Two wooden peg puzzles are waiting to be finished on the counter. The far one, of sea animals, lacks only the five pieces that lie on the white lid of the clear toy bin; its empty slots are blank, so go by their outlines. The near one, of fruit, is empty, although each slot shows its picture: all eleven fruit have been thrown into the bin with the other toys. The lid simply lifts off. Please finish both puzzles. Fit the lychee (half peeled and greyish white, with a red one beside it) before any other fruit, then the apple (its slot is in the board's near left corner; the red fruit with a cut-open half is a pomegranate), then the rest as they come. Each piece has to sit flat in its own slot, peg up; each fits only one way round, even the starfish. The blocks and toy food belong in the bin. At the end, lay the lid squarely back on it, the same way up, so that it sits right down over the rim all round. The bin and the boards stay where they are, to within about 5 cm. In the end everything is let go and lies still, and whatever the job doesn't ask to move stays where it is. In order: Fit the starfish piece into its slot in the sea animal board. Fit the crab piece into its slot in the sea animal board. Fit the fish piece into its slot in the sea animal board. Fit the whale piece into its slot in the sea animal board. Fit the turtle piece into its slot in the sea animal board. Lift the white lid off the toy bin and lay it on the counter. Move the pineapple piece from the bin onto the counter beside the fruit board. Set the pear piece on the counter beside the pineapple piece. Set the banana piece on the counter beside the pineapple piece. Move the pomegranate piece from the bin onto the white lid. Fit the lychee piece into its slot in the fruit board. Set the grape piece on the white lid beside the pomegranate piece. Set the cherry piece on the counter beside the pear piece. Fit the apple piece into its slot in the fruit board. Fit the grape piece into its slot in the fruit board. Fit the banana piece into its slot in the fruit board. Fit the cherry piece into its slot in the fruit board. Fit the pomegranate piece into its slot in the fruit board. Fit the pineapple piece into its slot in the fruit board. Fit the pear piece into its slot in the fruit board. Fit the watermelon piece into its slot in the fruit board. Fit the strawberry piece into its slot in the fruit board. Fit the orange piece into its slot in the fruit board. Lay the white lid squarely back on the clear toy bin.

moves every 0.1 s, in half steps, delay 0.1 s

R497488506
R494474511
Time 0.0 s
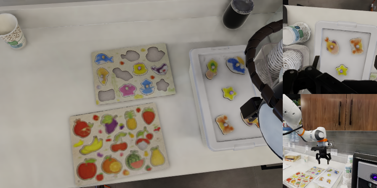C570 R581635284517598494403515481089e574527175

R491496532501502504482
R490520549502504509482
R490534552501504510485
R493552563502506511482
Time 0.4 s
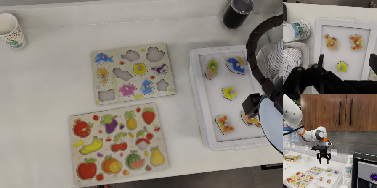C570 R580635286515599495403514482073e574527177

R494562573502506511487
R495550563502506511490
R497550565502504511488
R496552571504504510488
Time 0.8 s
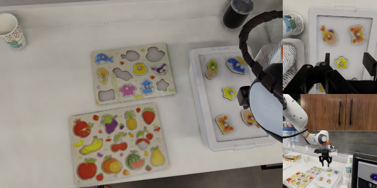C570 R579644294511599495402510484057e574528187

R498552572505504512481
R498554572505504512490
R499538555502504509491
R502534552502504509493
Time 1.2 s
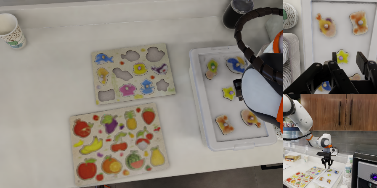C570 R579652301506600497401506487036e574530197

R500530551502502509493
R501522543504502507495
R502522541503502506494
R501520537503502506494
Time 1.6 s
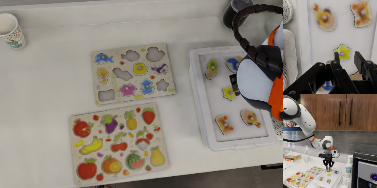C570 R578657306503600497401503488028e574532204

R501516537503502506495
R501512531504500504500
R503512527
R502512523
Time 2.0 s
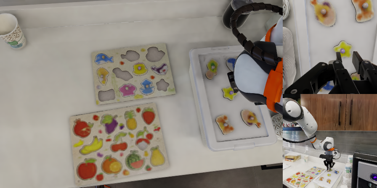C570 R578659309502600497401502489023e574533208

R502514520
R502514517
R502514517
R502508517
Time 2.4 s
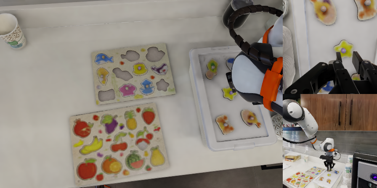C570 R578662310502600497401502489023e574534210

R502504514
R502500514
R502498514
R502496514
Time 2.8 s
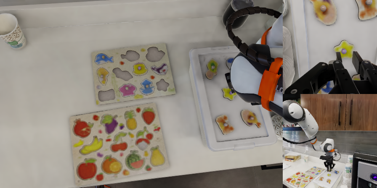C570 R578663310502600497401502489023e574534211

R502496514
R502498511
R502500509
R501502504
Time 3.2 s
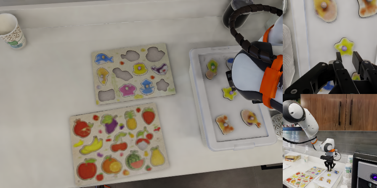C570 R578662312501600498401501489023e575534211

hold
hold
hold
hold
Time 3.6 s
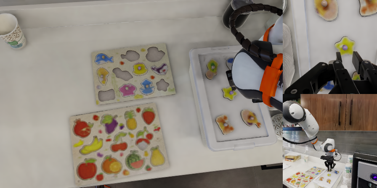C570 R578663312501600498401501489023e575535212

hold
R497516500501500501500
R497530500
R496532498
R496536496
R496534496
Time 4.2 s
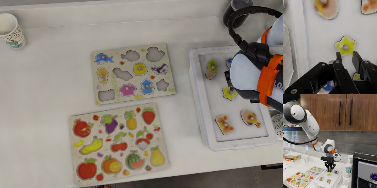C570 R578666313500600499401500489023e575535213

R495528494
R495526494
R495522494501500501500
R495516491
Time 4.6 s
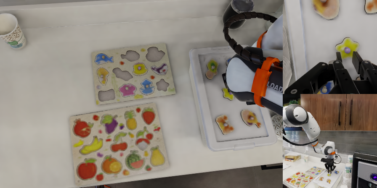C570 R578670313500600499401500489023e575537216

R495512491
R495510491
R495508491
R495508491
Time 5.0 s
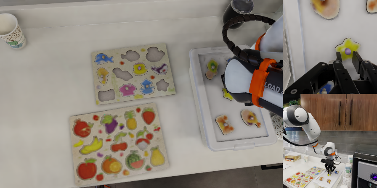C570 R578672313500600499401500489023e575537217

R495506491
R496506490
R495506491
R495506491
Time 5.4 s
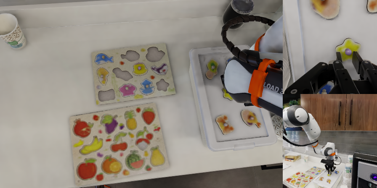C570 R578672313500600499401500489023e575538218

R495506491
R495506491
R495504491
R496502493
R496500496500500500477
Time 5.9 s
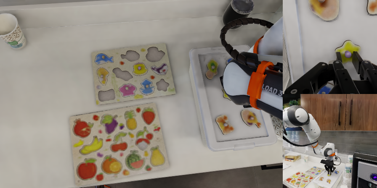C570 R578673313500600499401500489023e575538218

R499498499501500499478
R501496499501500499481
R500496497500502500490
R500496497500502500490
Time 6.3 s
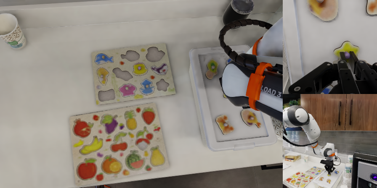C570 R577674313500600500401500489010e575538218

R500496497500502500490
R500496497
R500496497
hold
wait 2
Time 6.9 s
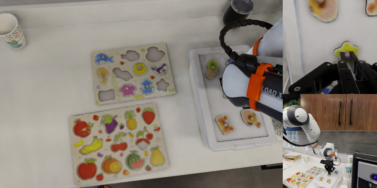C570 R577673312500600500401500489010e575537217

hold
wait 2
R500492500
R500484500
R490460504500504500490
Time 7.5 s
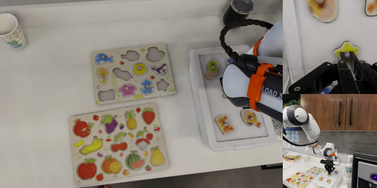C570 R577673312500600500401500490010e575537217

R480440505500508500490
R451448512497518500490
R428464519496526498490
R421482523496528498490
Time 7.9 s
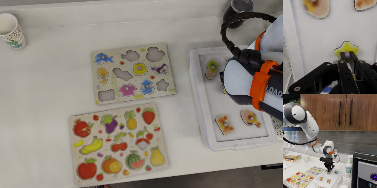C570 R574666314499600502400499496010e574536214

R417496527494530500490
R416504530493532498490
R428508533494532497490
R423510537494532497490
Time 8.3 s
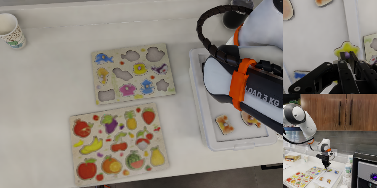C570 R561664316498600503401498513010e571536214

R420512540493534495490
R427510539493530495490
R424514542493532495490
R423518543493536495490
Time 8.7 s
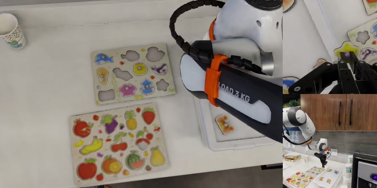C570 R548663320497600503405496531010e567538217

R436518536495530494490
R439536537495532494490
R439552537493536493490
R459548529493528493490
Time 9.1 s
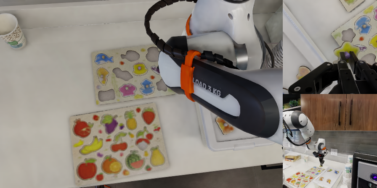C570 R537665324496600502412496547010e564541222

R470562530493526493490
R482574527496528493490
R493582525496526493490
R495588524499524493490
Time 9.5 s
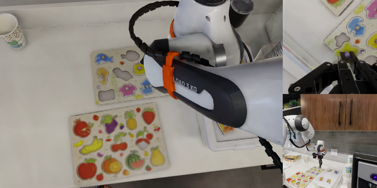C570 R531673325497600500421498561010e560545227

R497586524500520494490
R499578523502516496490
R500558521502512496490
R499548520502510496490
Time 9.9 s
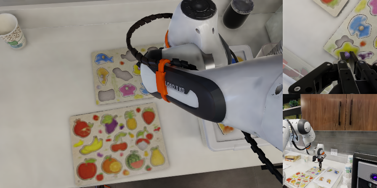C570 R530683325498600499428499569010e558550232

R498540518502508496490
R498536518502506496490
R496530517
R496530517502504496490
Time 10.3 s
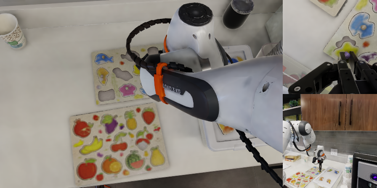C570 R531688326498600500431499572010e557552234

R496530517
R498532515500504497490
R499534517500504497490
R499534517500506497490
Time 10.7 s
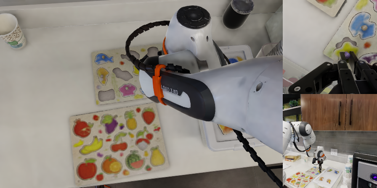C570 R531690326498600500433499574010e557553235

R499528517
R496522517
R495518515
R495516515
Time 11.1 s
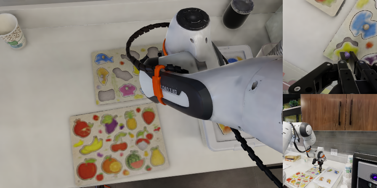C570 R531692326498600499434500575010e556554236

R496514514
R496516514
R497514511
R497512508
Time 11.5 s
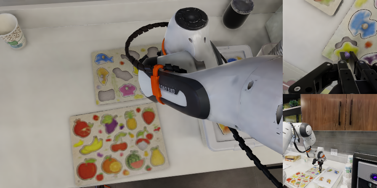C570 R531692327499600500434500576010e555555237

R500506506
hold
hold
R501496499
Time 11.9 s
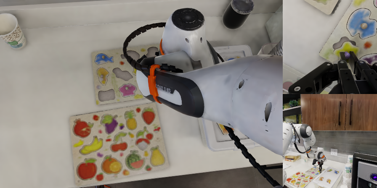C570 R530694328500600500434500575010e554557238

R500496497
R500498497
R500498497
R500498497
R500498497
R500498497
R500498497
R499508496
R499518496
R499520496
R497526497
R497528497
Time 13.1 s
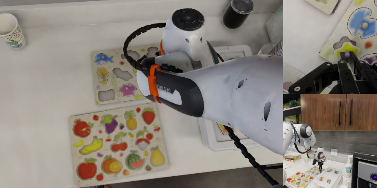C570 R530695328500600500434500576010e554557238

R497524500
R496520501
R496518501
R494514503
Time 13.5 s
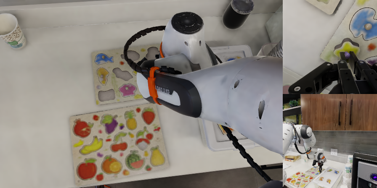C570 R531697328500600499435500576010e554558239

R494514503
R494512503
R494512503
R494512503
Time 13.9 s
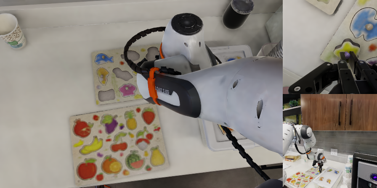C570 R531698328500600499435500576010e554559239

R494512503
R494512503
R494510503
R494510503
R497508503
R498504504
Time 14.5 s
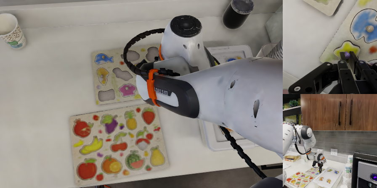C570 R530700327500600500434500575010e553559240

R498502504
hold
hold
R501500501
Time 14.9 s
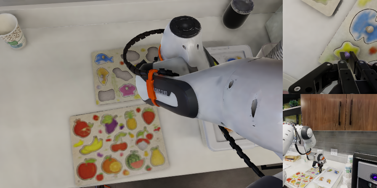C570 R530700328500600500434500575010e553560240

hold
R501502499
R501504499
R500504500
R501504501
R501504501
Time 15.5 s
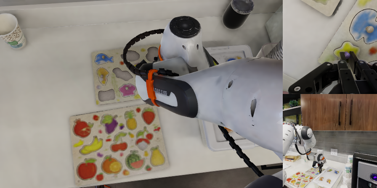C570 R530701328500600500434500575010e553560240

hold
hold
hold
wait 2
R500500500500500500520
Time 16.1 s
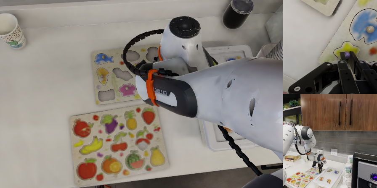C570 R530701328500600500434500575010e553560240

R500500500500500500520
R500500500500500500519
R500500500500500500510
hold
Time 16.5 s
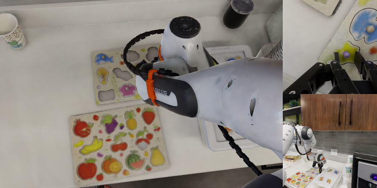C570 R530701328500600500434500576030e553560240

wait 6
R500488500
R500476500
R499456499
R502438496
R505398487
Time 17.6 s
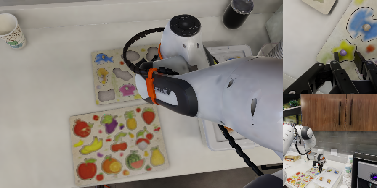C570 R529699329499600501434499575030e554559240

R511364479
R532350452
R555348429494500497500
R555392426494498497500
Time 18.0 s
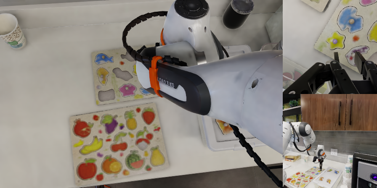C570 R529683331498600502435497576030e556552234

R562426414493498495500
R568454406493498495500
R571468403493498495500
R577468400496498496496
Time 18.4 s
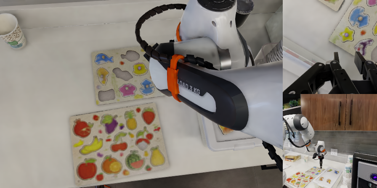C570 R536672323498600501435498576030e561543224

R580466401
R571466409
R570466410
R571468409
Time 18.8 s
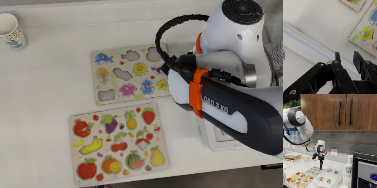C570 R546669313498600499435499576026e565537216

R560474424
R562474422
R563472421
R566472418
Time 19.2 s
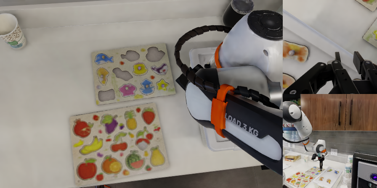C570 R554666304498600499435499576026e568533208

R566472418
R550478436
R544480441
R540482445
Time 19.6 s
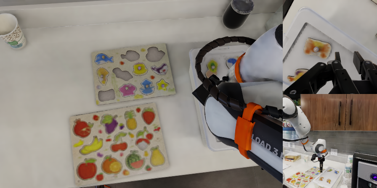C570 R562663296498600499435499576026e572530199

R533486454
R533488456502498496495
R530488459502498496495
R530490462
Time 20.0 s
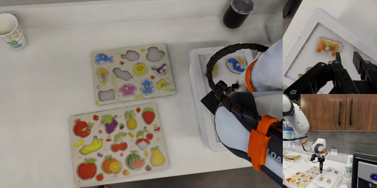C570 R565662292498600500435499576023e573529194

R526490466
R524496467
R523500469
R521502470
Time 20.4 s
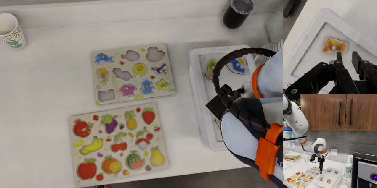C570 R568661289499600500435499576021e574529192

R518506475
R515508481
R512506484
R512504484
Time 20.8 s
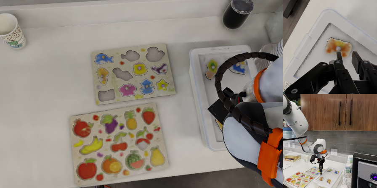C570 R568662288499600500435499576021e575528191

R512502486
R512502486
R512500486
R512500486
R511500488
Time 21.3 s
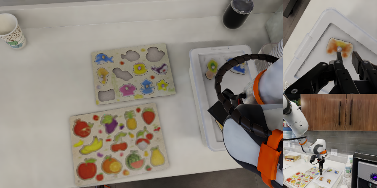C570 R569663287499600500434500575021e575528191

R505498490
R500496494
R497496497
R496498498
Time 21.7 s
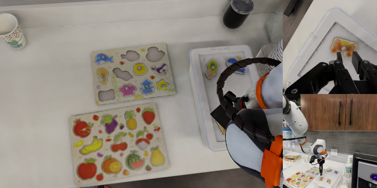C570 R570663286500600500434500575021e575528190

R496500501
hold
hold
hold
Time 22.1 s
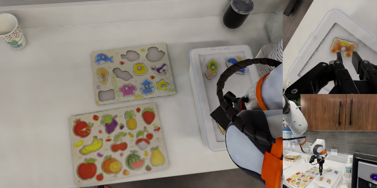C570 R570662286500600500433500575021e575528189

hold
R500518503
R500532503
R500534503
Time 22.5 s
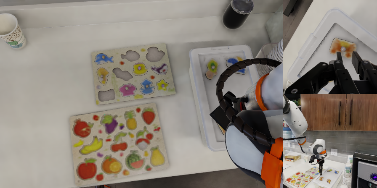C570 R570663286500600501434500575021e575528189

R499538501
R500536503
R498534504
R498532504
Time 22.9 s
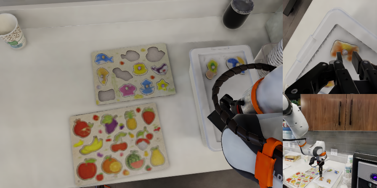C570 R570667285500600501434500575021e575529192

R498530504
R497524503
R497520503
R497516503
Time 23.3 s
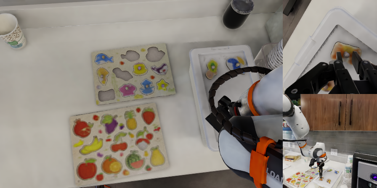C570 R570670285501600500434500575021e574529195

R497514503
R497512503
R497512503
R497512503
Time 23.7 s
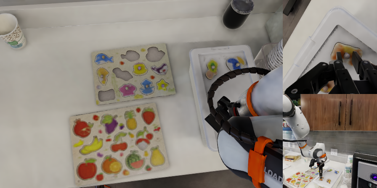C570 R570671285501600500434500575021e574529196

R497510503
R496510501
R496510501
R496510501
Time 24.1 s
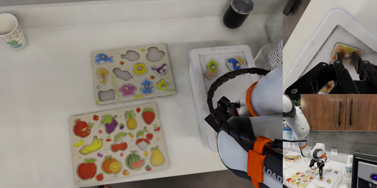C570 R570672286501600500434500575021e574530197

R497508503
R497504503499500501479
R497502503499500501479
R497500503499500501482
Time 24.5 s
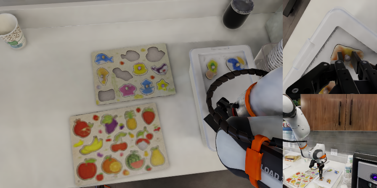C570 R570673285501600500435500576014e573530198

R498498504499498501490
R498498504499498501490
R500500503500498500490
hold
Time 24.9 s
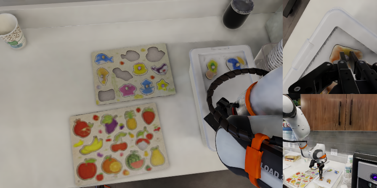C570 R570673286500600500435500576010e573530198

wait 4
R500490500
R500480500
R497448500500492500490
R494418497497484500490
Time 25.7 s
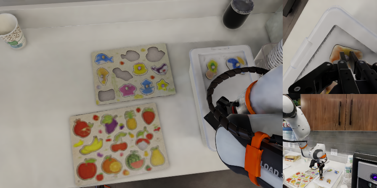C570 R570672287500600501434500575010e573530197

R472406501497470500490
R450404507500460500490
R430442512500458500490
R420480513499460499490
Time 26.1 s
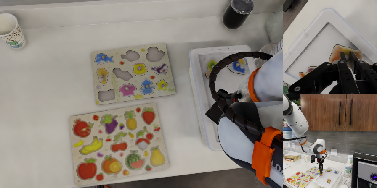C570 R565661289499600501424499565010e574529192

R420510513497462497490
R420528519496464498490
R421536526496466498490
R420540534497468500490
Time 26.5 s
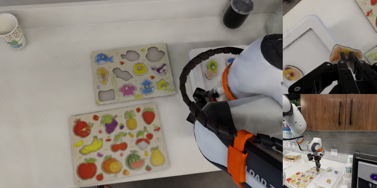C570 R552661291500600500412499548010e571529194

R443530530500478500490
R440532532500478500490
R436532534501474501490
R423534537501470501490
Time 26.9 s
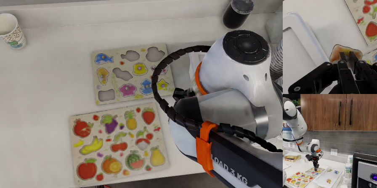C570 R542666294500600499406501535010e567531202

R439528531501478501490
R438530532501478501490
R433532533501474501490
R423534537501470501490
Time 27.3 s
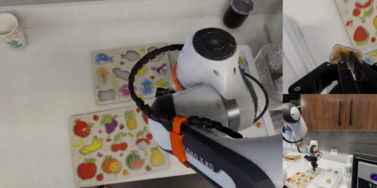C570 R532670298500600499402500522010e563534209

R440526532501478501490
R438528532503478500490
R436530536503474500490
R432530538503472500490
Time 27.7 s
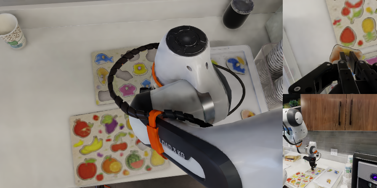C570 R521674301500600498400500509010e559538215

R423534540503470500490
R420538543503468500490
R433534539504472499490
R433534542504470499490
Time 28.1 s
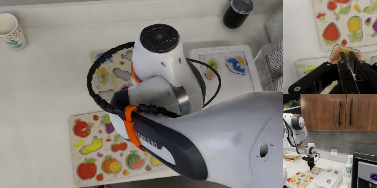C570 R509679305498600498400498494010e554543222

R431534543503468497490
R446526538503474497490
R444526537503476497490
R442526537503474497490
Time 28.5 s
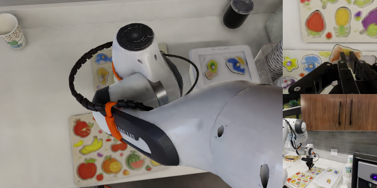C570 R499684309498600499402498479010e549549228

R439526537502472496490
R436526536502472496490
R459518529500480494490
R465518527500482494490
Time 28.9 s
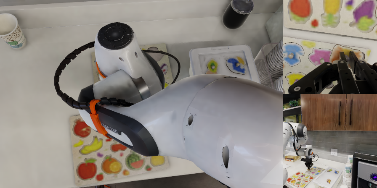C570 R489688312497600500406497467010e545555232

R470514527500482494490
R478508523500484494490
R481508520500486494490
R484508518502488496490
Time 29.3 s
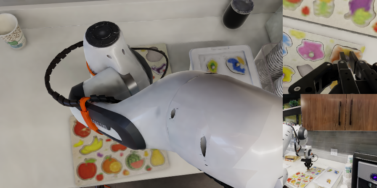C570 R483691315498600499409498459010e543560235

R485508516502490496490
R492506512500492494490
R499506511500494494490
R504508510500496494490
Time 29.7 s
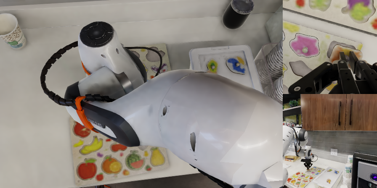C570 R480693316497600499410497456010e541563237

R505510509
R507506507
R507506507
R507506507
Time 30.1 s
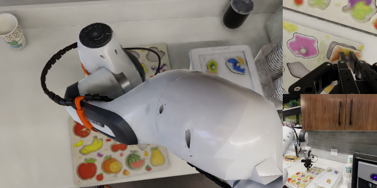C570 R480696316498600499411498455010e541564238

R507502507
R505498509
R505494509
R505492509
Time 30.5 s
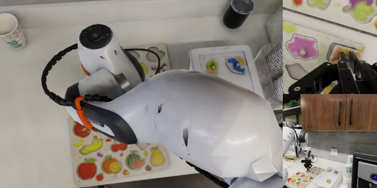C570 R480697316498600499411498455010e540565238

R507492507
R507494507
R507494505
R506496503
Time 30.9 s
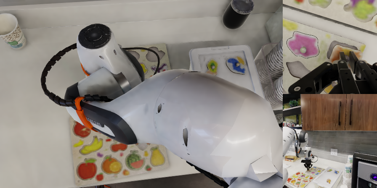C570 R480696317499600500411499454010e540565238

R506496500
R504498499
R504498499
hold
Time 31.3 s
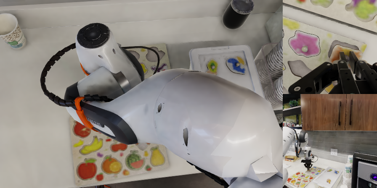C570 R480696317500600500411500454010e540565238

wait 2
R503506500
R503512500
R501512499
R501516499
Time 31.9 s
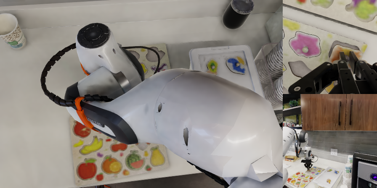C570 R480696317500600500411500454010e540565238

R501520499
R500518500
R499518501
R498514504
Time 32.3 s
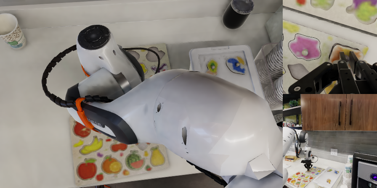C570 R481698317500600499411500454010e540566239

R498512504
R497510506
R497510506
R497510506
R495510507
R495508507
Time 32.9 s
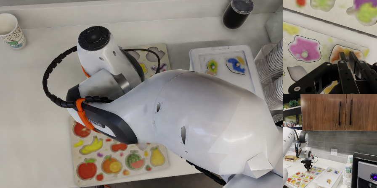C570 R481699316501600498411500454010e540566239

R495506507
R495506507
R496504504
hold
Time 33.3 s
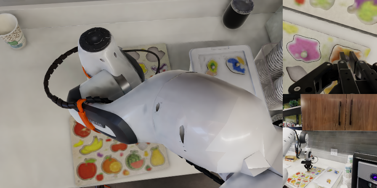C570 R481700317500600499411500454010e540567239

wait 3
R501500499
R501502499
hold
R501504499
hold
R500504500
hold
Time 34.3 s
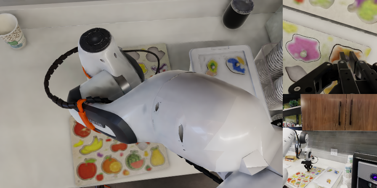C570 R480701317500600500411500454010e540568240

R500504500
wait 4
R500502500500500500520
R500500500500500500520
R500500500500500500519
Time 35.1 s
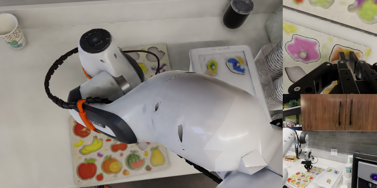C570 R480701317500600500411500454016e540568240

R500500500500500500510
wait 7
R500488500
R500474500
R500454500
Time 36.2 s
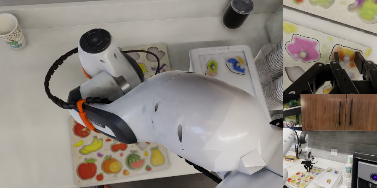C570 R480701317500600500411500454030e540568240

R502436496
R519400488499494499500
R537370478497490497500
R565380465494488497500
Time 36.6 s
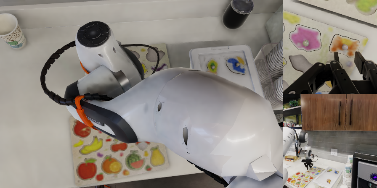C570 R479693320499600503411500454030e541564238

R590400454494486497500
R605426443492486497500
R586456443490490498500
R584468440492490500500
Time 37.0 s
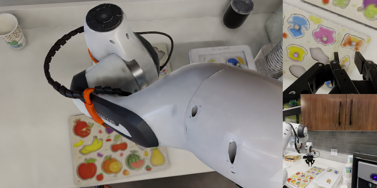C570 R489680320500600504414502449030e547554232

R584474440492490500500
R592474441493488501500
R575476449494490503500
R576474450496490504500
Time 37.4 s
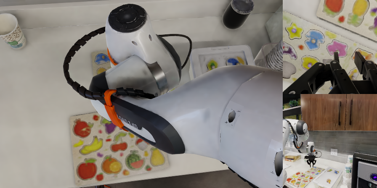C570 R502677316503600502416503446030e552549228

R576474450497490506500
R585474448498490504500
R569476454498492504500
R572476451498490504500
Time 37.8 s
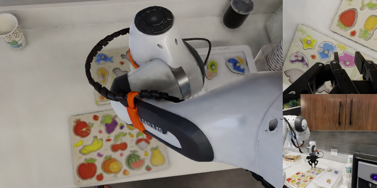C570 R513675313503600501418503442030e557544224

R575474451498490504500
R585474450498488504500
R569476457500492506500
R573476456500492506495
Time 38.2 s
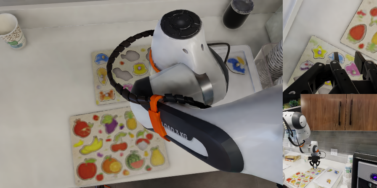C570 R524673310503600501421503439030e561540220

R577476454498490504495
R586476452498488504500
R569478460500492503500
R573478458501492504500
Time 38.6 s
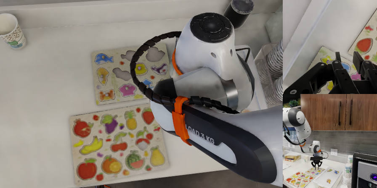C570 R536671307503600501423503436025e565537215

R574478457501490504500
R583478455500490503500
R591476455500490503500
R593474454500490503500
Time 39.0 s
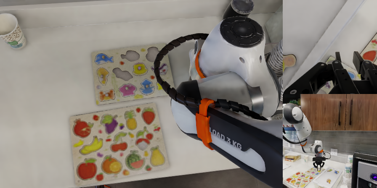C570 R547669304503600501426503433025e568534210

R581476456501490504500
R580476454501490504500
R580476454501488504500
R566480459501490504500
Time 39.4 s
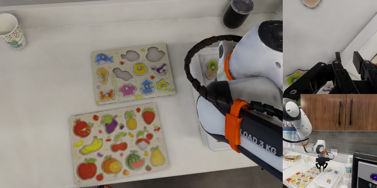C570 R561666301503600501429503430025e571532205

R569480460500490503500
R570480458500490503500
R573480458500490503500
R574480457500490503500
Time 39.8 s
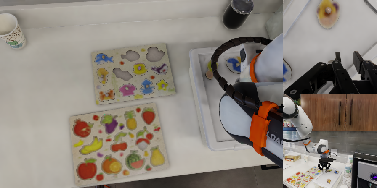C570 R572664298503600502432504427025e573530200

R550484463500492503500
R543486464498494504500
R536486465498494504500
R530488468498494504500
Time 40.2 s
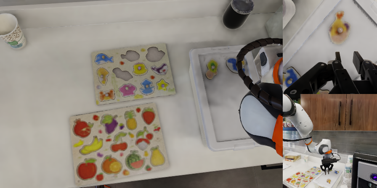C570 R582662296504600503434505425025e575530197

R529488466498494504500
R524490467498494504500
R520490468498496504500
R514490471
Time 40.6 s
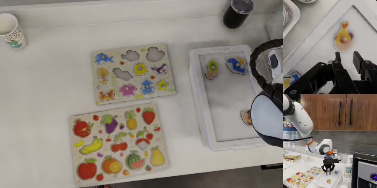C570 R587661295504600503436505424025e576529195

R513496472
R511500474497496503500
R510502472497496503500
R507506475
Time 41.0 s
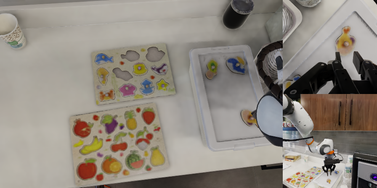C570 R589661294504600503436505423025e576529195

R504510478
R501508480
R501506483
R501504486
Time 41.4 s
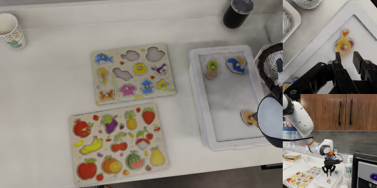C570 R590662292503600503436504423025e576529195

R501502486
R501502489
R498500491
R496496496
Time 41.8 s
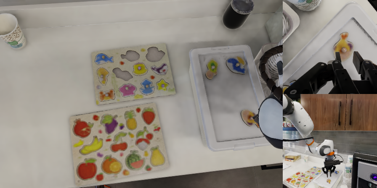C570 R591663291503600502437503422025e576529194

R493496498
R494494500
R497496500
hold
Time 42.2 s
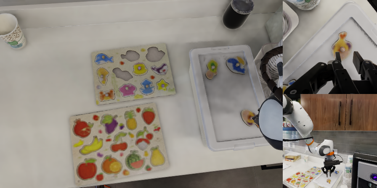C570 R590662291502600502437503422025e576529194

hold
hold
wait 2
R500518503497500503500
R500532503
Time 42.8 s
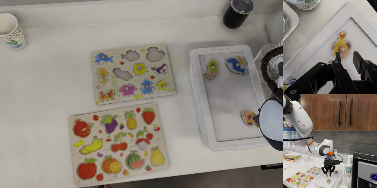C570 R590662290502600503437503422025e576529193

R503534503
R504540504497500503500
R504540507
R504536507
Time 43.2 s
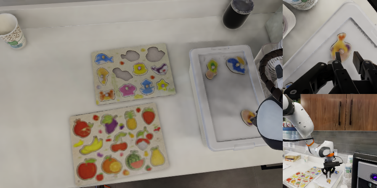C570 R590666290501600502437502422025e576529196

R504534507496500501500
R504530507
R505526509
R505520512
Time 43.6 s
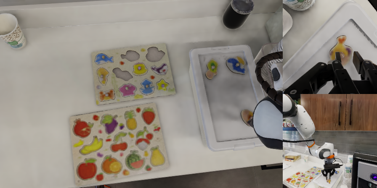C570 R590670290500600501437500423025e577530199

R505516512
R504514513
R504512513
R504512513
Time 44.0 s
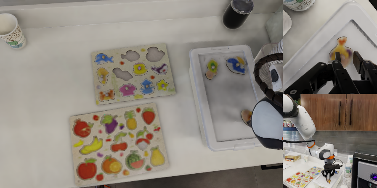C570 R590671289500600500437500423025e577530200

R504512513
R505512512
R505512512
R505510512
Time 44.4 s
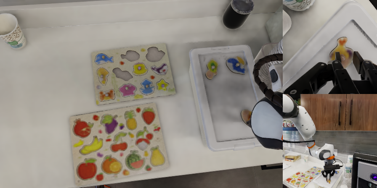C570 R590672290500600500437500423025e577531201

R504510513
R504510513
R504510513499498501475
R504510510499498501475
R502508509500500500478
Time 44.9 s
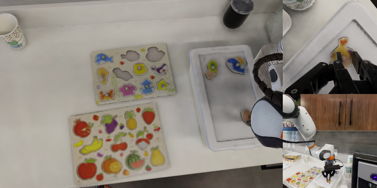C570 R590672290500600500437500422017e577531202

R504504504499500499488
R503502503499500499490
R503502500499500499490
R501502499499500499490
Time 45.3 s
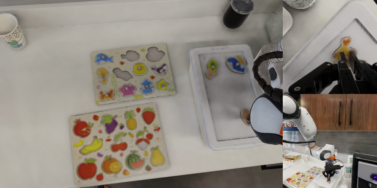C570 R590673291500600500437500422010e577531203

hold
R502502496
hold
hold
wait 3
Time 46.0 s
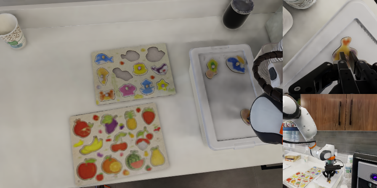C570 R590673291500600500437500422010e577531203

hold
hold
hold
hold
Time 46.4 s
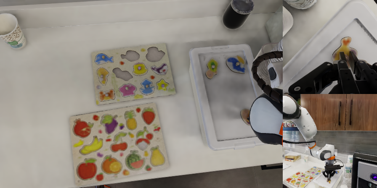C570 R590673291500600500437500422010e577531203

hold
R500492497
R500482497
R496448498500512500490
R494416500500522500490
R477396513501536501490
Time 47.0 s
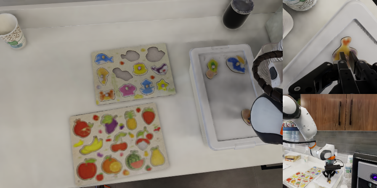C570 R591672291501600499435500424010e577531202

R461388525504544502490
R437408538504548502490
R420436546501550501490
R410466552501550501490
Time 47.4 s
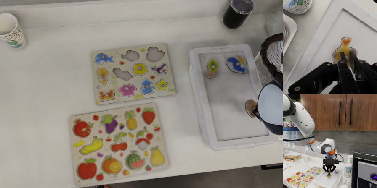C570 R587660295500600500419500441010e576530197

R408486556500548500490
R427494547499536501490
R430500550499536501490
R428500557500540503490
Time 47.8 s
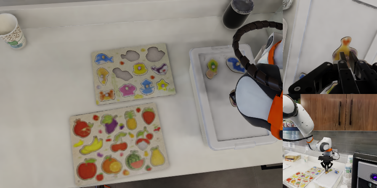C570 R576659301501600500408501462010e574531201

R438496551501534501490
R429496556501534501490
R423496558501538501490
R432494550501532501490
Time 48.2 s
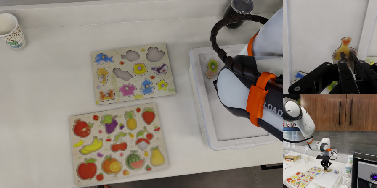C570 R567662308501600500402500480010e573533207

R425496554501534501490
R422498557500538503490
R432494550500532503490
R427494553499534501490
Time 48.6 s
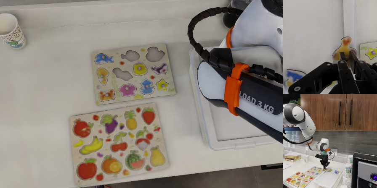C570 R558664314501600500400501499010e571536214

R422496557499538501490
R431492549499532501490
R424494553499534501490
R421494556499538501490
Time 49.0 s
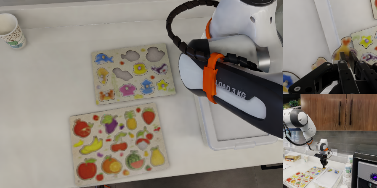C570 R549666321501600500402501518010e568539220

R431492549500532503490
R427492553500534503490
R424494556499538501490
R435490548499534501490
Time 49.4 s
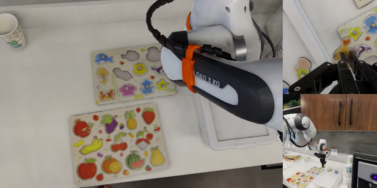C570 R540668327500600500407500536010e564544226

R428492552499536501490
R424494556499538501490
R434490549499532501490
R427492553499534501490
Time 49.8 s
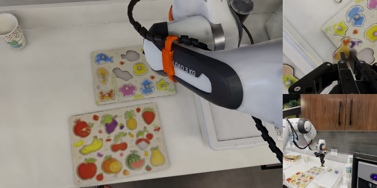C570 R532670334501600500415501553010e560549232

R421492558500540503490
R430488550500534503490
R422490551500536503490
R418492555498538504490
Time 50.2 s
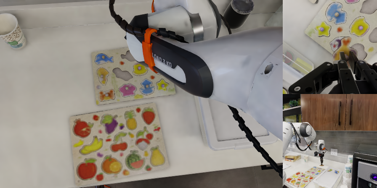C570 R523672341502600500427501568010e555555237

R427488547498532504490
R420494551498536504490
R414500554498542507490
R425496546498534507490
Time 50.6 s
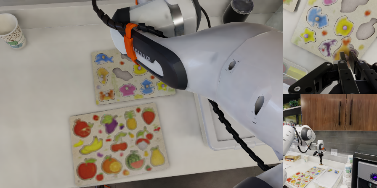C570 R515674347503600501440501580010e550563241

R424510544498538507490
R426522543498542510490
R432534538498546510490
R436546534498544510490
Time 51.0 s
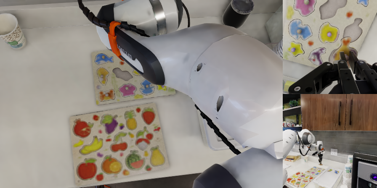C570 R508679353504600501458501591010e545573246

R449548524498538510490
R458540519498532510490
R465520512498522510490
R470508511498518510490
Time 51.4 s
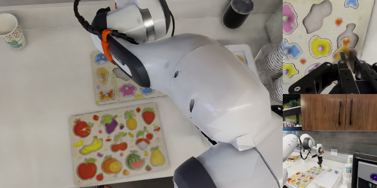C570 R504690355504600500475501597010e542584249

R470500508499516511490
R470496508499514511490
R470490506499510511490
R470488506499508511490
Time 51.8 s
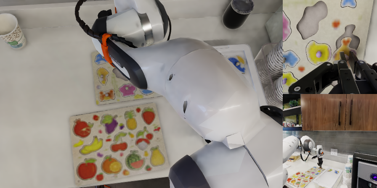C570 R504695356505600500482501598010e541588250

R470490506499508511490
R471492507499508511490
R471490507499508511490
R471490507499508511490
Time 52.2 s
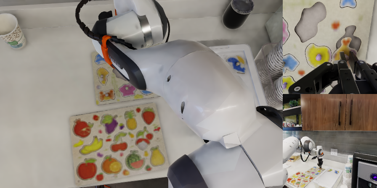C570 R504697356505600499486501599010e541590250

R471488507501508510490
R469484507501506510490
R469480507501504513490
R469476507501502513490
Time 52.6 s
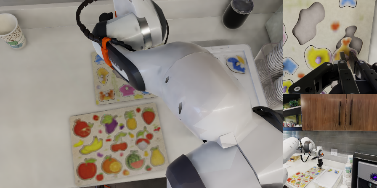C570 R504699356505600499488501599010e541591251

R471474507501502513490
R473474509501502513490
R471474507501502513490
R477476507501500510490
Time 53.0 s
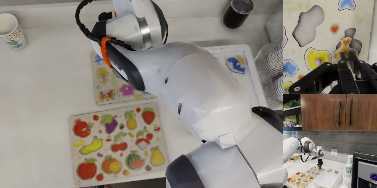C570 R503698356503600499489501599010e541592251

R484484503500500506490
R492490500
R499496496
R500498494
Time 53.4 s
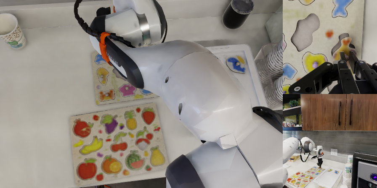C570 R500696357500600500490500599010e541592251

R502500493
R503500494
R503500494
R503500494
R503500494
R502498496
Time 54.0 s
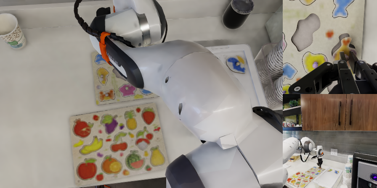C570 R500696357500600500489500599010e541592251

R502498496
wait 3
R500504500
R497512500
R497512500
R499518501
R497522503
R497522503
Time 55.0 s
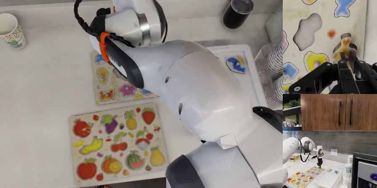C570 R500696356500600499489501599010e541592251

R496522504
R494520505
R494518505
R494516508
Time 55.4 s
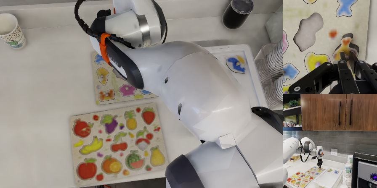C570 R501698356501600498489502599010e541592251

R494514508
R494514508
R494514508
R492514510
R494510511
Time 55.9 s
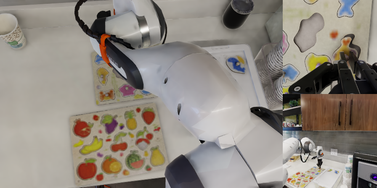C570 R501699355501600498489502599010e540593251

R494506511
R495504510
R498502507
R501502504
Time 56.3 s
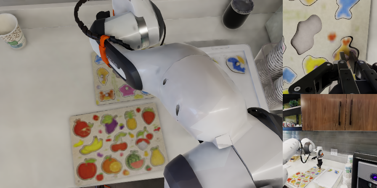C570 R500700356500600499489501599010e540594251

R501502501
hold
R503500500
R503500500
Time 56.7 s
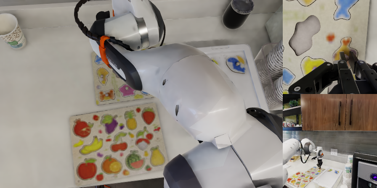C570 R500700357500600499489501599010e540595251

hold
R501502499
hold
R499504499
R499504499
R499506499
R499504499
R499504499
R499504499
R499504499
R499504499
R499504499
R499504499
R499504499
R499504499
R499504499
R499504499
R499504499
R499504499
R500504497500498500520
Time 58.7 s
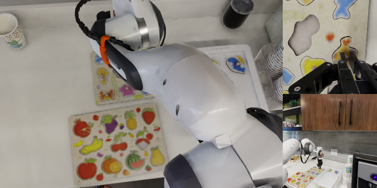C570 R500700357500600499490501599010e540595251

R500504497500498500520
R500504497500498500519
R504496502500498500510
R506494503
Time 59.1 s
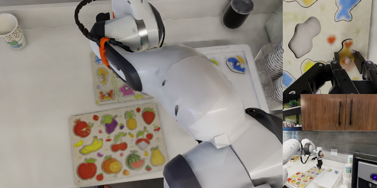C570 R499702356500600499489501599030e540596251

R506492503
R506492503
R506492503
R506492503
R504494502
R503494500
R500482500
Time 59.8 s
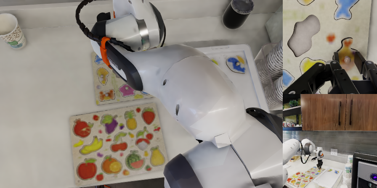C570 R500702357500600499489501599030e540596251

R499470499
R499454499
R500442497
R502442493
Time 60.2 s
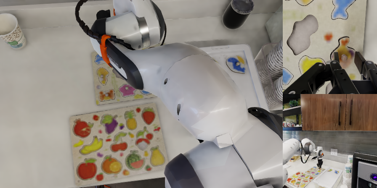C570 R499699358499600501489499599030e541595251

R505446485
R508462482494500497500
R510478478493500495500
R511490476493500495500
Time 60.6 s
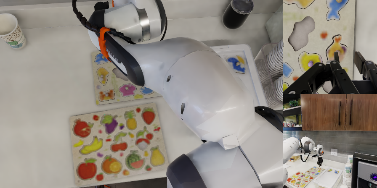C570 R498692360498600502488498599030e541592251

R511496476493500495500
R510496478493500495500
R508494479494500497500
R506492483
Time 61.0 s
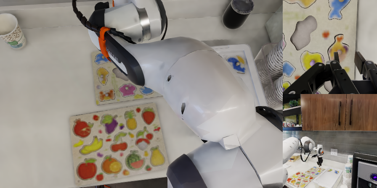C570 R499692359499600501489499599030e541591251

R505492487
R503494492
R502496496
hold
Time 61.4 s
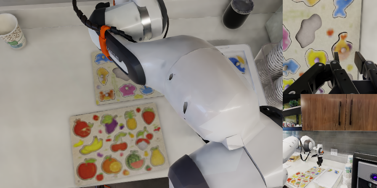C570 R500691357499600499489501599030e541589250

hold
R500504503
R501502504
R501502504
R501502504
R498502504
R498502504
R498502504
R498484504
R498466504
R516428499500496500500
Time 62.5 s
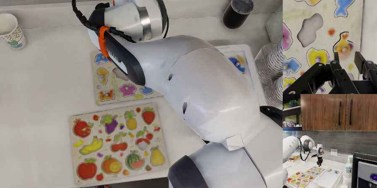C570 R500690357500600499488501599030e541588250

R531396493500494500500
R556400482497492500500
R577416468497492500500
R590440459496492501500
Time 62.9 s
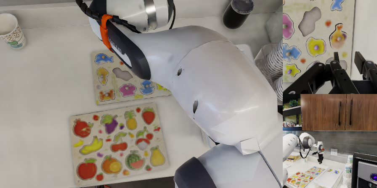C570 R504678358500600501486499599030e543581248

R568466462496494501500
R568480462497494503500
R570486467500492503500
R581488467503492503500
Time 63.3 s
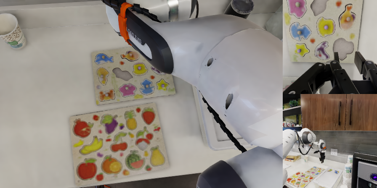C570 R516672354501600498483502598030e547570245

R565488474503494503500
R568484474503494503500
R571482471503492503500
R579480471503492503500
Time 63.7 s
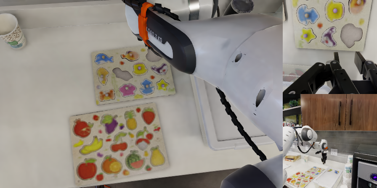C570 R527671351501600498480502598030e552563242

R562484476503494503500
R565482476504494504495
R568482476504492504495
R575482475504492504500
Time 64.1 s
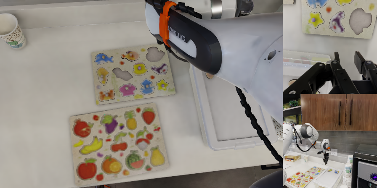C570 R538669348501600498477503597027e556558239

R582480474504492504500
R585480474506492503500
R572482478506494503500
R572480475506494503500
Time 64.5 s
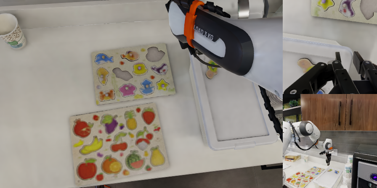C570 R552667344501600497473503596025e561553236

R573480477504492502500
R557484483504494502500
R562484482504494502500
R566484483506492503500
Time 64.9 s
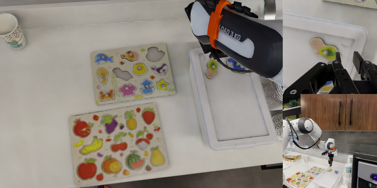C570 R563665341501600497471503596025e565549233

R572482484506492503500
R573482482506492503500
R550484490506494503500
R540486491506496503500
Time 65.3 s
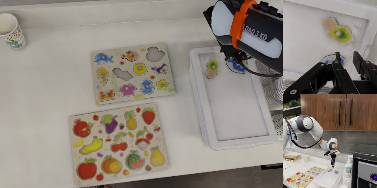C570 R574663338500600497468503595025e569547231

R533488495506496503500
R526490498506496503500
R527490500506496503500
R524492500507496502500
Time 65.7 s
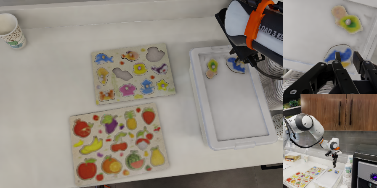C570 R580662336500600497466503594025e571545229

R523492501507498502500
R515492502
R513496502
R511500503
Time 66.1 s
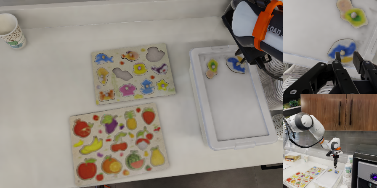C570 R583661335500600497465503594025e572544228

R511502506504498502500
R508506506
R505508509
R501508510
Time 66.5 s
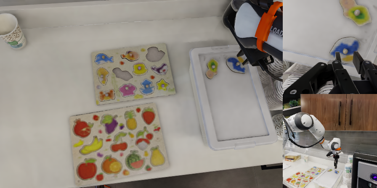C570 R585662334500600497465503593025e572544228

R501506513506500503500
R499504514507500502500
R499502514507500502500
R499502514
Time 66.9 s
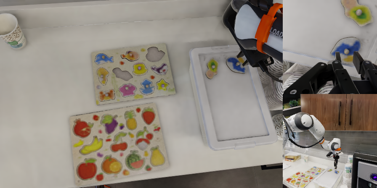C570 R585663333500600497464503593025e572544228

R499502514
R499500511
R498502507
R496502504
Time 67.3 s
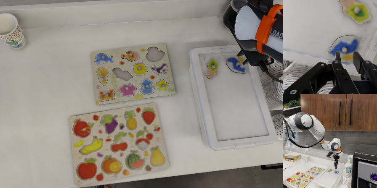C570 R586663335501600499464501593025e572544228

R494502503
R494502503
R496500501
hold
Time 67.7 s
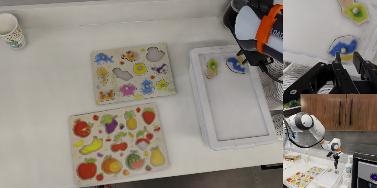C570 R585663335500600500464500593025e573544228

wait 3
R503518503
R503530503
R504532504
R504536504
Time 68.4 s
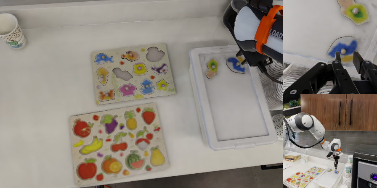C570 R585664335499600500464500593025e573545229

R503532503
R503528503
R503524503
R501522501
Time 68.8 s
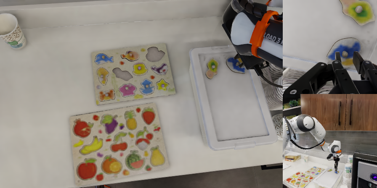C570 R586669335499600500464500593025e573547231

R500518503
R500514503
R500510503
R500508503
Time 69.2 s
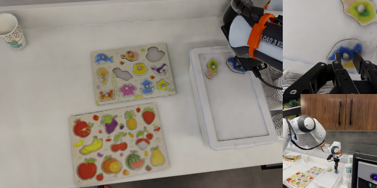C570 R586672335499600500464500593025e573548232

R500506503
R500506503
R501506501
R501506501
R501506501
R499506501
R499504501
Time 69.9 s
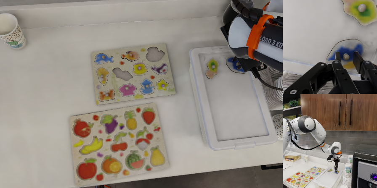C570 R586672335499600500464500593025e573548232

R499504501
R499502501499500499475
R500502500499500499475
R501502501500500500478
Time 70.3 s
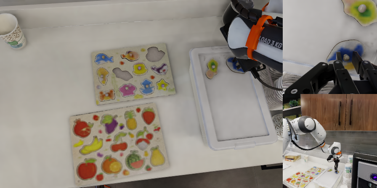C570 R586673335499600500464500593017e573548233

R501502501500500500488
R501502501500500500490
R501502501500500500490
R501500501500500500490
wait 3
R501492501
R501482501
R487460506500494500490
R474440510499490499490
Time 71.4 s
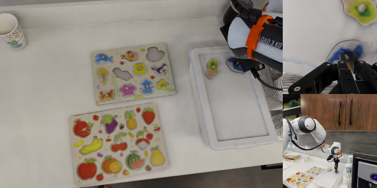C570 R586673336499600500464500593011e573548233

R445444514499480499490
R424456515496472498490
R411474515494468497490
R436484507494476497490
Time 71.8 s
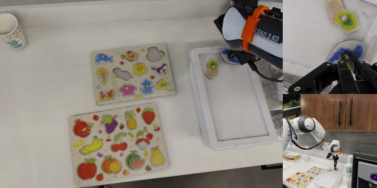C570 R578667340498600502456497590011e571548232

R440492511495474494490
R441498515495470494490
R431498522495466494490
R447498516495474494490
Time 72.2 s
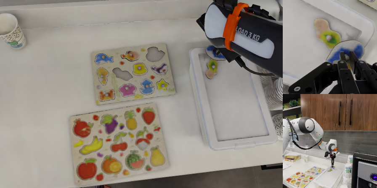C570 R566666343497600502444496583011e569549233

R444498518493474493490
R439498522493472493490
R428496528493468493490
R447496521496476493490
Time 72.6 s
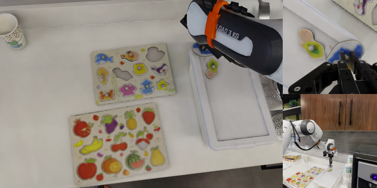C570 R556667346497600502433497574011e566552236

R444498521496474493490
R441498524496470493490
R434496525496468493490
R425498530496466493490
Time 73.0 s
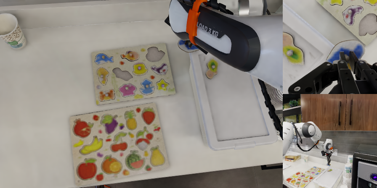C570 R545667350496600502424496564011e563556239

R421502531496464493490
R433502528495470491490
R438518529495466491490
R440532530498464491490
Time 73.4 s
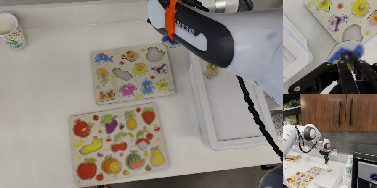C570 R532668354496600501414496551011e560561243

R456530523498470491490
R468546518498470491490
R475556514498470491490
R487564512498470491490
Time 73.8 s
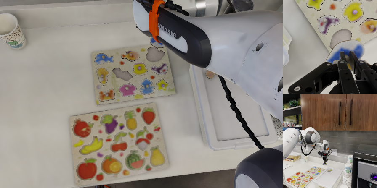C570 R524675357496600500407497537010e557569247

R492570510499472493490
R498566510500476494490
R499556511503480494490
R502536511503486494490
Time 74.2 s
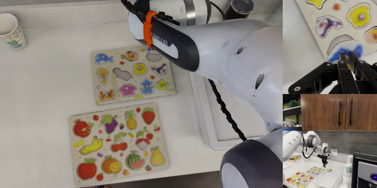C570 R523686357497600498403498525010e556576250

R502526511503488494490
R502520511503488494490
R501516510503488494490
R502510509503492494490
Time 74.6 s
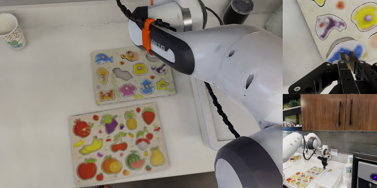C570 R523692357498600498402498520010e556579252

R502510509502492496490
R502510509502492496490
R502512509503492497490
R502508509503494494490
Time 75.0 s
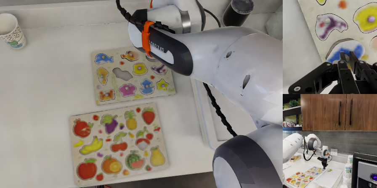C570 R523694357498600498401498517010e556581253

R502508509503494494490
R502506509503494494490
R502504509504494496490
R502500509504496496490
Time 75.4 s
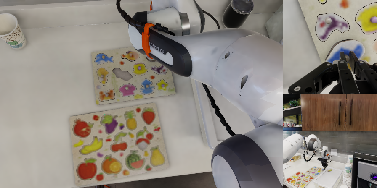C570 R523696357498600498401498515010e556582253

R503496506502496496490
R503494506
R503494506
R504494504
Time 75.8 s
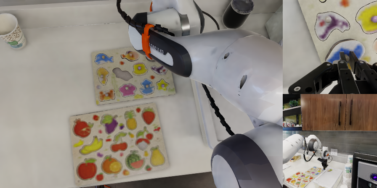C570 R523697358498600498401498514010e556583253

R503496503
hold
hold
R502498496
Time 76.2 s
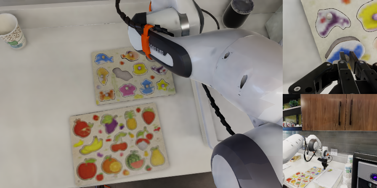C570 R523696359499600499401499512010e556583253

R502498496
R502498496
hold
hold
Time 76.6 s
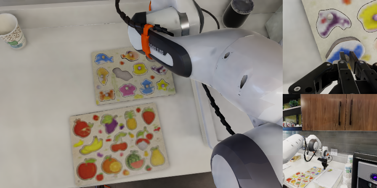C570 R523696359499600499401500513010e556583253

hold
hold
hold
R499506499
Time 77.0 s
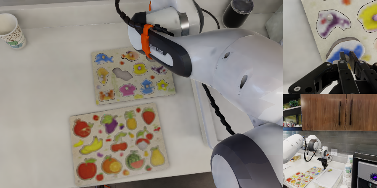C570 R523696358499600498401500513010e556583253

R500514500501502499490
R500514500
R500516500
R499516501
R498512504
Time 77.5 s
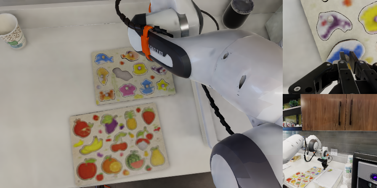C570 R523698358500600498401500514010e556584254

R497510506
R495508507
R497506508
R497506508
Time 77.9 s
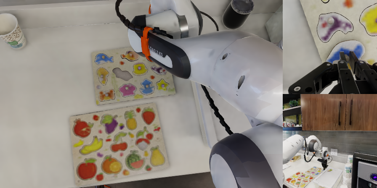C570 R523699357500600497401501514010e556584254

R497506508
R497506508
R495506510
R497506508
R497504506
hold
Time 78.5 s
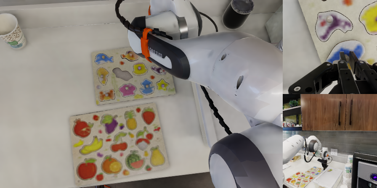C570 R523700358500600499401500514010e555585254

hold
R503500500
R503500500
R504502499
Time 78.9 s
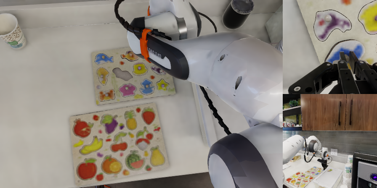C570 R523700358500600499401500514010e555585254

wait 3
R499502499
R499502499
R500504500
R500504500
R500504500
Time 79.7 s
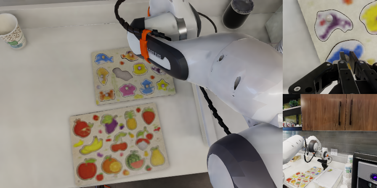C570 R523700358500600499401500514010e555585254

hold
hold
hold
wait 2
R500502500500500503520
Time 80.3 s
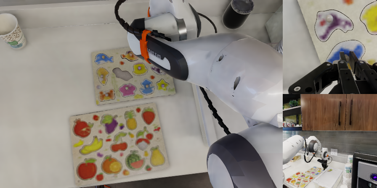C570 R523701358500600499401500514010e555585254

R500502500500500503520
R500502500500500503519
R500500500500500503510
hold
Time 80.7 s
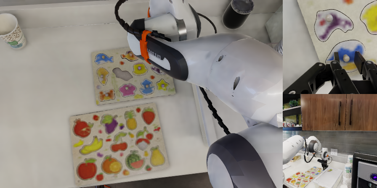C570 R523701358500600500401500514030e555586254

hold
hold
hold
R497498497
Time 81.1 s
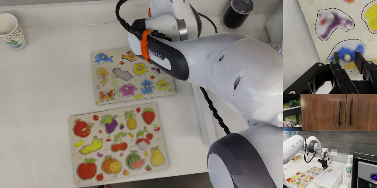C570 R523701359500600500401500514030e555586254

R496498496
R496498496
R496486496
R499474496
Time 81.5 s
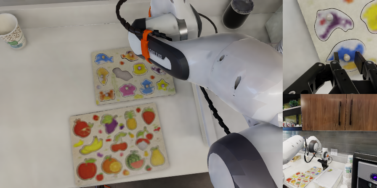C570 R523701359499600500401499515030e555585254

R500452497500498500500
R502432496499496499500
R509394489499486499500
R514364479496478498500
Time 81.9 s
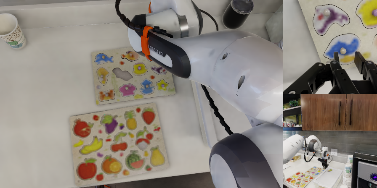C570 R522696361498600502401498513030e556583253

R540356458494468497500
R565358441493464495500
R586394425492464494500
R595426417492468494500
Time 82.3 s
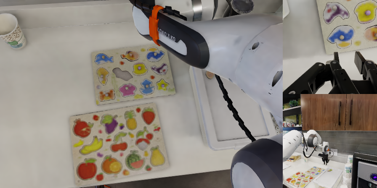C570 R526676360497600503400497498030e559572249

R586454417492472494500
R583468416495474494495
R583472419496474496495
R568476433499478496500
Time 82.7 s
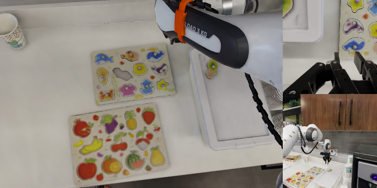C570 R538669352498600500401498484027e566560243

R571474436499478496500
R574472436502476496500
R555476448502482496500
R556476449502482496500
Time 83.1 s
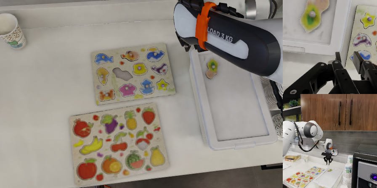C570 R549666345498600499404498473025e570553237

R556474449500482497500
R543480458501486499500
R544480460501486499500
R542480462501488499500
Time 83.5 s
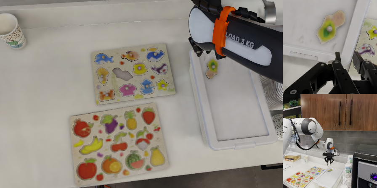C570 R556664340499600499406499466025e573548233

R534482466501490499500
R531482469501490499500
R527484470501490499500
R524484473501492499500
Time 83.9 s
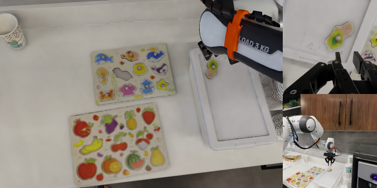C570 R561662337500600499408499461025e574546230

R520486477501494499500
R517490480
R516496482501496501500
R515498484501496501500
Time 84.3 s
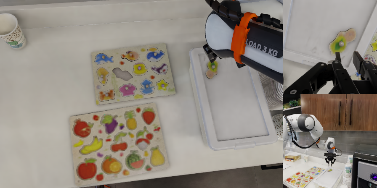C570 R564662335500600499409500458025e575544228

R512502486
R506504489
R503502492
R502498493
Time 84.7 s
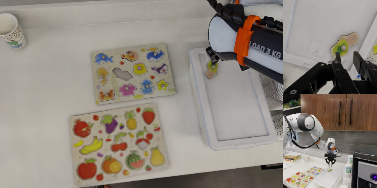C570 R566663333500600499410499457025e576544227

R500496494
R502494496
R502494496
R503494494
R503494494
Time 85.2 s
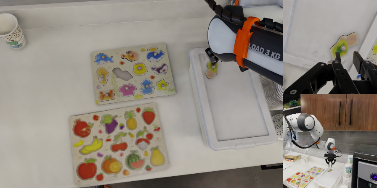C570 R565663333499600499410499456025e576544227

R502496496
hold
hold
hold
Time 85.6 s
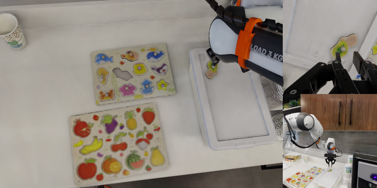C570 R566662333500600500410499456025e576543226

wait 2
R501518501
R501532501
R501534501
R501538504
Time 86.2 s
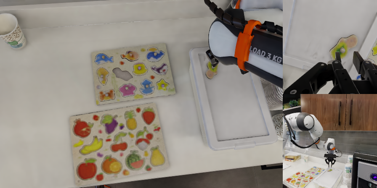C570 R566664332499600500410499456025e576543226

R501538507
R501536507
R502534509
R502530509
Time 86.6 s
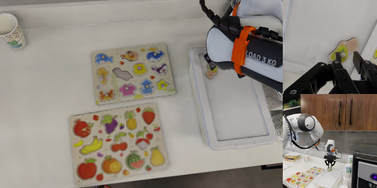C570 R565668332499600500410499456025e576544228

R502526509
R504522507
R504518507
R505516509
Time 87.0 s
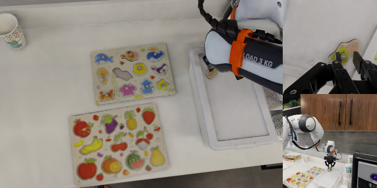C570 R565670332499600500410499457025e576545229

R505514509
R505514509
R505514509
R505516509
R505514509
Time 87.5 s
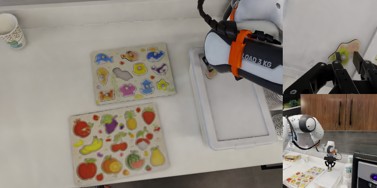C570 R565671332498600500410498457025e576545229

R505510509
R505506509
R505502509
R505502509500498497475
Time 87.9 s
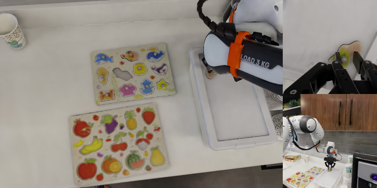C570 R565673332498600500410498457025e576546230

R504502507500498497475
R501502504500498497478
R499502501500500497488
R499502499499500499490
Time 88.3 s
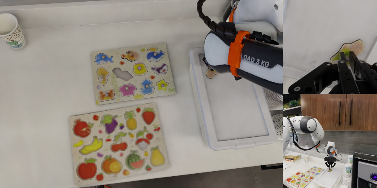C570 R566673333499600500410499456010e576546231

R499502499499500499490
R499502499499502499490
hold
hold
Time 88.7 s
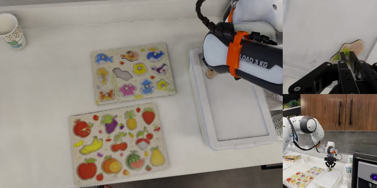C570 R566673333500600500410500455010e576547231

hold
hold
hold
R499492499
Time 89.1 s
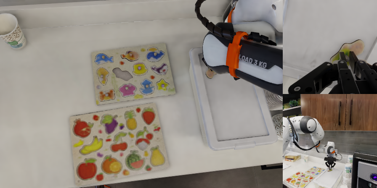C570 R566673333500600500410500456010e576547231

R499482499
R497452497499510501490
R497422497499522501490
R485410495500534500490
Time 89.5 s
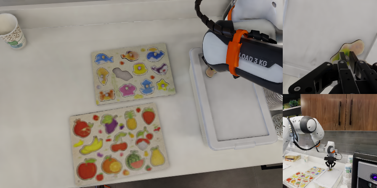C570 R566671334500600500409500459010e576546230

R471408491500544500490
R451434488500548503490
R437460487500550503490
R426492486498552504490
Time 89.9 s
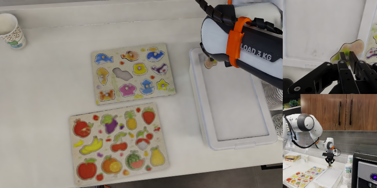C570 R562661335502600501402502479010e573544227

R421514488498554504490
R418526493498554504490
R418536499498554504490
R418538507501554504490
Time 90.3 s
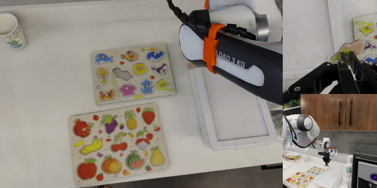C570 R550663333502600499400502506010e569545228

R417540513501554504490
R416540514504554504490
R416540517504554504490
R416540517504554504490
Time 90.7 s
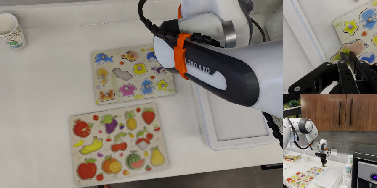C570 R537670333502600499406503533010e563549232

R416540517504554504490
R416540517503554506490
R414540516503554506490
R413540517503554506490
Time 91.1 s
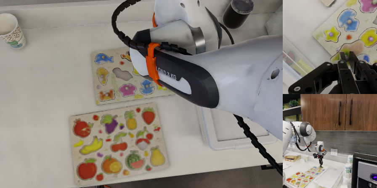C570 R524677334503600499418503557010e557554236

R413540517503554506490
R414538518503554506490
R414538518503552506490
R420536519503550506490
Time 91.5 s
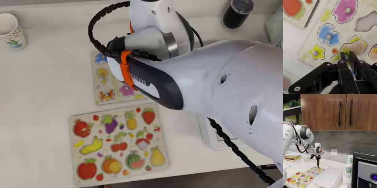C570 R511683335503600499436503577010e549560239

R424534517503548506490
R448522514501534507490
R454518512500530506490
R460514512498528507490
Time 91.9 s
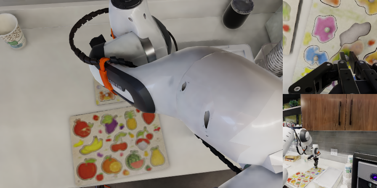C570 R501689336503600500454501589010e543566240

R468508510498524507490
R470510506497522506490
R473510503497518506490
R474510502497518506490
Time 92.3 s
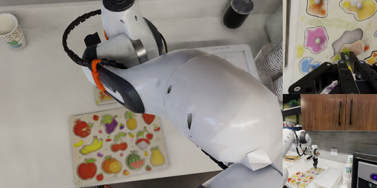C570 R496692338502600501464500593010e540570242

R482504500496512504490
R489504499496508504490
R493506498496506504490
R496508498496506504490
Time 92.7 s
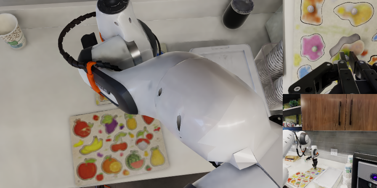C570 R494694338503600501468500595010e538573242

R497506497497506506490
R497506497497504506490
R496504498497504506490
R494500500497504506490
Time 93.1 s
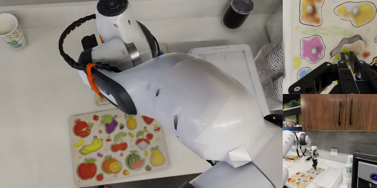C570 R494696338503600501469500595010e538574243

R494498500498504507490
R494496500498502507490
R496494498498502507490
R494492500498502507490
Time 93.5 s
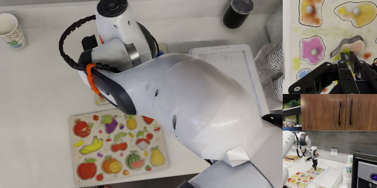C570 R494697338503600501469500595010e538575243

R494492500498502507490
R497494500497502506490
R500494500
R501496499
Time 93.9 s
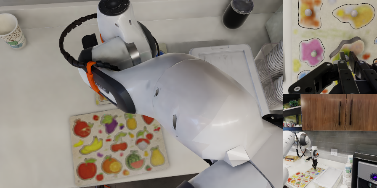C570 R493697338501600500471500596010e538575243

R501496499
R503498497
R503498497
R503498497
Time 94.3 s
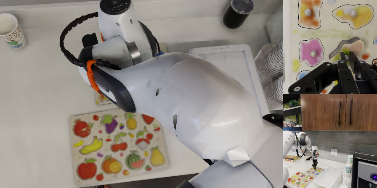C570 R493696338500600500471500596010e538575243

R503498497
R502498496
R500498497
R499498496
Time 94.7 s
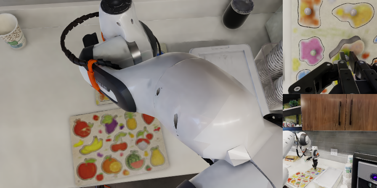C570 R493696338501600500471500596010e538575243

R497498497
R497498497
hold
R497504497
R499512499
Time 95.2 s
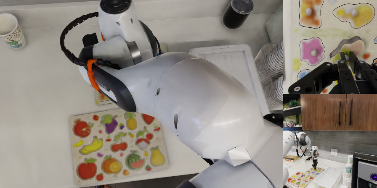C570 R493696338501600499470501596010e538575243

R499512499
R500516500
R500522500
R500522500
R499524501
R499520501
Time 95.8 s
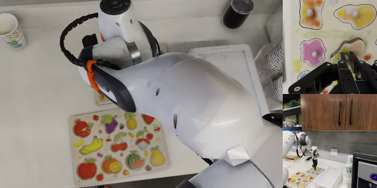C570 R493697337501600499470501595010e538575243

R497518503
R497516506
R497516506
R497516506
R497516506
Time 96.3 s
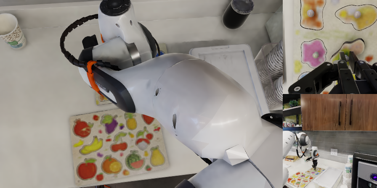C570 R493698337501600498470502595010e538575243

R498514507
R497512508
R495506510
R497504508
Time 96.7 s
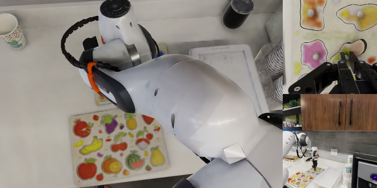C570 R493700337501600498470502595010e538576244

R497502506
hold
hold
hold
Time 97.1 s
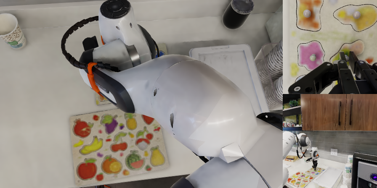C570 R493700338500600499470501595010e537577244

hold
hold
R500502500
hold
R500504500
R500504500
R500504500
R500504500
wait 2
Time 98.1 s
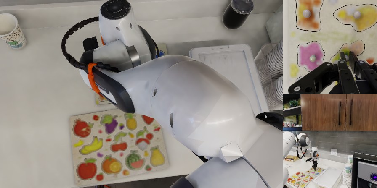C570 R493701338500600499471501596010e537577244

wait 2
R500502500501502501520
R500502500501502501520
R501502499500500500519
R502500496500500500510
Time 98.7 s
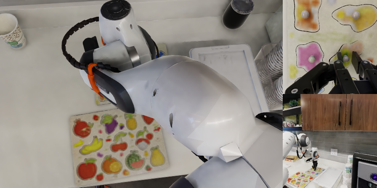C570 R492701338500600500471500596025e537577244

hold
R501496499
R501496499
R503496497
R503496497
R502496496
R502496496
R502484496
R502472496
R502452496500496500500
R503438494
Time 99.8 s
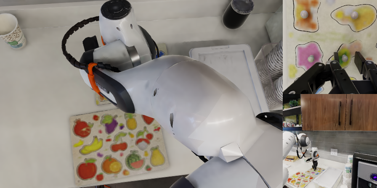C570 R492700338500600500471500596030e538576244

R521414481499480499500
R537398466497464497500
R561408448493454495500
R581422435495450494500
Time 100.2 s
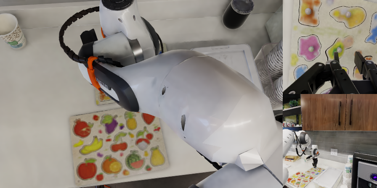C570 R493689339498600503463497593030e540570241

R578448437495458494500
R581460435496458493500
R581466435497454494500
R569472445499460496500
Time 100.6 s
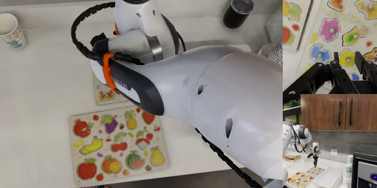C570 R503681332498600500445499584030e546558236

R572468446502458496506
R576464447503456497506
R568468452503460497500
R573464450502458496500
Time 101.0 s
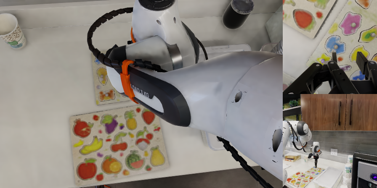C570 R512677325498600499430500572036e552551231

R576462447502456496500
R566466454503460497500
R570464453503458497500
R575462451503456497500
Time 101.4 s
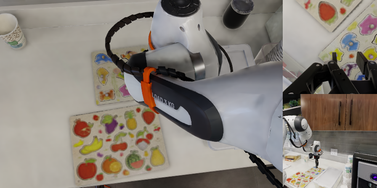C570 R522673319498600499418500558036e558544225

R566468457503460497500
R570464455503460497505
R573462453503456497505
R561468461503462497500
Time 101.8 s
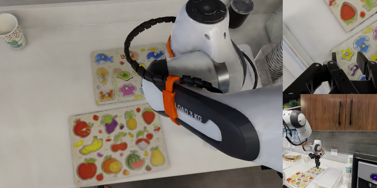C570 R531669312499600498409499541039e562539218

R564466458503462497500
R567464455503458497500
R569464454503456497500
R572462454503458500500
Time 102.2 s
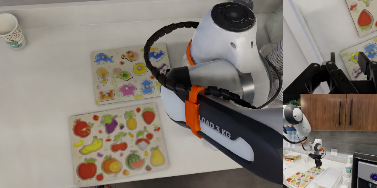C570 R540665306500600499403500523041e566535211

R551470467503470500500
R545472470503472500500
R538474474501474501500
R529480479500478500500
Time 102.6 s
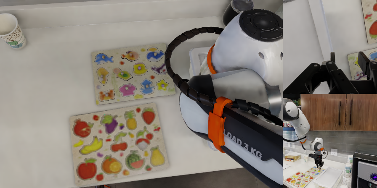C570 R549661301500600499400500508041e569531203

R529480482500480500500
R529482484500482500500
R529482484500482500500
R525484488500486500500
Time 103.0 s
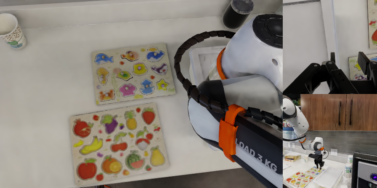C570 R552660298500600500400500499041e570530199

R520484490499488501505
R519484491499488501505
R520484490499488501500
R519486491499490501500
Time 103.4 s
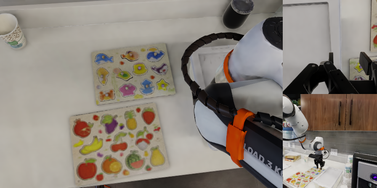C570 R554659296500600500400500494046e571530197

R517488492499492501500
R516490494497492500500
R512490495497494500500
R510490496
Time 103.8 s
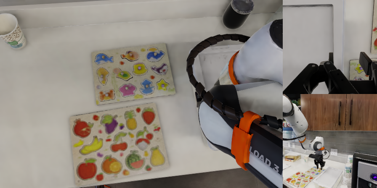C570 R556658295500600501400500491046e571529195

R509490498
R510490499
R508490500
R508490500
R507492499
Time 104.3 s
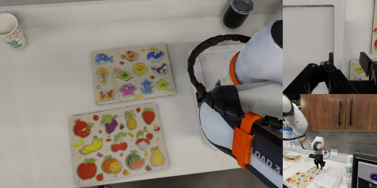C570 R557658295500600500401500490046e571529195

R503492500
R500494503
R498498504
R496500504
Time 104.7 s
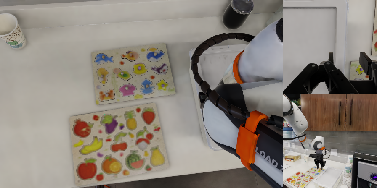C570 R558657295500600500401500489046e572529194

R497502503
R497502503
R497504503
R497504503
R497504503
R499504501
R499504501
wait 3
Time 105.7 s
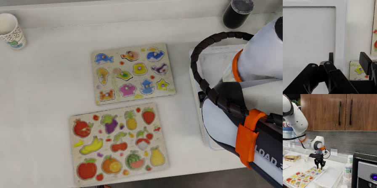C570 R557657295500600499401500489046e572529195

hold
R501528499
R502550496
R501552499503498500500
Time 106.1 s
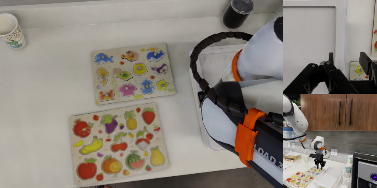C570 R557658295500600498401500489046e571529196

R501558499
R501554499
R501548499
R501542499
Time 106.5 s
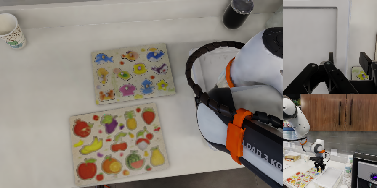C570 R557666294500600498401500489046e571531201

R500534500
R500526500
R500520500
R501518499
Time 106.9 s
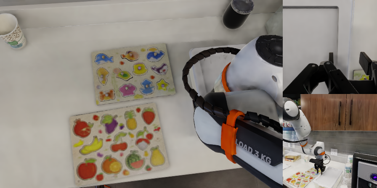C570 R557671294500600497401500489046e570532204

R501514499
R501514499
R501512499
R501510499
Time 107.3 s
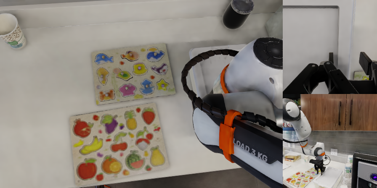C570 R557672294500600497401500489046e570532205

R501510499
R501508499
R501508499
R501508499
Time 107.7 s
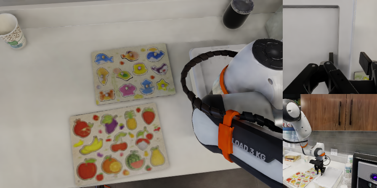C570 R557673294500600497401500489046e570532206

R501508499
R501506499
R501506499506498500460
R501506499506498500460
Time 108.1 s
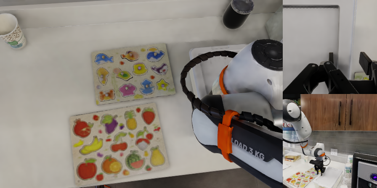C570 R557674294500600497401500489045e570533207

R501504499506498500460
R502504496503498500467
R502502496503498500477
R502502496503498500477
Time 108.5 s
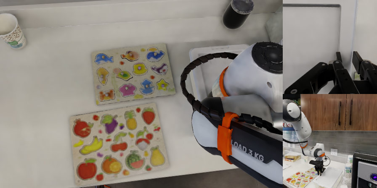C570 R557674295500600499401500488023e570533207

R502502496501500501478
R502502496
R502502496
R502502496
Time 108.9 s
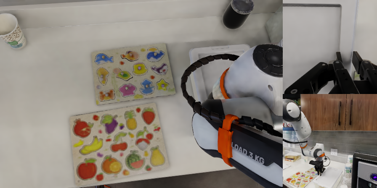C570 R558674295500600500401500488022e570532206

R502502496
R502502496
R502502496
R502502496
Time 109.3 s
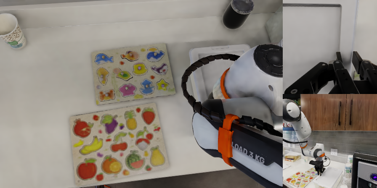C570 R558674295499600500401499488022e570532206

R502502496
R502502496
R502502496
R502502496
R500502497
R500502497
R500502497
R500490497
R500480497
R500460497
R500442497
R496416501
R490394507
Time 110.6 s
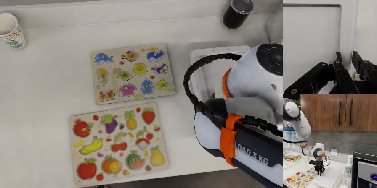C570 R558673293499600499401499488022e571532204

R460396507
R433408507
R420426505
R406448504
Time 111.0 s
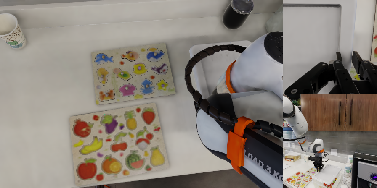C570 R554663292499600499401499487022e571530197

R399460505
R393468507
R416470511
R414472513
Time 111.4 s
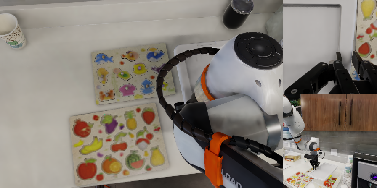C570 R542660289499600499401499486022e569529194

R410474514
R397476512
R413478514
R407480514
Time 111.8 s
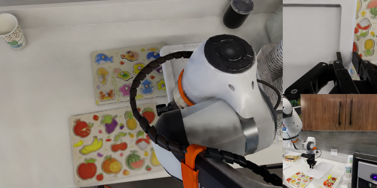C570 R530660288499600499401499487022e567529195

R406480515
R396480513
R413480514
R410482514
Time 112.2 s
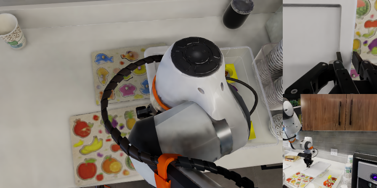C570 R519660286498600499401498487022e565530197

R407486514
R397488512502500496490
R416486514503500494490
R413490511503500494490
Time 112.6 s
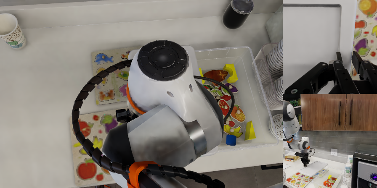C570 R507660284498600498401497487022e562531200

R410492511503502494490
R399496508
R416494511
R413498508
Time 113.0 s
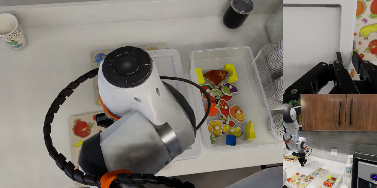C570 R496662282498600498401498486022e559533204

R410500508504500496490
R401504506
R416500509
R410502508
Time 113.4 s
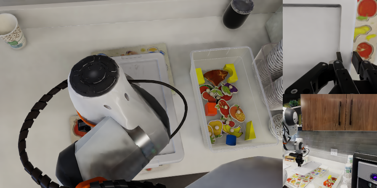C570 R485665279499600498401498486022e555535208

R408504508
R396508505506500497490
R410504508506500497490
R408506508
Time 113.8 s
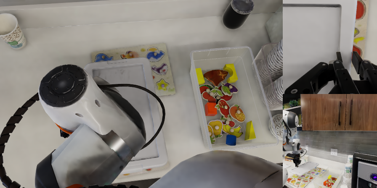C570 R474668276499600497401499485022e550538211

R405506508506500497490
R395508506506500497490
R412504507506502497490
R409506507506502497490
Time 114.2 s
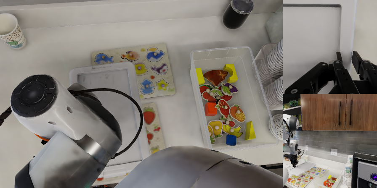C570 R463672274499600497401498484022e545542215

R406506507506502497490
R398508503506502497490
R413502506506502497490
R411506505507500496490
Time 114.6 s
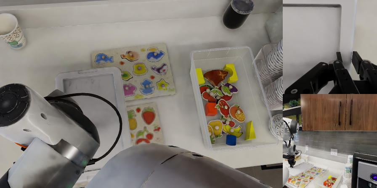C570 R452675271498600497401497483022e539547218

R406506507507500496490
R399508505507502496490
R391512502507502496490
R388514501507502496490
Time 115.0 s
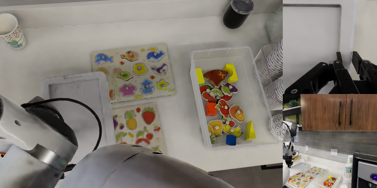C570 R441678268498600497402497482022e533552220

R398512506507502496490
R399512508509502495490
R398514509510502496490
R412508513510502496490
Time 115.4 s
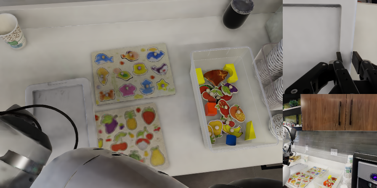C570 R429683264498600496402497481022e525560222

R409508510510502496490
R406508509510502496490
R402510508510502496490
R402514508510502496490
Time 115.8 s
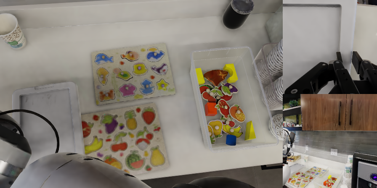C570 R418686261498600496402497480022e519568222

R424508512510502496490
R434514517510504496490
R444516518511504498490
R454510520511504498490
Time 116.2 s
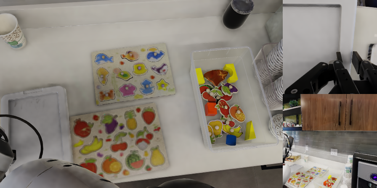C570 R409690259498600495402497480022e513576221

R461510519511504498490
R465508518510504496490
R471506518512504495490
R474500519513504496490
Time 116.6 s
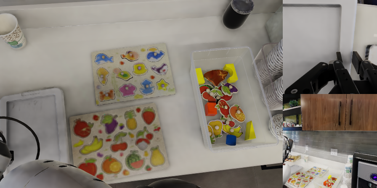C570 R406695259498600495402497480022e510582221

R476498519513502496490
R478496517511502498490
R478498517511502498490
R481496517511502498490
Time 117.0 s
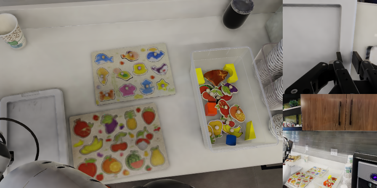C570 R405697259498600495402497480022e509585221

R481498517511502498490
R481498517511502498490
R481496517511502498490
R481492517511502498490
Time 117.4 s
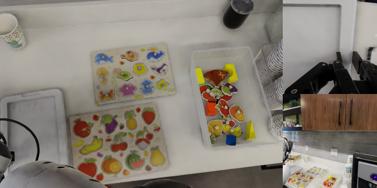C570 R405699259499600495402498480022e509586221

R481490517511502498490
R481488517511502498490
R482486516511502498490
R482486516511502498490
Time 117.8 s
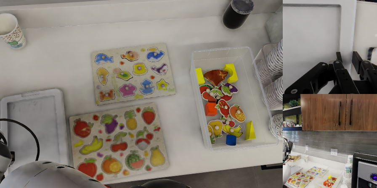C570 R405700260499600496402498480022e508587221

R485486513509504498490
R490488509507502499490
R494492505
R498496504
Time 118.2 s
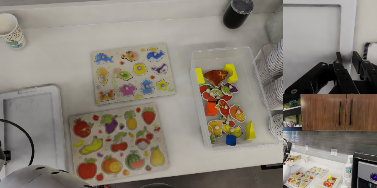C570 R402698261499600500402499481022e507588220

hold
hold
hold
hold
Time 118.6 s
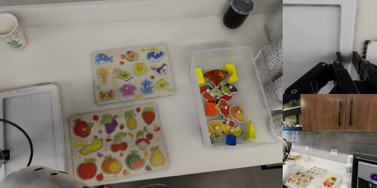C570 R402698262500600501402500481022e507588220

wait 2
R501504499
R501508499
R501512499
R501516499
R500512500499500501522
R499508501499500501522
R497502503500500503522
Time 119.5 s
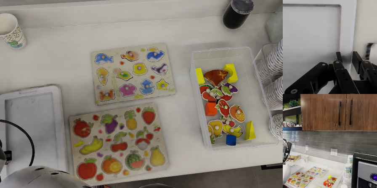C570 R403700261500600500402500481026e507589220

R497500503500500503514
R496502501
R497502503
R497502503
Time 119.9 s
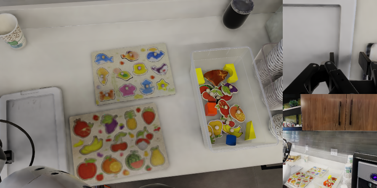C570 R403700261500600500402500481044e507589220

R496502501
R496502501
R494502500
R496502498
hold
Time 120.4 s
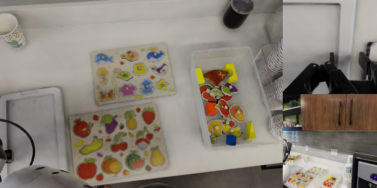C570 R403700262500600501402500481044e507589220

R499488499
R500476497
R501448499500504500500
R503424497499506499500
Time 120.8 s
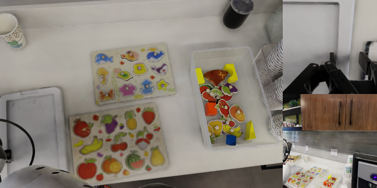C570 R402699262499600501402499481044e507588220

R530390500499518499500
R559366500496530496500
R592386500495532494500
R618414499493532493500
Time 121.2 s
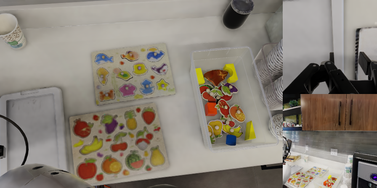C570 R402687265496600503401496489044e509581220

R632444497493530493500
R612468490493524493500
R608478491496522496500
R608482494496524498500
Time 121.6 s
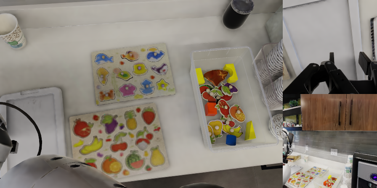C570 R415678268499600502400499502044e517568220

R615482496496526498500
R601480495496522498500
R603476498499522499495
R603476498499524499495
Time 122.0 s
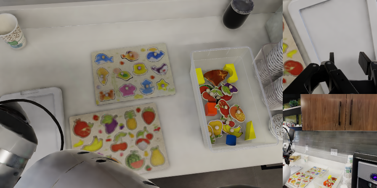C570 R427678271499600501401499512044e523560220

R610476500497526500495
R594478496497522500500
R598476498499522501500
R601476498499524501500
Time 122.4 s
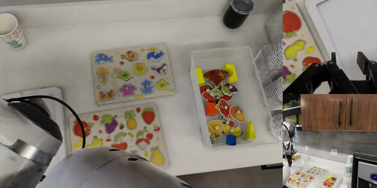C570 R439676273500600501403500522039e529554219

R609476498499526501500
R592478495497522500500
R594478496497522500500
R595478498499524501500
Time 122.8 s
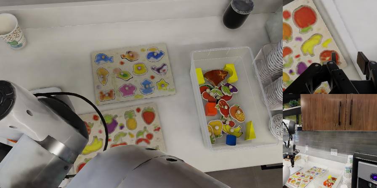C570 R452675276500600501405500532039e535548217

R603478501499526501500
R589480497499522501500
R592478498499522501495
R592478498499524501495
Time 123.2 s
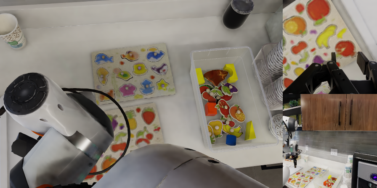C570 R464674279500600501409500541038e541544215

R602478499499526501500
R585480496499522501500
R587480497499522501500
R589480497499524501500
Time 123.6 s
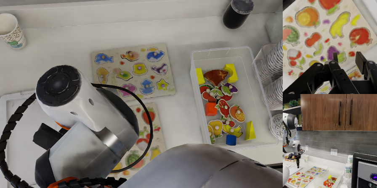C570 R476672282500600501413500550034e546540213

R596480499499526501500
R581480497500522503500
R584480497500522503500
R587480497498524504500
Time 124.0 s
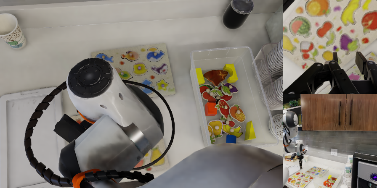C570 R488671285501600501419500558034e551538210

R596480499497526503500
R581482497499522501500
R582480498500522503500
R584480497500524503500
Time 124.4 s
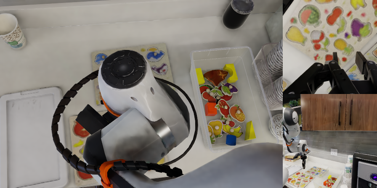C570 R500670287501600500425501566034e555535208

R591480499498526504500
R577482495498522504500
R578482497500522503495
R581482497500522503495
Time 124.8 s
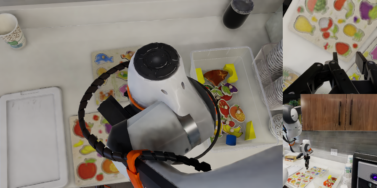C570 R513668290501600500433500574033e559534206

R589482500500526503500
R574484498498522504500
R575484499498522504500
R578484500498524504500
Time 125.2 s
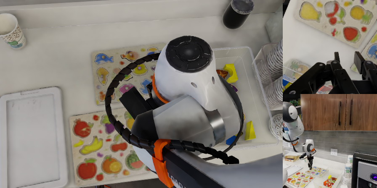C570 R525667293501600501441500580029e563532204

R586484500498524504500
R568486495498520504500
R571484495497520503500
R572484497497522503500
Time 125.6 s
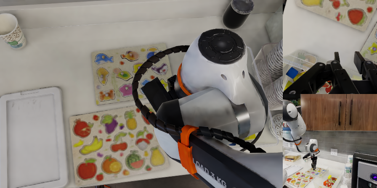C570 R537665296501600501449500586029e565532203

R575484497497522503500
R585482499497524503500
R589482497497526503500
R575482494496522504500
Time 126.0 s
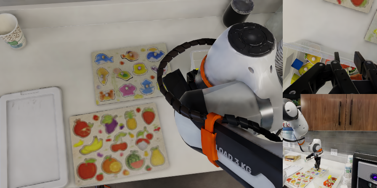C570 R548664299501600502458499591029e568531203

R577482493496524504495
R577482493496524504495
R557484489494518503500
R557484492494520503500
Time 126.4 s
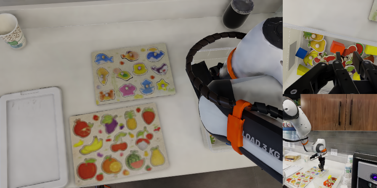C570 R561663302501600502468498595024e571531203

R560482494493520504500
R544484492493516504500
R547484495493516504500
R543484496496516504500
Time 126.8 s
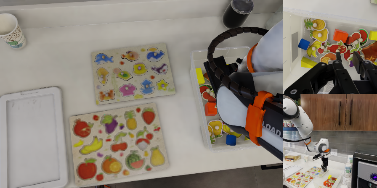C570 R570662303502600502475498597024e572531203

R531486496496514504500
R530488494494512505500
R526490493493512504500
R524490494493512504500
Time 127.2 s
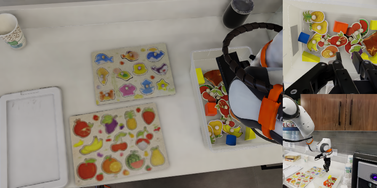C570 R577661304502600503480498598024e573531203

R516492494493510504500
R513494494493508504500
R512496492493508504500
R513496494493508504500
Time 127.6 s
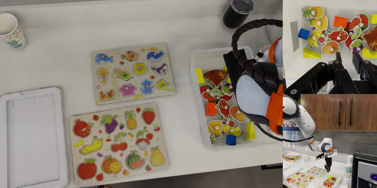C570 R580660305502600503483498599024e574531203

R513498494493508504500
R513500494493508504500
R512502495493508504500
R507502493493508504500
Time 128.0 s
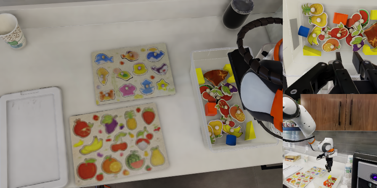C570 R582660305502600503485498599024e574531203

R502500493493506504500
R499500493494506505500
R498500491494504505500
R498498491494504505500
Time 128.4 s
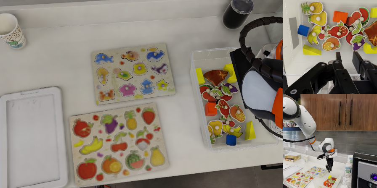C570 R583660306502600502486498599024e574531204

R498498491493504504500
R499498493494502503500
R499500496
hold
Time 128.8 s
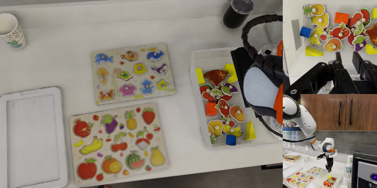C570 R583660305500600500488500599024e574531204

hold
hold
hold
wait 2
R497486497
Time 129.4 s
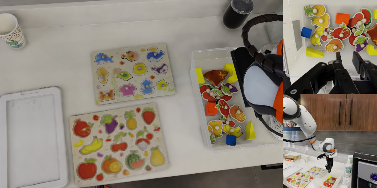C570 R583660304500600499488501599024e574532204

R495474494500496503500
R484498479495488510500
R473524465492482515500
R475534463492482512500
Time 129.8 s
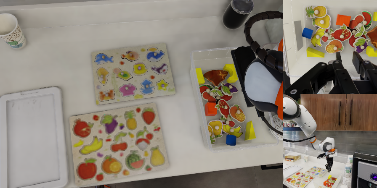C570 R582660304497600498485502599024e574532204

R472554458491480514500
R468566453491478517500
R474554462492484512500
R475556463495484513500
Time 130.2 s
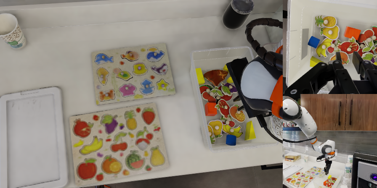C570 R578666298490599492475505597024e574532206

R474558462495482513500
R472562460496480514500
R475564461496480514500
R484546474500486508500
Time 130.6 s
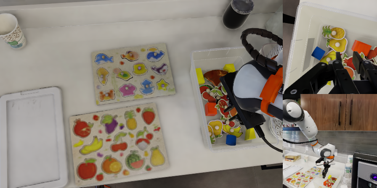C570 R573674292483597486465507593024e573534211

R487542480500488508500
R488538481502490509500
R489532485503492506500
R492532485503494503500
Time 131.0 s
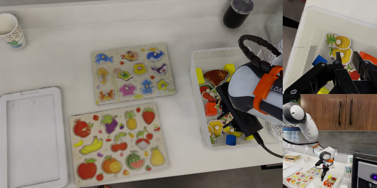C570 R570680289478596482458507590024e573536214

R494532487
R495530488504498502500
R498524491
R500522494
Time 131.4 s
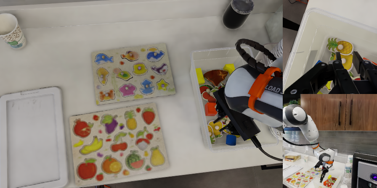C570 R569684287475595480455507589024e572537217

R502522496
R502524496504500496500
R500524494504500496500
R500524494504502496500
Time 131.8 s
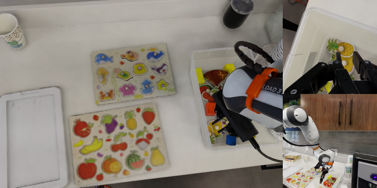C570 R568686287475595480455507589024e572538218

R502518496504502496500
R503514497506502497500
R504510499506502497500
R504508499507502496500
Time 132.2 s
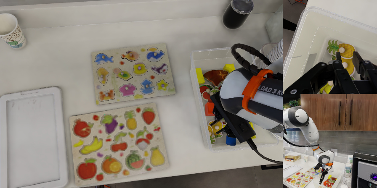C570 R568688286475595480455507589024e572539219

R504506499506502495500
R503506497504502496500
R503504494
R503502494
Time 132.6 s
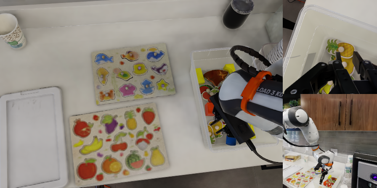C570 R568689286476595481455506589024e572539220

hold
R501496499
R500494500
R499494501
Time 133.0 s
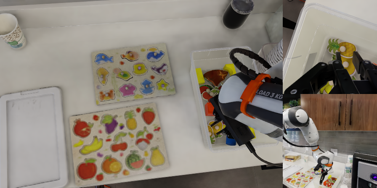C570 R568690286476595482455506589024e572539220

R500494500
R500496500
hold
hold
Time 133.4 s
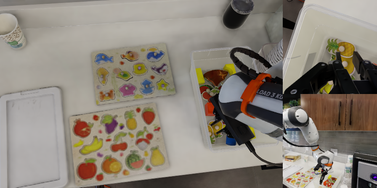C570 R568689286476596483456505590024e572538219

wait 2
R496516493
R493530493
R492532494
R493540498499498499500
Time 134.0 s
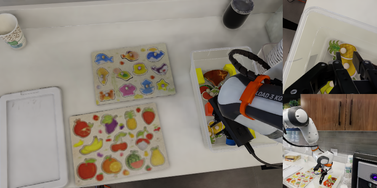C570 R568690285476595482455506589024e572539219

R493542501
R494542503
R496540504
R495536507
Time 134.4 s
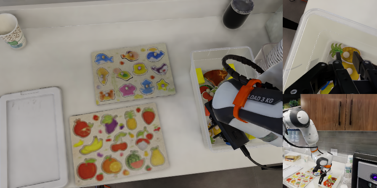C570 R567693283478595480455507589024e571540221

R497530508
R495526510
R497524511
R497522511
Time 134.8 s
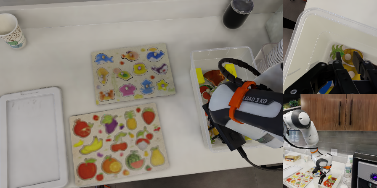C570 R566696283478595480455508589024e571541223

R497520511
R497520511
R498520510
R498520510
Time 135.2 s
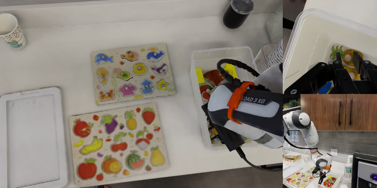C570 R566697283478596480455508589024e571541224

R499520511
R499518511
R499518511
R499518511
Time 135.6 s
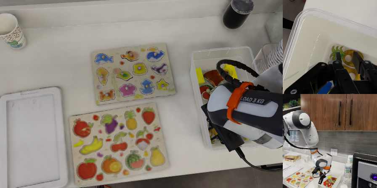C570 R566697283478596480455508589024e571542224

R497518511
R498516510501500501476
R500512508500500500476
R500508508500500500480
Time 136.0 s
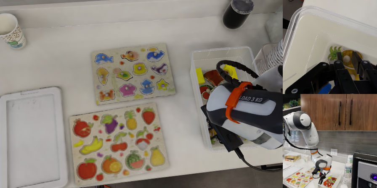C570 R566699283477595481455507589016e571542225

R500506508500500500489
R498506507500500500489
R498506504500500500489
R500506503
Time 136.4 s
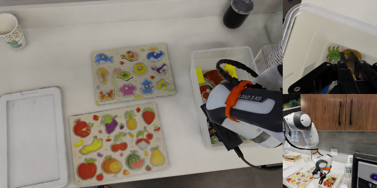C570 R566699284477596481456507589011e571543226

R500506500
R500506500
R500506500
R500506500
R500506500
R500506500
R500506500
R500506500
R500506500
R500506500
R500506500
R500506500
R503496500
R504486502
R510460508
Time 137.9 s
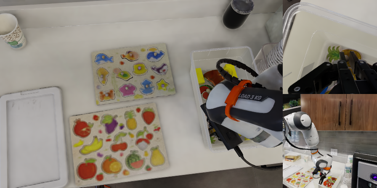C570 R566699284477596481456507589011e571543226

R518434511
R519424507
R518418500
R512434492
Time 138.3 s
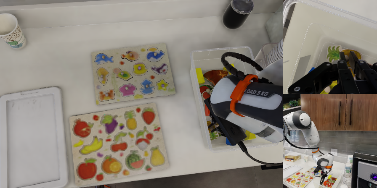C570 R568694288477596483455505589011e571542224

R505452485
R504466480493500498490
R504474478493500498490
R505476479493500498490
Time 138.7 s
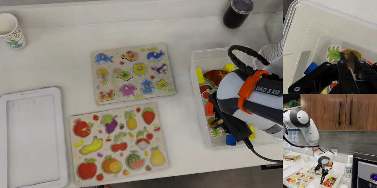C570 R568690289476596483455504589011e572540221

R505476479494500497490
R505478485
R501482489
R499490490
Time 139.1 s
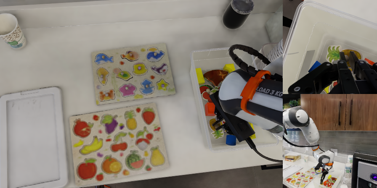C570 R569688288477595481455507589011e572539220

R498496491
R497502494
R500504497
R501504501
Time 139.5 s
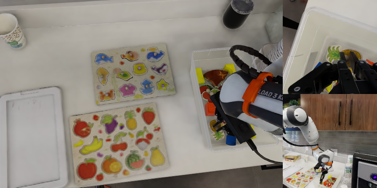C570 R568687286477595481455507589011e572538218

R501504504
R503502506
R501502504
R501502504
R501502504
R501502504
R501502504
R505484509500496500490
R511464512501490499490
R519424521501480499490
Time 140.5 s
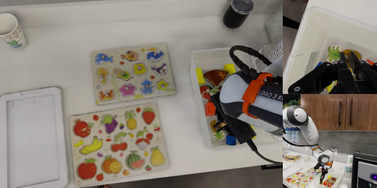C570 R569686286478596481454508589011e572537217

R523386522500472500490
R512372525499462501490
R500372524499454501490
R478402523497448500490
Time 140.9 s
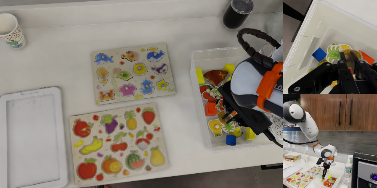C570 R572673291483596479442508581011e573535212

R459434521494446500490
R441468521493444501490
R428490522492444500490
R422506524490444501490
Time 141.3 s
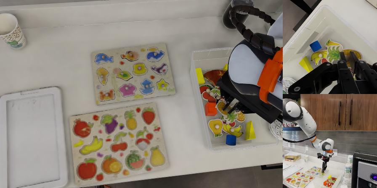C570 R567661294490596476424508564011e572533209

R419516527489444502490
R419522530486444502490
R421522531486444502490
R419522533486444502490
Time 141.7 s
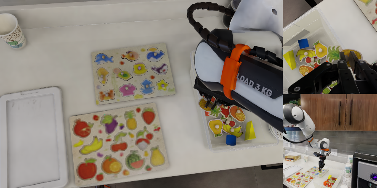C570 R555662297498596471409510541011e568536214

R419522533484444503490
R419526530483446505490
R419532530481446506490
R428552519481450506490
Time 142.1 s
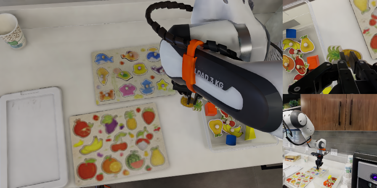C570 R543665301506594467402511515011e563541221

R436570510481452503490
R456564502484464503490
R474572492487476504490
R487576482490484504490
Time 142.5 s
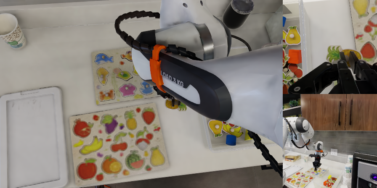C570 R534673301513592463401511494011e558547229

R496556487493490504490
R498562486497492506490
R500566479498494504490
R501570475500494506490
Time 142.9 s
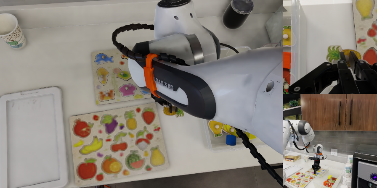C570 R534682299514591460401511490011e556551233

R501570472498496504490
R500554479500496506490
R500544482501496504490
R498536486501496504490
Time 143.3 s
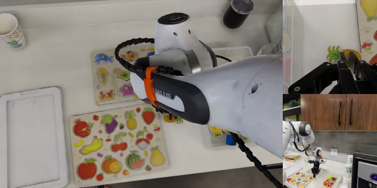C570 R535691295514591460401511489011e556553235

R498534486501496504490
R496526490
R496526490
R496524490
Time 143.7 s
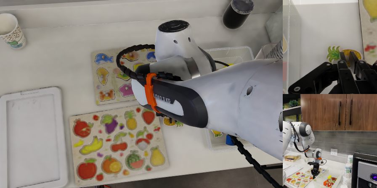C570 R536694294514591460401511489011e556553235

R496526490
R496524490
R495524491
R495524491
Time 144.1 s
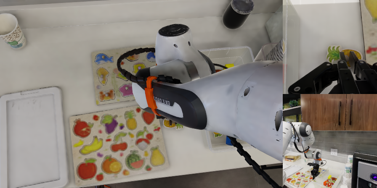C570 R536696293514591461401511489011e555554236

R495520494
R495516494
R494512497
R494510497
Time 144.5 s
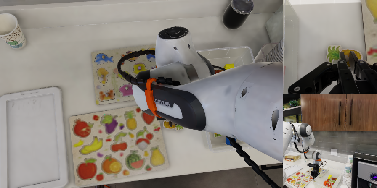C570 R536698292514591461401511489011e555554236

R494510497
R494510497
R494510497
R496508498
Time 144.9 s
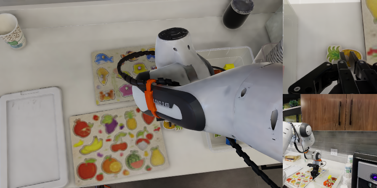C570 R536698292514591461401510488011e555554236

R499504499
hold
hold
hold
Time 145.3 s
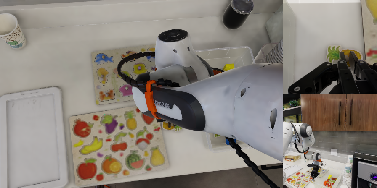C570 R536699292513591461401509487011e556555236

hold
hold
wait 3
R500498500500500500519
R500498500500500500519
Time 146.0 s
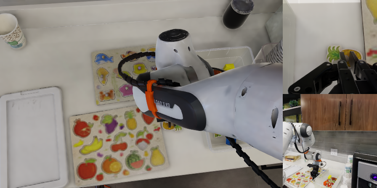C570 R535699292513591461401509487011e556555237

R500498500500500500519
R500498500500500500510
hold
hold
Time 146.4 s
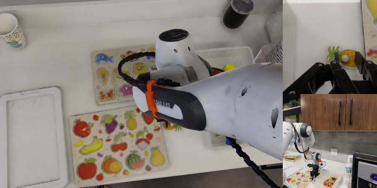C570 R535699292513591461401509487030e556555236

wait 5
R497486506
R495476510
R493456519500496503500
R492440524498492504500
R491410532500478508500
R491388538501466513500
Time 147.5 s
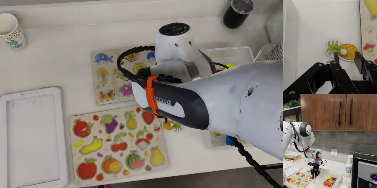C570 R534694295513592463401507485030e557553235

R506384530503456516500
R523388520505452517500
R547408501503450516500
R563426483505450514500
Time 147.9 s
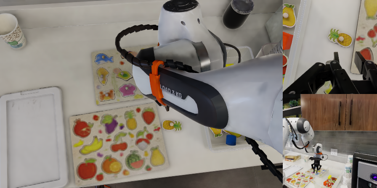C570 R534678302511595470407499464030e560546228

R578444467504448513500
R586454458506448513500
R589460455509446513494
R590464454512446513494
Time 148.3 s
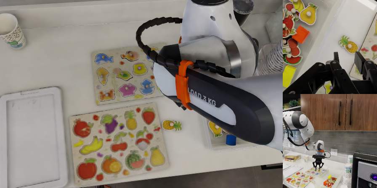C570 R544669300510596475419493442030e565540220

R563474462510462508500
R561476463510462508500
R564478466510458508500
R571490468512450508500
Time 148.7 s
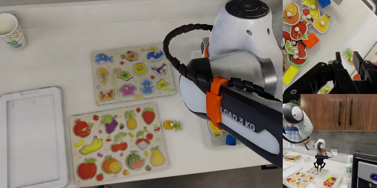C570 R555665295509598481434491425024e569534210

R578498467514448509500
R571520471514446506500
R562540473514446506500
R544560480513452505500
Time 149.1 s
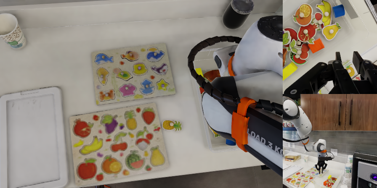C570 R565666291508599489456493410024e572531203

R530572486511456503500
R519554494507470502500
R513556502506476500500
R510554508506478500500
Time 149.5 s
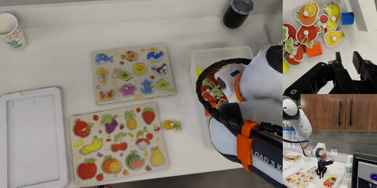C570 R569674288507600495475497403024e573531203

R509548510504482499500
R511548509503484500500
R511544509503486500500
R512540511503488500500
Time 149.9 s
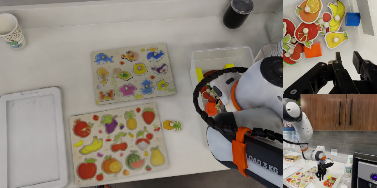C570 R569680288507600498484499401024e573533207

R511532509501492499500
R511528509501492499500
R508526509503492500500
R509528510503492500500
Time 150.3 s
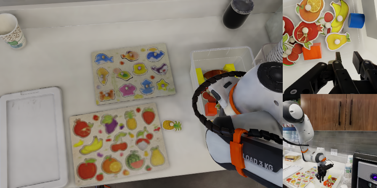C570 R570684288507600499488500401024e573534210

R510526508503492500500
R510526508501492499500
R510526508501492499500
R510522508
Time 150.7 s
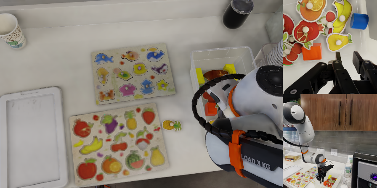C570 R570686289507600500491500400024e573535212

R510516508
R510512508
R508510509
R508510509
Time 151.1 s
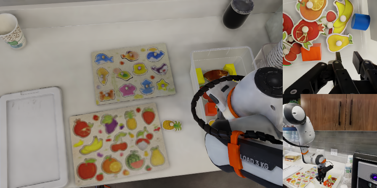C570 R570687289507600500493500400024e573535213

R508510509
R507510507
R505508506
R503504506
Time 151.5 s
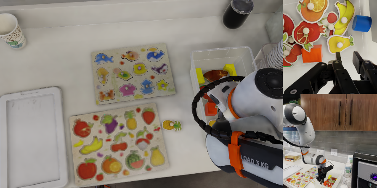C570 R571688289507600501493501400024e573536214

R500500506
R500498506
hold
hold
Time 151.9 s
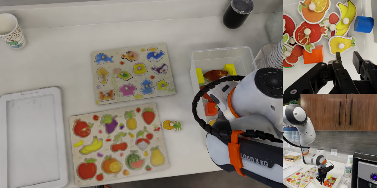C570 R571689290507600501493501400024e573536215

hold
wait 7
R504518499500502494500
R507532499502502490500
R506532500502502490500
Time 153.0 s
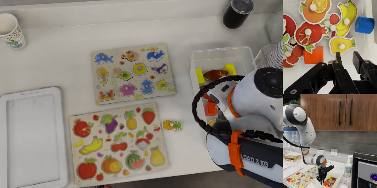C570 R572689290508600501494501400024e573536215

R500536506503504492500
R497534511505504493500
R495530513506504495500
R497526511506504497500
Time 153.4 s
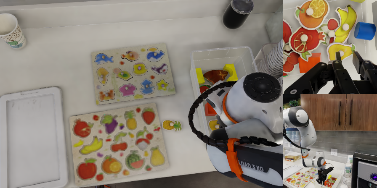C570 R573694289513599500495501400024e572538219

R497524511504504499500
R495516510504504499500
R495512510504504499500
R492510510504504499500
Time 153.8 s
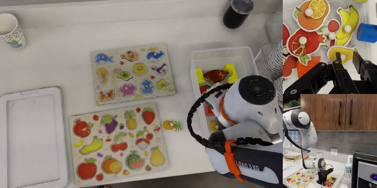C570 R574697289514599500495501400024e572540222

R492508510506504500500
R492508510506504500500
R494508508506504500500
R494506508504504499500
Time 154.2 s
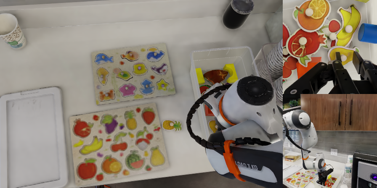C570 R574698289515599501495501400024e572541223

R494506508
R491504508
R491504508504504499500
R493504507504504499500
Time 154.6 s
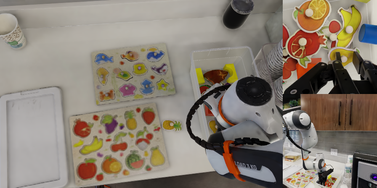C570 R574699289515599501495501400024e571541224

R493504507504504502500
R494504505
R496502504503502500476
R499502501501502501476
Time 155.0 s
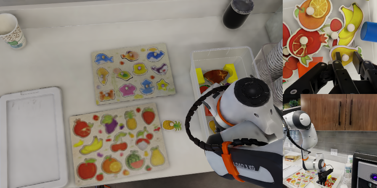C570 R573699290515599502493503400023e571542224

R499500501500502500479
R500500500500500500488
R500500500500500500488
R500500500500500500488
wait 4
R499490499
R497482500
R493454498
R489426497
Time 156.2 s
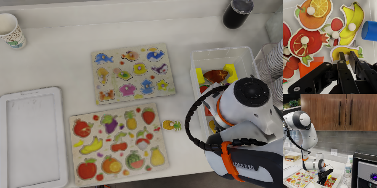C570 R573699291515599503493504400012e571541224

R488418492
R488418484
R493440477
R497462473493498501490
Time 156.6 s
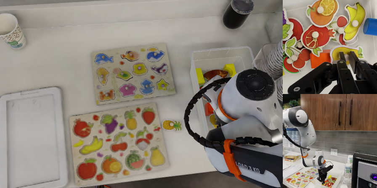C570 R572690294516599505492506401012e571538219

R499478472493498501490
R500486473493498501490
R498490474493498501490
R500488476493498501490
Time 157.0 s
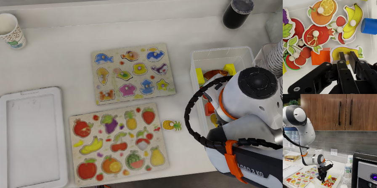C570 R571688293516599504492506400012e571537216

R500488482
R502488487
R503492492
R503496497
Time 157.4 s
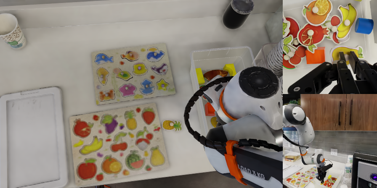C570 R571687290515599502493503400012e571536214

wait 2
R499504501
R499504501
R500504503
R500504503
R500504503
R500504503
R500504503
R497486503
R494466503
R487424501
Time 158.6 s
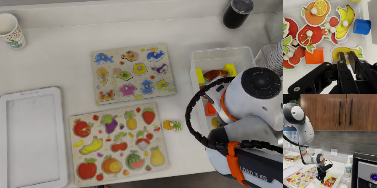C570 R571686290515599502493503400012e572535212

R482386500
R468356494501496501490
R454342488500492503490
R437368476495484507490
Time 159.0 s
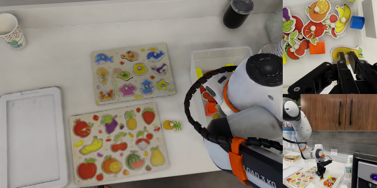C570 R568673290515599501493502400012e572531203

R425398471494478508490
R419428468491476511490
R442458477494482508490
R439484477492478510490
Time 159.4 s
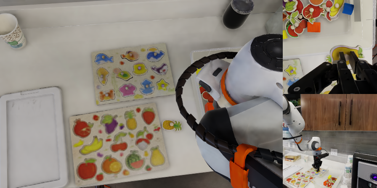C570 R557658286510599499503498400012e571528190

R435502476491474511490
R428512474489474512490
R437538476489476512490
R450562478491478511490
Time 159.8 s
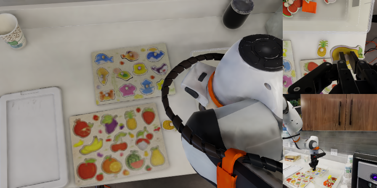C570 R547658282505600495515495401012e571528189

R467570484494482508490
R479586492497484508490
R485594498500488508490
R490578504503490506490
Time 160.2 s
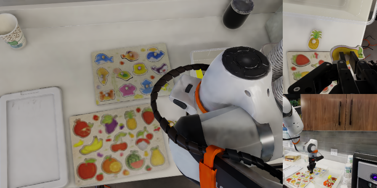C570 R542667278501599490524490403012e569529195

R491582502503492506490
R491584502503490506490
R490588501503490506490
R490590501503490506490
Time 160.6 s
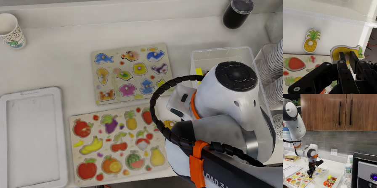C570 R542679277499599489529489405012e567532203

R491584502503492506490
R493574504503492506490
R495554507503494503490
R497544508503496503490
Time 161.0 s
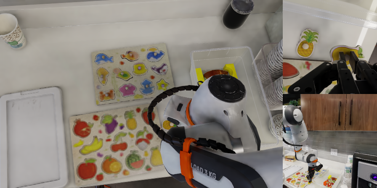C570 R541690275497599487533489406012e565535212

R496536514506496503490
R495532515506496503490
R496524517
R498522515
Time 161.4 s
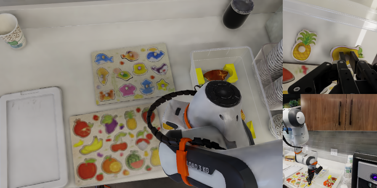C570 R540695274496599487535489407012e564538216

R498522515
R498524515506498503490
R498520515
R498520515
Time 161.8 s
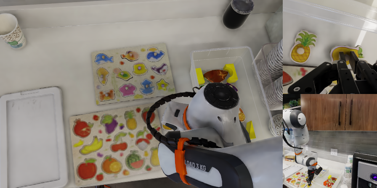C570 R540698273496599487536489407012e563539219

R498520515
R498516515
R498514515
R499510517
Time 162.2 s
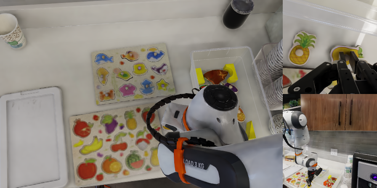C570 R540699273496599486536489407012e563540220

R498506518
R499506517
R499506517
R498506513
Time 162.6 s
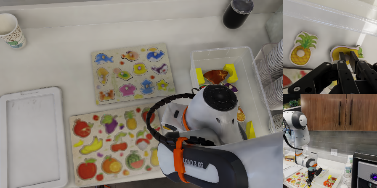C570 R540700274495599487536490407012e563540221

R500504508
R498502504
hold
hold
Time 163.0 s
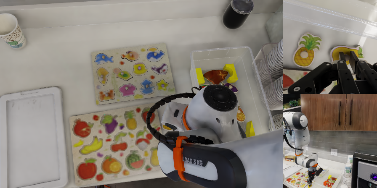C570 R540701275495599489536491407012e563541222

hold
hold
R501498499499500501518
R501498499499500501518
R501498499499498501518
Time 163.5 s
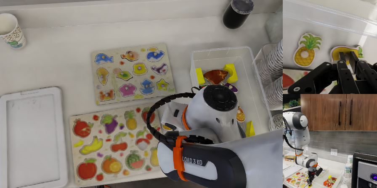C570 R540701276495599489536491407017e563541222

R501498499499498499509
hold
hold
hold
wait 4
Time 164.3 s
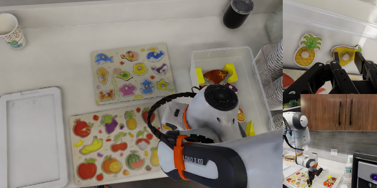C570 R540701276495599489537491407030e563541222

R503488500
R504476502
R505458506500506500500
R507442507501510499500
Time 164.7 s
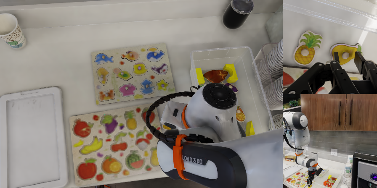C570 R539700276495599488538490408030e563540221

R510416508502526496500
R511396509503540494500
R515384508505548493500
R517382506506552492500
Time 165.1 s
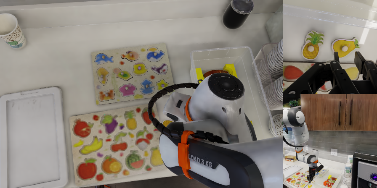C570 R540690278495599488526490404030e565536214

R524394503506552492500
R530408497506554492500
R541428495505554493500
R550444493505554493500
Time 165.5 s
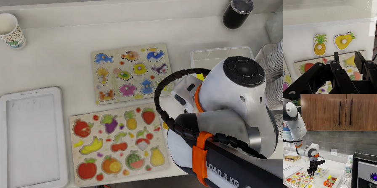C570 R542674281496600492500492400030e568531202

R560458494505554493500
R567470496505556493500
R575480497504556496500
R579488498504556496500
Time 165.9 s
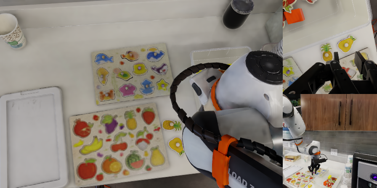C570 R549668282497600495473494404030e570529195

R582494498504554496495
R582496501507554496495
R581498503507554496494
R580500505510556496500
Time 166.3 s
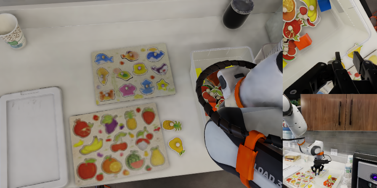C570 R561667283498600496448495415025e572529193

R579502507510556496500
R579504507513556496500
R575510508511554498500
R570516509511554498500
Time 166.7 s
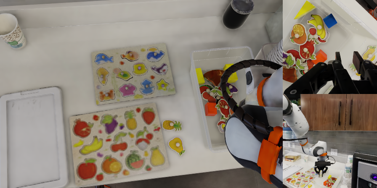C570 R572667284499600498427498432025e574529193

R562530509511554498500
R558542510511554498500
R548560511510554496500
R542572511509552498500
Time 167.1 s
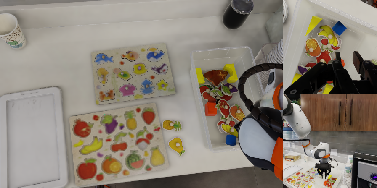C570 R581670285499600502411500454025e575529195

R529576511509546498500
R522574510507538499500
R515556508507526499500
R511548506506522500500
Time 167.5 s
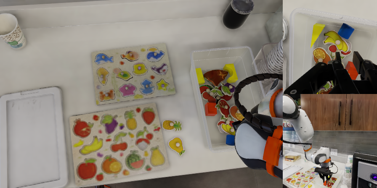C570 R585679286501600504404502473025e576531202

R510540508506520500500
R508534509507518502500
R507526510507514502500
R505524509507514502500
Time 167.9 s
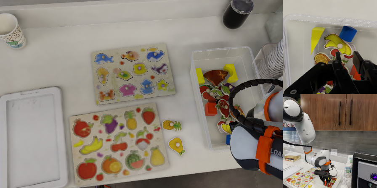C570 R585684286501600505402502480025e576533208

R505524509506514500500
R505526509506514500500
R502522509506512500500
R502522509506510500500
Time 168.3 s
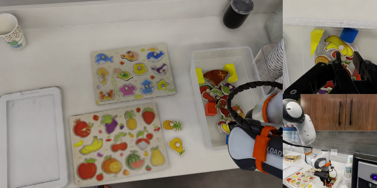C570 R586687286502600505401502485025e576534210

R502520509506512500500
R501516510506510500500
R501512510506508500500
R501510510506506500500
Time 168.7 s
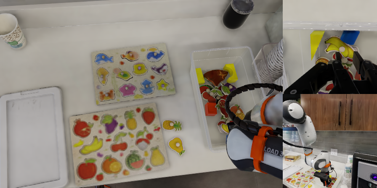C570 R586688286502600505401502487025e576535212

R501508510506506500500
R501508510506506500500
R500508506504504502500
R500506503
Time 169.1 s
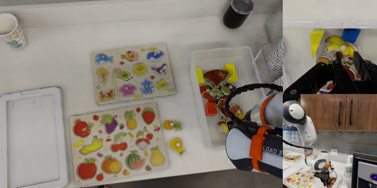C570 R586689287502600507401503489025e576535213

hold
hold
hold
hold
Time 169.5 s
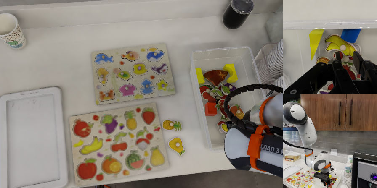C570 R586690287502600508400502491025e576536214

hold
hold
hold
hold
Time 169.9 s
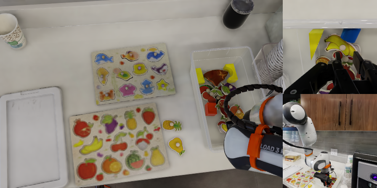C570 R586690287501600508401502490025e576536214

hold
hold
hold
hold
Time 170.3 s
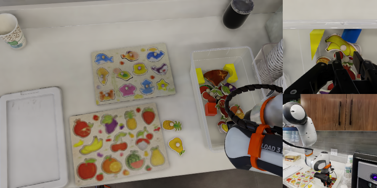C570 R586690288501600508401502490025e576536214

R499514501501500499500
R499528501503502497500
R499530501
R497538497502502496500
R496540498
R496538498
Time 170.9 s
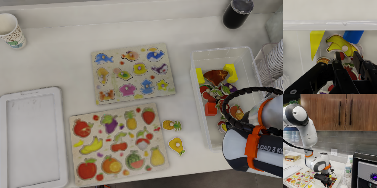C570 R586692288502600510401503489025e576537217

R494534500502502496500
R496530501
R494526503
R497522503
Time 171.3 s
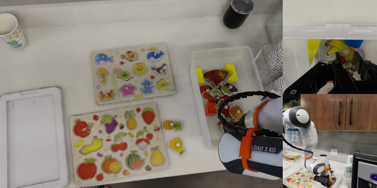C570 R586696288503599510401504489025e576539220

R498518504
R498514504
R498512504
R498512504
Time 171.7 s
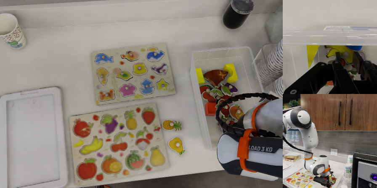C570 R586698288504599511401505489025e576540222

R498512504
R498512504
R498512504
R500510503
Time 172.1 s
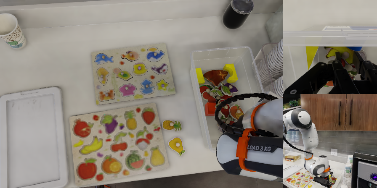C570 R586699288504599511401505490025e575540222

R501506501
R503504500
R503500500501500499476
R501498499500500500476
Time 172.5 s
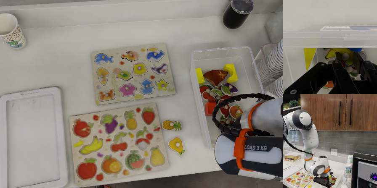C570 R586700288504599510401505491023e575541224

R500498500500500500479
R499498499500500500488
R499498499500500500488
R499498499500500500488
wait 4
R503500494
R509500492
R512500489
R513500485
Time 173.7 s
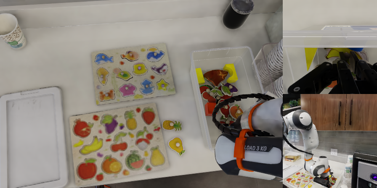C570 R586700288505599511401506491012e575541224

R512500486
R511500488
R509490486
R508480485
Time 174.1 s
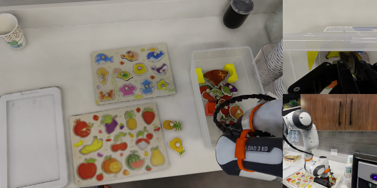C570 R587700288505599511401506491012e575541224

R506454483
R502426482
R498422480
R493424477
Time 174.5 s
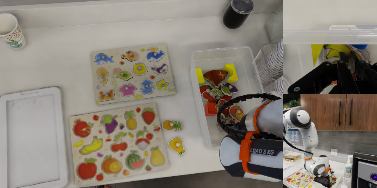C570 R588696288506599512401507491012e575539220

R490446477
R491468475
R494486478
R497494481
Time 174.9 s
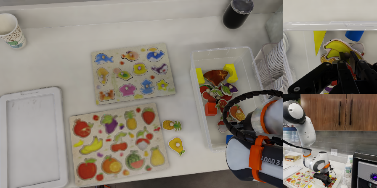C570 R588688288505599513401506491012e575535212

R498496483
R498496486
R498494489
R499494493
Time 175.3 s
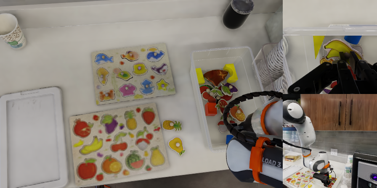C570 R587688286505599511401506491012e575534211

R499496496
hold
hold
hold
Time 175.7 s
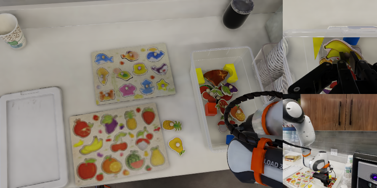C570 R587687285505599511401506491012e575534210

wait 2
R500482500
R499462499
R492420497
R482384495
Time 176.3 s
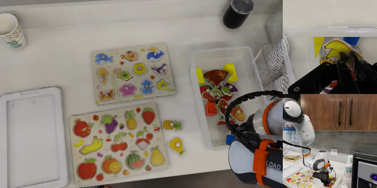C570 R587685285505599510401506490012e575533207

R446376509500502500490
R415380523
R399418535499500501490
R396456543
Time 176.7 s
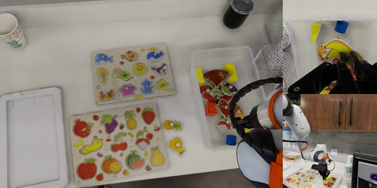C570 R580669286505599510401506490012e576529193

R403486548496500498490
R429504540
R431512546494502500490
R428516552493502498490
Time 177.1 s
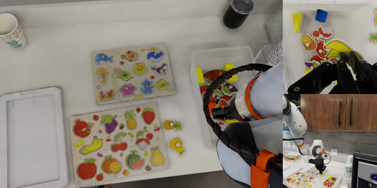C570 R567664290505599509401506489012e574528191

R416514557493502498490
R425514551
R421516553
R418516553
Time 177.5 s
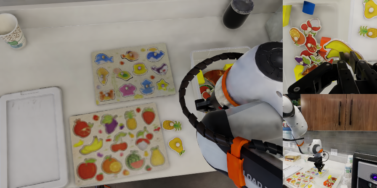C570 R557664295506600507401507489012e571530197

R411516556494500500490
R430516545
R427522547494500500490
R422528551494502500490
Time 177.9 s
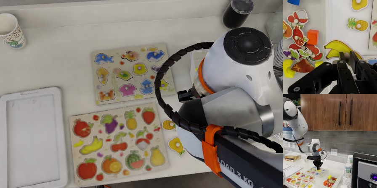C570 R547664301506600506401507489012e568531203

R420528551494502500490
R421550550493502501490
R427572547492500500490
R443572538494500500490
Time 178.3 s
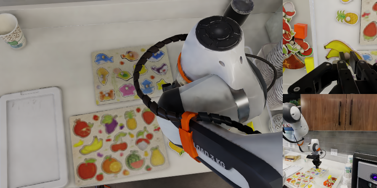C570 R537666305507600505401507489012e564534209

R459588532494500500490
R470598527
R477578526
R482582525
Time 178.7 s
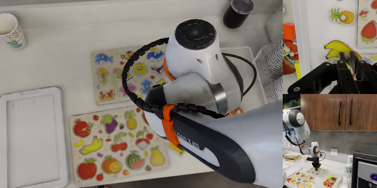C570 R534676307508600501401508489012e561539218

R483582523500502503490
R485586522
R488584522
R489568524
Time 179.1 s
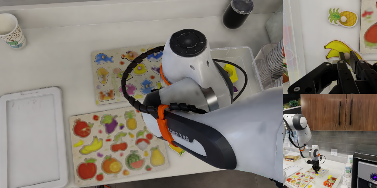C570 R533686307508600499401508489012e559543224

R490560522
R490552522
R489548521
R489540521
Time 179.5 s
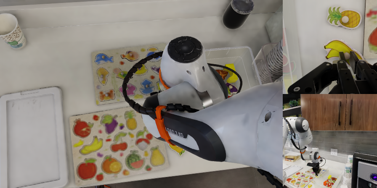C570 R533692308508600499401508489012e557547228

R488538519
R489536518
R489536518
R489534518
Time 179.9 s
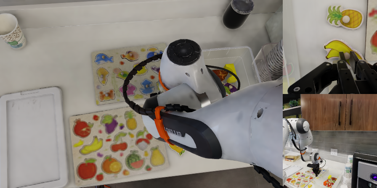C570 R533695308508600499401508489012e557548230

R489536518
R489536518
R489532518
R489528518
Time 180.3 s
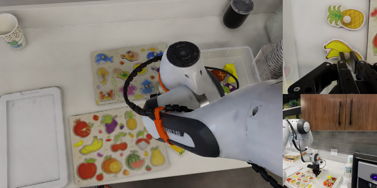C570 R534697308508600499401508489012e557549231

R489524518
R488520516
R491518514
R494514508
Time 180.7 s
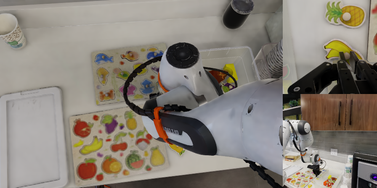C570 R533699309508600500401508489012e556551233

R496508504
hold
R499496499
R499494499
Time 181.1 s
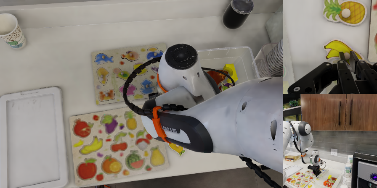C570 R532701310507600501401507489012e556552234

R499496496
R499496496
R499496496
R502496496
R502496496
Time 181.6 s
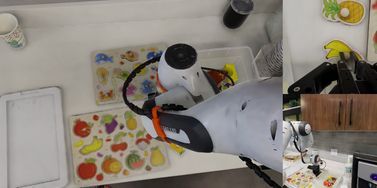C570 R532701311507600501401507489012e556552234

R503496497
R502496496
R502496496
R502496496
R502496496
R502498496
R502498496
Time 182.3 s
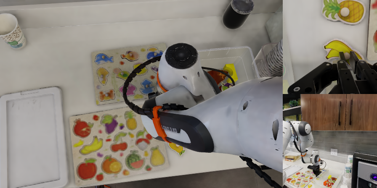C570 R532701311507600501401507490012e556552234

R502500496
hold
hold
hold
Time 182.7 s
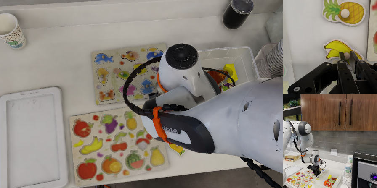C570 R532701310507600501401507490012e556552234

hold
hold
R500500500499498499518
R500500500499498499518
R500500500499500499518
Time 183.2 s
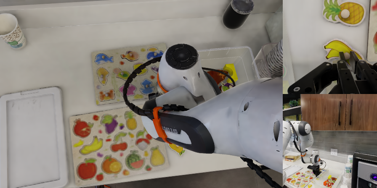C570 R532701310507600501401507489017e556552234

R500500500499500499509
hold
hold
hold
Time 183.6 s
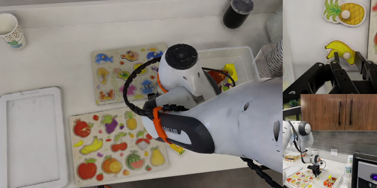C570 R532701310507600500401507489030e556552234

hold
hold
hold
hold
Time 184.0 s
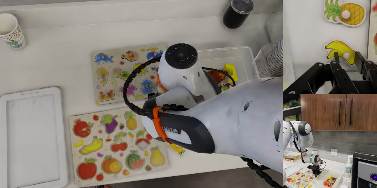C570 R532701310507600500401507489030e556552234

R499488501
R499476501
R497456500501504501500
R496438498501508501500
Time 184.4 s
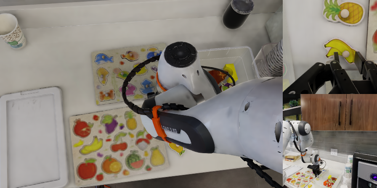C570 R532699310508600500401508489030e556551233

R493402495503524506500
R490372492504538507500
R498364486505548512500
R508368479504554513500
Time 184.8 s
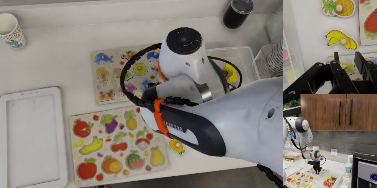C570 R531686313507600501400507500030e558545227

R534398472502556514500
R555426472502556514500
R578462473502554514500
R592486473502554514500
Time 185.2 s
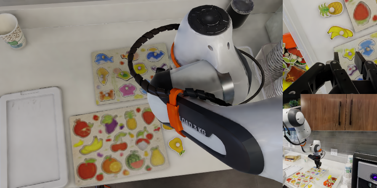C570 R536669312502600503404502527030e562538216

R572500478502542511500
R570506482502540511500
R571508487505542512500
R561510490506536513500
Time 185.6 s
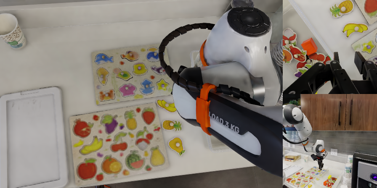C570 R548668309500600501412499547030e566535212

R573510491508538512495
R580510493506542513495
R570508494507538510495
R575508494507540510500
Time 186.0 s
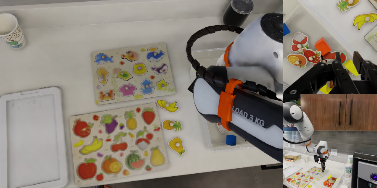C570 R559669307496600501422496563025e569534211

R580508495508542512500
R567508496507536510500
R574510495507540510500
R580514495505544512500
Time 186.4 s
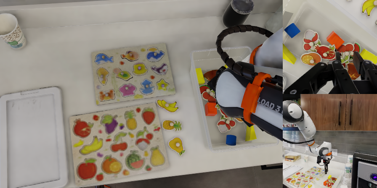C570 R570670306492600502435493576025e572534210

R578528497505548512500
R577540498505550512500
R559556503504546510500
R541566506504538507500
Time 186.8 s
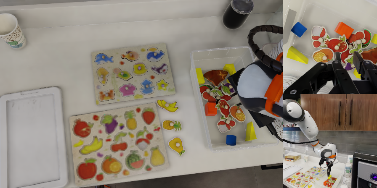C570 R581672305487599504454490588025e574534211

R526558508503528503500
R516556512504522502500
R512548513504520502500
R509544516504518502500
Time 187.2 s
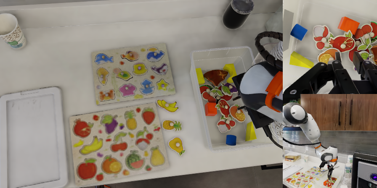C570 R584679304485599505465490593025e575536215

R510534518506514500500
R510530518506512500500
R510530518506512500500
R510530518506512500500
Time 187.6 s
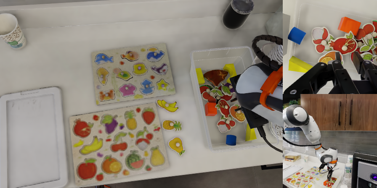C570 R583682304484599505469490595025e575538218

R510528518506510500500
R510528518506510500500
R510530518504510499500
R512526516504510499500
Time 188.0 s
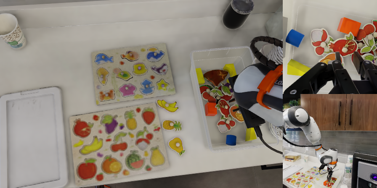C570 R583684304484599505472490595025e574539220

R513522515504508499500
R513518515507508499500
R513514515507506499500
R513514515507506499500
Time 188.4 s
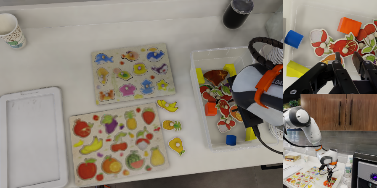C570 R583686304484599505473491596025e574539221

R515514513506506500500
R512512511
R510510508
R505504506
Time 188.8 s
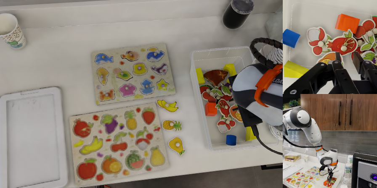C570 R584687306484598507476489596025e575540222

hold
hold
hold
hold
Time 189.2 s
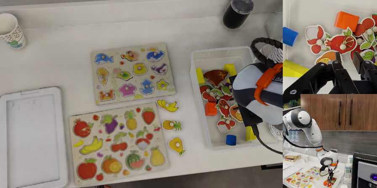C570 R585688306484598508475488596025e575541223

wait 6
R496516498
R494528500497502500500
R494532500
R496536504
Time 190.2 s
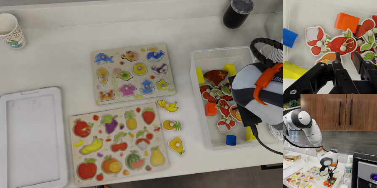C570 R584689306483598508476488596025e575541223

R497536508
R498534510
R498532510
R501530510
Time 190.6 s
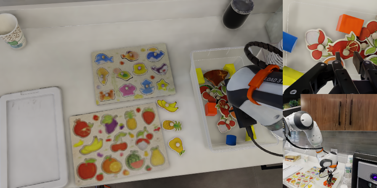C570 R583693306484598507476489597025e575543226

R501524510
R501520510
R502516509
R501512507
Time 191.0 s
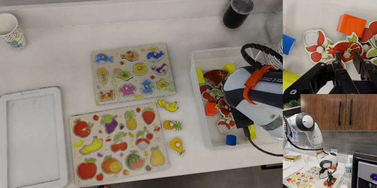C570 R583695306484598507476490597025e575545228

R501512507
R501510507
R501510507
R501510507
R503510506
R503510506
R503510506
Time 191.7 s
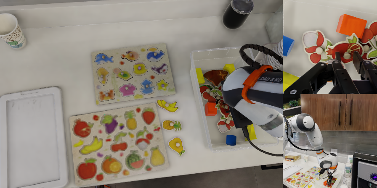C570 R583696306484598507476489597025e575545229

R503508506
R501506504499502499475
R500504503499502499475
R499502501499502499478
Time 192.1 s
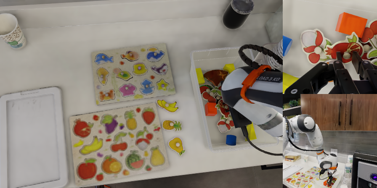C570 R583698307484598507476489597017e575546230

R500500500499502499488
R499500499499502499488
R500500497499502499488
hold
hold
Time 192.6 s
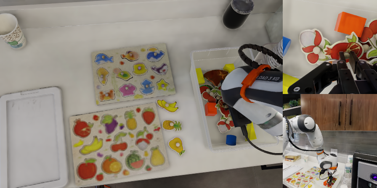C570 R583698307484598507477489597012e575546230

hold
hold
hold
hold
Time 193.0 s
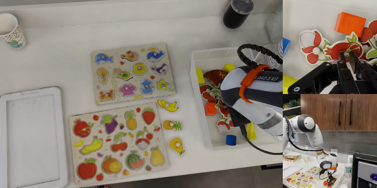C570 R583698307484599507477490597012e574546230

hold
hold
R496500504
R494498511
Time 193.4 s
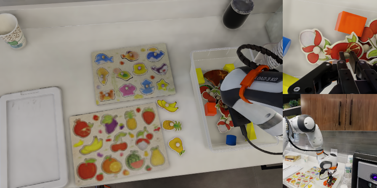C570 R583698307485599507477490597012e574546231

R489498518
R486496523
R492488521
R495478515
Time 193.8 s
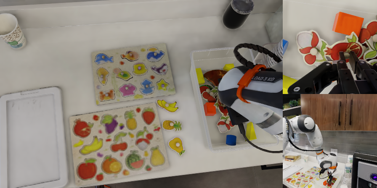C570 R582697309485599507477490597012e574546231

R504452507
R507428502
R504422496
R500422492498500507490
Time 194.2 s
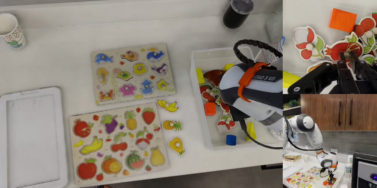C570 R583694311487599507477490597012e573545229

R495444488498498507490
R492464483497498506490
R491480481
R491486481
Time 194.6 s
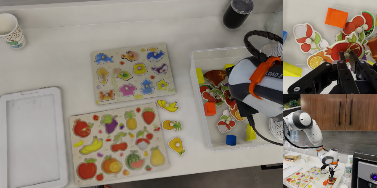C570 R584687312486599508477489597012e574542225

R491486484
R492486485
R493486490
R496488493
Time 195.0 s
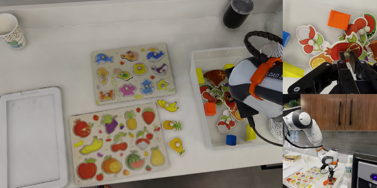C570 R583686311485599507476490597012e574542224

R499492496
R500496497
hold
hold
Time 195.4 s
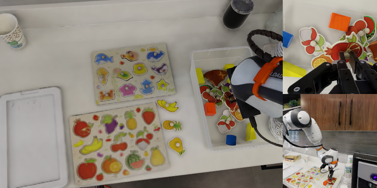C570 R583685310484599506476490597012e574541223

hold
R500504503
R500502503
R500502503
R500502503
R500502503
R500502503
R504484502
R507464499500502497490
R513420496
R516382494500502494490
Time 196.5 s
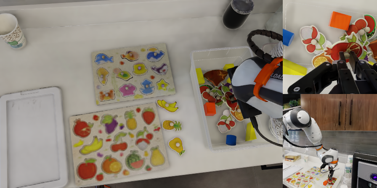C570 R584683310486599506476491597012e574540221

R491358484499504493490
R463350474500506492490
R428396468500506492490
R407446463502504493490
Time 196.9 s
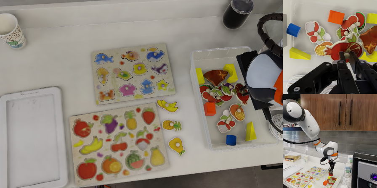C570 R584665309491599506477492597012e574534210

R399488462500504494490
R424506469
R427514479502502496490
R427514485503502494490
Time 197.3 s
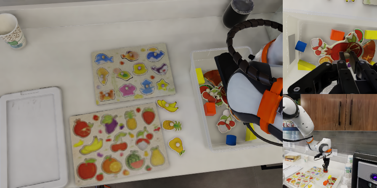C570 R570661304494600504478495597012e573531202

R416516487505502493490
R427512491506502495490
R423514492506502497490
R420516492506502497490
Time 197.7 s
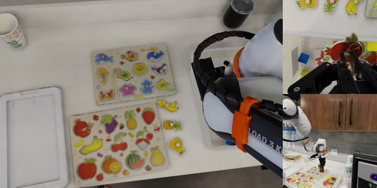C570 R559663301498600503479496598012e571531202

R411520491506502495490
R427518496504502496490
R422522495504502496490
R419524497504502496490
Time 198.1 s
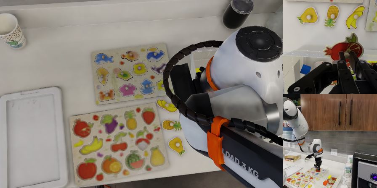C570 R548665298501600503479497598012e568531202

R410526495504502496490
R422522500
R416522503506502497490
R413524506504502496490
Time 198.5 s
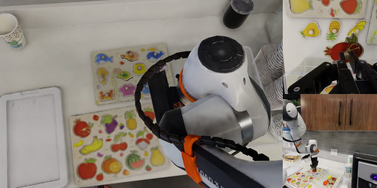C570 R537667295504600504480497598012e565532203

R404526504504502496490
R418524504
R415524504503502497490
R413524503502502496490
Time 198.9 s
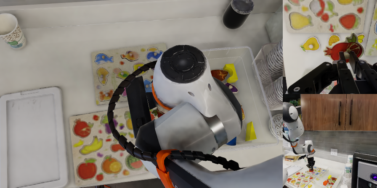C570 R526670293507600505481497598012e561533205

R404526501
R416522500500502497490
R415524496499502496490
R412524496499502493490
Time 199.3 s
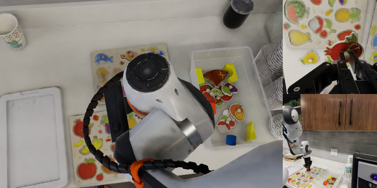C570 R514672292509599506482496598012e557535208

R404524492499502493490
R418522496497502494490
R415524496497502494490
R412526496497502494490
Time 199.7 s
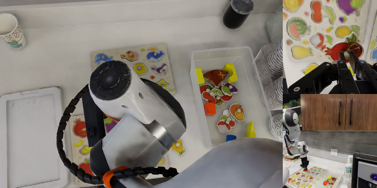C570 R503674289512599506482496598012e551538211

R403526494499502493490
R417524494
R413526493499502496490
R410526493497502494490
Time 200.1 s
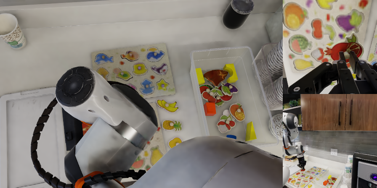C570 R492677287515599506483497598012e545541213

R400528491497502494490
R414524494
R410526493497502494490
R408528491499502493490
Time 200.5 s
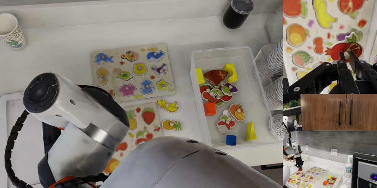C570 R481679285518598506484497599012e539545215

R399530489499502493490
R418526493
R414528491499502496490
R411528491497502494490
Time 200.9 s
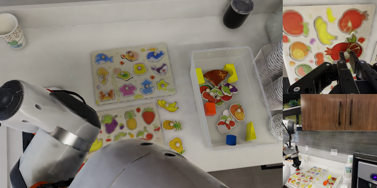C570 R470682283521598506485497599012e532551217

R410526490
R399528486497502494490
R392532485497502494490
R407530487
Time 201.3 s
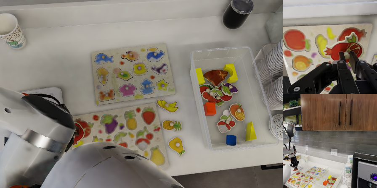C570 R459683281524597506486498599012e525557218

R404532487496502496490
R400534485496502496490
R397532485496502496490
R393534483496502496490
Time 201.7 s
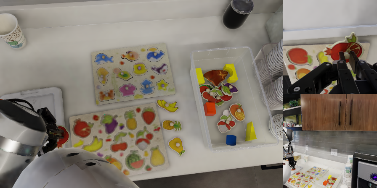C570 R447686280528596506486498599012e518565219

R417530486
R424532488
R433530488494504500490e455584495
R442526490494504500490e462574494
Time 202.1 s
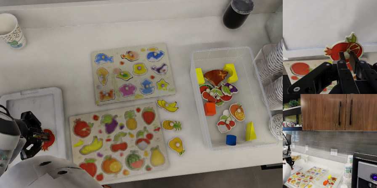C570 R437688278531595507486497599012e511575218

R454532488493502501490
R462538485494500503490
R472542487493500504490
R479540489493502504490
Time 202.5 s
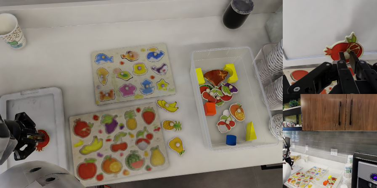C570 R433691278532595507487497599012e508582218

R482536489493502504490
R485532489493502504490
R484526488493502504490
R485526487494500505490
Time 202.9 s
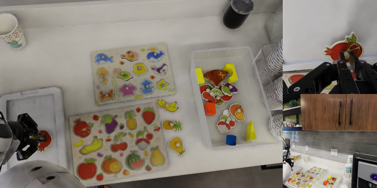C570 R434695278533594507487497599012e507585218

R485526487494500505490e488518489
R482524486494500505490e488516489
R482520486493500507490
R479518486493498507490
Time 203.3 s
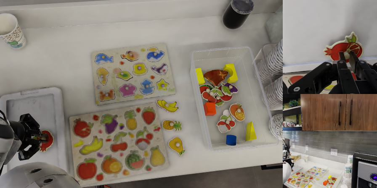C570 R434696278534594507489497599012e506586218

R478516488493498507490
R479516489493498507490
R479516489493496507490
R482514492495496507490
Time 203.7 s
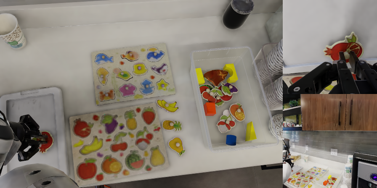C570 R434697277533594506489498599012e506586217

R486512496497498506490
R492506500
R496502501
hold
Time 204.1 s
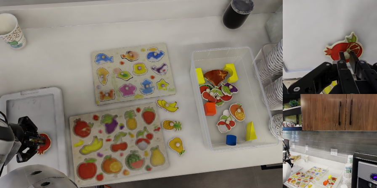C570 R432699276531595504488500599012e505587217

hold
hold
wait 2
R501500499500500500518
R501500499500500500518
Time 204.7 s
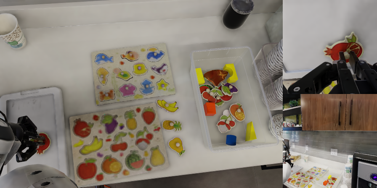C570 R432698277530595504488500599012e505587217

R501500499500500500518
R501500499500500500509
hold
hold
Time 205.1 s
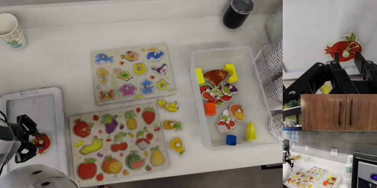C570 R431698277530595504488500599030e505587217

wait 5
R499488499
R494476497
R489456497
R483438496
R514434498497498500500
R551438500496494498500
R579446498494494500500
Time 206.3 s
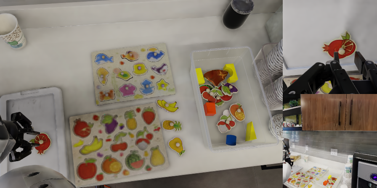C570 R430693277528596505487498599030e506584217

R602456502494492500500
R613462503494490503500
R619466500496490504500
R595472495497492503500
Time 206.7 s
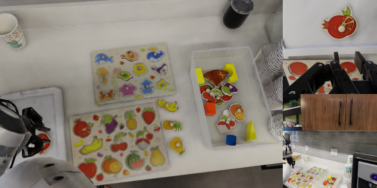C570 R440688280527596503484501599030e512573217

R595470492499490501500e552414480
R595470492499490501500
R602470497500488503500
R582474496500490503500
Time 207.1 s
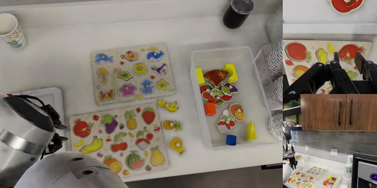C570 R453686281525597503480502598030e519562216

R587472497498490504500
R591470499498490504500
R599470502498490504500
R581472500500490503500
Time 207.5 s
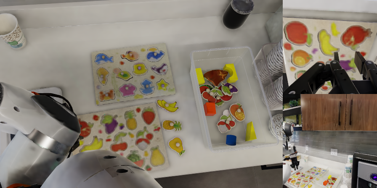C570 R465684281523597503477503597030e525555215

R584472500500490503500
R586470500500488503500
R596470505500488503500
R579472504500490503500
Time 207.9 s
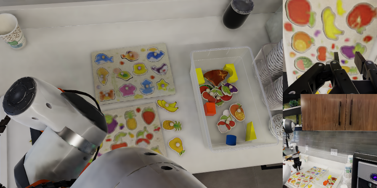C570 R477682282521598502474504596030e532548214

R583472506500490503500
R585472504501488504500
R595472506501486504500
R576474504503488503500
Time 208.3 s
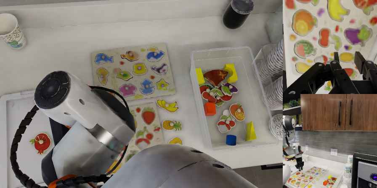C570 R488680284519598501470505595030e539544212

R579472504501490501495
R582472504500488503495
R590470507501488504495
R575474508501490504500
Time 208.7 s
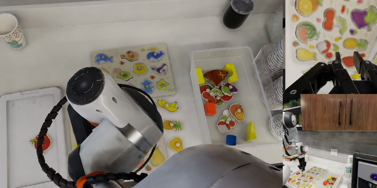C570 R500678285517599501466505594025e545540210

R579474507501490504500
R580474505500488503500
R589472506500488503500
R571476504500490503500
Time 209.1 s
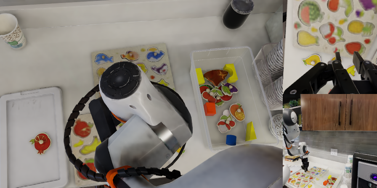C570 R512676286514599501463505593025e552536208

R573474504501490504500
R576474504501488504500
R586472506500488506500
R569476505501490504500
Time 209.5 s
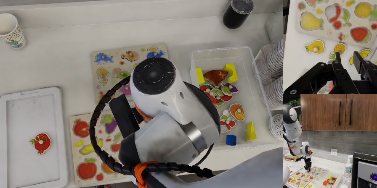C570 R523674288513599501459504591025e557534206

R572474505500490506500
R575476505500490506500
R585474507500490506500
R566478505500492506500
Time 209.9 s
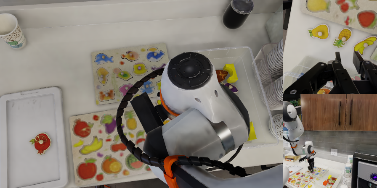C570 R535671289511599501455504589025e562532203

R569476505500492506500
R571476504500490506500
R582476507501490507500
R565478506500492506500
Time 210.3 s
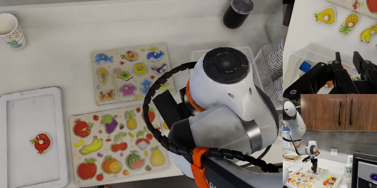C570 R547669290509600501451504587025e567531201

R568478506500492506500
R570476506500490506500
R577476508498490507500
R586476509498490507500
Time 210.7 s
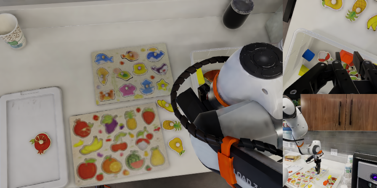C570 R558667292506600501448502585025e571530199

R592476509498490507500
R580478505500490506500
R579490504498488507500
R578502505498488507500
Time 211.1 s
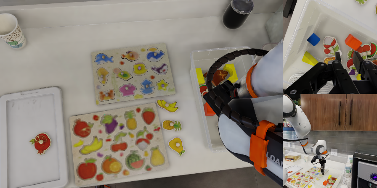C570 R572665293503600501444501583025e574530198

R561506504497490506500
R549530507498490504500
R538554509498488504500
R526574511498488504500
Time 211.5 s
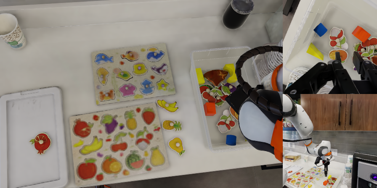C570 R581666293499600501441499580025e575530199

R519586512499490501500
R514584512499492499500
R506574513499492499500
R501554513499494499500
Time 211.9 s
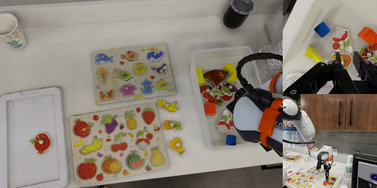C570 R583677293497600501438497578025e572533207

R499542514500494500500
R499534517
R500528518
R500520518
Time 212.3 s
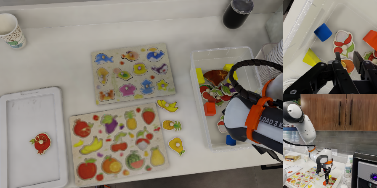C570 R583684292497600500436498577025e570535213

R499520520499496501500
R499520520
R499522520
R499518520
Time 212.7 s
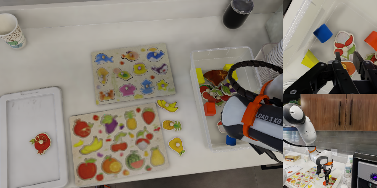C570 R583687292496600500436498577025e569536215

R498518518
R498518518500496500500
R498514518
R498510518
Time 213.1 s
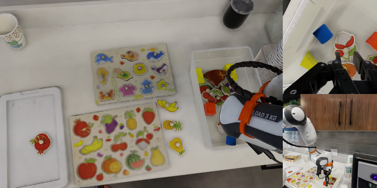C570 R583689292496600500436498576025e569537217

R498506518
R498504518
R498504518
R498504518
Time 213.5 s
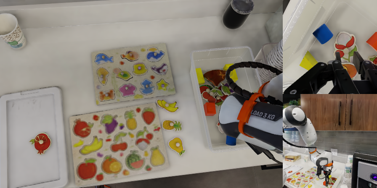C570 R583689292496600499435498576025e568538218

R498504515
R500504508
R500502503
R500500500
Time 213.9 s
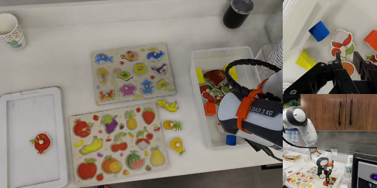C570 R583690294496600500435498576025e568539219

hold
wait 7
R497516497
R497528497
R497532497500500500500
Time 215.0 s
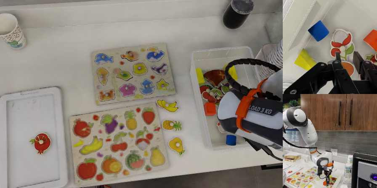C570 R583691295496600500435497576025e568539220

R501538499
R504538504
R505536509504500496500
R508532512504500496500
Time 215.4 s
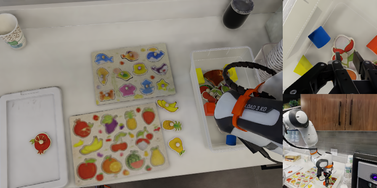C570 R582694293495600498435498576025e568541222

R508530512504500496500
R508524512504500496500
R508522512504500496500
R507518510504498496500
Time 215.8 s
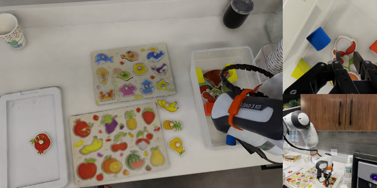C570 R582698293495600499435498576025e568542225

R507514510504498496500
R507512510504500496500
R507512510504500496500
R507512510
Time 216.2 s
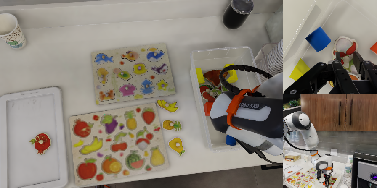C570 R582699293495600499434497575025e568543226

R505512506
R505510506
R505508506
R505506506
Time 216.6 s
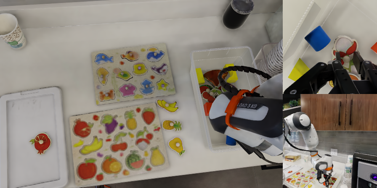C570 R582700294496600500434497575025e567544227

R504506504
R503506503501500499475
R501506501501500499475
R501504501501500499478
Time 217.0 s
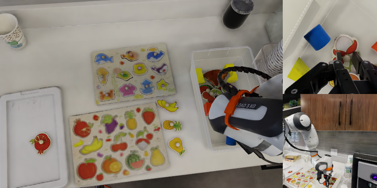C570 R583700294496600501434497575017e567544227

R501502501500500500488
R500502500500500500489
R500502500500500500489
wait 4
R493498498
R487496498
R487484498
R489472497
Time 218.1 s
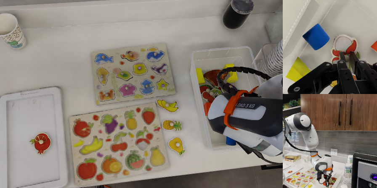C570 R583700294497600501434497575012e567544227

R490446495
R493422495
R495416491
R492420483
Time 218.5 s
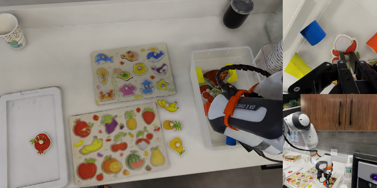C570 R583697297498600503433496575012e567543225

R493440474494502503490
R492460470494502503490
R493474471494502503490
R493480471494502500490
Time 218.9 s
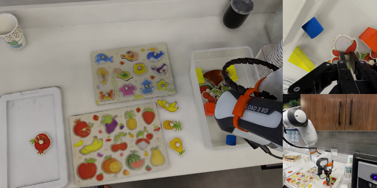C570 R582690297497600503434495575012e568539220

R493482474494502500490
R493482477
R493482480
R495484486
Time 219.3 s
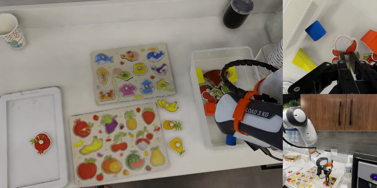C570 R582689295497600502434497575012e568538219

R499490493
R500496497
hold
R501504501
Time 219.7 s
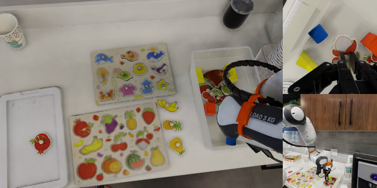C570 R581687294497600501434497575012e569537216

R501504504
R501504504
R501504504
R501504504
R501504504
R501504504
R501504504
R501484504
R501464504
R496420501
R487380498
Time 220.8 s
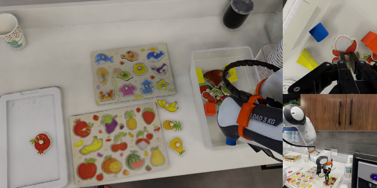C570 R582686294498600500434498575012e569536214

R445370487501494504490
R405374475503488506490
R387414467503486506490
R384454462501486504490
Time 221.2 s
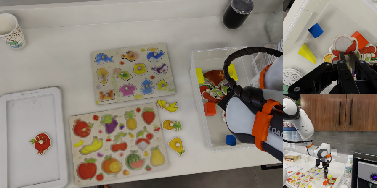C570 R575670295499600500431499573012e572531203

R392484461500488503490
R421498469499490501490
R425500474500490500490
R422498476500490500490
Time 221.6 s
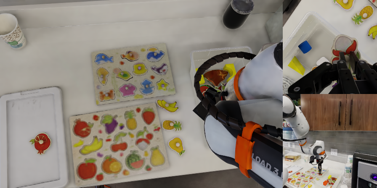C570 R560667291498600500427498568012e572530198

R413496476500488500490
R426496478501490501490
R423498478501490501490
R422498479500490500490
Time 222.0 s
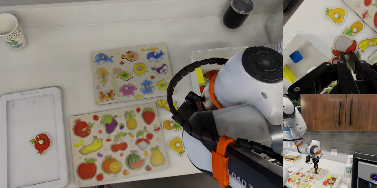C570 R548667288499600500423499564012e570530197

R413500479500488500490
R431500484500490500490
R428500487500490500490
R424502491500490500490
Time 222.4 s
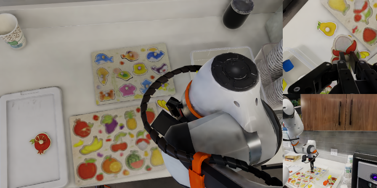C570 R536667285499600500420499560012e568530197

R420502492500490500490
R410514490500488500490
R407524490499486499490
R423526492499488499490
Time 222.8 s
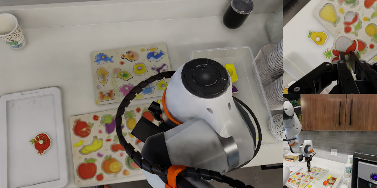C570 R525667282499600500416499555012e565530198

R432546497500490500490
R442564501500490500490
R457556506501492501490
R467566508501494504490
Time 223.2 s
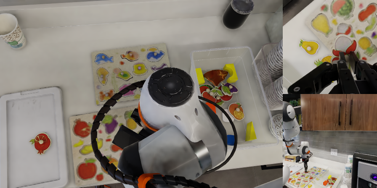C570 R516673280502600499413502549012e559532202

R474572510501494504490
R480574510501494504490
R484572509501492504490
R484554509503494506490
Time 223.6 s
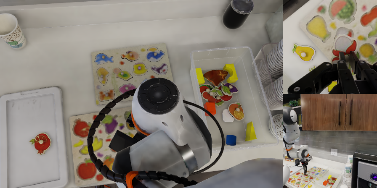C570 R514683280503600499412503547012e553536208

R485546511501494507490
R485536511501496507490
R487532512501496507490
R488522511501496507490
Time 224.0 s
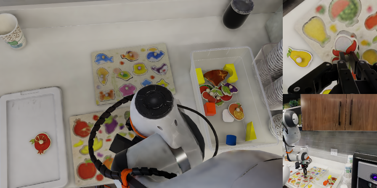C570 R514690280503600498411504545012e549539212

R488520511503496506490
R490518509503496506490
R490520509503498506490e502512523
R490518509501498507490e503510521
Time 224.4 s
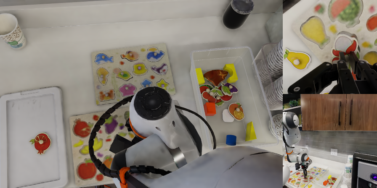C570 R513693280503600498410504544012e548541214

R491518511503498506490
R494518511503496506490
R494514511503496506490
R492510510503496506490
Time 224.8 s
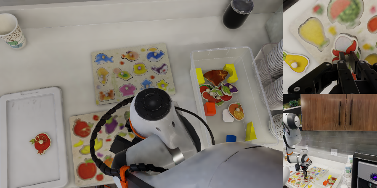C570 R513695280503600498410503544012e547542216

R494504511504496504490
R491502511504496504490
R492500510504496504490
R492502510504496504490
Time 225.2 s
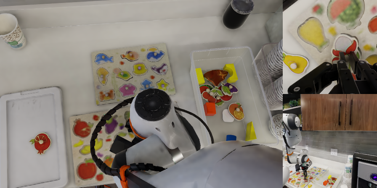C570 R513696280502600498410503544012e547542217

R495502507
R498502504
hold
hold
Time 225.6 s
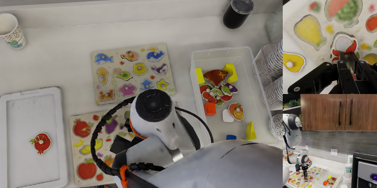C570 R512696281501600500410501543012e547542217

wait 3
R499506499
R499512499
R499512499
R500514500
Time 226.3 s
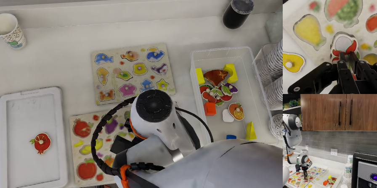C570 R512697281501600500409501542012e547543218

R500514500
R499512501
R499510501
R499508501
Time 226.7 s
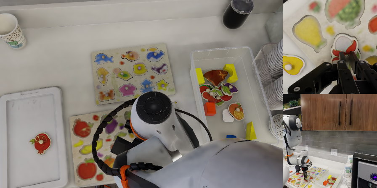C570 R512699281501600500409501542012e546544219

R497506503
R497504503
R497502503
R497502503
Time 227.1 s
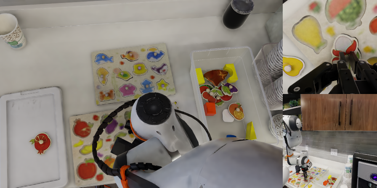C570 R512700281501600500409501542012e546544219

R497502503
R497502503
R499502501
R500502500
R500502500
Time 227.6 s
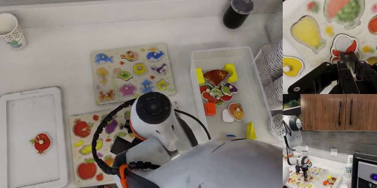C570 R512700281501600500410501543012e546544220

hold
R500502500
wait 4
R500502500
hold
R500504500
R500504500
R500504500
R500504500
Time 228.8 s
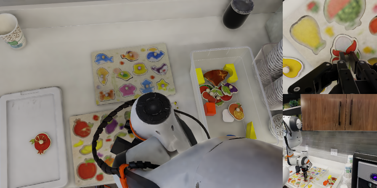C570 R512701281501600500410501543012e545545220

hold
hold
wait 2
R500500500501500499518
R500500500501500499518
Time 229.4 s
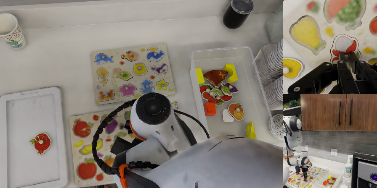C570 R512701281501600500410501543012e545545220

R500500500501500499518
R500500500501500499509
hold
hold
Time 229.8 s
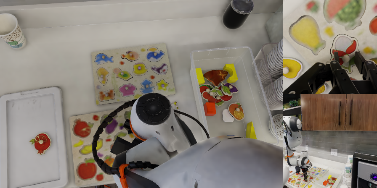C570 R512701281500600500410501543030e545545220

hold
hold
R504500502
R504500502
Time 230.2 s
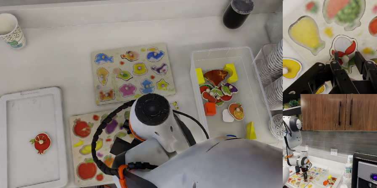C570 R512701281501600500409501542030e545545220

hold
R501486499
R501474499
R500452497
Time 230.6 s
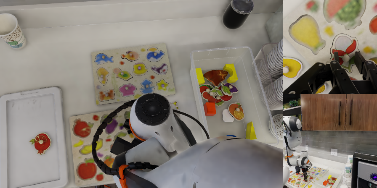C570 R512701281501600500410501543030e545545220

R500430497
R507388496
R516354491494502500500
R548346505494508500500
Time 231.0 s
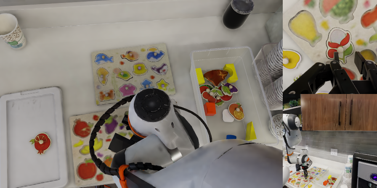C570 R511693284501600502410500543030e548542216

R577352519494514500500
R596394526493516498500
R603436528493516498500
R599466529492514497500
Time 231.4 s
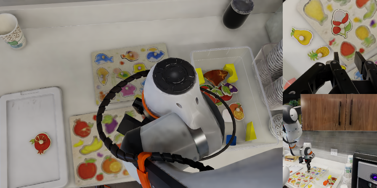C570 R520674290500600502413499550030e557534207

R574484519492508497500
R568486522490506498500
R569484529492506500500
R576484539492508500500
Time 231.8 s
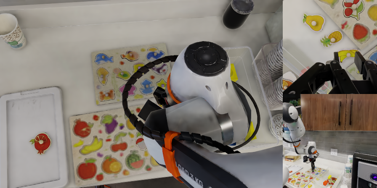C570 R532672295501600501417501556030e561533206

R564488531492508500500
R563490534492508500495
R565492536490510501495
R571490543490510501500
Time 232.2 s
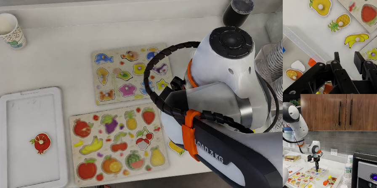C570 R543670301503600500421502562027e563534208

R559492536491508502500
R559492536490508504500
R560492537490510504500
R567490542490512504500
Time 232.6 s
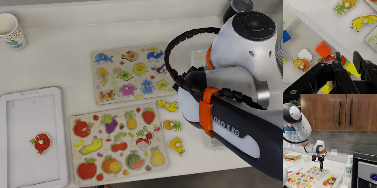C570 R554669307504600499426503567025e564535211

R549492534491508505500
R552494534491508505500
R555494537491508505500
R556492538491510505500
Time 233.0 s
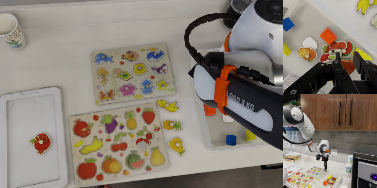C570 R564667313504600498430504571025e565537215

R566492543491510505500
R569494546491512505500
R557496540491510505500
R555510540491510505500
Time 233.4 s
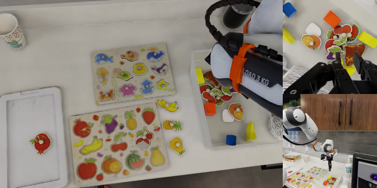C570 R575666320505600497436505576025e566539219

R556522541490512507500
R537522529490508507500
R531538523491508505500
R523552517493508507500
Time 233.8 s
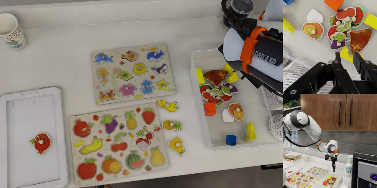C570 R585668325505600495441507581025e567543225

R514562509493508507500
R510564508495506507500
R502550509497504506500
R497542508498504507500
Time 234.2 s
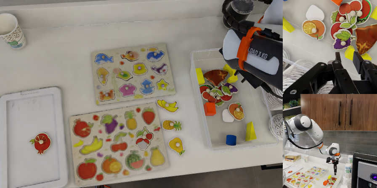C570 R588677325506600492445510583025e566547231

R491534508500504508500
R491530508500504508500
R490522507501502507500
R490518507501502507500
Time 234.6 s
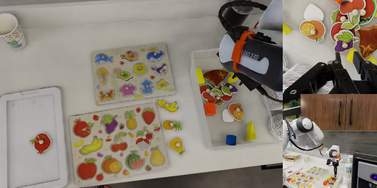C570 R589682325506599491446511584025e565550234

R488518505500502508500
R488520505500502508500
R488518505501502510500
R490518507502502509500
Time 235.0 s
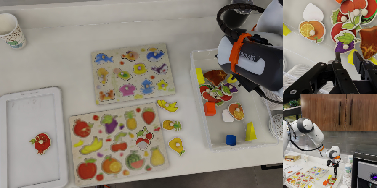C570 R589684325506599491447511584025e565551235

R488518505502502509500
R488514505500502508500
R487510504500502508500
R488506505500502508500
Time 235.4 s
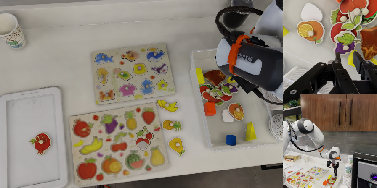C570 R589687325506599491447511584025e565552236

R488504505501502510500
R488502505501502510500
R488502505501502510500
R490502504501500507500
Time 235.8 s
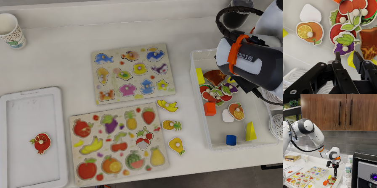C570 R589687325505599491448510585025e565552236

R494500503
hold
hold
hold
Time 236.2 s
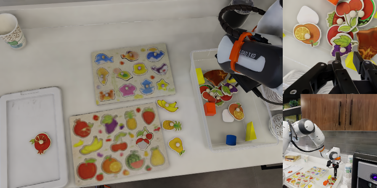C570 R588687326502600492448508585025e566552237

hold
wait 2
R500518497
R500532497
R500534497
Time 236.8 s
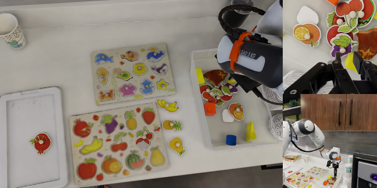C570 R587688326502600491447508585025e566553237

R501538499500498500500
R504534502
R504530504
R504526504
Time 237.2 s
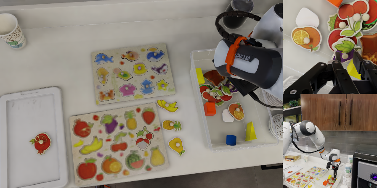C570 R587693325502600490447509584025e566555239

R503524506
R503516506
R503512506
R503510506
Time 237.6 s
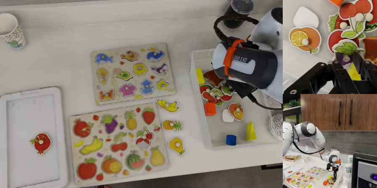C570 R587696324502599490447509584025e566557240

R503508506
R503508506
R503508506
R501508507
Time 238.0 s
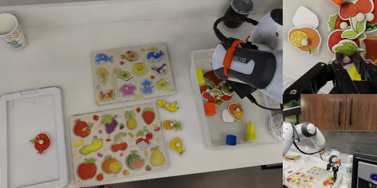C570 R588697324502600490447509584025e566557241

R500508506
R501506504
R503506506
R503506506
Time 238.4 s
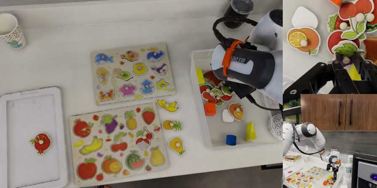C570 R587697325502600490446509584025e566557241

R503506506
R501504504
R501504504501500499475
R500502503501500499475
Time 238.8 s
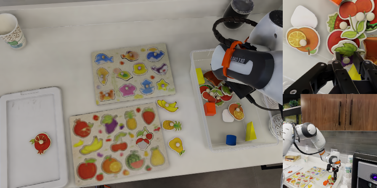C570 R588698325502600491447509584024e566558241

R501502501500500500478
R500502500500500500488
R500502500500500500489
R500502500500500500489
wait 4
R500492500
R501482501
R500450506
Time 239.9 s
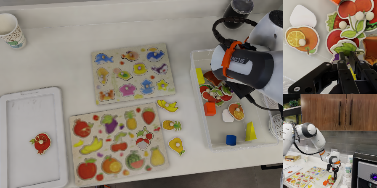C570 R588698325502600491446509584012e566558241

R498416507501498499490
R500372506503498497490
R500338500
R498318491500500494490
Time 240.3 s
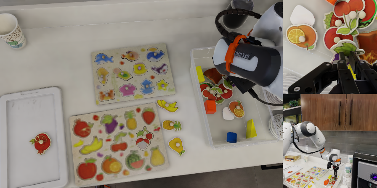C570 R587690329502600495446506584012e566555239

R497360481497502494490
R493366474496502493490
R464388457498502491490
R436394444498502489490
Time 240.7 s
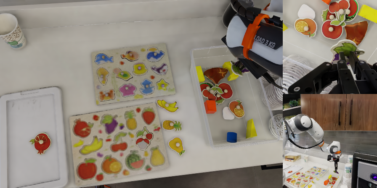C570 R586669332503600498445503583012e567546229

R414428432499502490490
R408460422498502491490
R415488415496502493490
R447498429497504494490
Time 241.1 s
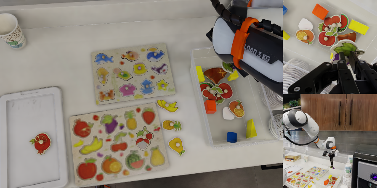C570 R573659328505600499444504583012e565540222

R452504435500504494490
R448504439502502493490
R435506437503502492490
R445500445505502493490
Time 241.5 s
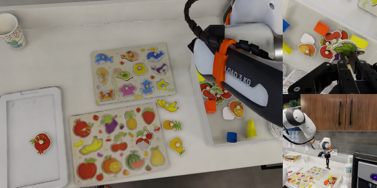C570 R563662321507600498444505583012e563538218

R439502445505502493490
R439502442503502494490
R432504440503502494490
R447500448504502496490
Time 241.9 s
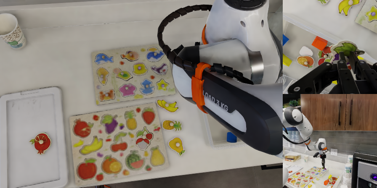C570 R552664316509600499444505583012e561537215

R446502449506502495490
R443502446506502495490
R434504441505502493490
R449502449503502494490
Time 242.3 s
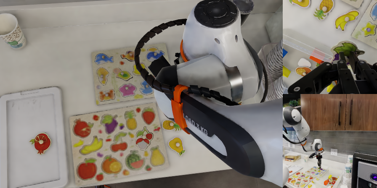C570 R542667311510599501444505583012e558537213

R446502449503502494490
R446504449506502495490
R438506446506502495490
R451504452506500495490
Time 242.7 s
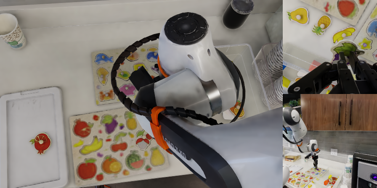C570 R531669306511599502444505583012e556537212

R447504451505500493490
R446504452505502493490
R436508450506502495490
R451506458506502495490
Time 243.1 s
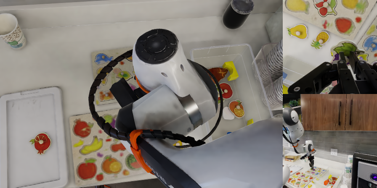C570 R520671300512599504444504582012e553537210

R450510459505502493490
R447514459505502493490
R437518457506502492490
R451514466505502493490
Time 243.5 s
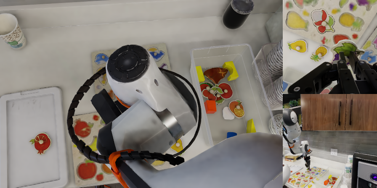C570 R510672294513599505443504582012e550537209

R445514469506500492490
R442514472507500493490
R432514470507502493490
R446512476507502493490
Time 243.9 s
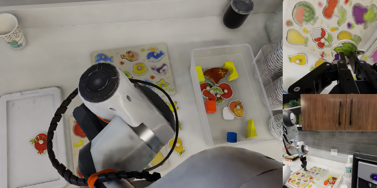C570 R500675288514599506443503582012e546538209

R442512474506502492490
R440514473506502492490
R432514470508502490490
R449510476506502492490
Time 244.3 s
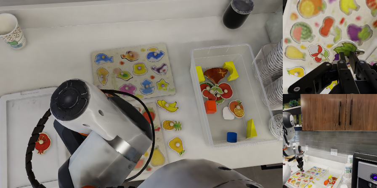C570 R489678283515599508443502582012e541540208

R446510473506502489490
R445510472506502489490
R436512469506502489490
R453508475505502487490
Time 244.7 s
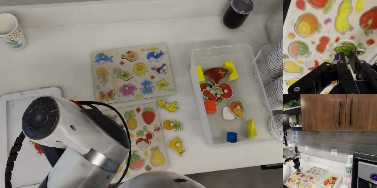C570 R478681278515598510442501582012e536543208

R450508475505502487490
R447508475505502487490e466524501
R440510473508502488490
R434512468508502488490
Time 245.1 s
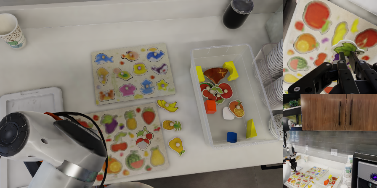C570 R468683273516598510442501581012e530547208

R429512467508502488490
R438510473508502488490
R436510474508502488490
R435510476509502486490
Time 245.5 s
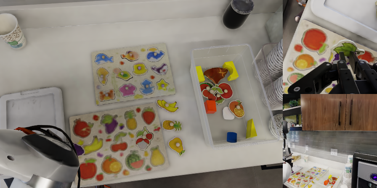C570 R456686267518598511442501581012e524551207

R450506483508502488490
R446508482508502488490
R442508480511504488490
R439508477511504488490
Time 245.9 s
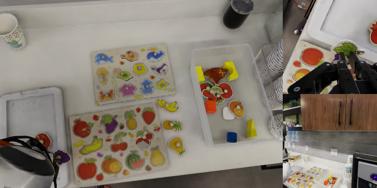C570 R446689262519597512441501581012e518556207

R436508477511502488490
R458502487509502489490
R464502493509502489490
R470502497509502489490
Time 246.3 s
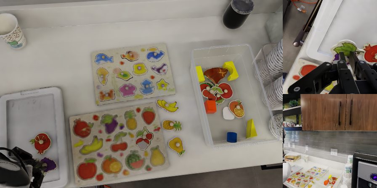C570 R436691257521597514441501581012e513562205

R477500499508504490490
R487506501509504492490
R497512503509502492490
R504514504508502490490
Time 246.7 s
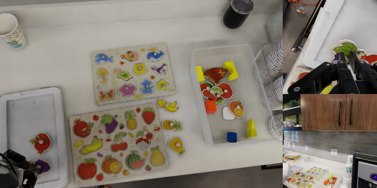C570 R432694256521597514441501581012e510566205

R507506507508502490490
R508502509509502492490
R509500510507502493490
R512500511507502493490
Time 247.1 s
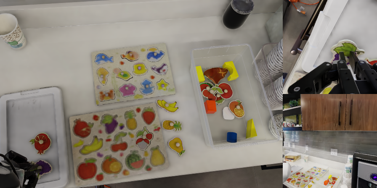C570 R431697256523596514441502581012e508569205

R511498512509502495490
R511498512509502495490
R511500515509502495490
R508496515509502495490
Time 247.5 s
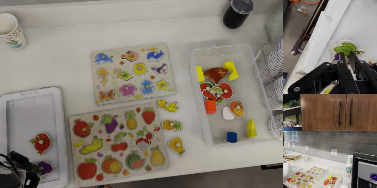C570 R432699255523596514442503581012e508570206

R508494515510502496490
R508492515510502496490
R508492515509502495490
R508492515509500495490
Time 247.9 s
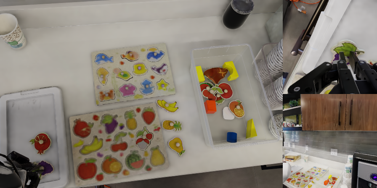C570 R432699255523596514442503581012e508570206

R508492515509500495490
R508494512507500496490
R505494506504502496490
R503494500
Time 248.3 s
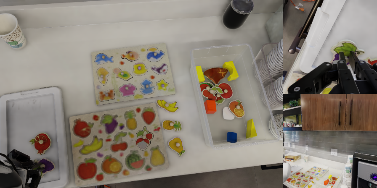C570 R433699257524596516442501581012e508570206

R501494499
R501496499
hold
hold
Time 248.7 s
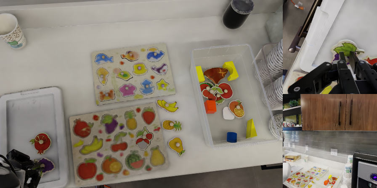C570 R433699257525595517442501582012e507570205

hold
hold
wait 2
R499500499500500500519
R499500499500500500519
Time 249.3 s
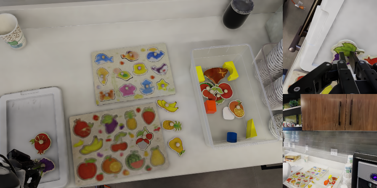C570 R433699257526595517442501582012e507570205

R499500499500500500518
R499500499500500500509
hold
hold
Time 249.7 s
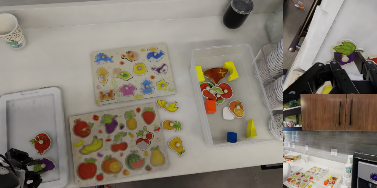C570 R433698257526595517442501582031e507570205

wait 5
R497488497
R496476496
R489456491
R486438488
R516416497500504506500
R548400508500508508500
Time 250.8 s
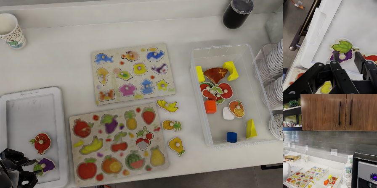C570 R431694257526595518442500582031e508569204

R580416520498510507500
R605440526497510508500
R616464527497510508500
R593482516497506508500
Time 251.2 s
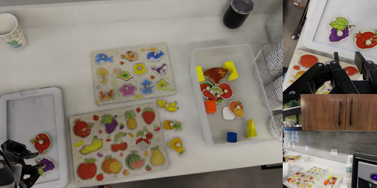C570 R438683262525595518447498585031e514560204

R588488514498504510500
R587486516497502511500
R592484522498502513500
R578482518498500510500
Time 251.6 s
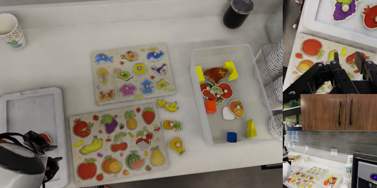C570 R450682266525596516451498587031e520554205

R583480520499500511500
R584480521499500511500
R592480524499500511500
R578482518499498511500
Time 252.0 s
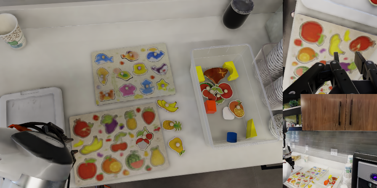C570 R461681271523596515454497589031e526549206

R580482520499500511500
R583482520499500511500
R591482523499500511500
R576482518499500511500
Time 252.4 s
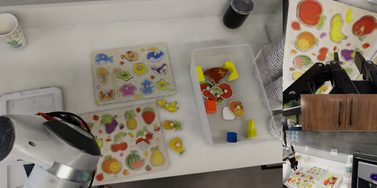C570 R473679276522597514457496590031e532545206

R578482518499500511500
R580482520501500513495
R588482523501500513495
R574484516499500511500
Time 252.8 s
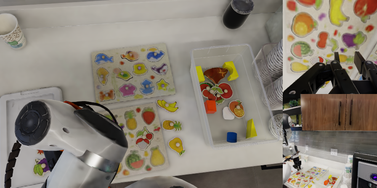C570 R484678281520597514460495592027e537542207

R576482518499500511500
R577482519501500513500
R585482523501500513500
R570484515501500513500
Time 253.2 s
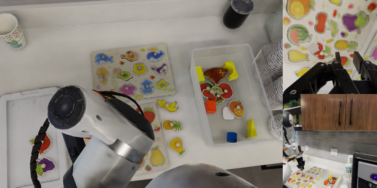C570 R495676286518597513463495593026e543539207

R573484515501500513500
R574482516501502513500
R583482520501502513500
R567484515501502513500
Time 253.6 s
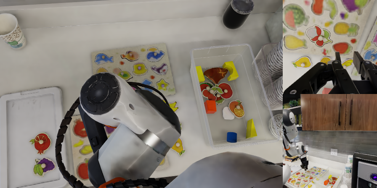C570 R506675291517598513466494594026e548537207

R567486515501502513500
R570486515499502514500
R577486519499504514500
R564486515499502514500
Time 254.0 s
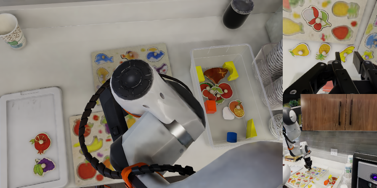C570 R518673296516598512468494595026e552536208

R566486516501502513500
R567486518502502514500
R575484521502504514500
R563486516502504514500
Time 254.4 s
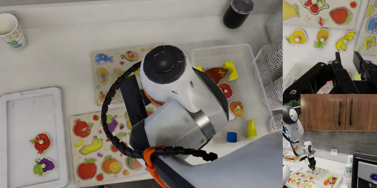C570 R529672301514598511472494596026e555535209

R566486516502504514500
R568486519502504514500
R575486524502504514500
R557488516502502511500
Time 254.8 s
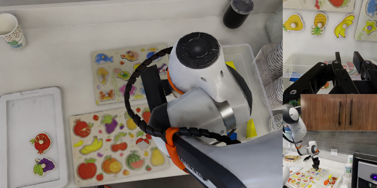C570 R540670305512599510475493597026e559535209

R558486520504502510500
R561484526504502510500
R564484529505502512500
R575484535505504512500
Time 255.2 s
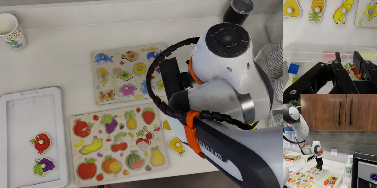C570 R550669309510599509478493597026e561535210

R580488538504506510500
R568492533504504510500
R566508534502504509500
R566524537501506510500
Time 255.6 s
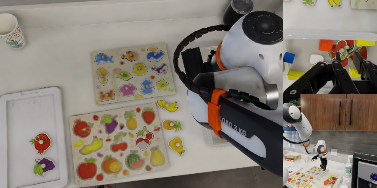C570 R561667314506599509482492598026e564535212

R559548536501506507496
R551564535501506507500
R532574530503504506495
R517574528504502504500
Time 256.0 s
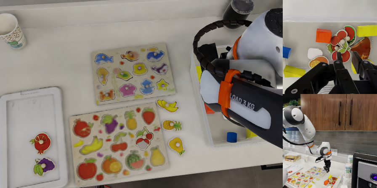C570 R570672317504600507486493599021e564538217

R509556522504502504500
R503546519506502503500
R503534516507502505500
R503530516507500505500
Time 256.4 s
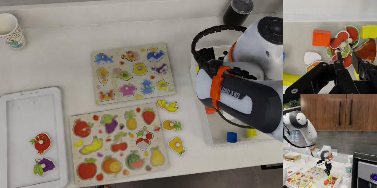C570 R571681319503600506488494599021e562542224

R506520513507500505500
R508518512506500503500
R508518512506500503500
R505520512507500505500
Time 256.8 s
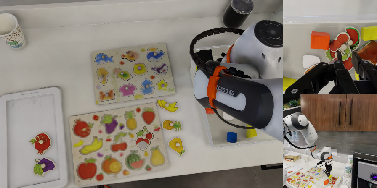C570 R571684319503600506488494599021e561544226

R505518512507500505500
R507518510507500505500
R507516510506500503500
R507512510506500503500
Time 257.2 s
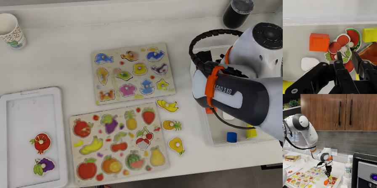C570 R570687319502600506489494599021e561545228

R507508510506500503500
R507504510507500505500
R508502509508500503500
R507502507507500502500
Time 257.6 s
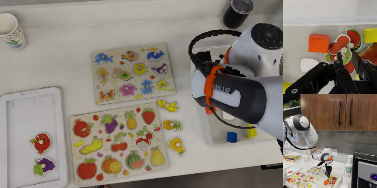C570 R570688320502600506489494599021e561546229

R507502507507500502500
R506502503
R504502499
R502500496
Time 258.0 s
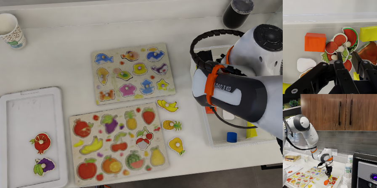C570 R571688321502600509489492599021e561546229

R500500494
R499498496
R497496497
R499496499
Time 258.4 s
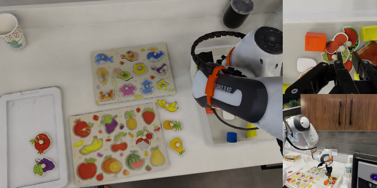C570 R571689321501600509489491599021e561547229

R499496499
R499496499
R499496499
R499512499500500494500
R499526499500500492500
R499528499502500490500
R501536501501502489500
R504538504501502486500
R510536508501502486500
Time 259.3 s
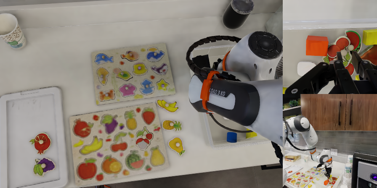C570 R570691320503599510488491599021e560547230

R511534509499502487500
R512530511501502489500
R514524512502502490500
R512520513500502492500
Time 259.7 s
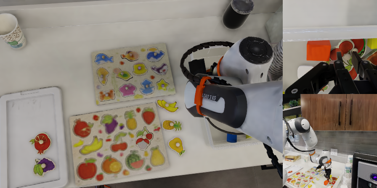C570 R570695319505599510488491599021e558549232

R511516515500502492500
R509514513500502492500
R508512515500502492500
R508512515500500492500
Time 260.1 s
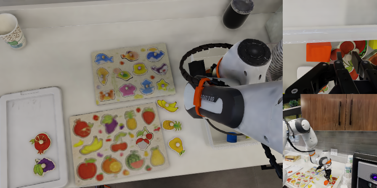C570 R570696319506599510488491599021e558550233

R508512515500500492500
R511514515500500492500
R511514515500502492500
R511512515500502492500
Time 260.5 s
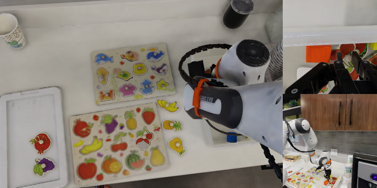C570 R570697319506599510488491599021e557551233

R511512515500502492500
R509510516500502492500
R508510515499500493480
R506510513500500494480
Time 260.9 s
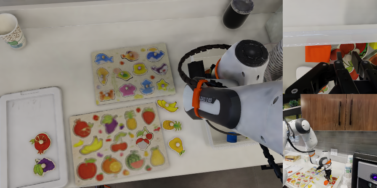C570 R571697320508599510488490599019e557551233

R504510507499500496483
R504508502499500499493
R503510497
R503508494
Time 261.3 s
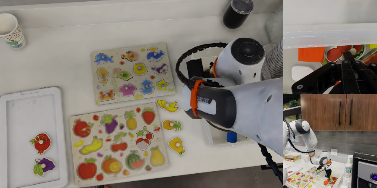C570 R571697322510599511488490599000e556552234

R503508494
R503508494
R503508494
R503508494
R503508494
R503508494
R503508494
R503508494
R503508494
R503508494
R503508494
R503508494
R503508494
R503508494497500500521
R503508494497500500521
R503510494497500500518
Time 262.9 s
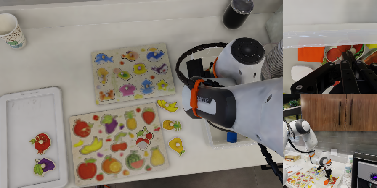C570 R571697322510599511488490599008e556552234

R503508494497500500508
R500506494
R500506494
R500506494
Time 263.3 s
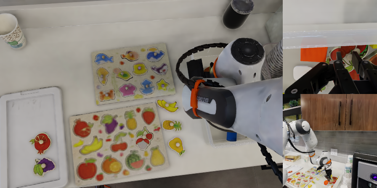C570 R571698322510599511488490599021e556552234

R500506494
R500506494
R500506494
R500506494
R499492493
R498478491
R496460490
R494444487
R491436487
R487430485
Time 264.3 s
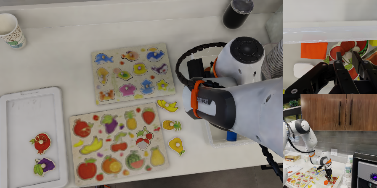C570 R572696322512599511488491599021e555552233

R485440484
R488454481
R490466480
R491474478
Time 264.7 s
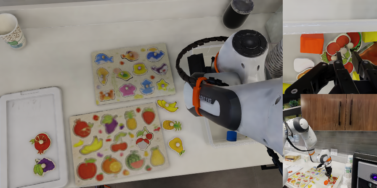C570 R571691323512599511488490599021e555549231

R491474478
R491474478
R492474483
R494478487
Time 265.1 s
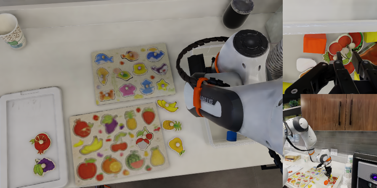C570 R571690321511599510488491599021e556548230

R496486493
R499494496
hold
R501506501
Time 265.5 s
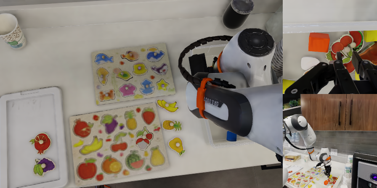C570 R570687320510599510488491599021e557546227

R501506504
R501506507
R501504507
R501504507
R501504507
R501504507
R501504507
R501504507
R501502507
R501502504
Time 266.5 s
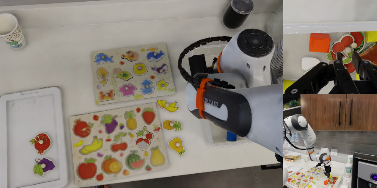C570 R570688320510599510488491599021e557546227

hold
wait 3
R500484500501502501500
R499470499501504501500
R500466503503520503500
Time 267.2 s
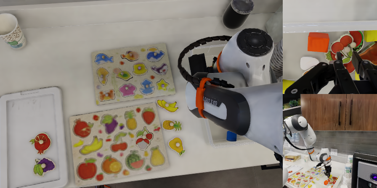C570 R571688320510599510488491599021e557546228

R501466504501534504500
R503480503498542507500
R503492500497544508500
R501500499497534508500
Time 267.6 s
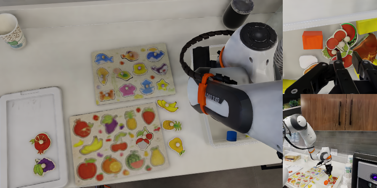C570 R572685323511599511502489599021e556546227

R497508497497522506500
R494516497497514506500
R494522497497510503500
R494522497497508503500
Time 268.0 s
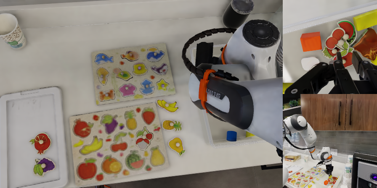C570 R573685323511599510512489599021e556546228

R493520498498506504500
R492514500498506504500
R490510501500506506500
R489506502500506506500
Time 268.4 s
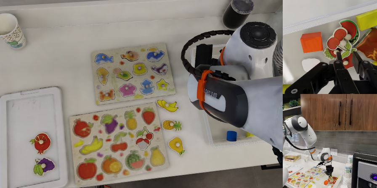C570 R574687322511599508513490599021e555548229

R489504502500504506500
R490504501500504506500
R489504499500504506500
R492504500
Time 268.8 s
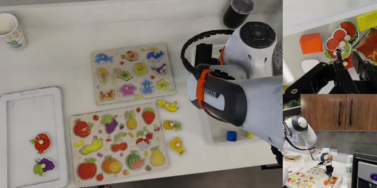C570 R573688323511599509514490599021e555548229

R496502498
hold
hold
hold
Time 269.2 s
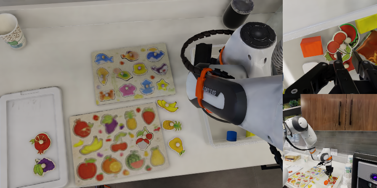C570 R572688323509599508515490598021e555548229

hold
hold
hold
hold
hold
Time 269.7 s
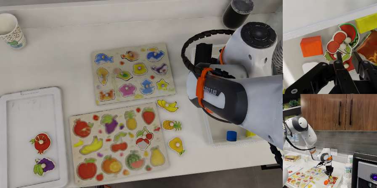C570 R572688323509599508515490598021e556548230

R501516501499500493500
R501528501498502489500
R501530504496502487500
R503534506498502486500
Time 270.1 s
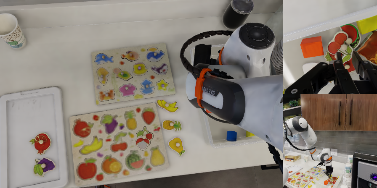C570 R572690322510599508515491599021e555549230

R508532509498502486500
R512526508499502484500
R515522508501502486500
R515518508501502489500
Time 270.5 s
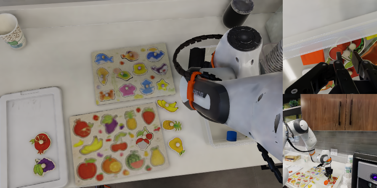C570 R571694322513599506514492599021e552552233

R512514508501502489500
R512510508502502490500
R512506508502502490500
R511504506502502490500
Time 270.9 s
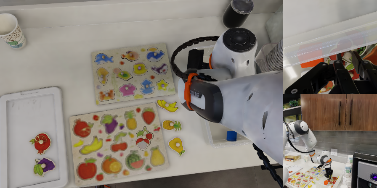C570 R572697323515599505514493599021e551554234

R511502506503502492500
R511502506503502492500
R510502505503502492500
R511502506503502492500
R510502508503502492500
R510502508503502492500
R510502508503502492500
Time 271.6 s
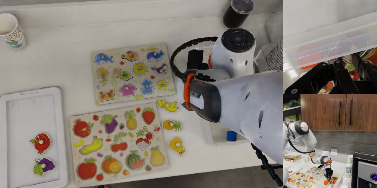C570 R572698323515599505515493599021e550555235

R510500505503502492500
R507500505503500492479
R504502504503500494479
R503502503503500497482
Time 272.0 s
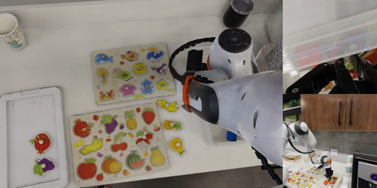C570 R573698323518598505515492599015e549556235

R503502503501500499488
R503500500500500500488
R503500500500500500488
hold
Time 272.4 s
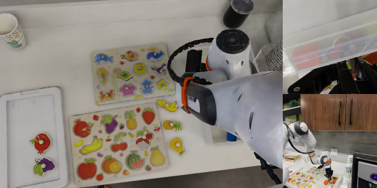C570 R573698324519598506515491598012e548556235

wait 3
R500502494
R500502492
R500502492
R500502492
R499492490
R496482490
R492454488
R485428487
R480420483
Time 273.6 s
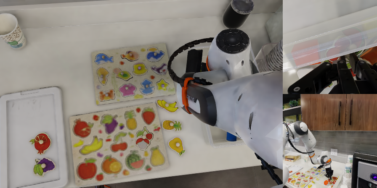C570 R574697324521598507515490598012e548555234

R477422478
R481444474494502505490
R489464470494502505490
R493480471493502504490
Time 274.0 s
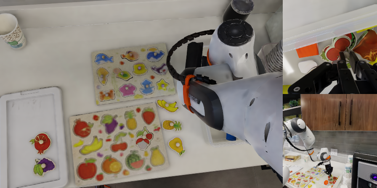C570 R572688325520598509514488598012e549551230

R494488473494502503490
R494488476494502503490
R493488477494502503490
R494486481
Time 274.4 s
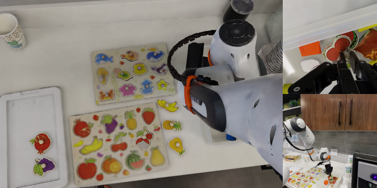C570 R572688324520598508515489598012e549550229

R495488488
R497492494
R500498497
hold
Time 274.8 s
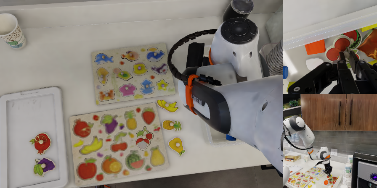C570 R571686322519598506515491598012e550548228

hold
R500504503
R500502503
R500502503
R501502504
R501502504
R501502504
R501502504
R497484503
R493466501
R485426498
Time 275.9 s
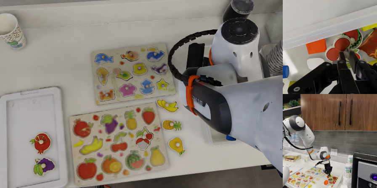C570 R571685322519598506515491598012e550548227

R476390495
R464364476498498504490
R458352457498494504490
R457380431497490506490
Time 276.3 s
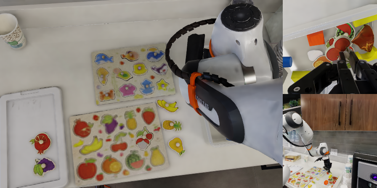C570 R568672322521597506514491599012e553542220

R456414410495488507490
R457444396494488508490
R469468415495490507490
R469480415497488508490
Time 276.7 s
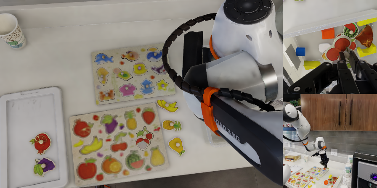C570 R563658312521598506508492599012e561534207

R470486411495486507490
R467488401495486507490
R470488419495488507490
R466484418497488508490
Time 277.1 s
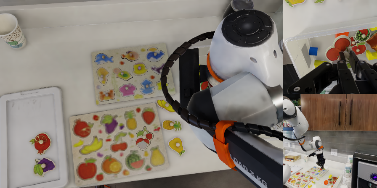C570 R559657301520598505502495600012e569530200

R465482413497486508490
R461482403498484507490
R466484420498488507490
R466484418498486507490
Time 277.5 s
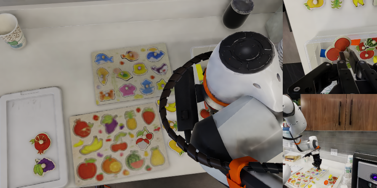C570 R556656290518598504495496600012e577529193

R468484413498486507490
R464484403497484506490
R470484422497488506490
R473496422498486507490
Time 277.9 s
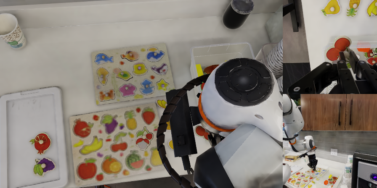C570 R551656279517599504488498599012e585528186

R474510421498484507490
R476520419497482506490
R479544432498482504490
R483562451500484506490
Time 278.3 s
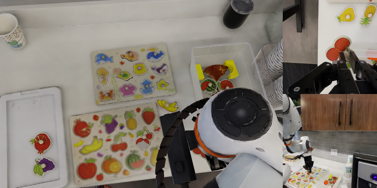C570 R549658268516599502481501598012e590529181

R486566470501486507490
R494578487501488507490
R500588500500488506490
R502574509500490503490
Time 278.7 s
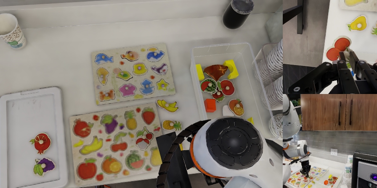C570 R547667262513599503475501597012e588529182

R505580512500490500490
R503584516501488501490
R503590516500488503490
R506592513499488501490
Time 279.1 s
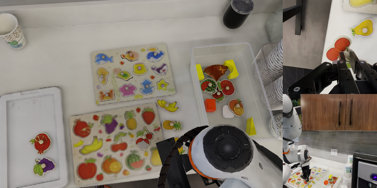C570 R548678262512599503471501596012e579529190

R506586513499490501490
R506578516500492500490
R505558517501494501490
R502548517503494500490
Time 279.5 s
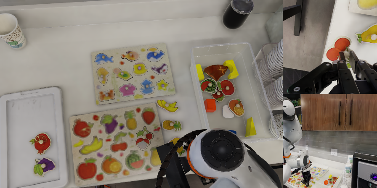C570 R550689261511599502468502595012e566531200

R499540517503494500490
R500534518501494501490
R500526518
R502522520
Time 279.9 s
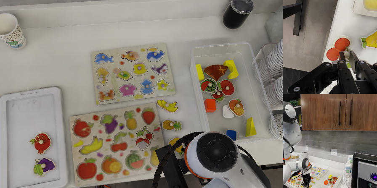C570 R550695261512599501466503594012e559533205

R502522520
R500522518
R502520517
R502520517504496502490
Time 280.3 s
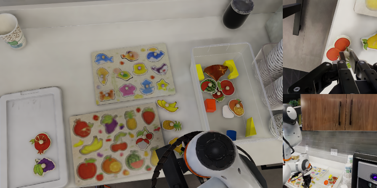C570 R550697261512599501465503594012e556535207

R501522516504496502490
R501518516e494514527
R499514517e499510523
R499508517
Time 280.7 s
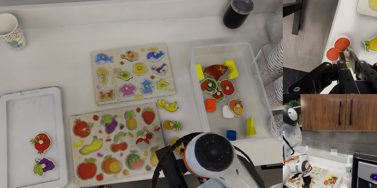C570 R550699261512599501464503593012e555536209

R499504517
R495504515
R494504514
R497504511
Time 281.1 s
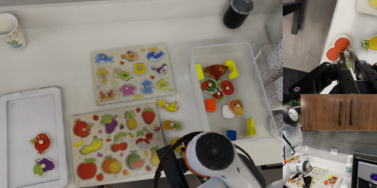C570 R551699262512599502463503593012e555536210

R498504507
R501504504
hold
hold
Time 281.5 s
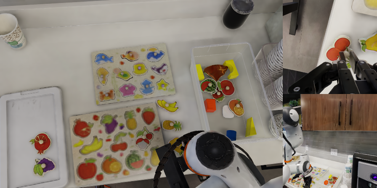C570 R550700264511599503464501593012e555537211

hold
hold
hold
R499498499499500501518
R499498499499500501518
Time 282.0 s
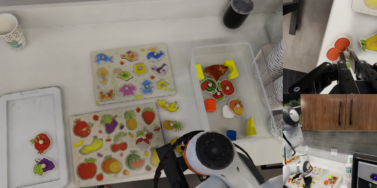C570 R550700264511599503464501593012e555537212

R500498500500500500518
R501498499500500500509
hold
hold
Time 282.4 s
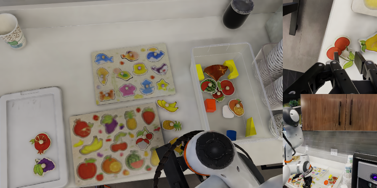C570 R550700264511599503464501593030e555537212

hold
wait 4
R497484497
R497472497
R495452494
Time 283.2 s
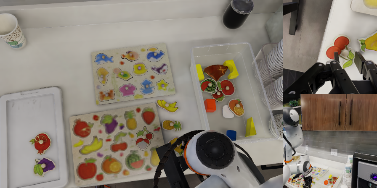C570 R550700264511599503464501593030e555537211

R493434490
R489396485498502504500
R485364484498504507500
R496344498499506511500
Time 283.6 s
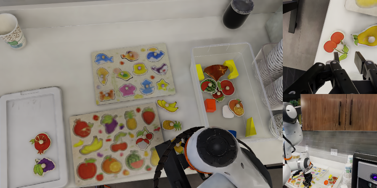C570 R549691265512599504463501593030e562533203

R508336515499508514500
R529378535501506513500
R547420555502504511500
R560460567501502507500
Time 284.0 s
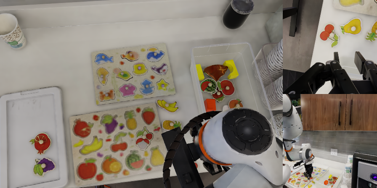C570 R549671269505600505466497594030e581528188

R551486554
R551498559496502501500
R552506569496502501500
R558512582496502501500
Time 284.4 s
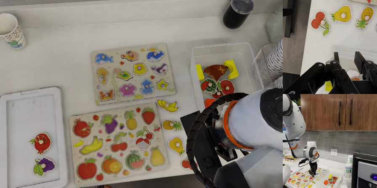C570 R556667277500600506467495594030e585529187

R547512573
R547514579500502497495
R547516584501502499495
R552516593503502500500
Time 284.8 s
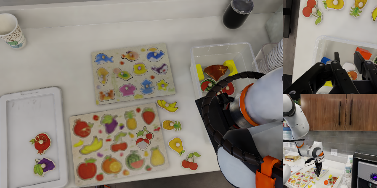C570 R563668286497600504469495595027e580529193

R544514576
R547516579502500496500
R550518582500500497500
R553516582501500499500
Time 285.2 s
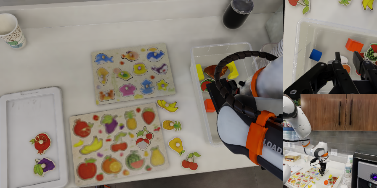C570 R569669295494600505470493595025e572531201

R561518588499500499500
R559520587496500501500
R546520575e465538578
R544526576494500503500e473544584
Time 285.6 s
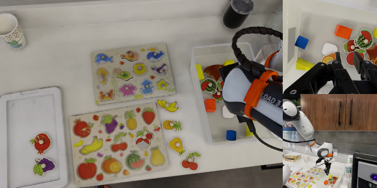C570 R578670307493599508471491595025e565534209

R544530579496502504500
R530528560496500504500
R527540557496500504500
R521550556494500505500
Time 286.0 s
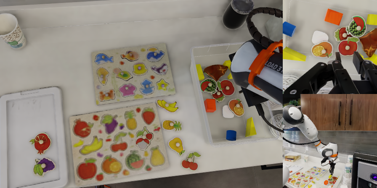C570 R585671316493599508472490596025e562539218

R514562552495500507500
R512568546494500505500
R505560533496500504500
R499556525496500504500
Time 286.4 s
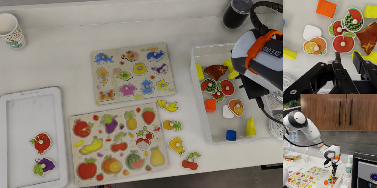C570 R588678322491599508473490596025e561544226

R493548519497498506500
R494542517
R496532514
R496530514
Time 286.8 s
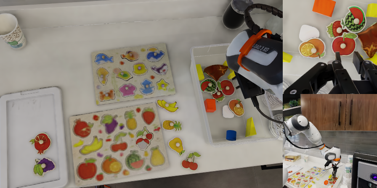C570 R588683323491599506472491596025e559548230

R495530513
R494532511
R495530510
R497530511
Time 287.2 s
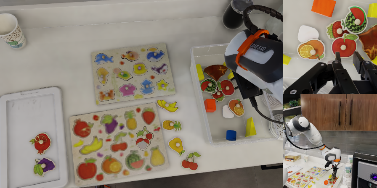C570 R587685323490599506472492596025e559549232

R498530513
R498526513
R498522513
R499518514
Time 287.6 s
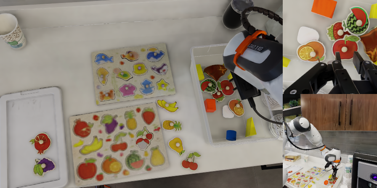C570 R587687323490599505472492596025e559550233

R499516514
R501514510
R503510506
R501504504
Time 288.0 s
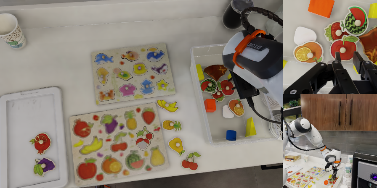C570 R587689325489599506472491596025e560552235

hold
hold
R499498499
R497498497
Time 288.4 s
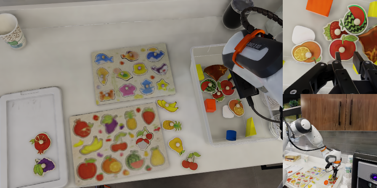C570 R587690325489599506472491596025e560552235

R499498496
R499498496
R499498496
R499498496
R499498496
R500516497499502493500
R501530499499502490500
R501532499498502489500
R500538500499502487500
R501538501499502487500
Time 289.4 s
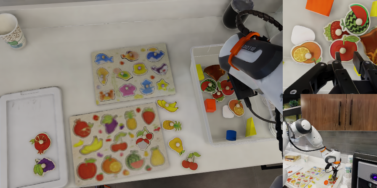C570 R587692325492599506472492596025e558554236

R503534503499504490500
R503530503499504493500
R504526504499504493500
R502518509500504494500
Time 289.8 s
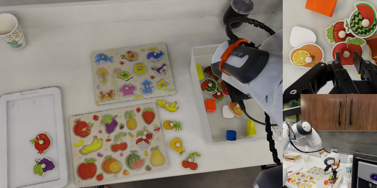C570 R587697324495600505471493596025e556556238

R501514510
R499512511
R501510510
R501510510
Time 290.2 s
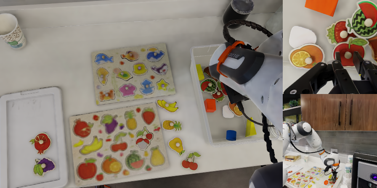C570 R587698324496600505471494596025e556557239

R501510510
R501510510
R501510510
R501510510
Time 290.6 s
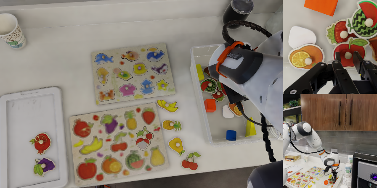C570 R587699324497600505471494596025e556558239

R501508510
R501508510
R501508510
R501508510
R500508508500502497475
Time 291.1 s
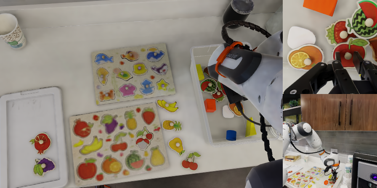C570 R587700325497600506472494596025e556558239

R500506506500502497475
R500504503500502497478
R500502500499500499488
R500502497499500499488
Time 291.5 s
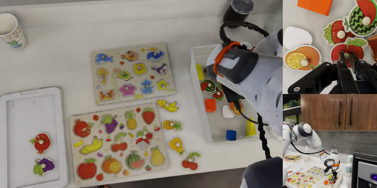C570 R587700326498600506473494596012e555559240

R500502497499500499488
hold
hold
hold
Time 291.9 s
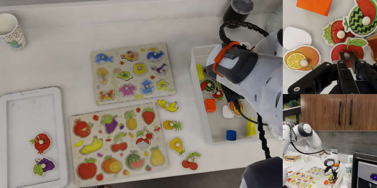C570 R587700326498600506473494596012e555559240

R502502496
R502502496
R502502496
R502502496
R502502496
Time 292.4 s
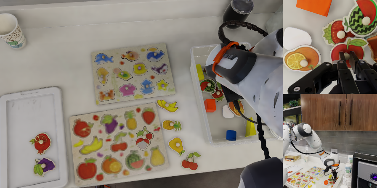C570 R587700326498600506473494596012e555559240

R502502496
R502502496
R502502496
R502502496
R502502496
R502492496
R502482496
R503456494499484499490
R502430493499470499490
R496406493499456501490
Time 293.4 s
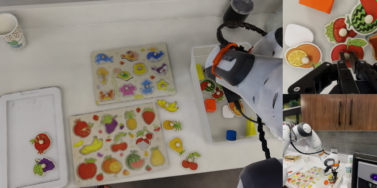C570 R588700326501600505469496595012e555559240

R491386490500450506490
R488376487500446508490
R487374482500444508490
R487374480500444508490
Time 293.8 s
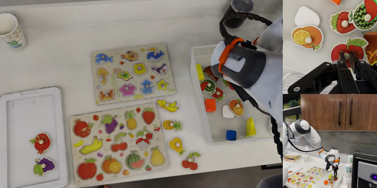C570 R589688327503600504448498585012e556553235

R487378477498442507490
R483386475498442507490
R480392475498442507490
R475404472498442507490
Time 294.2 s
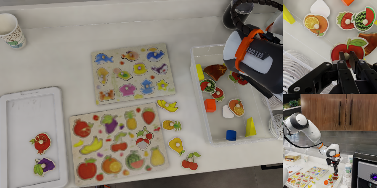C570 R589674326503600503426500568012e560545227

R470414470498442507490
R465428467498442507490
R458436465500442506490
R450448462501442507490
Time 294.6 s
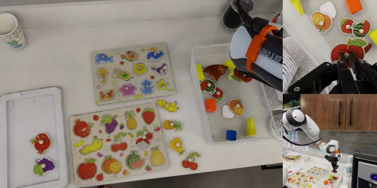C570 R586665324503600502411502545012e563540221

R444458459500442508490
R437468457500440508490
R436474456498440507490
R431480454498440507490
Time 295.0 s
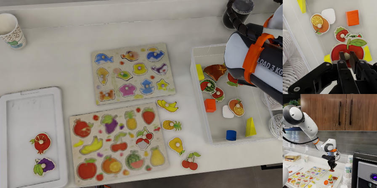C570 R580663319502600501402502518012e564538217

R430482455501442507490
R430484455501442507490
R430484458502442509490
R431486463504440507490
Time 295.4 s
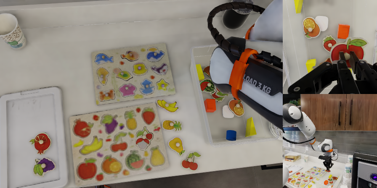C570 R570665313502600498400502490012e564536214

R432486464504440507490
R434486466505442506490
R434486466507442507490
R432486467507442507490
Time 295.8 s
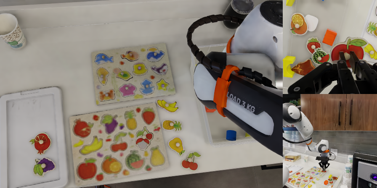C570 R560667307502600496407501463012e563535211

R432486467505442509490
R432486467505442509490
R434486468505442509490
R434486468505440509490
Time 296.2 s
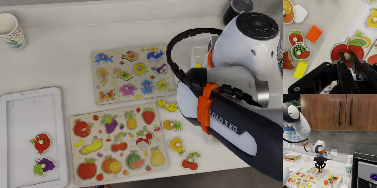C570 R551669302502600496421499439012e562534209

R435486470505440509490
R435486470505442509490
R435486470505442509490
R435486470505442509490
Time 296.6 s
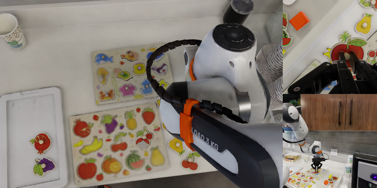C570 R541672297502600494441497419012e561534208

R435486470505442509490
R435486470505442509490
R433486471505442509490
R433488471505442509490
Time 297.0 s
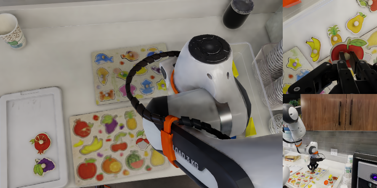C570 R532674291502600494466495406012e559534207

R435488473505442509490
R435490473505442509490
R435490476505442509490
R435492476504442510490
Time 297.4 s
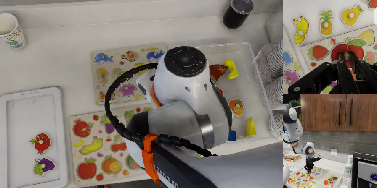C570 R522675285503600493494493400012e557534207

R433494477504442510490
R435496478504442510490
R433498480504442510490
R430500480504442510490
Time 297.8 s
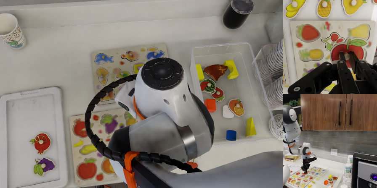C570 R513677280503600493522492403012e555535206

R429500481504442510490
R427498482504442510490
R426498484501442510490e493504507
R426496486501444510490e492506510
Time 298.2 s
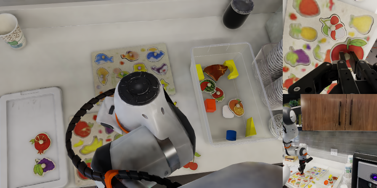C570 R504679274503600492549492413012e552536206

R427496488501444510490
R431496492502444511490
R431496492502442511490
R428496492502442511490
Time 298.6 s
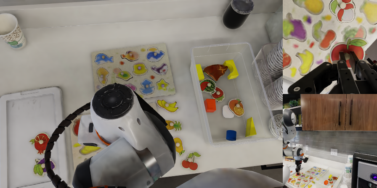C570 R495682268503600491571492430012e549537208

R427498491502442511490
R425498492502442511490
R424498491501442510490
R424498491501444510490
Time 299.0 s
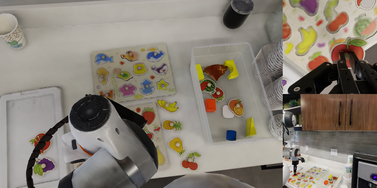C570 R486684263503600491588493453012e546539209

R423498489501444510490
R421498488499442511490
R423500486499442511490
R430508488499444511490
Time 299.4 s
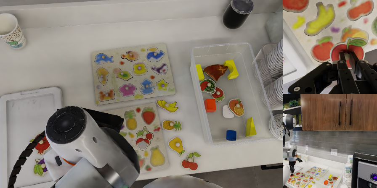C570 R477686258503599490598495478012e542541211

R439514493499450511490
R453508502501462510490
R461510508501470510490
R468508513502474509490
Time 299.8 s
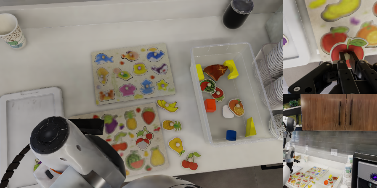C570 R471691254503599489600497501012e538544213

R471508513502476509490
R472500514502482509490
R474498516502486509490
R477496516502488509490
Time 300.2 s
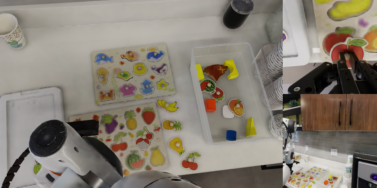C570 R470695253504599489599497510012e536547215

R477496516504488510490
R477492516504490510490
R478492514502490509490
R478494514502490509490
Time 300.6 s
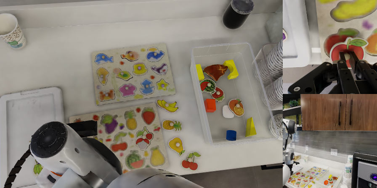C570 R469697253504599489599498514012e535548216

R479490516502490509490
R478486517502492509490
R478482517502494509490
R478480517502496509490
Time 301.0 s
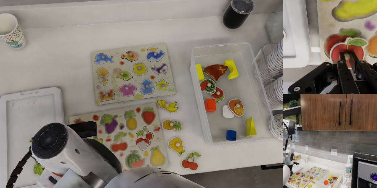C570 R469698253504599488599498516012e535549217

R479478519502496509490
R481478517502496509490
R484480515501498507490
R492484510
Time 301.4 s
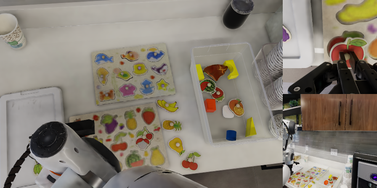C570 R467697254502599489598500517012e535549217

R497490503
R501492499
R502494496
R502496493
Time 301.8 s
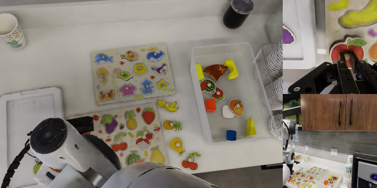C570 R466696256501599490598501518012e535549218

R502496493
R505498493
R506500495
R504500496
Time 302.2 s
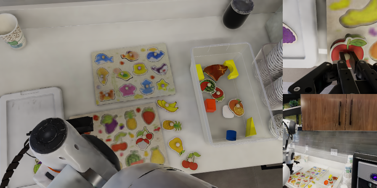C570 R466696256500599489598502517012e536549217

R503500497
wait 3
R499508501503498500490
R499514501
R499514501
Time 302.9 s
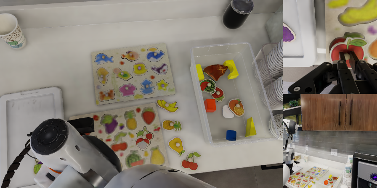C570 R467696255500599489598502517012e536548217

R498518504
R497522506504498502490
R497522506
R497522506
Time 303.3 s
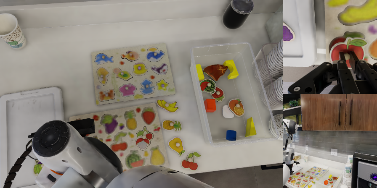C570 R467697254500599490598502518012e536548217

R495520507
R495520507
R494518508
R495518510
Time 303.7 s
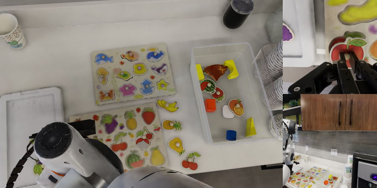C570 R467697254499599490598503518012e535549217

R495518510
R495518510
R494518508
R495514507
R495508507
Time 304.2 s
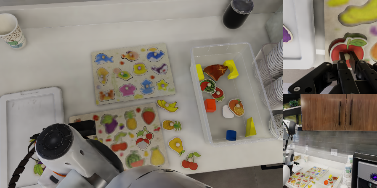C570 R467699254499600490598503518012e535549218

R494502508
R495500510
R495500507
R498502504
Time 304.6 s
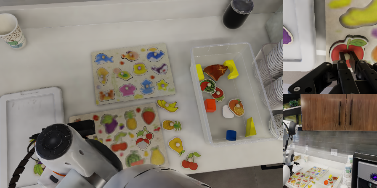C570 R467700255499600491598503519012e534550218

hold
hold
hold
R501502499
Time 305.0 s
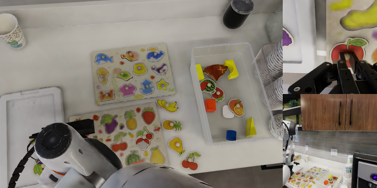C570 R466700256499600491598503519012e534550219

hold
R501502499
R501502499
R501504499
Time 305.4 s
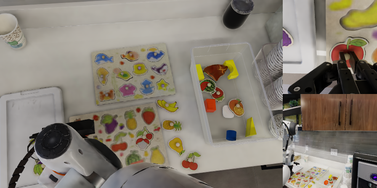C570 R466700255499600491598502519012e534551219

hold
hold
hold
hold
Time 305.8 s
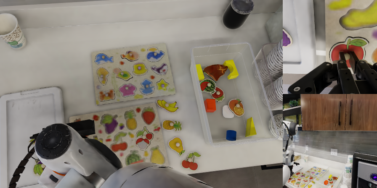C570 R467701255500600491598502518012e534551219

hold
R500500500500498500519
R500500500500498500519
R500500500500498500518
R500500500500500500509
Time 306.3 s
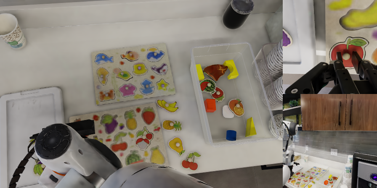C570 R467701255500600491598502519025e534551219

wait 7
R500488500
R499478501
R500462503
R501446501
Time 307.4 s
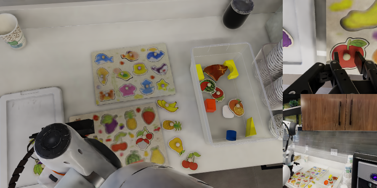C570 R466700256499600492598502519030e534551219

R486436499499510499500
R467430500500522497500
R442442496502536496500
R427456494502544496500
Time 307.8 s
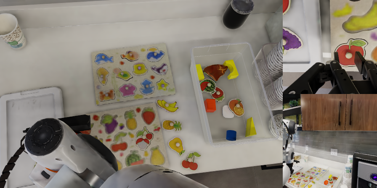C570 R463694258499600493599502513030e534549216

R420470492502546496495
R420480495502548496495
R424490499502546496495
R429496502502544496500
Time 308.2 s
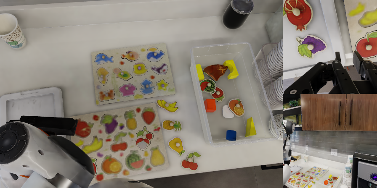C570 R450688257499600497600501491025e531549213

R452500503500530497500
R457500504500528497500
R462498505497526497500
R469496504497522497500
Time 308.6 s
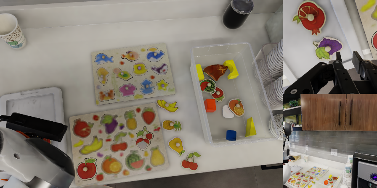C570 R442688258499600500597501475023e526552212

R470496503499520499500
R473496500499518499500
R476496497497516497500
R482496498497512497500
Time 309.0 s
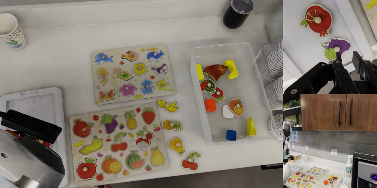C570 R437687259499600501594501466023e523554212

R485502498496512498500
R487508498496510498500
R492510497496510498500
R494510497496506498500
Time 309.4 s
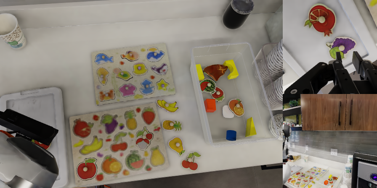C570 R435688259499600501592501462023e522556212

R496510496496506498500
R499506496
R499504496
R499500496
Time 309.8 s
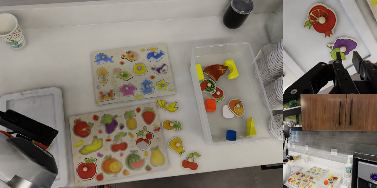C570 R435689259500600501592500461023e521557212

R499498496
R499498496
R499498496
R500498494
R499498496
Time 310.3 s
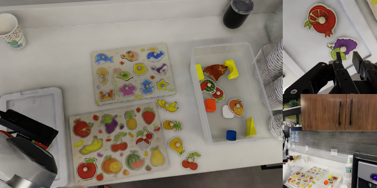C570 R434689259500600501592500460023e521557212

hold
hold
hold
hold
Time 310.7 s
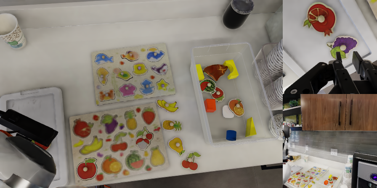C570 R434689258500600500591500459023e520558212

hold
R501518499494498503500
R501530499490498504500
R501532501491498505500
R498534504491498505500
R496530504491498508500
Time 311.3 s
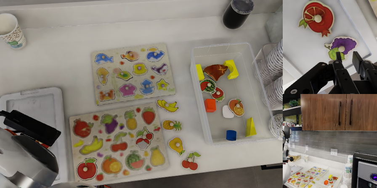C570 R435693258501600496591498458023e520559213

R490526501491498508500
R490524501494498508500
R489520502497498508500
R487516501498498507500
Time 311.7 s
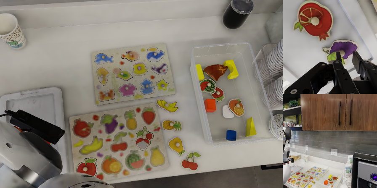C570 R436697258500600492591497458023e519562216

R487512501500498508500
R487508501500498508500
R489508502500498508500
R489508502500498508500
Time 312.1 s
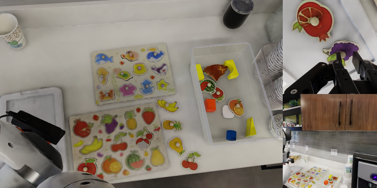C570 R436698258500600492591496458023e518563216

R489508502498498510500
R489510502497498508500
R489510502498498507500
R490510501498498507500
R490510501500498508500
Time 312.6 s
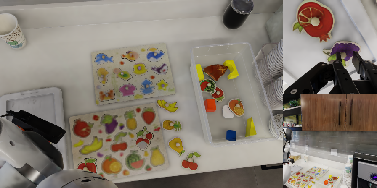C570 R435699258499600491591497459023e518563217

R493506501500498506500
R497502503
R500500500500500503477
R499498499501500501477
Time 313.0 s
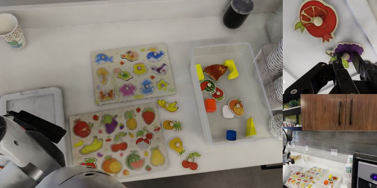C570 R434700258497599490591499459022e519564218

R500498497500500500480
R503500497500500500488
R504500499501500499488
R504500499501500499488
R504500499
R504498499
R504498499
R504498499
R504498499
R504498499
R504498499
R504498499
R503498500
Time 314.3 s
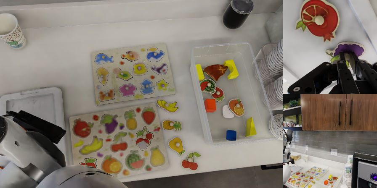C570 R434700258496599490591500459012e519564218

hold
hold
hold
hold
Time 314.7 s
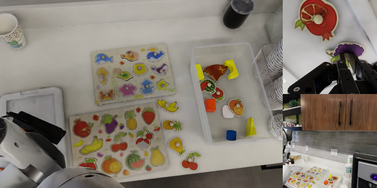C570 R434700257497600491591499460012e519564218

R501490504
R501480504
R504450507500512500490
R508422509501526499490
R522410515500538497490
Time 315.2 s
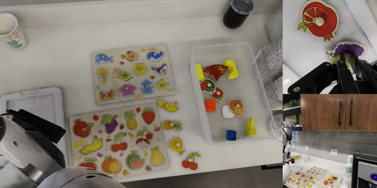C570 R434697259496600492590501457012e520562217

R535408517499546496490
R549428518497552497490
R558448520496554498490
R567474520494554497490
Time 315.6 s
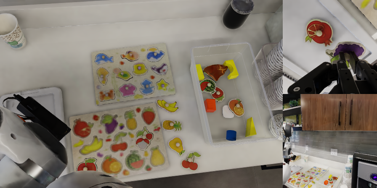C570 R438685264494600496578502437012e525555214

R569488526496554498490
R568500530496556501490
R565504533497556503490
R563504534498556504490
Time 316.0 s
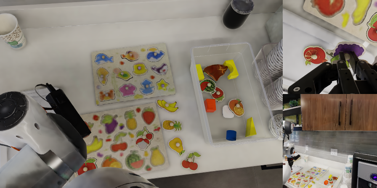C570 R449683270496600497557500418012e529550213

R563504534498554504490
R562502536500554506490
R563502537498554507490
R563502537498556507490
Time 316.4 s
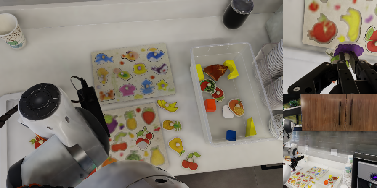C570 R460684277495600500533501405012e532548212

R563504540498556507490
R563504540498556507490
R560504540498554507490
R559504538498554507490
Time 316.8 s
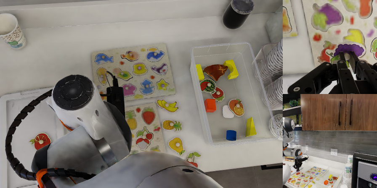C570 R471685284493600502504502400012e534547213

R556506538498554507490
R534504526498538507490e519496515
R526512523498534507490e513504518
R519520521498534507490
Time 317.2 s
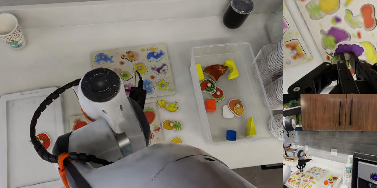C570 R481686289492600504480502402012e537546214

R511520515498528507490
R502528511498524507490
R495534510498520507490
R491538511497518506490
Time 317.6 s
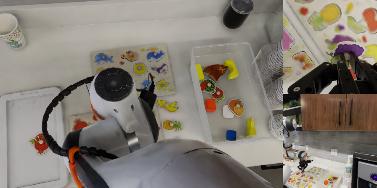C570 R485688291491599505467502406012e537546215

R488534508498512504490
R484532509498510504490
R481530509498508504490
R481530509498508504490
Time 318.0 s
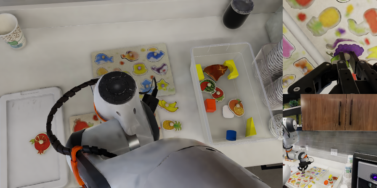C570 R486691292491599506461502408012e536547216

R481528509498506504490
R480528510498506504490
R477528510498506504490
R477524510498506504490
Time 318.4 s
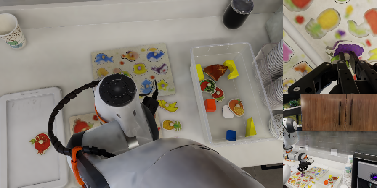C570 R486693292491599506458502409012e535548217

R477520510498504504490
R478516512
R478514512
R478514512
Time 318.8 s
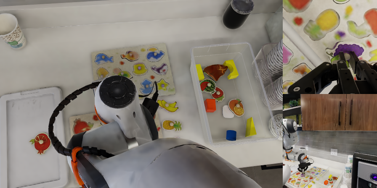C570 R486694291492599506457502410012e535549218

R478514512
R481514512
R488512508
R494508505
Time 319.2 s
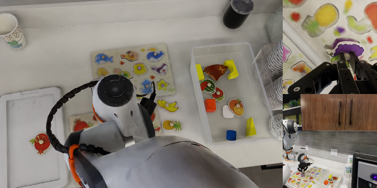C570 R484695292490599506456501410012e534550219

hold
hold
R501494499
R501494499
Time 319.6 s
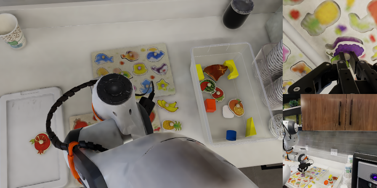C570 R483697293490599506456501410012e533552220

R503496497
R503496497
R503496497
R503496497
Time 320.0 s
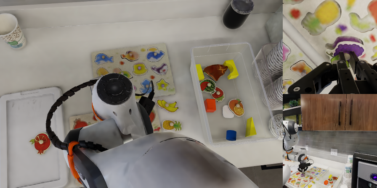C570 R483696293490599506457501410012e533552220

R503496497
R503496497
R503502497
R504510496499500501490
R504510496
R504514496
R503518497
R501518499
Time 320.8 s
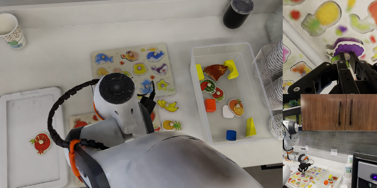C570 R483697293489599505457500410012e534552220

R501520499
R500518500
R500518500
R500516500
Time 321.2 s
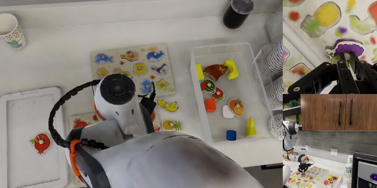C570 R484698293489599505457499410012e534552221

R500514500
R500514500
R501514501
R501514501
R500510503
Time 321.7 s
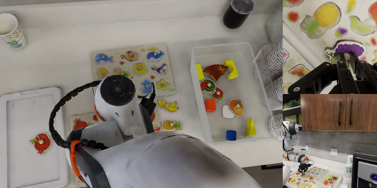C570 R484699293489599505457500410012e534552221

R499506501
R497502503
R497500503
R497498503
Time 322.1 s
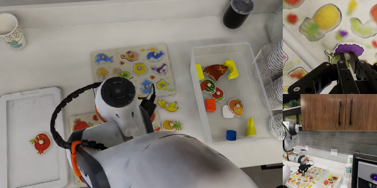C570 R484700293489599505457500410012e533553222

R497500503
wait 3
R500504500
hold
R500504500
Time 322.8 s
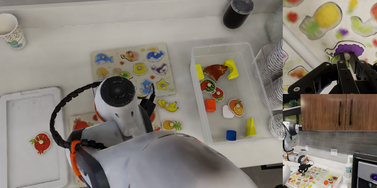C570 R484700293489599505457500410012e533553222

hold
R500504500
hold
hold
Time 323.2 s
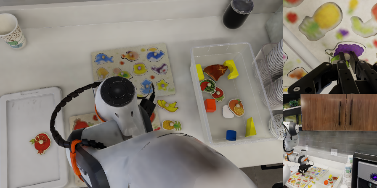C570 R484701293489599505457500410012e533554222

hold
hold
hold
R500500500501502501518
R500500500501502501518
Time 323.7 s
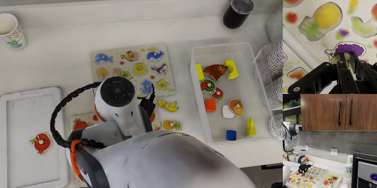C570 R483701293489599505456500410012e533554222

R500500500500500500517
R501500499500500500508
hold
hold
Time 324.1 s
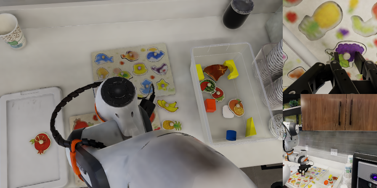C570 R483701293489599505456500410030e533554222

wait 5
R503488497
R504476496
R507456496
R509436495
R540436502496510498500
R570442506493518495500
R585454507490522492500
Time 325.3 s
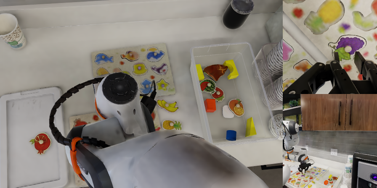C570 R484695295487599507455500411030e535551221

R593466510490528492500
R594476512488532492500
R585482507489528494500
R584482510489530494495
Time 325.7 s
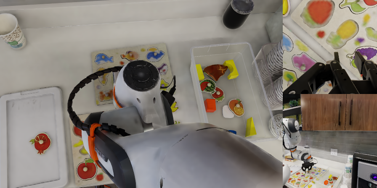C570 R497692300491599506444500417030e539548220

R586482511490532492495
R569482505490526492500
R569482505490526492500
R573480506489528494500
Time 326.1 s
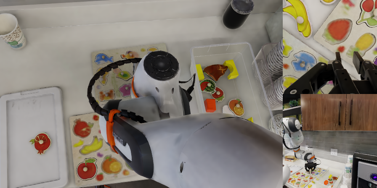C570 R509692304494600505433499426025e541548221

R579480510490530492500
R581480513492530494500
R558480504493522495500e526488498
R551482503493520495500
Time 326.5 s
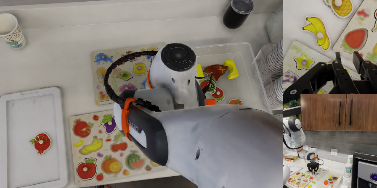C570 R520691307496600504424499435025e543547222

R544482501492518494500
R536482498493516495500
R534482499493514495500
R531482499493512495500
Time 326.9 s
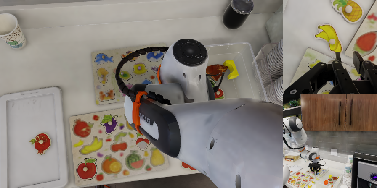C570 R526691309497600503419500442025e545547223

R531482499493512495500
R524482497493510495500
R521486497493508495500
R519490497493508495500
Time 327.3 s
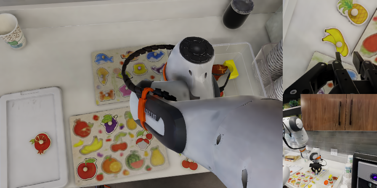C570 R530691310498600503416500445025e546547224

R517492498493508495500
R514498498493506495500
R511502498493504495500
R509502498493504495500
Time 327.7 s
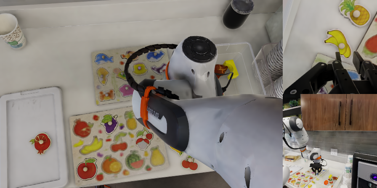C570 R531691310498600502415500447025e546547224

R506500497493502495500
R506500497494502497500
R504498499494502497500
R504496499494502497500
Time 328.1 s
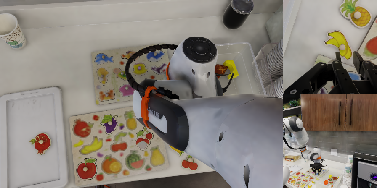C570 R532692310498600502415500447025e546547224

R504496499494502497500
R503496500
R504498502
R504498502
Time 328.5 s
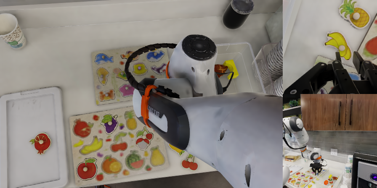C570 R532691310499600500415499448025e546547224

hold
hold
hold
hold
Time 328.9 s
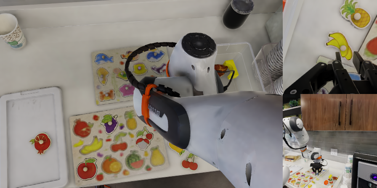C570 R532691310500600499414499448025e546548225

hold
R499518499
R499530499
R499532499499500499500
R496536501
R493534504
R490530504
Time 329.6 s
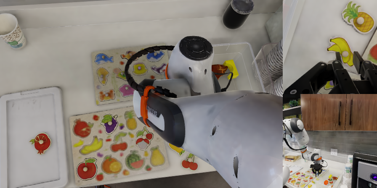C570 R533695309502600497415500448025e545550226

R488526505
R488524508504502504500
R490520509504502504500
R491516511505502506500
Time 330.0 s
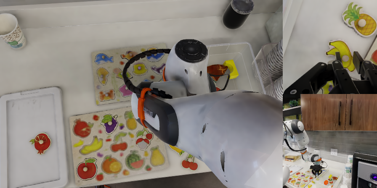C570 R533699308503600496415500447025e543552228

R491514511505502506500
R490512509505502506500
R491510508505502506500
R490508507505502506500
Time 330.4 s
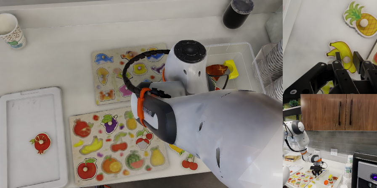C570 R533700308504600495415501447025e543553229

R490508507505502506500
R490508509507502507500
R490508509507502507500
R491508508505502506500
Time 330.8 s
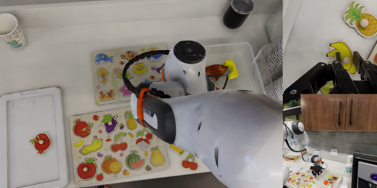C570 R533701308503600496415501448025e543553229

R491506508505502506500
R491506508505502506500
R491504505504500504475
R497504503503498503475
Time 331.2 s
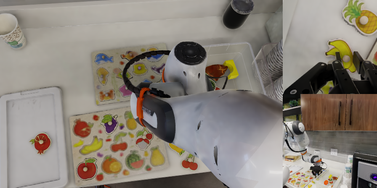C570 R532702309502600497414500449023e543554229

R499502501501498501479
R500500500501500501488
R500500497500500500488
R500502497500500500488
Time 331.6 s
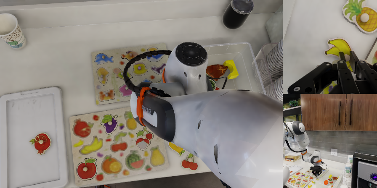C570 R532702310501600498414500449012e543554230

R502500496
R502500496
R502500496
R502500496
R502500496
R502500496
R502500496
R502500496
R502500496
R502500496
R502500496
R502500496
R502500496
R500492497
R500482497
R496452496500494500490
R489420497500488500490
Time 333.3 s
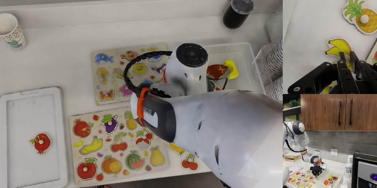C570 R532702309501600498414500449012e543553229

R464416484500476500490
R441424467500468500490
R429442454499466499490
R422464447499464499490
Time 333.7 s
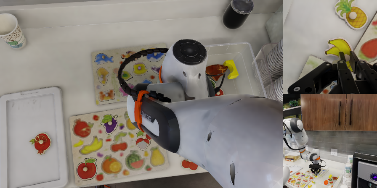C570 R527694307499600500420499440012e544549225

R421478445499464499490
R422484449499464499490
R446484470499472499490
R446484473501472499490
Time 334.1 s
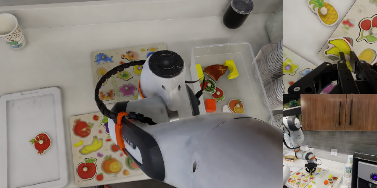C570 R514692298499600498431498428012e542546220

R442484474501470499490
R435484470503468500490
R424486466504466499490
R420486465504466499490
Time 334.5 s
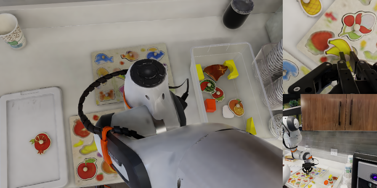C570 R505693292499600498442497419012e541546218

R431486471504470499490
R429486472504468499490
R428486474506468500490
R443486484506474500490e497498494
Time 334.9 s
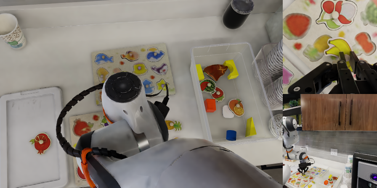C570 R494693285499600497455497411012e538546216

R437486484506474500490
R434486484506472500490
R430486482506470500490
R426488484506470500490
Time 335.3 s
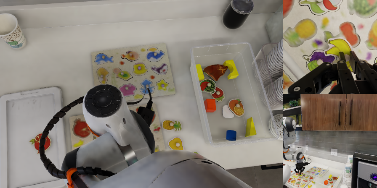C570 R485693278498600498467498406012e536546214

R445488496504478499490
R449492500504480499490
R455494503504482499490
R461496508504484499490
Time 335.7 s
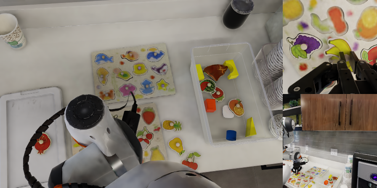C570 R477692274498600499478498402012e535546213

R460500507503486497490
R461502508503486497490
R464504508503488497490
R471502513503490497490
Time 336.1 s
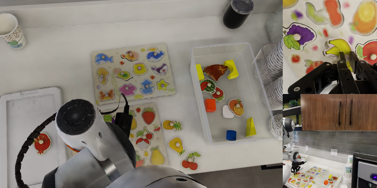C570 R473693271497600499484498401012e534547213

R478506517503492497490
R482510519504494496490
R483514520504496496490
R483512520504496499490
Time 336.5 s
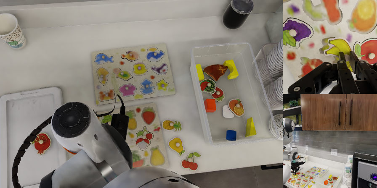C570 R472694270498600498486498401012e533547213

R483512523
R483512523
R483508523
R482504522
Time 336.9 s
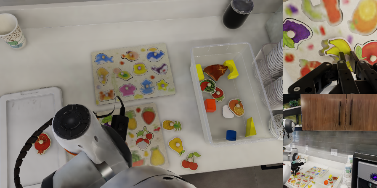C570 R472696270498600499487498401012e532548214

R482500522
R482498522
R483496523
R483496523
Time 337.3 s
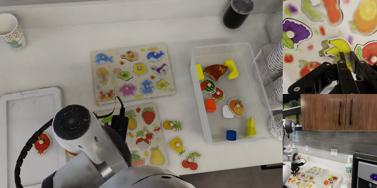C570 R471696270498600499487498401012e531549214

R486498521
R492500515
R498502507
R503502503
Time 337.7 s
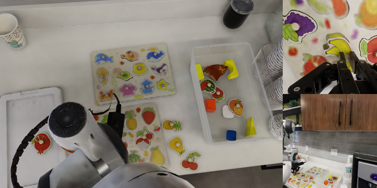C570 R469696273497600500488500401012e531550214

R506500500
R506498500
R504496499
R503496497
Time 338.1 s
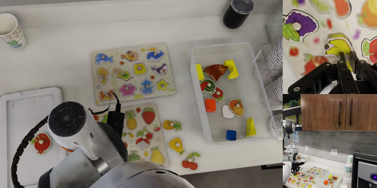C570 R469697273497600501489500401012e530550215

R502496496
R502496496
R502496496
R502496496
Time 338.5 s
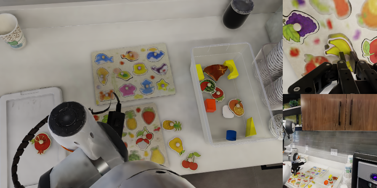C570 R469697273498600501488500401012e530550215

R502496496
R500496497
R500496497
R501504499
R501510499
R501510499
R501516499
R501520499500498500490
R501522499
R501522499
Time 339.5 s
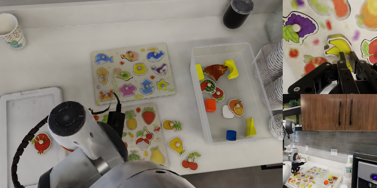C570 R470697273498600500488500401012e530550215

R500520500
R499518501
R499516501
R497516503
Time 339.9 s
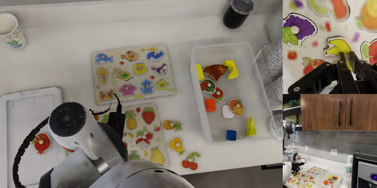C570 R470698273499600500488499401012e530551215

R497514503
R496512504
R494508505
R494504505
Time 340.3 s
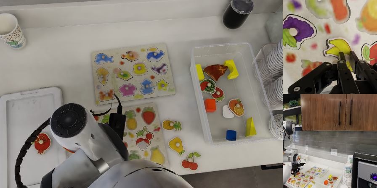C570 R470700273499600500488500401012e529552216

R496502504
hold
hold
hold
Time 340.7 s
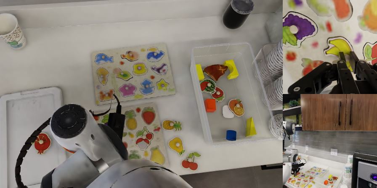C570 R470700273498600500489500401012e529552216

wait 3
R499502499
hold
R500504500
hold
R500504500
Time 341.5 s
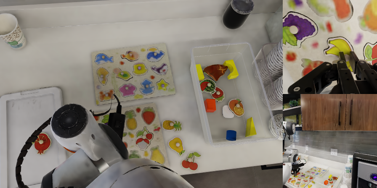C570 R470700273498600500489500401012e529552216

hold
R499504499
hold
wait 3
R500502500499500501518
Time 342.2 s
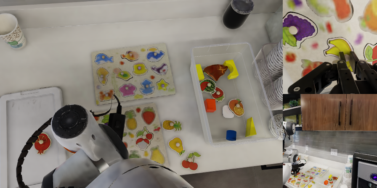C570 R470701273498600500489500401012e529553216

R500502500499500501518
R500500500499500501518
R500500500500500500509
hold
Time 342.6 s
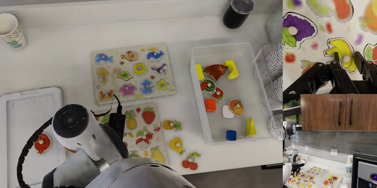C570 R470701273498600500489500401030e529553217

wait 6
R500486500
R500472500
R501450499
R507430496
R542436489
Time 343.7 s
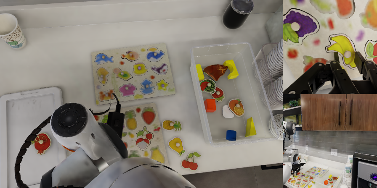C570 R468699274496600501489501401030e530552216

R577446481496498496500
R607462476496496496500
R598474474496496496500
R600478474496496496500
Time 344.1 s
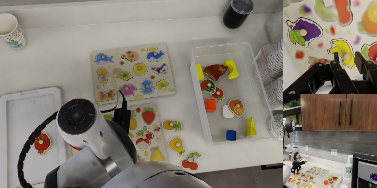C570 R475693274497600501490501400030e534547214

R599480475
R607482476499496499500
R592484479
R593482478501496499500
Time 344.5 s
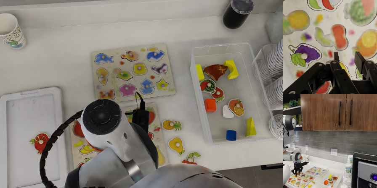C570 R488692272498600499492499400030e540543212

R596482478
R603482477501496499500
R585484480
R587482480501496501495
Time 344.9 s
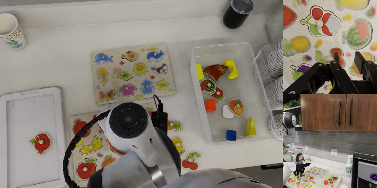C570 R500692271499600499494499400030e545540210

R592482479501494501495
R593484478501496501495
R600484477501496501500
R603482477500496500500
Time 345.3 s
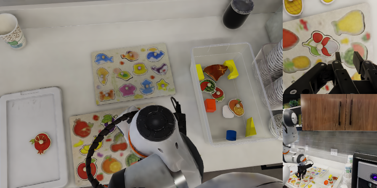C570 R512692269499600499496499400025e550537209

R587482477
R590482478501496501500
R592482476503496500500
R572486478
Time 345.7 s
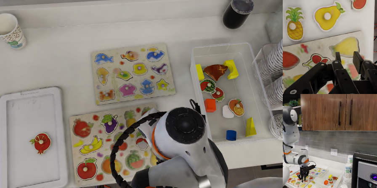C570 R525691268500600499498499400025e556535207

R573486480503496500500
R573486480
R559486482
R562486482500496500500
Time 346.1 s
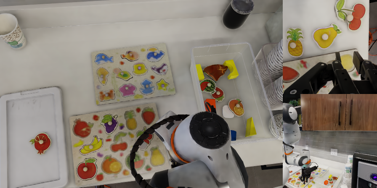C570 R534691266500600499499499400025e560533205

R557486483
R549488485501494499500
R548488484
R543488485
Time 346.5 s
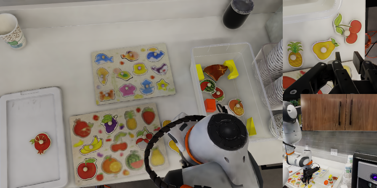C570 R541690265500600499500499400025e563532203

R540490485
R533490489
R527494489
R526498490
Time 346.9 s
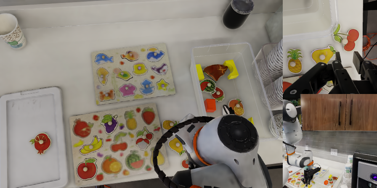C570 R546690265500600499500499400025e564532203

R526500490
R523504490
R518508490
R513508491
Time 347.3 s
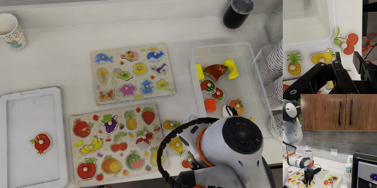C570 R548690264500600499501499400025e565532203

R512506492
R510504493
R509504495
R509504495
R509504495
R507502493
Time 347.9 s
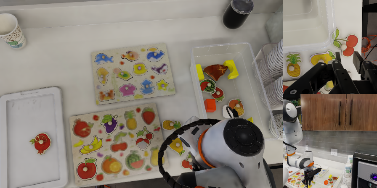C570 R548691264500600500501500400025e565532203

R506502495
hold
hold
hold
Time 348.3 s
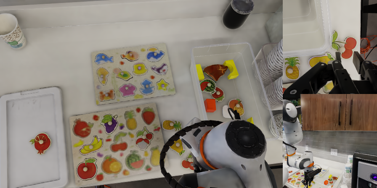C570 R549691263500600500501500400025e565532203

hold
R499516501
R500530500
R500532500
R503538500
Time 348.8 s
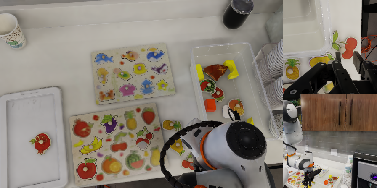C570 R549693263500600500501500400025e564532204

R501536501
R500534506
R497530508
R495528510
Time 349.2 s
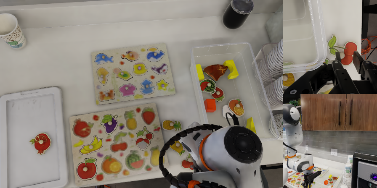C570 R550697262500600500501500400025e561534209

R494520511
R495516510
R492514510
R494512508
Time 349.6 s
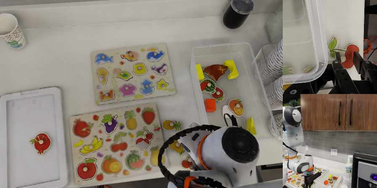C570 R551700262500600500501500400025e560536212

R494510508
R494510508
R494508508
R494508508
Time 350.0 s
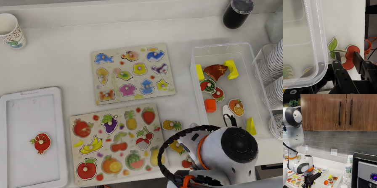C570 R551701262501600500501500400025e560537213

R494508508
R494508508
R494508508
R493506507
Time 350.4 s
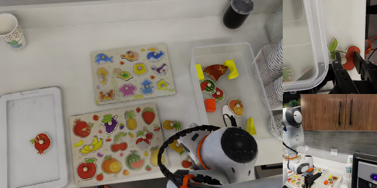C570 R551701262501600500501500400025e560537214

R491506508
R491506508499498499475
R494506508499498499475
R496504504499500499478
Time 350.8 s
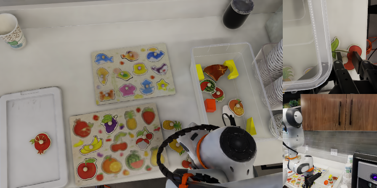C570 R550702263500600500502500400017e559537214

R497504500499500499488
R497504497499500499489
R497504497499500499488
R499504496
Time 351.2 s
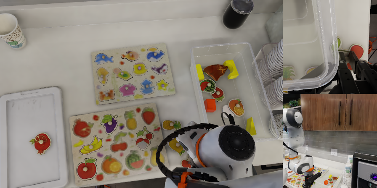C570 R550702264500600500502500400012e559538215

R500504497
R500504497
R500504497
R500504497
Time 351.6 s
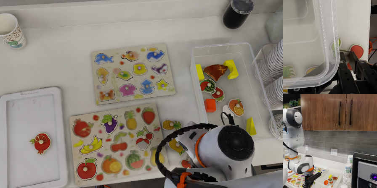C570 R550702264501600500502500400012e559538215

R500504497
R500504497
R500504497
R500504497
R500504497
R500504497
R500504497
R500504497
R500494497
R500484497
R494454497497498500490
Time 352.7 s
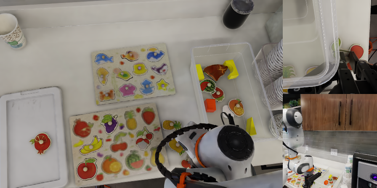C570 R550702264501600501502501400012e559537214

R490424498499494501490
R460420507500488503490
R433424509500486506490
R415438510500484506490
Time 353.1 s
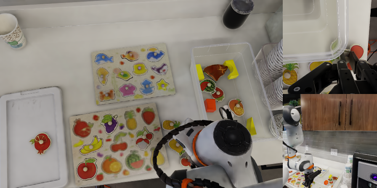C570 R547696265503600500506500400012e559535210

R409460512500482506490
R407474514500482503490
R413484514499484501490
R413492517499484501490
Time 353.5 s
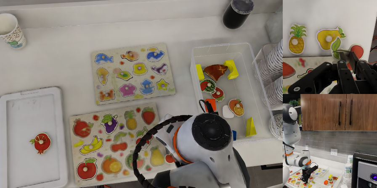C570 R533691267500600501516501401012e558534206

R413496520499484501490
R427498520497486500490
R424498520497486500490
R418498523497484500490
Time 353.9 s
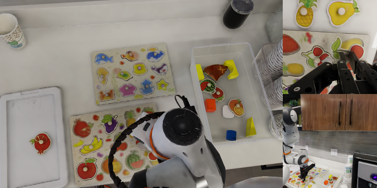C570 R521692270500600501524501403012e553536208

R437496519499488501490
R434494519499488501490
R432494521499486501490
R427492520497484500490
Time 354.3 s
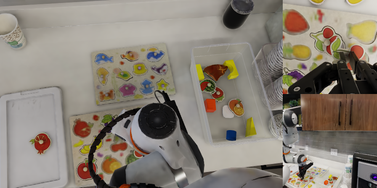C570 R510693272499600501531502405012e548538210

R425492522499484499490
R448492517499488499490
R454492518500490500490
R460492515500492500490
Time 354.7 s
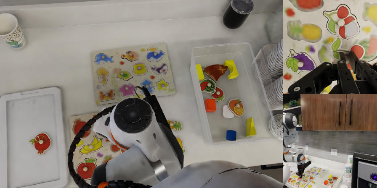C570 R499693275499600501538502407012e544541212

R468488513499492499490
R470490511497494500490
R473490511497494500490
R474490510
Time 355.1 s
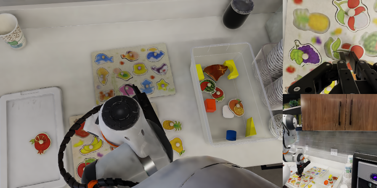C570 R494694276499600501541502409012e542543214

R483490508
R490494507
R496498504500496500490
R497500503
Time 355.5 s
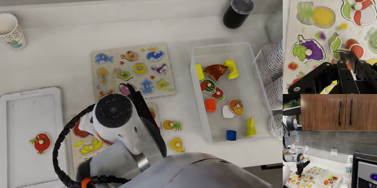C570 R491695277499600501542501409012e540545215

R497500503e511502512
R497500506e511502512
R497494508
R498490513
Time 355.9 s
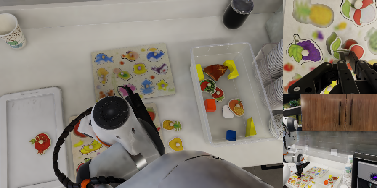C570 R491697276500600500543500410012e539546216

R498486513
R498484513
R498484513
R498484513
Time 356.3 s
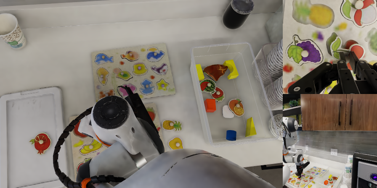C570 R491698276500600500544500410012e539546217

R498484510
R501486504
R500488500
R502490496
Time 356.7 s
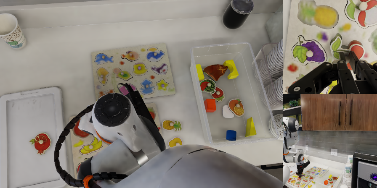C570 R491697278499600501543501410012e540546218

R503494494
R505496493
R505500493
R506500495
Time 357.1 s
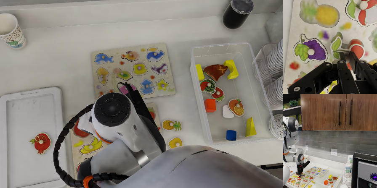C570 R491696278499600501543502410012e541545217

R503500497
hold
hold
hold
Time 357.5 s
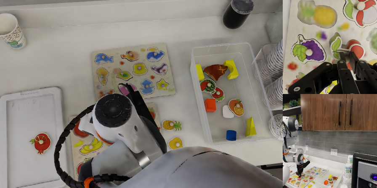C570 R491696277499600501543501410012e541545217

R501508501
R500514503499500499490
R500516503
R498520504
R500524506499498496490
R500524506
R498524507
R497520508
R495518510
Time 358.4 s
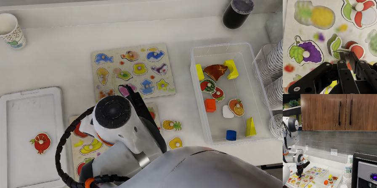C570 R492697276500600500544500410012e540546217

R494516511
R492516512
R492518512
R492518512
R494516511
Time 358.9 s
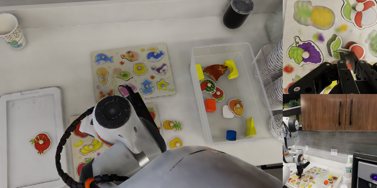C570 R492698277500600500544500410012e540546218

R494514511
R495512510
R495510510
R497508506
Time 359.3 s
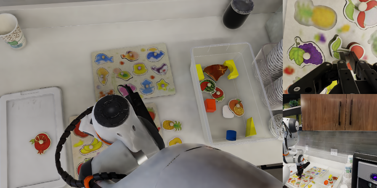C570 R492699277500600500544500410012e539547219

R497504503
hold
R500500500
hold
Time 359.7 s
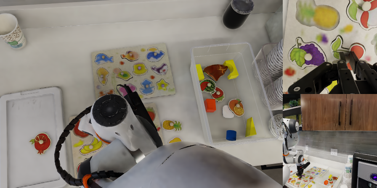C570 R491700278501600500544500410012e538548219

hold
R501500499
R501502499
hold
R501504499
R501504499
R501504499
R500504497
hold
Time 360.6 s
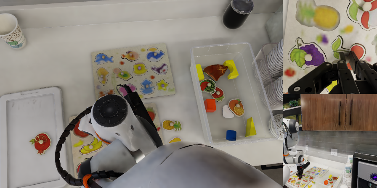C570 R491701278501600501544500410012e538548220

hold
hold
R500502497500500500519
R500502497500500500519
R500502497500500500518
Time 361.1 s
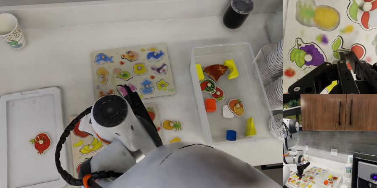C570 R491701278501600501544500410016e538548220

R500500497500500500509
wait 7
R500486500
R500474500
R500454500
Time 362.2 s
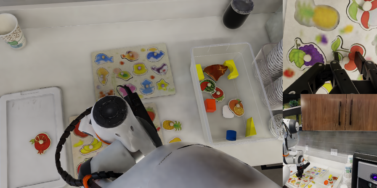C570 R491701278501600501544500410030e538548219

R503440497
R478438493497502500500
R452444489496502501500
R438454488493502501500
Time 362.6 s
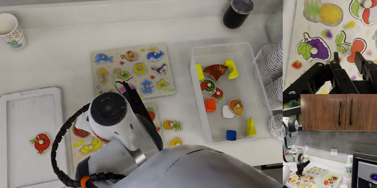C570 R488695279499600502543503410030e540546217

R421470490493502501500
R411480494491504502500
R411488497491504502500
R405496497490506504495
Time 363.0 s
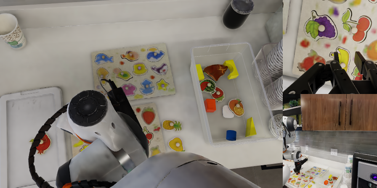C570 R478689278497600503543504410030e538545215

R401502498490506504495
R414506500489506502500
R409506501489506502500
R405504502489506502500
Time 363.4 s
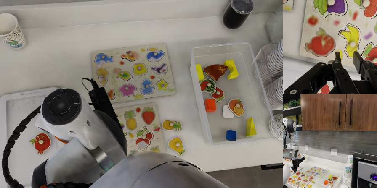C570 R465688277494600502541504409025e535548215

R423504502491504502500
R419504500491504502500
R418504499489504502500
R412502498489504502500e470542527
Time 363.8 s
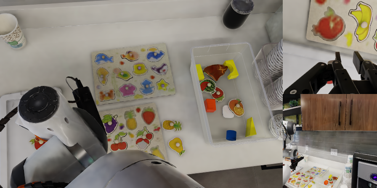C570 R454688277492600501539504408025e530552217

R411500500489504502500
R435504502490504501500
R446504506492502500500
R453504508492502500500
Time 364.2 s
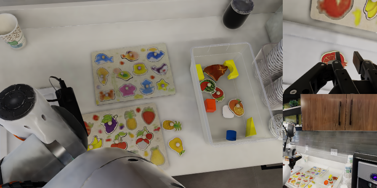C570 R443687276490599499538503407025e527556218

R460504507492502500500
R460504504493502498500
R463504501493502498500
R465504500493500498500
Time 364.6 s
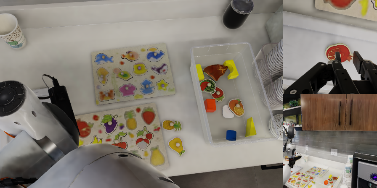C570 R437687277489599498536503407025e525558219

R472504499493500498500
R477508499493500498500
R480510499493500498500
R483512499493500498500
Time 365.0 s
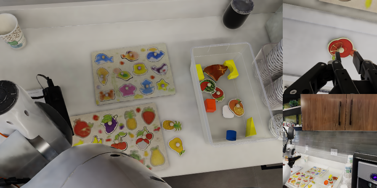C570 R434687277488599498536503407025e523560220

R486514499493500498500
R487516498493500498500
R490514498494500497500
R490510498
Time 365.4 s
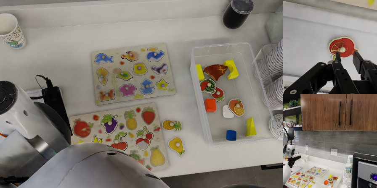C570 R433689277488599498536502407025e523562220

R493506498
R494504500
R496502501
R496502501
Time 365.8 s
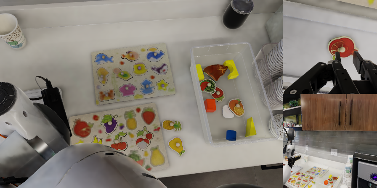C570 R432689277488599498536502407025e522562221

R496502501
R496502501
hold
hold
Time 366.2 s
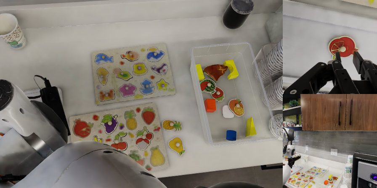C570 R432689277489599496536500407025e522563221

hold
hold
hold
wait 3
R500516497
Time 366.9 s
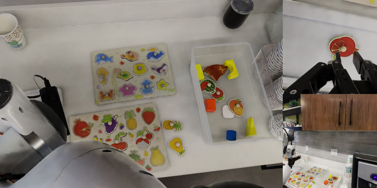C570 R431690277490599496536500407025e521564221

R497528497
R497530497
R494534500
R490532501
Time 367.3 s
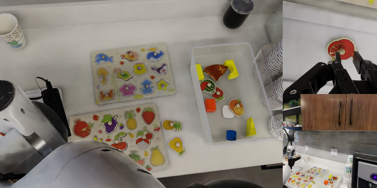C570 R432692276491599495536498407025e521565222

R487530504
R486528505
R484526506
R484520506
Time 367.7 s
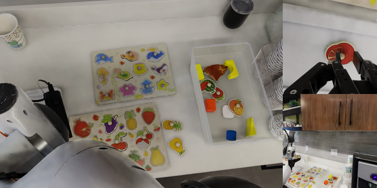C570 R433696276492599494536497407025e520567223

R484516506
R486512505
R486510505
R486510505
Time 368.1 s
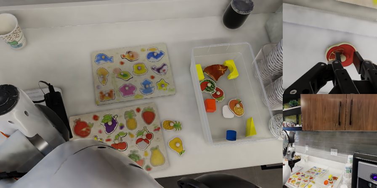C570 R432698276491599494536497407025e519569223

R486510505506500503500
R487508506
R488508505
R488508505
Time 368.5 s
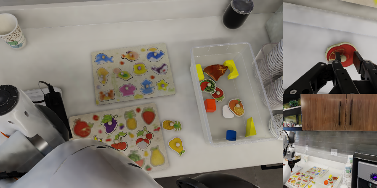C570 R432699276491599494536497407025e519569223

R488508505
R490508504
R496506504
R498504504503500500475
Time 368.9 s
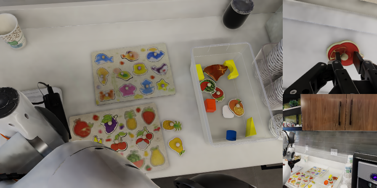C570 R430700276490599495536499407025e518570223

R503502506501500499475
R503500506501500499478
R503500503500500500488
R501500501499500499488
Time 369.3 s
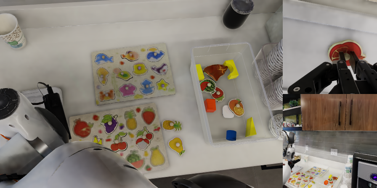C570 R430700276490599496536500407012e518570223

R501500499499498499488
hold
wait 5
R504490499
R503482500
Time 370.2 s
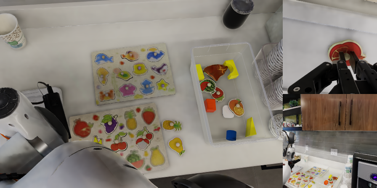C570 R430700277490599495536499407012e518570223

R506462500499514499490
R510442502500530497490
R518436502499544496490
R524436500497550494490
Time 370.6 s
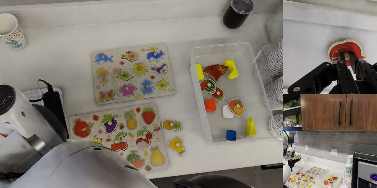C570 R430697278491599496529499404012e518569223

R530448494497554494490
R533460492496556496490
R537470491496558496490
R540474491496558498490
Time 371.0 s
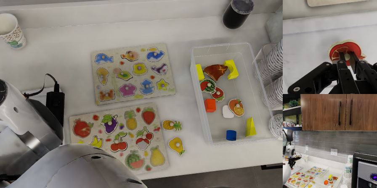C570 R432690280493600499504499400012e519565220

R542478489496558498490
R542480489496558498490
R541482492497558500490
R539484492499558499490
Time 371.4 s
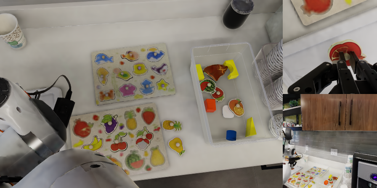C570 R436689281495600499477498403012e519563217

R539486492499558499490
R537486493499558501490
R537486493499560501490
R538486495500560503490
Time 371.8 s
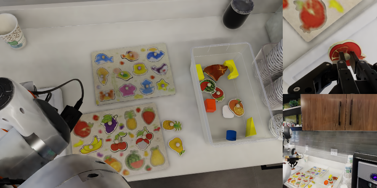C570 R440688282497600501451499413012e518561215

R537488496501560501490
R537488496503558503490
R536488495501558504490e515472481
R534488496501558504490e516472482
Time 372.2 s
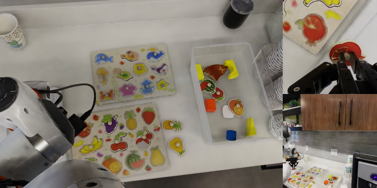C570 R444688283500600502429501430012e518560213

R536488498503560506490
R537488499504560504490
R536490498504558504490
R536490495503558506490
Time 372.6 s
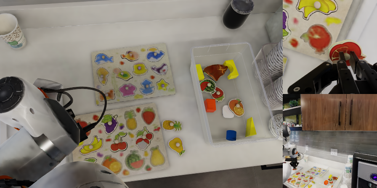C570 R448688285501600503412503452012e519559211

R533490495503558506490
R534490496504560507490
R534490496505560506490
R534492496505560506490
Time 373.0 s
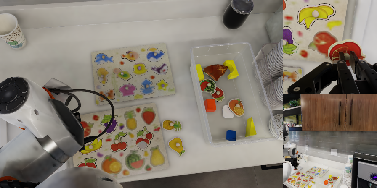C570 R452687286503600505403504478012e518558209

R533494495504558507490
R533498495504558507490
R533500497504558507490
R533504497504558507490
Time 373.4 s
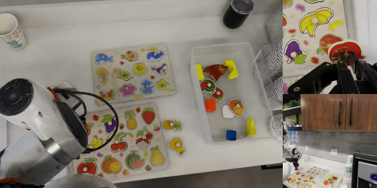C570 R456687287504600506400504505012e517558207

R528510499507560507490
R526516498507560507490
R521524500507556507490
R520530501507552507490
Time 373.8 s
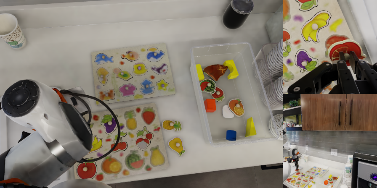C570 R459688287505600507405503532012e516558205

R515530502505542506490
R514528504505534506490
R511526503505530506490
R508524503505528506490
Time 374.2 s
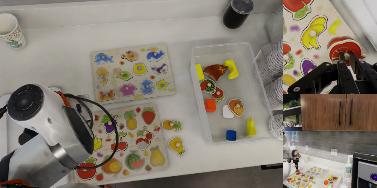C570 R460692287506600508413501549012e514559204

R508518503504522504490
R506516503504520504490
R504516504504518504490
R503512506504516504490e500502503
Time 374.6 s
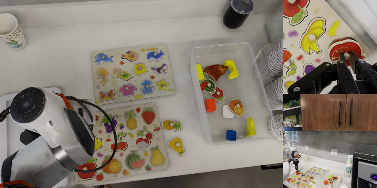C570 R461694287507599508418501557012e513561204

R503510506504512504490e501502504
R503506506504508504490
R501506504503506506490
R501506504503504506490
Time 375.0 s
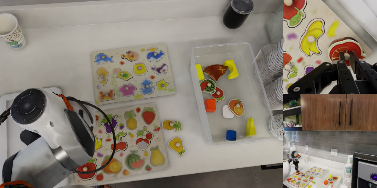C570 R461695287507599508420500560012e512561204

R501506504503504506490
R504506502
R507504499
R506502497
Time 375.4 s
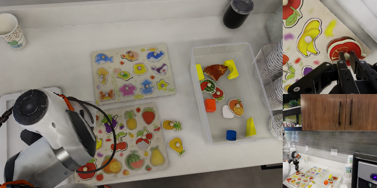C570 R461696288505599510421498561012e513562204

R502498496
R500496494
R497494494
R499494496
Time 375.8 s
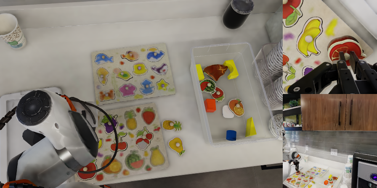C570 R461696288505599510421498561012e513562205

R499494496
R500494497
R502496496
R502498496
hold
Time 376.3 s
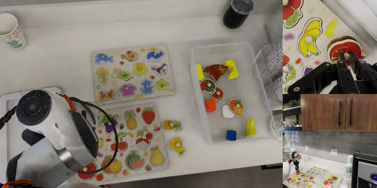C570 R461696288504599510421497562012e513561204

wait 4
R499508501
R499514501
R500514503
R500518506
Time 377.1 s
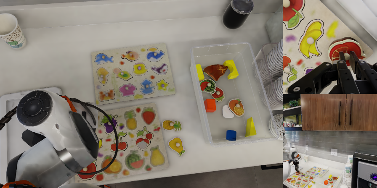C570 R461696287504599509421498562012e513561204

R500520508
R498520510
R499520511
R498520513
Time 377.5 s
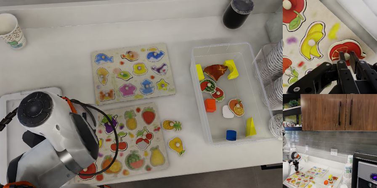C570 R461697286504600509422498562012e513561204

R498518513
R498516513
R496516514
R496514514
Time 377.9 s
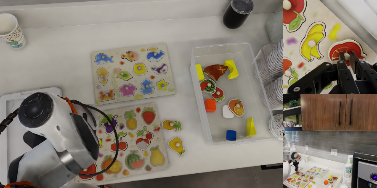C570 R462698286504600509422498562012e513562205

R497514511
R495510510
R494506508
R494502505
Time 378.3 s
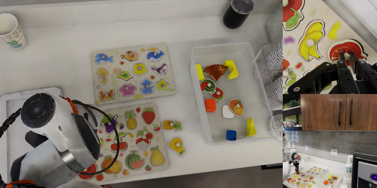C570 R462699287505599509421498561012e512563205

R496500501
R497500500
hold
hold
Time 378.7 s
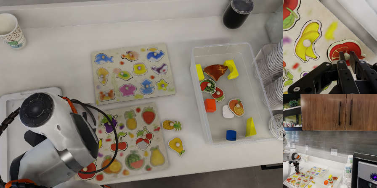C570 R461700288504599510421497561012e512564205

hold
R503500497
R503502497
hold
R503502497
R501504499
R501504499
R501506499
R501506499
R501506499
R501506499
R501506499
R501506499
R501506499
R501506499
R501506499
R501506499
R501506499
R501506499
R501506499
R501506499
R501506499
R501502499
R501500499
R501496499
R501494499
R501488499
R503482497
R503478497
R503472497
R503472497
R503472497
R503472497
R503472497
R503472497
R504476496
R504482496
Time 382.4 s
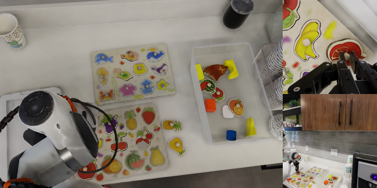C570 R461698288504599509421497562012e512563205

R507492496
R507500496
R506504500
R503504500
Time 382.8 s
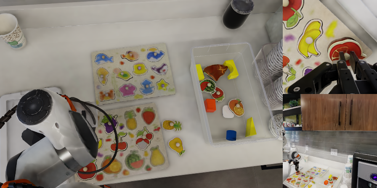C570 R461696288504600509421498561012e513561205

hold
R498502504
R496500504
R496500504
R497500503
R497500503
R497500503
R496500504
R496506504
R497512506501500499490
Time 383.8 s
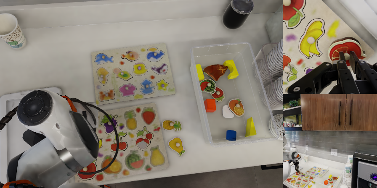C570 R462696287505599509421498561012e513561204

R497516506
R497520506
R497520506
R494520505
R494518505
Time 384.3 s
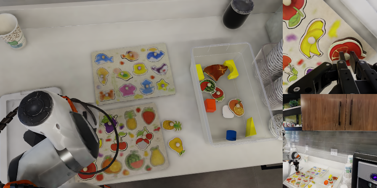C570 R462697287505599509421499561012e513561205

R493516507
R493516507
R491516508
R491514505
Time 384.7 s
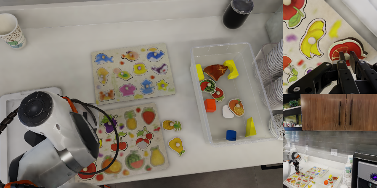C570 R462698287506599509421499561012e512562205

R491512505
R491510505
R493510504
R494508503
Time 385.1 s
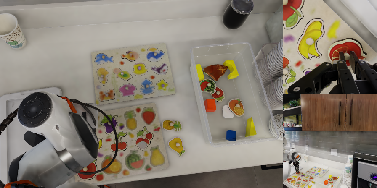C570 R462699288506599510421499561012e512563205

R499506501
hold
hold
hold
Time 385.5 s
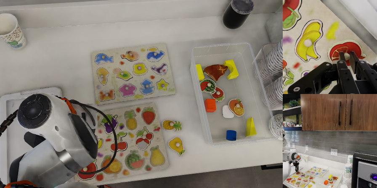C570 R461700288506599510421498561012e511564205

hold
R499500499
hold
hold
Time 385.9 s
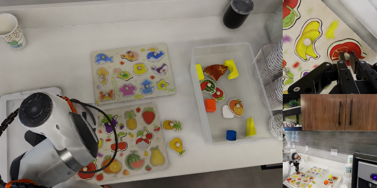C570 R461700288506599510421498561012e511564205

R500502497
hold
R500502500
R500504500
R500504500
R500504500
R501504501
R501504501
R501504501
hold
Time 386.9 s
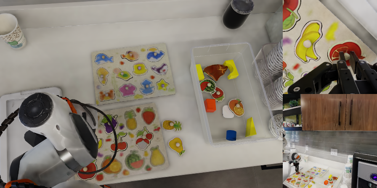C570 R461700288505599509421498562012e511564205

hold
hold
hold
hold
R500500500499500499518
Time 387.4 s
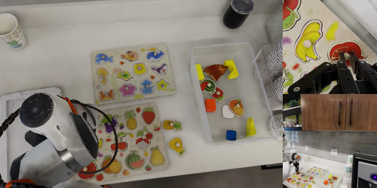C570 R461701288505599510421498561012e511564206

R500500500499500499518
R500500500499500499517
R500500500499500499508
hold
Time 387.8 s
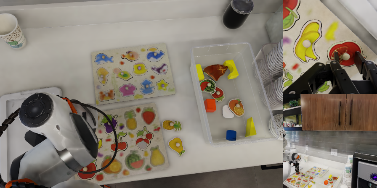C570 R461701288505599510421498561030e511564206

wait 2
R502498496
R502498496
R503498497
hold
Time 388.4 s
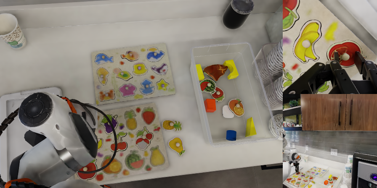C570 R461701288506599509421499561030e511565206

R501486499
R500474497
R499454496
R502436493
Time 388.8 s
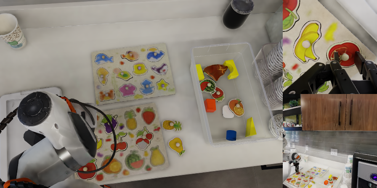C570 R460700288506599509421499561030e511564206

R534436493500506500500
R567444493500512500500
R592458492500516500500
R610472490499520501500
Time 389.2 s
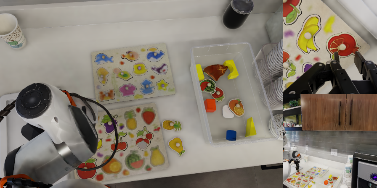C570 R463693290505600508423499563030e514560205

R613480487500520503500
R610484487500522506500
R580486487501518507500
R578486488501518507500
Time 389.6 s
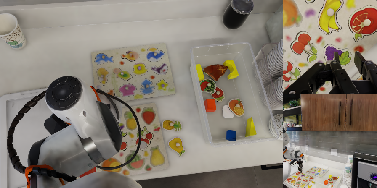C570 R479692290507600505429501570030e519555205

R581486491502518509500
R591488493502520509500
R598488495502520509495
R602486494502520509495
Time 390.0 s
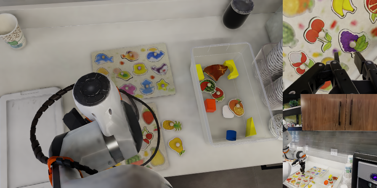C570 R491692291506600504436501577029e523551206

R589486495502518509500
R588486493502518509500
R591486493501520507500
R574486492503516506500
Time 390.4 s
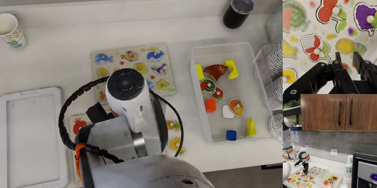C570 R504691292504600502444501583025e529548208

R578486494503516506500e551468503
R580488495504516507500e552468504
R584488494504518507500
R584488494504518507500
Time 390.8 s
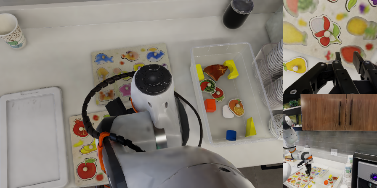C570 R516691293504600500452502588025e533546210

R557488492503512506500
R550488493504510504500
R544490492504510504500
R537492491504508504500
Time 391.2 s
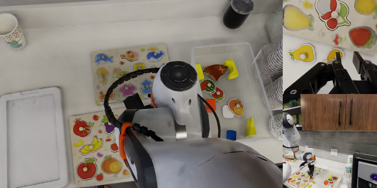C570 R526690293502600499458502591025e538544211

R537492493504508504500
R536490495506506503500
R533490495506506503500
R527490494506504503500
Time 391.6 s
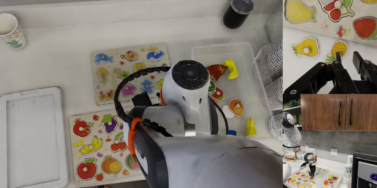C570 R531690293502600498461502592025e539543212

R522496494506504503500
R520500493506504503500
R519502494506504503500
R516506494506504503500
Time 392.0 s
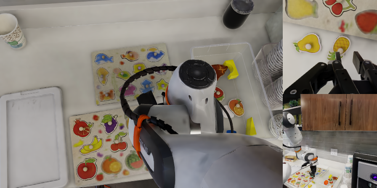C570 R534690293502600498463502593025e540543212

R512510495506502503500
R507508496507500502500
R506506497507500502500
R506506497506500500500
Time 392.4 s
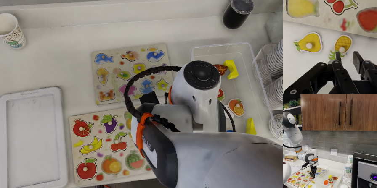C570 R535691293500600498464502593025e541543213

R506504497506500500500
R507504499506502500500
R507504499506502500500
R506504497
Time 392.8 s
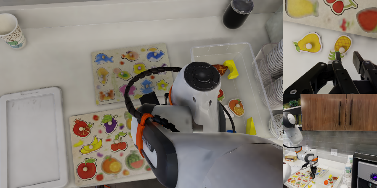C570 R535691293500600499464501593025e541543213

R504502496
hold
hold
R497496500
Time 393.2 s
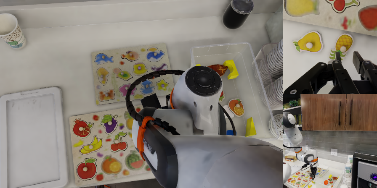C570 R536692292501600500464500593025e541543213

R497496500
R497496500
R497496500
R497496500
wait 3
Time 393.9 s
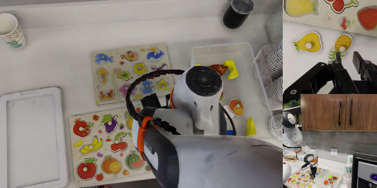C570 R535692293500600501464499593025e541543213

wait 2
R500518497
R500530497
R503532500
R505538506499498499500
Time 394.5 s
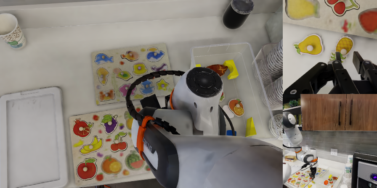C570 R534693291499600500464500593025e541543213

R508538509
R506538513
R503536516
R502534517
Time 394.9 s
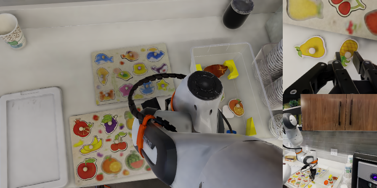C570 R535696290498600499464501593025e540544215

R502530517
R502528517
R502524517
R502520517
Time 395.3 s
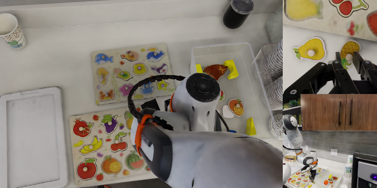C570 R535699290498600499464501593025e539546217

R502518517
R502518517
R502518517
R502518514
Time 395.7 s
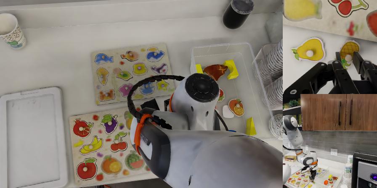C570 R535700291498600499464500593025e539547217

R504514510
R501510507
R500506506
R500504506
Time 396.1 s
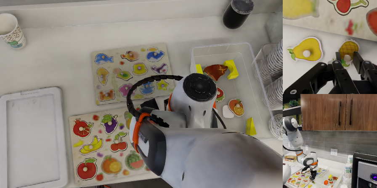C570 R535701292499600499464501593025e537548219

R501504504500500500475
R501504501500500500475
R501502501500500500479
R500502500500500500488
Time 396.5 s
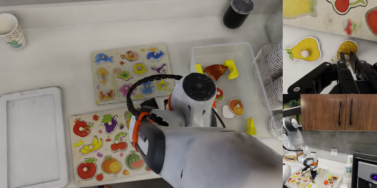C570 R535702292499600499464500593012e537548219

R500502500500500500488
R500502500500500500488
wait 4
R500492500
R501482499
R499456499500488500490
R497432500500474500490
R489422497500460500490
R478422488499452501490
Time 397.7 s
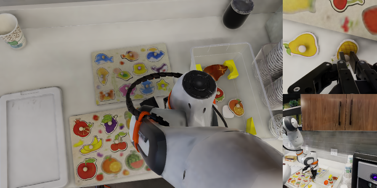C570 R535699295500600501457499590012e538547218

R470436479494448503490
R469450472493446501490
R469464472494444500490
R465472473494444500490
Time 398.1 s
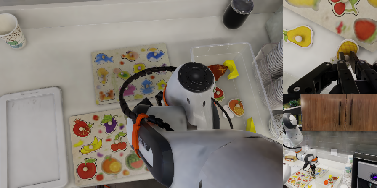C570 R530692296499600503435498576012e541544215

R462478475494444500490
R460478480494444500490
R461478484494444500490
R462478488494444500490
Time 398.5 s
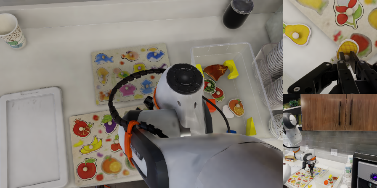C570 R524691295499600503417498555012e541543214

R464478490496444498490
R465478491494444497490
R467478490494446497490
R467478490494446497490
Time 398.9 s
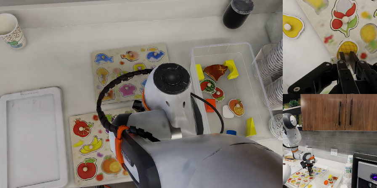C570 R517690295498600503405498530012e541543214

R466480493494444497490
R468480494494444497490
R469482496496444496490
R470484497496444496490
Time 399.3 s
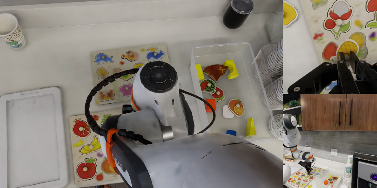C570 R510689295498600503400498502012e541544214

R472490496496444496490
R473494497496444496490
R479504498496444493490
R480512499496444493490
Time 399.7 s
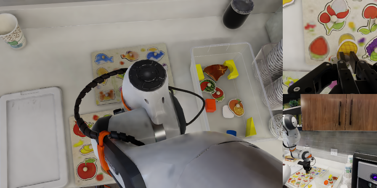C570 R504688295497600502403498474012e540544215

R487520498496450493490e502514523
R494522500497458494490e502514526
R500522503497466494490
R505510506499476496490
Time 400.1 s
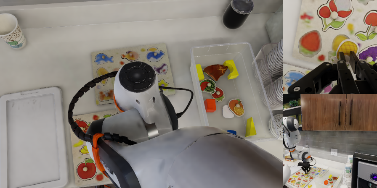C570 R500692294497600501412498452012e540546218

R505508506500482494490
R505508506502484496490
R507510505502484496490
R507506505502488496490
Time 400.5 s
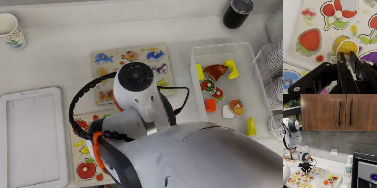C570 R500695294498600500417498445012e539548220

R508506506502488496490
R507506507503488497490
R507502507503490497490
R507498507503494497490
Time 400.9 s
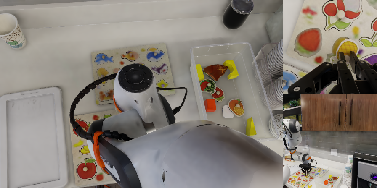C570 R500697294498600500419498441012e539549221

R507496507502496496490
R505492506502496496490
R507492505502496496490
R507492505502496496490
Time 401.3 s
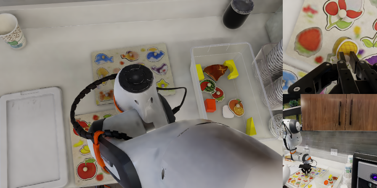C570 R500697295498600500420498440012e539550222

R507492502
R507494502
R506494500
R504494499
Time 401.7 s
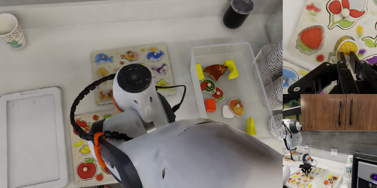C570 R500697295499600501422500438012e539550222

R503494497
R502494496
R502494496
R500496494
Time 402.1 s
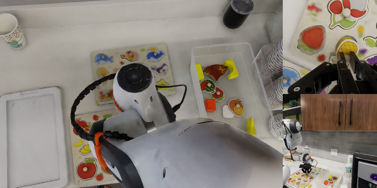C570 R501697296499600501421500439012e539550222

R500496494
R502498493
R502498493
R502500496
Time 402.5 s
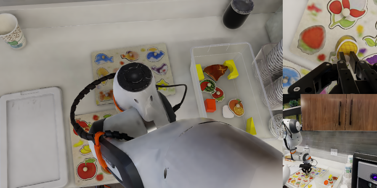C570 R501697296499600501421500439012e539549222

R502500496
hold
hold
hold
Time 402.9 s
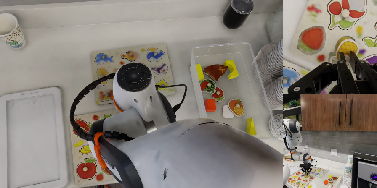C570 R501697295500600500421500439012e539549222

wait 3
R499508501
R499514501
R499514501
R497518503
R497522506500498500490
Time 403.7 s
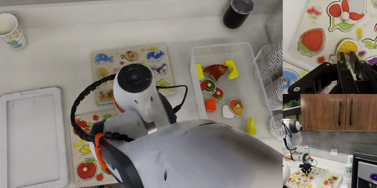C570 R501697294500600500421500439012e539549222

R495522507
R495524507
R494522508
R494520508
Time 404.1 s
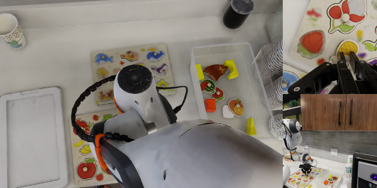C570 R502698294500600499421500439012e539549222

R492518510
R491518511
R491518511
R491518511
R491516511
R489514512
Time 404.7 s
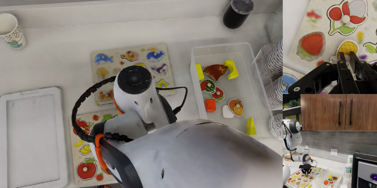C570 R502699294501600499421500439012e538550222

R492510510
R495506507
R498502504
hold
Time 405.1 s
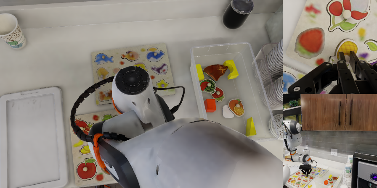C570 R501700295500600500422500438012e538551223

hold
hold
R501502499
R501504499
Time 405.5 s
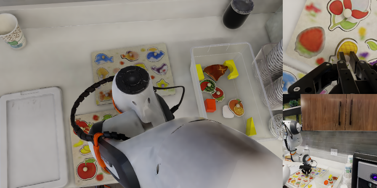C570 R500700295500600500422500438012e538552224

R501504499
R501506499
R501506499
R501508499
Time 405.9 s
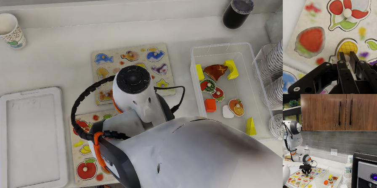C570 R500700295500600500422500438012e538551224

R501508499
R501510499
R501510499
R501510499
R501510499
R501508499
R501508499
R501508499
R501508499
R501508499
R501508499
R501508499
R501508499
R501508499
R501508499
R501506499
R501502499
R501500499
R501496499
R503492497
R503486497
R503480497
R503476497
R503476497
R503476497
R503476497
R503476497
R503476497
R506482495
R508488490
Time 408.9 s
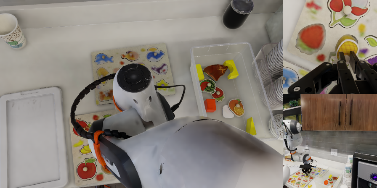C570 R500698296499600501421500438012e538551223

R508496488
R506500489
R502502493
hold
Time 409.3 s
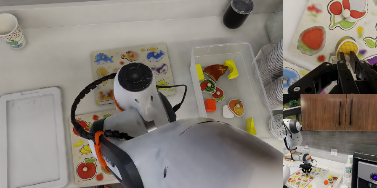C570 R501697295499600500421499438012e539550222

hold
hold
hold
hold
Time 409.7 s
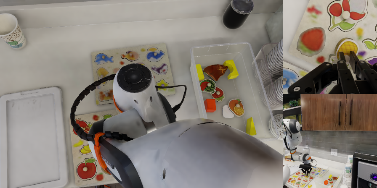C570 R501697295500600500422500438012e539549222

hold
hold
R499506501
R497512503
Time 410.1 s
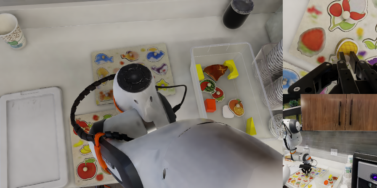C570 R501697295500600500422500438012e539550222

R497516503500498500490
R497520503
R497520503
R497520506
R495518507
R495516507
R494516508
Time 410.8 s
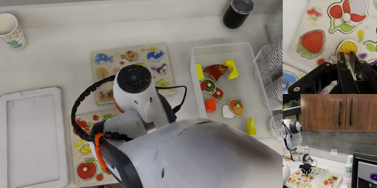C570 R502698294500600499422500438012e539550222

R494516508
R492514510
R492512510
R494508508
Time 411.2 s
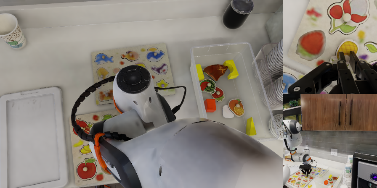C570 R501700294501600499422500438012e538551223

R497504506
R498502504
hold
hold
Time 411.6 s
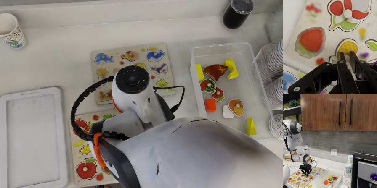C570 R501700295500600500422500437012e538552224

hold
R499500499
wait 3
R500500497
R500502497
hold
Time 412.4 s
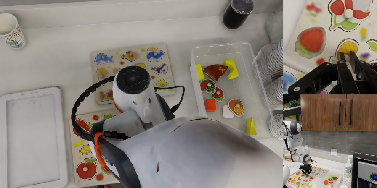C570 R501701295500600500422500437012e538552224

R501504499
R501504499
R501506499
R501504499
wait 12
R501504499501500499518
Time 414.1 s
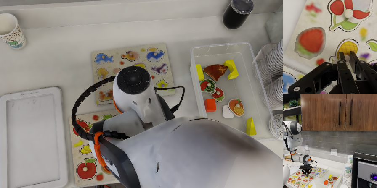C570 R501701295500600500422500437012e538552224

R501504499501500499518
R501504499501500499518
R500500497500500500509
hold
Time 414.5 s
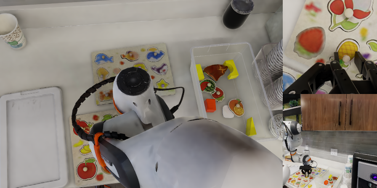C570 R500702295500600501422500437030e537552224

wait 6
R501486499
R501474499
R501454499499504499500
R501434499499506499500
R512410492499522499500
R522392483499536499500
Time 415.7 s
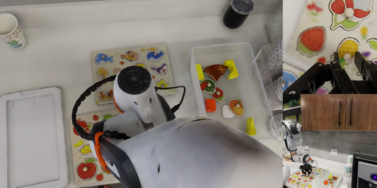C570 R501699296499600501421500439030e538551223

R538404471499546499500
R552420459496550498500
R565442452496552498500
R570458450496554498500
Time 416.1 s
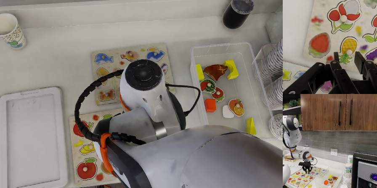C570 R506689294500600501409500458030e542544217

R570466450497554500500
R568468452497554500500
R563466456500554500494
R560466459501556501494
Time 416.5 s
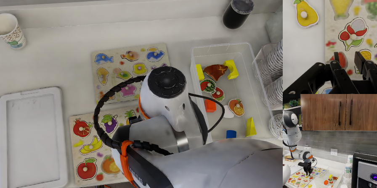C570 R518687288501600499401501484029e547540212

R560466459503554503495
R561468461504554502500
R561470461503554500500
R560472462503554500500
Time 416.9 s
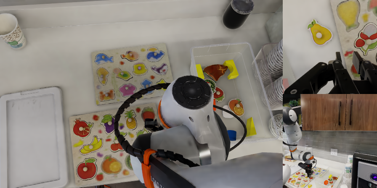C570 R529686282501600498401501512023e553536208

R550482466503552503500
R541492471503548503500
R525494480503536503500
R513502488501530501500
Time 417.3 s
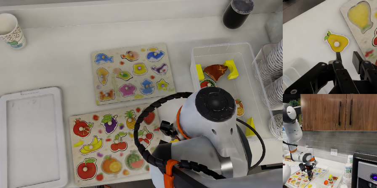C570 R538686277501600498407502537023e557534205

R503506494501526501500
R500508500503522503500
R497506506503516500500
R495510507503514500500
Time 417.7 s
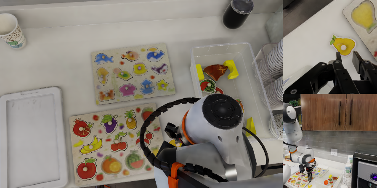C570 R540688275500600498412501548023e557534205

R491512508503512500500
R490514509503512500500
R488512508501510501500
R490510509500510500500
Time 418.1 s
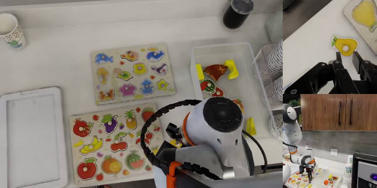C570 R541690274500600499415501552023e556534206

R488510511500508500500
R488506514503506500500
R488502516
R488498516
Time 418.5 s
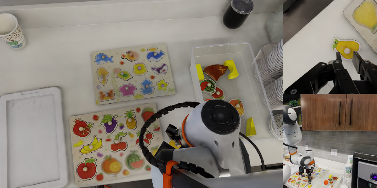C570 R541692274501600498416502554023e554535207

R489496515
R489496515
R488494514
R489496512
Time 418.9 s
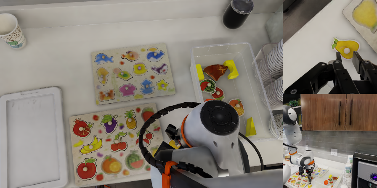C570 R541692274501600499416501555023e554536208

R492496510
R497498506
hold
hold
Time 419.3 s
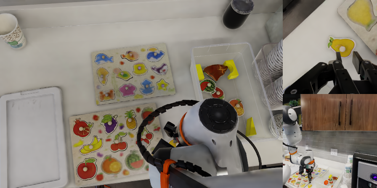C570 R540691276500600500417500556023e554536208

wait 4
R499516499
R499530499
R500532500
R504534504500498500500
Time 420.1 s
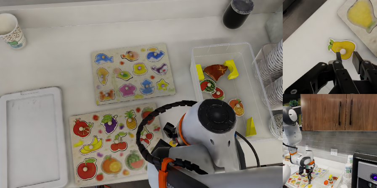C570 R539693275500600499418501557023e553536209

R507532507
R507528510
R507526510
R505522509
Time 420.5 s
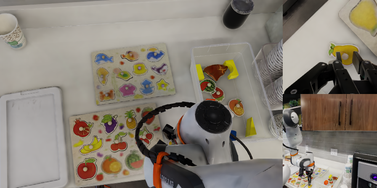C570 R539698274500600497418501557023e550539213

R505518509
R504512507
R502508509504496502500
R502506509504496502500
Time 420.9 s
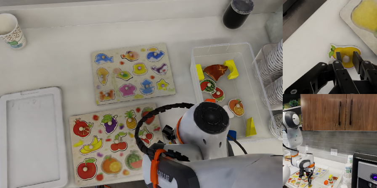C570 R539701274500600497418502557023e549541215

R505504509504496502500
R505504509503496500500
R507502507504496499500
R504502507504496499500
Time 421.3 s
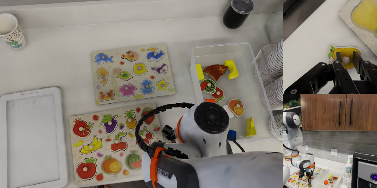C570 R539702274499600497418501557023e549541216

R505502506504496499500
R504502507504496499500
R504502504
hold
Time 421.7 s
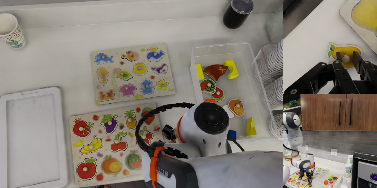C570 R540702275500600498418501557023e548542216

R501502501501498501477
R501500501501498501477
R501500501501498501480
R503500500500498500488
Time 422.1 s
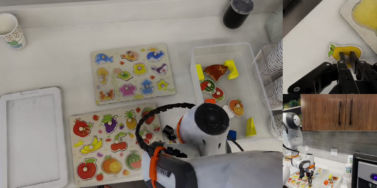C570 R540702275499600499417500556012e548542217

R501500499500500500488
R501500499500500500488
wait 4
R501490499
R501482499
R499458499500492500490
R496434496500484500490
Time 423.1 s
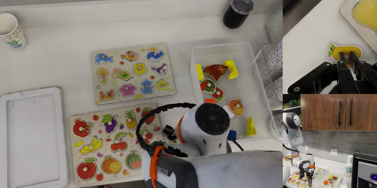C570 R540702276499600499417500555012e549541216

R486430488500470500490
R480434475496460501490
R476446468496452501490
R480456466496448501490
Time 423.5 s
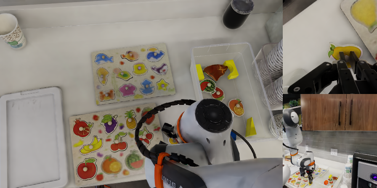C570 R538695278500600501409500542012e551538212

R483462467494446500490
R485466468494446500490
R483466469494444500490
R482466471494444500490
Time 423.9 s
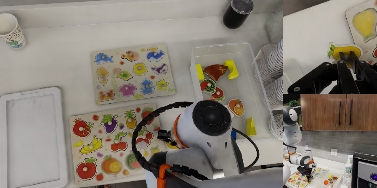C570 R536691276500600501401500516012e555535208

R480464469494444500490
R479464471494444500490
R480464469494444500490
R482464471494444500490
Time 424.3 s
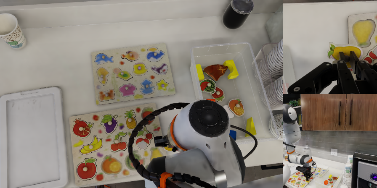C570 R533688274500600501401500488012e557534205

R482466471497444500490
R483466472497444500490
R484468471496444498490
R487468471496444498490
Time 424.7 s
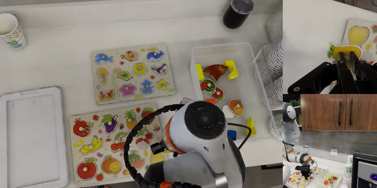C570 R530685272499600501408500461012e559533203

R487470474496444498490
R490472474496444498490
R490476474496444498490
R490478474497444497490
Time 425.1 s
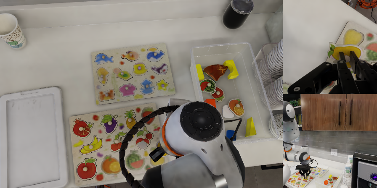C570 R527683271499600501422500437012e561532201

R491480475497444497490
R490482477497444497490
R490484477496444498490
R491486478497442497490
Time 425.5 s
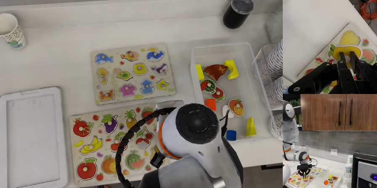C570 R525682269499600501443500418012e561531200

R491490478497442497490
R491494478497444497490
R494498478497444497490
R493502480496444496490
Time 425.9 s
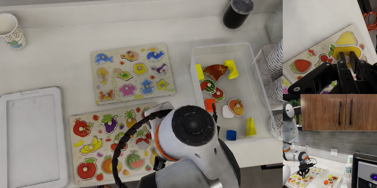C570 R523682268499600501468501405012e561531199

R494508481497444497490
R494514484497444497490
R495522486497444497490
R496528490497446497490
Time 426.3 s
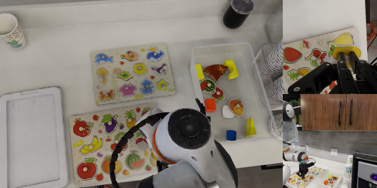C570 R523683266500600501497500400012e560531200

R495534494499446499490
R494538500500446500490
R496540504500450500490
R497540506500456500490
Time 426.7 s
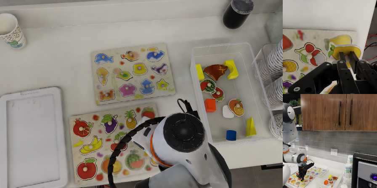C570 R522688265500600500525499403012e557533202

R497534508500462500490
R495528510500468500490
R495524510500474500490
R495520510500476500490
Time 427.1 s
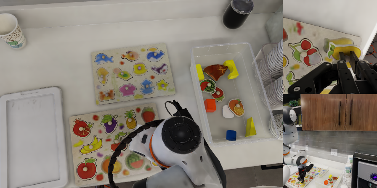C570 R523693264501600499544499410012e554535206

R495516510500482500490
R494514508500484500490
R494514508501484501490
R494510508503488500490
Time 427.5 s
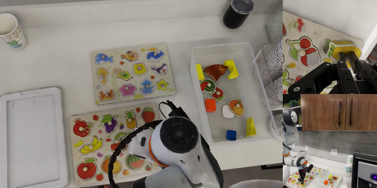C570 R523696264501600499553499415012e552536209

R494506508503494500490
R495502507e505502509
R495500507e507502507
R497498508
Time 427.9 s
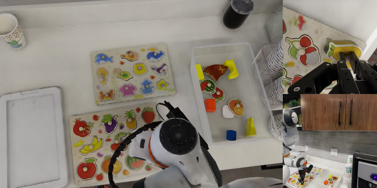C570 R522697264501600499556499417012e551537210

R498498510
R497498506
R496498504
hold
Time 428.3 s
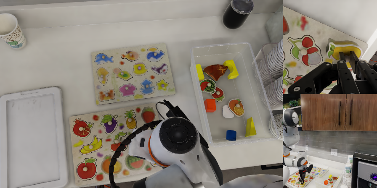C570 R522696265501600500556500417012e552537210

hold
hold
hold
hold
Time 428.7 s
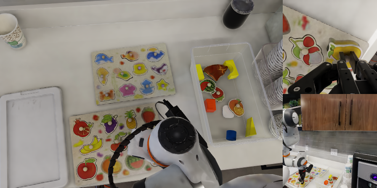C570 R522696266501600500556500417012e552537211

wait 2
R500508500
R500514500499502499490
R500514500
R501516501
R500516503501502499490
R500514503
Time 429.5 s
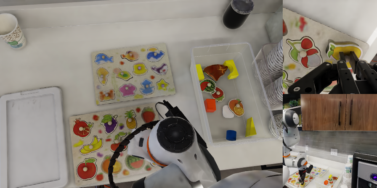C570 R522698265502600499555499417012e551538212

R499510501
R499506501
R497504503
R497502503
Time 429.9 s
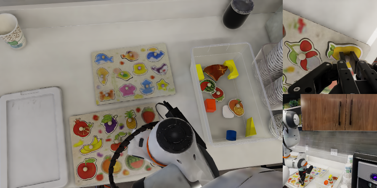C570 R522700265502600500555499416012e550539213

hold
R499502501
hold
R499502499
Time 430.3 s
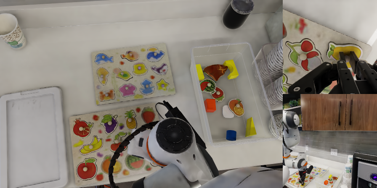C570 R522700266502600500555499416012e550539213

hold
R500502500
hold
hold
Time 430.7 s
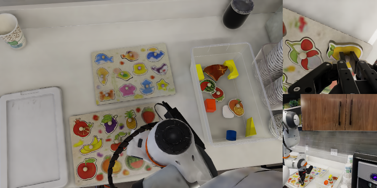C570 R522700266502600500555499416012e550540214

R504502502
hold
hold
hold
hold
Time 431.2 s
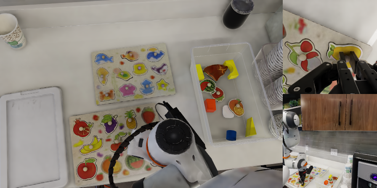C570 R522701266502600500555499416012e549540214

R499502499
hold
R500504500
R500504500
R500504500
R500504500
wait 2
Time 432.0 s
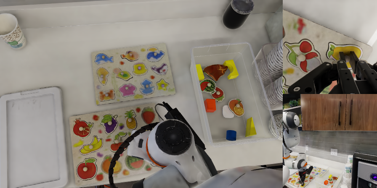C570 R522701266502600500555499416012e549540214

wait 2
R499502501499502499518
R499502501499502499518
R500502500499502499518
R500500497497502500509
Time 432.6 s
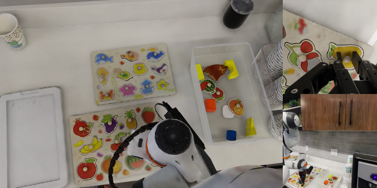C570 R522702266502600501555499416026e549540214

hold
hold
hold
hold
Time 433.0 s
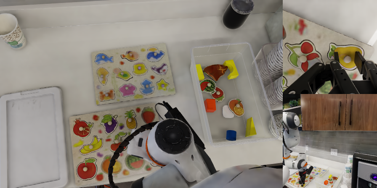C570 R522702266502600500554499416030e549540215

hold
hold
hold
R500486497
R500474497
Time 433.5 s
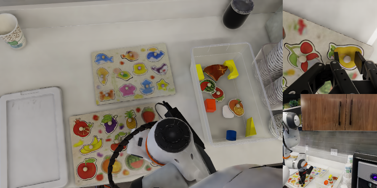C570 R522702266503600500554498416030e549540214

R499456499
R499438499
R500398503
R504366504504500499500
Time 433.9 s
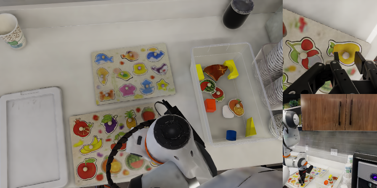C570 R521698266503600498554497416030e551538211

R523352528
R540350547504500496500
R558388564
R567426574
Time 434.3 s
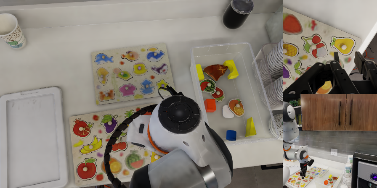C570 R523679270503600498554497416030e560532201

R571460579503500494500
R557484559503498494500
R554492562502496493500
R555496569502496493500
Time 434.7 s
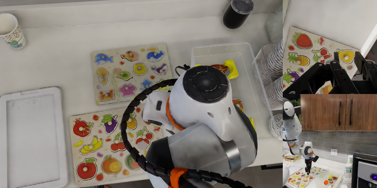C570 R531672280503600499551497414030e565530199

R561496582502496493500
R552498569502496493500
R554498572500496494495
R554498575500496494495
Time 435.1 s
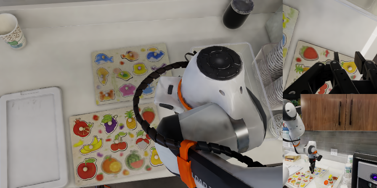C570 R538670288504600499551497414030e565532202

R561496585500496494495
R549498569
R550498570
R550498573
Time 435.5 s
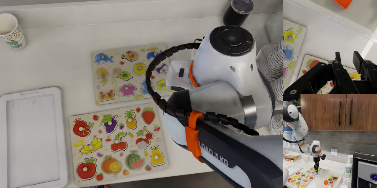C570 R545669298506600499552496415025e564533207

R553496576500498497500
R560496584
R561496588499500496500
R554498578
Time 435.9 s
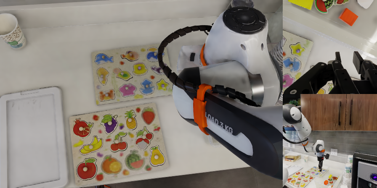C570 R552668308507600499552495415025e563536212

R554502581
R557508584
R546508569
R549524566500498494500
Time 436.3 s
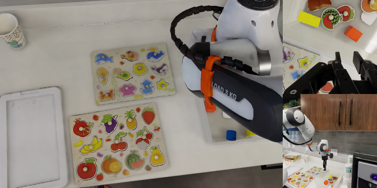C570 R559668318508600498551495414025e562539219

R549536563
R544552555
R540564547
R534570537500500497500
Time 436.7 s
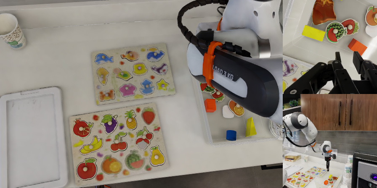C570 R565673324509600497551493414025e561544226

R524566532
R516548529e507528534
R513540526507498499500e509522527
R512530525507498499500
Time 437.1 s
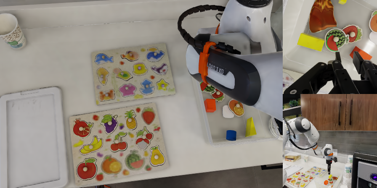C570 R568682326510599495550490414025e560549232

R514526522509498498500
R513518520509498498500
R512518519509498498500
R510518518506498497500
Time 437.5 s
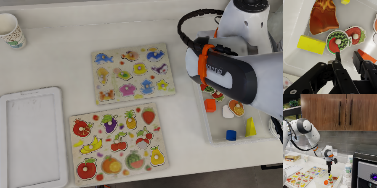C570 R568685326510599495550491414025e561551234

R512520516506498497500
R512516519506498497500
R512516519509498498500
R512516519509498498500
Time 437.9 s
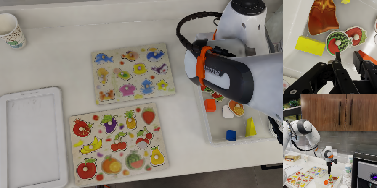C570 R568687326510599495550490414025e560552235

R512512519507498499500
R510510518507498499500
R510506518507498499500
R509504519507498499500
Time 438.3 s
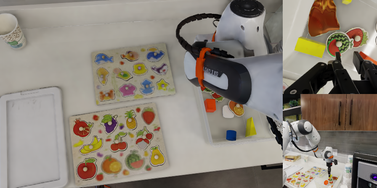C570 R568689326510599495550490414025e560552236

R509502519507498499500
R509502519507498499500
R509504513506498497500
R508502509
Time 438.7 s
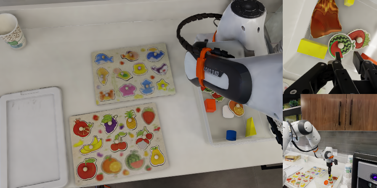C570 R569689328510599497550492414025e560553236

R506502503
hold
hold
hold
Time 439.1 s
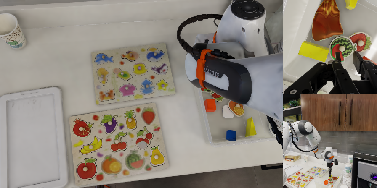C570 R569689328511599498551493414025e561553236

hold
hold
R503516500495502507500
R503530500492502512500
R503534500492502512500
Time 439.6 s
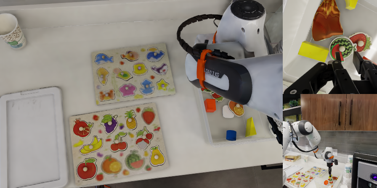C570 R570690328511599498551493415025e561553237

R501536501492502515500
R497534503492502512500
R491530502492502512500
R490526501494500511500
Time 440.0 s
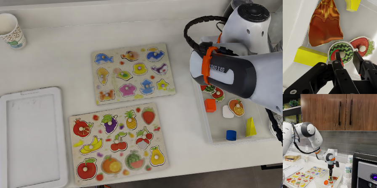C570 R572695329506600496551493414025e564556240

R489522499495500510500
R489514499494500508500
R489510499495502507500
R489508499495502507500
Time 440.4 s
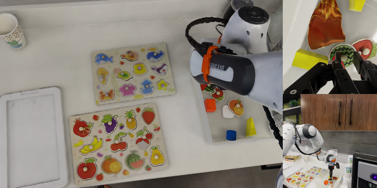C570 R572698329504600494551493414025e565558242

R489506497495502507500
R490506495495500507500
R492506497495500507500
R492504497495500507500
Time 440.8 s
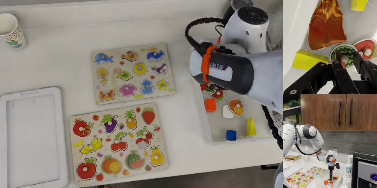C570 R571699329504600494551493414025e565559242

R492504497495500507500
R490504498495502507500
R489504497495502507500
R489504497495502507500
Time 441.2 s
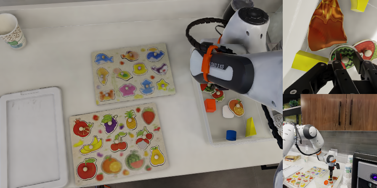C570 R572700329503600494551493414025e565559242

R490502495495500507500
R490502495495500507500
R492502497495500507475
R492502497497500506475
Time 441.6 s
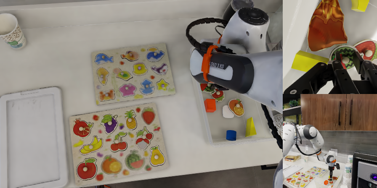C570 R571700329503600494551493414024e565560243

R493502495496500504478
R494500497497500503488
R497500497499500501488
R499500499499500501488
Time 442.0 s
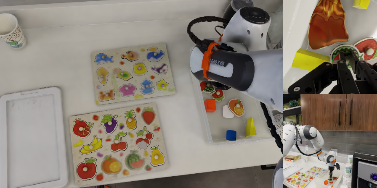C570 R570700329501600492551493414012e565560243

hold
hold
hold
hold
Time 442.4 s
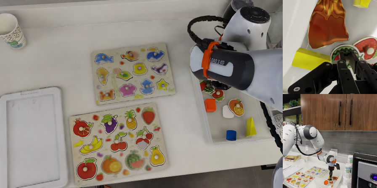C570 R570700329500600492551493414012e565560243

R501496504
R500490508
R501476510
R500464508
R501446507
R503428506
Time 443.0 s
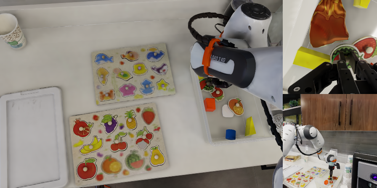C570 R570699330500600491551493415012e565560243

R504426502
R504434499
R506454495
R506472492
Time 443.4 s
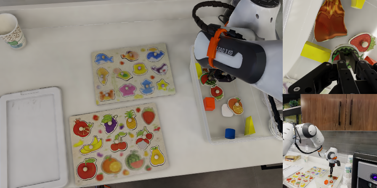C570 R569690332498600492551494414012e566557241

R506484489
R508490488
R508490488
R509490489
R508490490
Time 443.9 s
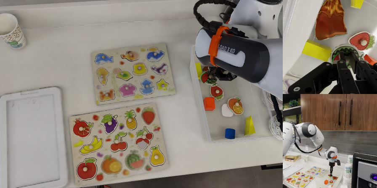C570 R569689332498600492551494414012e566556240

R506490489
R502492490
R499496493
R499498496
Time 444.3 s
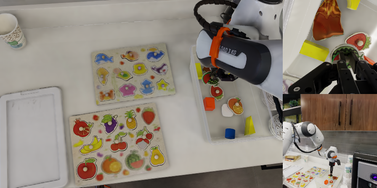C570 R570688331500600492552493415012e566555239

hold
hold
R501502504
R501502504
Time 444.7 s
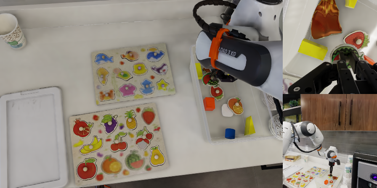C570 R570687330500600492551493415012e565554238

R500502506
R500502506
R500502506
R500502506
R500502506
R500484506501512499490
R500464508503524497490
R500436508502536496490
R498416507502544496490
R494404503500550497490
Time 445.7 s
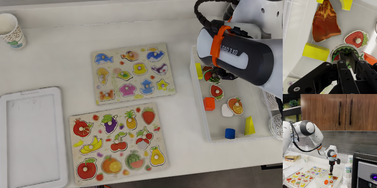C570 R571683332501600493540493409012e565553237

R493404498500552497490
R489416491499554496490
R484428485497554497490
R478444479497554497490
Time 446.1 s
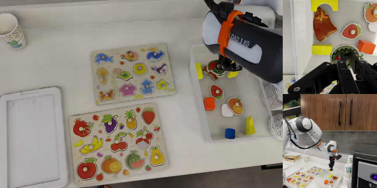C570 R570670333502600494514494401012e564548231

R476456473499554496490
R471470465500554497490
R468478456500554497490
R464488449500554497490
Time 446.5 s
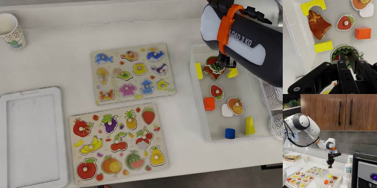C570 R566663331502600494485495401012e563545227

R462492446500554497490
R460500444502554496490
R459506446504554496490
R456510445504554496490
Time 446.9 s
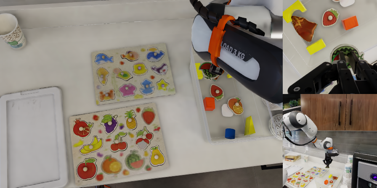C570 R560662324503600493458494409012e561542223

R456512445506554497490
R457512444507554496490
R459510446507554496490
R459510446507554496490
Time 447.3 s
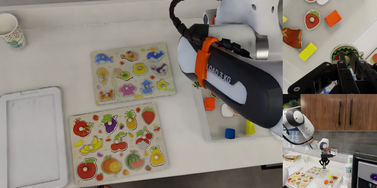C570 R553665317503600493434497425012e560539218

R459510446506554497490
R459510446506554497490
R460510447506554497490
R459510448507554496490
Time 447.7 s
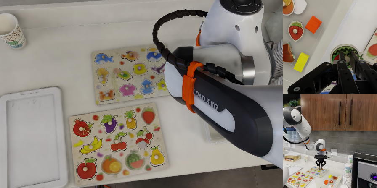C570 R546667309504600493416500447012e559537214

R459510448507554496490
R459510448509554498490
R459510448507554499490
R459508448507554499490
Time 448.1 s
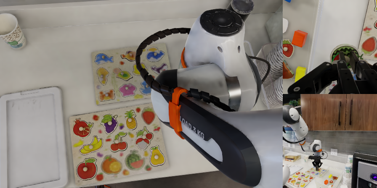C570 R539669302505600494404503472012e558536210

R460508450507554499490
R460508450506554497490
R459510448506554497490
R460510450507556499490
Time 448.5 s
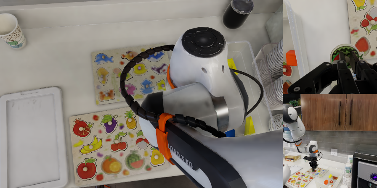C570 R532671294505600495400505500012e557534207

R459510451507556499490
R460510450507554499490
R460510450507554499490
R460510450507554499490
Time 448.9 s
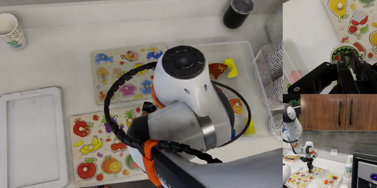C570 R525673287506600496405507529012e556534205

R459512451507554499490
R459512451507554499490
R459512451507554499490
R459510451507554499490
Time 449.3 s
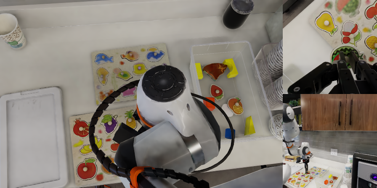C570 R518675280506600497417507555012e555533202

R456510451507554499490
R456512451506554500490
R457514453506554500490
R460520456506554500490
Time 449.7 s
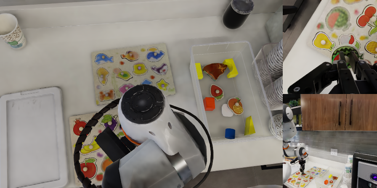C570 R511677273507600497435507576012e553533201

R462526458506554500490
R466536463507556499490e480508507
R470546467507556499490e471514513
R479558476507554499490
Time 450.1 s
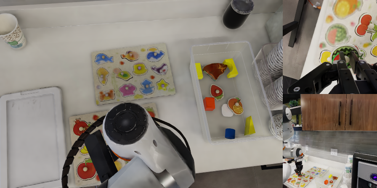C570 R505680266507600498460505591012e551534200

R487562485506550500490
R495552494504536499490
R496548498503530500490
R494542500501526501490
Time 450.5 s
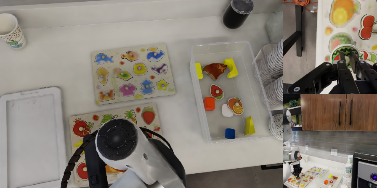C570 R504687263508600499481502598012e546536202

R492540500501524501490
R490530498501516501490
R490528501501514501490
R489526499500514503490
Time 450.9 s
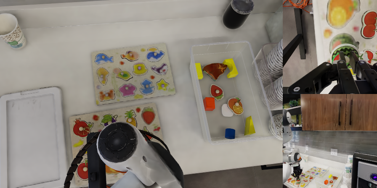C570 R504691262509600499491501600012e543538203

R489528502501514504490
R489526502500512503490
R491526502501510501490
R490526504501510501490
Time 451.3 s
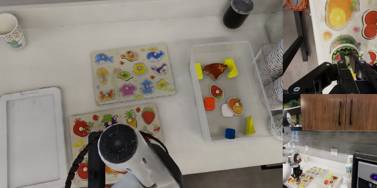C570 R504693262508600499496501600012e541539204

R490522504500508503490
R489518502500506503490
R487514504
R487510504
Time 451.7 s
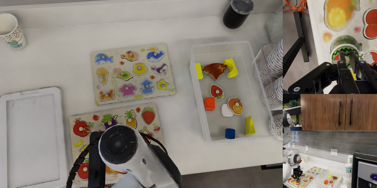C570 R504695262509600499499501600012e540539204

R487510504
R489510502
R491510502
R496508504
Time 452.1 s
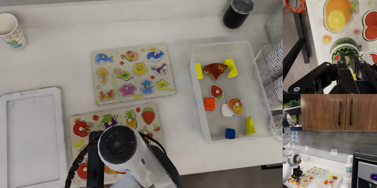C570 R503696262508600499500501600012e539540205

R498504504
hold
hold
hold
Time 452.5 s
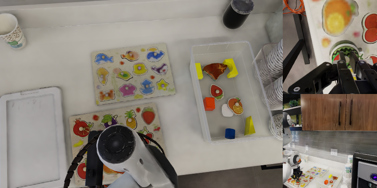C570 R503697262508600499501500600012e538541205

hold
hold
hold
hold
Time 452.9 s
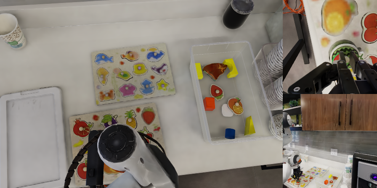C570 R503697263508600499501501600012e538541205

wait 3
R501504499
R500512497
R501512499
R501516499501502499490
R503520500
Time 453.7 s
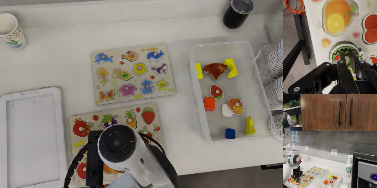C570 R502697262507600499501501600012e538541206

R503520500
R501520499
R500516500
R500514500
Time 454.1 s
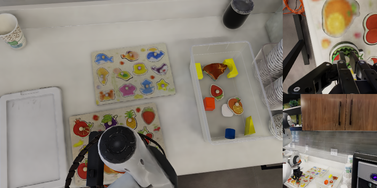C570 R503698262507600499501501600012e537542206

R501512501
R501512501
R501510501
R500510503
R500510503
R500512503
R500510503
R500508503
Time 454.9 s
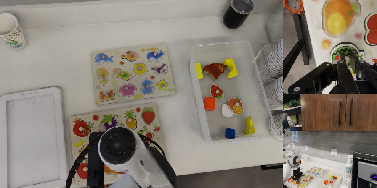C570 R503699262507600500501500600012e536542207

R499506501
R499504501
R499504501
hold
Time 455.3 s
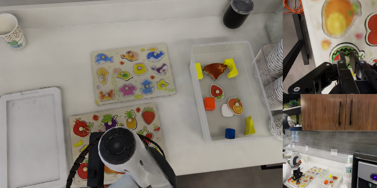C570 R503700262508600500501500600012e536543207

hold
hold
R500502500
hold
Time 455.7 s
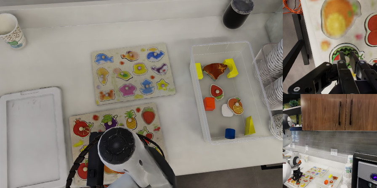C570 R503701263508600500501500600012e535543207

R500502500
R500504500
hold
R500504500
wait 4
R500502500500500500518
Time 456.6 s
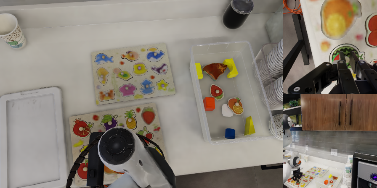C570 R503701262508600500501500600012e535543207

R500502500500500500518
R500502500500500500518
R500500500500500500509
hold
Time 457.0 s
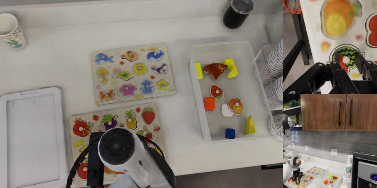C570 R503702262508600500502500600030e535543207

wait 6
R500486500
R499474499
R499452499
R497432497500502500500
R514394504499508499500
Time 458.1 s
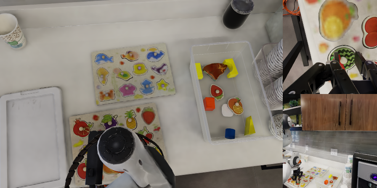C570 R501700264506600501502499600030e537542207

R528364510499514499500
R550376522499516499500
R568398527499516499500
R581428530497516497500
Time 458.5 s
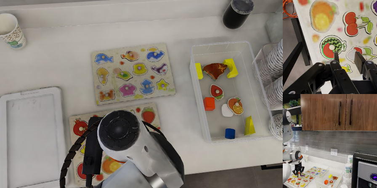C570 R503684269505600501509498600030e546536202

R570458515497510497500
R571472519497510497500
R574478525497510497500
R583478535496510496500
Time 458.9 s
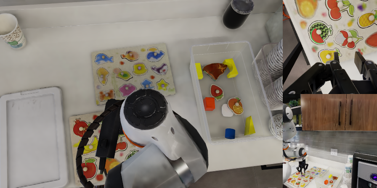C570 R512677275504600501517498598030e554533201

R572480526496506496500
R572478532496504496500
R572474538497506497500
R577472543497506497500
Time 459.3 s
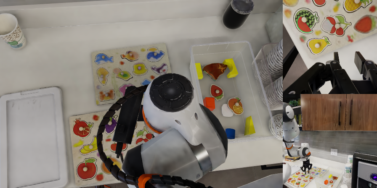C570 R522676282504600501524498597030e556533202

R566476534496504498500
R568476536496506498495
R568476536496508498495
R573474542494508500495
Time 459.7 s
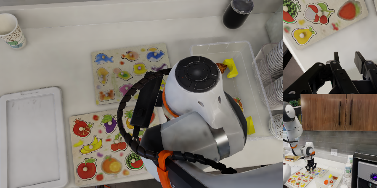C570 R532673289504600502529497596028e559533203

R559478533494506500500
R562480536494506500500
R563482540494508500500
R570484545494510500500
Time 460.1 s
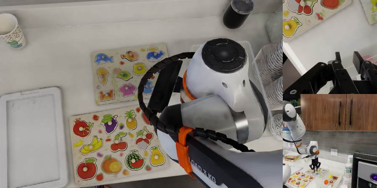C570 R542670296503600502535497594025e561533204

R558488537493508498500
R560488540493508498500
R563488543493508498500
R571488552493510498500
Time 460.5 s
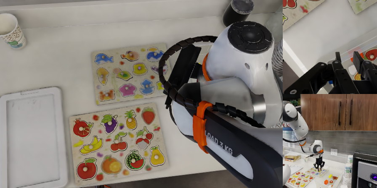C570 R551668303503600502541497591025e562533206

R556492538493506498500
R557492540493506498500
R560490543493506498500
R562488544494508500500
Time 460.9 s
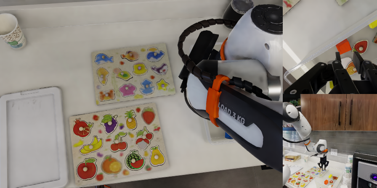C570 R560666310502600502546497589025e561535210

R570496550494510500500
R574506552494512500500
R560510543493510498500
R552536537493510498500
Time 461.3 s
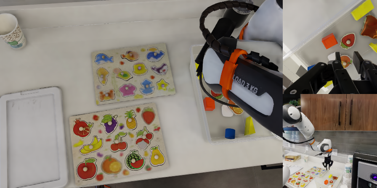C570 R570665317501600503552497585025e560537215

R542558532492510500500
R529576523492510500500
R520586517494508500500
R509584513496506498500e486544556
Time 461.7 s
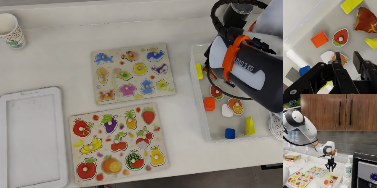C570 R576672321501600500558499581025e558542222

R504574513499504499500
R501552510
R501540510
R501532510500502500500
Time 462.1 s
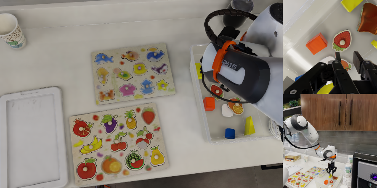C570 R577683321501600499561500580025e556547229

R500528508
R501520507
R501518507500502500500
R501518507
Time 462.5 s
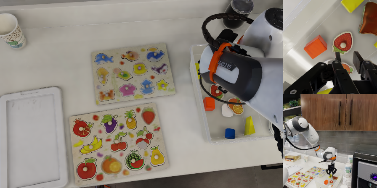C570 R577687321501600499562501579025e556550231

R501518507
R501518507
R501518507
R501518507
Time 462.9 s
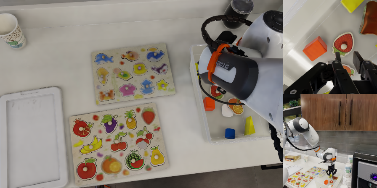C570 R577689321501600498563501578025e555551232

R501512507
R501508507
R501504507
R500502508
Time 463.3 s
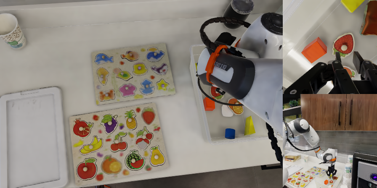C570 R577691322501600498563501578025e555552233

R500502506
R500502506
hold
hold
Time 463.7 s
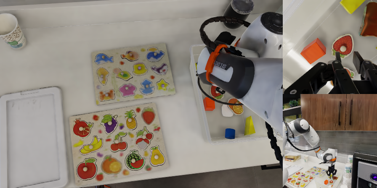C570 R577691322501600499563500578025e555552234

hold
R501516499497502497500
R501528499493502493500
R501530499493502493500
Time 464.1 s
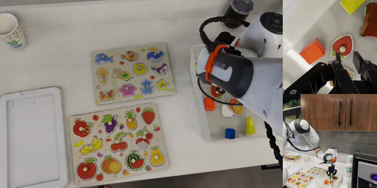C570 R577692322501600498562501578025e555553234

R500532497495502491500
R500530497495502491500
R500524497495504491500
R501520499496504493500
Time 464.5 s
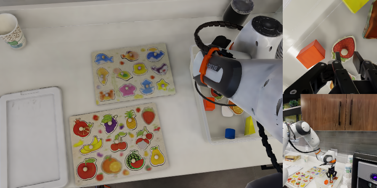C570 R578697322504600496561501579025e553556237

R500516500496504493500
R500512500497504494500
R499508499497504494500
R500504497497504494500
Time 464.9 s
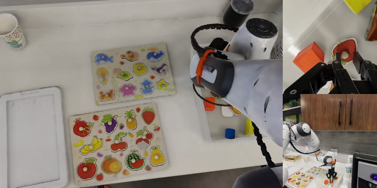C570 R578700322505600495562501579025e552559239

R500502497
R499500496
R499500496
R499500496
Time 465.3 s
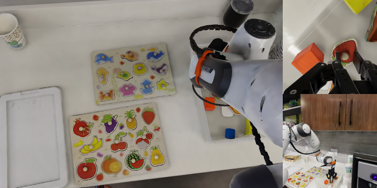C570 R578701322506600494562501579025e552559239

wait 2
R497498497
hold
R499498499
R501500499499500496475
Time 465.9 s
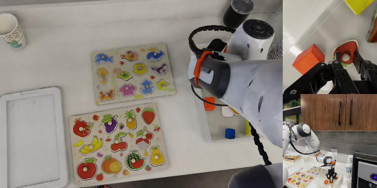C570 R577701322506600494563501578025e552560239

R506500497497500497475
R509500498497498497478
R507498499499500499488
R506498497499500499488
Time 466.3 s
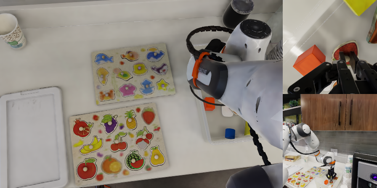C570 R577701322507600494563500578012e551560239

R500498497499500499488
hold
R497500497
hold
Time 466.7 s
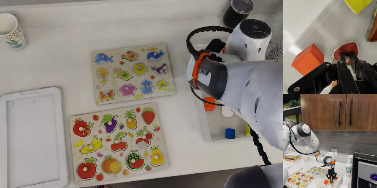C570 R578701322508599494563500578012e551560239

hold
hold
hold
hold
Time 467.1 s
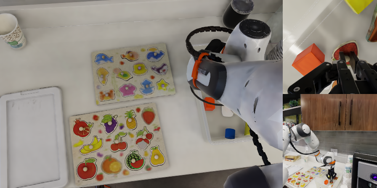C570 R578701322508599494563500578012e551560239

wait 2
R499490501
R497480503
R496452504500486503490
R493424504500472506490
R487398504500458508490
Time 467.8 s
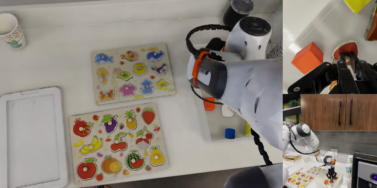C570 R578699323509599493561500580012e551559238

R484382501501450510490
R479382495501446510490
R474392486501444510490
R466410474499444511490
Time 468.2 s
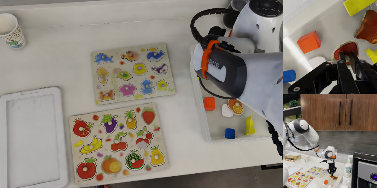C570 R577684326509599495541501591012e554552233

R459424467499444511490
R451440464501442510490
R443450460501442510490
R436462456500442508490
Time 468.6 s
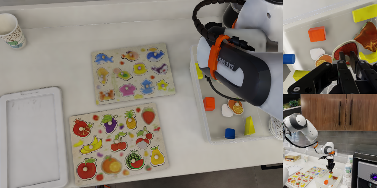C570 R573673324507600496515502599012e557545226

R431468454502442509490
R427474452502442509490
R424478452502442509490
R424480455505440509490
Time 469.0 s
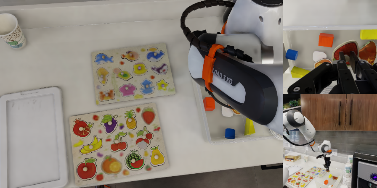C570 R563669319506600497488504599012e558541221

R426482457507440507490
R427484458508440509490
R427484458508442509490
R428484460510442508490
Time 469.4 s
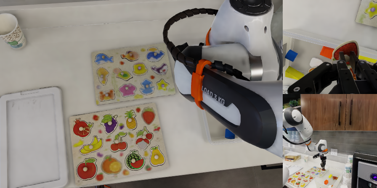C570 R553668314504600497460504592012e559538216

R427482461510442508490
R427482461510440508490
R427482461510440508490
R428482462511442506490
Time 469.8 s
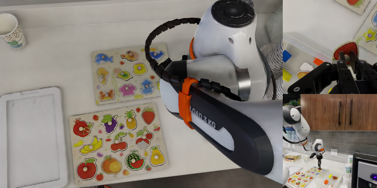C570 R542666309503600499437503577012e560536212

R428482462511442506490
R430486461511442506490
R431488463510440505490
R435494467510440505490
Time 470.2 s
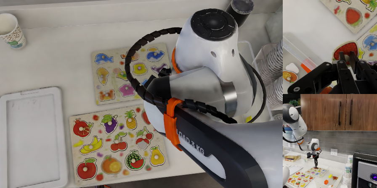C570 R532665304502600501418501557012e560534208

R439500471510442505490
R446510476511442506490
R451520479511442506490
R458534484513442505490
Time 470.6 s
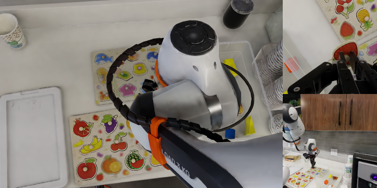C570 R523666300500600503405500532012e559534207

R462548488510442505490
R469566496510442505490
R474580504510444505490
R481586512510448505490
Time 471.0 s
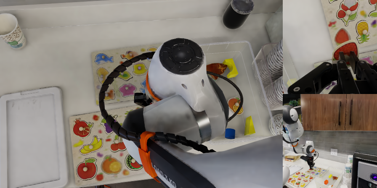C570 R519672297499600505400499504012e556535209

R487588515510452505490
R489582515510456505490
R489570515508462506490
R489548515507472505490
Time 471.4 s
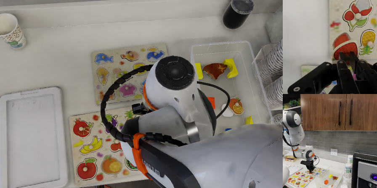C570 R518685298499600507402500480012e552540216

R488536516507476505490
R485528519508478506490
R485526519508480506490
R488520516507486507490
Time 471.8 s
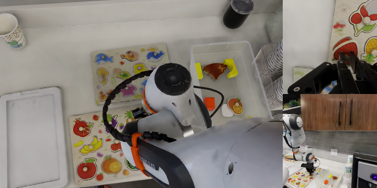C570 R517691298498600507405501469012e550543220

R489518515507488507490
R489516515508490506490
R489516515508488506490
R488514514507490505490
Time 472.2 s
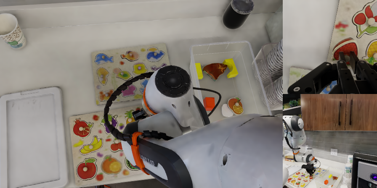C570 R517694299498600507407501463012e550545222

R488514514505490506490
R489514515507490505490
R489510515508492506490
R491506514508494506490e511506515
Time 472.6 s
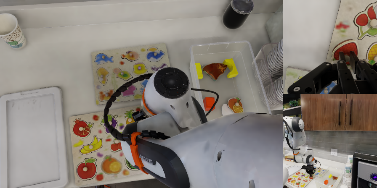C570 R517696299498600507408501460012e549546224

R491502514505494506490
R492500512505496506490
R494498514507496505490
R492498512507496505490
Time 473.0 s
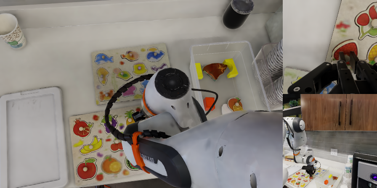C570 R517697299497600508409500459012e550547225

R492498510506496503490
R496500504
hold
hold
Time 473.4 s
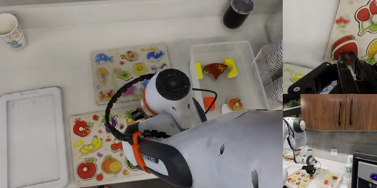C570 R516697301495599510409500458012e550547226

hold
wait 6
R503506497
R503512497499502499490
R501512499
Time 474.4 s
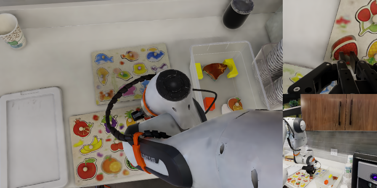C570 R516697300495599510410500457012e550547226

R501514499
R500516500
R500514503
R500512503
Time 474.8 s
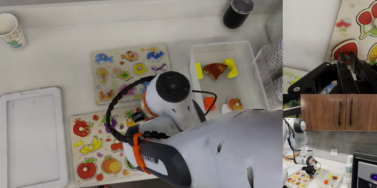C570 R516699300495599510410500457012e550548227

R498508504
R498506504
R497504506
R497504506
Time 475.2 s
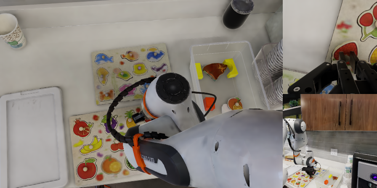C570 R516700299495599510409500457012e550548227

R497504506
R497504506
R497504506
R497504506
R498502504
hold
R499502501
hold
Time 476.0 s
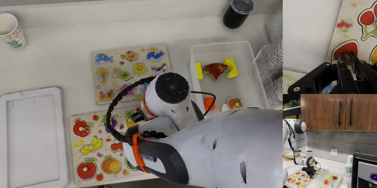C570 R516701300495599510409500458012e549549228

hold
hold
R501500499
hold
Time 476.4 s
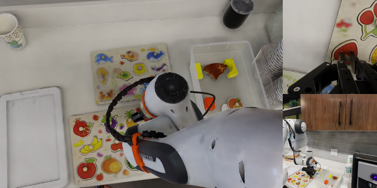C570 R516701300495599510409500458012e549549228

R501502499
hold
R501504499
R500504500
R500504500
R500504500
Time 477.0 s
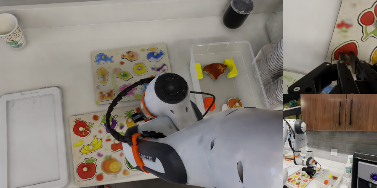C570 R516701300496599510409500458012e549549228

hold
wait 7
R500502500499502501518
R500502500499502501518
R500502500499502501517
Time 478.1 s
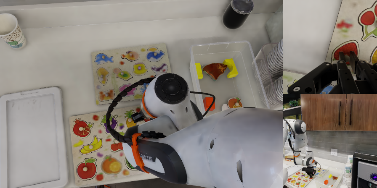C570 R516701300496599510409500458017e549549228

R500502500499502501509
hold
hold
hold
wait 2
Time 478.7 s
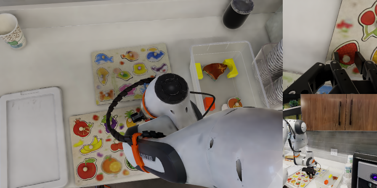C570 R516702300495599510409500459030e549550228

hold
hold
R500488497
R502476496
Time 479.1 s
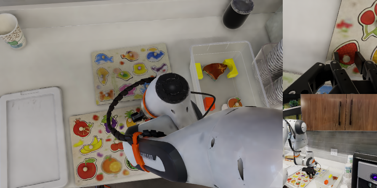C570 R516702300495599510408499460030e549549228

R503456494499502499500
R503438492499504499500
R508398488496520498500
R514366482496534498500
R527356479494544497500
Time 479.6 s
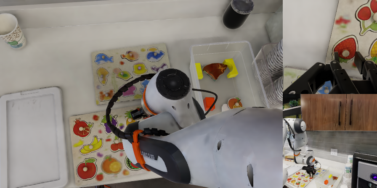C570 R516696301495599509406499465030e551547225

R537358472494550497500
R557382470494552497500
R574406474496552496500
R590430480496550496500
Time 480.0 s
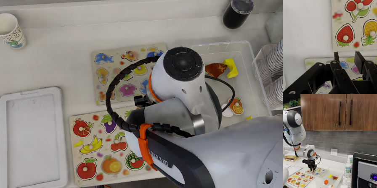C570 R520679302497600508401498489030e555539215

R599448484495550494500
R573464482496536496500
R572468484497536494500
R577470487497538494500
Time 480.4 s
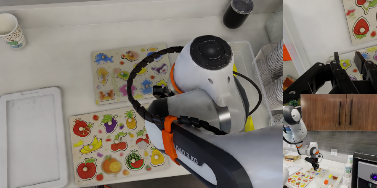C570 R533673304500600507401499514030e559536211

R564472485497530494500
R574468487496534496500
R581466488496538496500
R567468488497530497500
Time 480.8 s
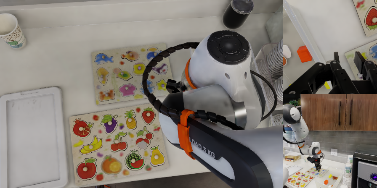C570 R542672305502600507405500531030e562535210

R574466490499534496495
R580466490499538496495
R564470488497532494500
R571468489497534494500
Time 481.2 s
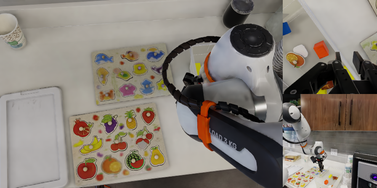C570 R553670307504600506412501548025e564534210

R577468493497538494500
R561470493499530496500
R570468496499534496500
R578466497499538496500
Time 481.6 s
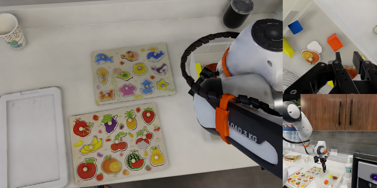C570 R564668308506600505422501563025e566534209

R563468495497532494500
R570472496497536494500
R574476498497540494500
R578490500499546493500
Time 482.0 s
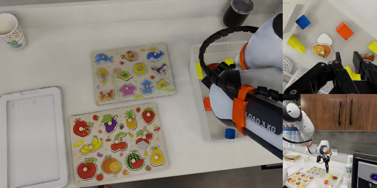C570 R574667309508600505435502576025e568534210

R582506501499550493500
R572532499500550492500
R561552502500548492500
R542566505500542492500
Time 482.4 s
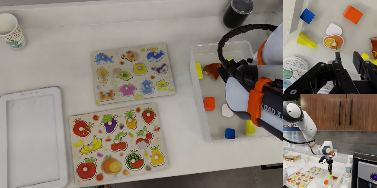C570 R585669309511599503456502590025e569535212

R528572507502538493500
R518568508503532494500
R514560509504528496500
R508538509504520496500
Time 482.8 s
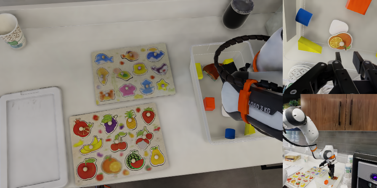C570 R590680309514599500474504596025e566539220

R505528509504516499500
R502520509504514499500
R501516507504512499500
R500510506504510499500
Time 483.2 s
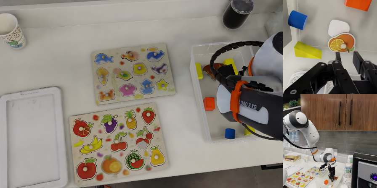C570 R591686309515599500482503598025e564543225

R498508507503508500500
R497508506503508500500
R497508506503508500500
R497506506503506500500
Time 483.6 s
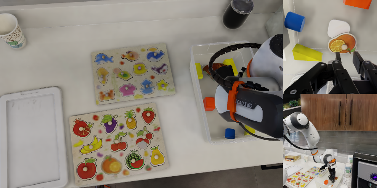C570 R592689309516599499485503599025e563544227

R497506506503506500500
R495506507503508500500
R495502507503506500500
R495498507
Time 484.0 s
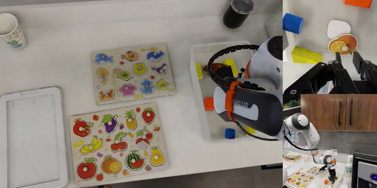C570 R592691309516599499488503599025e562546228

R494496505
R494492505
R494492505
R494492503
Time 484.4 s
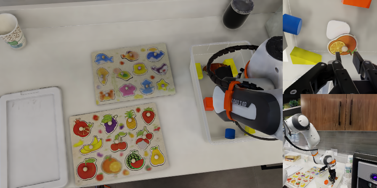C570 R592691310516599499489503599025e562546229

R496494501
R496494498
R496494498
R497494497
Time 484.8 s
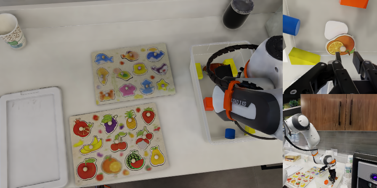C570 R592691311516599500489502599025e562546229

R497494497
R497496497
R497498494
R497500494
R499500493
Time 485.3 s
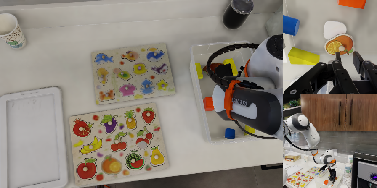C570 R592690311516599500489501599025e562546229

R499500493
R499500496
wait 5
R504516499
R506530500
R507532502
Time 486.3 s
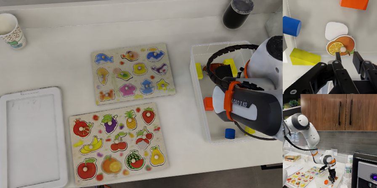C570 R591691310516599500490502599025e562546228

R510540505
R514542509
R515542511
R515538513
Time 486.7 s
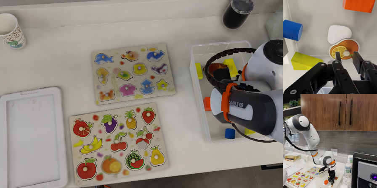C570 R591694309515599499491502600025e561547230

R513536515
R512530516
R513526518
R512524519
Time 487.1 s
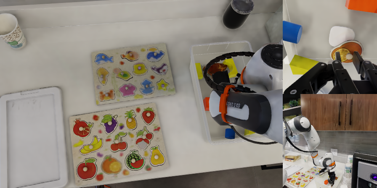C570 R592697308515599499491503600025e561549232

R512522519
R512520519
R512520519
R512518519
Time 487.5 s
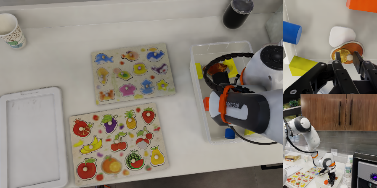C570 R592698308515599499491503600025e561549232

R512518519
R510518520
R510518520
R509518516
R508514512
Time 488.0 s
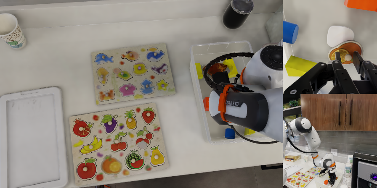C570 R593699309515599500490502599025e561550234

R503508506501498501475
R500502503501500501475
R499498499501500501478
R499498496500500500488
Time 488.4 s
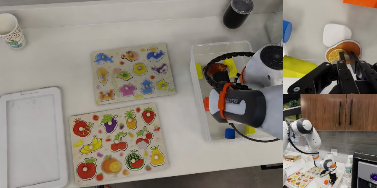C570 R594701311515599500489501599012e562552235

R497498494500500500488
R497498494500500500488
R497498494
R497498494
R497498494
R497498494
R497498494
R497498494
R499498496
R499498496
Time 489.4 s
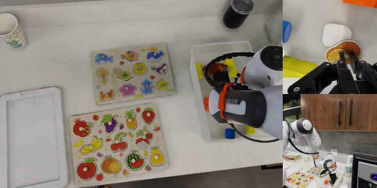C570 R593701311515599501489501599012e562552235

R499500496
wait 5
R500490500
R497480500
R492444500500496500490
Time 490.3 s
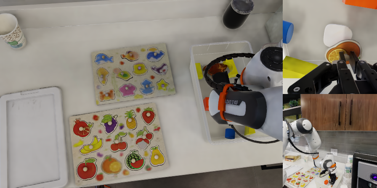C570 R593701310515599501489501599012e562551234

R489408502500492500490
R486366499500486500490
R482338495499484501490
R475326487499482501490
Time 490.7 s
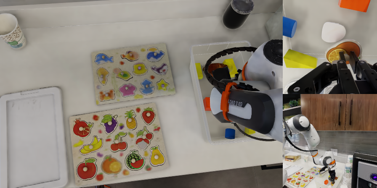C570 R591690312516599503484500599012e562546228

R471324483499480501490
R456358469499480501490
R444396459499480501490
R436426453500482500490
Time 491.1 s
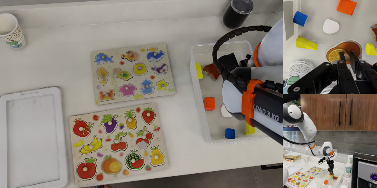C570 R585667311514599505473499596012e567535212

R455454462499488499490
R452476462499490499490
R447492462499488496490
R436500459499486496490
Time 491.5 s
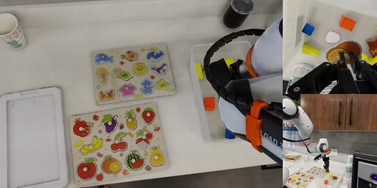C570 R575662305512599506464499593012e571531203

R446500468500490497490
R443500470503490497490
R442502472504490496490
R433504471506488497490
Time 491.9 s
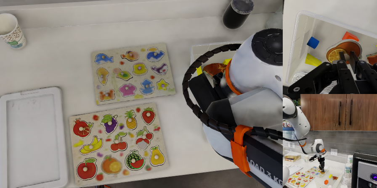C570 R565664298513599505457501590012e571530200

R443502479506490497490
R443502479507490499490
R440502479507488499490
R431504474507486499490
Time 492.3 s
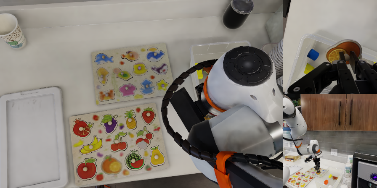C570 R554666292513599506451501587012e570530198

R444502480506490500490
R442504480504490499490
R439504480506488497490
R428506477507486499490
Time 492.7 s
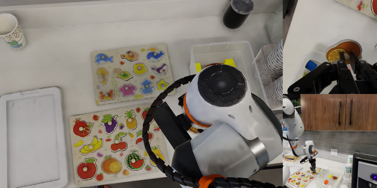C570 R544668286512599507445501583012e569530197

R441504483507490499490
R437506481507490499490
R437506481507490499490
R426508478506488497490
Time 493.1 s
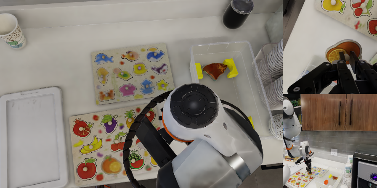C570 R533670280512599509439500579012e567530196

R440508484504490499490
R436510485506490497490
R434514487506488497490
R424518482506486497490
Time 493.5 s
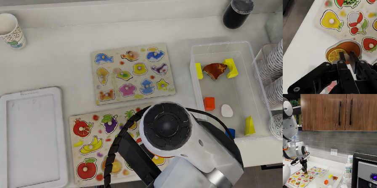C570 R523671274512599510433500575012e565530195

R441516491504490499490
R437518490504490499490
R432518491506490497490
R427518491506490497490
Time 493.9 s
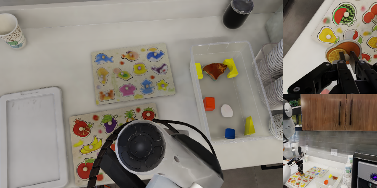C570 R514674269511599511428500570012e562530195

R416518487506488497490
R410520487506486497490
R421518496507490499490
R421522496506490497490
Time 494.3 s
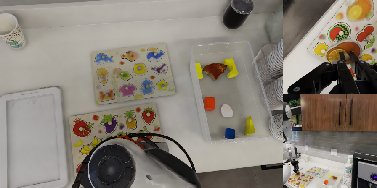C570 R503676262511599513423500564012e557531196

R418528496506488497490
R435522505506492497490
R436534507506492497490
R439546510504492499490
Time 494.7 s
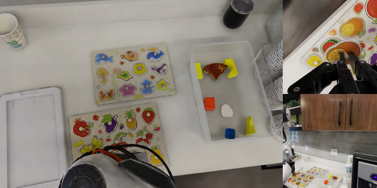C570 R494679257511598514419501559012e552533197

R445558514506494500490
R454564518506496500490
R465554521
R472548525
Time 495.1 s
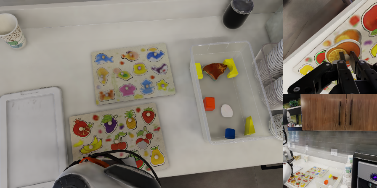C570 R489685255511598515417500556012e545536200

R477540529504500499490
R480534532
R481526530
R484522530
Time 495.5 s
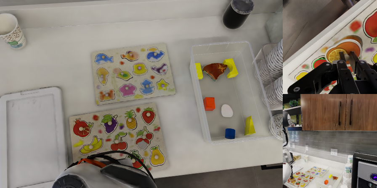C570 R488691255511598515417501555012e541539203

R487522531e480520526
R487522531
R487522531
R487522528
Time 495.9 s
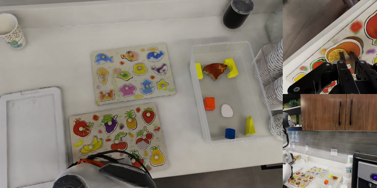C570 R488693256512598516416501555012e539540204

R487522528
R486518526
R486514526
R486510526
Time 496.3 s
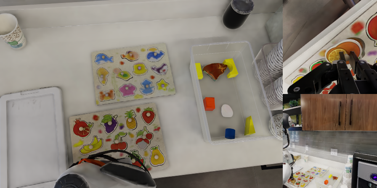C570 R488695256512598516417501555012e538541206

R486506526
R488506522
R491506514
R494504505
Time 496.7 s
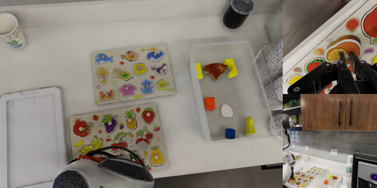C570 R487696259511598517417500556012e537542207

hold
hold
R501496499
R503496497
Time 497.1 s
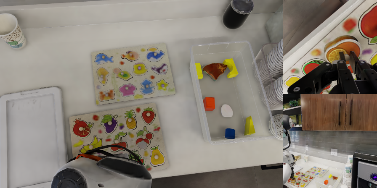C570 R486697260511598517417500556012e536543208

R504496499
R504496499
R504496499
R503496497
R503496497
R503496497
R503504497
R503510497499498501490
R503510497
R503514500
R503518500
R500518500
R500518500
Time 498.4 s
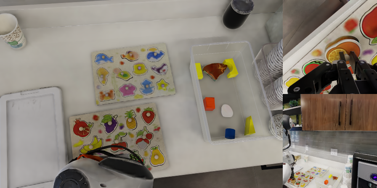C570 R486697260511598517417499555012e536543208

R500518500
R499516501
R500514503
R500514503
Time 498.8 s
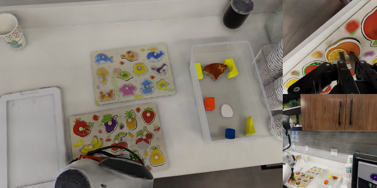C570 R486698259511598517417500555012e536543208

R500512503
R498512504
R498512504
R500510506
R497506506
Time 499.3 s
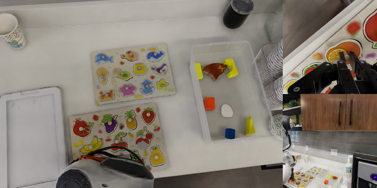C570 R486700259510598516416500555012e535544209

R497502506
R496500504
hold
hold
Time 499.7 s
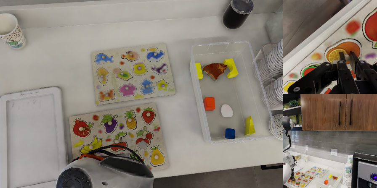C570 R486700260510598517417500555012e534545209

R500500497
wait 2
R500502497
R501502499
R501504499
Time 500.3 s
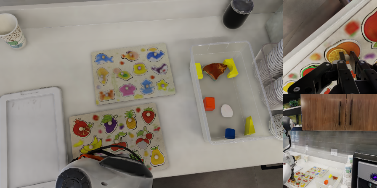C570 R486700260510598517416499555012e534545209

R501504499
R500504500
R500504500
hold
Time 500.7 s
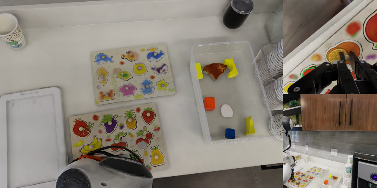C570 R486701259511598517417500555012e534545209

hold
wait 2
R499500501499500501518
R499500501499500501518
R499500501499500501517
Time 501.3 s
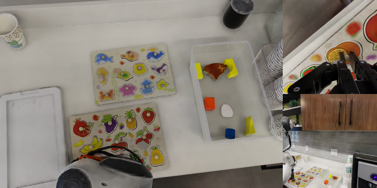C570 R486701260511598517417500555017e534545210

R500500500499500501508
hold
hold
hold
hold
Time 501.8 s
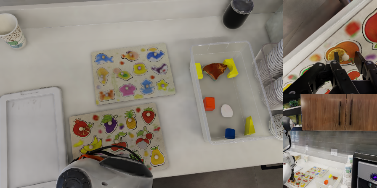C570 R486701260510598517417499555030e534545210

hold
hold
R499500496
R497488494
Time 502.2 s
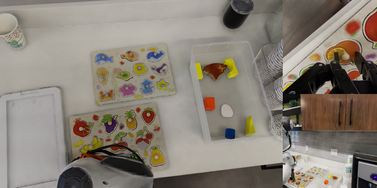C570 R486701260510598517417499555030e534545210

R497476494
R498458491
R498442491
R476436492500494497500
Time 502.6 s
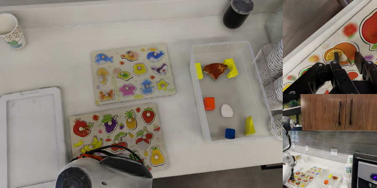C570 R484700259509598516416498555030e535545209

R457438491496486496500
R444446492495484494500
R431460498495480494500
R423470502493478493500
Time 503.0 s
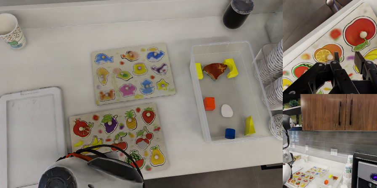C570 R476693258506599515413498549030e537542208

R419480506493476493500
R442492507493484493500
R437498508493482493506
R432498508493480493506
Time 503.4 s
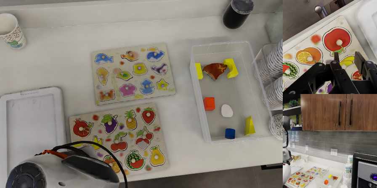C570 R465689258505599513408499539031e535544208

R418496507492478494505
R408494508492476494500
R405494508492476494500
R410494508492478494500
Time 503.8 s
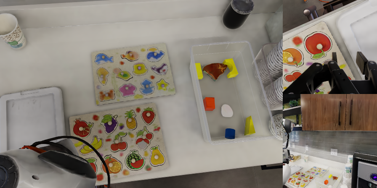C570 R452687259503599511404500527036e531548211

R410496508492478494500
R410496508492476494500
R423496507493480495500
R420496507493480495505
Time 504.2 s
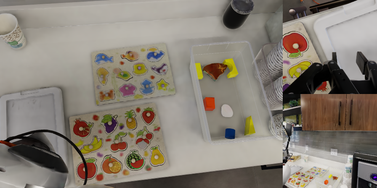C570 R439686259502600508401501515036e526553214

R418496507493478495505
R436496507495482494500
R432496505493482495500
R427496506493482495500
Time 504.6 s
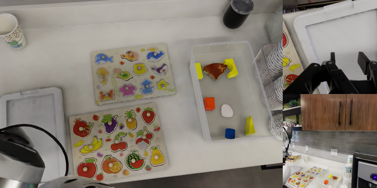C570 R427685260500600506400500504041e522559216

R423494505493480495500
R420494505493480495500
R443498503495486494500
R448500502496488496500
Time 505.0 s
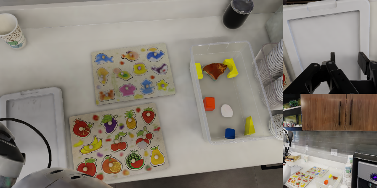C570 R417684261499600503400499494041e518566219

R452500500497488494500
R460498498497490494500
R463496495497492494500
R468496497497492494500
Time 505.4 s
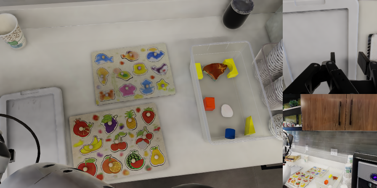C570 R410684261498600501401498488041e515572220

R472496496499492493500
R479496495499494493500
R482498495500496494505
R482498495500496494505
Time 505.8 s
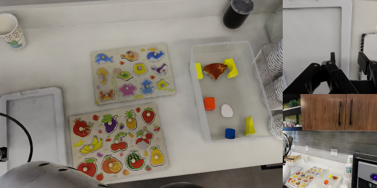C570 R406684262498600500401498484042e512576220

R482496495499496493500
R486496494499496493500
R488498492499496493500
R490500492500496494500
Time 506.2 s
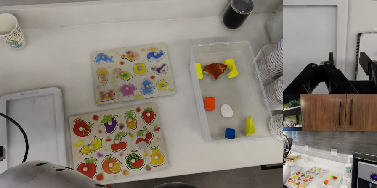C570 R404684262498600500402498482046e511578220

R493500493500498494500
R498500491500498494500
R500498492499500493500
R500496492499500493500
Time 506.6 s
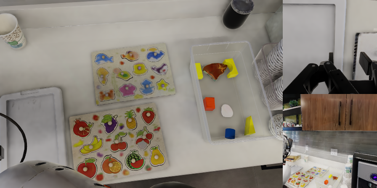C570 R402684262497600500402497481046e510580220

R502496490502500493500
R502496490502500493500
R500496492500500494500
R502498496
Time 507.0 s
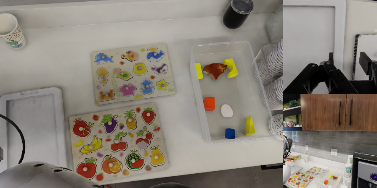C570 R402684261499600499402498481046e510580220

hold
R503502506
R503502506
hold
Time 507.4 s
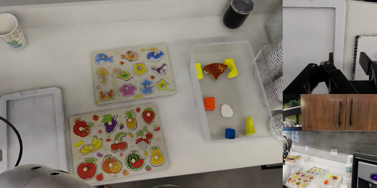C570 R402684261500600499402500481046e509581219

hold
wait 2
R503526497
R503548497
R503552497
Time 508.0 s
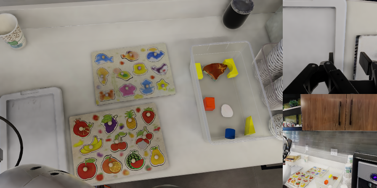C570 R403685261501600499402500481046e509582220

R500556500
R494552503
R491544505504500504500
R490538507504500504500
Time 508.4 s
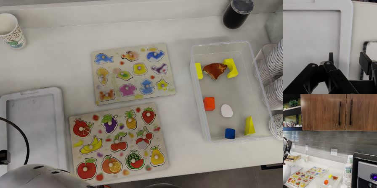C570 R405693260503600498402502481046e508585220

R487532506505498506500
R485524508504498507500
R487520509505498506500
R490516509504498504500
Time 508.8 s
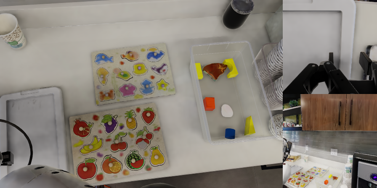C570 R404697259503600498402502482046e507587220

R490514509504498504500
R490512509504498504500
R490512509505498506500
R490510509505498506500
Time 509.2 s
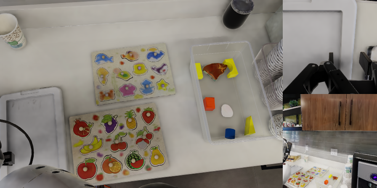C570 R404699260503600498402502482046e507588220

R490510509505498506500
R491510508504498504500
R491508508504498504500
R491508508504498504500
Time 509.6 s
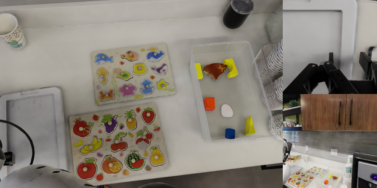C570 R404700260502600498402502482046e507589220

R491508508504498504500
R491508508504498504500
R491506508504498504460
R491506508504498504460
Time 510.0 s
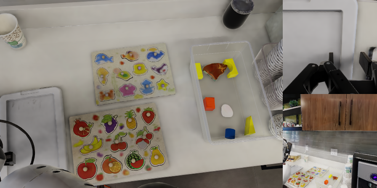C570 R404700260502600498402502482045e507589220

R491504508505498506460
R491504508505498506467
R495506507504498504477
R497506506504498502479
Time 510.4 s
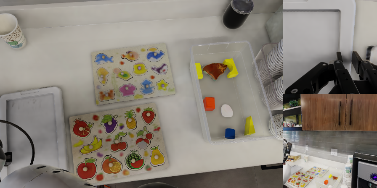C570 R403700260501600498402501482021e507590220

R498506504504498502480
R500506503501500501480
R501506501
R501506501
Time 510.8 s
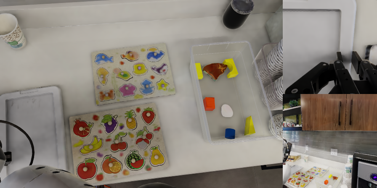C570 R403700260500600500402500481020e507589220

R501506501
R501506501
R501506501
R501506501
R501506501
R501506501
R501506501
R501506501
R501506501
R501506501
R501506501
R501494501
R501484501
R508448503
R513414505
R552388512
R588374517496502498490
R615390517494502497490
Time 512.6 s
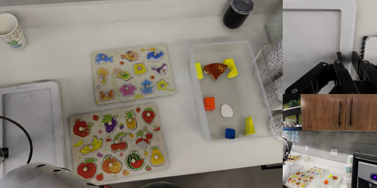C570 R403693264498600501402498482021e509585221

R627412512493500498490
R627432504492498500490
R600452488492498500490
R594456485492498500490
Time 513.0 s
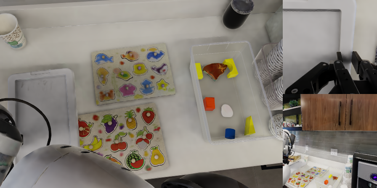C570 R417683271498600502401498484021e518570223

R593452486492498500490
R597448491490498501490
R583450490490498501490
R585448493491498502490
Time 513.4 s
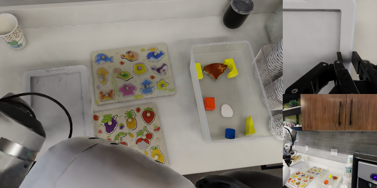C570 R429680273498600501401498485021e526561224

R588448493491498502490
R595446495491498502490
R578452491493498501490
R580450493494498503490
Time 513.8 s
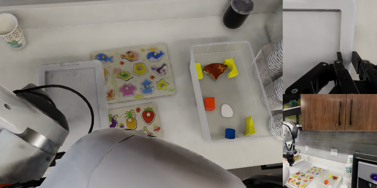C570 R440676277497600499401497485021e533555223

R582450493493498504490
R591448496493498504490
R575452494493498504490
R578452494494498503490
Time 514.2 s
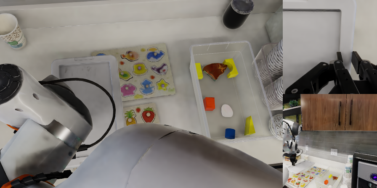C570 R451672280496600498401496486021e539549221

R578450494494498503490
R585448496493498504490
R570454494493498504490
R574454495494498503490
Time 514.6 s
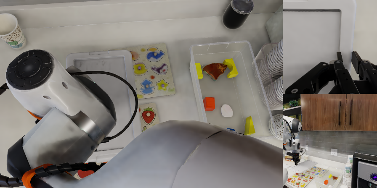C570 R462668284496600497401495487021e546544219

R577454495494498503490
R585450496493498504490
R568456492493498504490
R574454492494498503490
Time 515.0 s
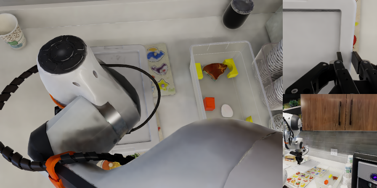C570 R473664287495600497401494488021e551541216

R578456491494498503490
R585456493493498501490
R571460489493498501490
R577462490493498501490
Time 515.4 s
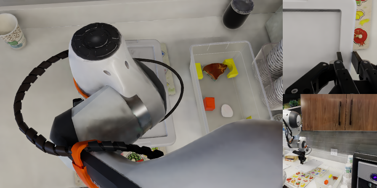C570 R484661291493600497401493489021e555537213

R583462487493498501490
R591462488491496502490
R574466484491496502490
R577468484493496501490
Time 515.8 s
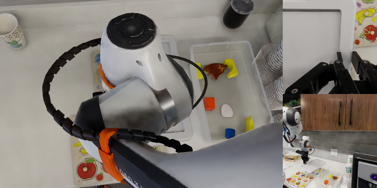C570 R495658294493600497401492490021e559535210

R580470481492496500490
R589472482490496501490
R570472479491496502490
R572474481491496502490
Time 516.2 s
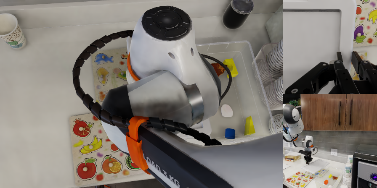C570 R508657296493600497401493490021e562533207

R575476481493496501490
R583478481491496502490
R590478483493496504490
R593478483493496504490
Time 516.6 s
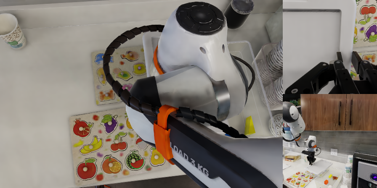C570 R520657298494600496401493490021e565532205

R580478481493496504490
R577478481493496504490
R577478481493496504490
R560478480493496504490
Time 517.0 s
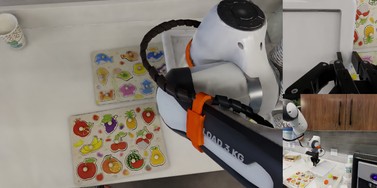C570 R534657300494600496401494490021e567531203

R565478482493496504490
R566478483493496504490
R570478485494496505490
R573478485494496505490
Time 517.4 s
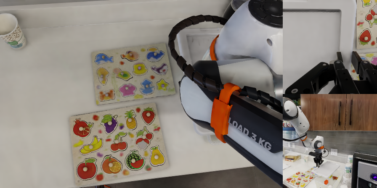C570 R546657301495600496401494490020e570531202

R548478481494496505490
R539480481493496507490
R529482482493496507490
R521482481493496507490
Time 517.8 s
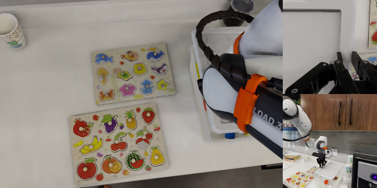C570 R557657302495600496401494490020e571531202

R515490481493496507490
R508498482493496507490
R505504482494496508490
R499502484494496508490
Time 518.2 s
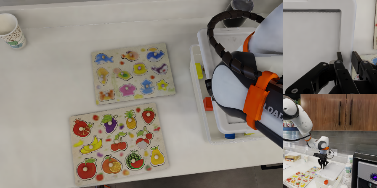C570 R561657302495600496401494490020e572531202

R494504487494496508490
R491506490495496507490
R488508492497498508490
R489506494497498508490
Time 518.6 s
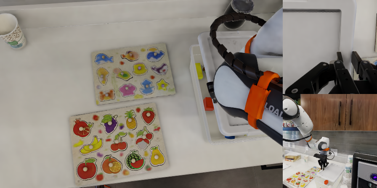C570 R562659301494600494401494490020e572531203

R489506497498498507490
R489506497498496507490
R489502497498496507490
R489498497498498507490
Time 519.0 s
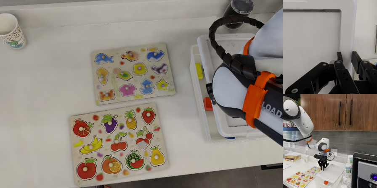C570 R562661300494600493401493490020e572532204

R489494497500498508490
R487492498500498508490
R489492497500498506490
R489492497500498506490
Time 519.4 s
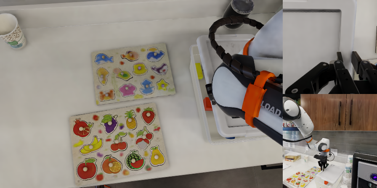C570 R562662301493600493401493490020e572532205

R492492497
R492492497
R494492497
R497492497
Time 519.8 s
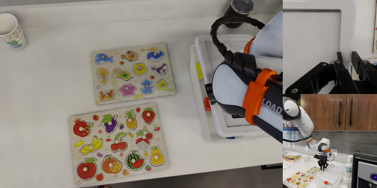C570 R561662301491599493401491489020e572532205

R499494496
R499494496
R499496496
R500498494
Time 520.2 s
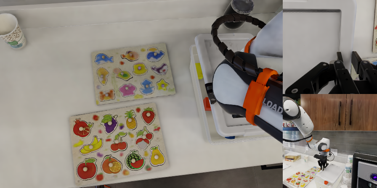C570 R561661301491599494401491489020e572532204

R499500493
R500500494
R500500497
R500500497
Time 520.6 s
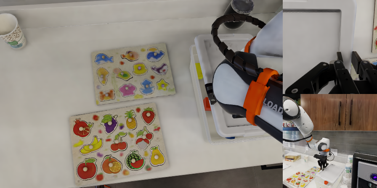C570 R561661300491599493401490489020e572532204

R501510499
R500518500499500501490
R500524500
R501526504
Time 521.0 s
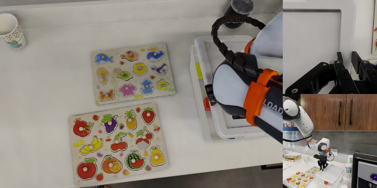C570 R561662299491599493401490489020e572532204

R501526507
R499524511
R501522513
R499520514
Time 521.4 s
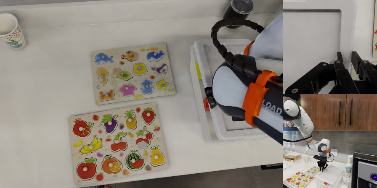C570 R561663298491599491401490489020e572532205

R500518508
R503516503
R503516497
R503516492
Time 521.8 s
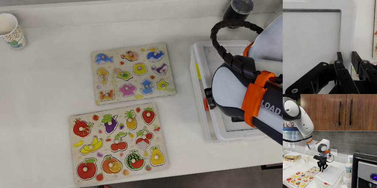C570 R561664298491599491401490489020e572532205

R504514486
R504512483
R504510486
R502510490
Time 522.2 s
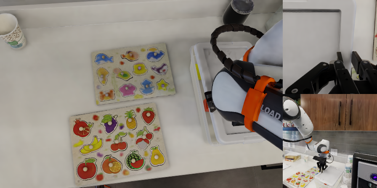C570 R561665296491599491401490489020e572532204

R503514494508500500490
R501520499511500501490
R501522499513500502490
R500522500513502502490
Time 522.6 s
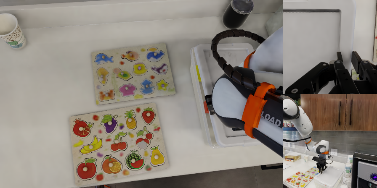C570 R561666294490599493401489488020e572531203

R497520500511502501490
R496516501510500499490
R490512501507500499490
R484508501
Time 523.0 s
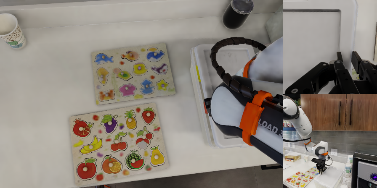C570 R561668294490599496401489488020e572531202

R480508502
R476508503
R476510503
R477512505506502497490
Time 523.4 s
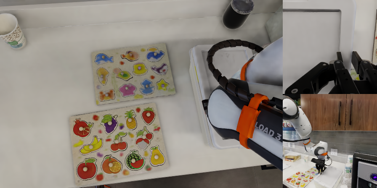C570 R559668293490599496401489487021e572531202

R480516505505502493490
R486522505505502490490
R490520507505502490490
R494524508505502490490
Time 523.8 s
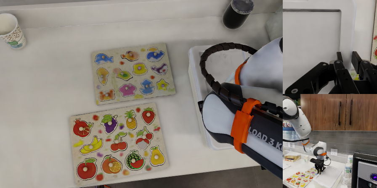C570 R557669292491600496401490488021e572531202

R497526511505502490490
R498526513506502489490
R498526513506502489490
R495526513505502490490
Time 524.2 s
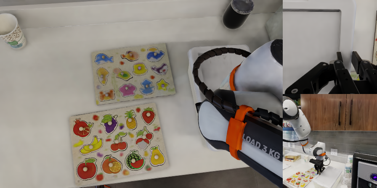C570 R557671292494600497401493488021e571531203

R495524513505500490490
R496520514505500493490
R496518514505500493490
R498516513504502496490
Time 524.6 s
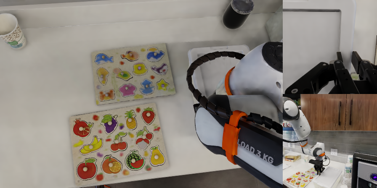C570 R557672292496600497401496488021e571531203

R498514513504502496490
R498514513504502496490
R498514513
R498510510
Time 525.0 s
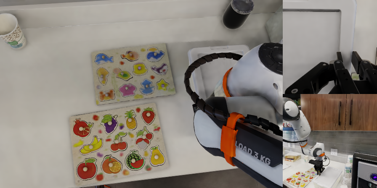C570 R557673292498600498401497488021e571532204

R500506508
R501502504
R501500504
R503500503
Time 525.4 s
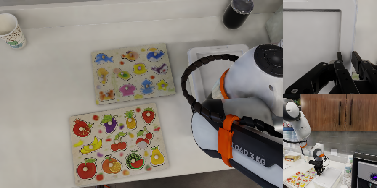C570 R556674293498600499401498489021e570532205

hold
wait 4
R501500501500498500524
R500500500500498500524
R500500500500498500524
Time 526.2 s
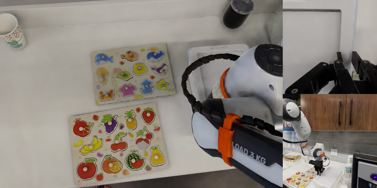C570 R557674294498600499401498489025e570532205

R500500500500498500515
R499498499500498500506
hold
hold
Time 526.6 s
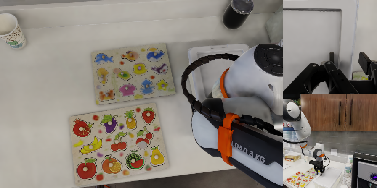C570 R557674294498600499401498488045e570532206

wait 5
R500486497
R500474497
R500454497
R502438496
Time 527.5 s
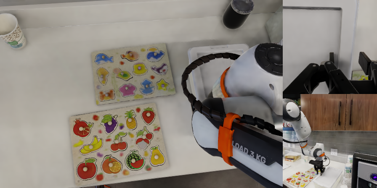C570 R556673295498600500401498488045e571532205

R514418506
R527404518
R541412533
R548430538496500498500
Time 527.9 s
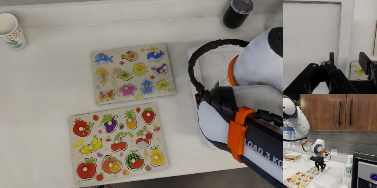C570 R558662298498600501401498488045e571530200

R546452536
R533476521494500497500
R526484517493500498500
R522490515493500498500
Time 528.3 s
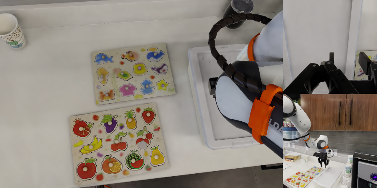C570 R564654304499600503401499488045e572530198

R522490515493500498500
R522492515493500498500
R521492514494500500500
R517496509494500500500
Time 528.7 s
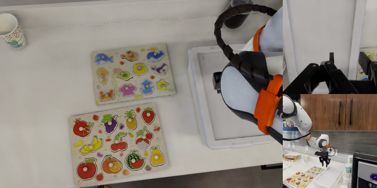C570 R566652306500600503401500488045e573530199

R515496508494500500500
R514496506492500500500
R515496508492500500500
R512496508494500500500
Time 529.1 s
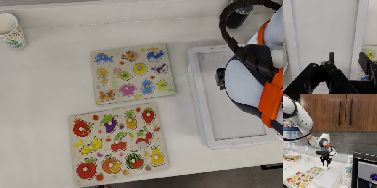C570 R568650308500600503401500488045e573530200

R511500503494500500500
R508502500494500500500
R506504497494500500500
R506504497494500500500
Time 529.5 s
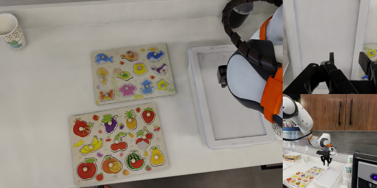C570 R568650309500600503401500488045e573530200

R507504496494500500500
R506504497494500500500
R506504497494500500500
hold
hold
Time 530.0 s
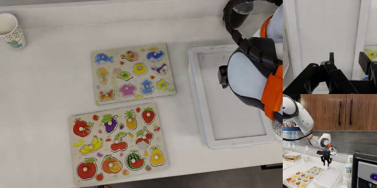C570 R569650309500600501401500488045e573531201

hold
hold
hold
hold
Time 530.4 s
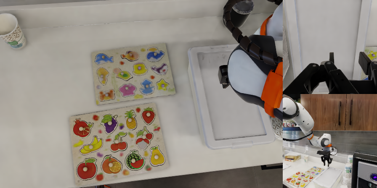C570 R569650309500600500401500488045e573531202

hold
hold
hold
hold
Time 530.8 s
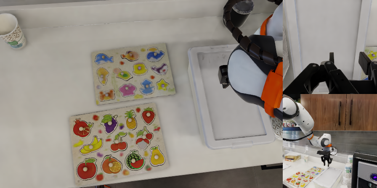C570 R569650309500600500401500488045e573531202

hold
hold
hold
hold
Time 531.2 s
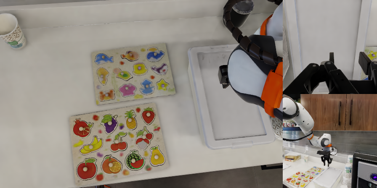C570 R569650309500600500401500488045e573531202

hold
hold
hold
hold
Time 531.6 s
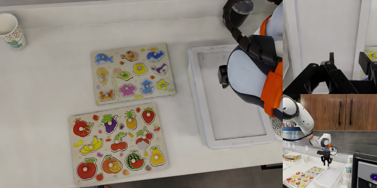C570 R569650309500600500401500488045e573531202

done
